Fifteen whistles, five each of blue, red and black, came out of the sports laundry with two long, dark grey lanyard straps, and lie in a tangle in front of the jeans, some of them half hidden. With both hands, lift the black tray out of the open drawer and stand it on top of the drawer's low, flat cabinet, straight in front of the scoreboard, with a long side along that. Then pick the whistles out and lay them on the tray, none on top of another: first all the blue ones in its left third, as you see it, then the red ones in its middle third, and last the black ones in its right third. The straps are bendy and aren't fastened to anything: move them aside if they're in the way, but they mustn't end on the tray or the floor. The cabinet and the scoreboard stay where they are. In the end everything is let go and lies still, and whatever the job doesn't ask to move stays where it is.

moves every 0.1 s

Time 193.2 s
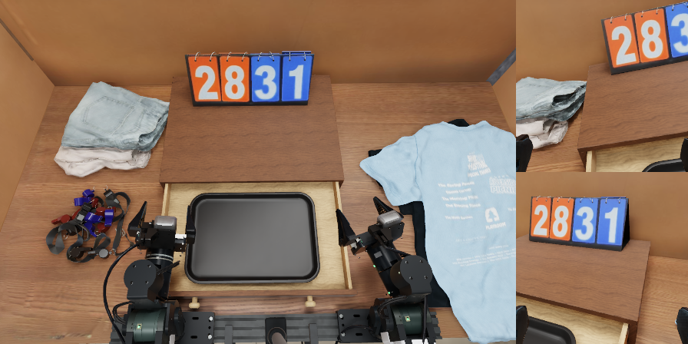C564 R556678318466504594594503533091 L448677318500506600598521498092

R487488497493497499493 L507488500492501497492
R474475494485495499493 L515476500484503495492
R473466496477500497488 L514470500476499493488
R484465502473510496492 L506471500473493492491
R495474508469519494488 L500479500470488493488
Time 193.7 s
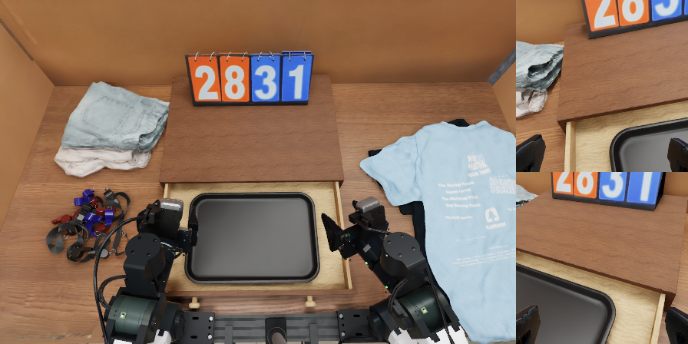C564 R545675314459535584591509541078 L454673317506537593598515488076

R500477511469523493491 L498481501469486493492
R499474511472524493487 L499482502469487494488
R495474511473522494491 L501484503470488494491
R492477509473520494488 L504488502470490494488
R489481507472518495492 L506492501469491494492
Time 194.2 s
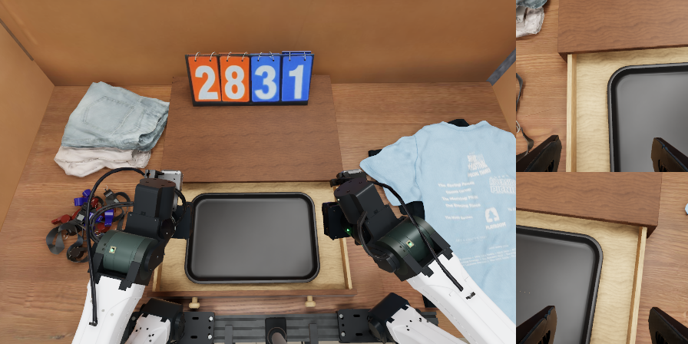C564 R543672314491585553599503513055 L453671313495584554600508497055

R488490502474514496490 L508497498472493493491
R487496498476511497494 L510501495475494492494
R489506492483507500500 L509509492484496493500
R491514491490505502500 L508514492492497494500
R494509492496503503500 L505511494497498496500
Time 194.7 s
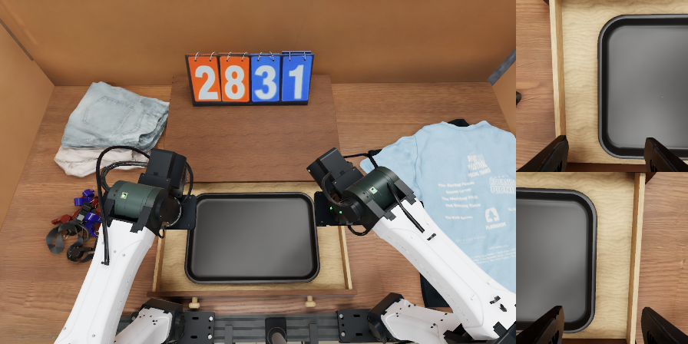C564 R541675312501596526600498502048 L456674310497596526600503500048

R497507494497502502500 L503508495497498497500
R497503497 L502502499
R498501498 L502501500
R498501499
R498501499
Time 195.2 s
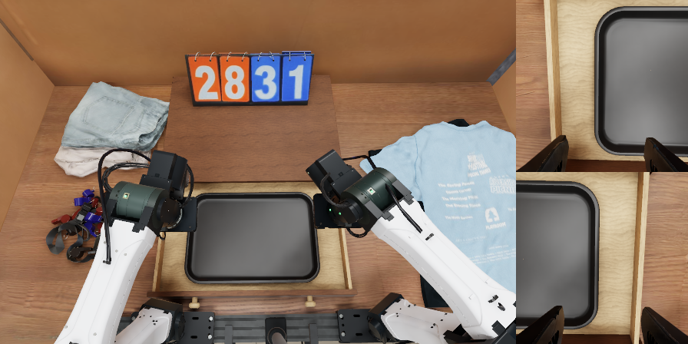C564 R540676311500597524600499501048 L456675310498597525600502501048

hold
hold
hold
hold
hold
R501509499500499499500 L496510498499499501500
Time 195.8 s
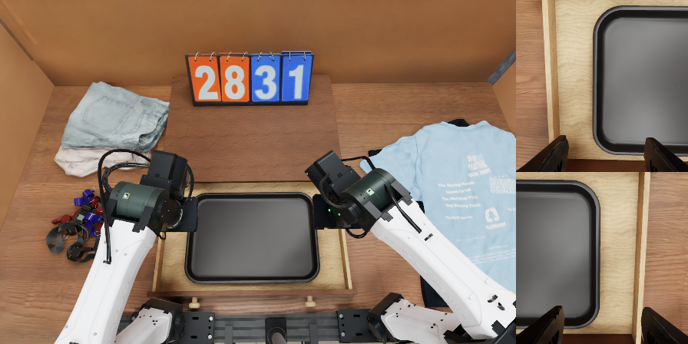C564 R540676311500597524600500501048 L457676310499597525600501501048

R502518497499499498500 L494519496
R503537495496500496500 L492537493496499501500
R503550495496500496500 L491549492495500501500
R503563495496500496500 L492562492494501501500
R503569496495500495500 L494568493494503501500
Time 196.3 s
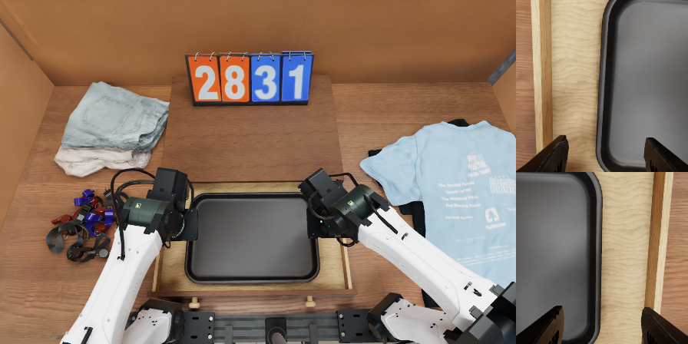C564 R539695310501598522600498501048 L454695309498598522600501505048

R503566497496500496500 L497564494495504501500
R502559498498500497500 L499559495496504501500
R501544500500500499500 L500544499499504501500
R500534502500500499500 L500533501500503500500
R498523505502501500500 L501521505502503500500
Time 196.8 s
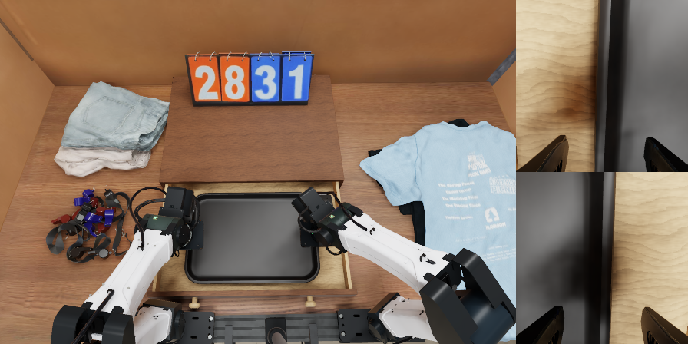C564 R538716311501597523600499501048 L453716310498597523600501503048

R497517506503501501500 L501516507503502500500
R500510503 L500509504
R503506501 L500505499
R503503500 L500503498
R503503501 L500502499
R503503501 L500502499
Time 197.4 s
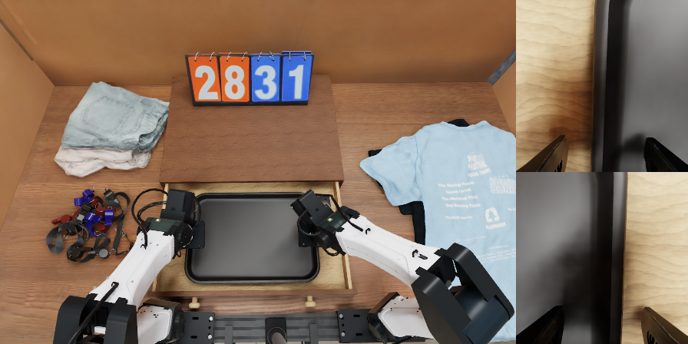C564 R537719312499597525600501501048 L454719311499597526600500503048

R503503501 L500502499
R502502501
R502501501
R502501501
R502501501
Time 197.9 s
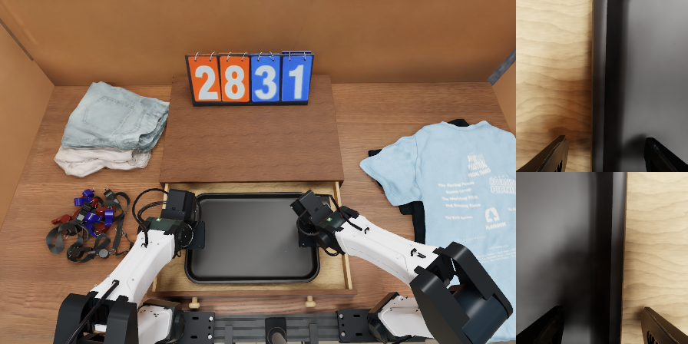C564 R537719312499597525600501501048 L454719311499597525600501502048

R502501501
R502501501
R502501501
R502501501
R502501501
R502500501
R502501501500500499460 L500500500500500500460
R502501501500500499460 L500500500500500500460
R502501499499500498475 L500500500500500500476
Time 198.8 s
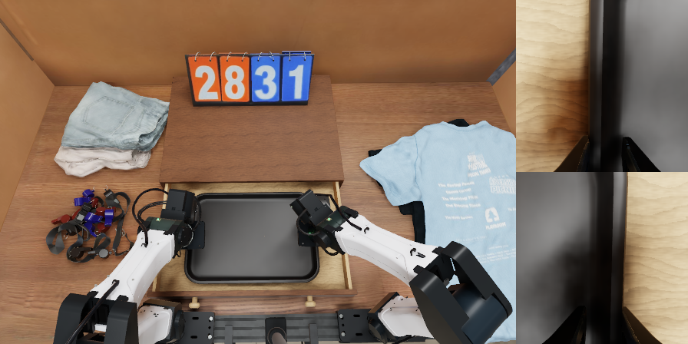C564 R537719313499597526600501501021 L454719311499597525600500501021

R502501499499499498480 L500500500500500500481
R503501499499500498480 L500500500500500500481
R503501499499500498480 L500500500500500500481
R497488505502500500490 L501487508503500500490
R493475511504500502490 L502474516507500499490
R490456515506500504490 L502455520509500499490
R489440519509500505490 L503438524512500499490
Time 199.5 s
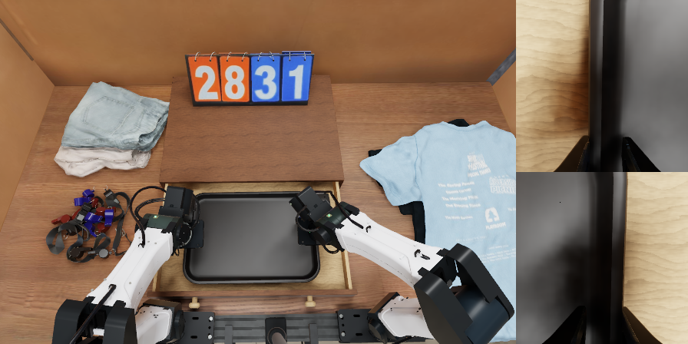C564 R536714313499597524600501501021 L453714311499597523600500502021

R493432526509501504490 L502430530511500499490
R497432531507502503490 L502431533509500499490
R500452545504501501490 L500452545504500500490
R503472556501501499490 L499473555500501500490
R502488566 L498489565499500500490
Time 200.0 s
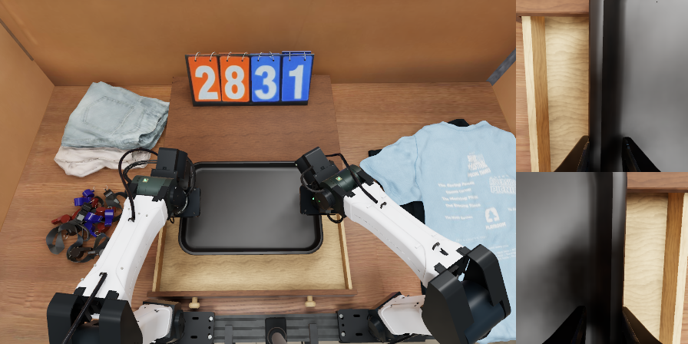C564 R536697328499597525600501500021 L453697327499597525600501501021

R501491570 L499492570501500500490
R500488576504500500490 L499489576504501500490
R500486578505501500490 L499487579506501499490
R500486578506501500490 L499487579506501499490
R499486577505501500490 L499487578505501500490
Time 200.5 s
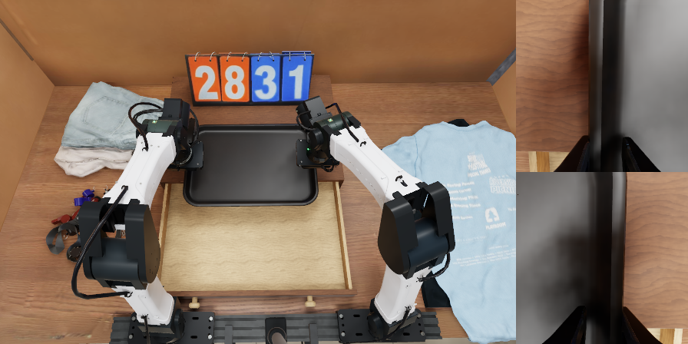C564 R536698359499597526600501500021 L453698358500597526600500501021

R498490572504500501490 L499489574505501500490
R497493570505499501490 L498492571505500500490
R497505545502499500490 L499504547502500500490
R498516522499499499490 L500515525499500500490
R500520505497499499490 L500520507
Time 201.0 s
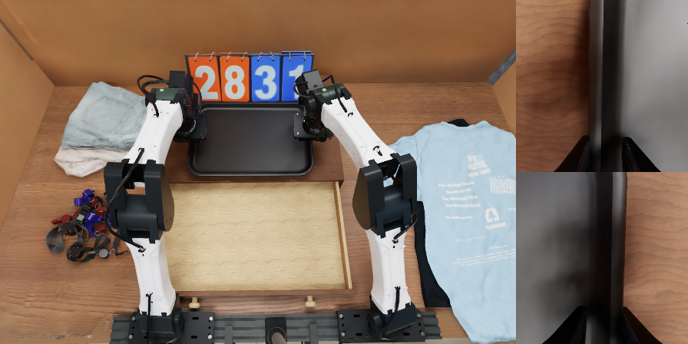C564 R536704379499597524600501500021 L452703378500597524600500501021

R501519502 L500519504499500500490
R501509503 L500509504
R502504499 L500504501
R503501498 L500502499
R502501497 L500502499
R502501497
R502501497
R503501498
R503501498
R502501497
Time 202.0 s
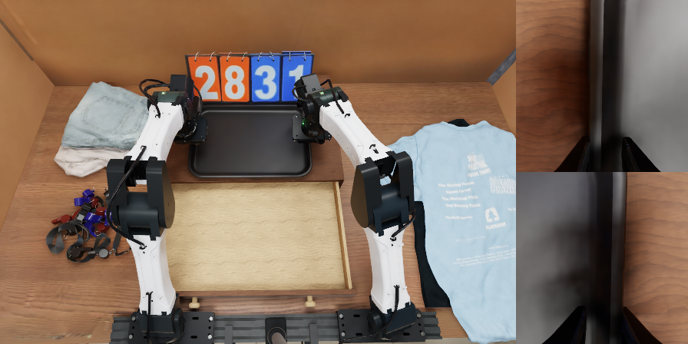C564 R535707380499597525600502500021 L452707379500597525600499501020

R501501497
R502501498
R502501498
R502501498
R501501498
R501501498
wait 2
R501501500499500499522 L500500500500500501523
R501501500499500499522 L500500500500500501523
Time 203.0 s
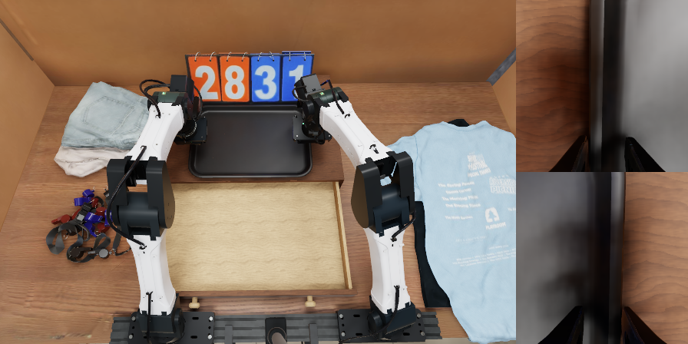C564 R537707380501597526600499500033 L452707379500597525600500501033

R500501500499500499518 L500500500500500501518
R493501501499499503500
R493501501499499503500
R493501501499499503500
R491489506502499504500 L502484506503500498500
R489476511504499505500 L502468511506500498500
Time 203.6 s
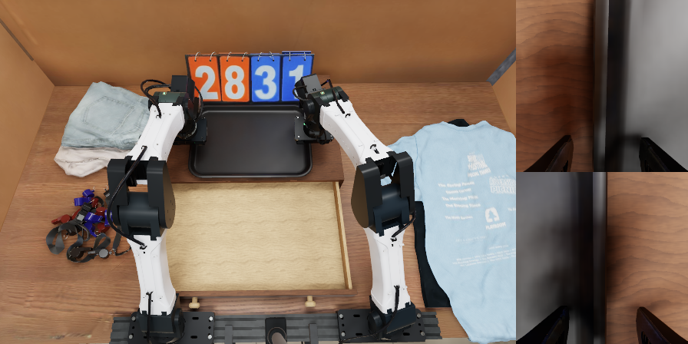C564 R538706379504597524600496499042 L452706378498597524600502501042

R489457511507499506500 L502450512508500498500
R488440511510499507500 L502438511509500499500
R497431493508499506500 L490439487505499499500
R506427476506499505500 L478440467503499499500
R521435453504499505500 L462454446501498499500
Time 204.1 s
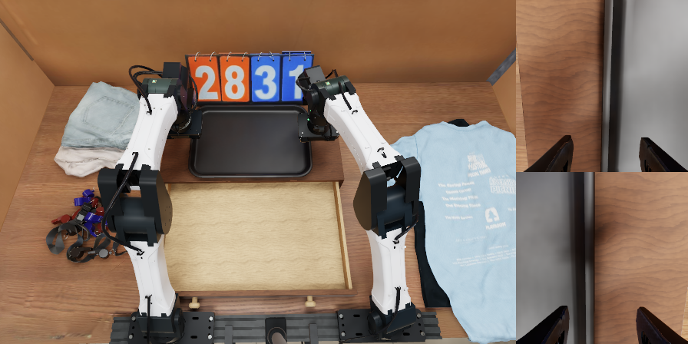C564 R540695372505598519600495500042 L449691372498597523600502501042

R534447437504500505500 L446469434500497500500
R541461435505500505500 L439483433500496500500
R542468444508500506500 L441489440
R537472451509499506500 L444489445503499499500
R534474453510499506500 L445488445504500499500
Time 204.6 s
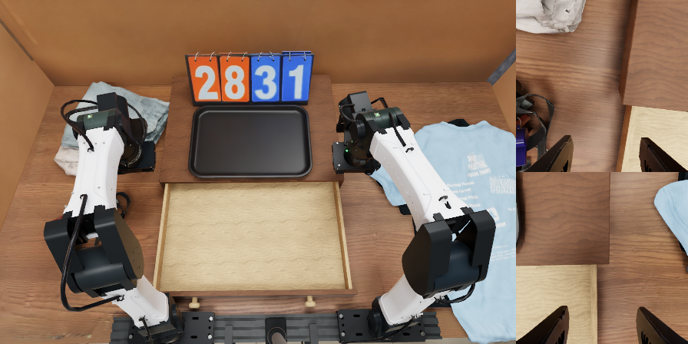C564 R558686343505598518600495499042 L423689344496598517599502511042

R523479466509498506500 L446489445504501500500
R516483477508498505500 L446490444504502500500
R505487491506498505500 L452498448504503500500
R499488498506498505500 L457506451503503499500
R495486503507499505500 L474516474503505499500
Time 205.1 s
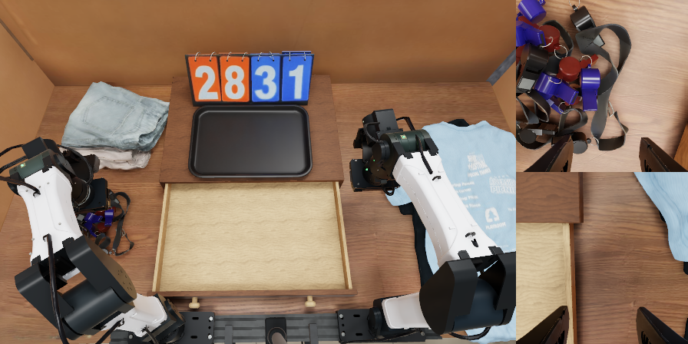C564 R565685334505598518600495501042 L401691321496599515599501517042

R495485504507500505500 L486521495505505500500
R496484505507500505500 L497513504505505500500
R496484505508500505500 L502506502503503498500
R495484505508500505500 L501500502502502498500
R496486504507500505500 L500498503503501499500
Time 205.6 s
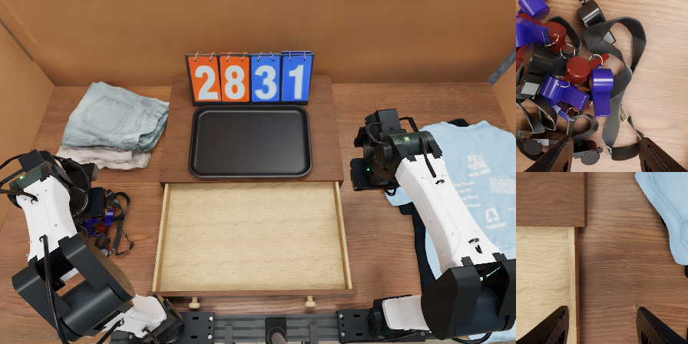C564 R564683334502597522600498501042 L399696320496598517599502513042

R498492502503500503500 L500498502503501499500
R499497502 L500498502503501499500
R499499502 L500498501
R500499502 L499498501
R500499502 L499498500
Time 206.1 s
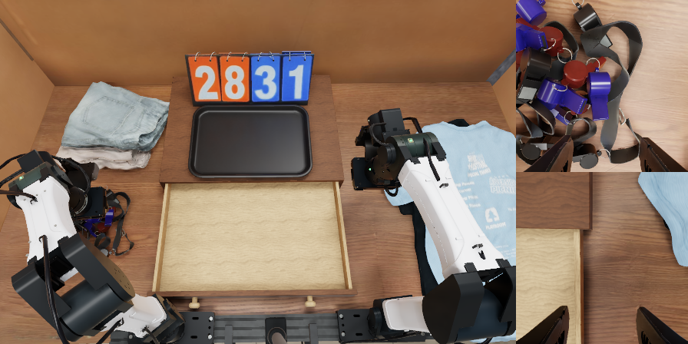C564 R564682334500597524600500501042 L399696321498598519599500512042

R500499502
R500499502
R500499502
R500499502
R500499502
R500499502
R500499502
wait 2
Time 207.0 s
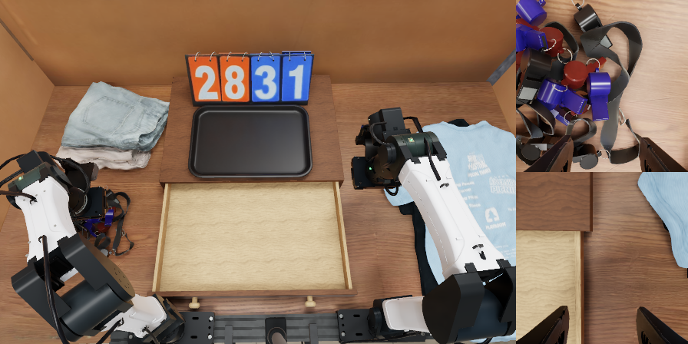C564 R564681335500597524600500501042 L399696321498598519599500512042

hold
hold
hold
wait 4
L501510503497498499489
L503520507495496497489
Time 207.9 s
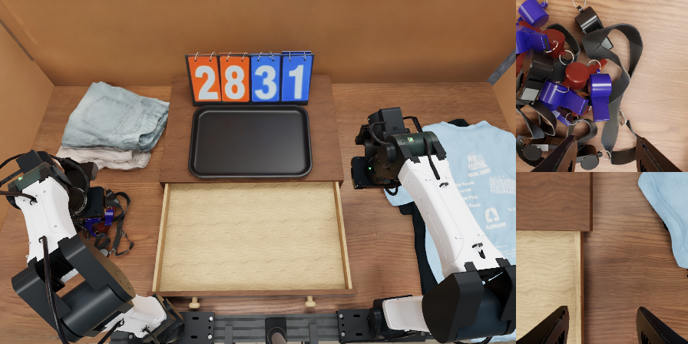C564 R564681335500597524600500501042 L399696322497598520599500513034

L501532508493494497494
L500543508490492496500
L501544504490493497500
L501541500492495498500
L501535499494497499500
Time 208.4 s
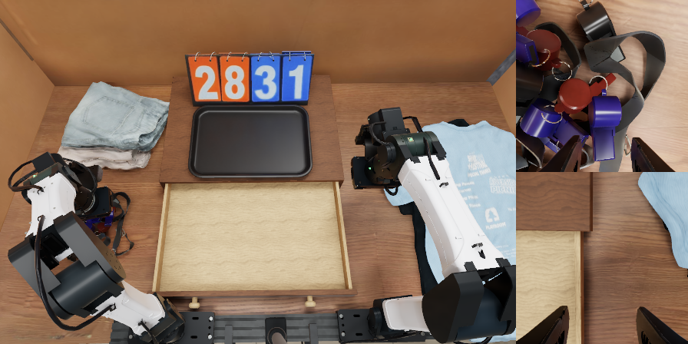C564 R564681335500597524600500501042 L397709324498599515598500520032

L501532501495498499500
L501527502497499499500
L501523503497499500500
L503517501497500499500
L504514500496500499500
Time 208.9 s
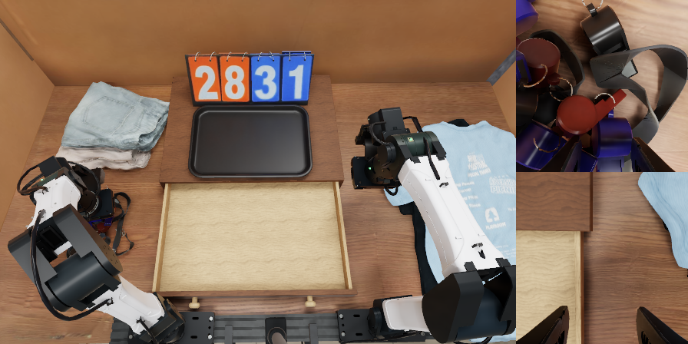C564 R564681335500597524600500501042 L396714326496599516598501521032

L505513499496500498500
L505512499496500499500
L504512499496500499500
L505512499496500499500
L504510498497500498500
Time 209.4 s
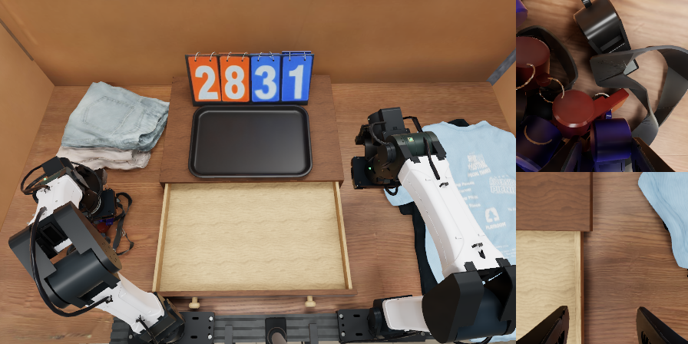C564 R564681335500597524600500501042 L397716326497599514598500521032

L502505499
L501503499
hold
hold
hold
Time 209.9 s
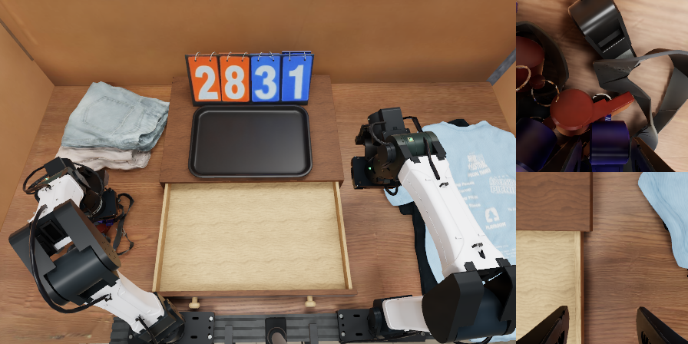C564 R564681335500597524600500501042 L397717326498599513598499521032

hold
hold
L500499500500500500469
L500499500500500500469
L500499500500500501480
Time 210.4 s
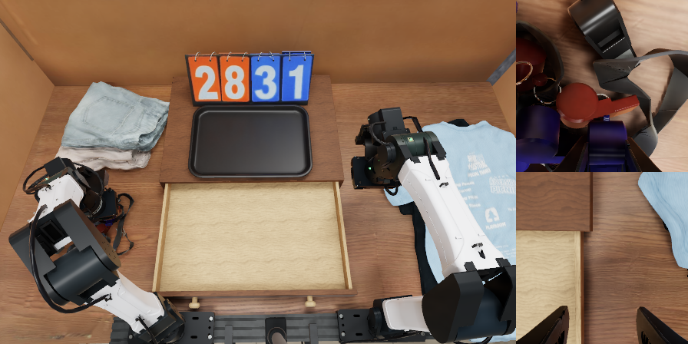C564 R564681335500597524600500501042 L397717326498599513598499521021

L500499500500500501480
L500499500500500500480
L496484502503500502490
L492468505505500504490
L496444511508500506490
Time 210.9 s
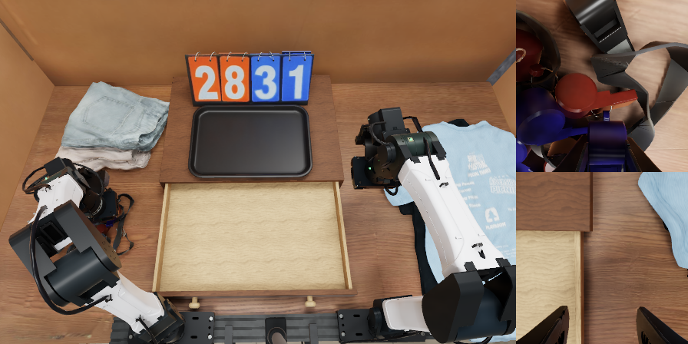C564 R564681335500597524600500501042 L398717325499599511598499521021

L499423520511501508490
L523428535512502506490
L547444544511504503490
L563465551509504500490
L564473555509502499490
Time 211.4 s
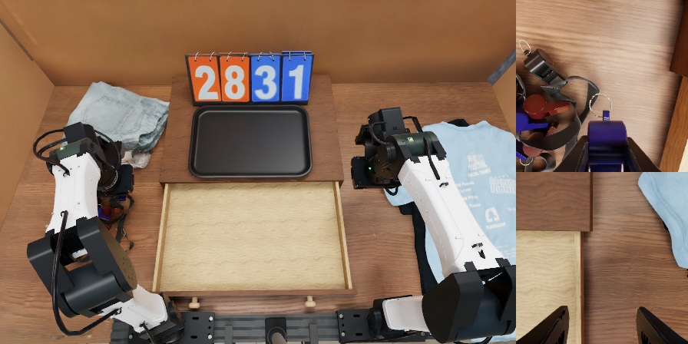C564 R564681335500597524600500501042 L412697336496598519599501513021

L560475559511500499490
L560480560511499499490
L560487560510499499490
L559489561510499499490
L558489563511499500490
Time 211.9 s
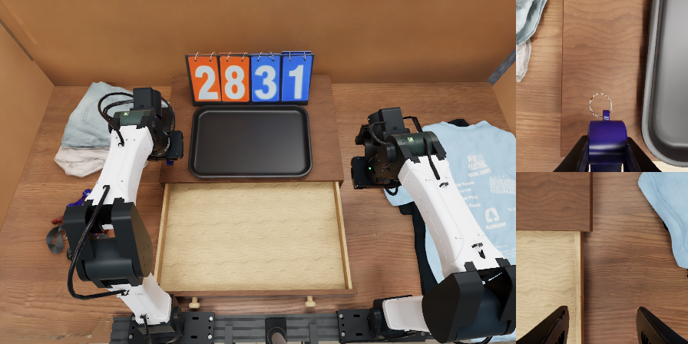C564 R564681335500597524600500501042 L444691362500595532600498504021

L558490564511499500490
L559491564511500500490
L559491564512500500490
L548502558510500501490
L537513551508499502490
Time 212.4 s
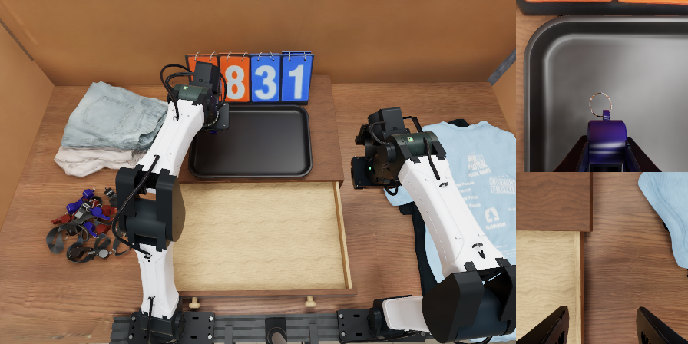C564 R564681335500597524600500501042 L470692386502591542600498498021

L517528534503498502490
L503536520500498503490
L497528514501498502490
L497518513503498501490
L497510508
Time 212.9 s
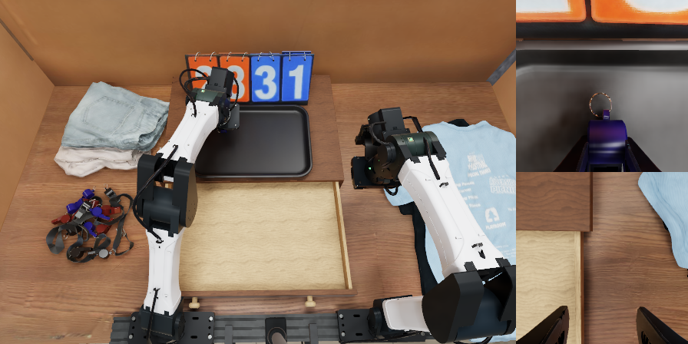C564 R564681335500597524600500501042 L474704393500590544600500499021

L497508503
L497506502
L497505502
L497505502
L497505502
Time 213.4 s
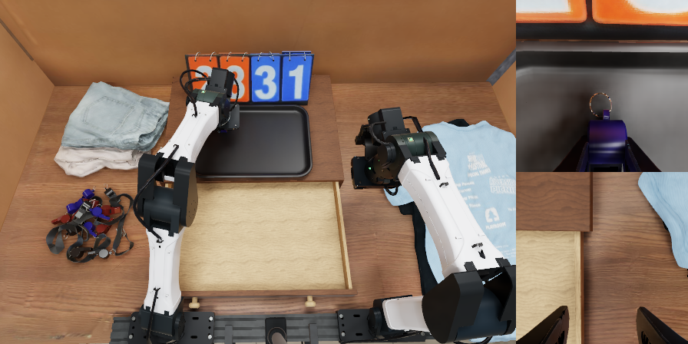C564 R564681335500597524600500501042 L474704394500589545600500500021

L497504501
L498503501
L498503500
L499503500
L499503500
L500503499
L500503500
L500503499
L499503499
L499503499
L500503499
L500503499
L500503499
L500502499499500500514
L500502499499500500514
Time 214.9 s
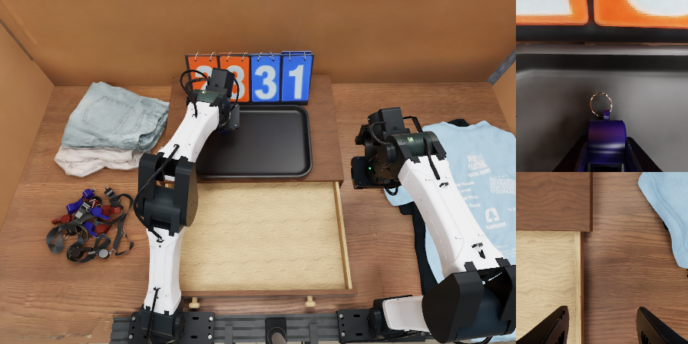C564 R564681335500597524600500501042 L473706394499590544600501500028

L500502499500500500511
L500493501
L500493500
L500494499
L501477504504501499500
L502461508507501499500
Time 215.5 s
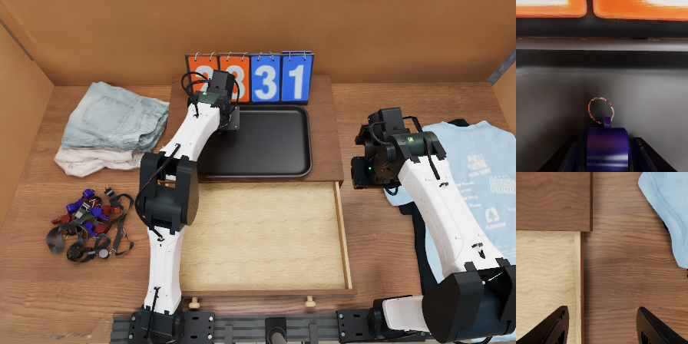C564 R564681335500597524600500501042 L473707394499590544600501500033

L503444502507501498500
L504427497509500498500
L485423482508504500500
L465423468506507501500
L444444458502513502500
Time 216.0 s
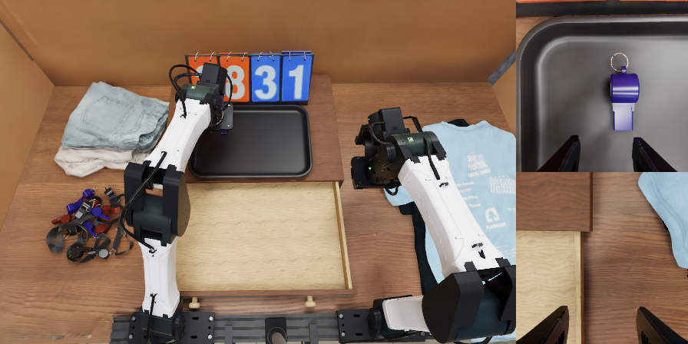C564 R564681335500597524600500501042 L467693384498591541600503498033

L427468457499516503500
L425485459498521503500
L431489462499525502500
L436485465501528501500
L437481466503529501500
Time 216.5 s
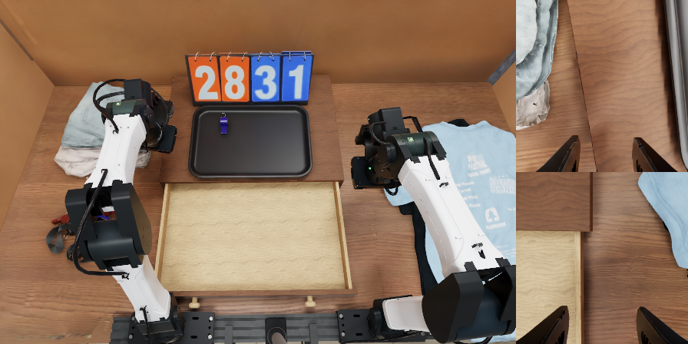C564 R564681335500597524600500501042 L435694367500595531599505484033

L435478470505529502505
L433477473506530503505
L432479472505530503500
L431480474506531504500
L429485476506531504500
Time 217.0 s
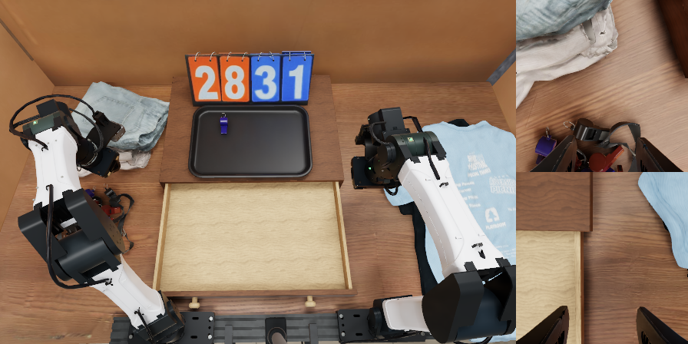C564 R564681335500597524600500501042 L401692349508597524590503457038

L429493473504530504500
L427494472503530505500
L425493472503529506500
L431500474503528505500
L437508473502527505500
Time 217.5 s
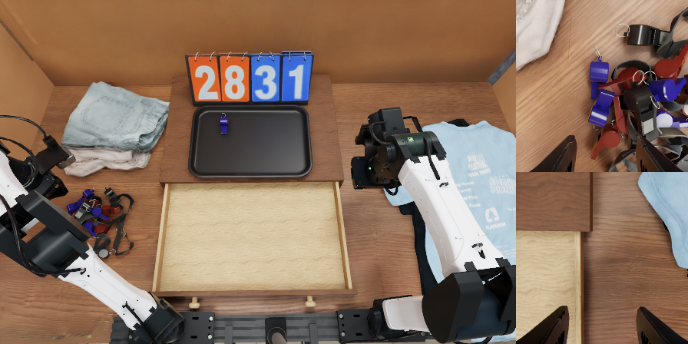C564 R564681335500597524600500501042 L373695335513598516577501436038

L465520480500521502500
L488527489500515500500
L500515497501510500500
L502505502502506500500
L499497505503504501500
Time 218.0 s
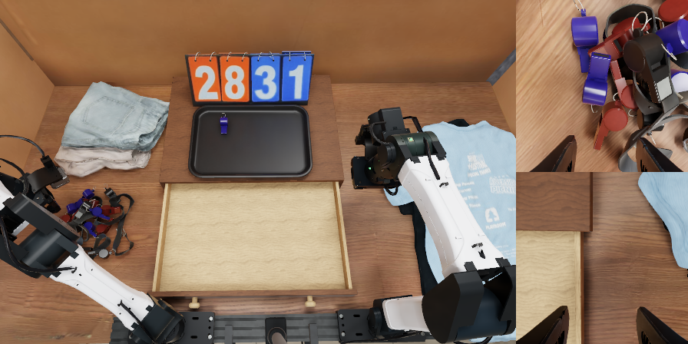C564 R564681335500597524600500501042 L366705327517598510566496425038

L498495505503503502500
L498495506503502501500
L498495506503502501500
L498495506503502501500
L498495505503501501500
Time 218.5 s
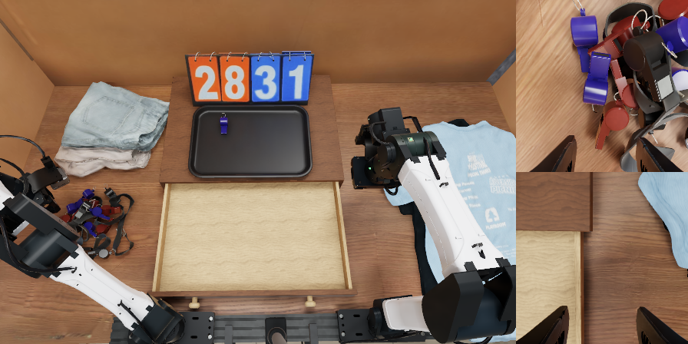C564 R564681335500597524600500501042 L366705327517598510564496424038

L499495505503501501500
L499496505
L499496504
L499497503
L500498501
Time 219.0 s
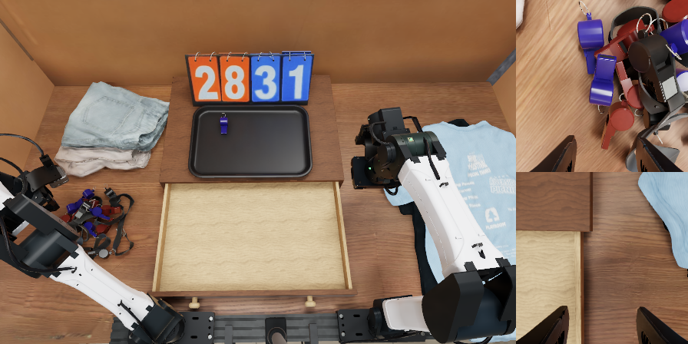C564 R564681335500597524600500501042 L365704328517598512564498423038

hold
hold
L499505506500504501494
L499511511501509501494
L503523509499511499500
L508536503497512496500
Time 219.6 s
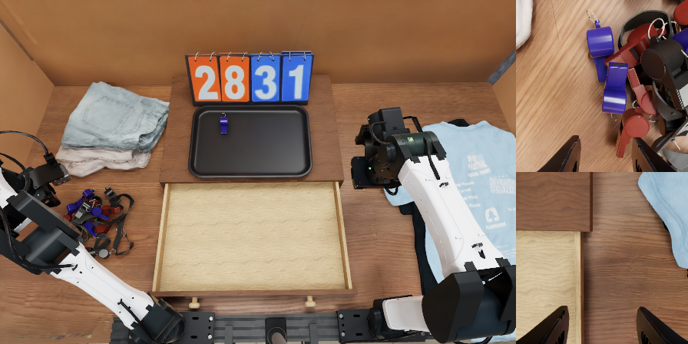C564 R564681335500597524600500501042 L365706332516598512558501418033

L510539497496508496500
L512539493496505495500
L511535492496502496500
L508531494497500497500
L506525495497500498500
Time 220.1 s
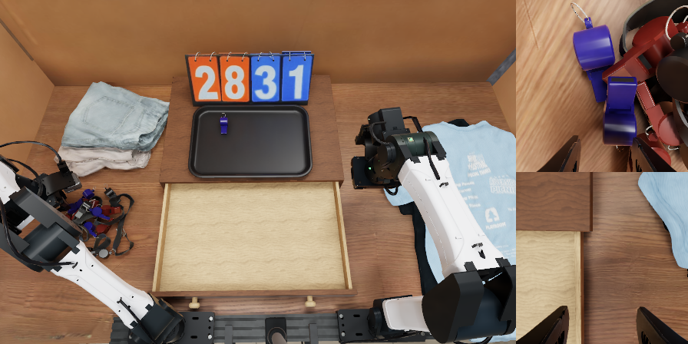C564 R564681335500597524600500501042 L366717333517598512554501416033

L504521496498499499500
L505517496498499498500
L506516495497499497500
L508516493496499496500
L508516493496499497500
L508516493496499497500
L508516493496499496500
L508516493496500496500
L508516493496500497500
L508516493496499497500
L508516493496499496500
L508516493496499496500
L508516493496500496500
L508516493496499496500
L498500493498499499504
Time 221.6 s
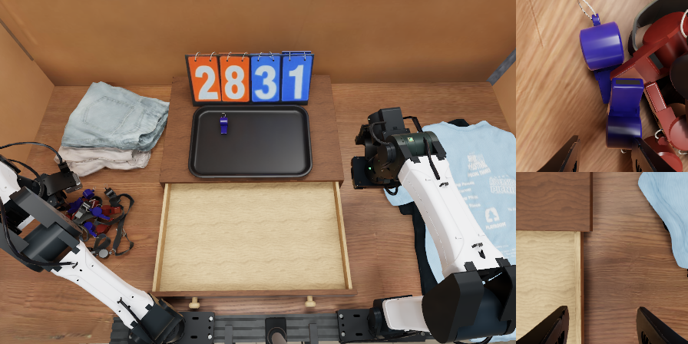C564 R564681335500597524600500501042 L365718334515598513553503416033

L488484494500498502500
L488481493
L492483492499499501500
L501496485496498497500
L504504484496498496500
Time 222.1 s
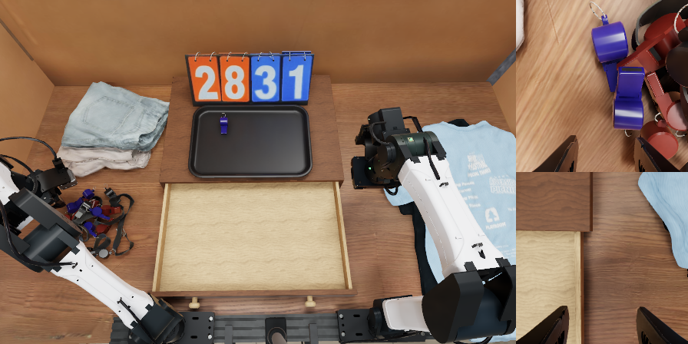C564 R564681335500597524600500501042 L364713334514598514553504415036

L504509486496498496500
L505512486496498496500
L508518489496499496500
L511524492495500496500
L509523494496500497500
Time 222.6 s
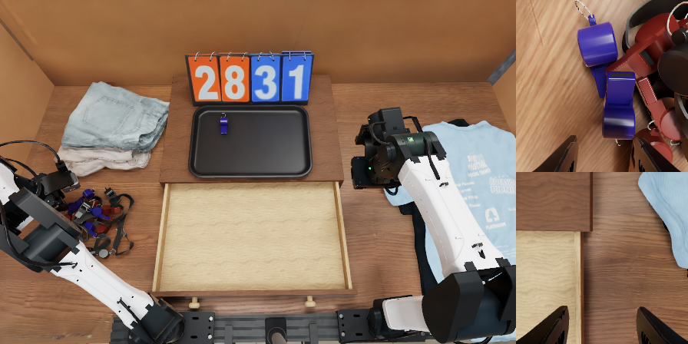C564 R564681335500597524600500501042 L365716333516598513553502415036

L507521493496499497500
L507519494496499497500
L506518495497499497500
L506516494497499497500
L507516494496499497500
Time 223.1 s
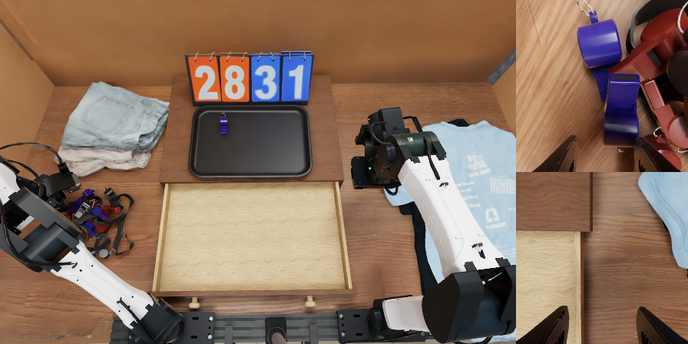C564 R564681335500597524600500501042 L365718333515598513553503415036

L508516493496499497500
L507515493496499497500
L508515493496500497500
L507515493496500497500
L507515493496499497500
L507515493496499497500
L507515493496499497500
L507515493496500497500
L507515493496500497500
L507515493496499497500
L507515493496499497500
L501504500498501499500
L494493506499502501500
L495490504
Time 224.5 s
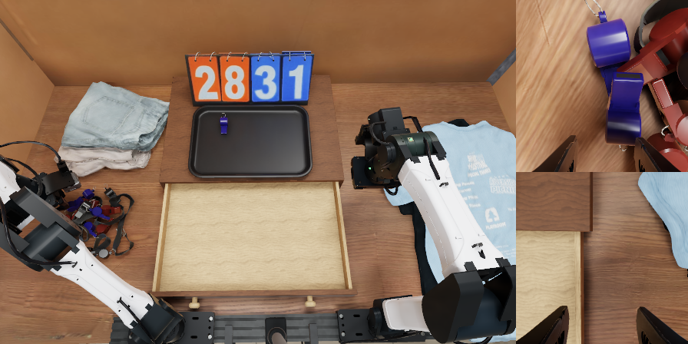C564 R564681335500597524600500501042 L364718334515598514553504415036

L498489499498501500500
L504496493497500498500
L506503492496500497500
L505504492496500497500
L505504492497500498500
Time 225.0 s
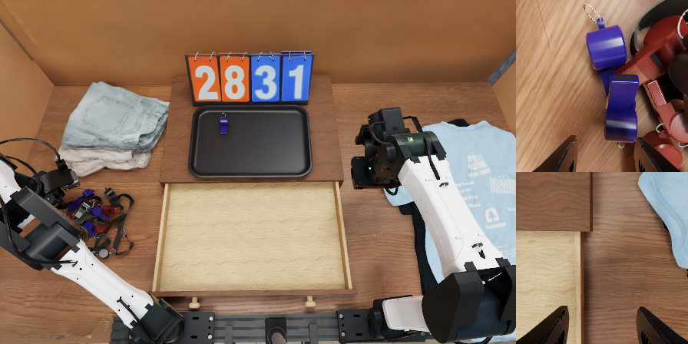C564 R564681335500597524600500501042 L365716334516598513552502415036

L503504494497500498500
L503504493497500498500
L501503495
L502503495
L501503495
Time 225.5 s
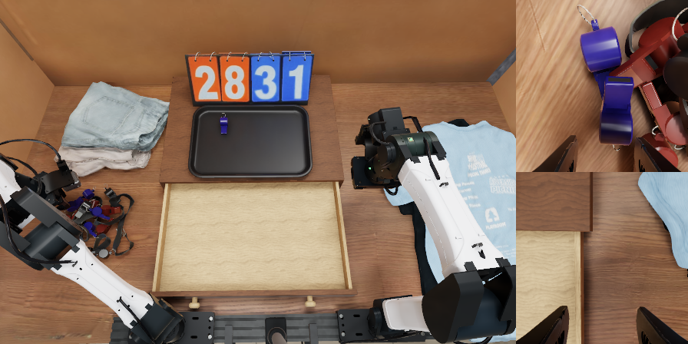C564 R564681335500597524600500501042 L365716334517598511552501415036

L501502496
L500502497
L500501498
L500500498
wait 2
L501500500
L503500501500501500500
L504504500
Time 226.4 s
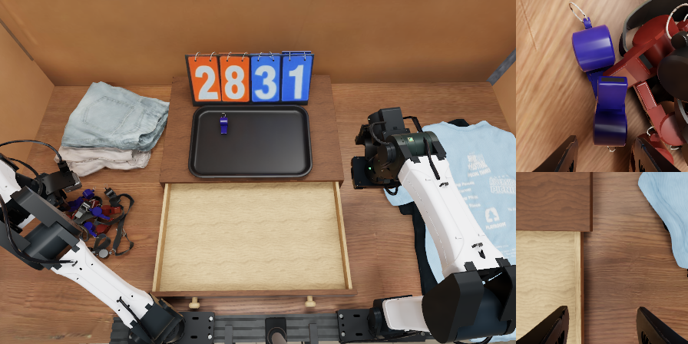C564 R564681335500597524600500501042 L366717333518598510552499415036

L504507500
L504507501
L501506504
L500504506
L499503507
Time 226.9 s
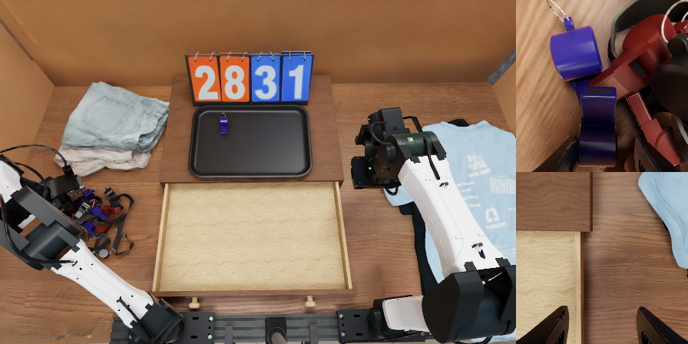C564 R564681335500597524600500501042 L367721332519598509552497415036

L500502506
L500502505
L500501505
L500501504
L500501505
L500501504
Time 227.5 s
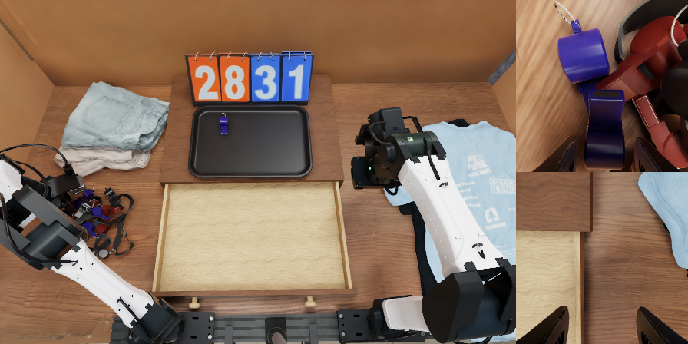C564 R564681335500597524600500501042 L367721333518598509551498414036

L501501502
hold
hold
hold
L500500500500500500464
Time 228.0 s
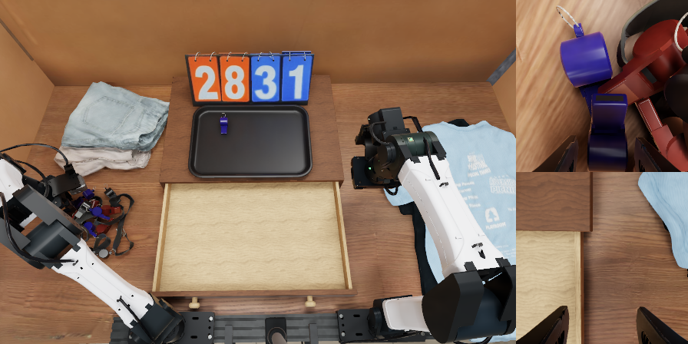C564 R564681335500597524600500501042 L367721333518598509551499414036

L500500500500500500464
L500500500500500500480
L500500500500500500480
L500500500500500500480
L492484503502500503490
L485468506505500506490
L488445510505498507490
L495427509505495507490
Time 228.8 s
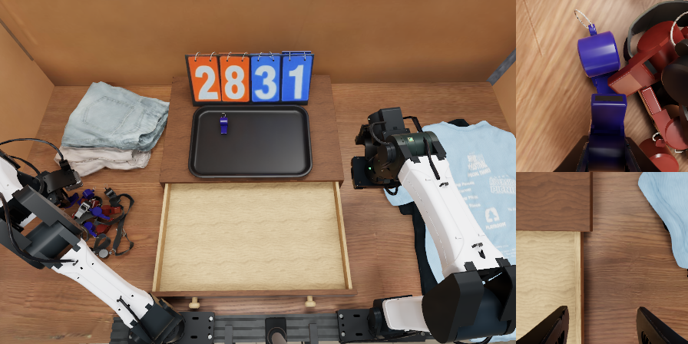C564 R564681335500597524600500501042 L366715334517598510552500414021

L531432510499487504490
L564439512495479501490
L582446520494474502490
L581454525495470504490
L575463525495466505490
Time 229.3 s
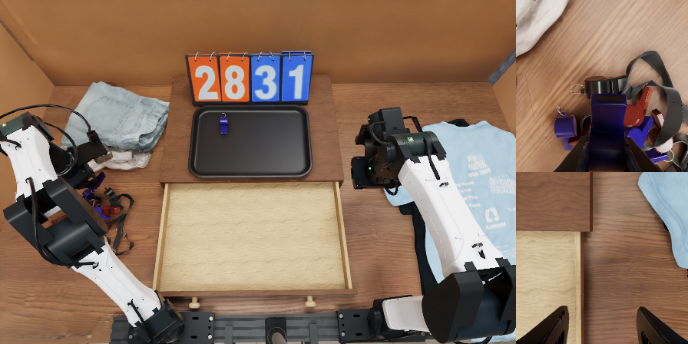C564 R564681335500597524600500501042 L394698342514599504567493426021

L573467523495464506490
L572471527496463506490
L571473531497463507490
L572477531498462506490
L571478533499462507490
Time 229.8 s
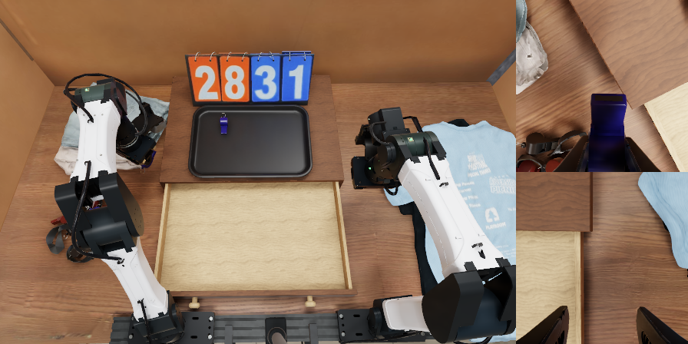C564 R564681335500597524600500501042 L429691355506600501588495454021

L572486532498461505490
L573493533497462504490
L565504525495464504490
L557512518495466505490
L531521501493474505490
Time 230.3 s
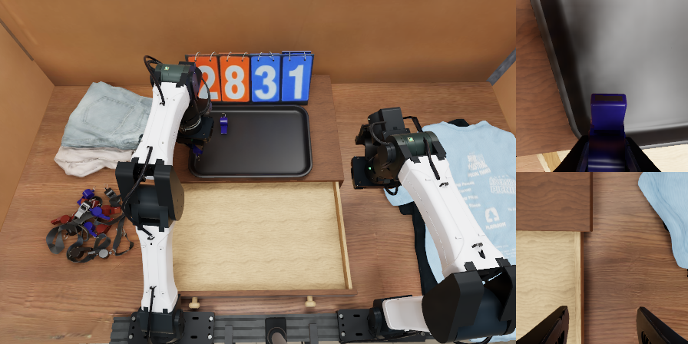C564 R564681335500597524600500501042 L461695364503600493599496488021

L511526488492483505490
L498524492496490503490
L494521502502494502490
L495507506505496502490
L495496502503497502490
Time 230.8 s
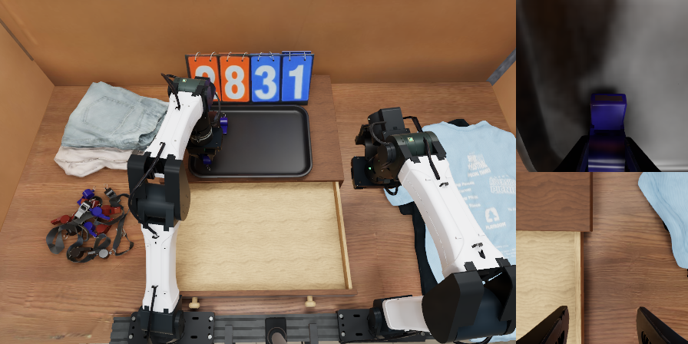C564 R564681335500597524600500501042 L463705362502599488600498498021

L494496501502498502490
L493496501
L494496501
L494496501
L495496501
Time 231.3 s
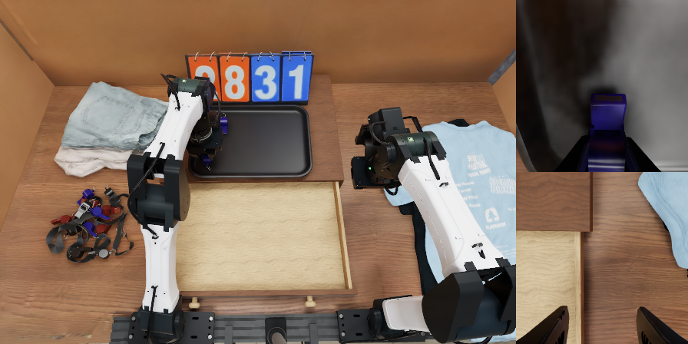C564 R564681335500597524600500501042 L463705362502599489600498499021

L495496501
L495496501
L496496501
L497496500
L498496500
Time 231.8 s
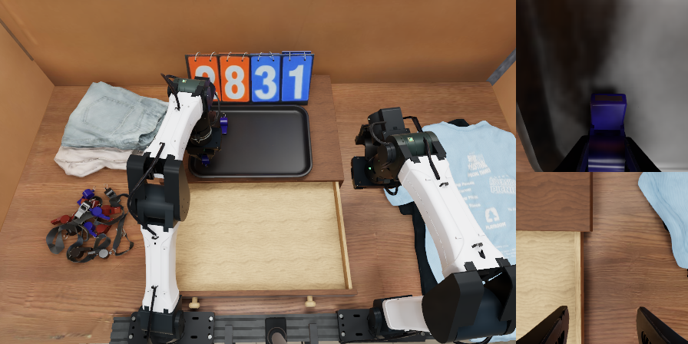C564 R564681335500597524600500501042 L462705362500599490600500499021

L499496500
L499497501
L500497501
L501497501
L502497501
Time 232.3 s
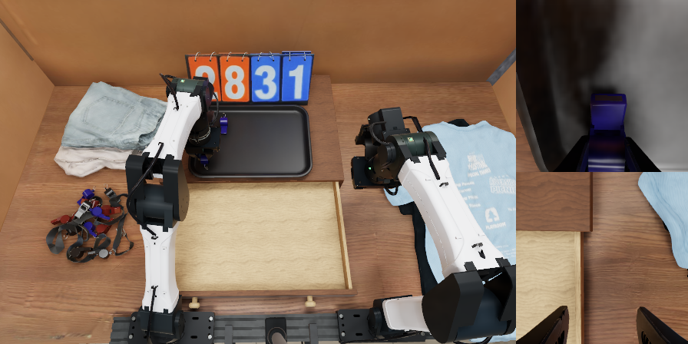C564 R564681335500597524600500501042 L462705362500599490600500500021

L502497500
L502497500
L502497500
L502497500
L502498500
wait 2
L501500500500500500514
L501500500500500500514
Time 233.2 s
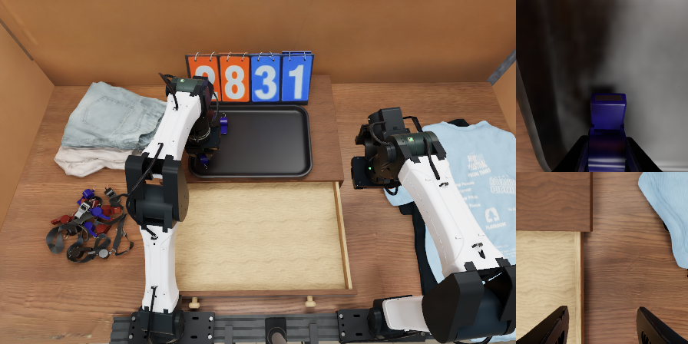C564 R564681335500597524600500501042 L462704362500600490600500500027

L501500500500500500512
hold
hold
hold
L501492506502500499500
L502484511504500499500
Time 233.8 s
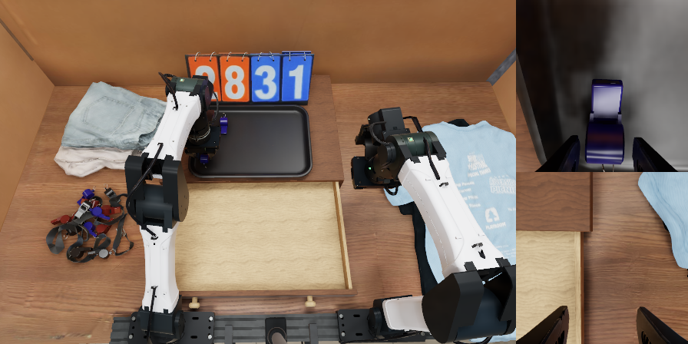C564 R564681335500597524600500501042 L462704363500600490600500500034

L502468514507500499500
L501461513507500499500
L480464497504506499500
L459471484500512499500
L435490471496518499500
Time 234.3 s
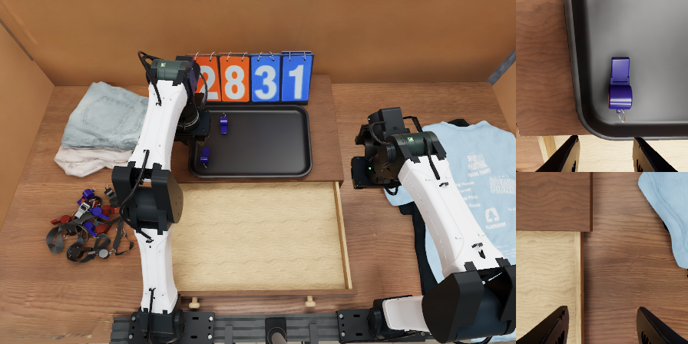C564 R564681335500597524600500501042 L454687362501600498600499495034

L423502467496523498500
L421512469499528497500
L424516473503531496500
L425516476505533496500
L426515477507534496500
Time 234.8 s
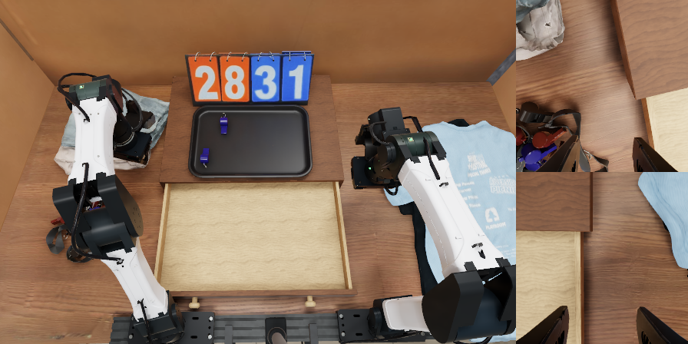C564 R564681335500597524600500501042 L419689351503600500596497471034

L424514482508534496505
L423514485509535497505
L423516486510535497500
L422521488509535497500
L432532487507534495500
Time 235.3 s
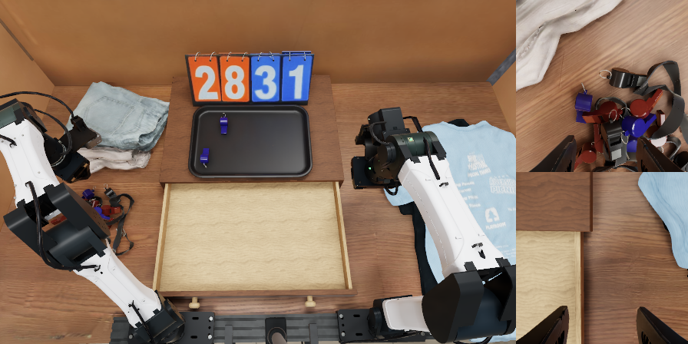C564 R564681335500597524600500501042 L387690344504599511583503444038

L441539487506533494500
L472546492503525493500
L495551499502517492500
L508540503500511493500
L512531502499507492500
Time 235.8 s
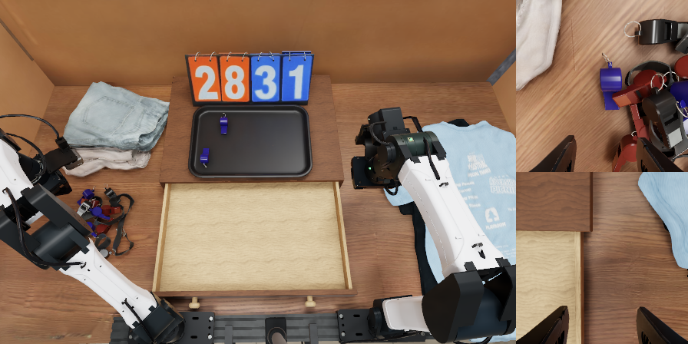C564 R564681335500597524600500501042 L372701339511599513567503426038

L508524502499504494500
L507522503499503494500
L507521502498503495500
L507520502498502495500
L506518502498502495500
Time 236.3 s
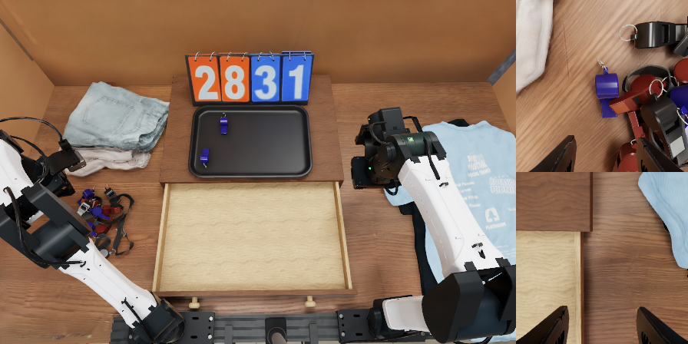C564 R564681335500597524600500501042 L373704339514598513565501424038

L505512502499501497500
L503506502
hold
hold
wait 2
L505501505499497501500
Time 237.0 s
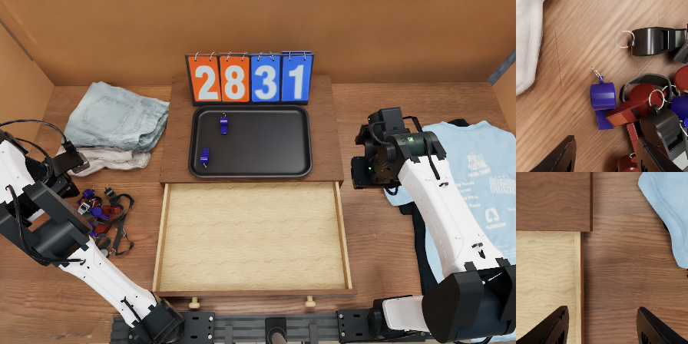C564 R564681335500597524600500501042 L374707340516598512565499424038

L511503511497495501500
L515507515496492502500
L514511517494490504500
L508520507494491503500
L502526499494493503500
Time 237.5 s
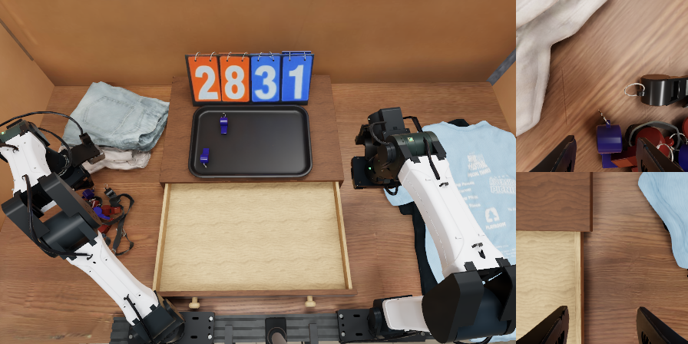C564 R564681335500597524600500501042 L381711347513599511568499426038

L498529494494494502500
L496528495495495502500
L496522497497497502500
L497517498498497501500
L493511494498497501500
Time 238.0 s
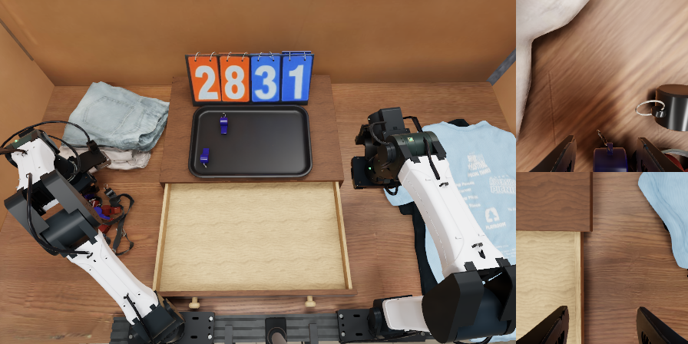C564 R564681335500597524600500501042 L380720347511599510570499428038

L487507491498496502500
L487506489498497501500
L488506488498498501500
L489506488
L491505490
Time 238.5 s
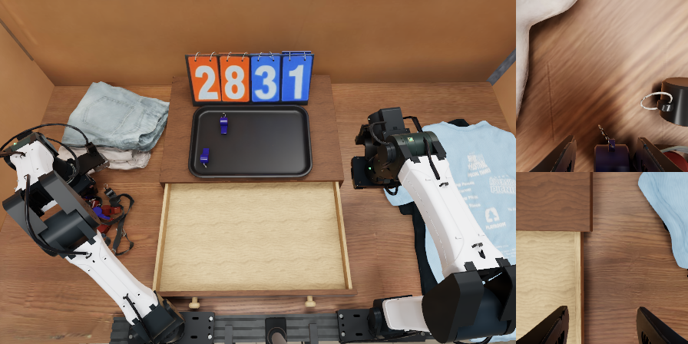C564 R564681335500597524600500501042 L379721346511599510570499429038

L492504492
L493504493
L493503494
L496503496
L498501498
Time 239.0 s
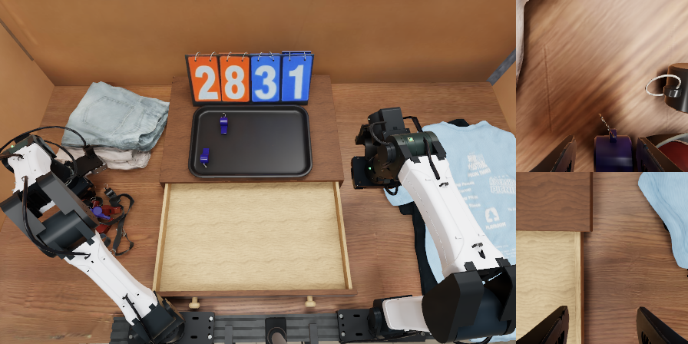C564 R564681335500597524600500501042 L377722344510599509571499430038

hold
hold
hold
L500499500500500500462
L500499500500501500462
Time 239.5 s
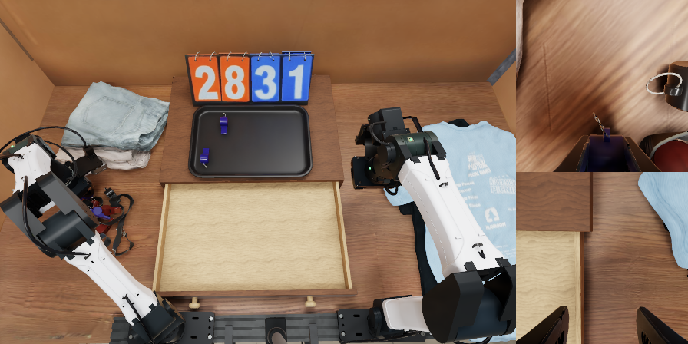C564 R564681335500597524600500501042 L377722344510599508571499430021

L500499500500500500480
L500499501500500500480
L500499500500500500480
L502494509502500501490
L504488517503500502490
L504472521504500504490
L502458524506500505490
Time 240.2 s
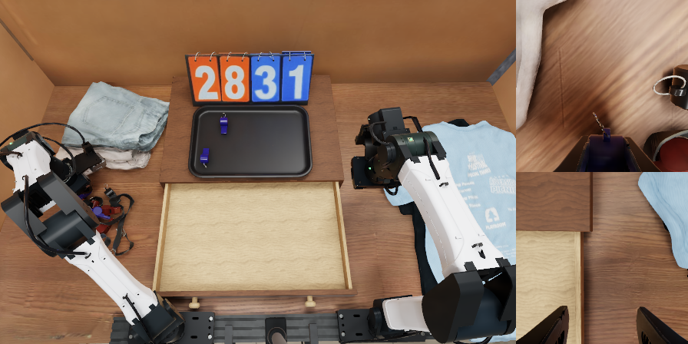C564 R564681335500597524600500501042 L377718346509599510571501429021

L511442524506497504490
L518428523507494504490
L542434525506488501490
L563442527505482498490
L575451533506478496490
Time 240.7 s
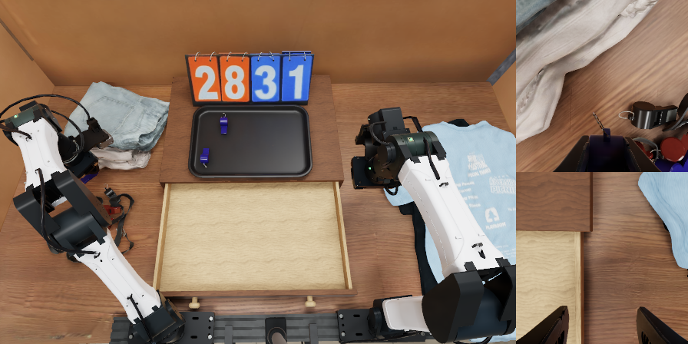C564 R564681335500597524600500501042 L390701354508599512576502436021

L579460535506476495490
L577461540508474494490
L575458544511473495490
L575463546512472495490
L575466546511471495490
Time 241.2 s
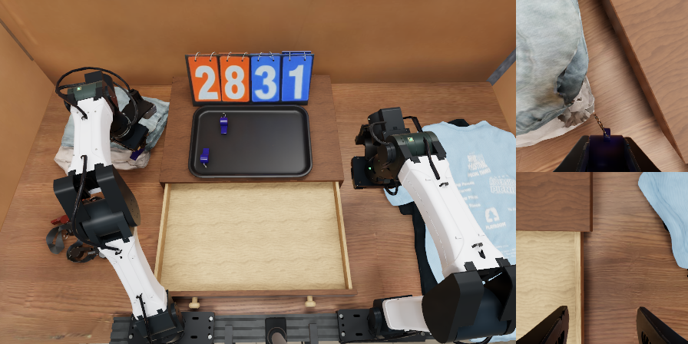C564 R564681335500597524600500501042 L422694370509598519590500456021

L574468545511471495490
L572470546511471495490
L571479545510471494490
L571488545508471494490
L557506537504474495490
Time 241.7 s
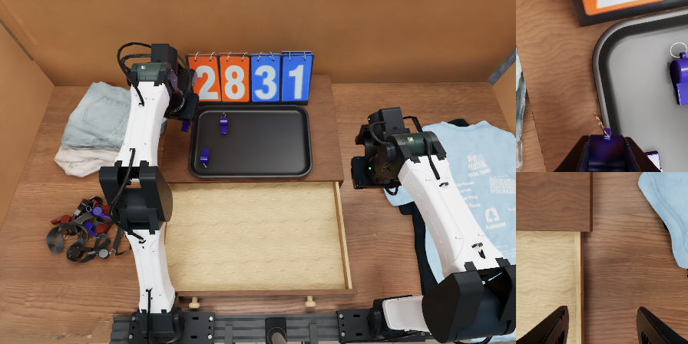C564 R564681335500597524600500501042 L454687388508594534598498482021

L544519529501477497490
L521530515498483500490
L506534506496488502490
L500525506500493502490
L501520507502495501490
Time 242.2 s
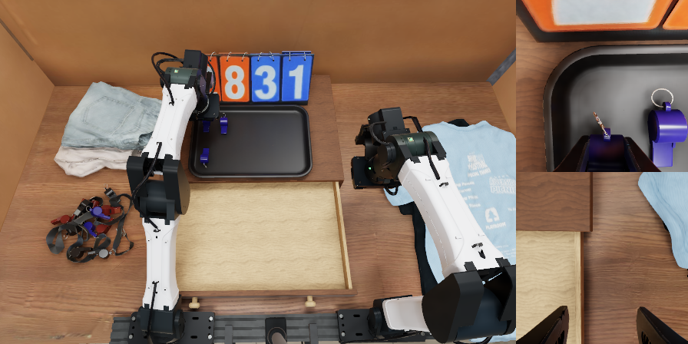C564 R564681335500597524600500501042 L461699394503594533600498497021

L502512504501497501490
L502504501
L502500501
L502500501
L503500501
L503500501
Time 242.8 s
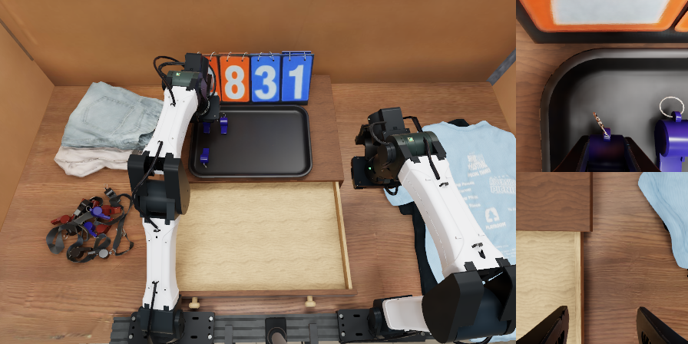C564 R564681335500597524600500501042 L461701394502594533600498499021

L502500501
L502500501
L503500501
L503500501
L503499501
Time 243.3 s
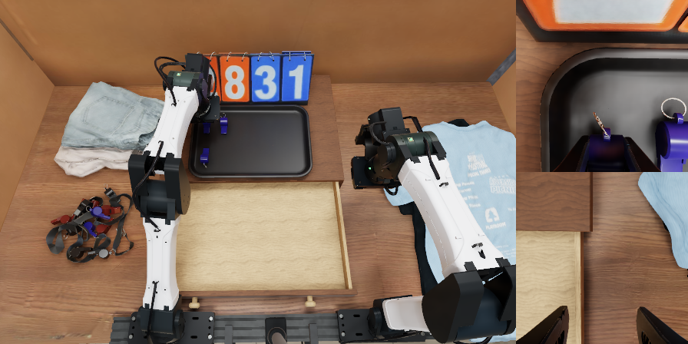C564 R564681335500597524600500501042 L461701394501594533600499500021

L502499501
hold
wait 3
L500499500501500500514
L500499500500500500514
L500500498499500500512
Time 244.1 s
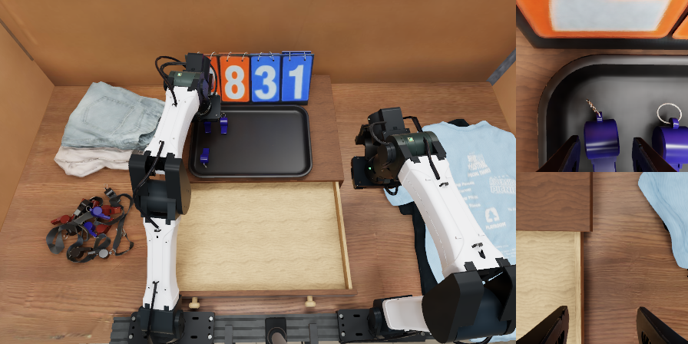C564 R564681335500597524600500501042 L462701395501594534600498500033

L500500497
hold
hold
L500487504503500499500
L501474509506500499500
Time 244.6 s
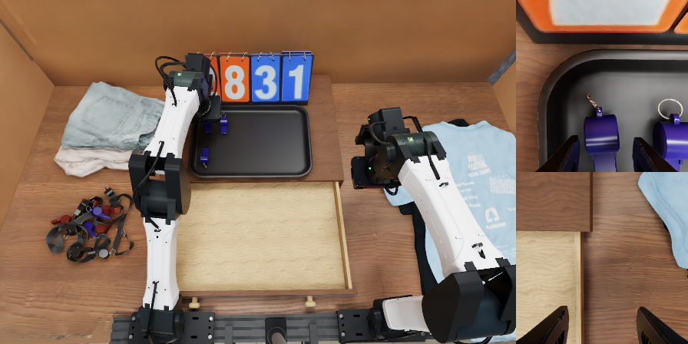C564 R564681335500597524600500501042 L461700395501594534600498500034

L501454505507500499500
L500443499507500499500
L488453475501493499500
L476462455496486498500
L458475436493475497500
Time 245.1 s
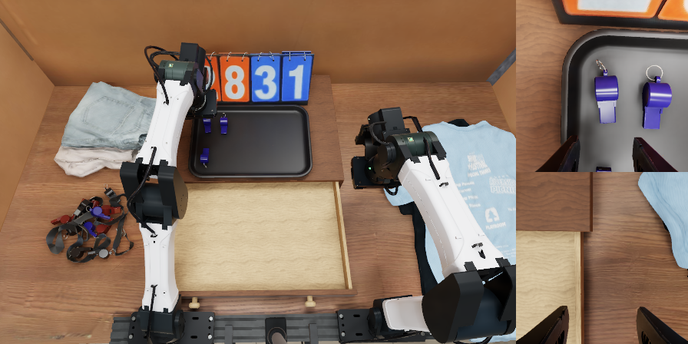C564 R564681335500597524600500501042 L459688385500595530600498506034

L444480433496467497500
L432487438500461498500
L430492443501459499500
L433496445501459499505
L435497445501459499505
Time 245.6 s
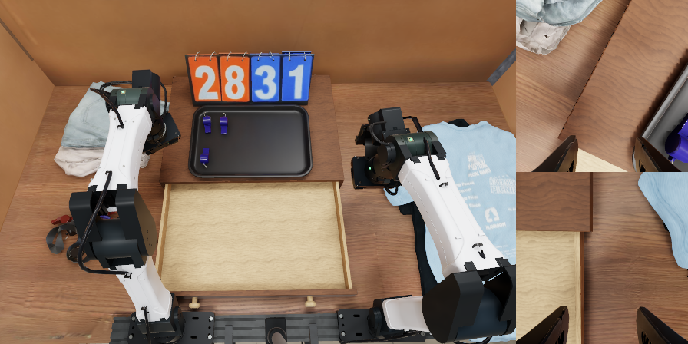C564 R564681335500597524600500501042 L434687360490597521585498552037

L435497443502459500500
L435497442502459500500
L436497440501459500500
L437499440500460500500
L443508443499463500505
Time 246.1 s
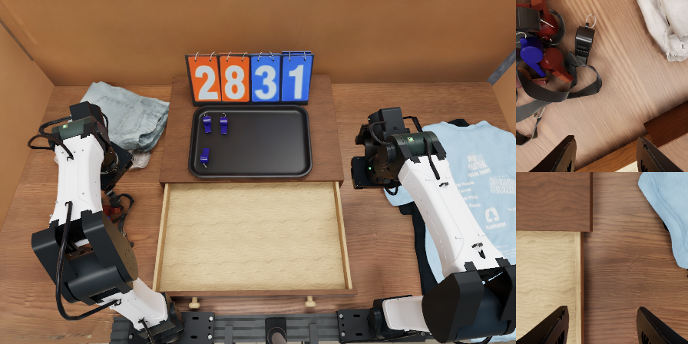C564 R564681335500597524600500501042 L410689339483598512551499586038

L449516446497466500505
L464523465499478501500
L476526484501488502500
L489518493500495501500
L495510493
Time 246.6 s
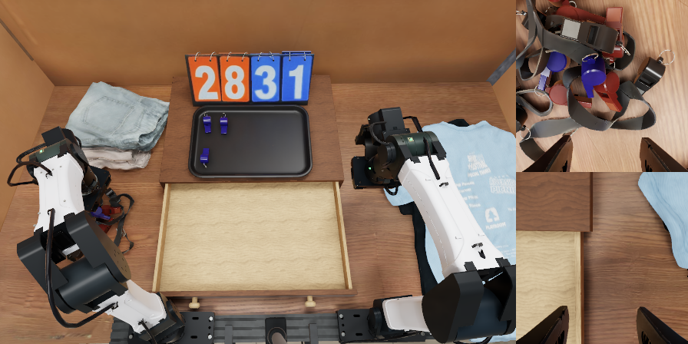C564 R564681335500597524600500501042 L396697328481598505526500597042

L496506493
L496504493
L496504493
L496503495
L497501497
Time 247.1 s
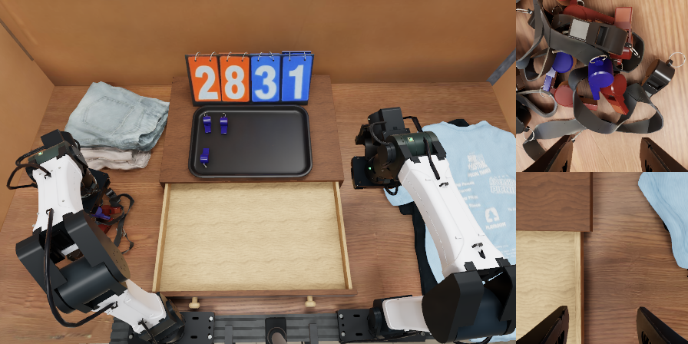C564 R564681335500597524600500501042 L396698327481598504524501597042

hold
hold
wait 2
L496506499500501500496
L492513497499502499500
L488521496498503499500
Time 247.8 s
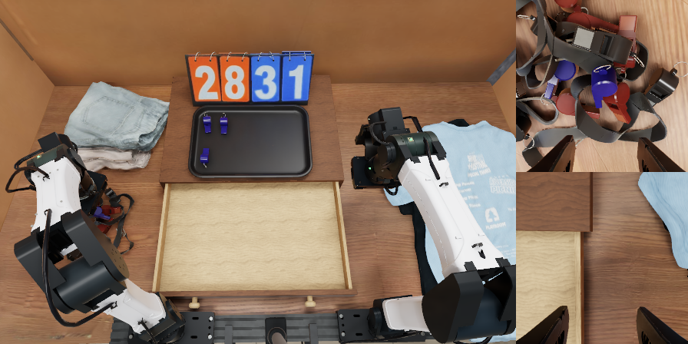C564 R564681335500597524600500501042 L393701326480598504522500597039

L487528497497504498500
L491530499497504498500
L495530500498504498500
L498527501499504498500
L498525501499503498500
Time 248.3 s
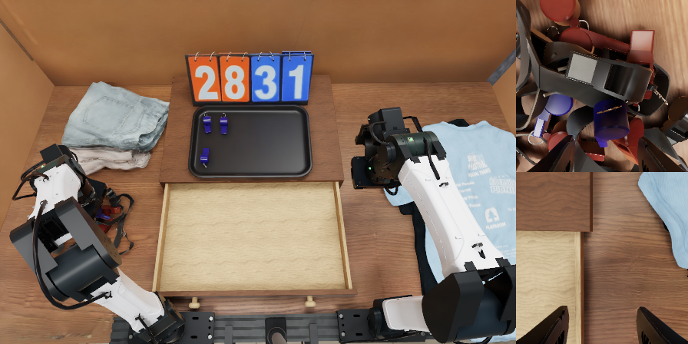C564 R564681335500597524600500501042 L388712326480598503523502597039

L498519503500503499500
L498515504501503499500
L500508503501503499500
L501505501500503498500
L503503501500503498500
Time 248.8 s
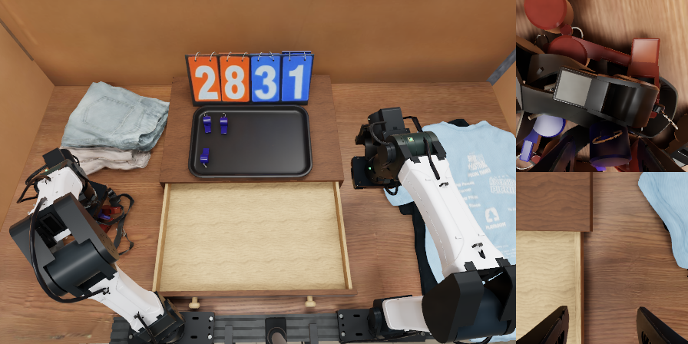C564 R564681335500597524600500501042 L387716327479598504524501597039

L503503502
L503503502
L503503502
L503502502
L502501502
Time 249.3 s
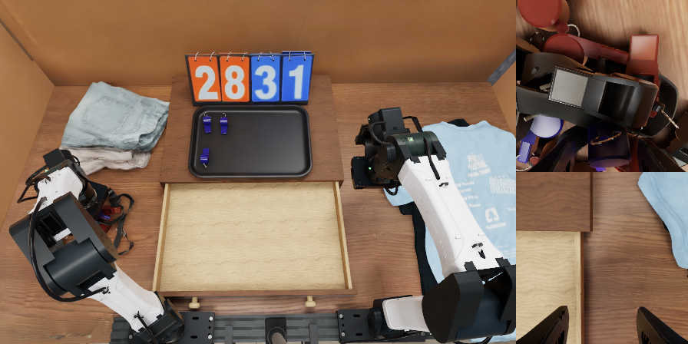C564 R564681335500597524600500501042 L387717327480598504526501597039

hold
hold
hold
hold
L500500500500499500461
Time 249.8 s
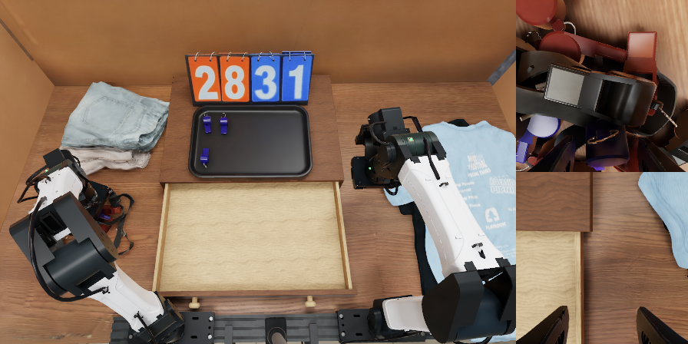C564 R564681335500597524600500501042 L388717327481598505526501596039

L500500500500499500461
L500500500500499500477
L500499500500499501477
L500499500500500501477
L497482506503500503490
L495465512506500505490
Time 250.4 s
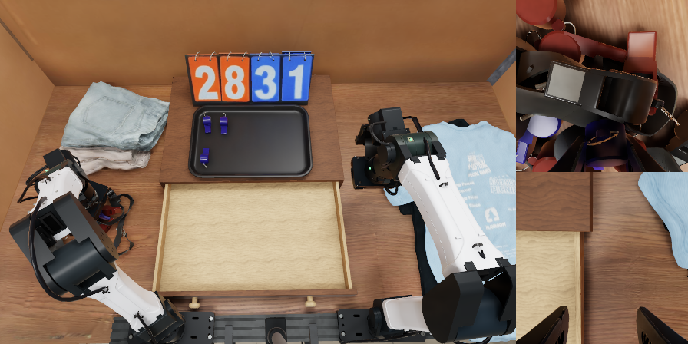C564 R564681335500597524600500501042 L388717327481598504526501596025

L504442519508499505490
L511422526510498505490
L534427539510496501490
L552444547509494496490
L567462550507492491490
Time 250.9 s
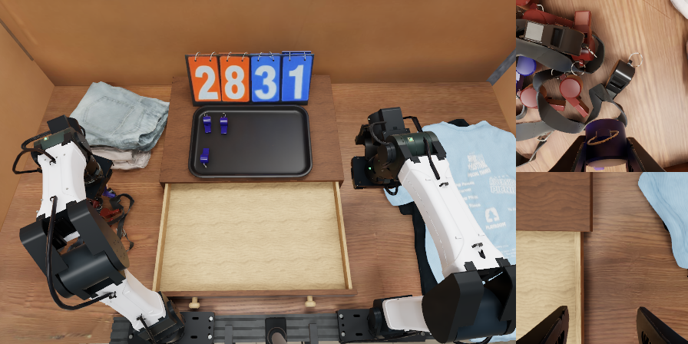C564 R564681335500597524600500501042 L400695337483598508526497596025

L572471551506489488490
L573480552505488486490
L575485551504487485490
L576489551504487485490
L577490551504487485490
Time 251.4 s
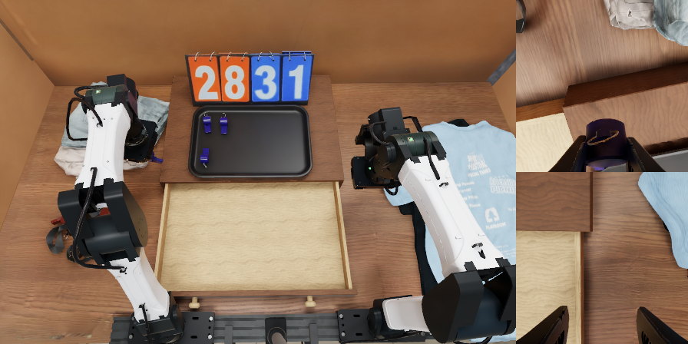C564 R564681335500597524600500501042 L431689358499599511517490598025

L578492551504487484490
L578492551504487484490
L571503543502488485490
L565513534500489486490
L545528513495492489490
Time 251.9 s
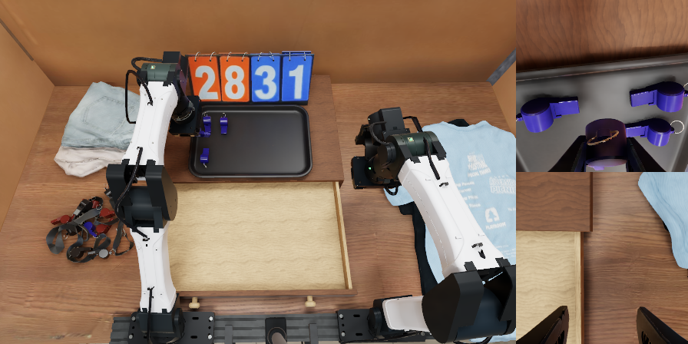C564 R564681335500597524600500501042 L459692376514598514505486599025

L529536499492494492490
L516531499496496495490
L510526503499497497490
L509516502
L508508498
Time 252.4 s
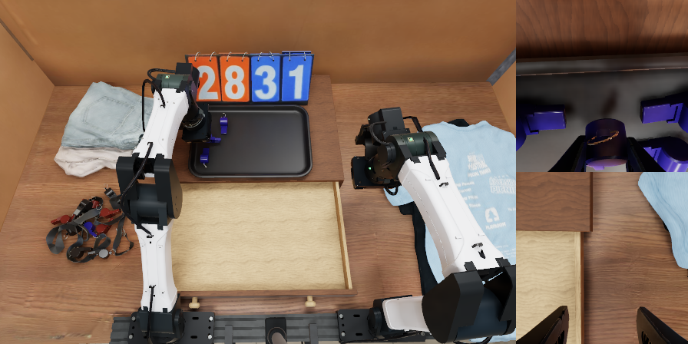C564 R564681335500597524600500501042 L463702378518598512500488599024

L508504497
L507503498
L507502498
L507502498
L506502498
L504502499
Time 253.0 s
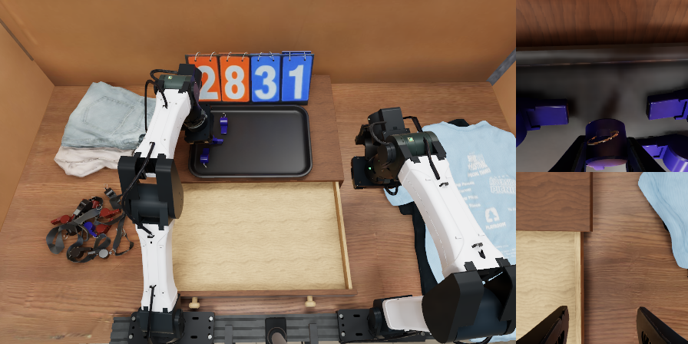C564 R564681335500597524600500501042 L465702377518598511500489599024

L501502500
hold
hold
hold
L500500500501500500514
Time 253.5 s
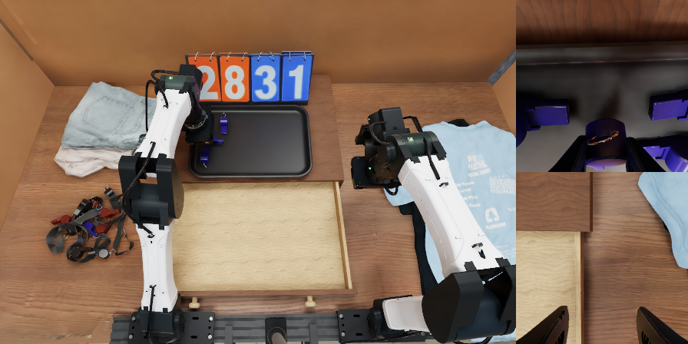C564 R564681335500597524600500501042 L465703377519598511499489599025

L500500500501500500514
L500499499500500500512
L500495500
L500495500
L500495501
L500484505503500500500
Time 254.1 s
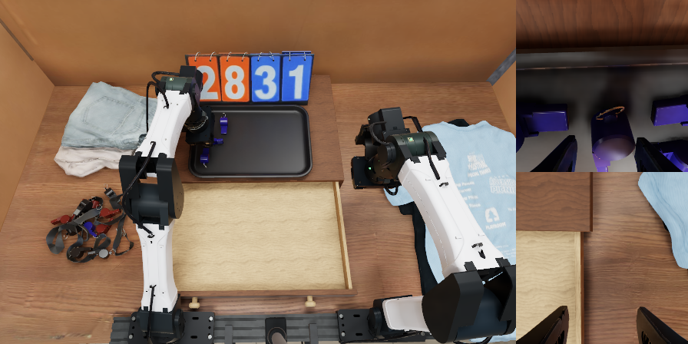C564 R564681335500597524600500501042 L465704377519598511499489599037

L500472511506500500500
L497455513508500500500
L493447510508500500500
L475457483502505503500
L458472458496509505500
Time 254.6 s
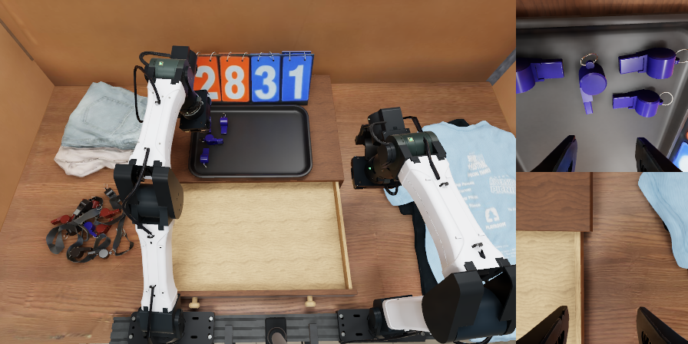C564 R564681335500597524600500501042 L463688376519597514501485599037

L439488439494513509500
L430490435498517510500
L428493439503521512500
L428498445505523514500
L427503447504524515500
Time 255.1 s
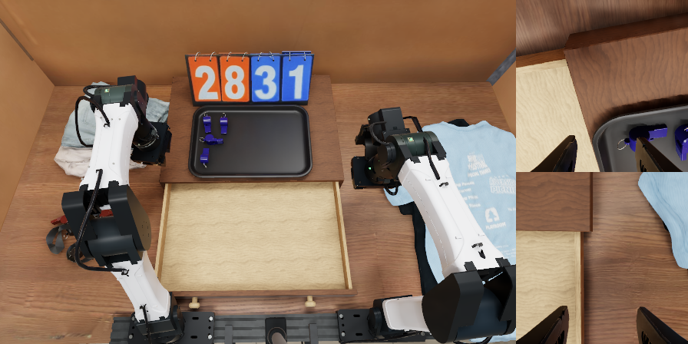C564 R564681335500597524600500501042 L437688351511599507518491598037

L427505445503525516500
L426505444502526516500
L427504442502526516500
L427504442501526516500
L429504441500527517500
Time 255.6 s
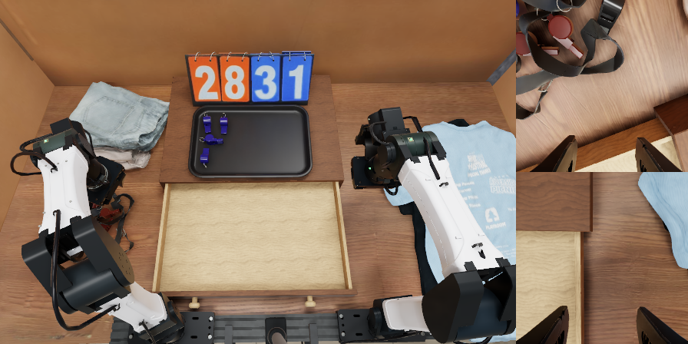C564 R564681335500597524600500501042 L407692329498599510541492591037

L435511444498526516500
L441518447497526514500
L456525468497520511500
L469529487498515509500
L485519497498510505500
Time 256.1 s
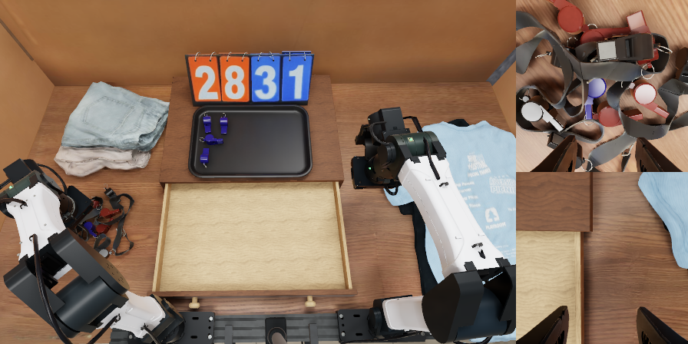C564 R564681335500597524600500501042 L387700317485598514559497580037

L495514495496506501500
L496507493497503501500
L496504494498502501500
L496504494
L496504494
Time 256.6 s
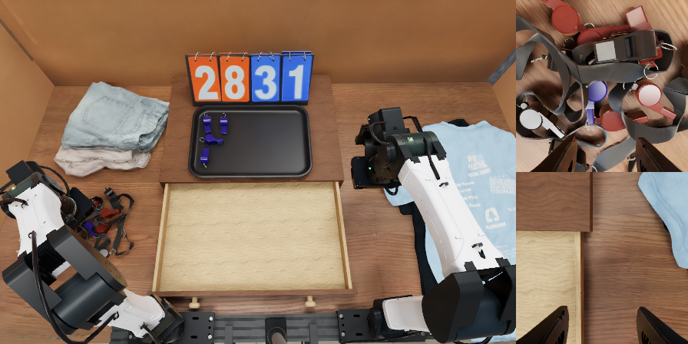C564 R564681335500597524600500501042 L387702317486598514563498578037

L496503495
L497503496
L498502498
hold
hold
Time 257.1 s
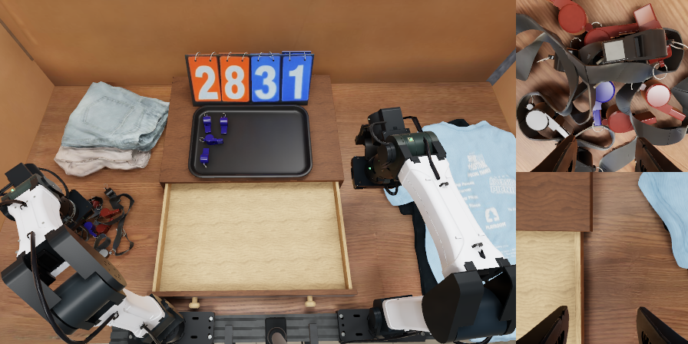C564 R564681335500597524600500501042 L386703316485598512563500578037

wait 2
L493495507500513502508
L487491513500526504508
L485490519501537504500
L486489522502543504500
L490491523502546502500
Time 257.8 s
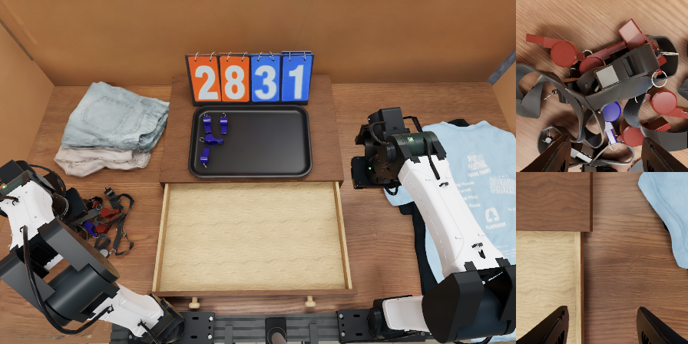C564 R564681335500597524600500501042 L382703318485598514582504558044

L493493523502548501500
L494494523503549500500
L494494524503549500500
L494495524503549501500
L494495525504549501500
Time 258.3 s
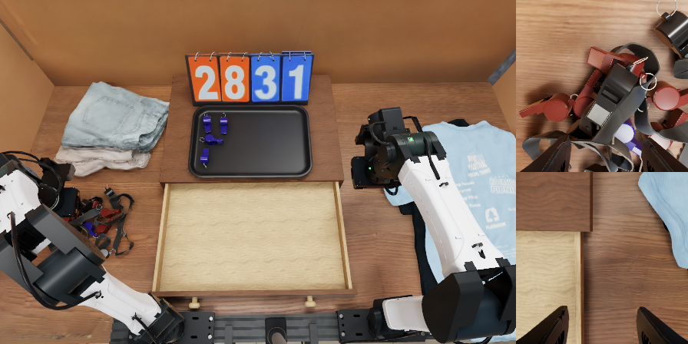C564 R564681335500597524600500501042 L378704325497599517600503498044

L495496524504549501500
L494496524505549501500
L507509516503536497500
L520521508501523493500
L519524506500512494500
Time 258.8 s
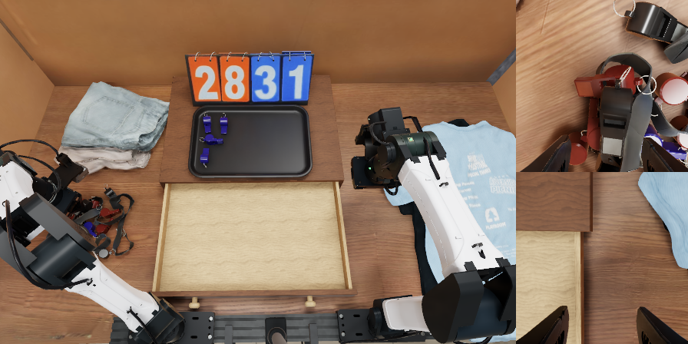C564 R564681335500597524600500501042 L378709329507599515589500455044

L515524506501506495500
L508517511503504497500
L507512511504502498500
L507506511504502498500
L509502509503502497500
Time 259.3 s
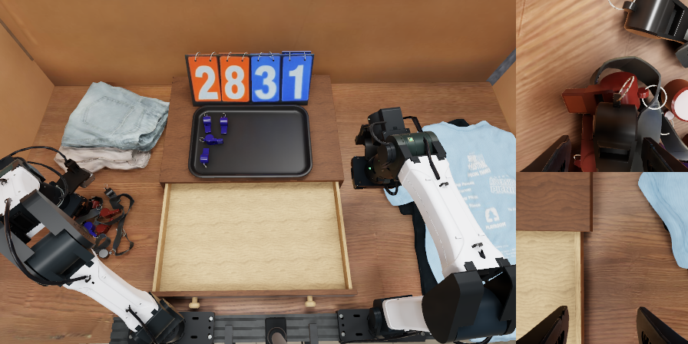C564 R564681335500597524600500501042 L377716329507599515588501453044

L510500508502502497500
L509500508502502497500
L509500508502502497500
L509500508502502497500
L508499507502502497500
L505499505
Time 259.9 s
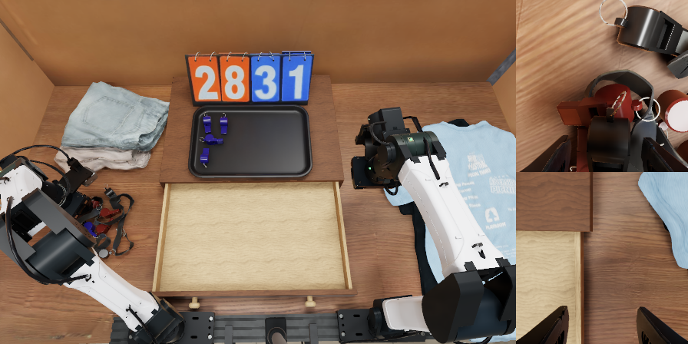C564 R564681335500597524600500501042 L379716331510598516588500452044

L502499503
L500498502
L499498501
L499498501
L499498501
L498498501
L498498501
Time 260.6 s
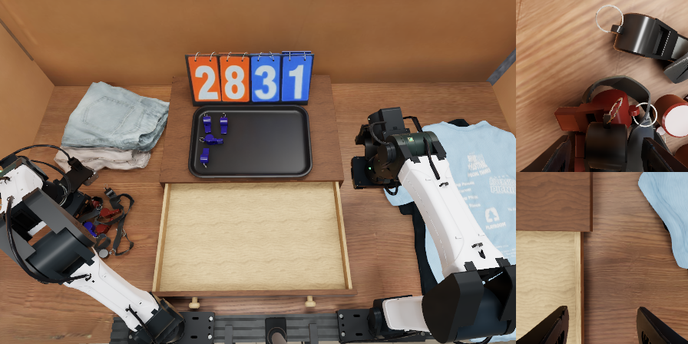C564 R564681335500597524600500501042 L380716331511598517587499451044

L498498501
hold
hold
hold
L500500500500499501460
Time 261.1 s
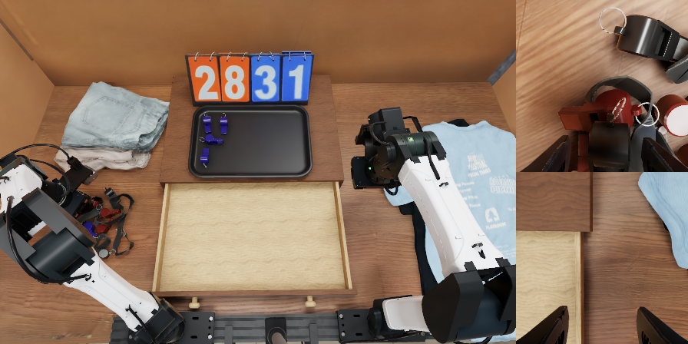C564 R564681335500597524600500501042 L380716332510598517587499451033

L500500500500499501460
L501500499500500500479
L501501498499500500480
L501501498499499500480
hold
L495486501502500502490
L489471504504500505490
L478455507505500506490
L468442510506499508490
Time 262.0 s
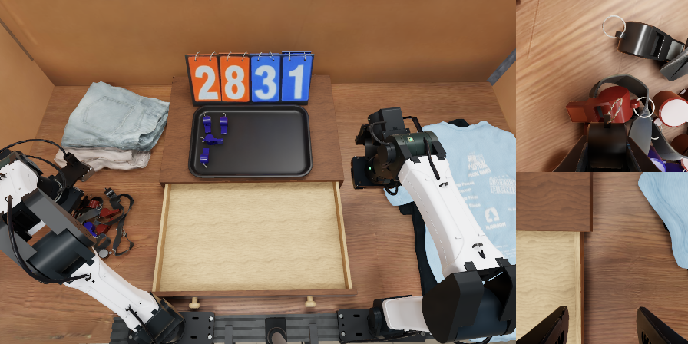C564 R564681335500597524600500501042 L378709333510598518587500451021

L454461521505500507490
L445490526502499504490
L457527521498499499490
L475548511495500495490
L492545500495500495490
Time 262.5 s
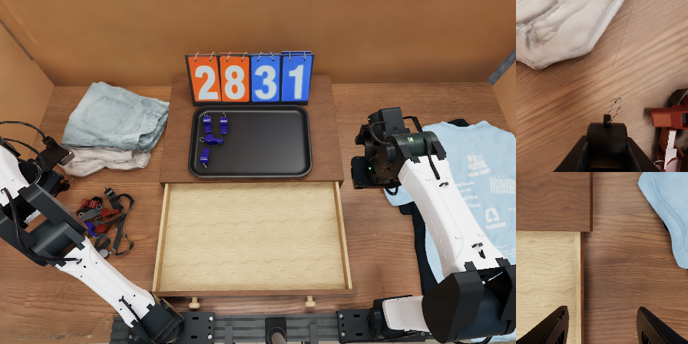C564 R564681335500597524600500501042 L365711343510598518587500451021

L498536496497500496490
L497526497499500499490
L496525499500500500490
L497520498
L499514496
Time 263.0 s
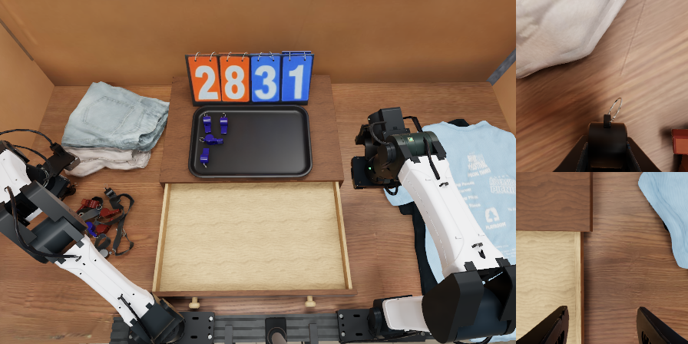C564 R564681335500597524600500501042 L364719344510598517587500451021

L499509496
L499508496
L499508496
L499507496
L498505497
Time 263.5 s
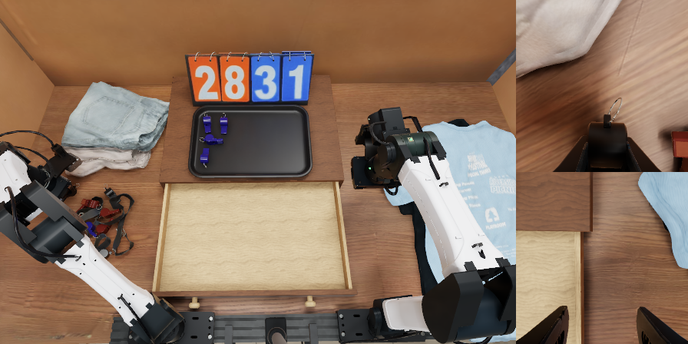C564 R564681335500597524600500501042 L364720343511598517587499451021

L498504497
L498503497
L498501498
L498500499
L499500500
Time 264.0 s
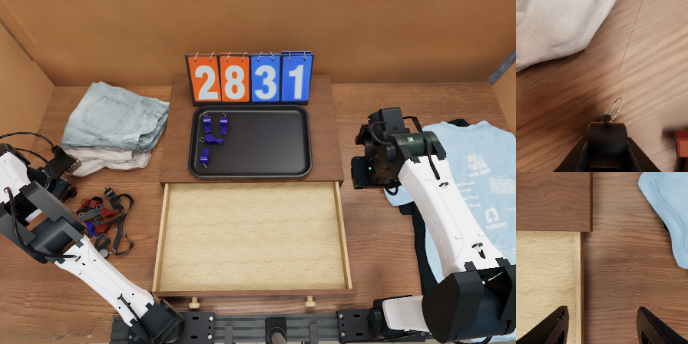C564 R564681335500597524600500501042 L364721343511598517587499451021

hold
hold
hold
L499499500500500501514
L499499500500500501514
L499499500500499500512
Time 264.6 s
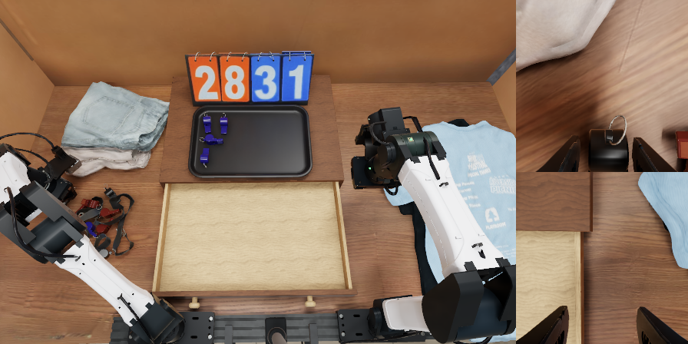C564 R564681335500597524600500501042 L364721343511598517587499451033

hold
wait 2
L495485504502500503500
L491472508504500505500
L488457506505500506500
L487447503505500506500
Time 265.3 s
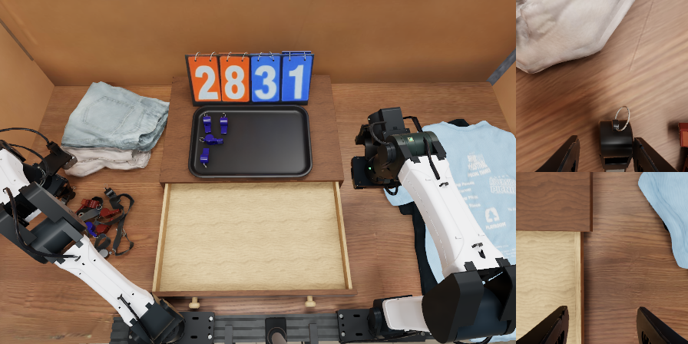C564 R564681335500597524600500501042 L362717344509598518587501451034

L497446490502497503500
L505447481501495501500
L517453471499482499500
L525457465498469498500
L527464463499459498500
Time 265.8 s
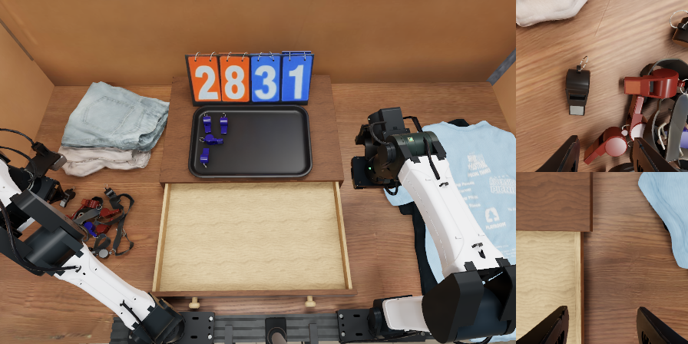C564 R564681335500597524600500501042 L367703333510598516594496467034

L524470465500453501500
L522475465501451502500
L521477465501449501500
L520478466501449501500
L519479466502449502500
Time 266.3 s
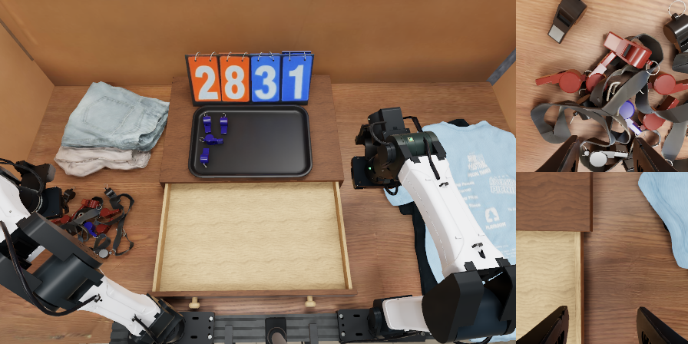C564 R564681335500597524600500501042 L376696319498598518597498525034

L516489470501454502500
L513498473500459501500
L504512483499471501500
L498521491499482502500
L497513496499490503500
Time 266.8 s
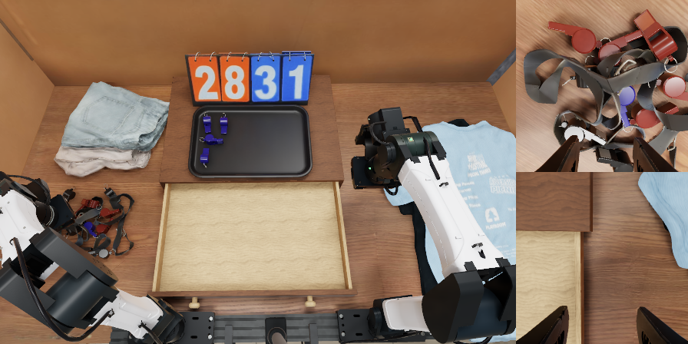C564 R564681335500597524600500501042 L379700313489598517580499560034

L500506495499495501500
L501502496499497501500
L501501497
L501501497
L501500498
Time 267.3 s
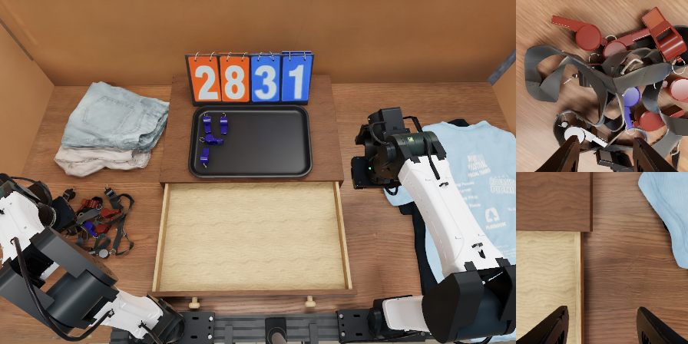C564 R564681335500597524600500501042 L379701312489598516579499562034

L501499498
L500498499
L500497500
L500496501
L500497501
L500497501
L500497501
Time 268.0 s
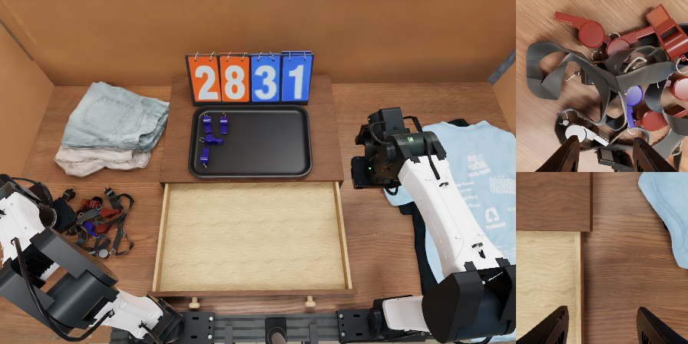C564 R564681335500597524600500501042 L379701311488598515578500563034

L501498501
L501499501
hold
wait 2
L501513493498508498493
L501527486497517497493
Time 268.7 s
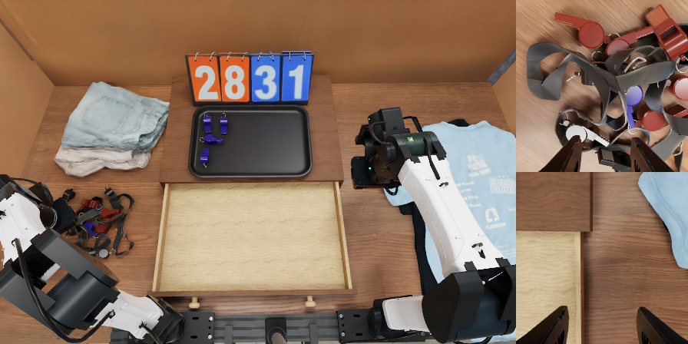C564 R564681335500597524600500501042 L379702311487598515579501561030

L502534491498516497500
L501536499499512497500
L502535505500508496500
L502534504499505496500
L501528504500503496500
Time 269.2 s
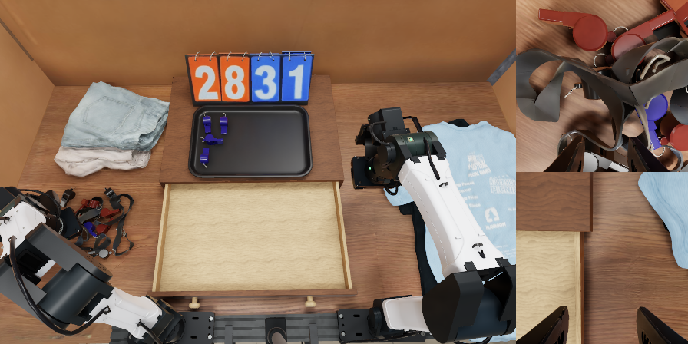C564 R564681335500597524600500501042 L377711310487598516585503553028

L500523504500503497500
L501517503500503497500
L503514502500502496500
L505512501499502496500
L505512501499502496500
L504511501499502496500
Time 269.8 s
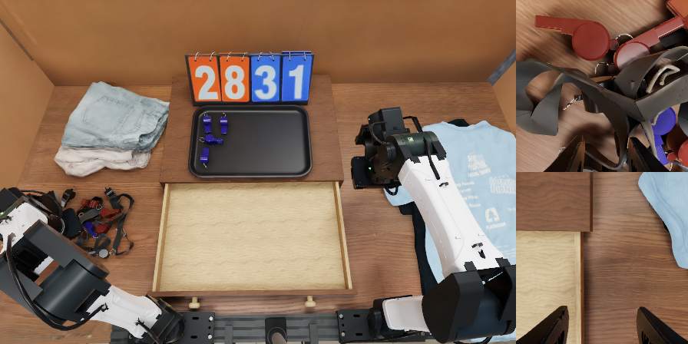C564 R564681335500597524600500501042 L376715311486598517585503552028

L504511500499502496500
L504509501500502497500
L502504501
L501502501
hold
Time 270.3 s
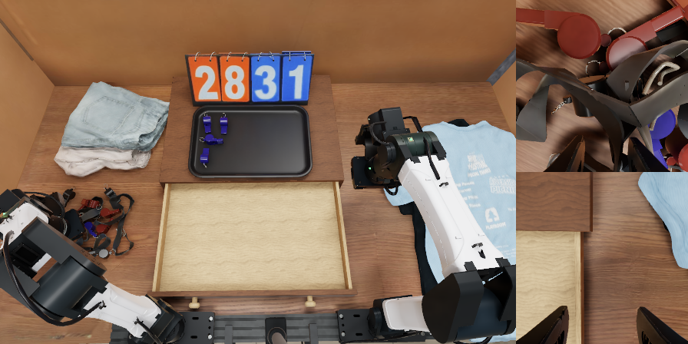C564 R564681335500597524600500501042 L377717311490598517586500551028

hold
hold
hold
L500500500500500500473
L500500500500500500473
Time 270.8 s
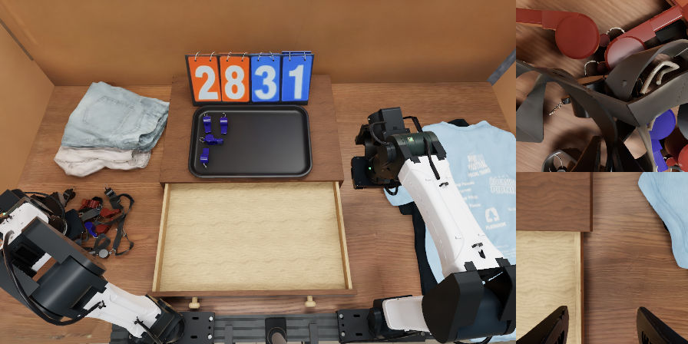C564 R564681335500597524600500501042 L377717311490598517586500550007

L500500499500500500492
L500500499500500500495
L500500499500500500495
L500500499500500500495
L494485502501499503495
L489471505503499505495
L489454503504499506495
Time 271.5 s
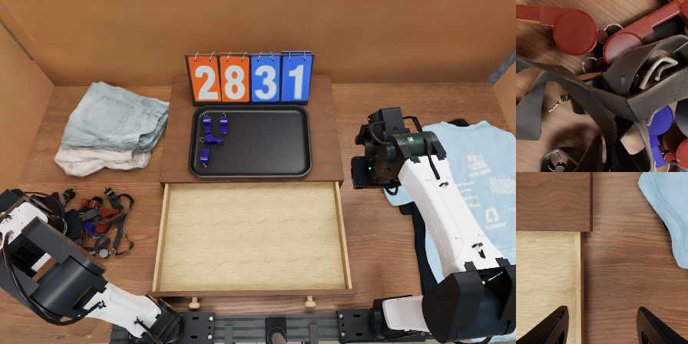C564 R564681335500597524600500501042 L378716311491598516586499550006

L487439501505499508495
L496446496503499505495
L505462492500500501495
L506479493
L500484498
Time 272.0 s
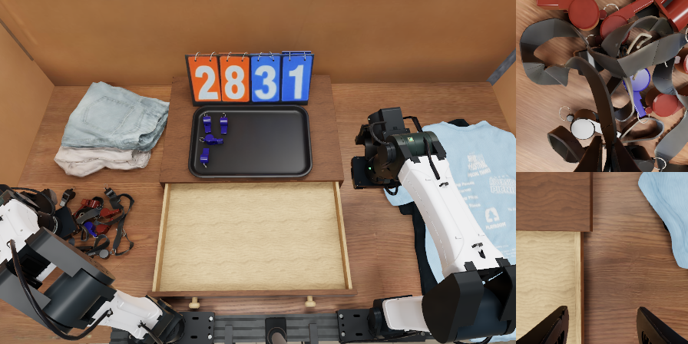C564 R564681335500597524600500501042 L380705308493599514586499550006

L495484501503500504495
L495484501503500504495
L495484502503500504495
L495484502502499504495
L496486502502499503495
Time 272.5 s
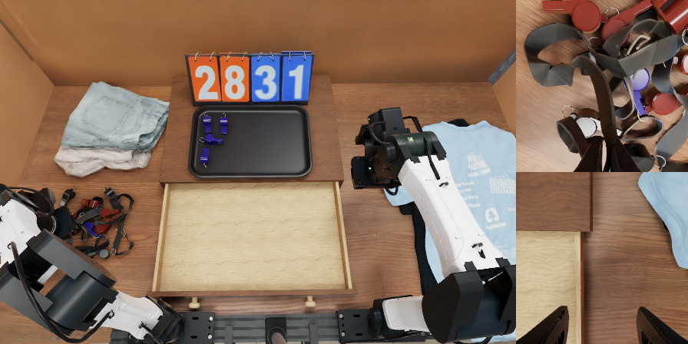C564 R564681335500597524600500501042 L379703308491598516587499550006

L496490502
L497495501
L499498500
hold
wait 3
L501489501502500502495
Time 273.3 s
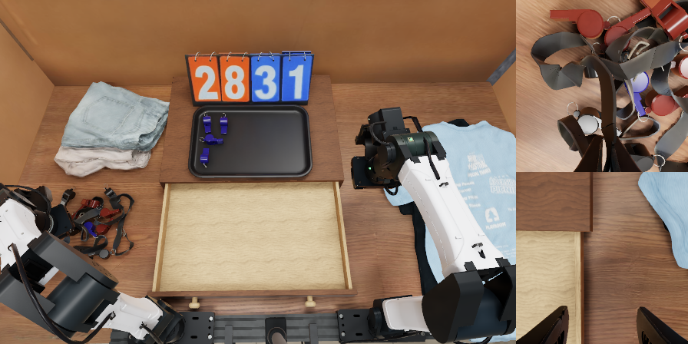C564 R564681335500597524600500501042 L379701308490598517586500550006

L502477501504499505495
L506453504509499509495
L509435506512499512495
L514422508514499513495
L517418510515499513495
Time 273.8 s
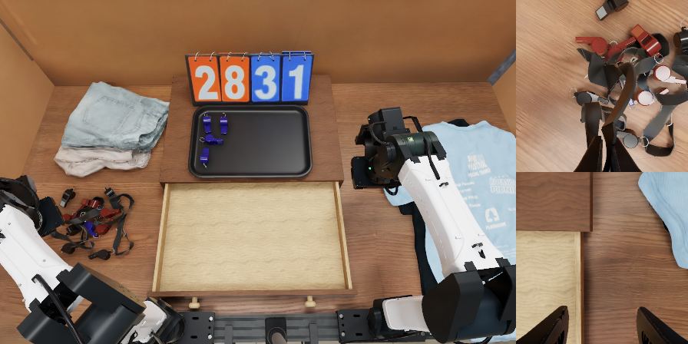C564 R564681335500597524600500501042 L381681307477594527585506553006

L521419511515500512495
L521421511515500511495
L522422510515500510495
L522421510515500510495
L525422510516500510495
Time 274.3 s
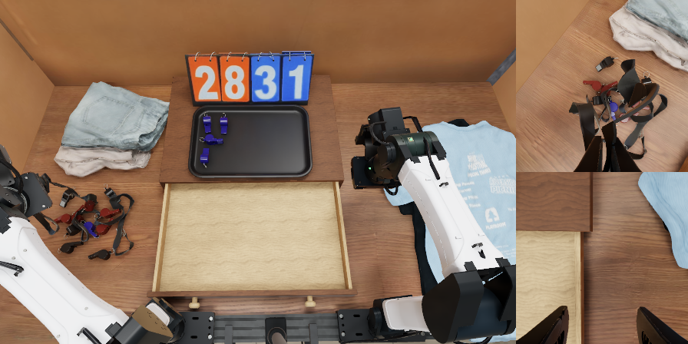C564 R564681335500597524600500501042 L391640310459578548583510555006

L528423510516500510495
L541432510516501508495
L551439510515503508495
L554452510509511506495
L549459511504518505495
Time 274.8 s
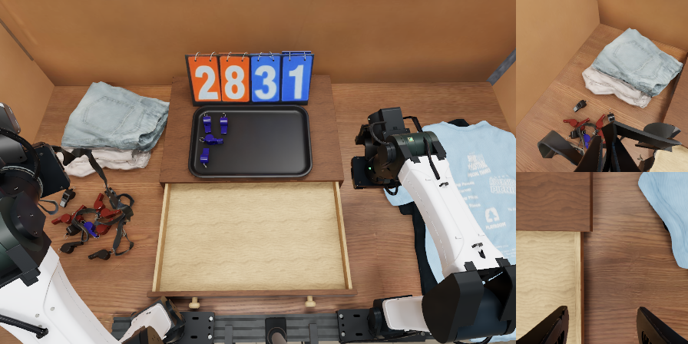C564 R564681335500597524600500501042 L414610312459560569589509545006

L563481511499527500495
L580499513496535496495
L589511513493537494495
L589512513493536494495
L585512515494532495495
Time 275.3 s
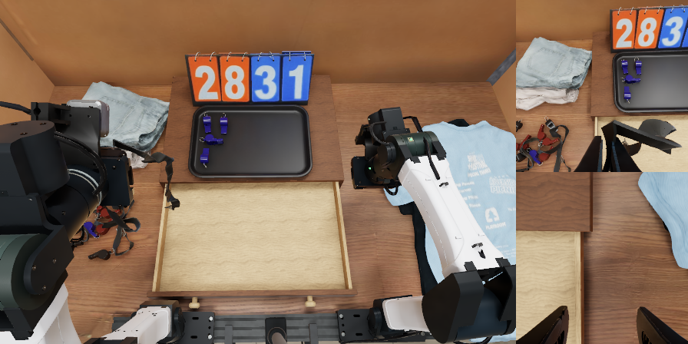C564 R564681335500597524600500501042 L450607312502562578600505493006

L582514516493529497495
L577526517491528501495
L576536518490528503495
L572552514486526505495
L572562510484525506495
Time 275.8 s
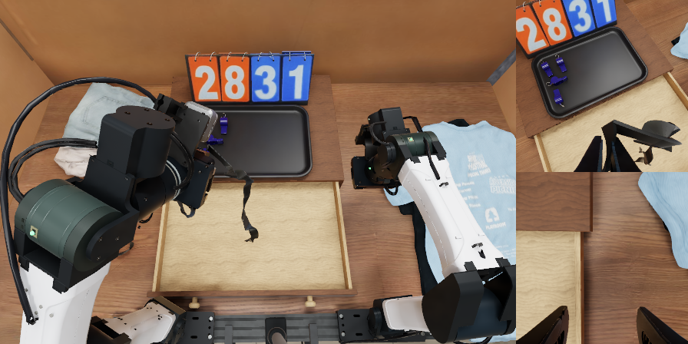C564 R564681335500597524600500501042 L479615315531568566590502456006

L559574505480517508495
L547583501477510511495
L529592498476504515495
L517595498476500517495
L510597497477499518495
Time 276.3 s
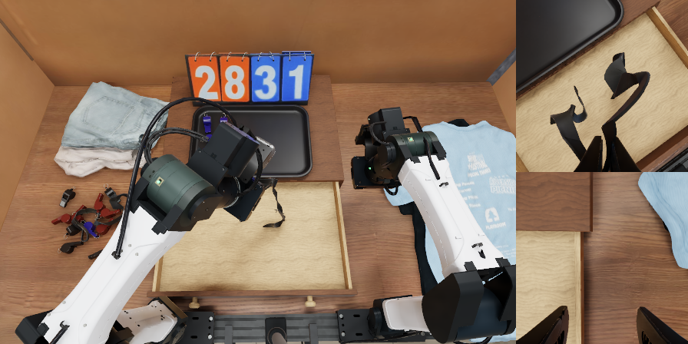C564 R564681335500597524600500501042 L495649314527589537582499442006

L510597496478499517495
L509597494478500518495
L508596493478500518495
L507596492477500518495
L507596490477500518495
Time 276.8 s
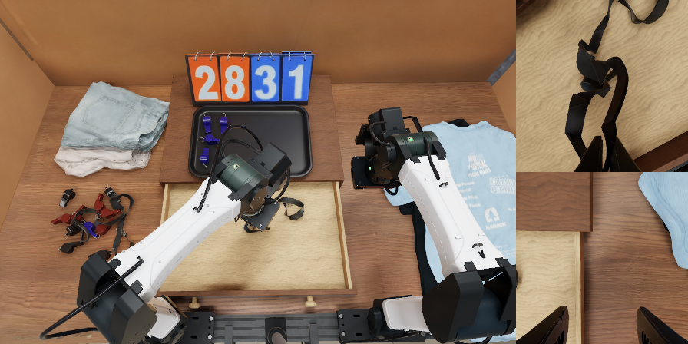C564 R564681335500597524600500501042 L498685314506599510582501443006

L503593485480500515495
L499590482484500512495
L504568490493500505495
L512548501500501499495
L510530499
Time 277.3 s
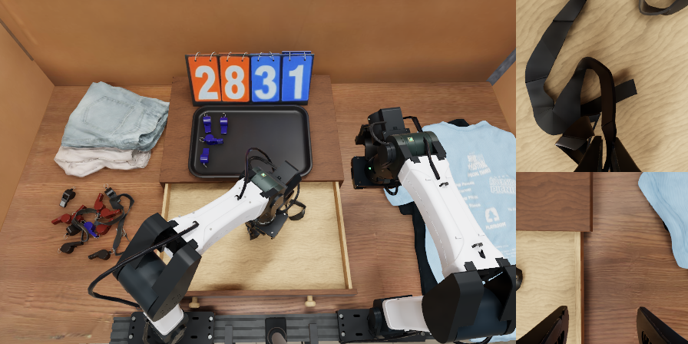C564 R564681335500597524600500501042 L504708315504600502583498444006

L499528495498501504495
L491524490495501507495
L491524490495501507495
L491524490495501507495
L491524490495501507495
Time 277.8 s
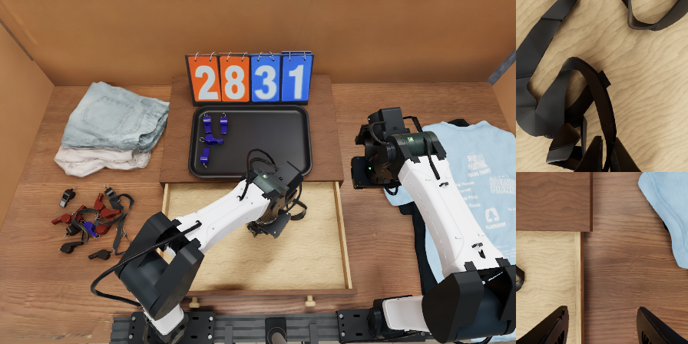C564 R564681335500597524600500501042 L505709315506600503582497443006

L490522491496501507495
L489521493496500507495
L488520493497500507495
L493511496498500505495
hold
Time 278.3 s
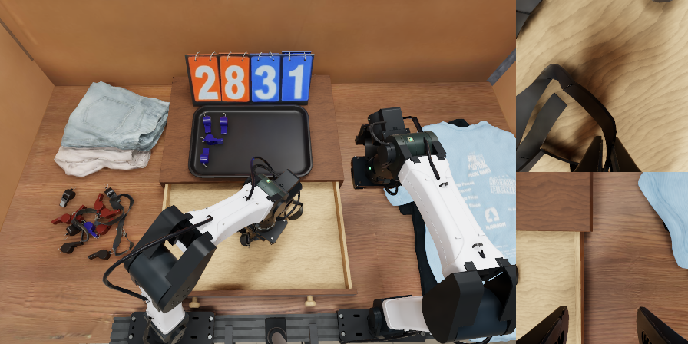C564 R564681335500597524600500501042 L502715312498600498582501443006

L503495503
L504495502
L504495502
L504495503
L504495503
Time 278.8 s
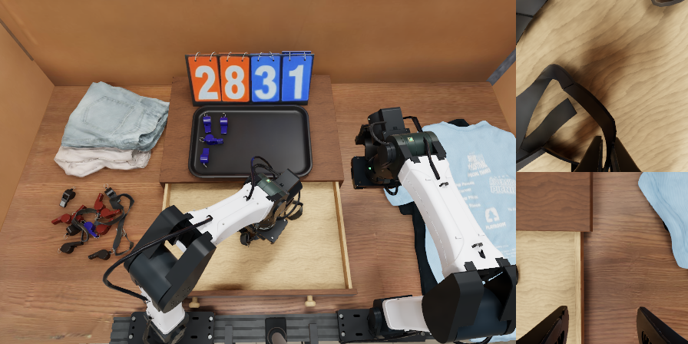C564 R564681335500597524600500501042 L502715313498600499582501443006

L503496502
L502498501
hold
hold
hold
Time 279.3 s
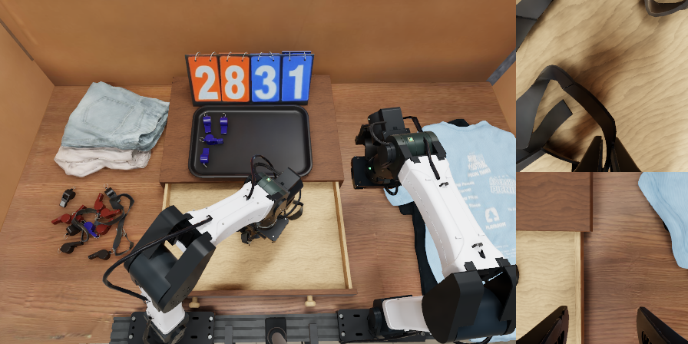C564 R564681335500597524600500501042 L503714313499600500582501443006

L501499499500500499531
L500499499500500499531
L500500499500500499520
hold
hold
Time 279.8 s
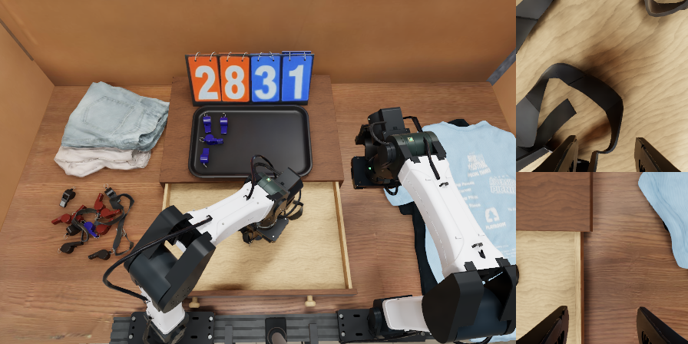C564 R564681335500597524600500501042 L503714313499600500582501443036

hold
L501484506503500498500
L504468513506499495500
L504445517507499494500
L502430519508499493500
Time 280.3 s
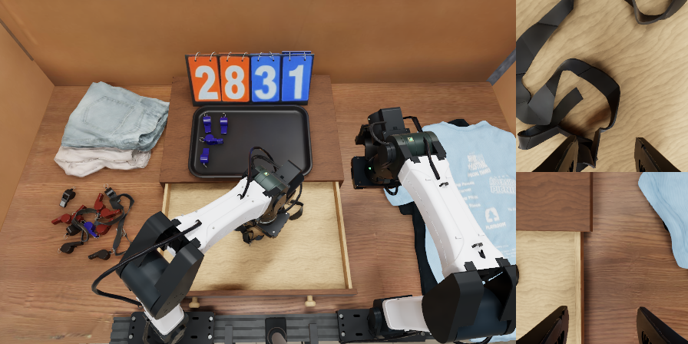C564 R564681335500597524600500501042 L503704315501600502583500444036

L476441508505490497500
L453457498501482501500
L430478493499472503500
L421493495501464503500
L415502496502460504500
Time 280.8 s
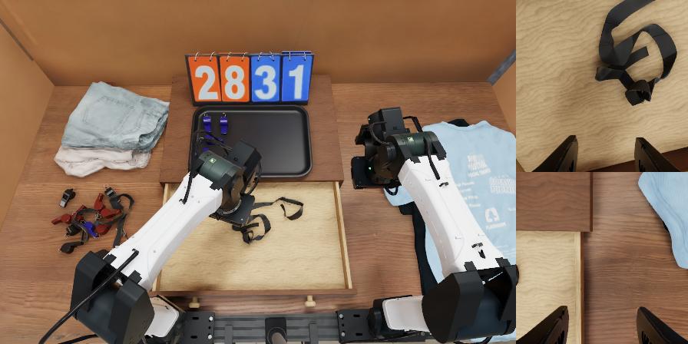C564 R564681335500597524600500501042 L480688315502600506596500473036

L415503498503459504500
L415503499503459505500
L415503498503459505500
L416504498503460505500
L417504498503460504500
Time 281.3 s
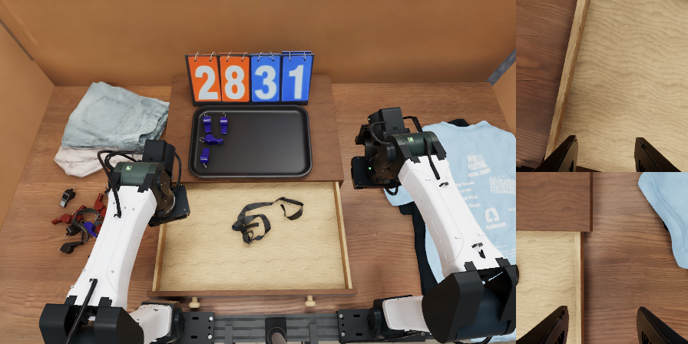C564 R564681335500597524600500501042 L444688315494599510594503533036

L416501502504461504500
L415498505505461504500
L415498506504461504500
L414499506504461503500
L422508503503464502500
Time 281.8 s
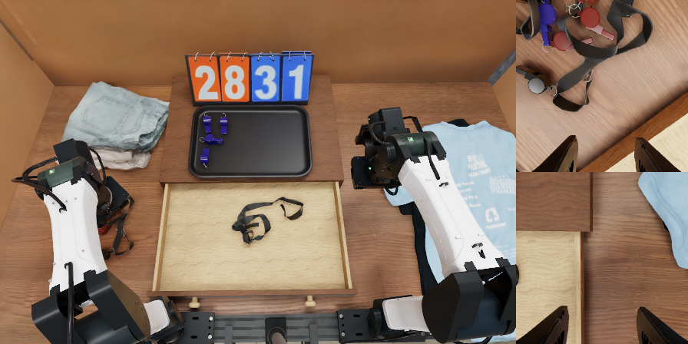C564 R564681335500597524600500501042 L410687317485598511562500579036

L429517501502467502500
L455529502500479501500
L475537503499489500500
L491528501498496500500
L498521494495498498500
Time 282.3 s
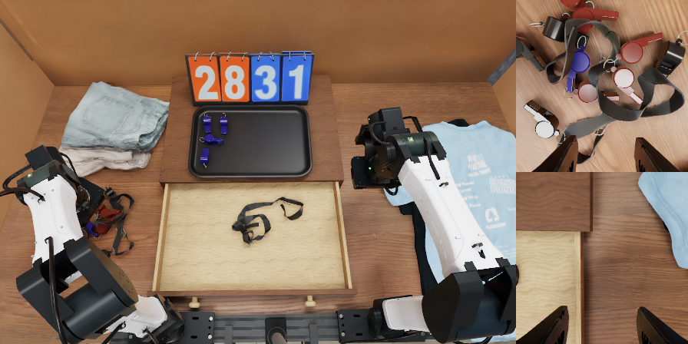C564 R564681335500597524600500501042 L395695319481597512544498590036

L498513494496498499500
L497510495497498499500
L497510495497499499500
L497511495497499499500
L497509496497499500500
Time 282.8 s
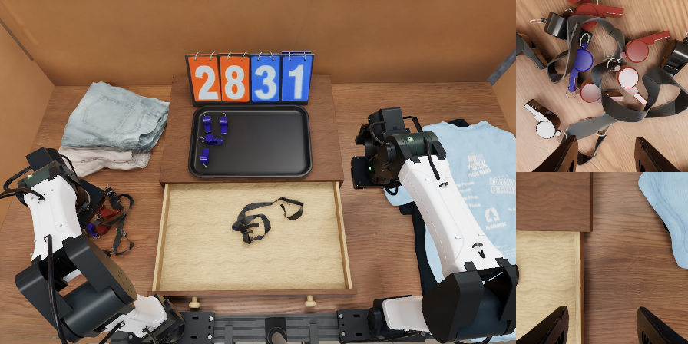C564 R564681335500597524600500501042 L395697318482598510543499590036

L498506497
L498502499
hold
hold
hold
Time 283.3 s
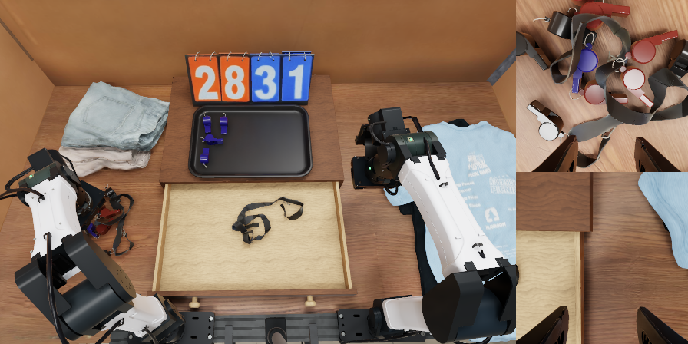C564 R564681335500597524600500501042 L395698318481598508542501591036

hold
L504508501499497499500
L508515502499493498500
L509523501498489498500
L508527501499487498500
L503528500499490499500
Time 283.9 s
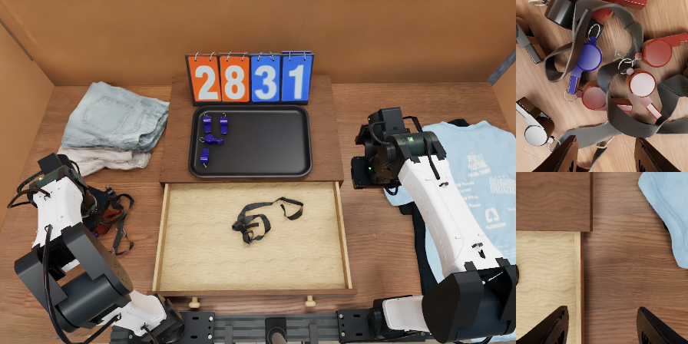C564 R564681335500597524600500501042 L395706318482598505532501595036

L498528498499493500500
L497524500499497500500
L497522501
L496516503500499500500
L495512503501499501500
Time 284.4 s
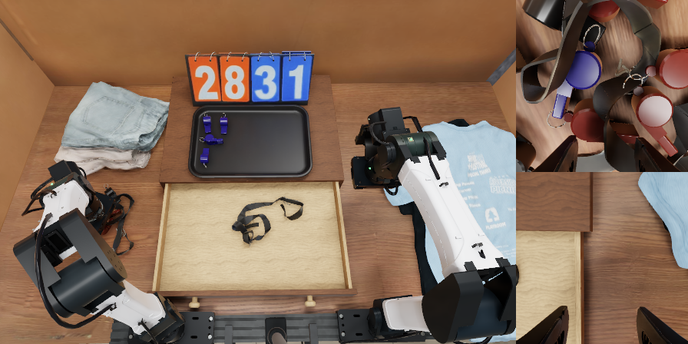C564 R564681335500597524600500501042 L394716319481598504529501596036

L497506502
L499503500
hold
hold
hold
L500500499500500500464
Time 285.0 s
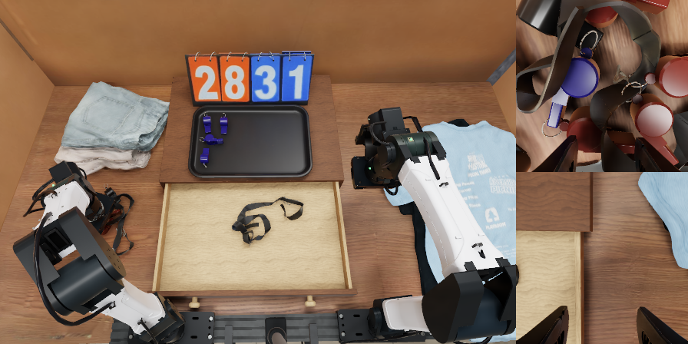C564 R564681335500597524600500501042 L393717319481598505529501596036

L501500500500500500464
L500500500500500500488
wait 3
L499486507503501502496
L498471514505502504496
L499455514507501504496
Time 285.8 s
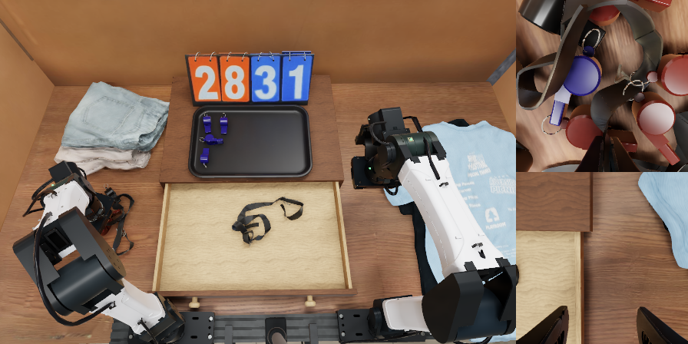C564 R564681335500597524600500501042 L393716319481598504528502596005

L499439515508500506496
L504447506505500504496
L511463497500500500496
L510480496
L504485503
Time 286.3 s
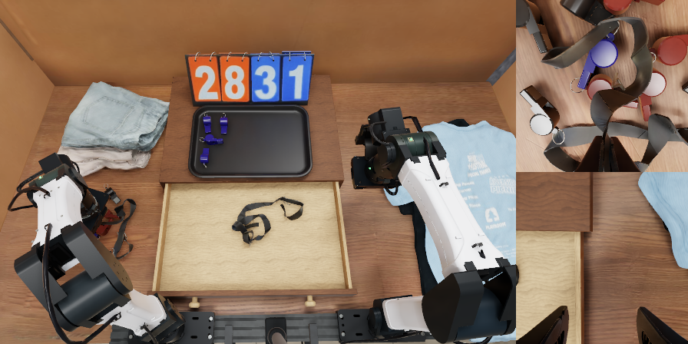C564 R564681335500597524600500501042 L396705316483599501526504596005

L500484508504502503496
L500484508504502503496
L500484508504502503496
L500484508504502503496
L500486507504502502496
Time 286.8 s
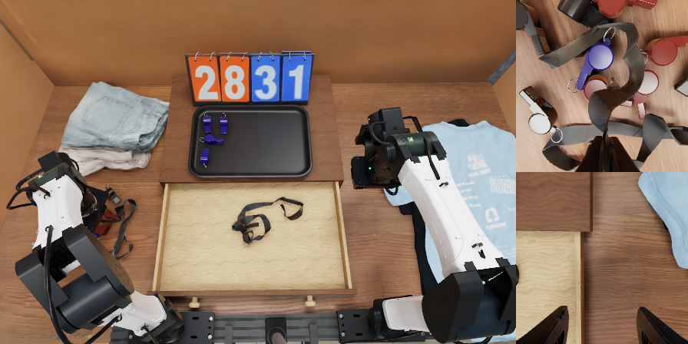C564 R564681335500597524600500501042 L396702317481598503527502596005

L500491505
L501497502
hold
hold
hold
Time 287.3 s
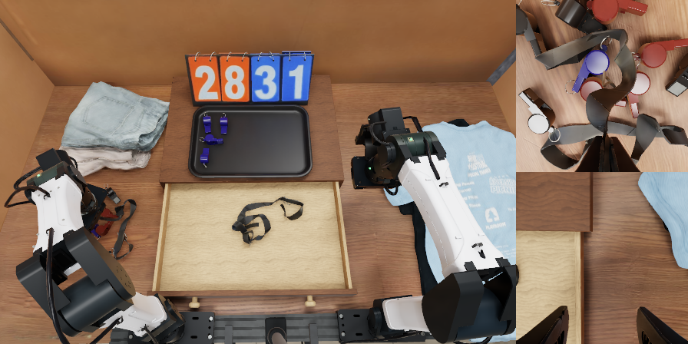C564 R564681335500597524600500501042 L396701318480598505527501596005

L502489502502502502496
L502478503504503503496
L504453505510507508496
L504435507514509511496
L507421506515512513496
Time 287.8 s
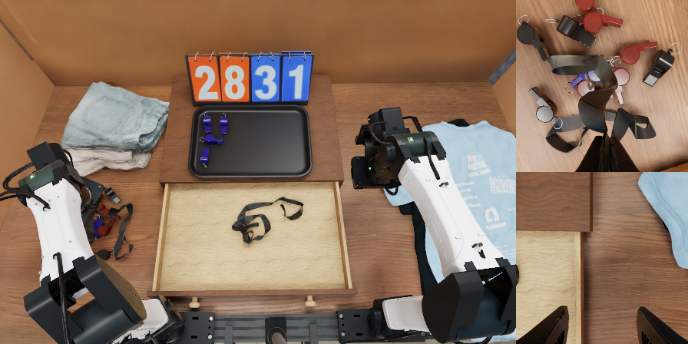C564 R564681335500597524600500501042 L398684318473595517533493594005

L508417506515513513496
L510419504514514513496
L511420504514514513496
L512420504514514513496
L512419504514514513496
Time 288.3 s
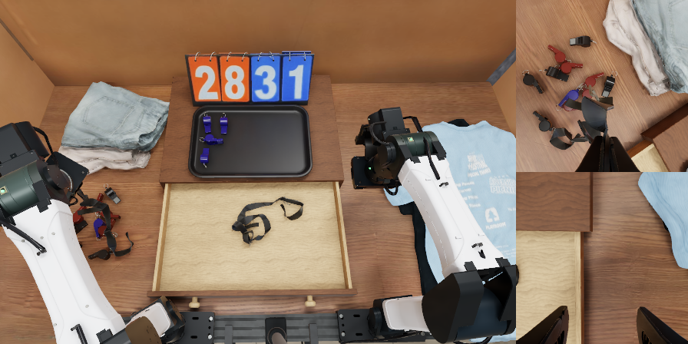C564 R564681335500597524600500501042 L402647319460582542550481584005

L516421504514515513496
L520423504514515513496
L534431503513518512496
L545439503513521512496
L551453506508528510496
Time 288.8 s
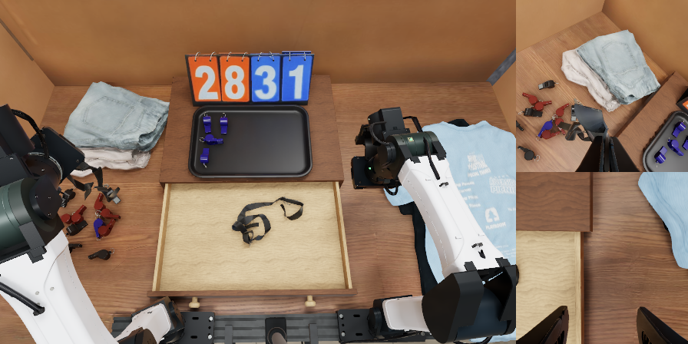C564 R564681335500597524600500501042 L414618319459564565569476568005

L552462508503533510496
L568482507498540506496
L584498506495546503496
L586522503490547502496
L581535501489545503496
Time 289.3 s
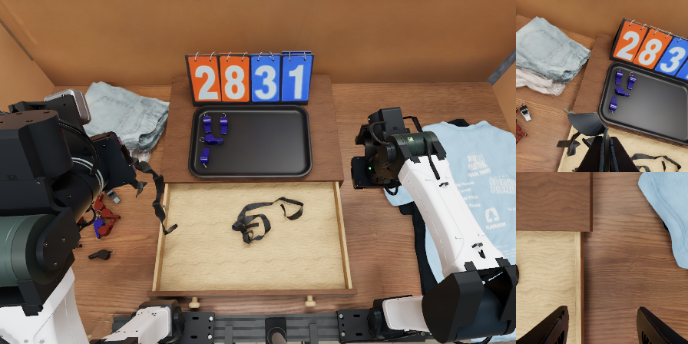C564 R564681335500597524600500501042 L447610316499563578597482515005

L572551500485539504496
L567558501483533504496
L548570502478522506496
L530581501475513509496
L515587499475507512496
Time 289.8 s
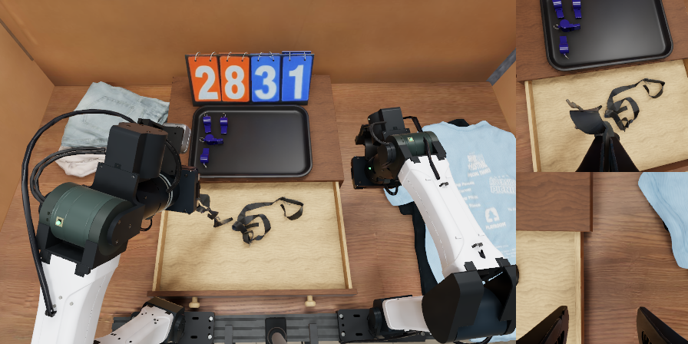C564 R564681335500597524600500501042 L470637314521583553597488481005

L508589498476506513496
L505591498476505513496
L505592498476506513496
L506593497475507513496
L505593494474507513496
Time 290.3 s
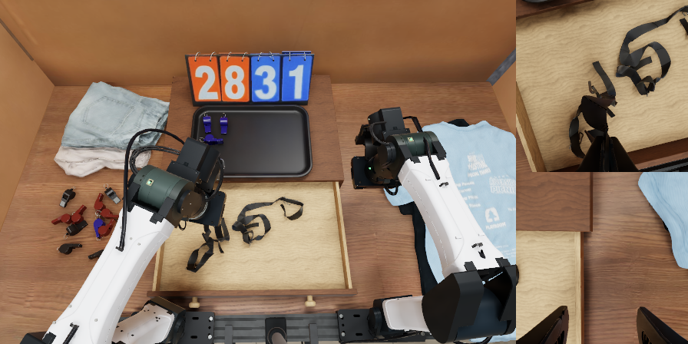C564 R564681335500597524600500501042 L473672312510597522597496475005

L504590492475507512496
L504590490475508512496
L501587486479506510496
L498584483483504508496
L502562495493502503496
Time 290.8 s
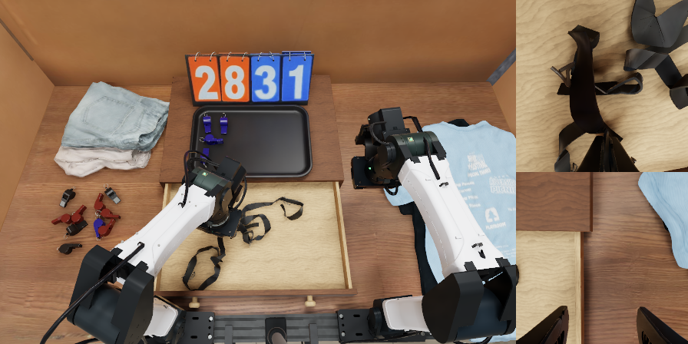C564 R564681335500597524600500501042 L476706310499600497595500468005

L507543508501501499496
L506524508503501499496
L500517498
L496515492496500502496
L496514493496500502496
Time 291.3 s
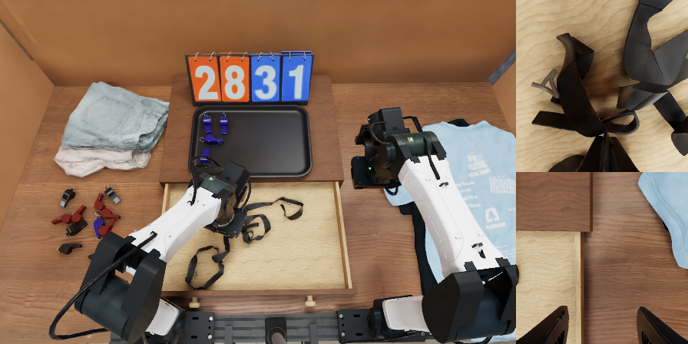C564 R564681335500597524600500501042 L479711314501600503594500467005

L496513493496500502496
L496513493496500502496
L496511494496500502496
L498506497
L499502499
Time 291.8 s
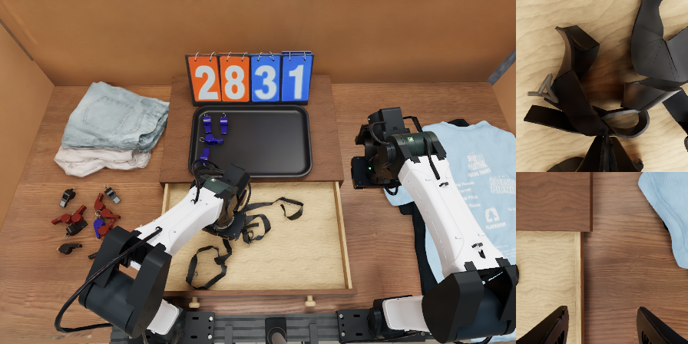C564 R564681335500597524600500501042 L478714312500600499594500467005

hold
hold
L499500500500500500533
L499500500500500500533
L500500500500500500520
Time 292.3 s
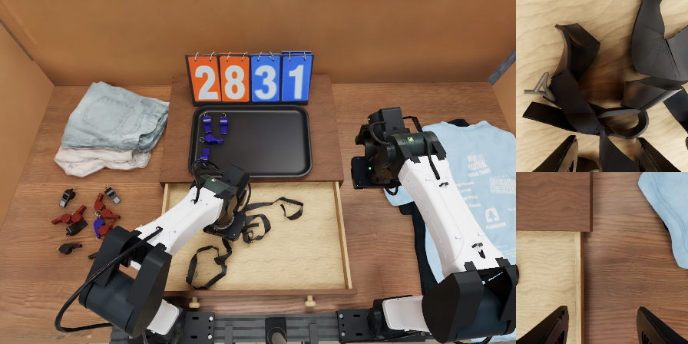C564 R564681335500597524600500501042 L478714312499600499594500467036

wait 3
L501485509504499498500
L502470517507498497500
L501447520509499496500
L499428522511499495500
L476430515510491497500
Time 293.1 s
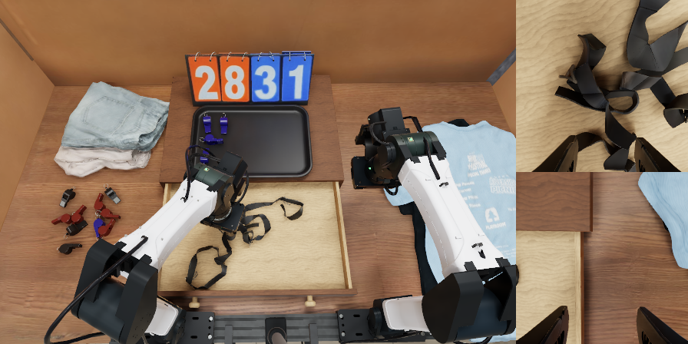C564 R564681335500597524600500501042 L477700315501600503595500469036

L455440506508483499500
L432468494503474501500
L423488489502470503500
L419498489502468503500
L419502489502468504500
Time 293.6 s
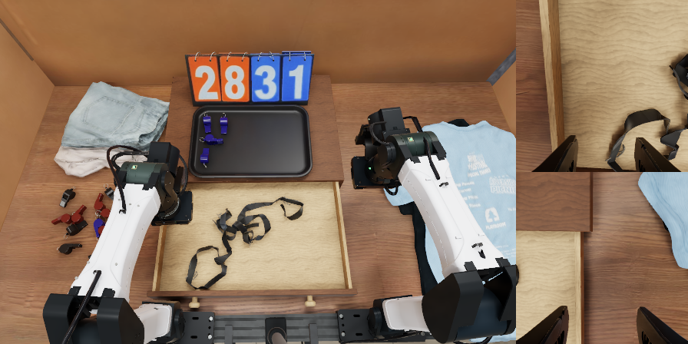C564 R564681335500597524600500501042 L447691314498600505600501510036

L420496497505469504505
L419493503508469504505
L419493503508469504500
L419494503507469504500
L418495503506469504500
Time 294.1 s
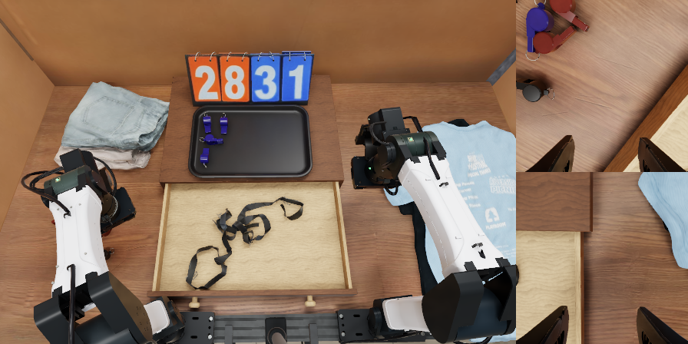C564 R564681335500597524600500501042 L413692313491599510584502555040

L418495503507468504500
L426503503506470503500
L435511503505472502500
L459521505503482501500
L477526506502490501500
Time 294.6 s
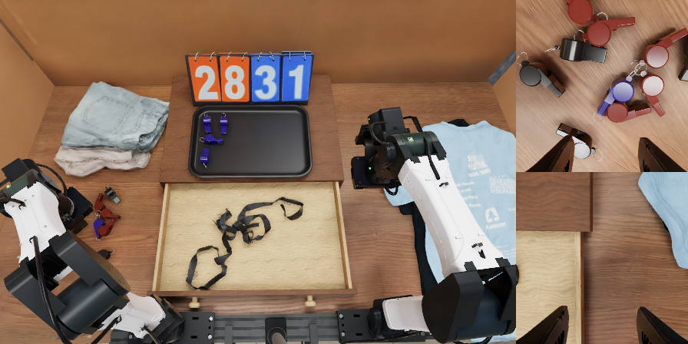C564 R564681335500597524600500501042 L388698315485598511562501579040

L491516504501495501500
L499510497499496499500
L499503497500497499500
L498501498500497500500
L498501498
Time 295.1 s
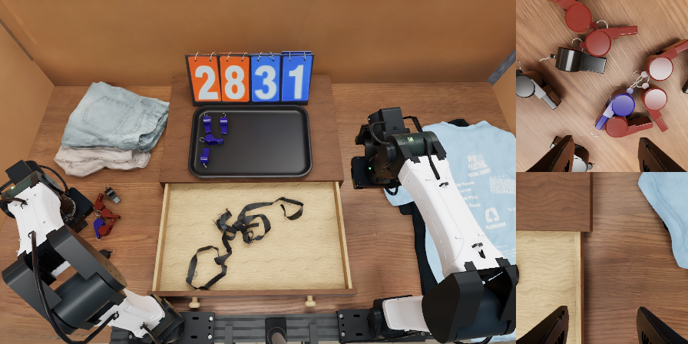C564 R564681335500597524600500501043 L386702316484598512560500580040

L498501498
L498501498
L498500498
L499500498
hold
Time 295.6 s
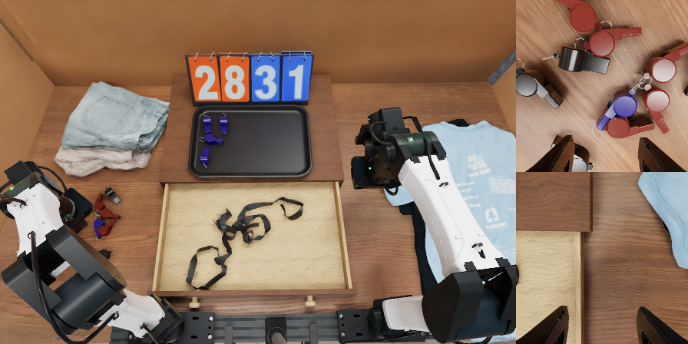C564 R564681335500597524600500501043 L386702316484598511558500581040

hold
hold
L503505499499510500500
L506510499498520500500
L508515501498529499500
L508516504499534499500
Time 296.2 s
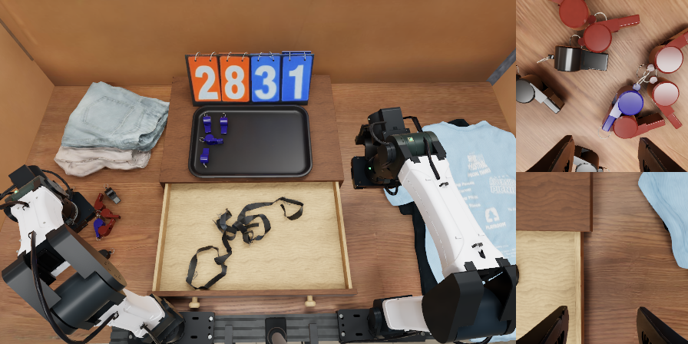C564 R564681335500597524600500501043 L386705315484598511567503574040

L509518506500536499500
L511520508501538498500
L510523509501529497500
L509526510502519496500
L507525509502511497500
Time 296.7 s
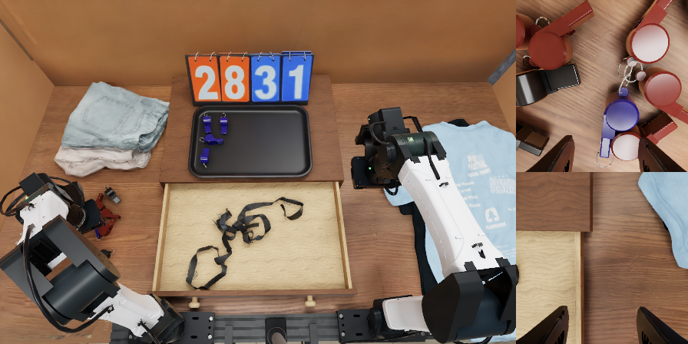C564 R564681335500597524600500501043 L388715317490598514589502546040

L504522509502507497500
L502515510503505499500
L500511510503504500500
L502506507503504499500
L504503506502504499500
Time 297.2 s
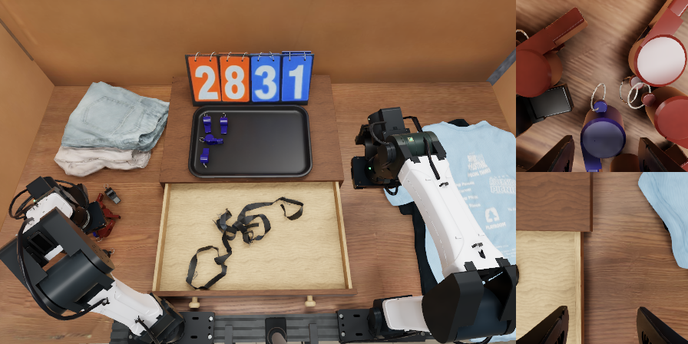C564 R564681335500597524600500501043 L387721318490598516590502544040

L505501505502503498500
L504500505502503498500
L504500505502503499500
L504499505502503499500
L504499505501503499500
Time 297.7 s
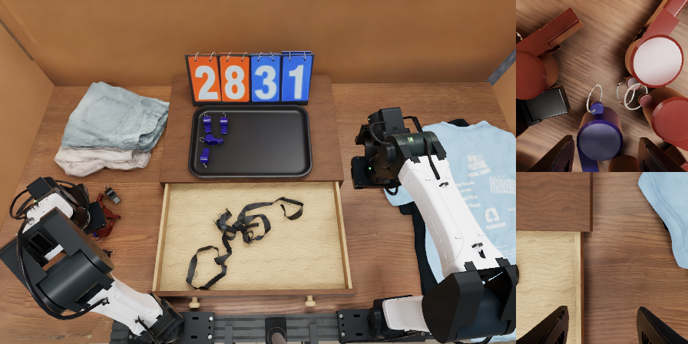C564 R564681335500597524600500501043 L387722319490598517590501543040

L503499504
L502499502
L501499502
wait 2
L495497504501500501500
L489495507
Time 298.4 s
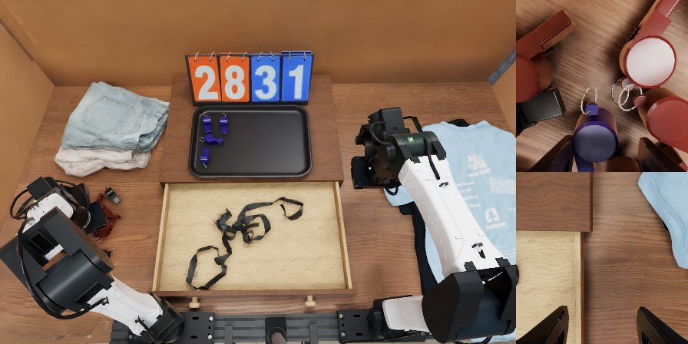C564 R564681335500597524600500501043 L387722319491598517591501542040

L490497506
L493499504501500500500
L496500502
L496499502
L495497502
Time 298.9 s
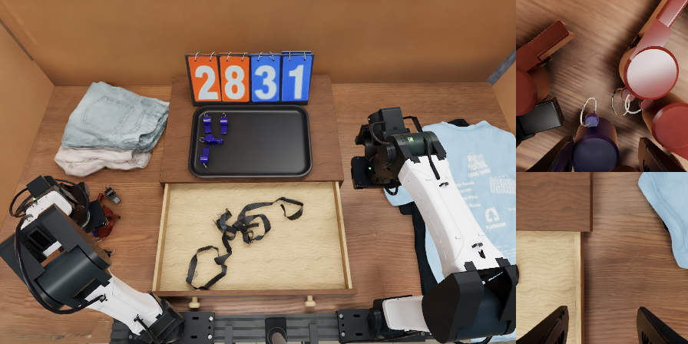C564 R564681335500597524600500501043 L387723320493598517591500541040

L494496502
L494496502
L495496503
L496497502
L497498500
L498499499
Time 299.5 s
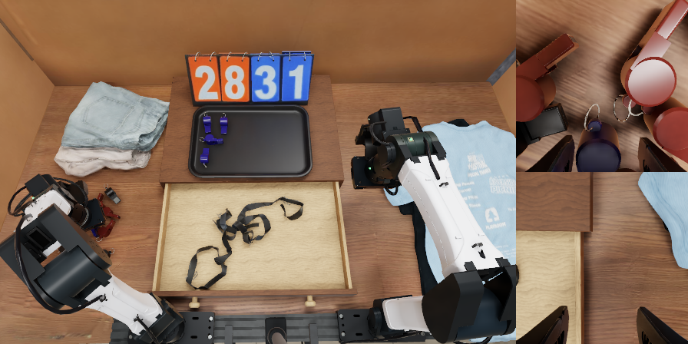C564 R564681335500597524600500501043 L386722321492598518591500541040

L498499499
hold
hold
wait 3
L500500500500500500460
L500500500500500500460
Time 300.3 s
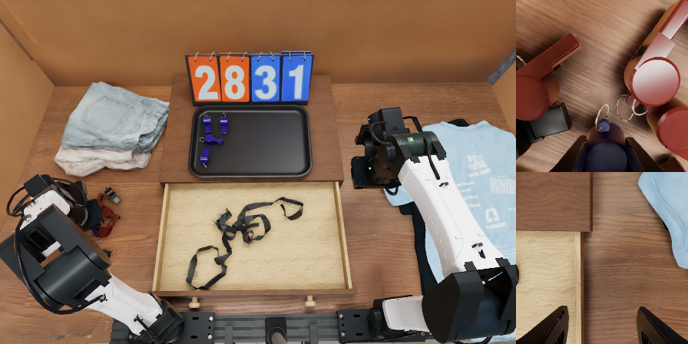C564 R564681335500597524600500501043 L386721321492598518591500541024

L500500500500500500477
L500500500500500500477
L500500500500500500477
L499488501501500502490
L497475501502500503490
L500452503504500505490
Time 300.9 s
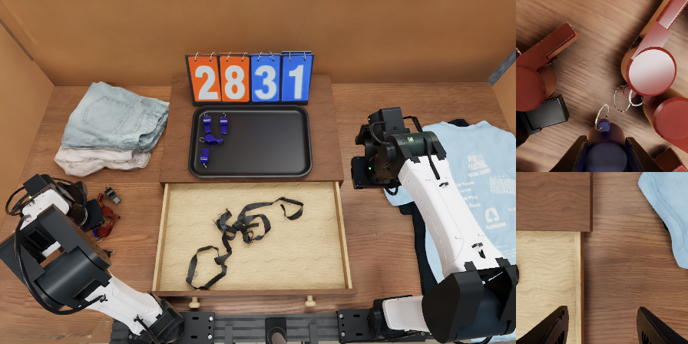C564 R564681335500597524600500501043 L387720320494599516591499541024

L502431507507500508490
L525429519507505507490
L549440528505509504490
L570458536502511501490
L573466537502510501490
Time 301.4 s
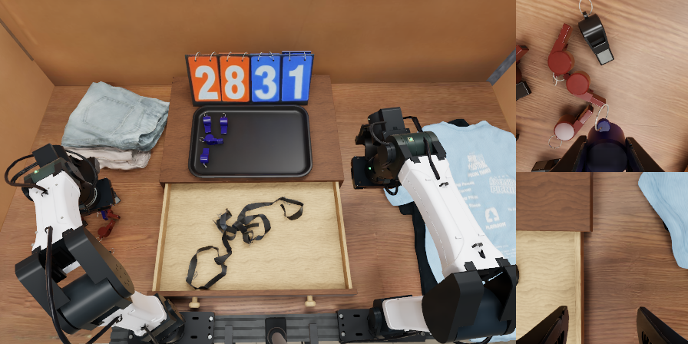C564 R564681335500597524600500501043 L401699326494598520595499531024

L571472538501508501490
L571476538501507502490
L570481538501506502490
L571489537500506502490
L571497536499505502490
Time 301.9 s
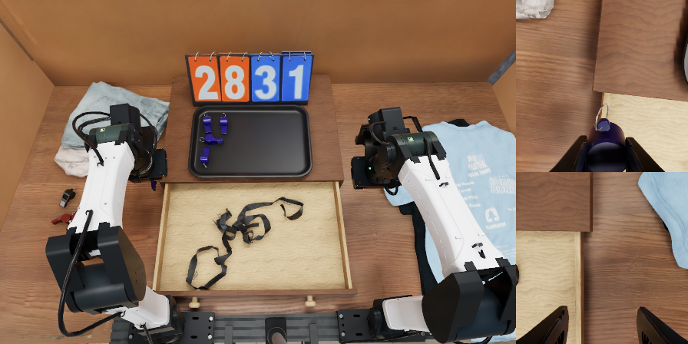C564 R564681335500597524600500501043 L437690344500598521599498510024

L571500537499506502490
L571499539500506502490
L571499540501506502490
L561510534501505503490
L551521528499504503490
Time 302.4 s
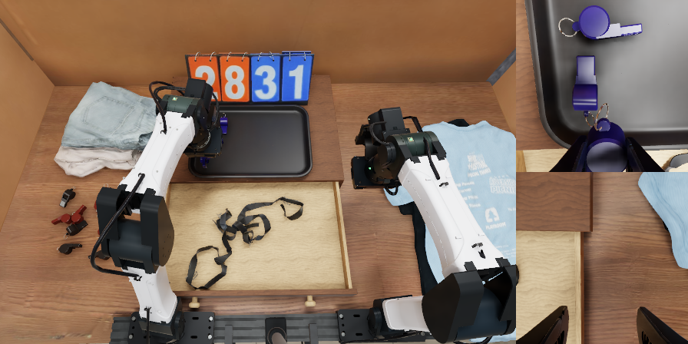C564 R564681335500597524600500501043 L467692360503598520600498495024

L527534512496501504490
L511541501495500504490
L503530503500499503490
L502521507503499502490
L502512505503499502490
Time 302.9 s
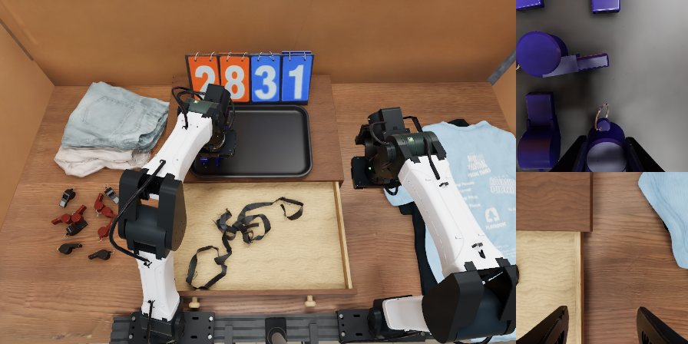C564 R564681335500597524600500501043 L473702365503598519600498494024

L501509499500499503490
L500509496498499503490
L500509496499499503490
L501508496499499503490
L501507496499499503490
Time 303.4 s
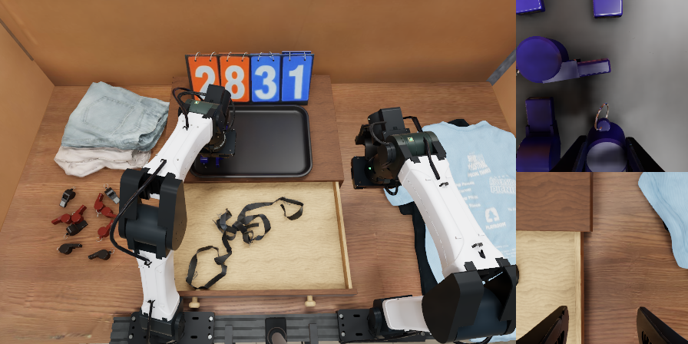C564 R564681335500597524600500501043 L473702365502598520600499495024

L501506497
L501505497
L500504499
L500502499
hold
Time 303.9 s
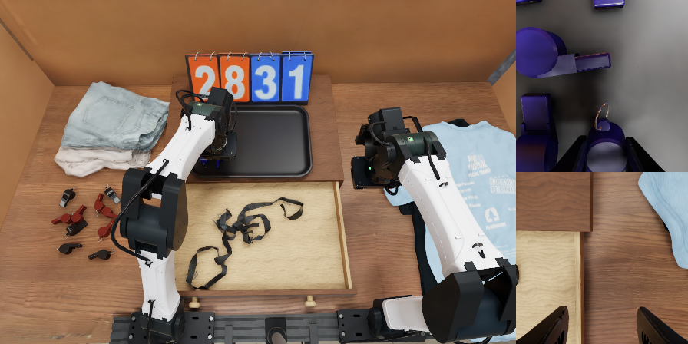C564 R564681335500597524600500501043 L473704365500598520600501495024

hold
L501500500500500500514
L501500500500500500514
L501500500500500500512
hold
hold
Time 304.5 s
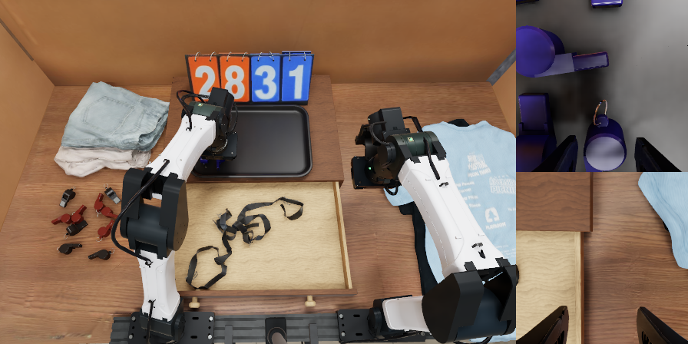C564 R564681335500597524600500501043 L473704364500598520600501495036

hold
L501485506503500499500
L502470511506500498500
L503451510508500498500
L502437507509500498500
L480444482504502499500
L458451460501505501500
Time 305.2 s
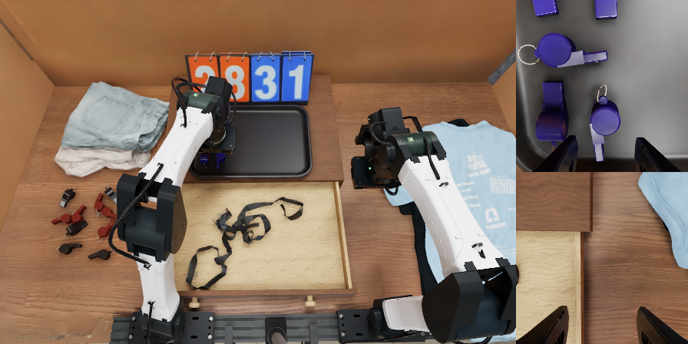C564 R564681335500597524600500501043 L471693362500598520600501495036

L438467447500508501500
L426484445499509500500
L425496450500512500500
L430499455503515499500
L433498457504517499500
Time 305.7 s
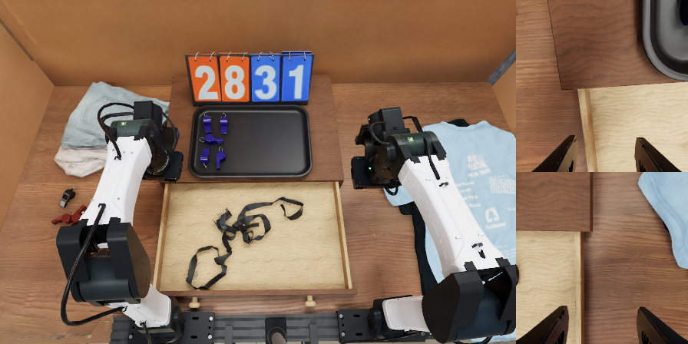C564 R564681335500597524600500501043 L439691340499599515600503491036

L434497457505518499500
L434499458505519499505
L435501458505519499505
L433500460506520500500
L431497463507521500500
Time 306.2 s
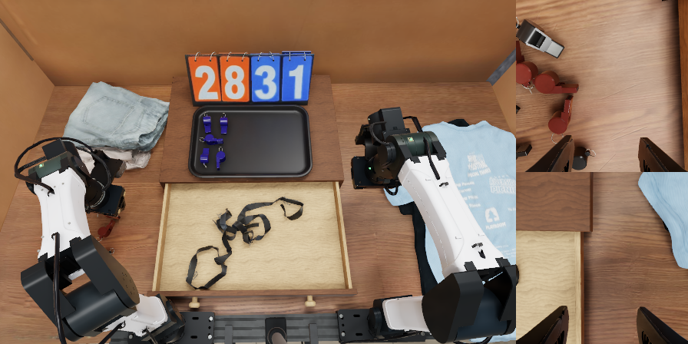C564 R564681335500597524600500501043 L407694321502599515598501481041

L437505466506521500500
L444515470505521499500
L469525484504517498500
L487528497505513499500
L501518503505509498500
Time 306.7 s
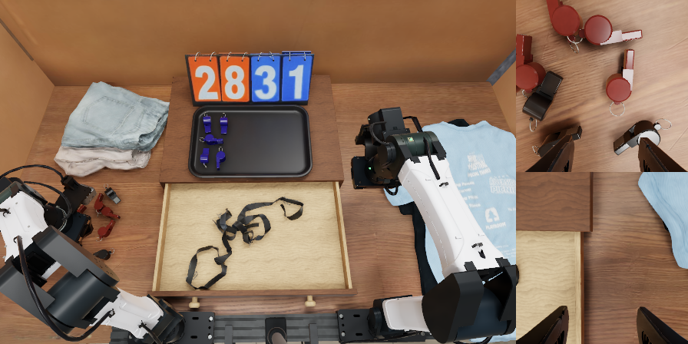C564 R564681335500597524600500501043 L390705311505599515594501467041

L507509501503506496500
L504500503504504498500
L502497503504503499500
L503497503504502498500
L503497503504502498500
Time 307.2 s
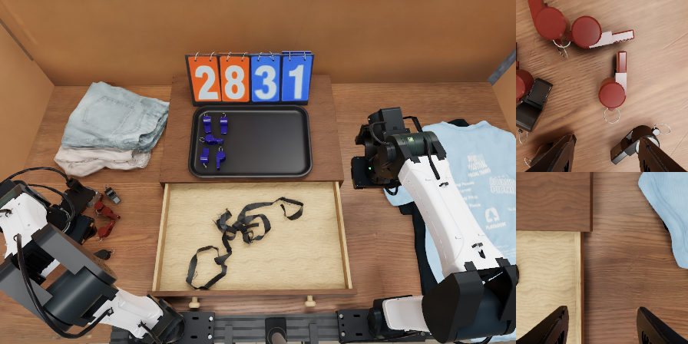C564 R564681335500597524600500501043 L391706312507598516593499463041

L502497502503501499500
L501497500
L500497499
L499497499
L499497499
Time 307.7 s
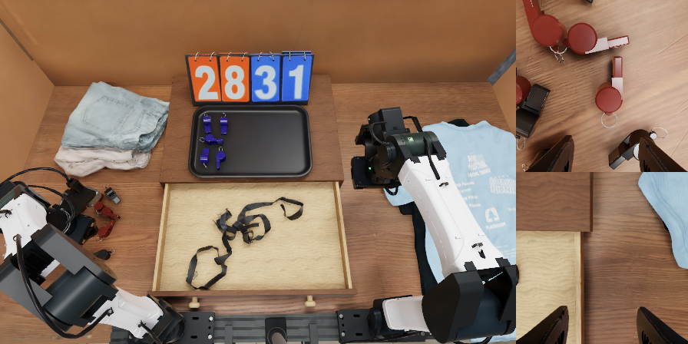C564 R564681335500597524600500501043 L391706312509598518593499462041

L499497500
L499497500
L499497500
L499498500
hold
hold
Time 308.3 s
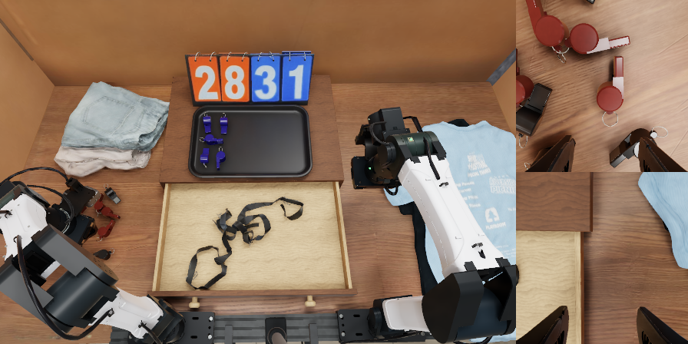C564 R564681335500597524600500501043 L391706312508598518593499462041

hold
L506513498498499498500
L512526497497498497500
L511533500498499497500
L507534504498499498500
L505532507
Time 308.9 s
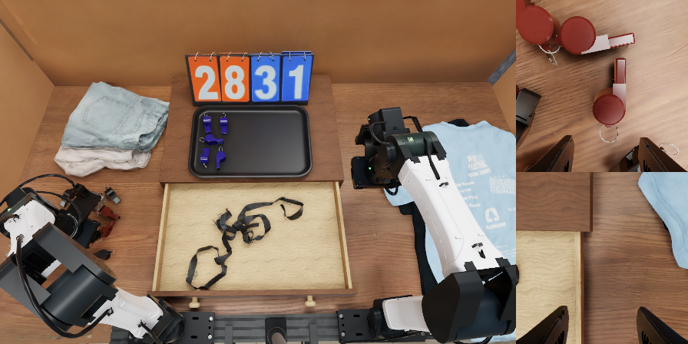C564 R564681335500597524600500501043 L392714312507598520593501464041

L508533506497500497500
L506527506498500498500
L504522506
L504516504
L506513503498500498500
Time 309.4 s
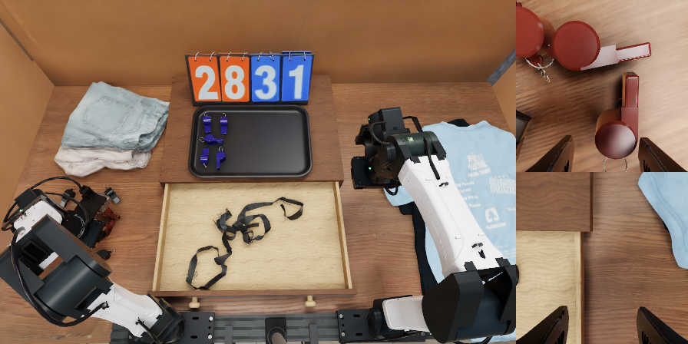C564 R564681335500597524600500501043 L391720314506598520593502464041

L506511502
L506510501498500498500
L506509501498500498500
L505509502498500498500
L505508501498500498500
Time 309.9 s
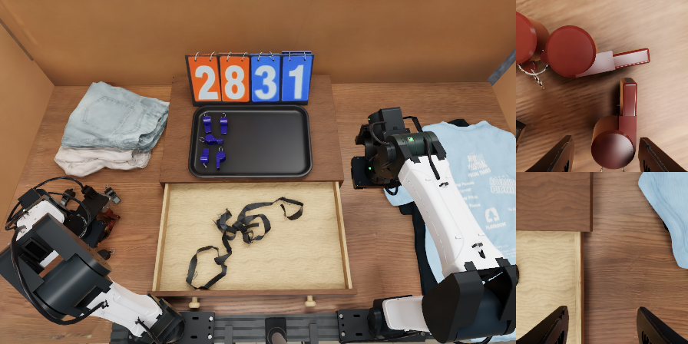C564 R564681335500597524600500501043 L392721314506598520593501464041

L503506500
L501502500
hold
hold
hold
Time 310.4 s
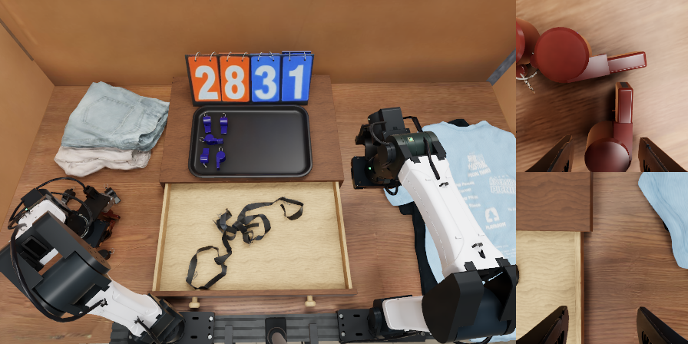C564 R564681335500597524600500501043 L393722314508598519593500464041

L499500500499500500460
L499500500499500500460
L499500500500500500477
L499500500500500500477
L499500500500501500477
L492485503502500503490
L485470507504500506490
L483448508506500507490
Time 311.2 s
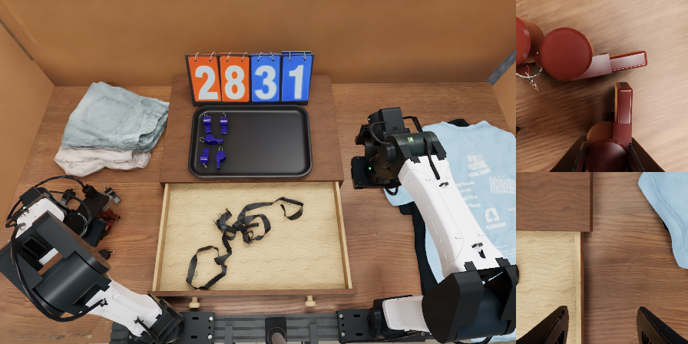C564 R564681335500597524600500501043 L393720315508598518593499464024

L483430507507500509490
L510429517508498506490
L535437526508496503490
L558453536507494498490
L564461544507491496490
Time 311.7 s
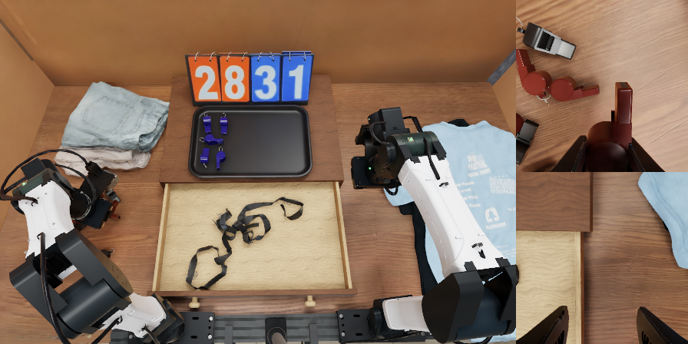C564 R564681335500597524600500501043 L405700323506597522593502463024

L565465547508488495490
L565465548508486495490
L565469547508484494490
L563472547507484495490
L562477547506483495490
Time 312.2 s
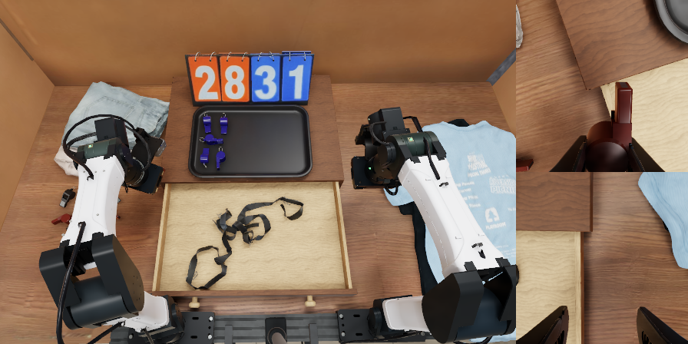C564 R564681335500597524600500501043 L436692342511595528595498469024

L561482549506484495490
L560489549505484495490
L560491549505484496490
L560490551506484496490
L560490553507484496490
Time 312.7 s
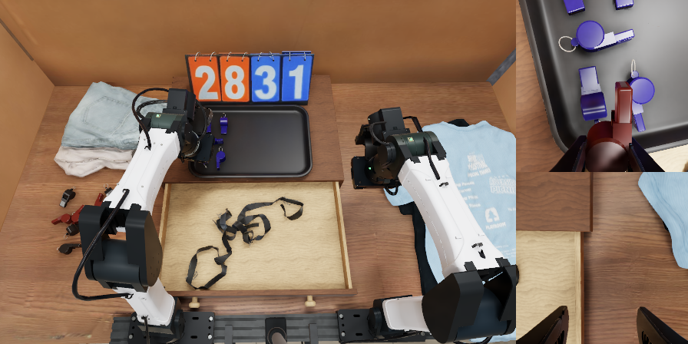C564 R564681335500597524600500501043 L466690361513593533598494479024

L559489553507485496490
L558490553507485496490
L559490554508486496490
L559491552508486496490
L545504544505488498490
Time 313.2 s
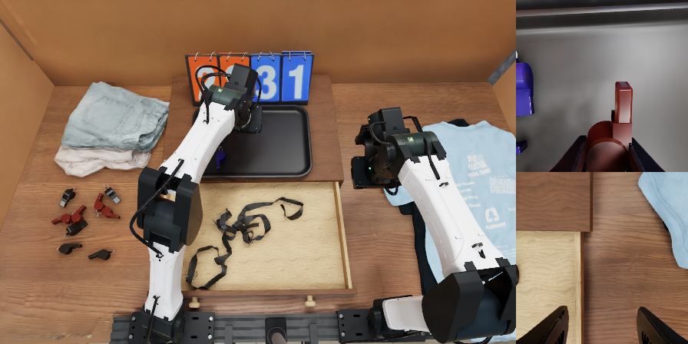C564 R564681335500597524600500501043 L494690383514590542599490490024

L531517536503489500490
L510529522499491502490
L497535511497493503490
L494525508499495502490
L496515510503497501490
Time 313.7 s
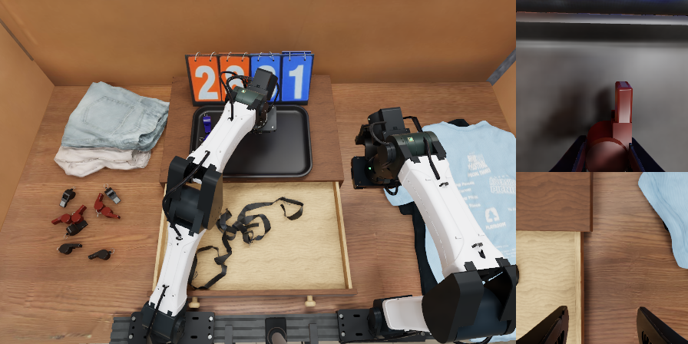C564 R564681335500597524600500501043 L501703390510591541600491498024

L496508507503498501490
L494506502
L494503501
L495502502
L495501502
L495501502
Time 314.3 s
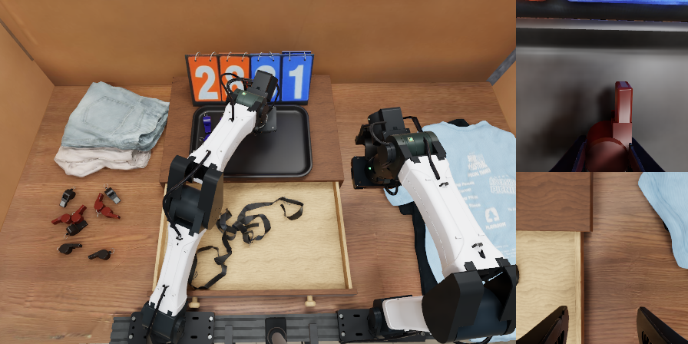C564 R564681335500597524600500501043 L501704390509590542600491498024

L495501502
L497501501
L498501500
hold
hold
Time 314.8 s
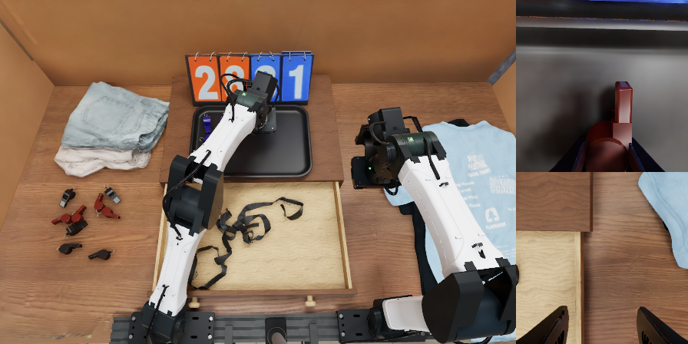C564 R564681335500597524600500501043 L500705390508590543600492499024

hold
L500499501500500500514
L500499501500500499514
L500499501500500499512
hold
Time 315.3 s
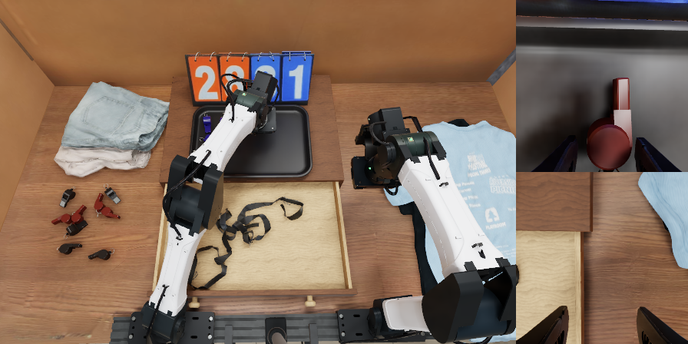C564 R564681335500597524600500501043 L500705390508590543600492499036

hold
hold
L502486504502500499500
L504473508505500498500
L503455503506500497500
L501444494505500497500
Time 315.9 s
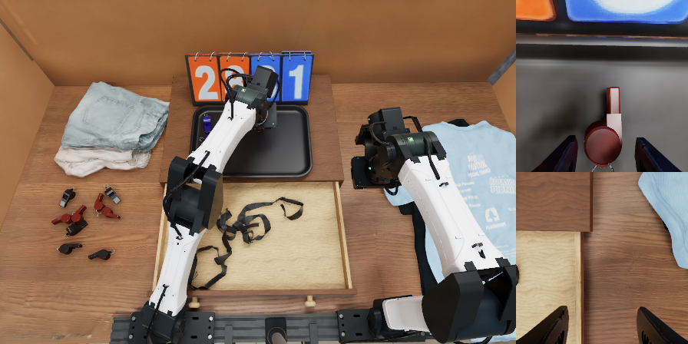C564 R564681335500597524600500501043 L500701392509589544600491499037

L485444474501495498500
L472437462501491497500
L450448453499482497500
L433469452497475498500
L423489455496470498500
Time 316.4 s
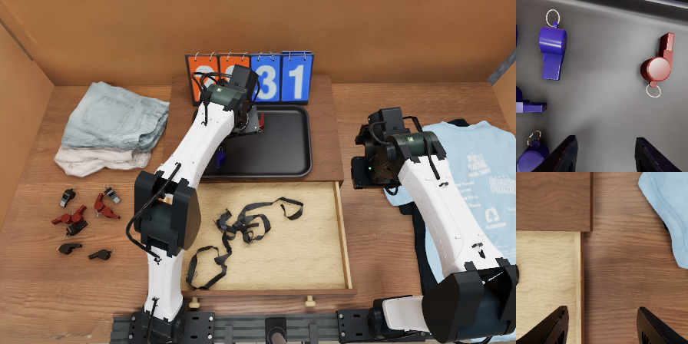C564 R564681335500597524600500501043 L484689374502593538598491517037

L423497459497468498500
L426495462499468498500
L428491462500469499500
L428490461500469499500
L427493459500469499500
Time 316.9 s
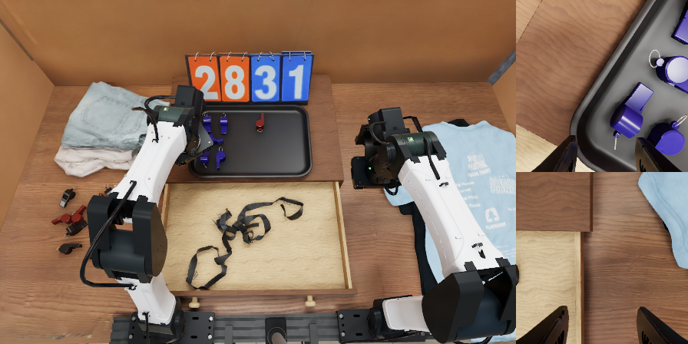C564 R564681335500597524600500501043 L452692358490596528582492557037

L427496458499469499500
L428497457498470500500
L430499457498471500505
L430500455497471500505
L431503454496471500500
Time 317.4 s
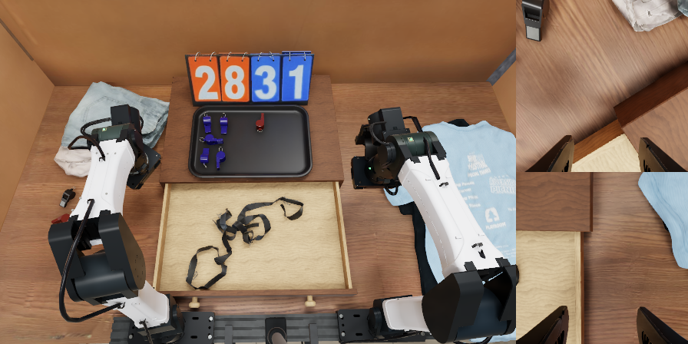C564 R564681335500597524600500501043 L421695342482597516550495586041

L431505454495472499500
L439512456494475499500
L446520459493477499500
L466528474495486499500
L480532487497494500500
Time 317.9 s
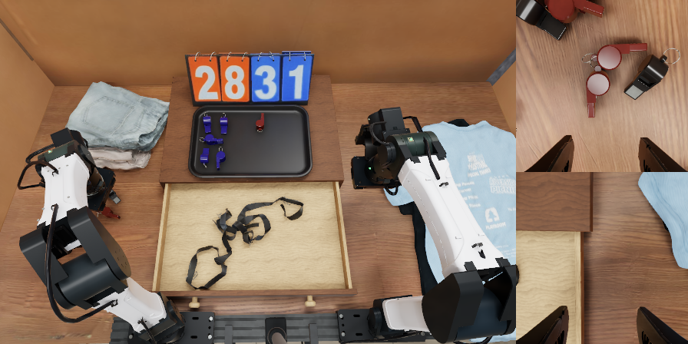C564 R564681335500597524600500501043 L397702329481598505520499598041

L493520495
L498509494
L499502495
L499501496
L499501496
L499501496
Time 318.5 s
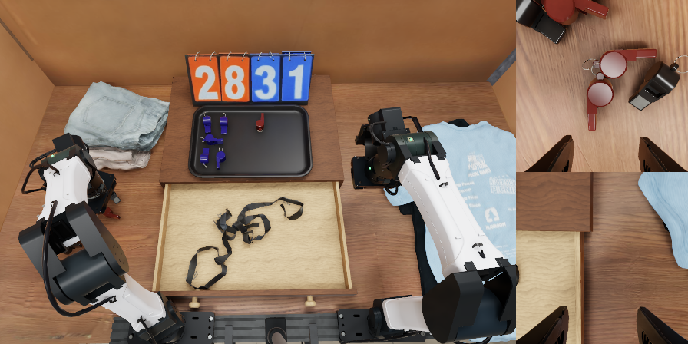C564 R564681335500597524600500501043 L397706329481598504519500598041

L499501496
L498500497
L499499498
L499498499
L500498500
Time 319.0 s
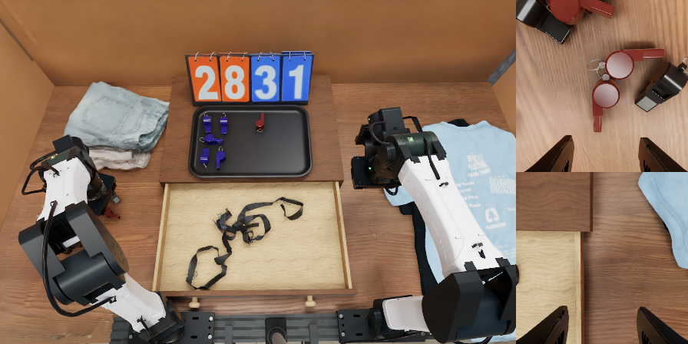C564 R564681335500597524600500501043 L396706328481598503520501598041

L500497500
L500498501
L500498501
L500498501
L500498501
L500498501
L500498501
L499510498499500500500
L497523495498500499500
L496531494497500499500
L495536495497500498500
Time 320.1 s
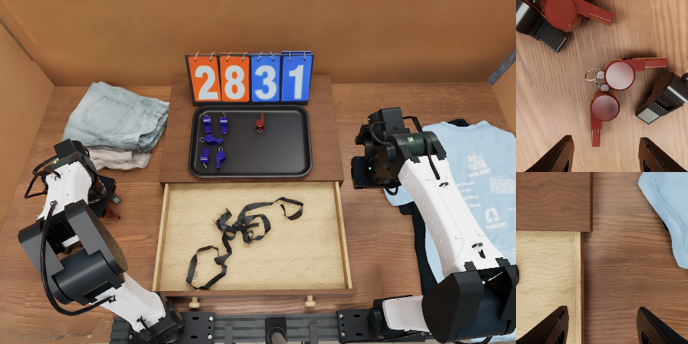C564 R564681335500597524600500501043 L395711328479598505519500598041

L496536497496501498500
L498534497496501497500
L498528498498501498500
L497523499
L500517498
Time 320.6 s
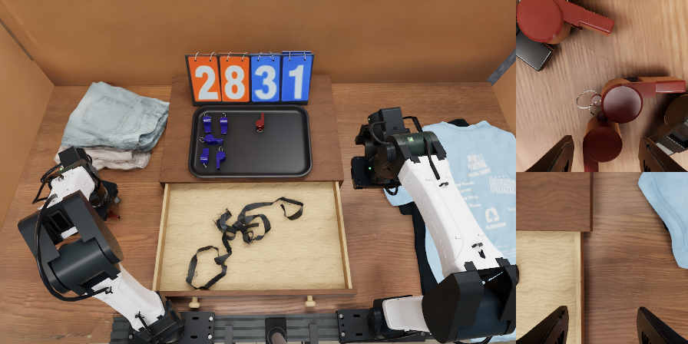C564 R564681335500597524600500501043 L392719329478598505520499598041

L502514498498500498500
L502511498
L503511497498500498500
L503510496497500498500
L503510497497500498500
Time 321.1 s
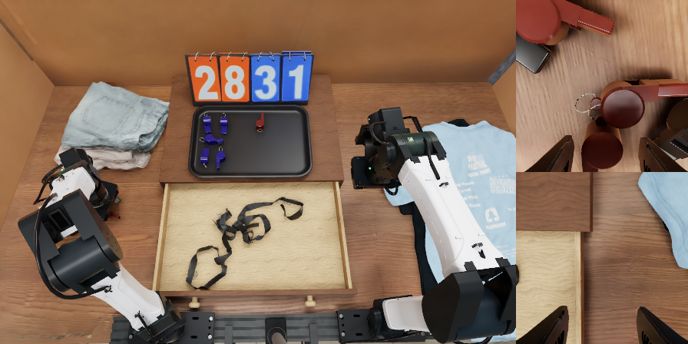C564 R564681335500597524600500501043 L392720329479598505520500598041

L502509497498500498500
L502506498
L501503499
hold
hold
hold
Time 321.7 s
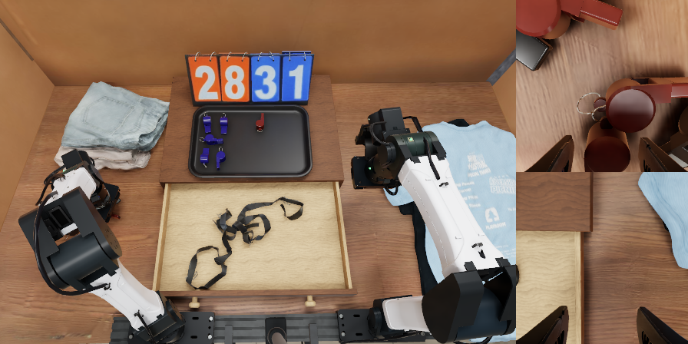C564 R564681335500597524600500501043 L393722328480598503520501598041

L500500500500500499460
L500500500500500499460
L500500500500500500477
L500500500500500500477
L500500500500500500477
L498484507503500501490
L496468513506500503490
L501446518508500505490
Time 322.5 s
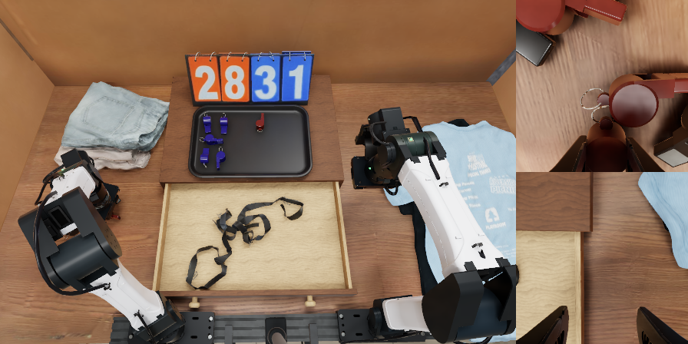C564 R564681335500597524600500501043 L393720328481598502520502598024

L507426523511500506490
L530422530512499505490
L552431535512497502490
L568447538511495499490
L573456539511492498490
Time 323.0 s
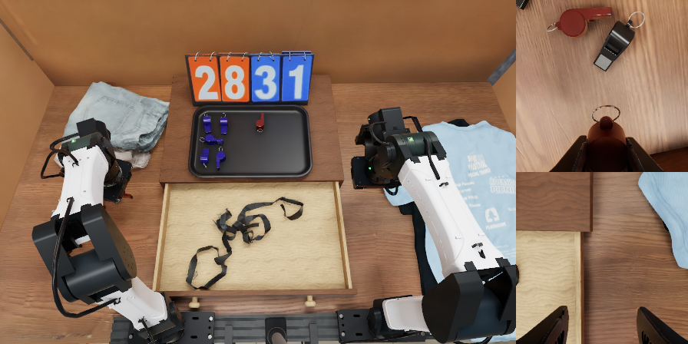C564 R564681335500597524600500501043 L411699337481598507523497597024

L575463541512491497490
L576466541512490496490
L576472539511489495490
L577479539510489495490
L578487538509489495490
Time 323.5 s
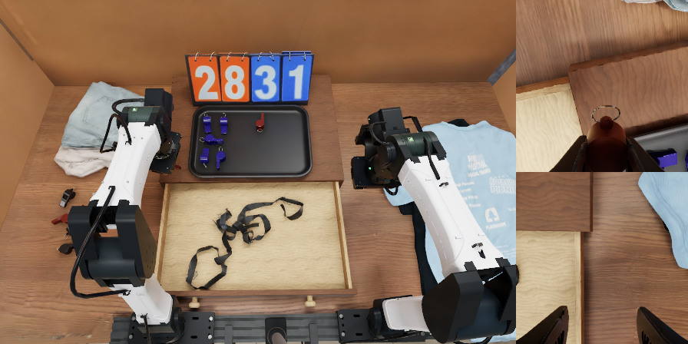C564 R564681335500597524600500501043 L443690353486597518519485597024

L579490537508489495490
L578491538508489495490
L577491539509489495490
L577490539510489496490
L577490539510490496490
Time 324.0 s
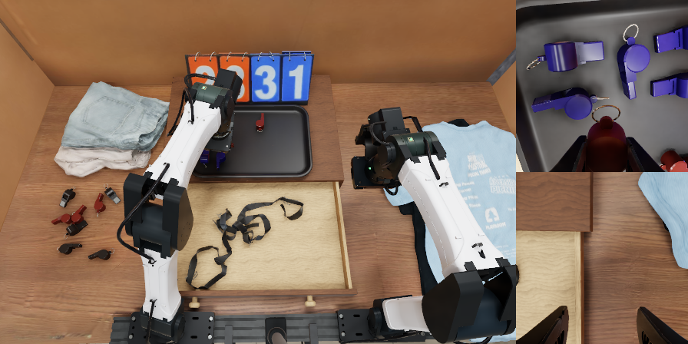C564 R564681335500597524600500501043 L477689368491596525511476596024

L564502534509490497490
L550515528506491499490
L524528513501492502490
L506534503498494504490
L501525502500496502490
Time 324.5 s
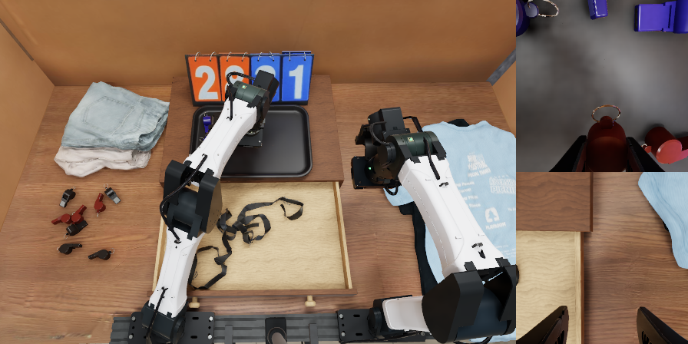C564 R564681335500597524600500501043 L492700376491596526505475597024

L502519505502498501490
L502512504
L502506500
L502503499
L502501499
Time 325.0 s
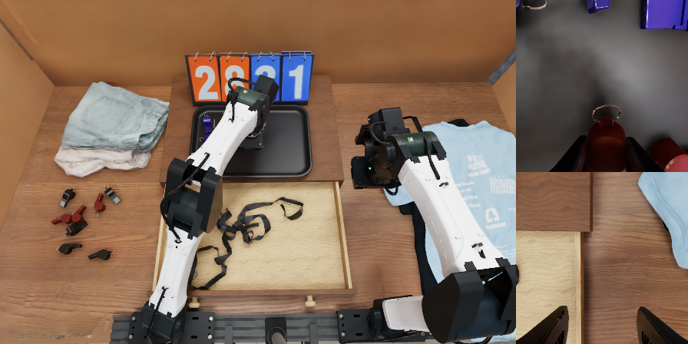C564 R564681335500597524600500501043 L492703377491596527504473596024

L502501499
L502501499
hold
hold
L501501500500499501514
L502501499500500501514
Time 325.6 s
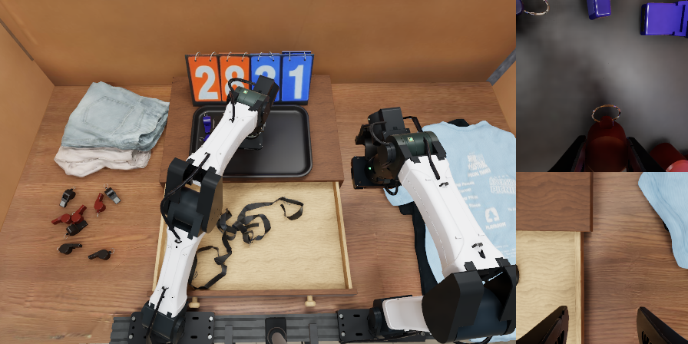C564 R564681335500597524600500501043 L491704377489596527503473596030

L502500499500500500512
L502499500
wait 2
L503487504503500499500
L505475509505500498500
L507455506507500497500
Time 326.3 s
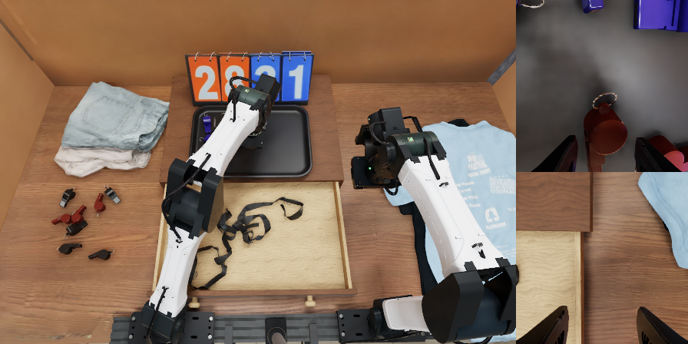C564 R564681335500597524600500501043 L492702378489595528503472596036

L509443502508500496500
L488449482502507501500
L468453465497514505500
L442467453493524508500
L424477454494532507500
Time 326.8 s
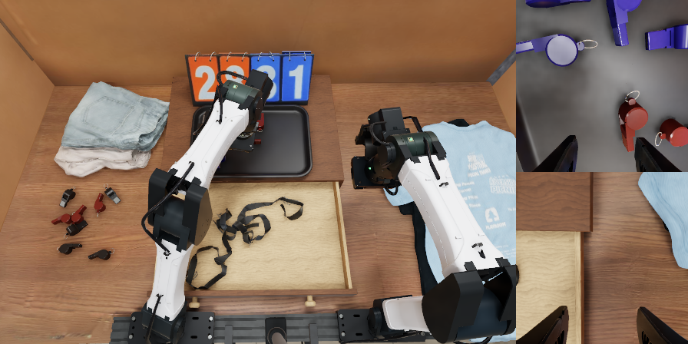C564 R564681335500597524600500501043 L483689366488596524517478596036

L417487463497537506500
L421493468498541505500
L428495470499544505500
L431495470499546505500
L431495470499547506500
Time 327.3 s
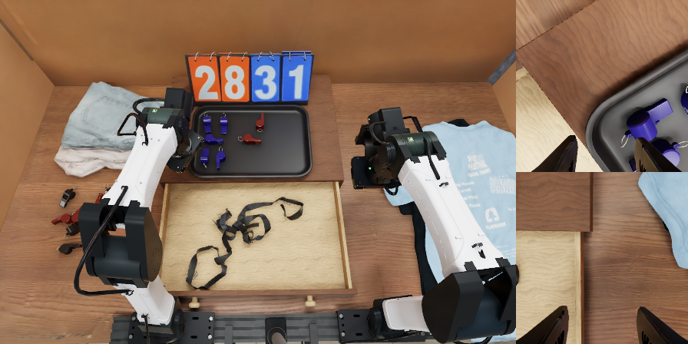C564 R564681335500597524600500501043 L448691354491597523555485582036

L432496470500548506500
L432497469500549506500
L433497469500549506500
L431495474502550506505
L430493478503550507505
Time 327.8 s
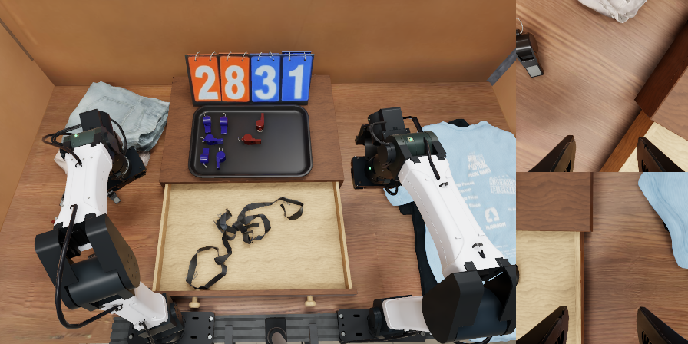C564 R564681335500597524600500501043 L415694341495598521588494547040

L430495476503551507500
L430499476501551508500
L437509478501548506500
L444516481501546505500
L469524489501534502500
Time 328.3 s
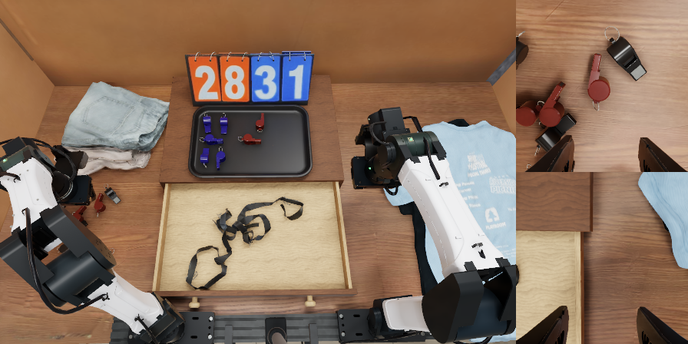C564 R564681335500597524600500501043 L388699330499598518600500504041

L489529497502523500500
L500517503503514499500
L506509501502508497500
L504501502503505498500
L503499502504503498500
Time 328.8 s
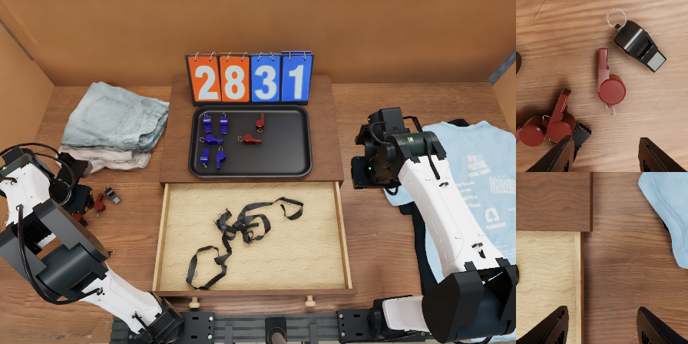C564 R564681335500597524600500501043 L385706329501599516599501486041

L503498502504502498500
L503498502504502498500
L503497503503502498500
L501496502
L500496501
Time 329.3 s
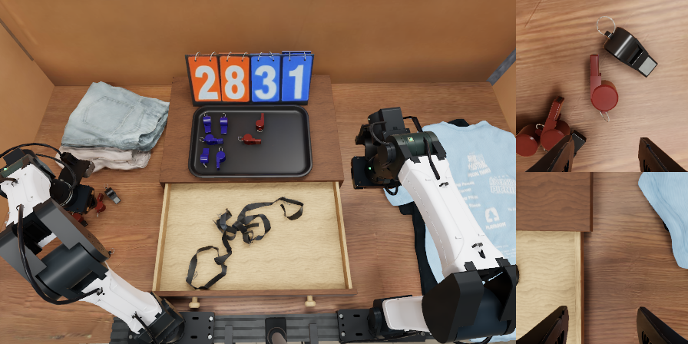C564 R564681335500597524600500501043 L386707329504598518599499483041

L499497500
L498497499
L498497499
L498497499
L498497500
L498497500
L504511502499501500500
L509524504498502499500
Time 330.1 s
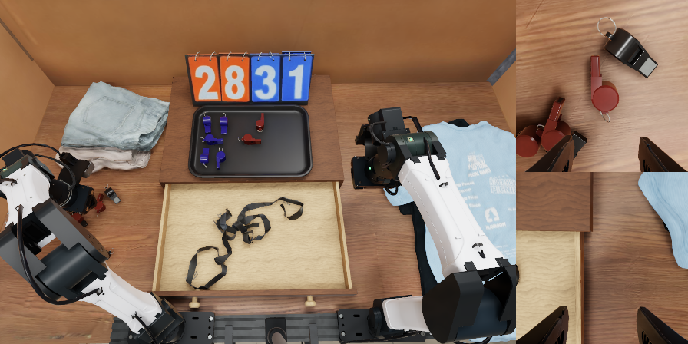C564 R564681335500597524600500501043 L386707330504598520599500483041

L509533505498502499500
L508539504497501498500
L507540503496500497500
L507538502496500497500
L506531502497500498500
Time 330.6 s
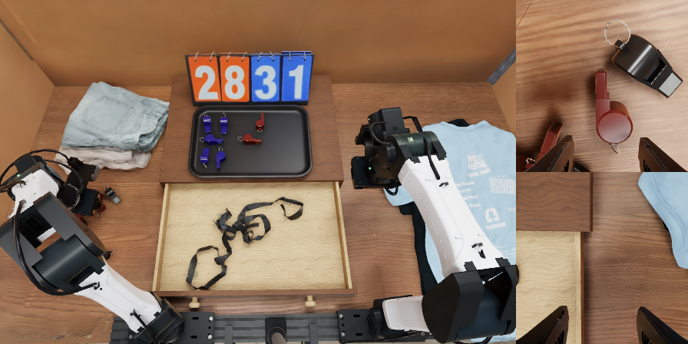C564 R564681335500597524600500501043 L385717332503598521598501483041

L505526503498499499500
L506521502
L508518500497500498500
L509516499496500497500
L509516499496500497500
L509516499496500497500
L509516499496500497500
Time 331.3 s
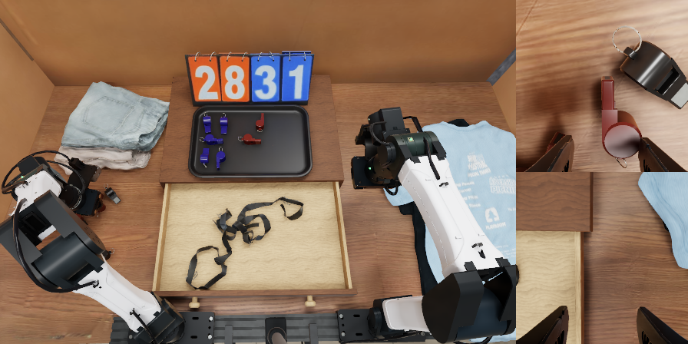C564 R564681335500597524600500501043 L384718333502597522599502483041

L508516498497500498500
L507515498497500498500
L507515497497500498500
L506515497496500498500
L505511496497500498500
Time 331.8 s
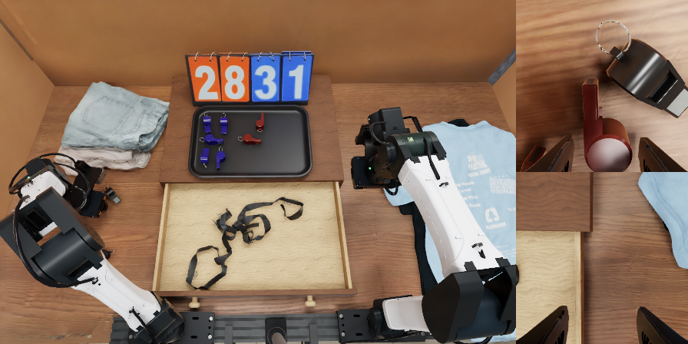C564 R564681335500597524600500501043 L386723333504598519598499483041

hold
L498496500
L498496501
L498496501
L498496501
L498496501
L498496501
L498496501
L498496501
L499497501
L499496501501500501460
L499497501501500501460
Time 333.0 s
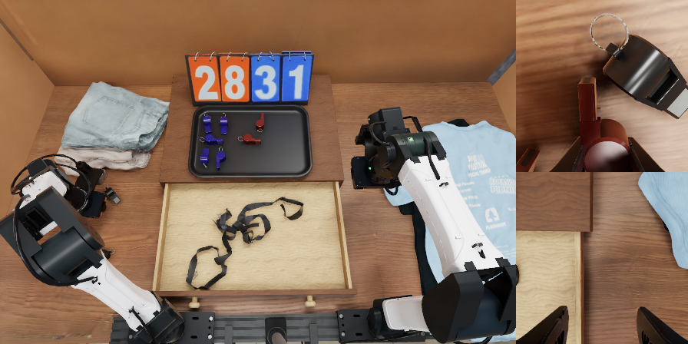C564 R564681335500597524600500501043 L387724332504598519599499483024

L499497501501500501477
L499497501500500501477
L499498500500500500477
L494483504503500502490
L488468508505500505490
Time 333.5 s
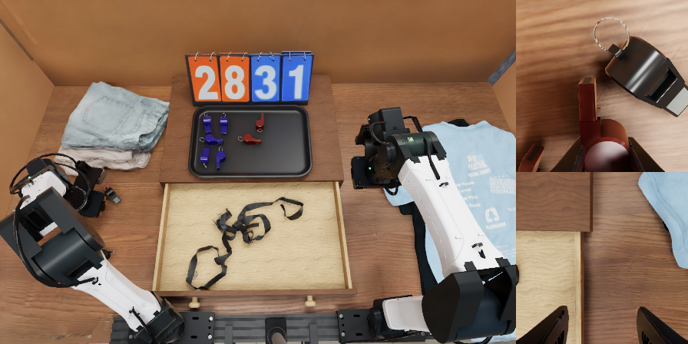C564 R564681335500597524600500501043 L386721332503598520599500483024

L489447508506500506490
L491434506506500506490
L518439512505499502490
L543449519504498499490
L564464529503497496490
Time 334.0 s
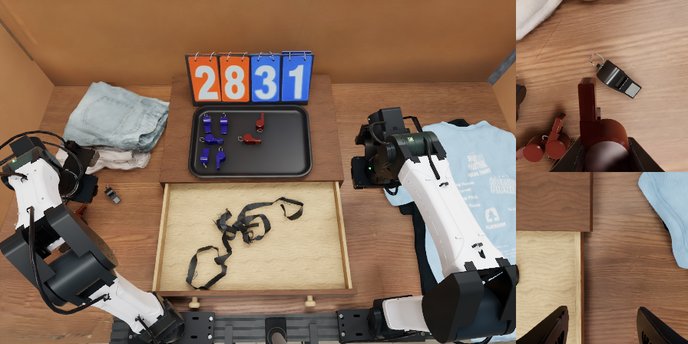C564 R564681335500597524600500501043 L393698336500597526598505482024

L571472536503495494490
L570478538503493494490
L569479539503491494490
L568483540503490495490
L568487541503489495490
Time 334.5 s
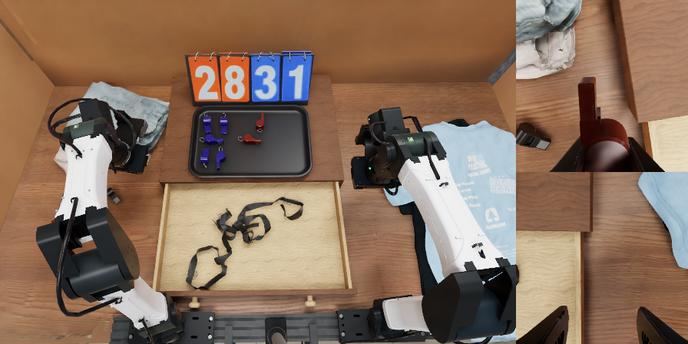C564 R564681335500597524600500501043 L426689352505595530598500483024

L568492541503489495490
L567498542502489496490
L567506544501489496490
L566511544500489496490
L565511545501489497490
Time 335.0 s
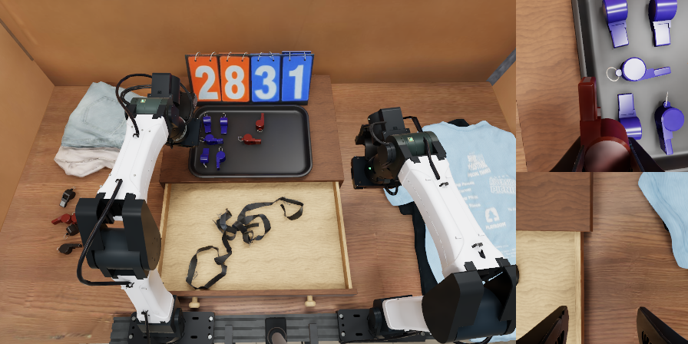C564 R564681335500597524600500501043 L454685367509593536599496487024

L565510545502489497490
L566510546503490498490
L566512547503490498490
L551527539500491499490
L536543530497491501490
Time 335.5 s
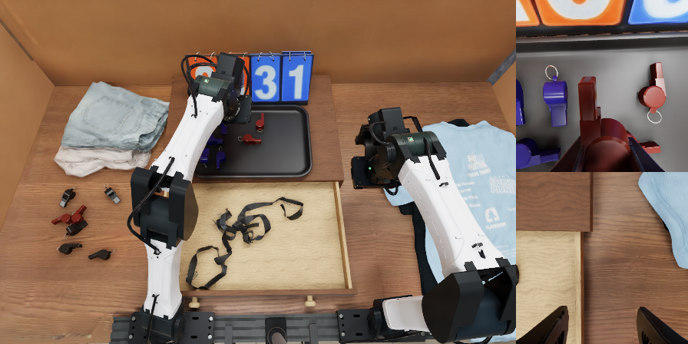C564 R564681335500597524600500501043 L486686386511589544599491493024

L514555516493493503490
L501559508492494505490
L498548507495496504490
L499540508498497502490
L499534503497498502490
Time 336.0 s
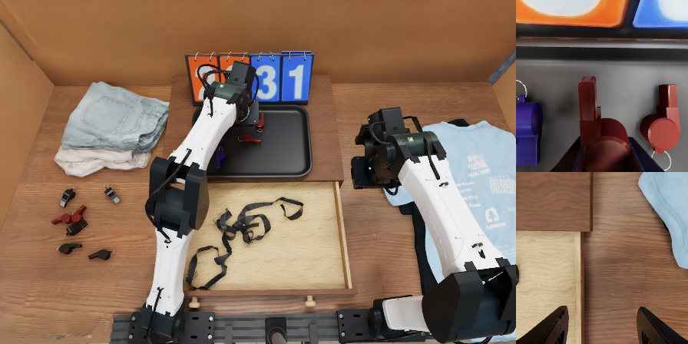C564 R564681335500597524600500501043 L489697391508590543600492498024

L498532498495499503490
L497529497494499503490
L498527497495499503490
L498527498495500503490
L498527497495500503490
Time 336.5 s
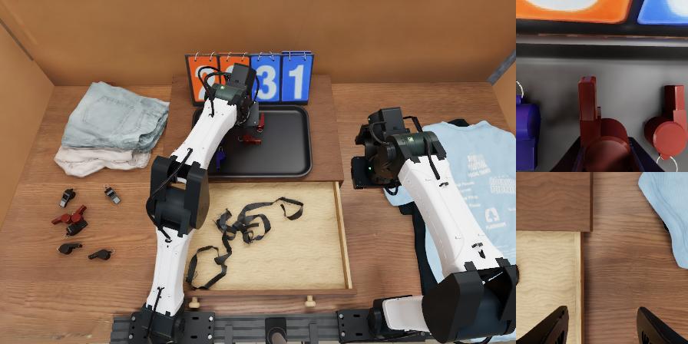C564 R564681335500597524600500501043 L488701391507590542600493499024

L498523497495500502490
L499514498497500502490
L500504500
hold
L501498500
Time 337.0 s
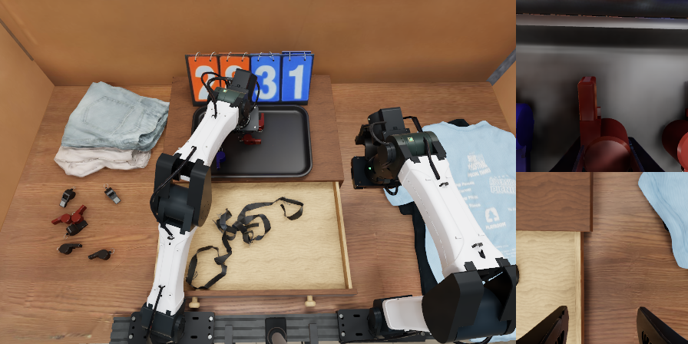C564 R564681335500597524600500501043 L488706391505592539600495500024

hold
L501498500
L501498500
L500498501
L500498501
L501498501
L501498502
L501498502501500499514
L500498501501500499514
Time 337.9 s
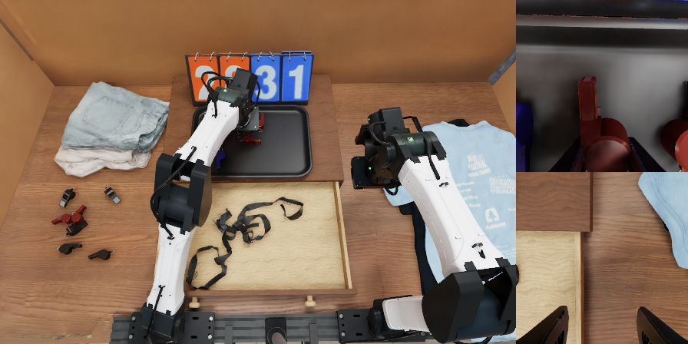C564 R564681335500597524600500501043 L488705391505592539600495500025

L500499500500500500512
hold
hold
hold
L502483504503500499500
L503466509506500498500
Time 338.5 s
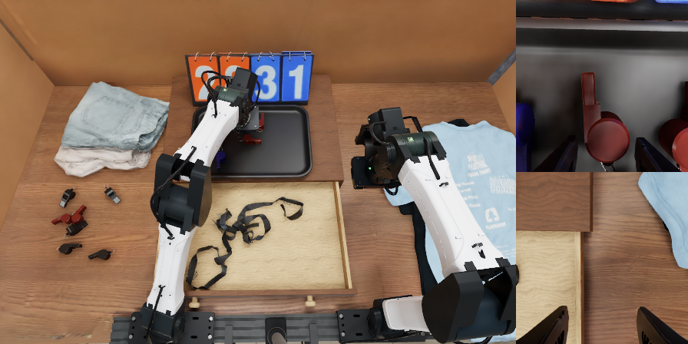C564 R564681335500597524600500501043 L488703391505592540600495500036

L502451503507500497500
L501443494506500498500
L478449471500504501500
L458447457499508503500
L437460449498514504500
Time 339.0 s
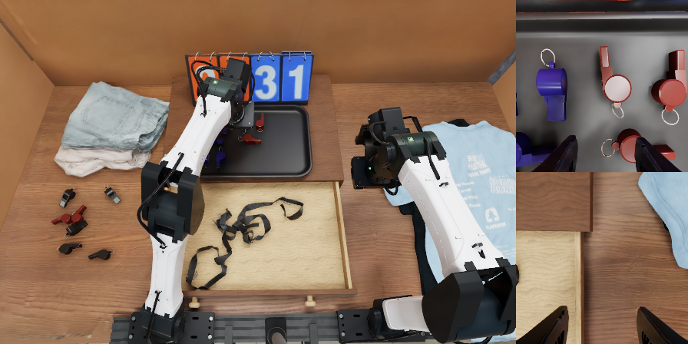C564 R564681335500597524600500501043 L482690382505592538600497495036

L420479452498517504500
L416495457498520504500
L422501460498524503500
L428499460500527502500
L430496460501529502500
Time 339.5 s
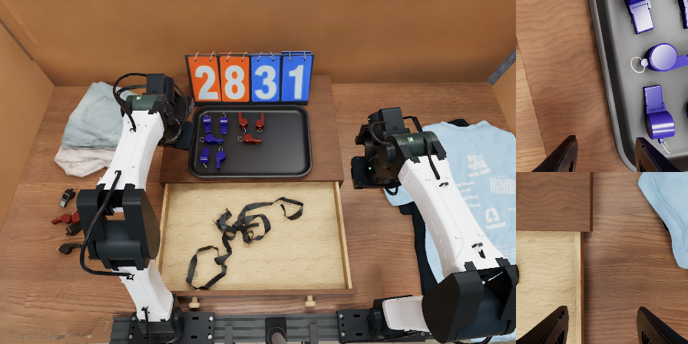C564 R564681335500597524600500501043 L449690367505595530598501480036

L431495460502529502500
L432496460502530502500
L431497461502530502500
L428495464503530503500
L428497465503530503505
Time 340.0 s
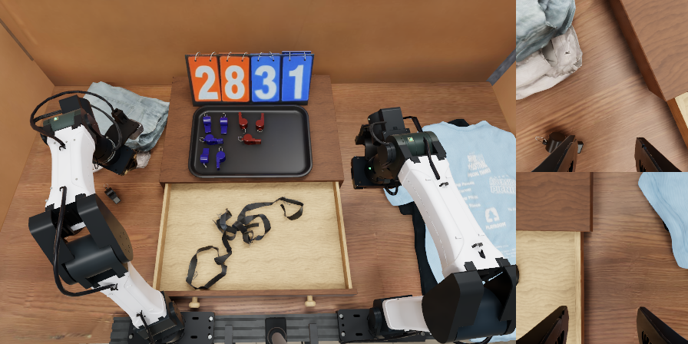C564 R564681335500597524600500501043 L412690350511596524588502453038

L427500467503531504505
L428507465501530503500
L427510464501530503500
L426509464502530504500
L425509463502529504500
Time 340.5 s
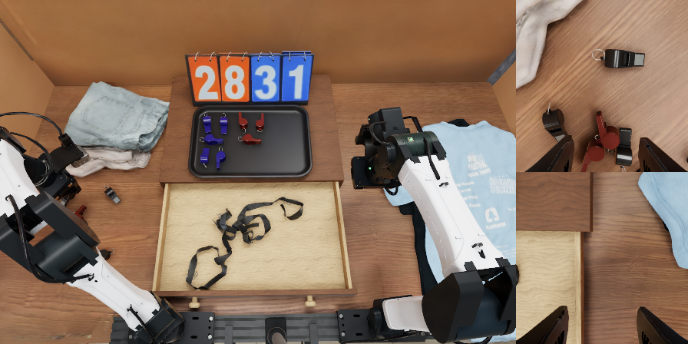C564 R564681335500597524600500501043 L379693335514597518571503429041

L432515463500528504500
L438522464499527504500
L467532472497521500500
L492539480496514497500
L504527489498508497500
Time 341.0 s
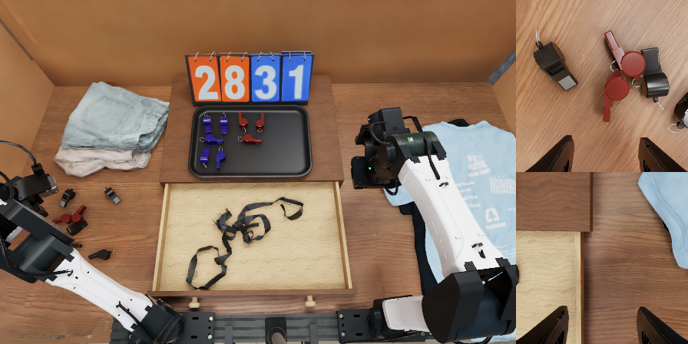C564 R564681335500597524600500501043 L361703323516598511553501415041

L507516493499504497500
L504507496500502498500
L503503497
L503503497
L503503497
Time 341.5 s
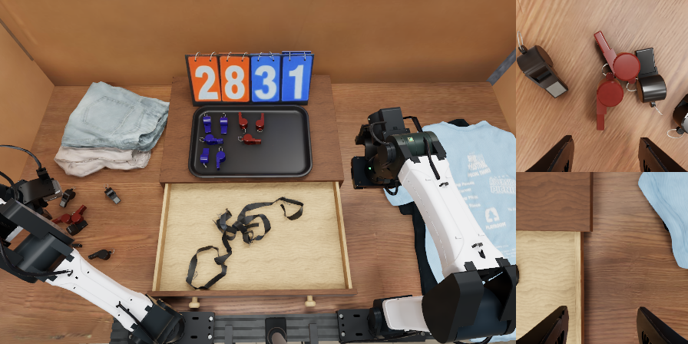C564 R564681335500597524600500501043 L362706322517598509551499414041

L503502498
L502499499
L501498500
L500498500
L500497501
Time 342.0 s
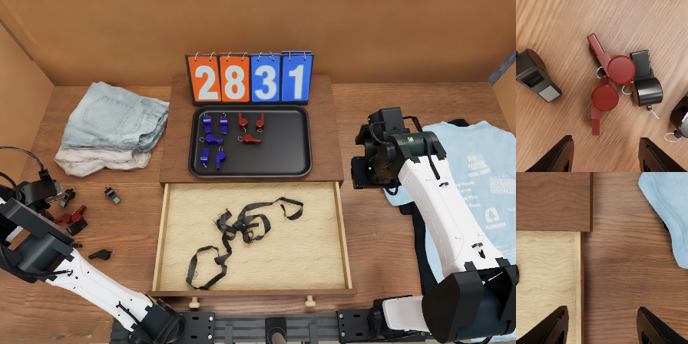C564 R564681335500597524600500501043 L363707322519598508550498413041

L500497501
L500497501
L500497500
L499497500
L499498500
L499497500
L504510501499502499496
L509523502498504497500
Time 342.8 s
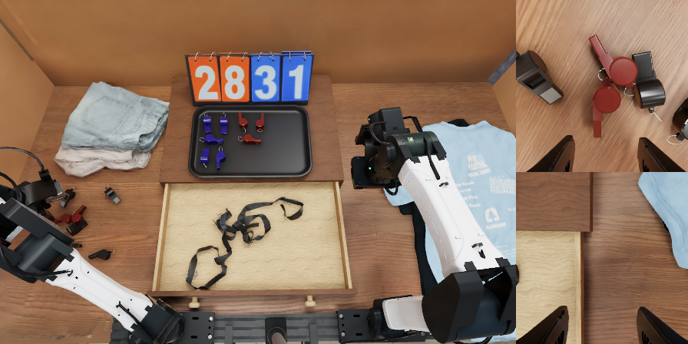C564 R564681335500597524600500501043 L363708322519598509550498413039

L511530501498503497500
L510532501498502497500
L509530502
L507526503499501499500
L505523504499501500500
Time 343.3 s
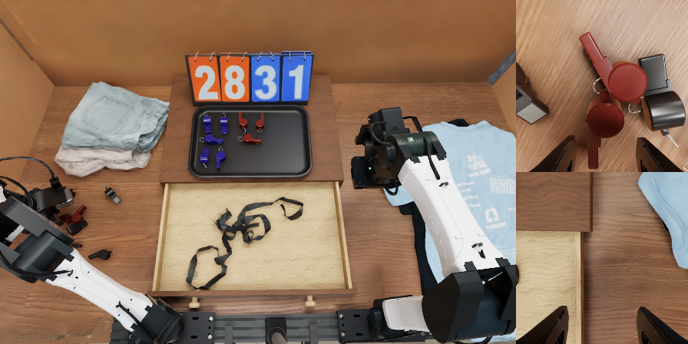C564 R564681335500597524600500501043 L364718322518598509549499413038

L504520504499500500500
L504513504
L505510502
L506508502
L505508502
L505508502
L505507502
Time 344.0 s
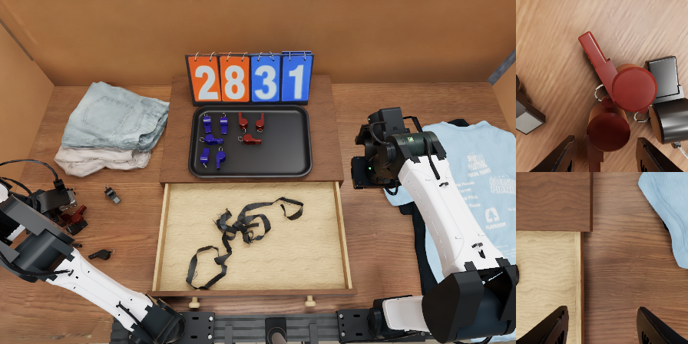C564 R564681335500597524600500501043 L364720323517598510548500413038

L504507502
L503506501
L502506499
L501506498
L501506498
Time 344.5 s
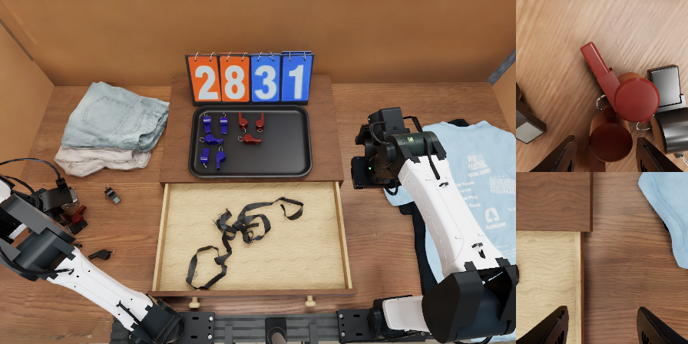C564 R564681335500597524600500501043 L365721323518598509549499413038

L500504498
L500502499
hold
hold
hold
L499500500500501500463
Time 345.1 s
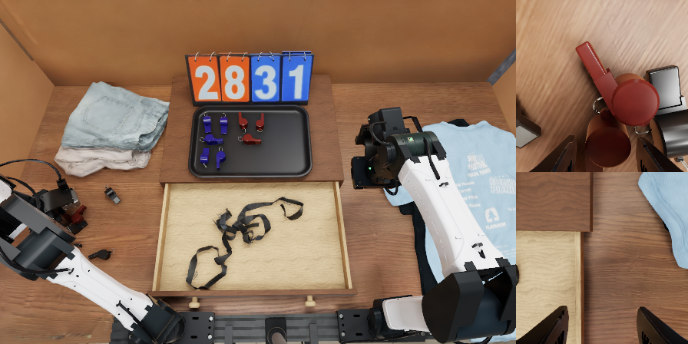C564 R564681335500597524600500501043 L365722323518598509549499413038

L500500500500500500463
L500500500501501500478
L500499500501500500478
L500500500500500500478
L492484503502500503490
L484468506504500506490
L484446508506499507490
L489429507506498507490
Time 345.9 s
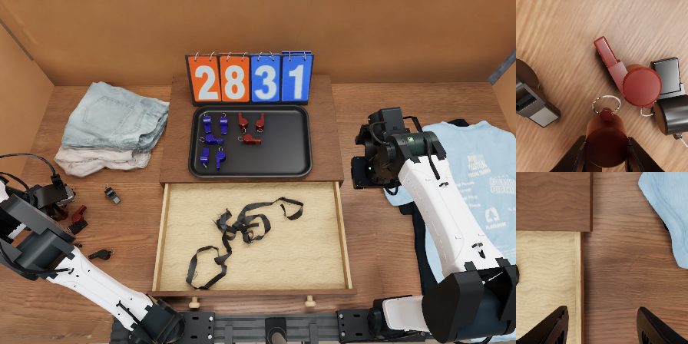C564 R564681335500597524600500501043 L363715324518598509549499413024

L529436506502492502490
L564444507499486499490
L585452515499481498490
L585461524501478500490
L578466527503475501490
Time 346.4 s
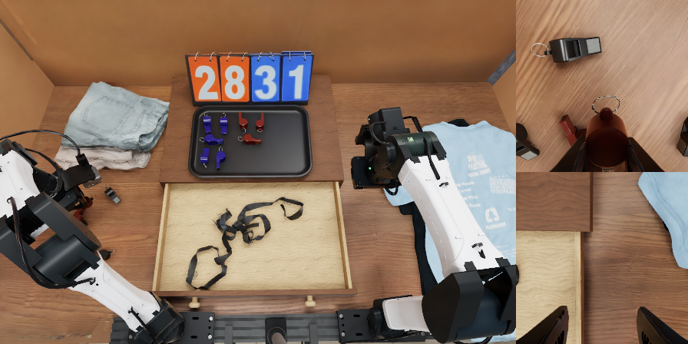C564 R564681335500597524600500501043 L390700328517598508559496419024

L577468526503473500490
L578470526503472500490
L580472526503471499490
L580477524503470499490
L578481523502470499490
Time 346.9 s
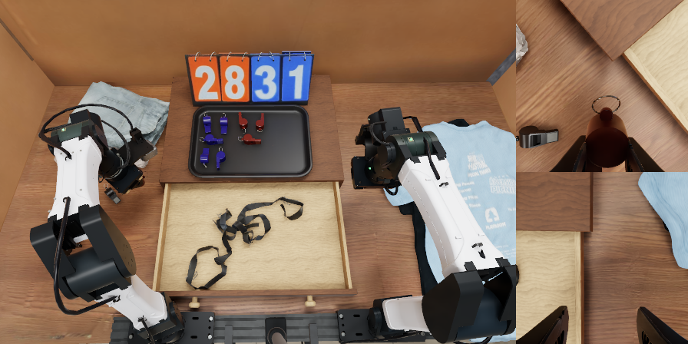C564 R564681335500597524600500501043 L425693340514598513577498436024

L577482525503469499490
L575482530504469499490
L575483529504469499490
L575483530504469499490
L575486533504468499490
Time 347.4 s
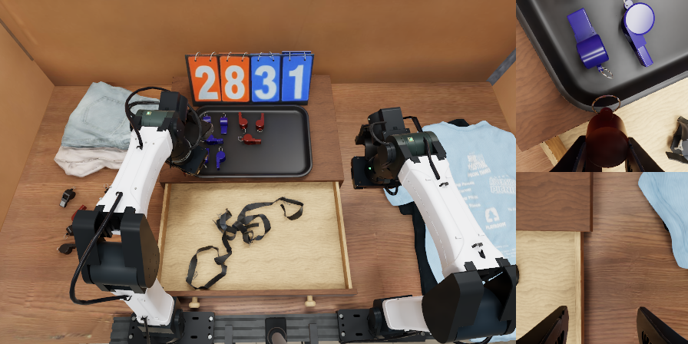C564 R564681335500597524600500501043 L462690350510598518591498458024

L575490532502468499490
L574491533503469499490
L574489532504469498490
L563500528503471500490
L551510523501473501490
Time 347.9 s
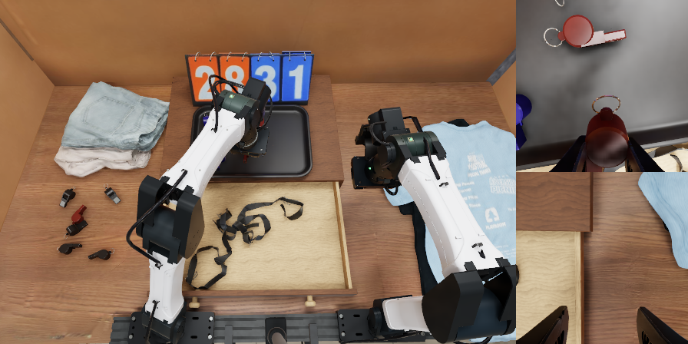C564 R564681335500597524600500501043 L496691361506598520599497484024

L523525512499480503490
L502533504498486505490
L494525505501491503490
L494520508502494502490
L496510507502496502490
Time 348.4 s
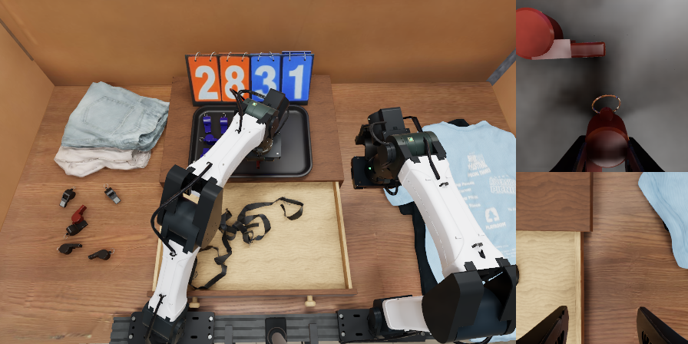C564 R564681335500597524600500501043 L501703363501598518600499497024

L495504504502498502490
L495500504502498502490
L495498503
L495496504
L495496504
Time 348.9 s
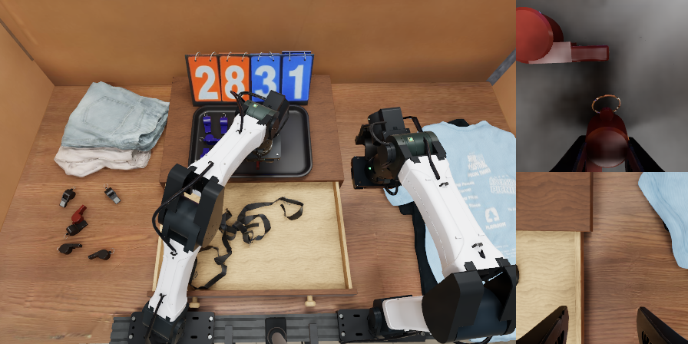C564 R564681335500597524600500501043 L501705363500598518600500498024

L496497503
L498496503
L498497502
L499497502
L500497501
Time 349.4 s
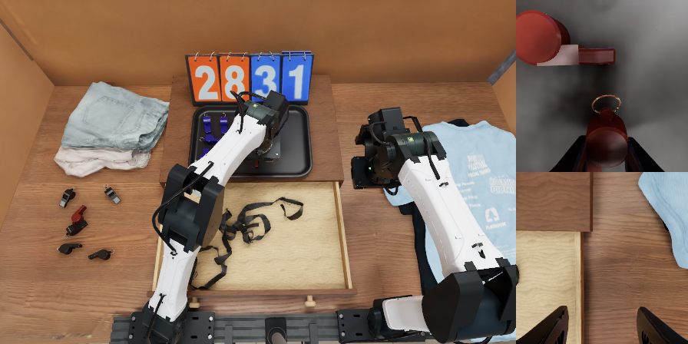C564 R564681335500597524600500501043 L500705363499598519600502499024

L500497501
L500497501
L500497501
L500497501
L500497501
L500497501
L500497501
L500497501
L500498501500500499514
L500498501500500499514
L500498501500500499512
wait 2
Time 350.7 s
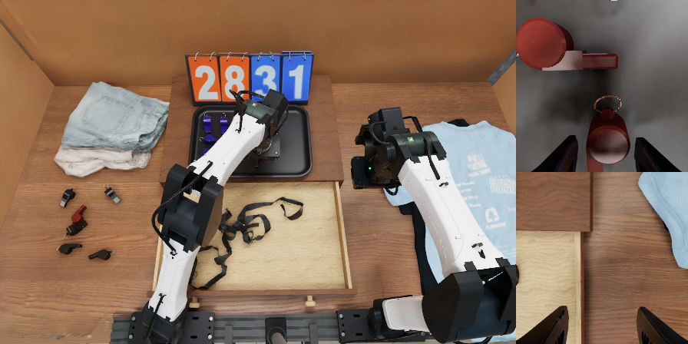C564 R564681335500597524600500501043 L500704364499598520600501499036

hold
L503488503502501499500
L506476507504500498500
L506458507506500497500
L506447502507500496500
L481455484502502499500
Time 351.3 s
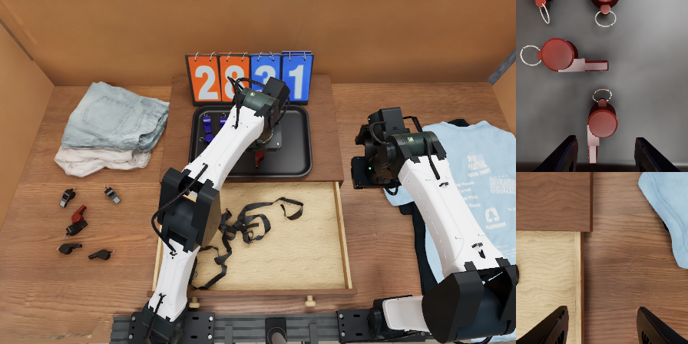C564 R564681335500597524600500501043 L500692365501597523600499499036

L457461468498504502500
L433479459495507503500
L421497460495510504500
L421510465496513503500
L425513470498515501500
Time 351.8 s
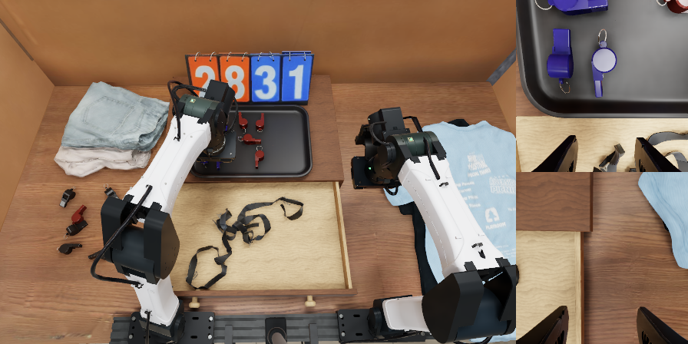C564 R564681335500597524600500501043 L470685352498598520600502497036

L428511472500517500500
L429509472500518500500
L430509472500519501500
L431510472500519500500
L431514472499520500500
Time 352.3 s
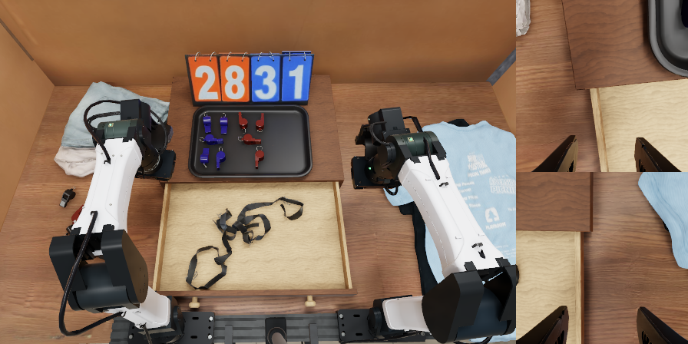C564 R564681335500597524600500501043 L435688341500598519599502487036

L432516472499520499500
L431512476501521500505
L429507480503521501505
L428510480502522501500
L428513481501522500500
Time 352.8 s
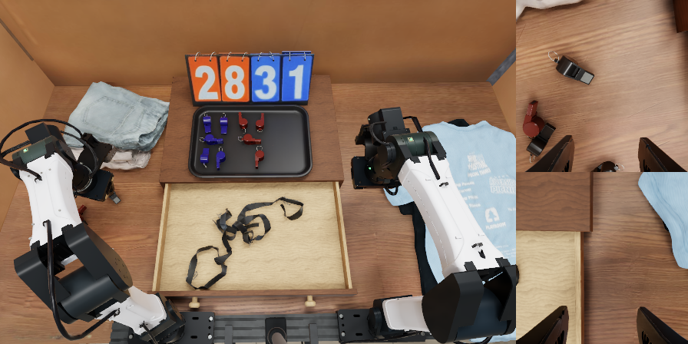C564 R564681335500597524600500501043 L401689331501598521597505475041

L429516478500522499500
L429516479500521499500
L436523482500520499500
L444530484500519498500
L473540491499516495500
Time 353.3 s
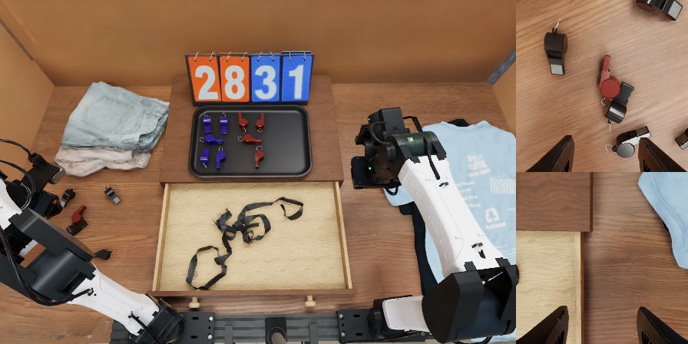C564 R564681335500597524600500501043 L370696321504598518592504460041

L496546497499512494500
L508533502500508495500
L512523502500505495500
L510517503500504495500
L509515503500503495500
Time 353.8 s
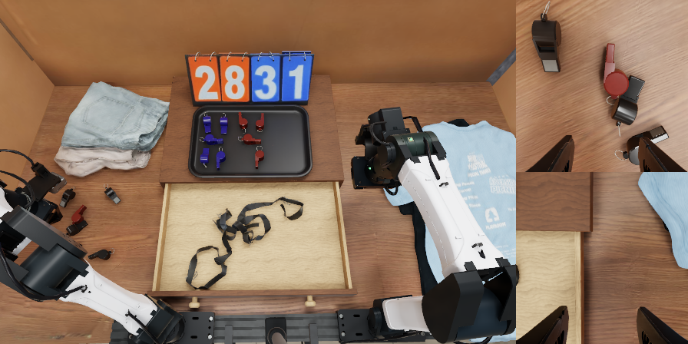C564 R564681335500597524600500501043 L369702320506598518589503455041

L509515503500503495500
L509515503500503496500
L508513502499502496500
L506508501499502497500
L504503502
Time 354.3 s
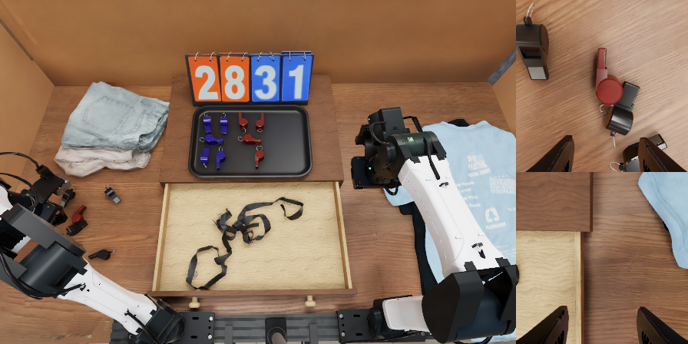C564 R564681335500597524600500501043 L370706320510598517588499453041

L503500501
L502500501
hold
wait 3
L504509501500501499500
L509519503499503498500
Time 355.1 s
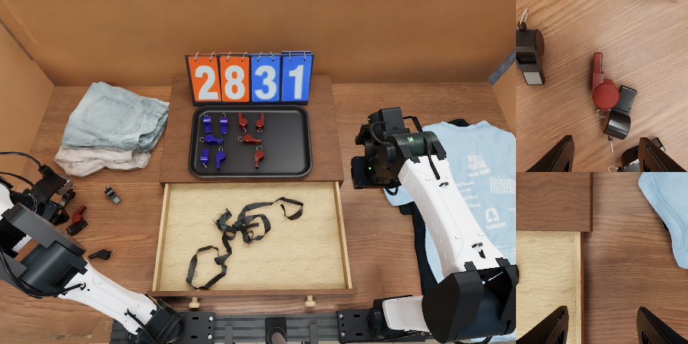C564 R564681335500597524600500501043 L371707321511598517588498452041

L510527504499503498500
L507529506
L504526505
L502523504
L499518505501499501500
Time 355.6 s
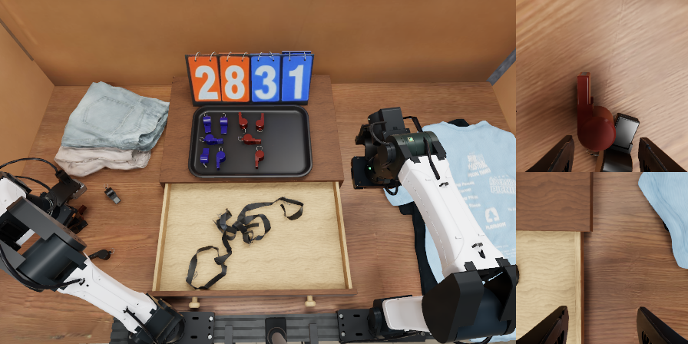C564 R564681335500597524600500501043 L374718323512598516586497449041

L497514505501499502500
L498508504
L499504502
L499502501
L498501500
L498501500
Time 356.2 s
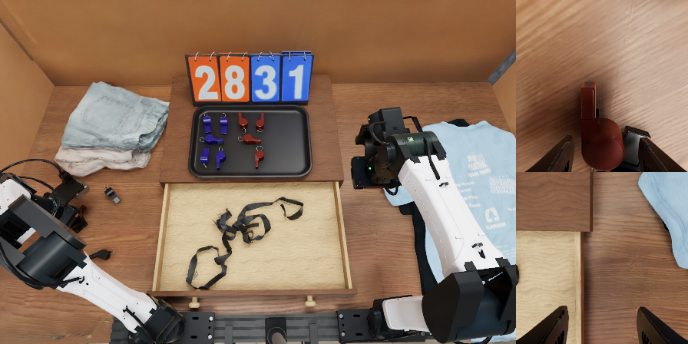C564 R564681335500597524600500501043 L373720324511598517586499449041

hold
hold
L500501499500499500460
L500501499500499500460
L500500499500500500478
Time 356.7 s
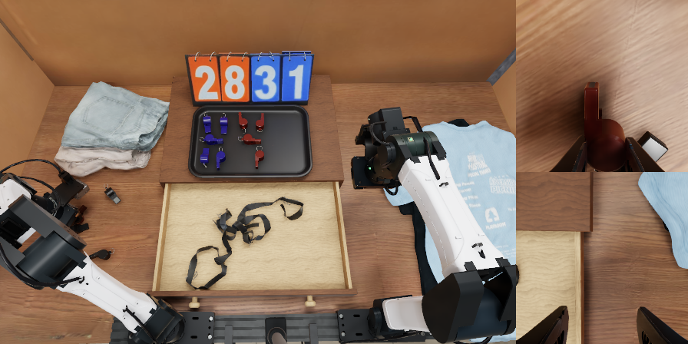C564 R564681335500597524600500501043 L373721324511598517587499450024

L500500499500500500478
L500500499500500500478
L493484502502500503490
L486469505504500505490
L488447505505500507490
L491427507506499508490
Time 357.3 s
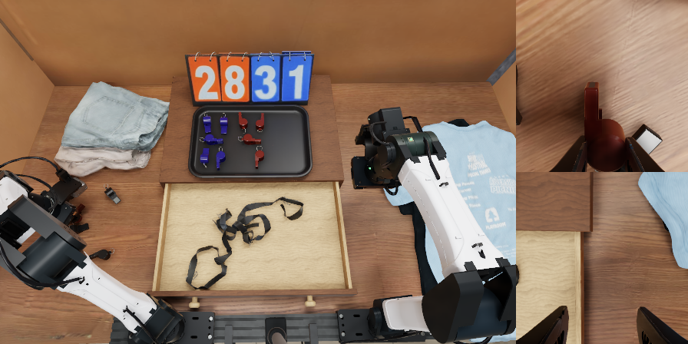C564 R564681335500597524600500501043 L374716324512598516587498450024

L524430508504496505490
L553440512502492502490
L575454518501490500490
L579465522500487499490
L574469523501484500490
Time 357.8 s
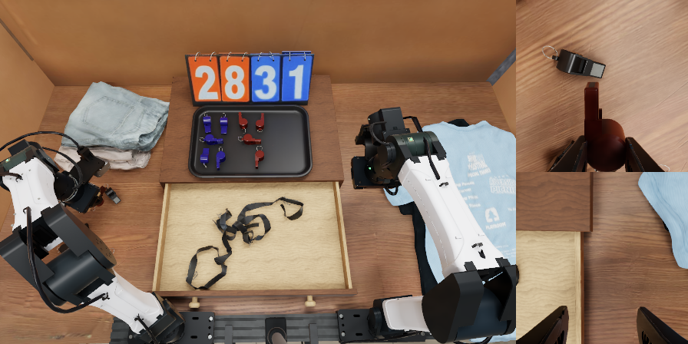C564 R564681335500597524600500501043 L399699330511598518589498454024

L572469523501483501490
L572471523501482501490
L571474523501481501490
L570477526502480501490
L569478529503479501490
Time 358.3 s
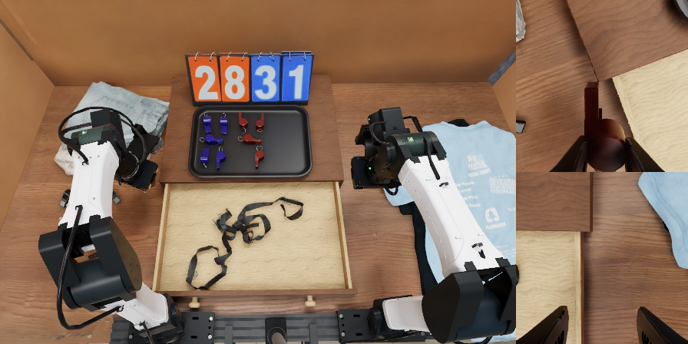C564 R564681335500597524600500501043 L433693341510598517594497466024

L569480531504479502490
L568479534505479502490
L569483534505479501490
L569488533503479501490
L569489533503479501490
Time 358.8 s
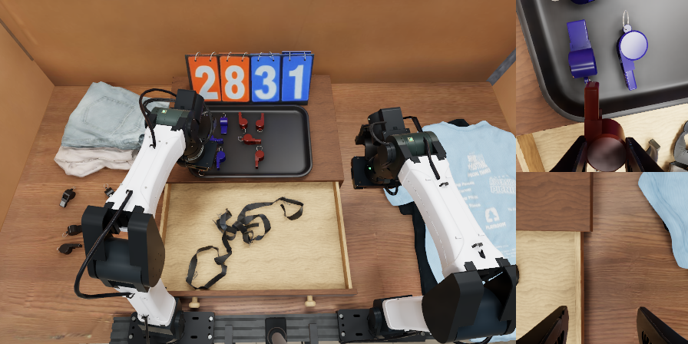C564 R564681335500597524600500501043 L467689352507598519598497480024

L570488534504480501490
L557499528503481502490
L544511523501483502490
L518524512499487504490
L501530504498491505490
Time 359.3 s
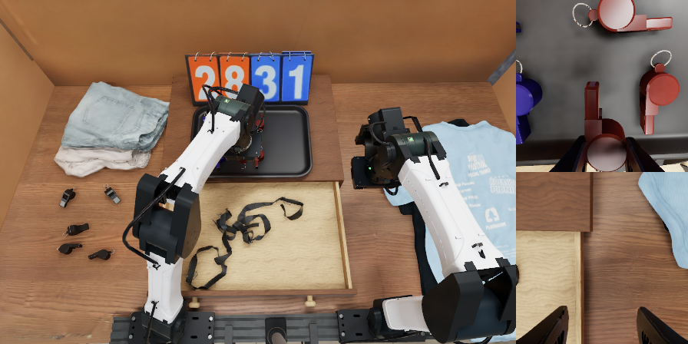C564 R564681335500597524600500501043 L489697359503598517600498496024

L495523506501494504490
L495519507503496503490
L496510507503498503490
L495503504502499503490
L496498504501499503490
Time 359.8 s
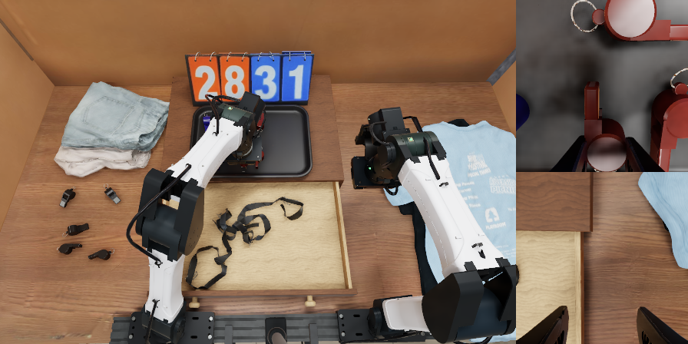C564 R564681335500597524600500501043 L489703360502598518600498499024

L496498503502499503490
L496497504502499503490
L496496503502499502490
L497496503
L498497503
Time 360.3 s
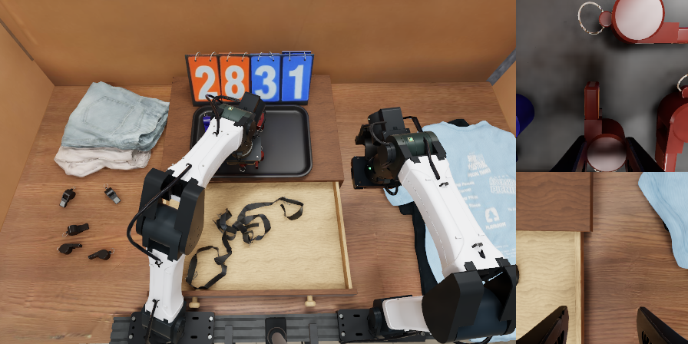C564 R564681335500597524600500501043 L488703361500598519600500500024

L499497502
L500497502
L500497502
L501497502
L501497502
L501497502
L501497502
L501497502
L501498501
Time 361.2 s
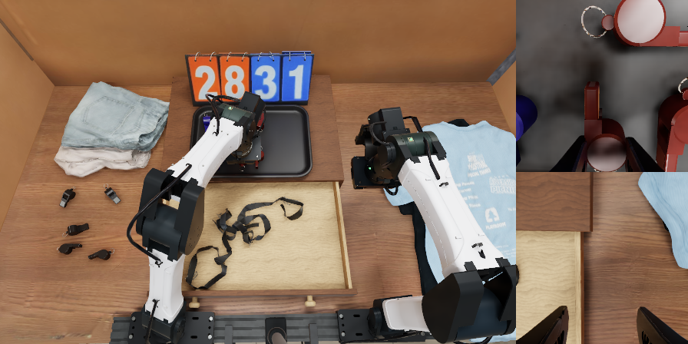C564 R564681335500597524600500501043 L488703361499598519600501500024

hold
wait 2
L500499500500500500514
L500499500500500500514
L500499500500500500512
hold
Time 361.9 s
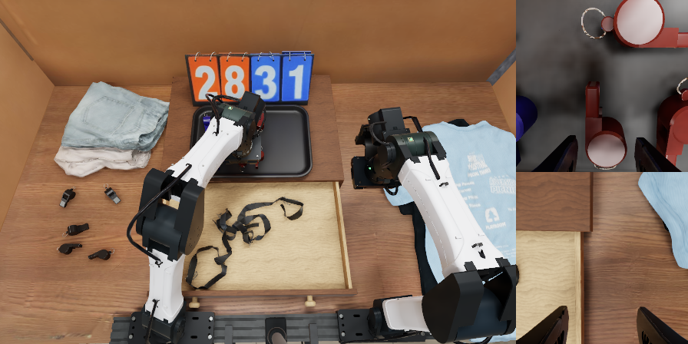C564 R564681335500597524600500501043 L488703361499598520600501500036

hold
hold
L502484505503500499500
L504470510506500498500
L504454507506501498500
L503445500506500498500
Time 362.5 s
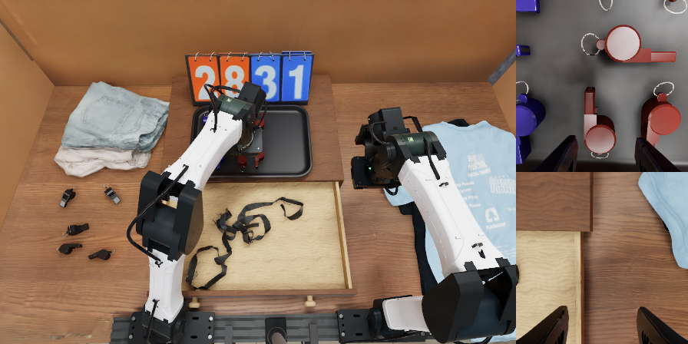C564 R564681335500597524600500501043 L489694363501597523600499500036

L476454480501505500500
L450465461497509503500
L427484452495514504500
L416501454495518503500
L418512460496522502500
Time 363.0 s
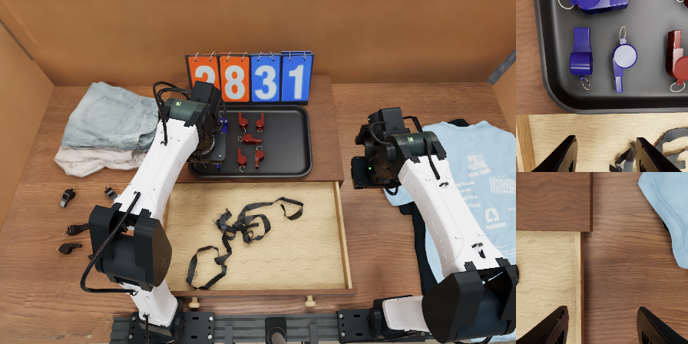C564 R564681335500597524600500501043 L464684350499598521600503494036

L424514464498525501500
L427512465499527500500
L428511465499528500500
L429513465499529499500
L430516466499530498500
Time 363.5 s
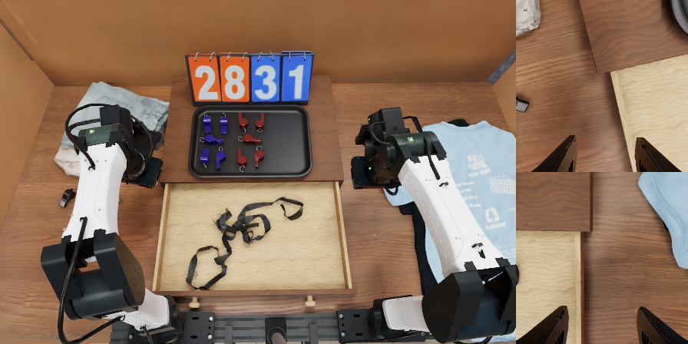C564 R564681335500597524600500501043 L428688337501598518597503474036

L429512469501530499500
L427507472503531499500
L428511472501531499505
L427513473501531499505
L428515472501531499500
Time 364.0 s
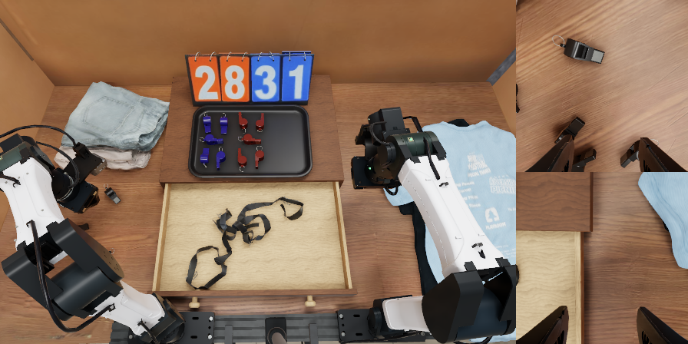C564 R564681335500597524600500501043 L393690325504598517587505451041

L427515472502530499500
L433521473502529498500
L440527474501528497500
L471537483500522495500
L497544491500515494500
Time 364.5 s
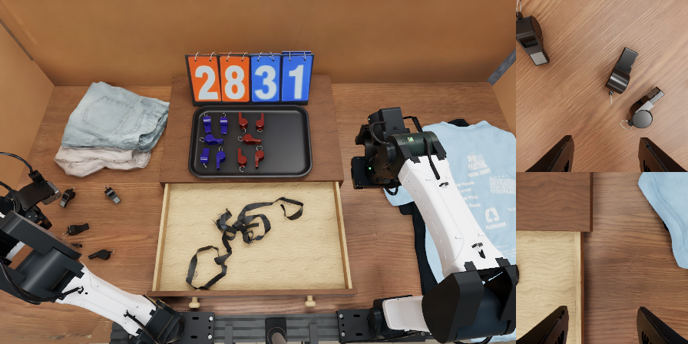C564 R564681335500597524600500501043 L366699314509599514573503431041

L510533497500510494500
L513523498500506493500
L510514499500504494500
L510513500500503494500
L510513500500502494500
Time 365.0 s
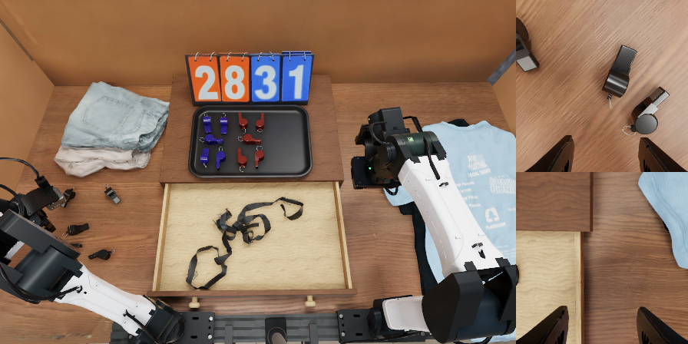C564 R564681335500597524600500501043 L367703314511599513569502428041

L510513500500502494500
L509511500500502495500
L506506500501501497500
L503502501
hold
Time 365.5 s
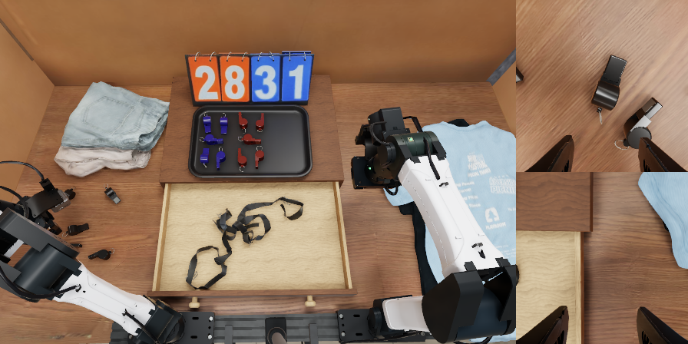C564 R564681335500597524600500501043 L369706313516598513568498427041

hold
hold
hold
L501511502500511500500
L504523504500522499500
L508532503499520498500
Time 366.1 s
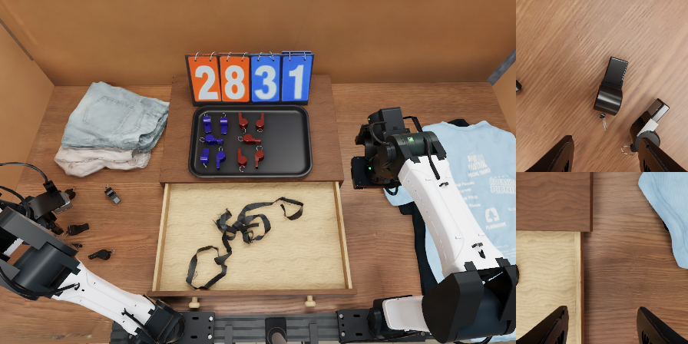C564 R564681335500597524600500501043 L370710314518598512560499420041

L511533501498514498500
L509527500498508499500
L505523501498504500500
L502519503499502502500
L500516503
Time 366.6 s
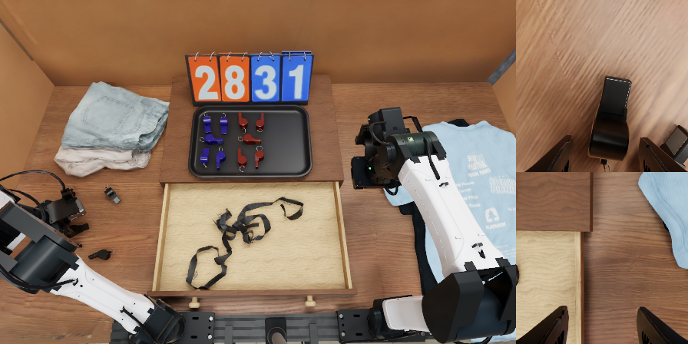C564 R564681335500597524600500501043 L372720316519598511553500415041

L501509501
L501505499
L501503499
L500502499
L500502499
L500502499
L500502499
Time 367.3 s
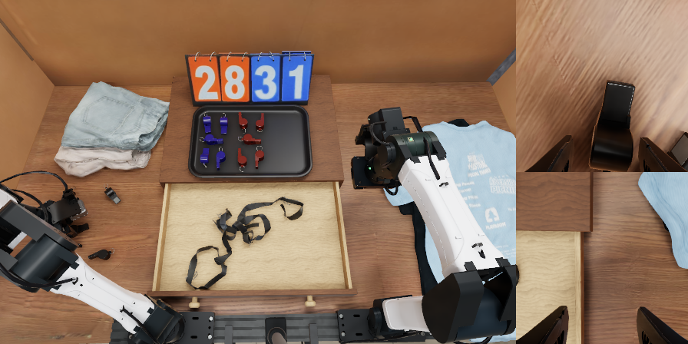C564 R564681335500597524600500501043 L372722316519598510552499415041

hold
hold
hold
hold
L500500500500500500460
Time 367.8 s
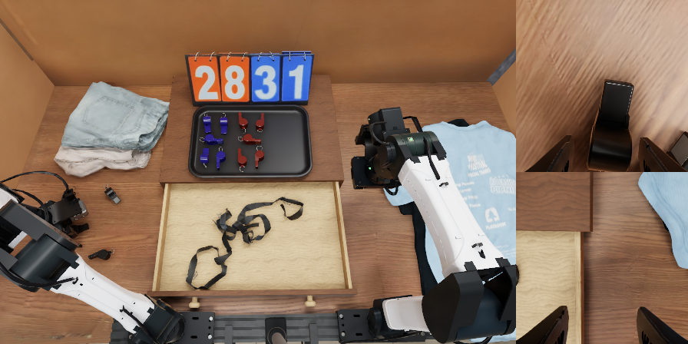C564 R564681335500597524600500501043 L372722316518598509552498415032

L500500500501500500460
L500500500501500500479
L500500500500500500479
L501500500500500500479
L492484503502500503490
L484469506504500506490
L482446508505499508490
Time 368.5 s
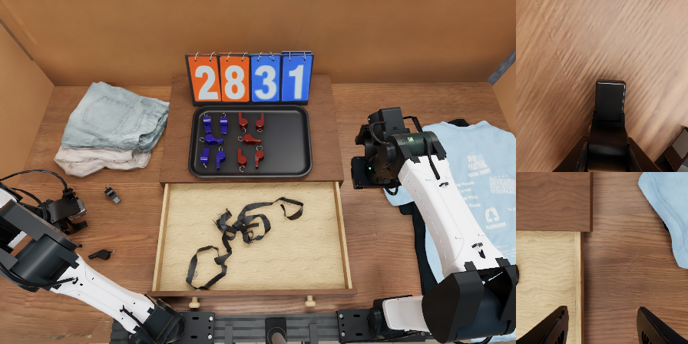C564 R564681335500597524600500501043 L371720316518598510552499415022

L484427509506499509490
L521433511504493503490
L554445515502488497490
L579459524502484492490
L584469532504480491490
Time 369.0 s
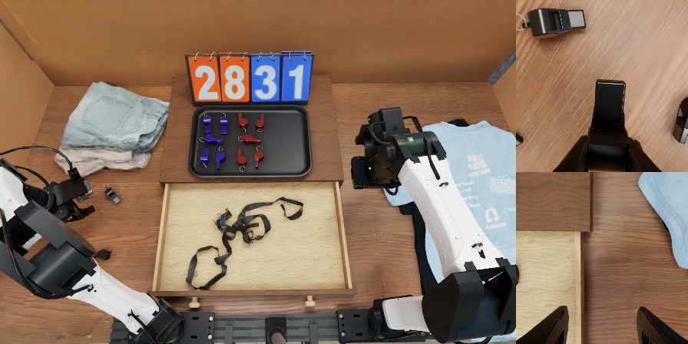C564 R564681335500597524600500501043 L388702321520597510557497418022

L580471536506477492490
L577470538507476492490
L578469538507475491490
L579471536506474490490
L580474535505474489490
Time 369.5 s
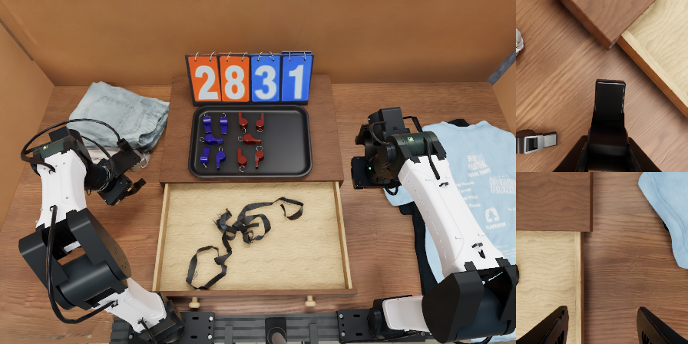C564 R564681335500597524600500501043 L421695337524595521573497431022

L580477533504474489490
L579481532503474488490
L578484531503473488490
L577483535503473488490
L576481538504473488490
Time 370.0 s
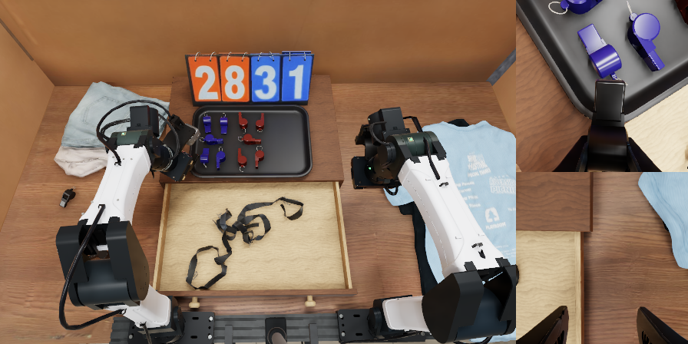C564 R564681335500597524600500501043 L453692351528591532584492447021

L573483540504473489490
L571486542503473490490
L570489542502474491490
L570488544503474491490
L570486546505474491490
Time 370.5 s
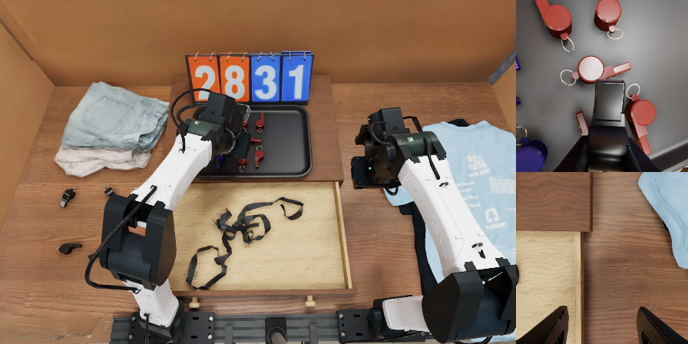C564 R564681335500597524600500501043 L492691367531585543593483468021

L569485547506473491490
L569485547506473491490
L568485547506474490490
L553497544505476493490
L538511539504479496490
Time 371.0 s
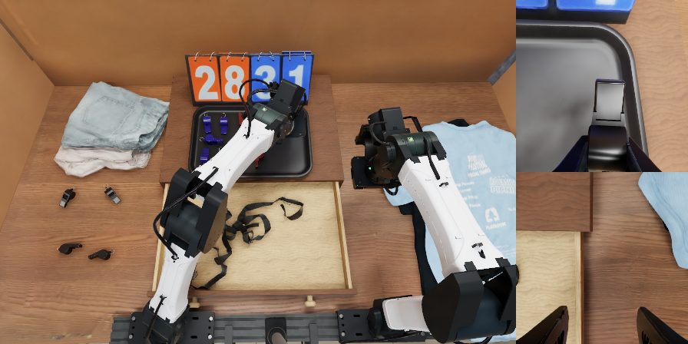C564 R564681335500597524600500501043 L524692383528580554596474489021

L515520532503484499490
L501522526502488501490
L495519519502492502490
L496515515503495501490
L496505512504496500490
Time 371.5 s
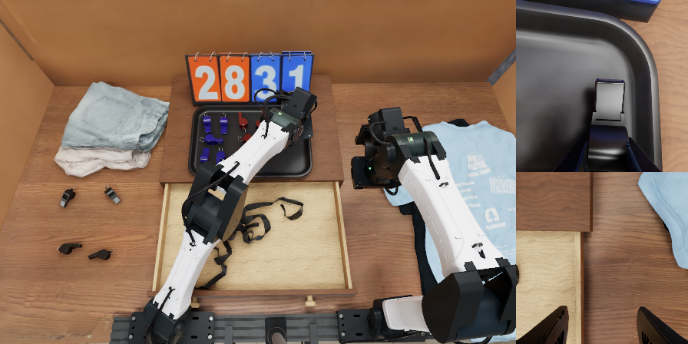C564 R564681335500597524600500501043 L528705389522581555597475499021

L495498508503497501490
L493498505502497501490
L493498505501497501490
L493498504501497501490
L494497504502497501490
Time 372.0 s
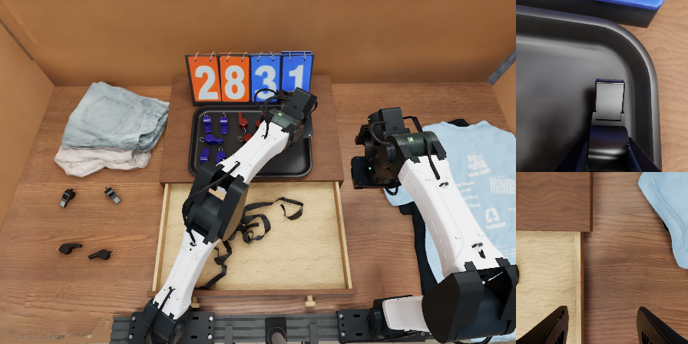C564 R564681335500597524600500501043 L527705389521580556597475500021

L495497504
L497498503
L498498502
L499498502
L499498501
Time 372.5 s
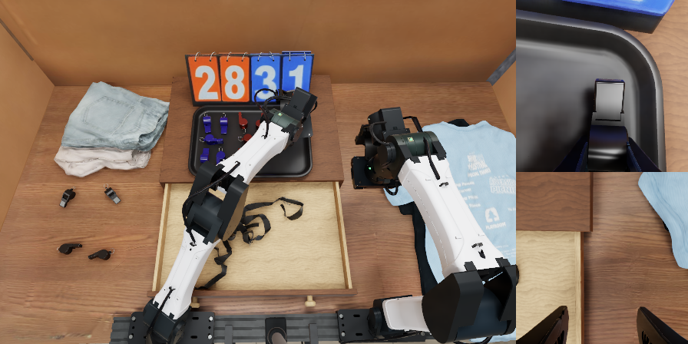C564 R564681335500597524600500501043 L527705390519580557597476501021

hold
hold
L499499500500500500514
L500499500500500500514
L500499500500500500512
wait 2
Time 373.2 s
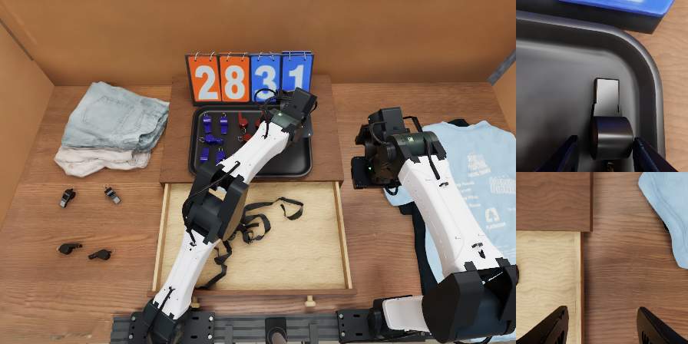C564 R564681335500597524600500501043 L527705390519580557597476501034

hold
L502481503502500498500
L504463506505500497500
L500453495504500497500
L496448485503501498500
L475443471501502500500
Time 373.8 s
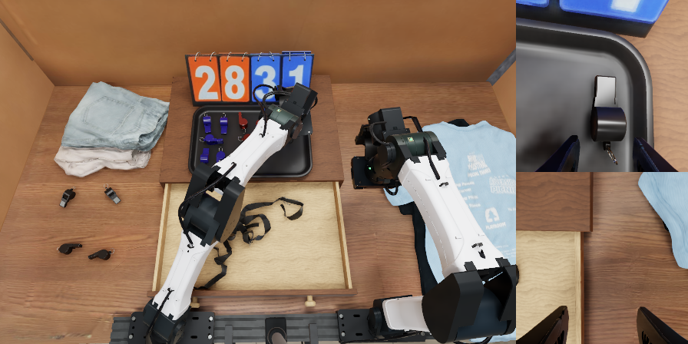C564 R564681335500597524600500501043 L525698387519580556597476501034

L458438464501503502500
L436455466499505504500
L422474473498507505500
L417493476496510506500
L422500477496513505500
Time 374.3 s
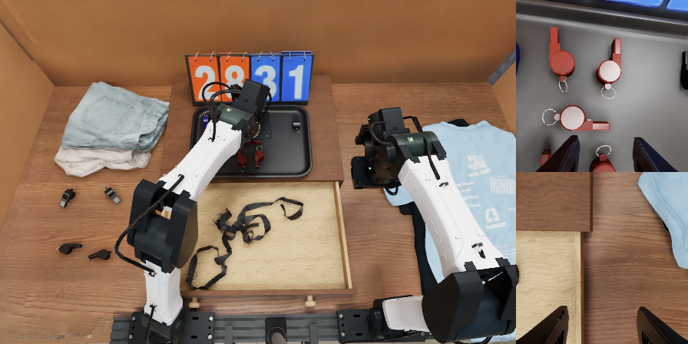C564 R564681335500597524600500501043 L493688375512585552599484503034

L428497476497515504500
L431492476499517503500
L430490477499517503500
L430492476498518504500
L430495476498519504500
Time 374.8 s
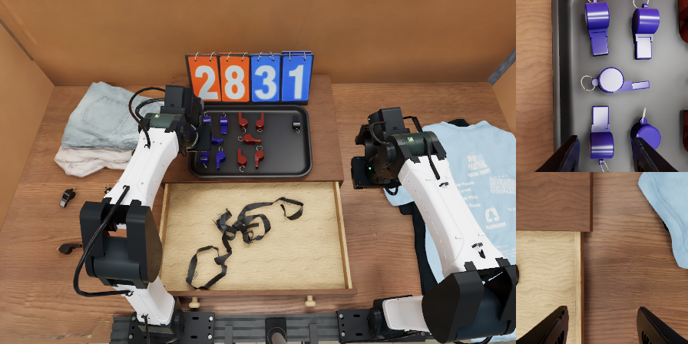C564 R564681335500597524600500501043 L457690367511589543599490495034

L431497476498519504500
L430494479500520504505
L429491483501520505505
L429491485501520505500
L428493488502520505500
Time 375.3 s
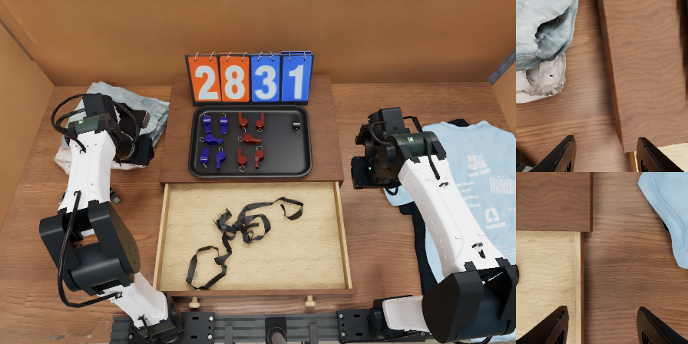C564 R564681335500597524600500501043 L422690357510593535599495484038

L427501487500520505500
L426505485499519505500
L425504486499519505500
L424503485499519506500
L422504486500518507500
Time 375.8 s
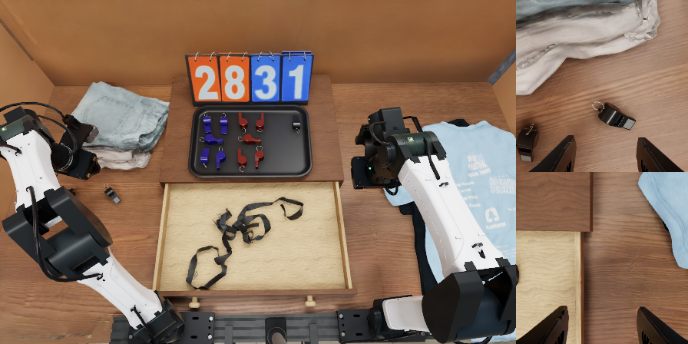C564 R564681335500597524600500501043 L388693348509596527596499471038

L420505485499518507500
L426512485498517507505
L432520486497516506505
L464532489496513502500
L490540493495510498500
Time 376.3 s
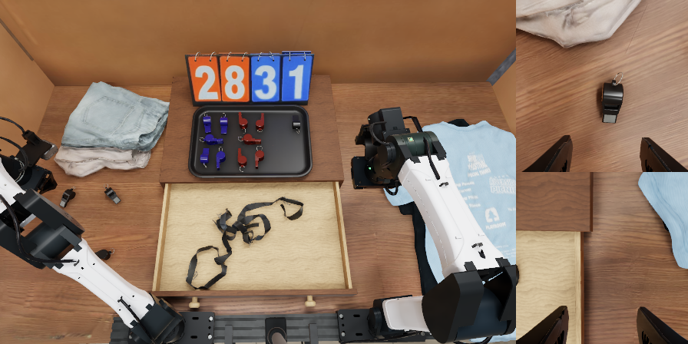C564 R564681335500597524600500501043 L360701340507598520591502460043

L504527498497507497500
L507516501499505497500
L505509503500504498500
L505506504500503498500
L505505504500503498500
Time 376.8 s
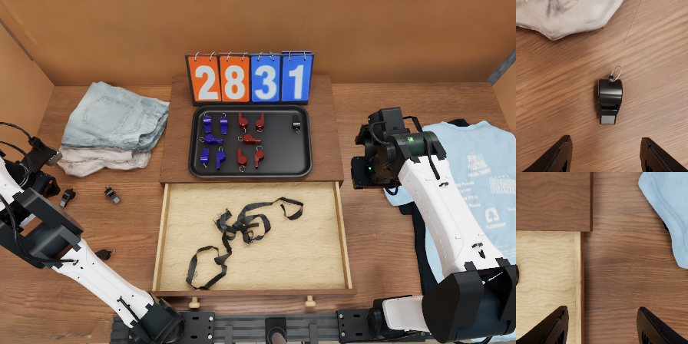C564 R564681335500597524600500501043 L360705339508598517590500457043

L505505504501503498500
L505504504501503498500
L505503504
L504502504
L503501503
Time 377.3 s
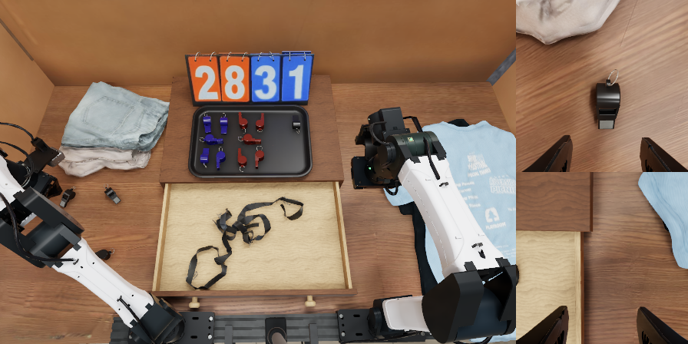C564 R564681335500597524600500501043 L361706340510598517589499455043

L502500502
L500498501
L500498501
L500498500
L499498501
L499498500
L499498500
L499498501
L499498500
L499498500
hold
L503510498499501500500
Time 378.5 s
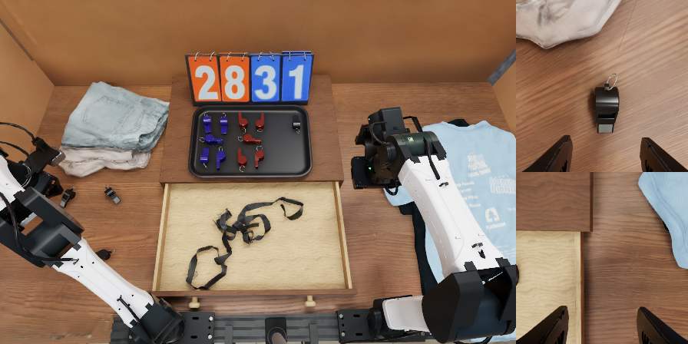C564 R564681335500597524600500501043 L361707340510598518589499454043

L508523495498503498500
L511532498497504498500
L511530503498504499500
L506527505
L505528501499501499500
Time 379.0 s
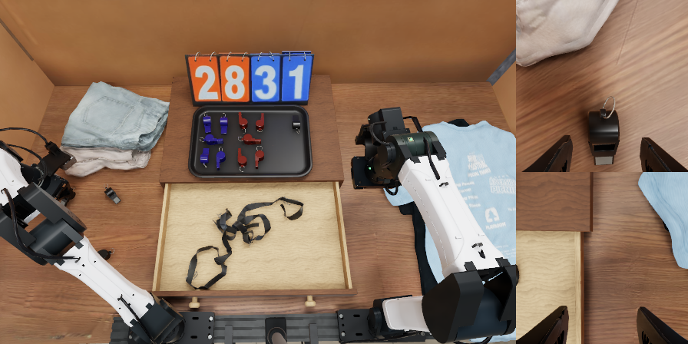C564 R564681335500597524600500501043 L363716342510598518587500451043

L501526497499499499500
L501525496498499499500
L501518496
L502514495
L503512494
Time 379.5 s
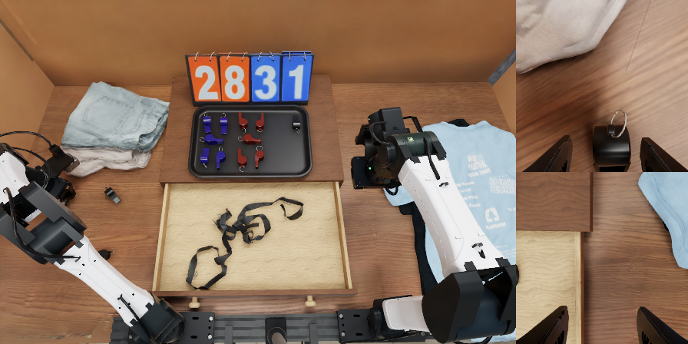C564 R564681335500597524600500501043 L363720343509598518587501451043

L503511494
L503511494
L502508495
L500505497
L499503498
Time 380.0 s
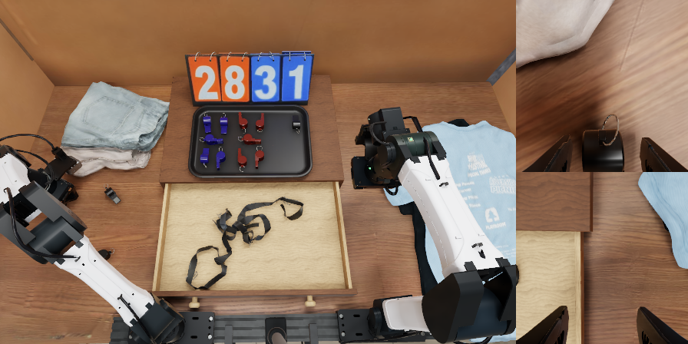C564 R564681335500597524600500501043 L364722342511598517587499451043

L499502498
L499500498
L499500499
hold
hold
hold
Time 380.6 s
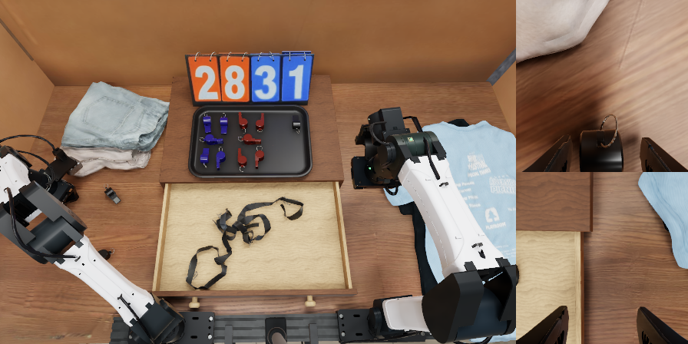C564 R564681335500597524600500501043 L364723342511598516587499451043

L499499500501500500460
L499499500501500500460
L500499501501500500480
L501499501500500500480
L501499501500500500480
L494482503503500503490
L488465505505500505490
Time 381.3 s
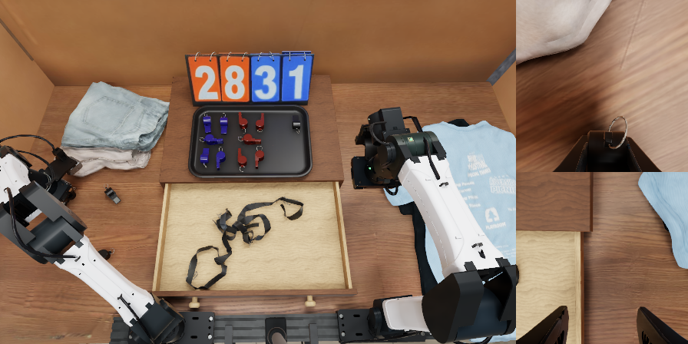C564 R564681335500597524600500501043 L363722342511598517587499451021

L491442505506500506490
L493421504507499507490
L529428504505496502490
L561439506503494497490
L584453515503492494490
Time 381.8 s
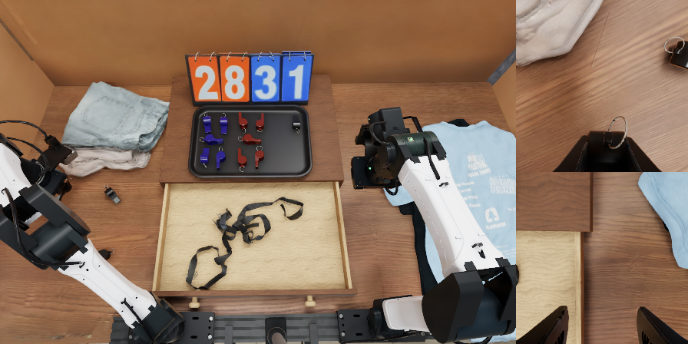C564 R564681335500597524600500501043 L369705341510598517589499454021

L591465527505491494490
L587469531507489495490
L583468530508487495490
L582467529509486495490
L583468528508486494490
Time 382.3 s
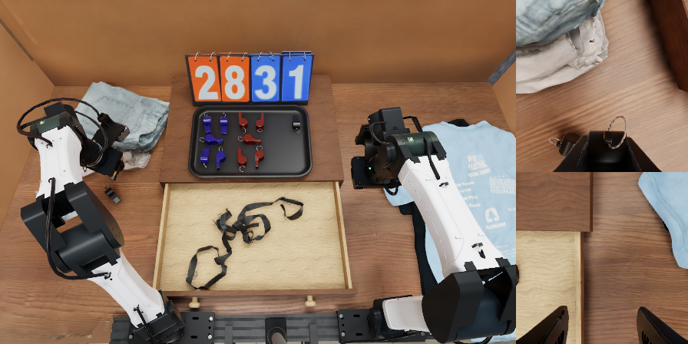C564 R564681335500597524600500501043 L410696354514596524592497461021

L584472526507485493490
L584475526507485492490
L583479525506485492490
L582481524506485493490
L581480528507485494490
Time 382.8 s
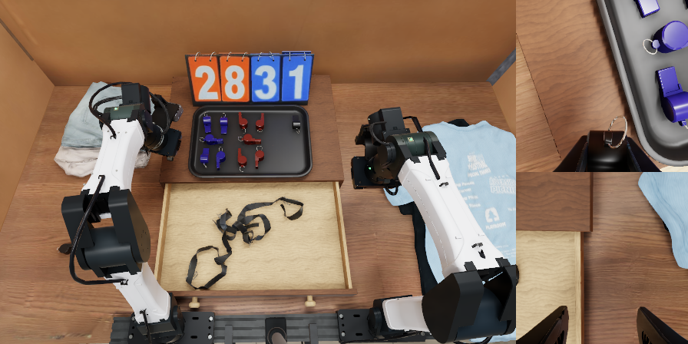C564 R564681335500597524600500501043 L447692366518592534595492470021

L579477531508484494490
L578477532508484494490
L577479535508484494490
L577487534506484494490
L577491533505484495490
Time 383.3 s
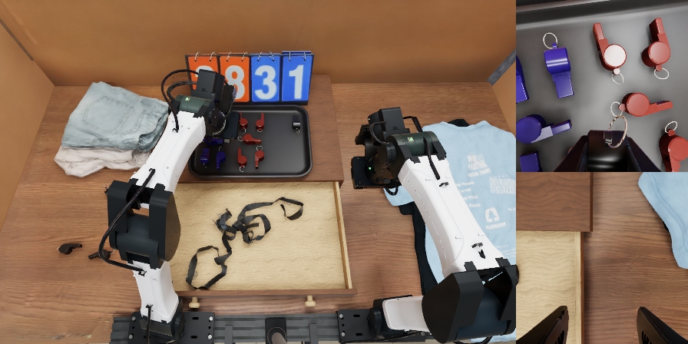C564 R564681335500597524600500501043 L480687376522588543597487478021

L577488534506484495490
L577485535508484494490
L563498533506485496490
L549512530504486498490
L523525524501488501490
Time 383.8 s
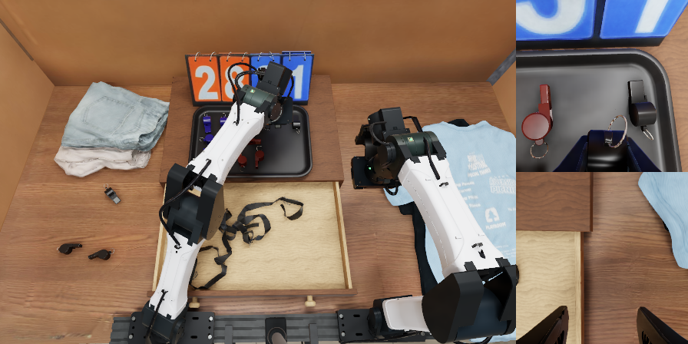C564 R564681335500597524600500501043 L514690389521583551598481491021

L506528519501491503490
L498525513501494503490
L498519511502496502490
L497510507502498502490
L497507503501498502490
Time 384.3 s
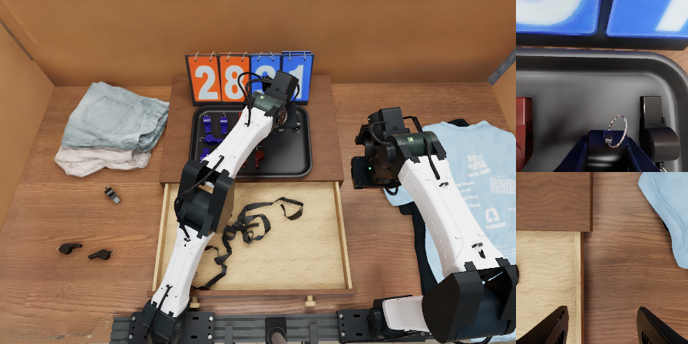C564 R564681335500597524600500501043 L516699393518584551598482496021

L497506501
L497504501
L497504501
L497502501
L497502501
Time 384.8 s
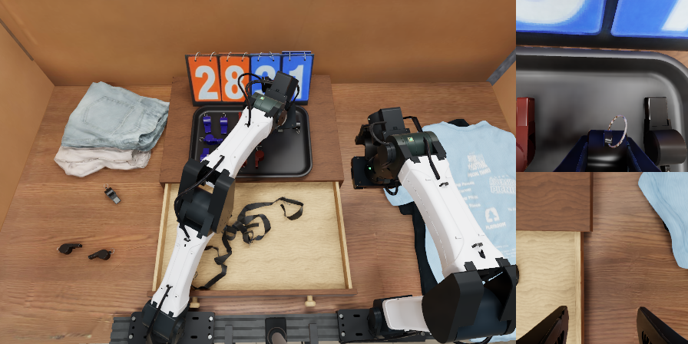C564 R564681335500597524600500501043 L515700393517584552598483497021

L498502501
L499502500
hold
hold
hold
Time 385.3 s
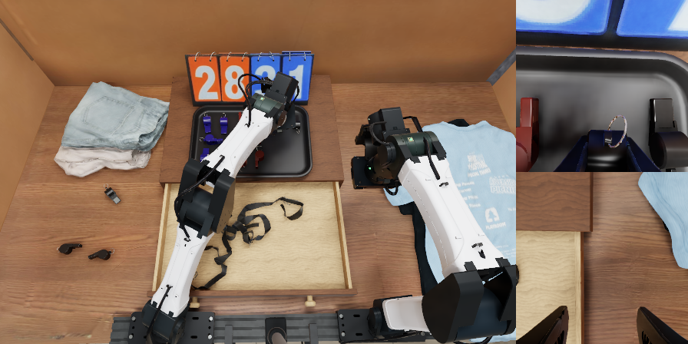C564 R564681335500597524600500501043 L514701393515584552599484497021

L500500500500500500514
L500500500500500500514
L500500500500500500512
hold
hold
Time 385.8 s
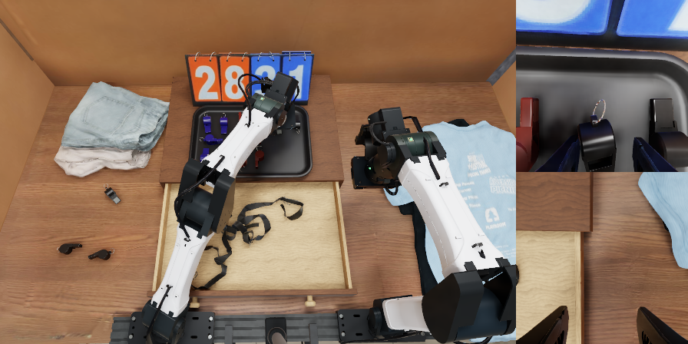C564 R564681335500597524600500501043 L514701393515584552599484498034

hold
L502486503502500499500
L504473506504500498500
L501460497503500498500
L497451487503501499500
L483444470501497498500
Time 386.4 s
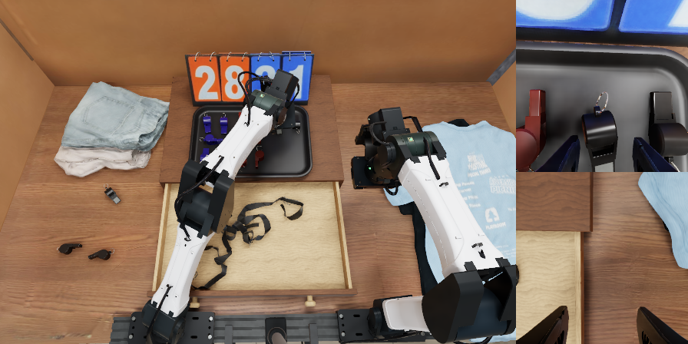C564 R564681335500597524600500501043 L513698391514586549599485498034

L471429459502493497500
L451437453501485496500
L437457453499479496500
L426480456497475496500
L423491462498472496500
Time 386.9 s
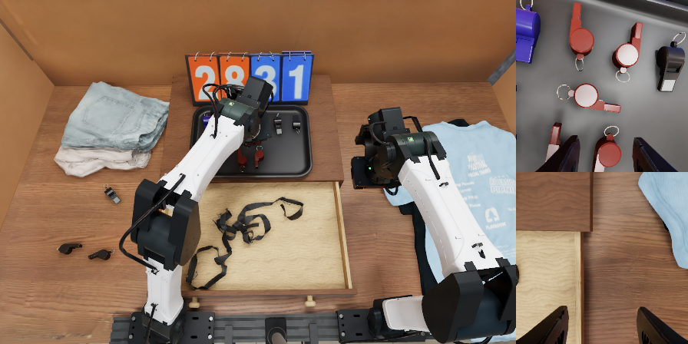C564 R564681335500597524600500501043 L495687372506589546598485516034

L425491463499472496500
L427487462501472496500
L427486462501473496500
L427487461501473496500
L427490460500473497505
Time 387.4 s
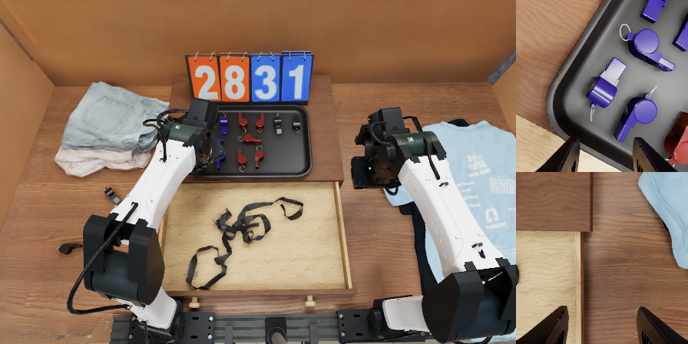C564 R564681335500597524600500501043 L460689354492592539582485554035

L428493458499474497505
L429495456498474498500
L430496455497475498500
L431497455497476497500
L431497455497476497500
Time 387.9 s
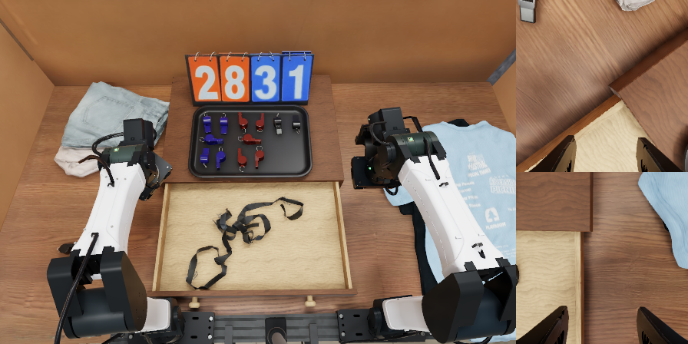C564 R564681335500597524600500501043 L428692337480595526555489583038

L434500454497477497500
L436502455496479497500
L435498458497480497500
L432493462498481498500
L431495463498481498500
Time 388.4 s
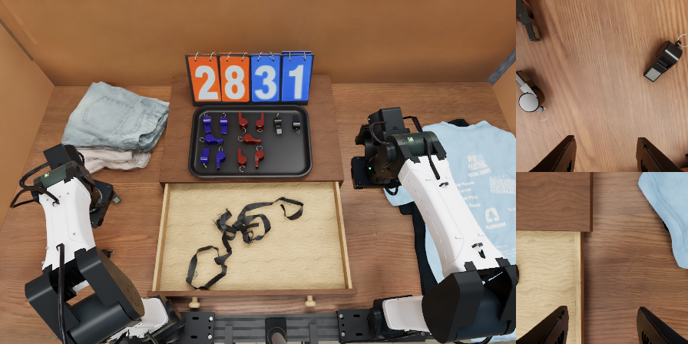C564 R564681335500597524600500501043 L398694318477597510520494598038

L430496464498481498500
L438505465497483498505
L444513467497485497505
L465522479497492498500
L479526489
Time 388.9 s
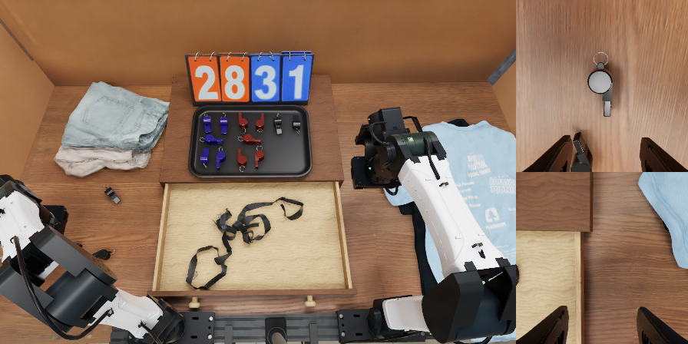C564 R564681335500597524600500501043 L376702304481598498495501600043

L492515496
L500507495
L499500496
L498497498
L498497497
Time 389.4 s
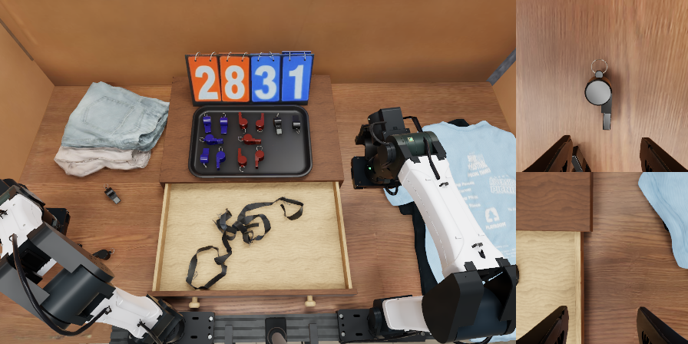C564 R564681335500597524600500501043 L375706304480598499496500600043

L498497497
L499497498
L499497499
L500498500
L500498500
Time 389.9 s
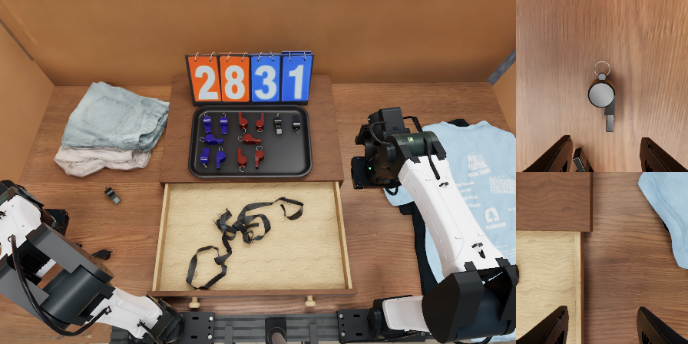C564 R564681335500597524600500501043 L374706303480598498496501600043

L500498500
L500498500
L500498500
L500498500
L500498500
L500498500
L500498501
L500511496499500498500
L499524491498501497500
L497532493498501497500
L496537497498501497500
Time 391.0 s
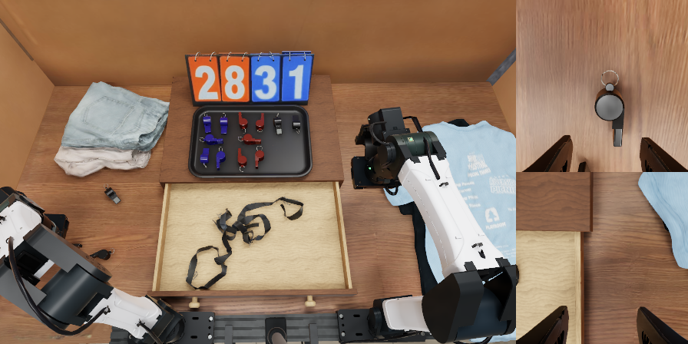C564 R564681335500597524600500501043 L372711302479598499496500600043

L497537500498502497500
L498534499499501496500
L498527500499501497500
L497523502500501498500
L500518502
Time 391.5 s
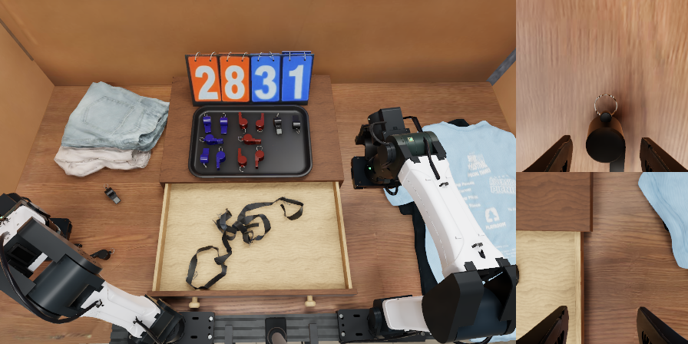C564 R564681335500597524600500501043 L369719302477597500497500600043

L503514500499501497500
L504512499499500497500
L503511500499500497500
L503511500499500497500
L502511500499500497500
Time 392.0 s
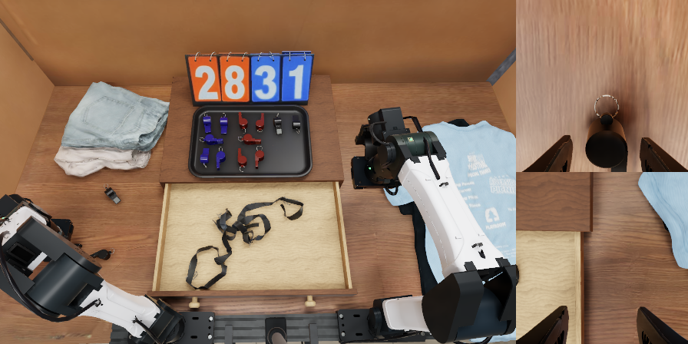C564 R564681335500597524600500501043 L370720302478598499497500600043

L502508500
L501505501
hold
hold
hold
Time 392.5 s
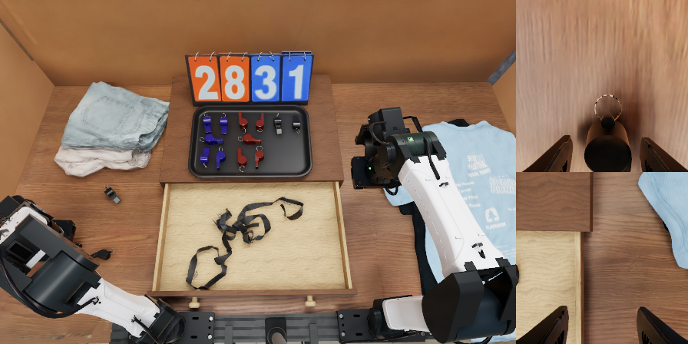C564 R564681335500597524600500501043 L370722302480598499497501600043

L499499501500500500460
L499499501500500500460
L499499501500500500477
L499499501500500501477
L499499501500500501477
L494483505502500503490
L489467510504500506490
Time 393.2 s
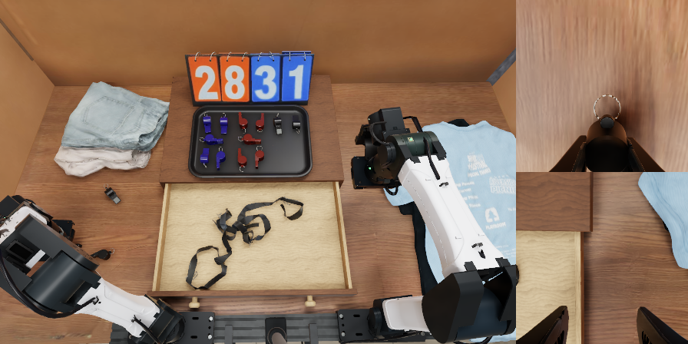C564 R564681335500597524600500501043 L370722302481598499497501600024

L495446513505500507490
L503430515506500509490
L527436517504513506490
L550452520500526502490
L567468525498537500490
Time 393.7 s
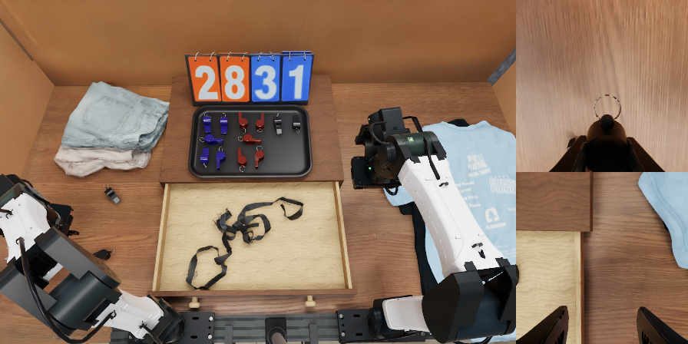C564 R564681335500597524600500501043 L380702307478597503512499599024

L573478529498544500490
L574481532499547500490
L574481532500548500490
L572477536502548502490
L571473538503547502490
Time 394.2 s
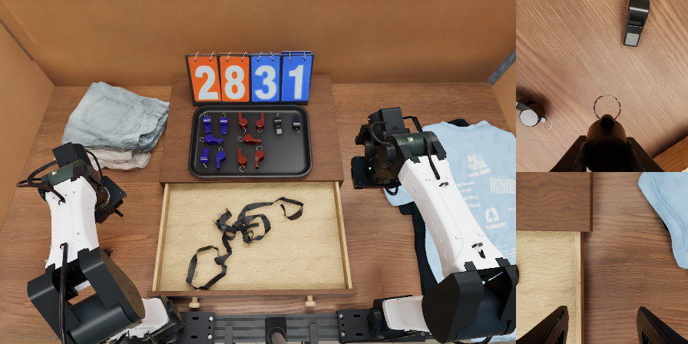C564 R564681335500597524600500501043 L409695322483598514568501574024

L572476537502547502490
L572478538502547501490
L572483534503547502490
L572488531504547502490
L571493530505547503490
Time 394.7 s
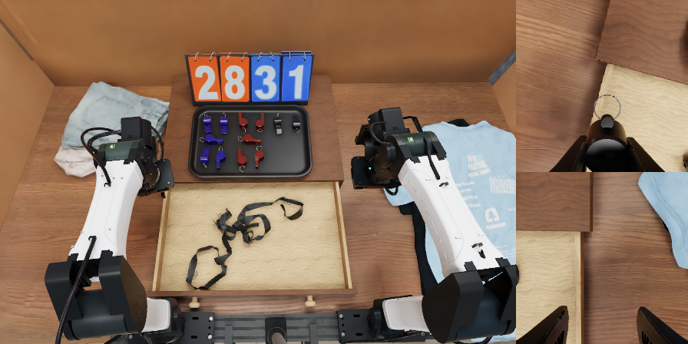C564 R564681335500597524600500501043 L439689336494597523598502520024

L570493534507548504490
L570493535508548504490
L571494535508548504490
L572493536509548504490
L573493536510549504490
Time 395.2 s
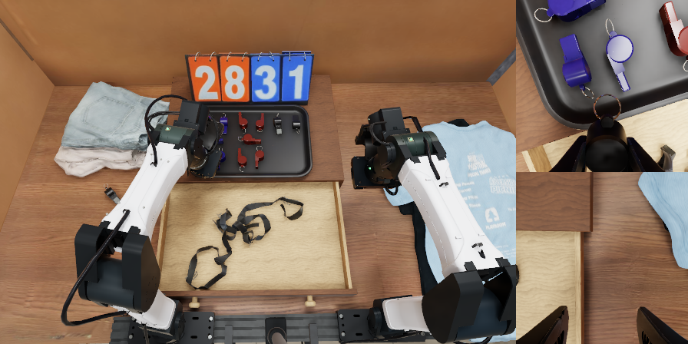C564 R564681335500597524600500501043 L468689352507594533591508460024

L573492536510549505490
L573492535510549505490
L575492536511550504490
L575492535511551504490
L576492534512551504490
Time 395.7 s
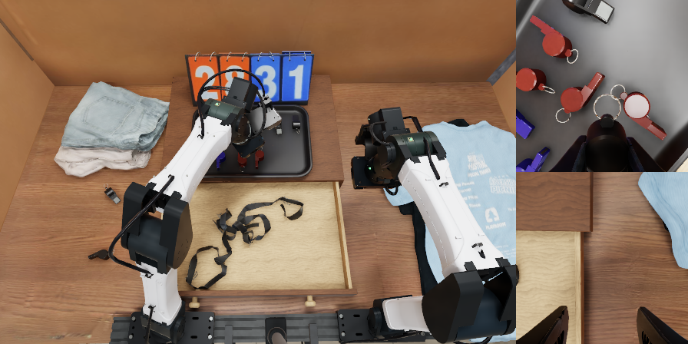C564 R564681335500597524600500501043 L498688369523591535551520416024

L577493532512551504490
L567507523508544504490
L558520515505538503490
L538534501499525502490
L523539493496516502490
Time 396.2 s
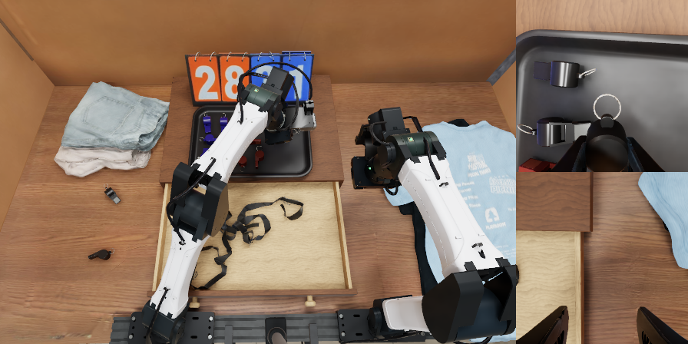C564 R564681335500597524600500501043 L518695378532590528510526404024

L515529493497509500490
L514521498500505498490
L511514496499504498490
L509512492498504500490
L508508491498504500490
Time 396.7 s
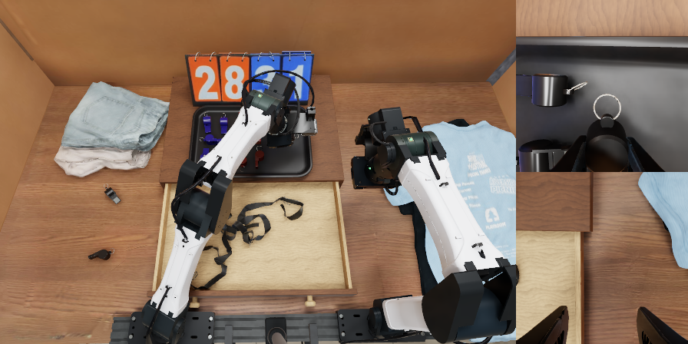C564 R564681335500597524600500501043 L521701379533590527505527404024

L508507491498503500490
L508507491498503500490
L508506492498503499490
L506504494498502499490
L504502496
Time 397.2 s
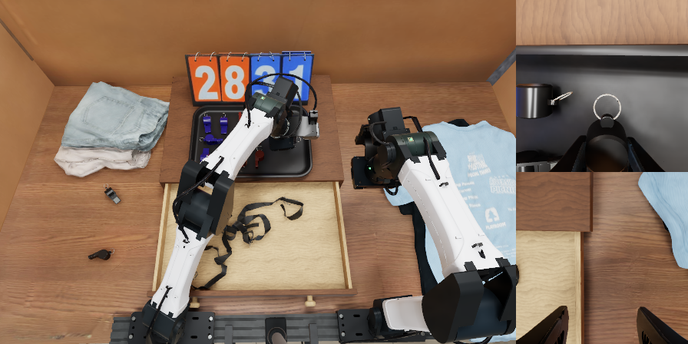C564 R564681335500597524600500501043 L522703377534591525503525403024

L501501498
hold
hold
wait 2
L500500500500500500514
L500500500500500500514
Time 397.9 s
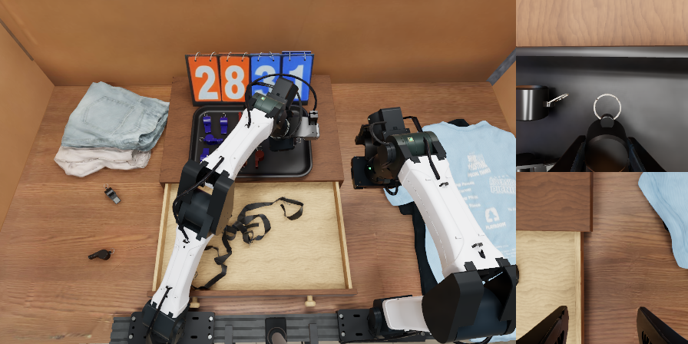C564 R564681335500597524600500501043 L522703377535591524503524403030

L500500500500500500512
hold
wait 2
L502487504503500499500
L504474508505500498500
L499455505506500497500
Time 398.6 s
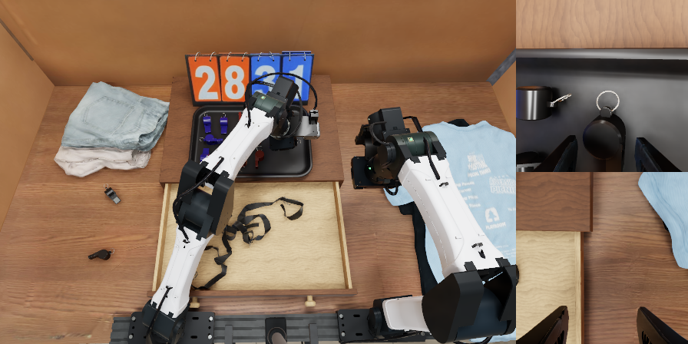C564 R564681335500597524600500501043 L523701377535590525503525403036

L494439502507500497500
L472442484502499499500
L454440472501497500500
L435452460499494501500
L423469457498492501500
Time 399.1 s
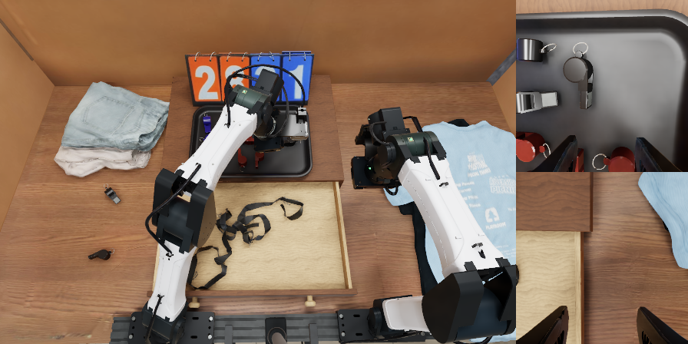C564 R564681335500597524600500501043 L509689365532593520505519402036

L422485459498491501500
L425491463500492500500
L428491464501493500500
L429490463501493500500
L429490464502493500500
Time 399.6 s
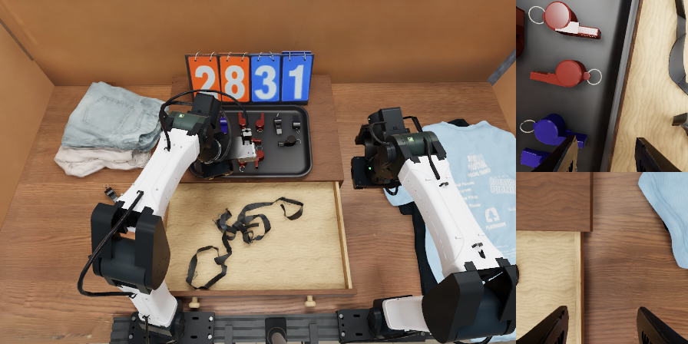C564 R564681335500597524600500501043 L477690347527595517517512402036

L429492463502494500500
L429494462502494501500
L430495460501495501500
L430497458500496502500
L430498458500496502500
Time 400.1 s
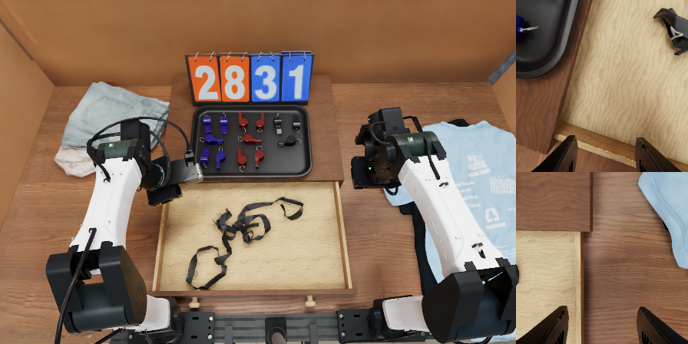C564 R564681335500597524600500501043 L446692331524596517531509405036

L431499457499497502505
L432500457499498502505
L429498460500498503500
L427497462501499504500
L426499460499499505500
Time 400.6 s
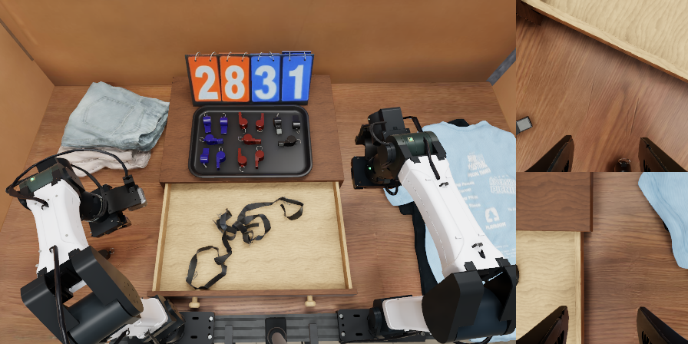C564 R564681335500597524600500501043 L419693315522596515542505409041

L425501459498499505500
L432508459495494504500
L440515459493490503500
L465524471494494502500
L484530482495500502500
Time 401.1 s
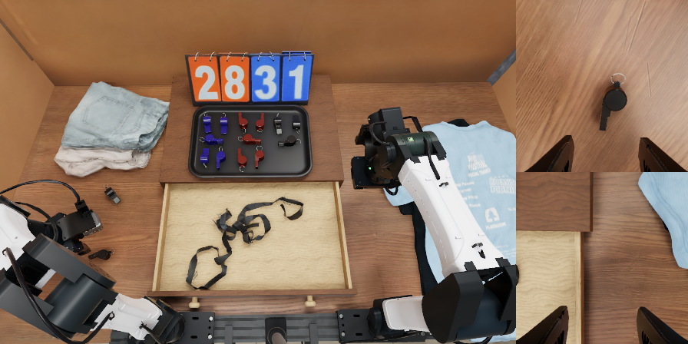C564 R564681335500597524600500501043 L394700301520597512553499415041

L497521490497502502500
L500511490497501500500
L497501493
L496499495
L496499495
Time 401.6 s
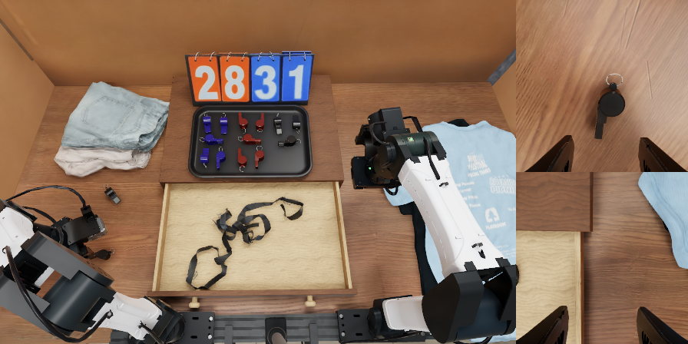C564 R564681335500597524600500501043 L394706299520597510551498414041

L496499494
L496499495
L497499496
L499499498
hold
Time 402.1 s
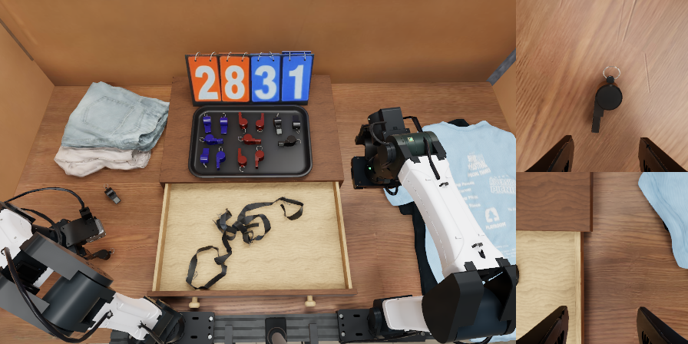C564 R564681335500597524600500501043 L393706298519598509551498414041

hold
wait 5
L507511498499500499500
L514523496499500497500
L515529497499502498500
L511529502500503499500
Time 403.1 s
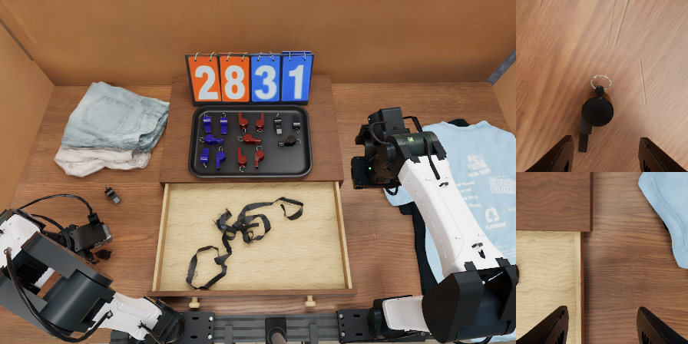C564 R564681335500597524600500501043 L396713297519598509551497414041

L507526505
L508526505
L507523505500502498500
L506519506500501499500
L505512505
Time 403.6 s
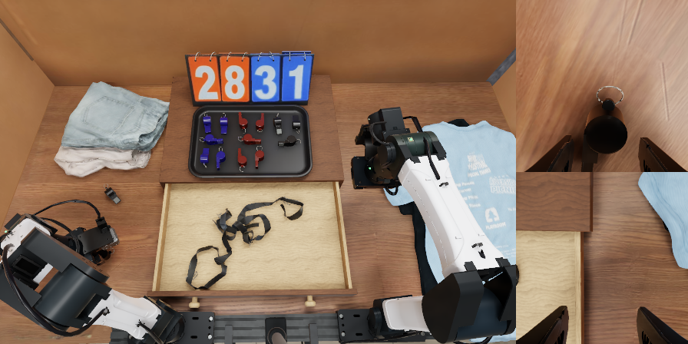C564 R564681335500597524600500501043 L395720298517598510550500414041

L506508504
L506506503
L506505503
L506505503
L505504502
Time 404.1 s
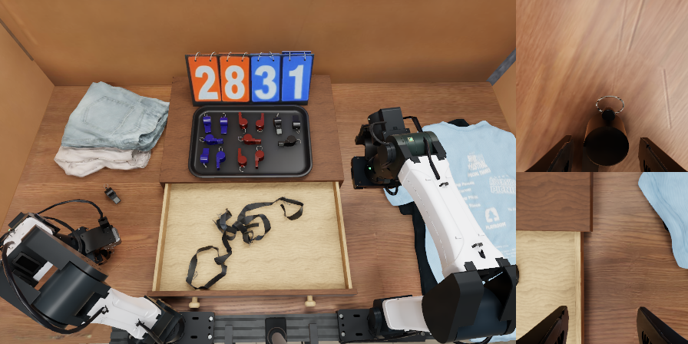C564 R564681335500597524600500501043 L396721298518598509549499413041

L503503502
L502501501
hold
hold
hold
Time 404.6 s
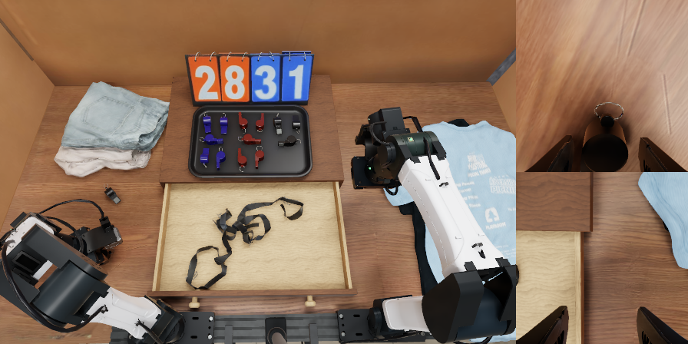C564 R564681335500597524600500501043 L397722298518598509550498413041

L500500501501500500460
L500500501501501500460
L500500500500501500477
L500500500500500500477
L500500500500500500477
L491486504502501503490
L482473507504501506490
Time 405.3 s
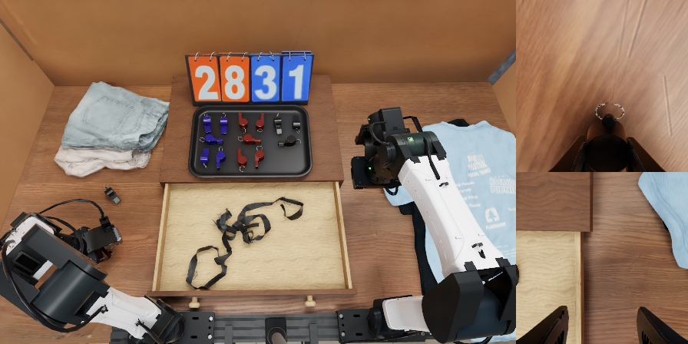C564 R564681335500597524600500501043 L397721299519598509550499413024

L478451509505499508490
L477434510506498510490
L511438513504493506490
L544450515501488501490
L568464523499483497490
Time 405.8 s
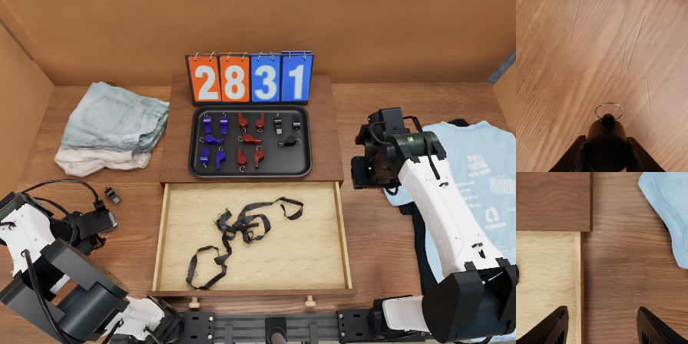C564 R564681335500597524600500501043 L403702304515598512552502414024

L574473528500478496490
L572477531500474496490
L572477531500471495490
L571474534502469495490
L570471537503468495490
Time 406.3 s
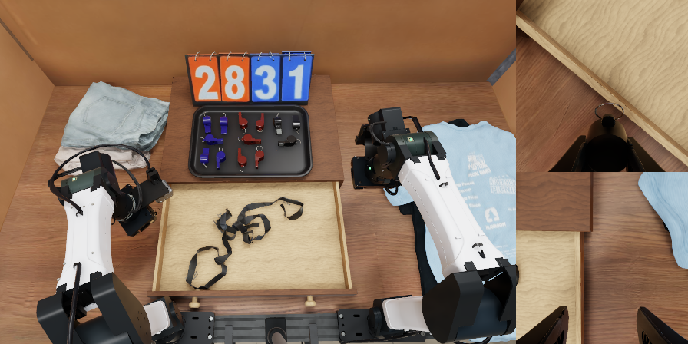C564 R564681335500597524600500501043 L436694317517597515566500425024

L568476538502468495490
L566479540501467496490
L565485540500467497490
L564491540499467498490
L563492542500467499490
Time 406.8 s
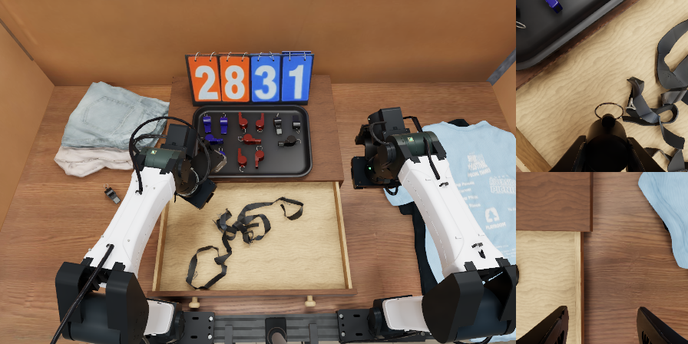C564 R564681335500597524600500501043 L469690331518597518583495445024

L563491545502468499490
L563490547503468499490
L564490547504469499490
L565490548505470499490
L565490547505470499490
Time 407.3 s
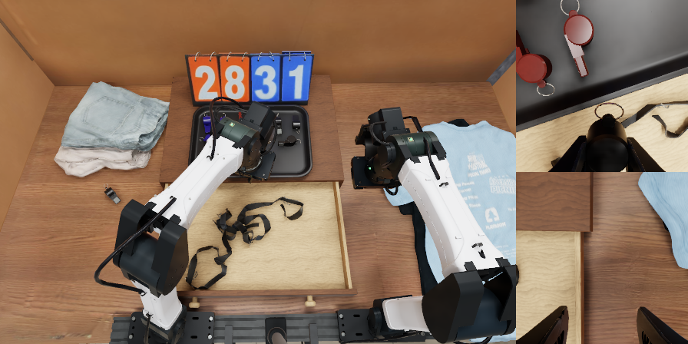C564 R564681335500597524600500501043 L502690347515596522595492470024

L565491547505471498490
L566490549506471497490
L551504542505475499490
L536517535504478501490
L509530519500484506490
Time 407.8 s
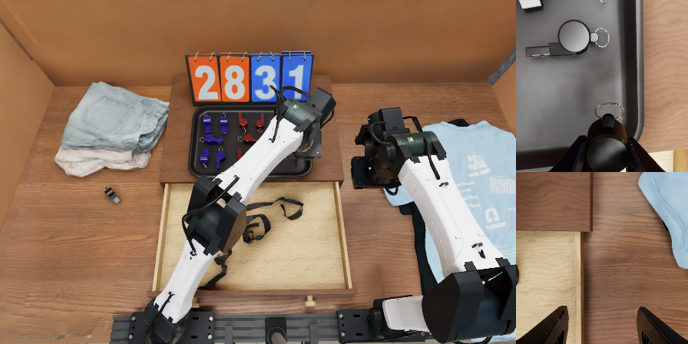C564 R564681335500597524600500501043 L528695361510596525599491495024

L493535509498489508490
L489525508501493506490
L493517511504495503490
L494510511504496503490
L492503507503497503490
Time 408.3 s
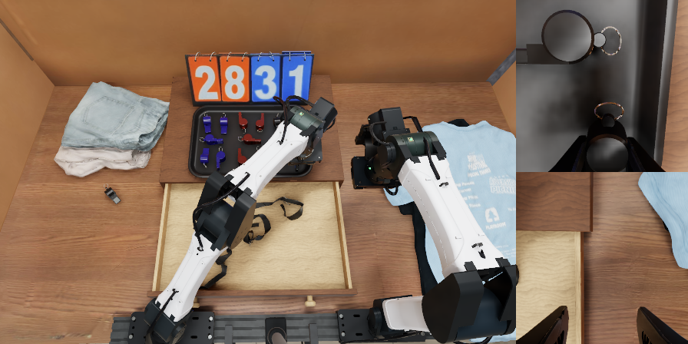C564 R564681335500597524600500501043 L528705362507597524600493501024

L492501507503497503490
L492501507503498503490
L492499507503498503490
L492498507503498503490
L494498506502498503490
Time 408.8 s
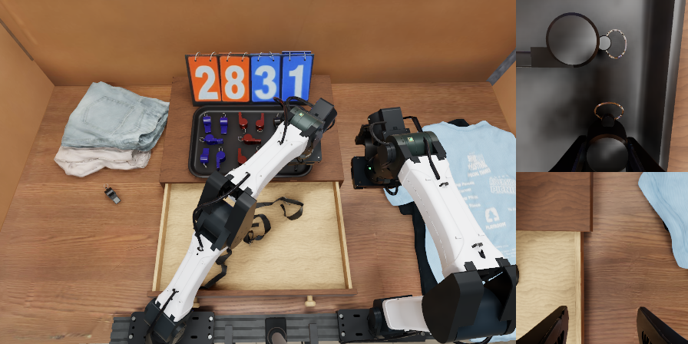C564 R564681335500597524600500501043 L527705363505597525600494501024

L496498504502498502490
L498498503
L499498502
hold
hold
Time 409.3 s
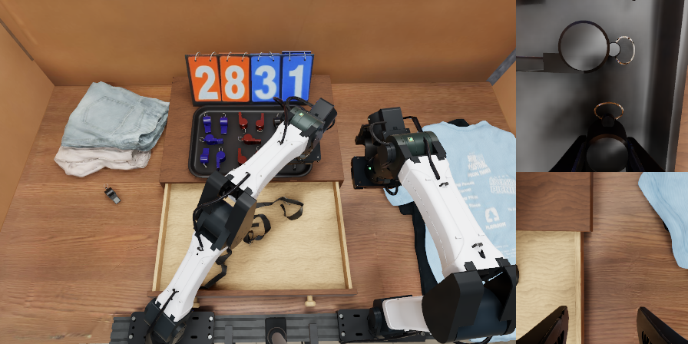C564 R564681335500597524600500501043 L526705363503596527600496503024

hold
L501499501500500499514
L500499500500500499514
L500500500500500500512
hold
hold
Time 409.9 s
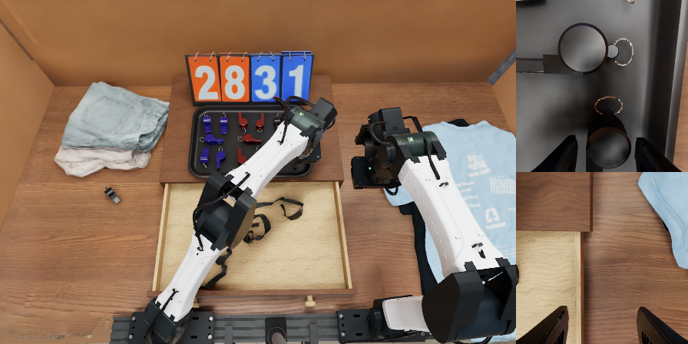C564 R564681335500597524600500501043 L526705364503596527600496503037

hold
L503488504502501498500
L506476507504500497500
L506462504504500496500
L505456499504501496500
L480460485499498500500
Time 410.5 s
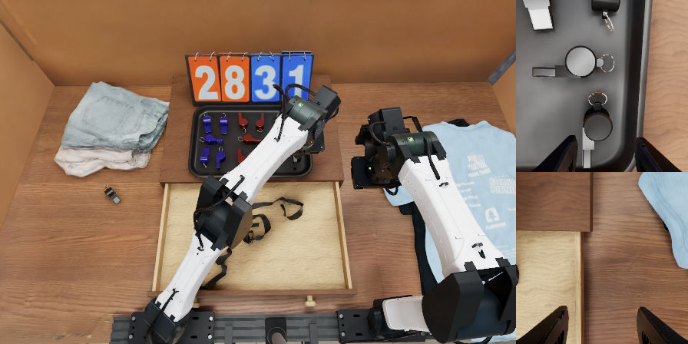C564 R564681335500597524600500501043 L527693364506595530600493503037

L457464472495495503500
L431474468494491503500
L417477473497488501500
L414485481500487499500
L418493485500487499500
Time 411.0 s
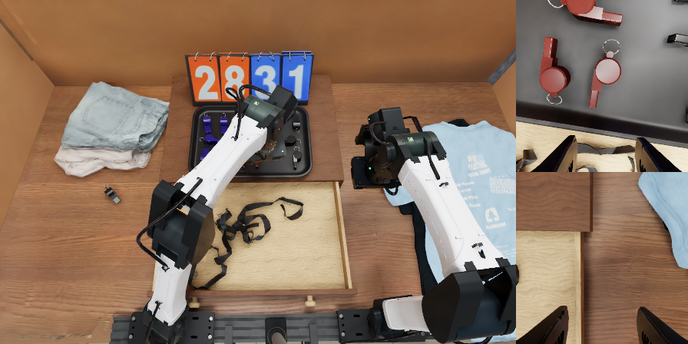C564 R564681335500597524600500501043 L497688355497597523598499519037

L422498485500489499500
L423499484501490499500
L423498483501491498500
L424497483501491498500
L424499483500492499500
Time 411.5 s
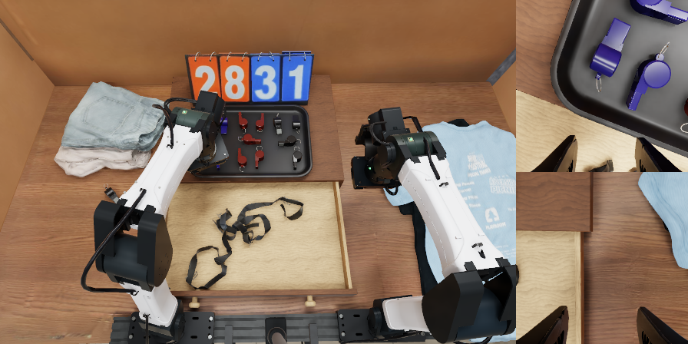C564 R564681335500597524600500501043 L466690351492597521593499538037

L425501482500493499500
L426503482500493499505
L426503482500494499505
L426501486501494500500
L425499490502494500500
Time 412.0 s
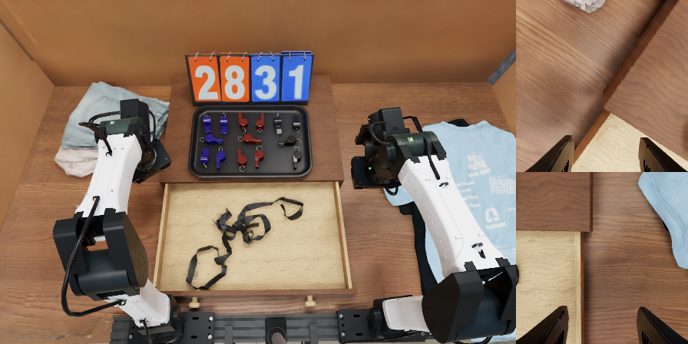C564 R564681335500597524600500501043 L427693346487598518582500557041

L425501490502494500500
L425504490501494500500
L432514492500495500500
L440523493499496499500
L464531496
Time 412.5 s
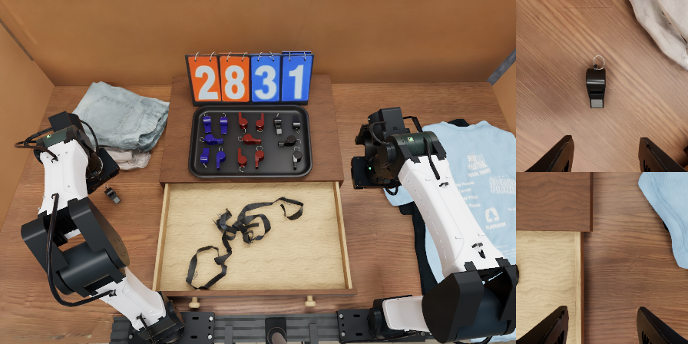C564 R564681335500597524600500501043 L396698341483598514572502569041

L484535499499503498500
L500525500499505497500
L507517496498504496500
L506509497499503497500
L504506497500503498500
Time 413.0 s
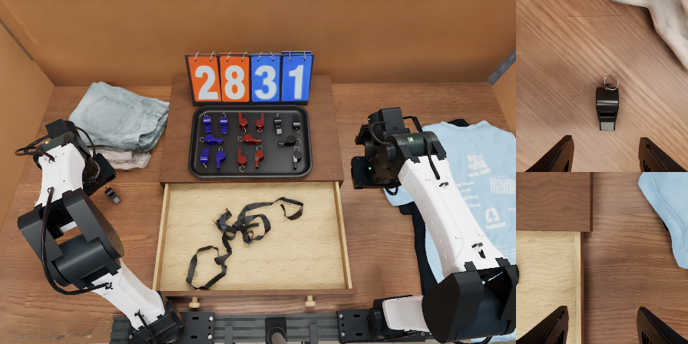C564 R564681335500597524600500501043 L393704342484598514573502568041

L504506497500503498500
L504506497500502498500
L503503497
L502501499
hold
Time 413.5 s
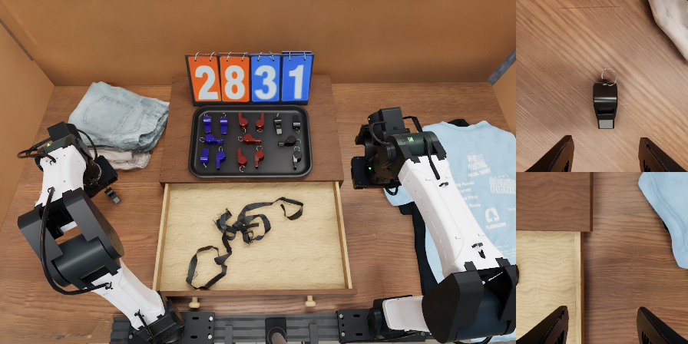C564 R564681335500597524600500501043 L394706341486598514574501567041

hold
L500498500
L499498500
L499498500
L499498500
L500498500
L500498500
L500498500
L500497500
L500498500
L500510500499498499500
L500523500498496499500
L498531501497496499500
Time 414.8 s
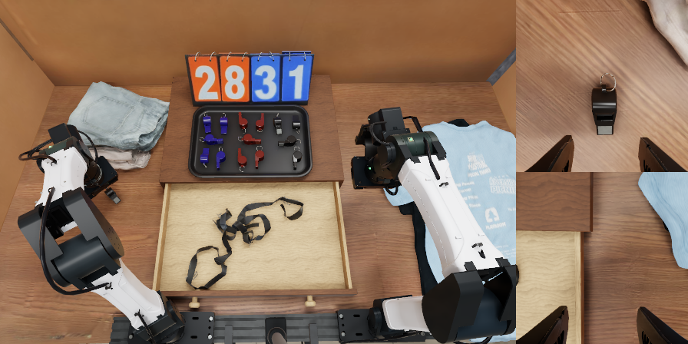C564 R564681335500597524600500501043 L393708342485598516574500567041

L498538500496497498500
L499540500496498498500
L499537500496498498500
L498530500497498498500
L498525501498498498500
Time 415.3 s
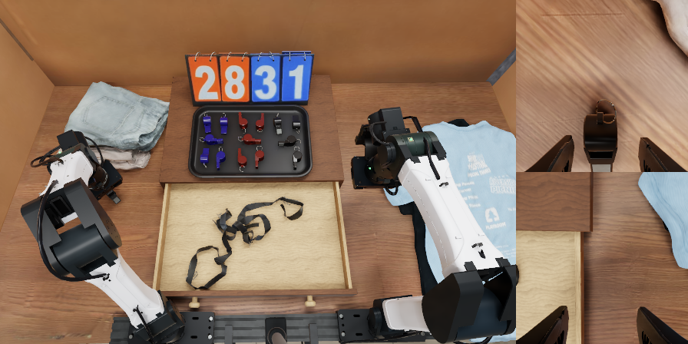C564 R564681335500597524600500501043 L392717344485598516573500568041

L499520499498498498500
L501516497497498498500
L502515496496499498500
L502514496496499498500
L502514496497499498500
L502514496497499498500
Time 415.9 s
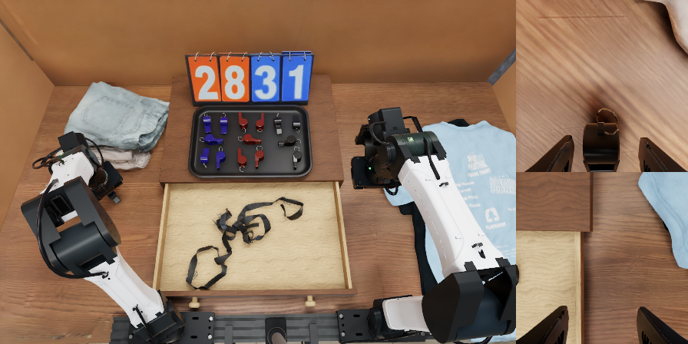C564 R564681335500597524600500501043 L392719344485597517573500568041

L502511497497499498500
L501507498
L500502500
hold
hold
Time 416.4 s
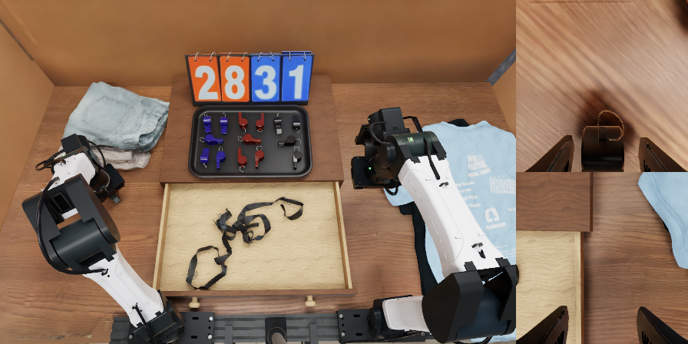C564 R564681335500597524600500501043 L392722344486598514573500569041

hold
L499499501500500500460
L499499501500500500460
L499499501500500500480
L499499501500500500480
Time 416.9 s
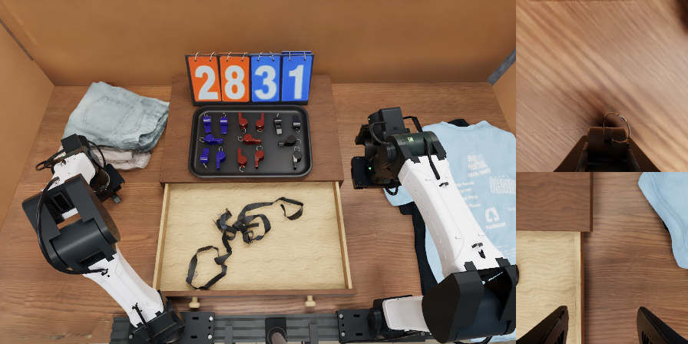C564 R564681335500597524600500501043 L392722343487598514573500569021

L499498501501500501480
L496482506504500502490
L494466511506500504490
L500444511508500505490
L507425510509500506490
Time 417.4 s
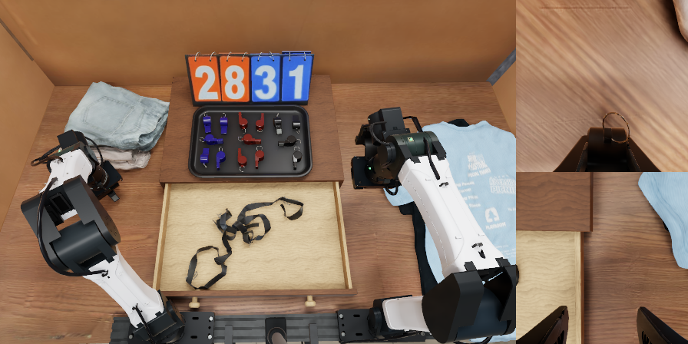C564 R564681335500597524600500501043 L392719344487598513572500569021

L535429507507505504490
L560443507504511502490
L579456513503515501490
L582461518504515501490
L581464518505514502490
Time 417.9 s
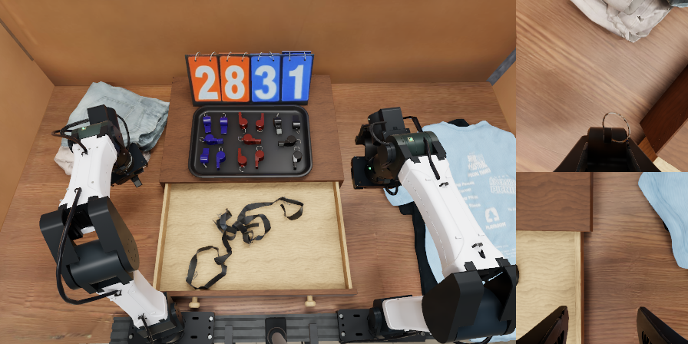C564 R564681335500597524600500501043 L415698347489598517582499557021

L580465518505513502490
L579469517505512502490
L580475516504512501490
L580481514503512501490
L581487514503512501490
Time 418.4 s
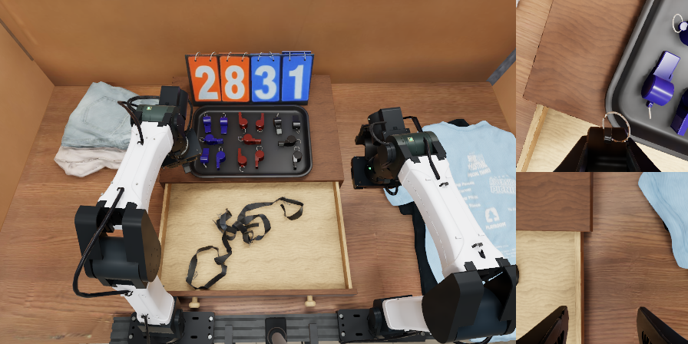C564 R564681335500597524600500501043 L451689353494598521593497537021

L581496514501512502490
L581498514501512502490
L581498516502512501490
L581497516503512501490
L582496516503513501490
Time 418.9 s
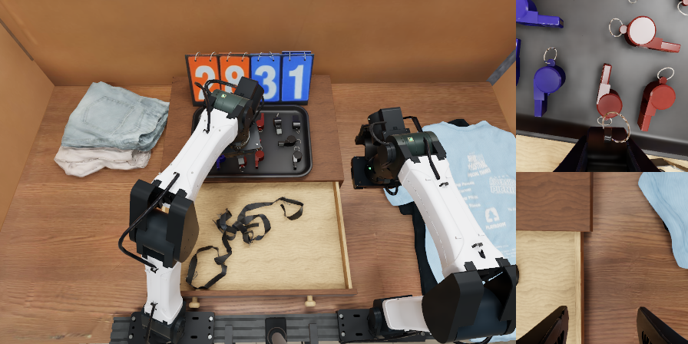C564 R564681335500597524600500501043 L487688359499598522598497517021

L583497517504513500490
L571509514502512501490
L557521509500510503490
L528534500496506505490
L508541494495503506490
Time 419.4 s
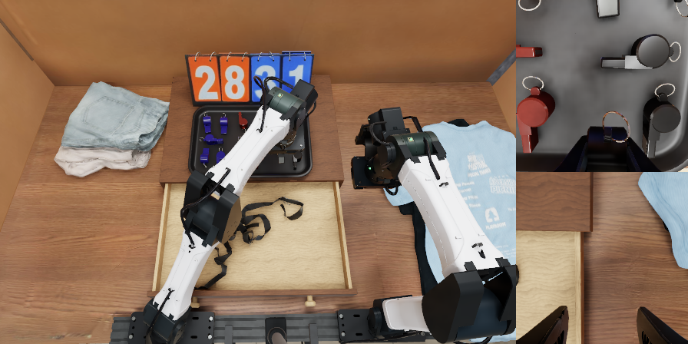C564 R564681335500597524600500501043 L514694364501598520600498501021

L501532497498501504490
L502525502501501502490
L502514503
L500509499
L500506497
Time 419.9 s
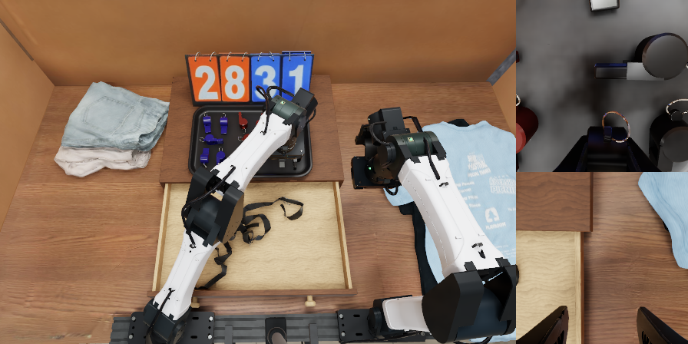C564 R564681335500597524600500501043 L515702364501598519600499501021

L500506497
L500505498
L499502499
hold
hold
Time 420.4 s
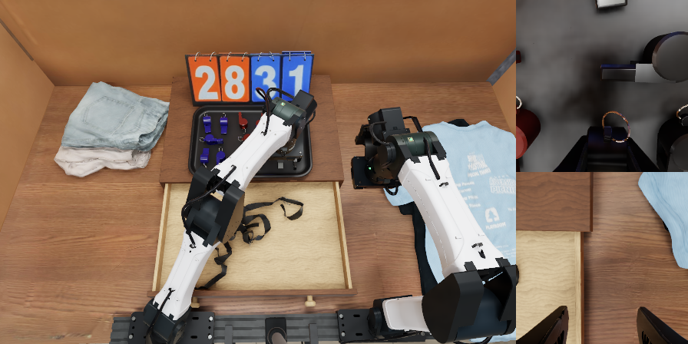C564 R564681335500597524600500501043 L514704364499598519600501501021

hold
L502499499
L502499499
L502499499
hold
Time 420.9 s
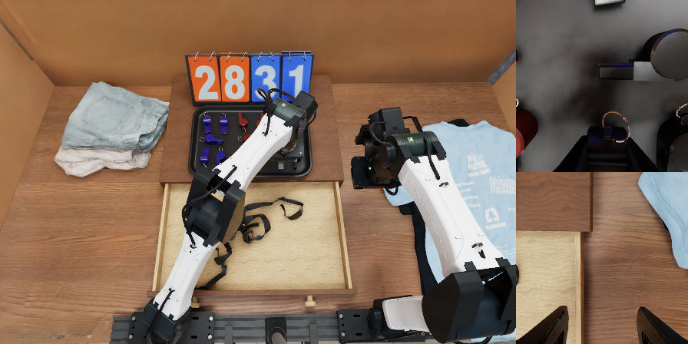C564 R564681335500597524600500501043 L515704364499598519600501500021

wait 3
L500499500500500500514
L500499500500500500514
L500499500500500500512
hold
hold
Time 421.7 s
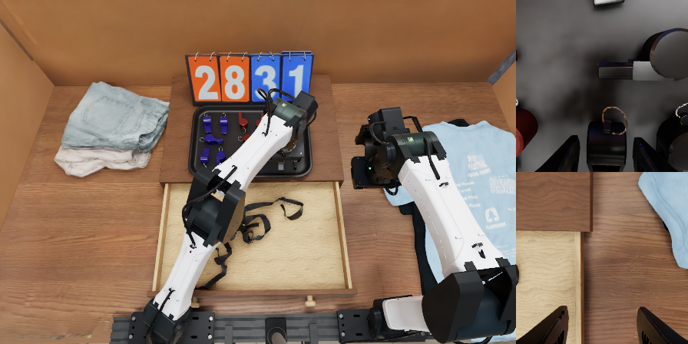C564 R564681335500597524600500501043 L515704364499598519600501500034

hold
L503487504502500498500
L505476508505500497500
L507463508506500496500
L507456504505500496500
L489453486502500499500
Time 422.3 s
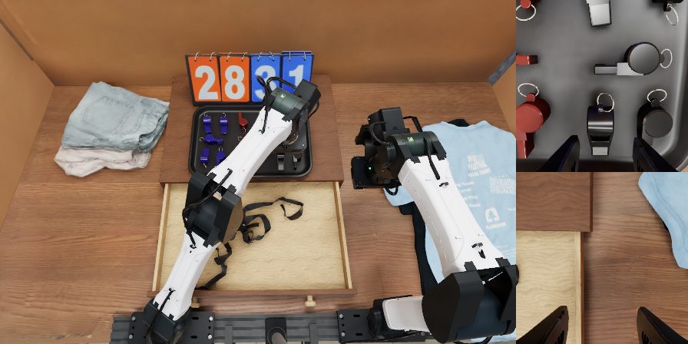C564 R564681335500597524600500501043 L516692365502597524600498500034

L472456471499500501500
L446470455497499504500
L430474450500500503500
L423480459506499501500
L423486469509499500500
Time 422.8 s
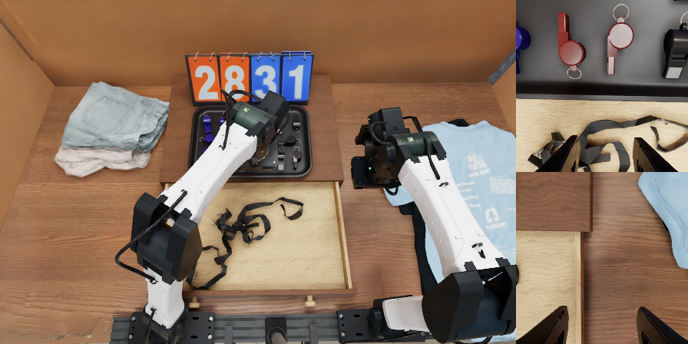C564 R564681335500597524600500501043 L494684346499597523600501501034

L427490472510500500500
L428493470509501501500
L428493469509501502500
L429492469509502502500
L433493470508503502500
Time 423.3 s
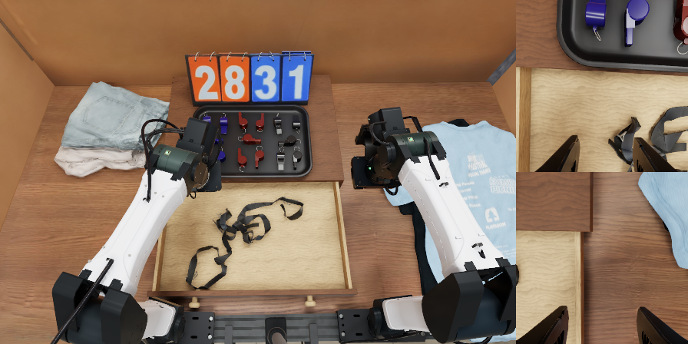C564 R564681335500597524600500501043 L466681335497594535600501505034

L439495471508504501500
L457499478505505500500
L473502484503507498500
L489503492501507497500
L497502496500505497500
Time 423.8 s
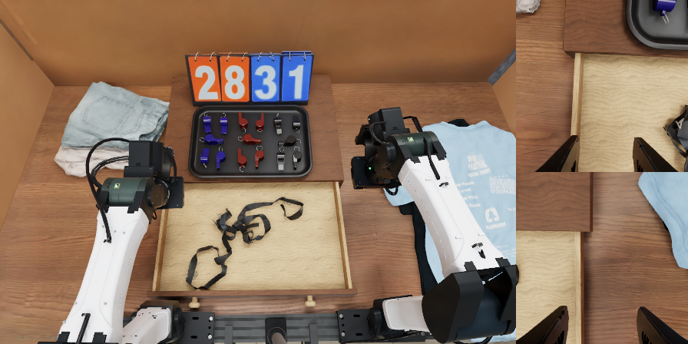C564 R564681335500597524600500501043 L446680327496591541600503504034

L502500499501504498500
L501500499501502498500
hold
hold
hold
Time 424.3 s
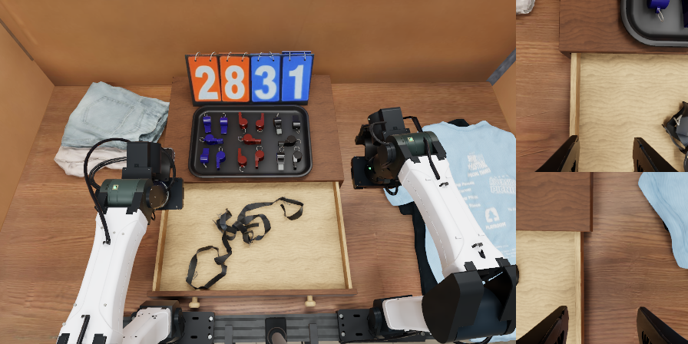C564 R564681335500597524600500501043 L447680326498591541600502502034

hold
hold
hold
hold
hold
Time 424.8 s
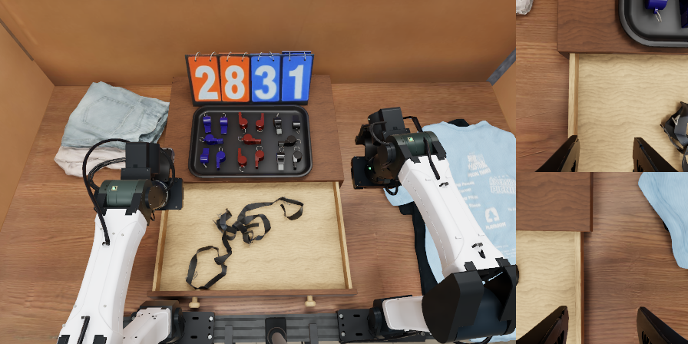C564 R564681335500597524600500501043 L447680326499591542600501501034

hold
hold
hold
hold
hold
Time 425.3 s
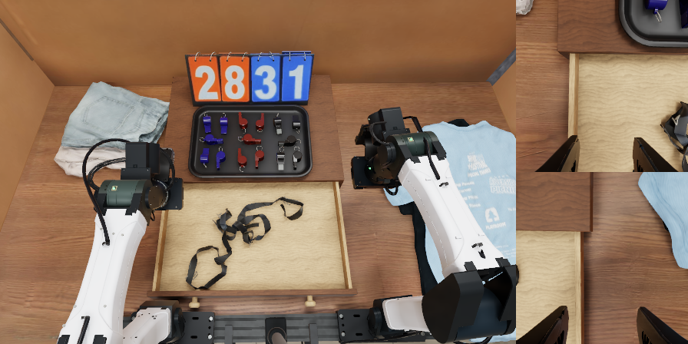C564 R564681335500597524600500501043 L447680326499591542600501501034

hold
hold
hold
hold
hold
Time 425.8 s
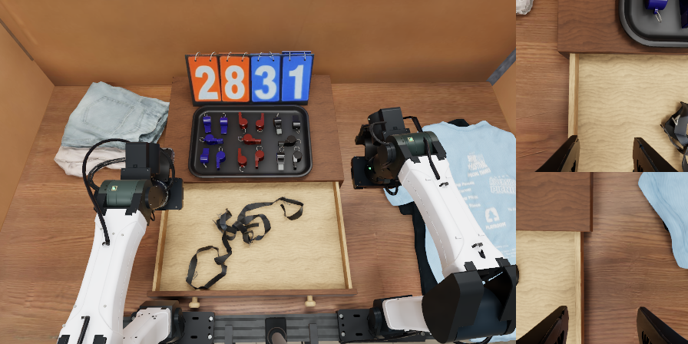C564 R564681335500597524600500501043 L447680326499591542600501501034

done
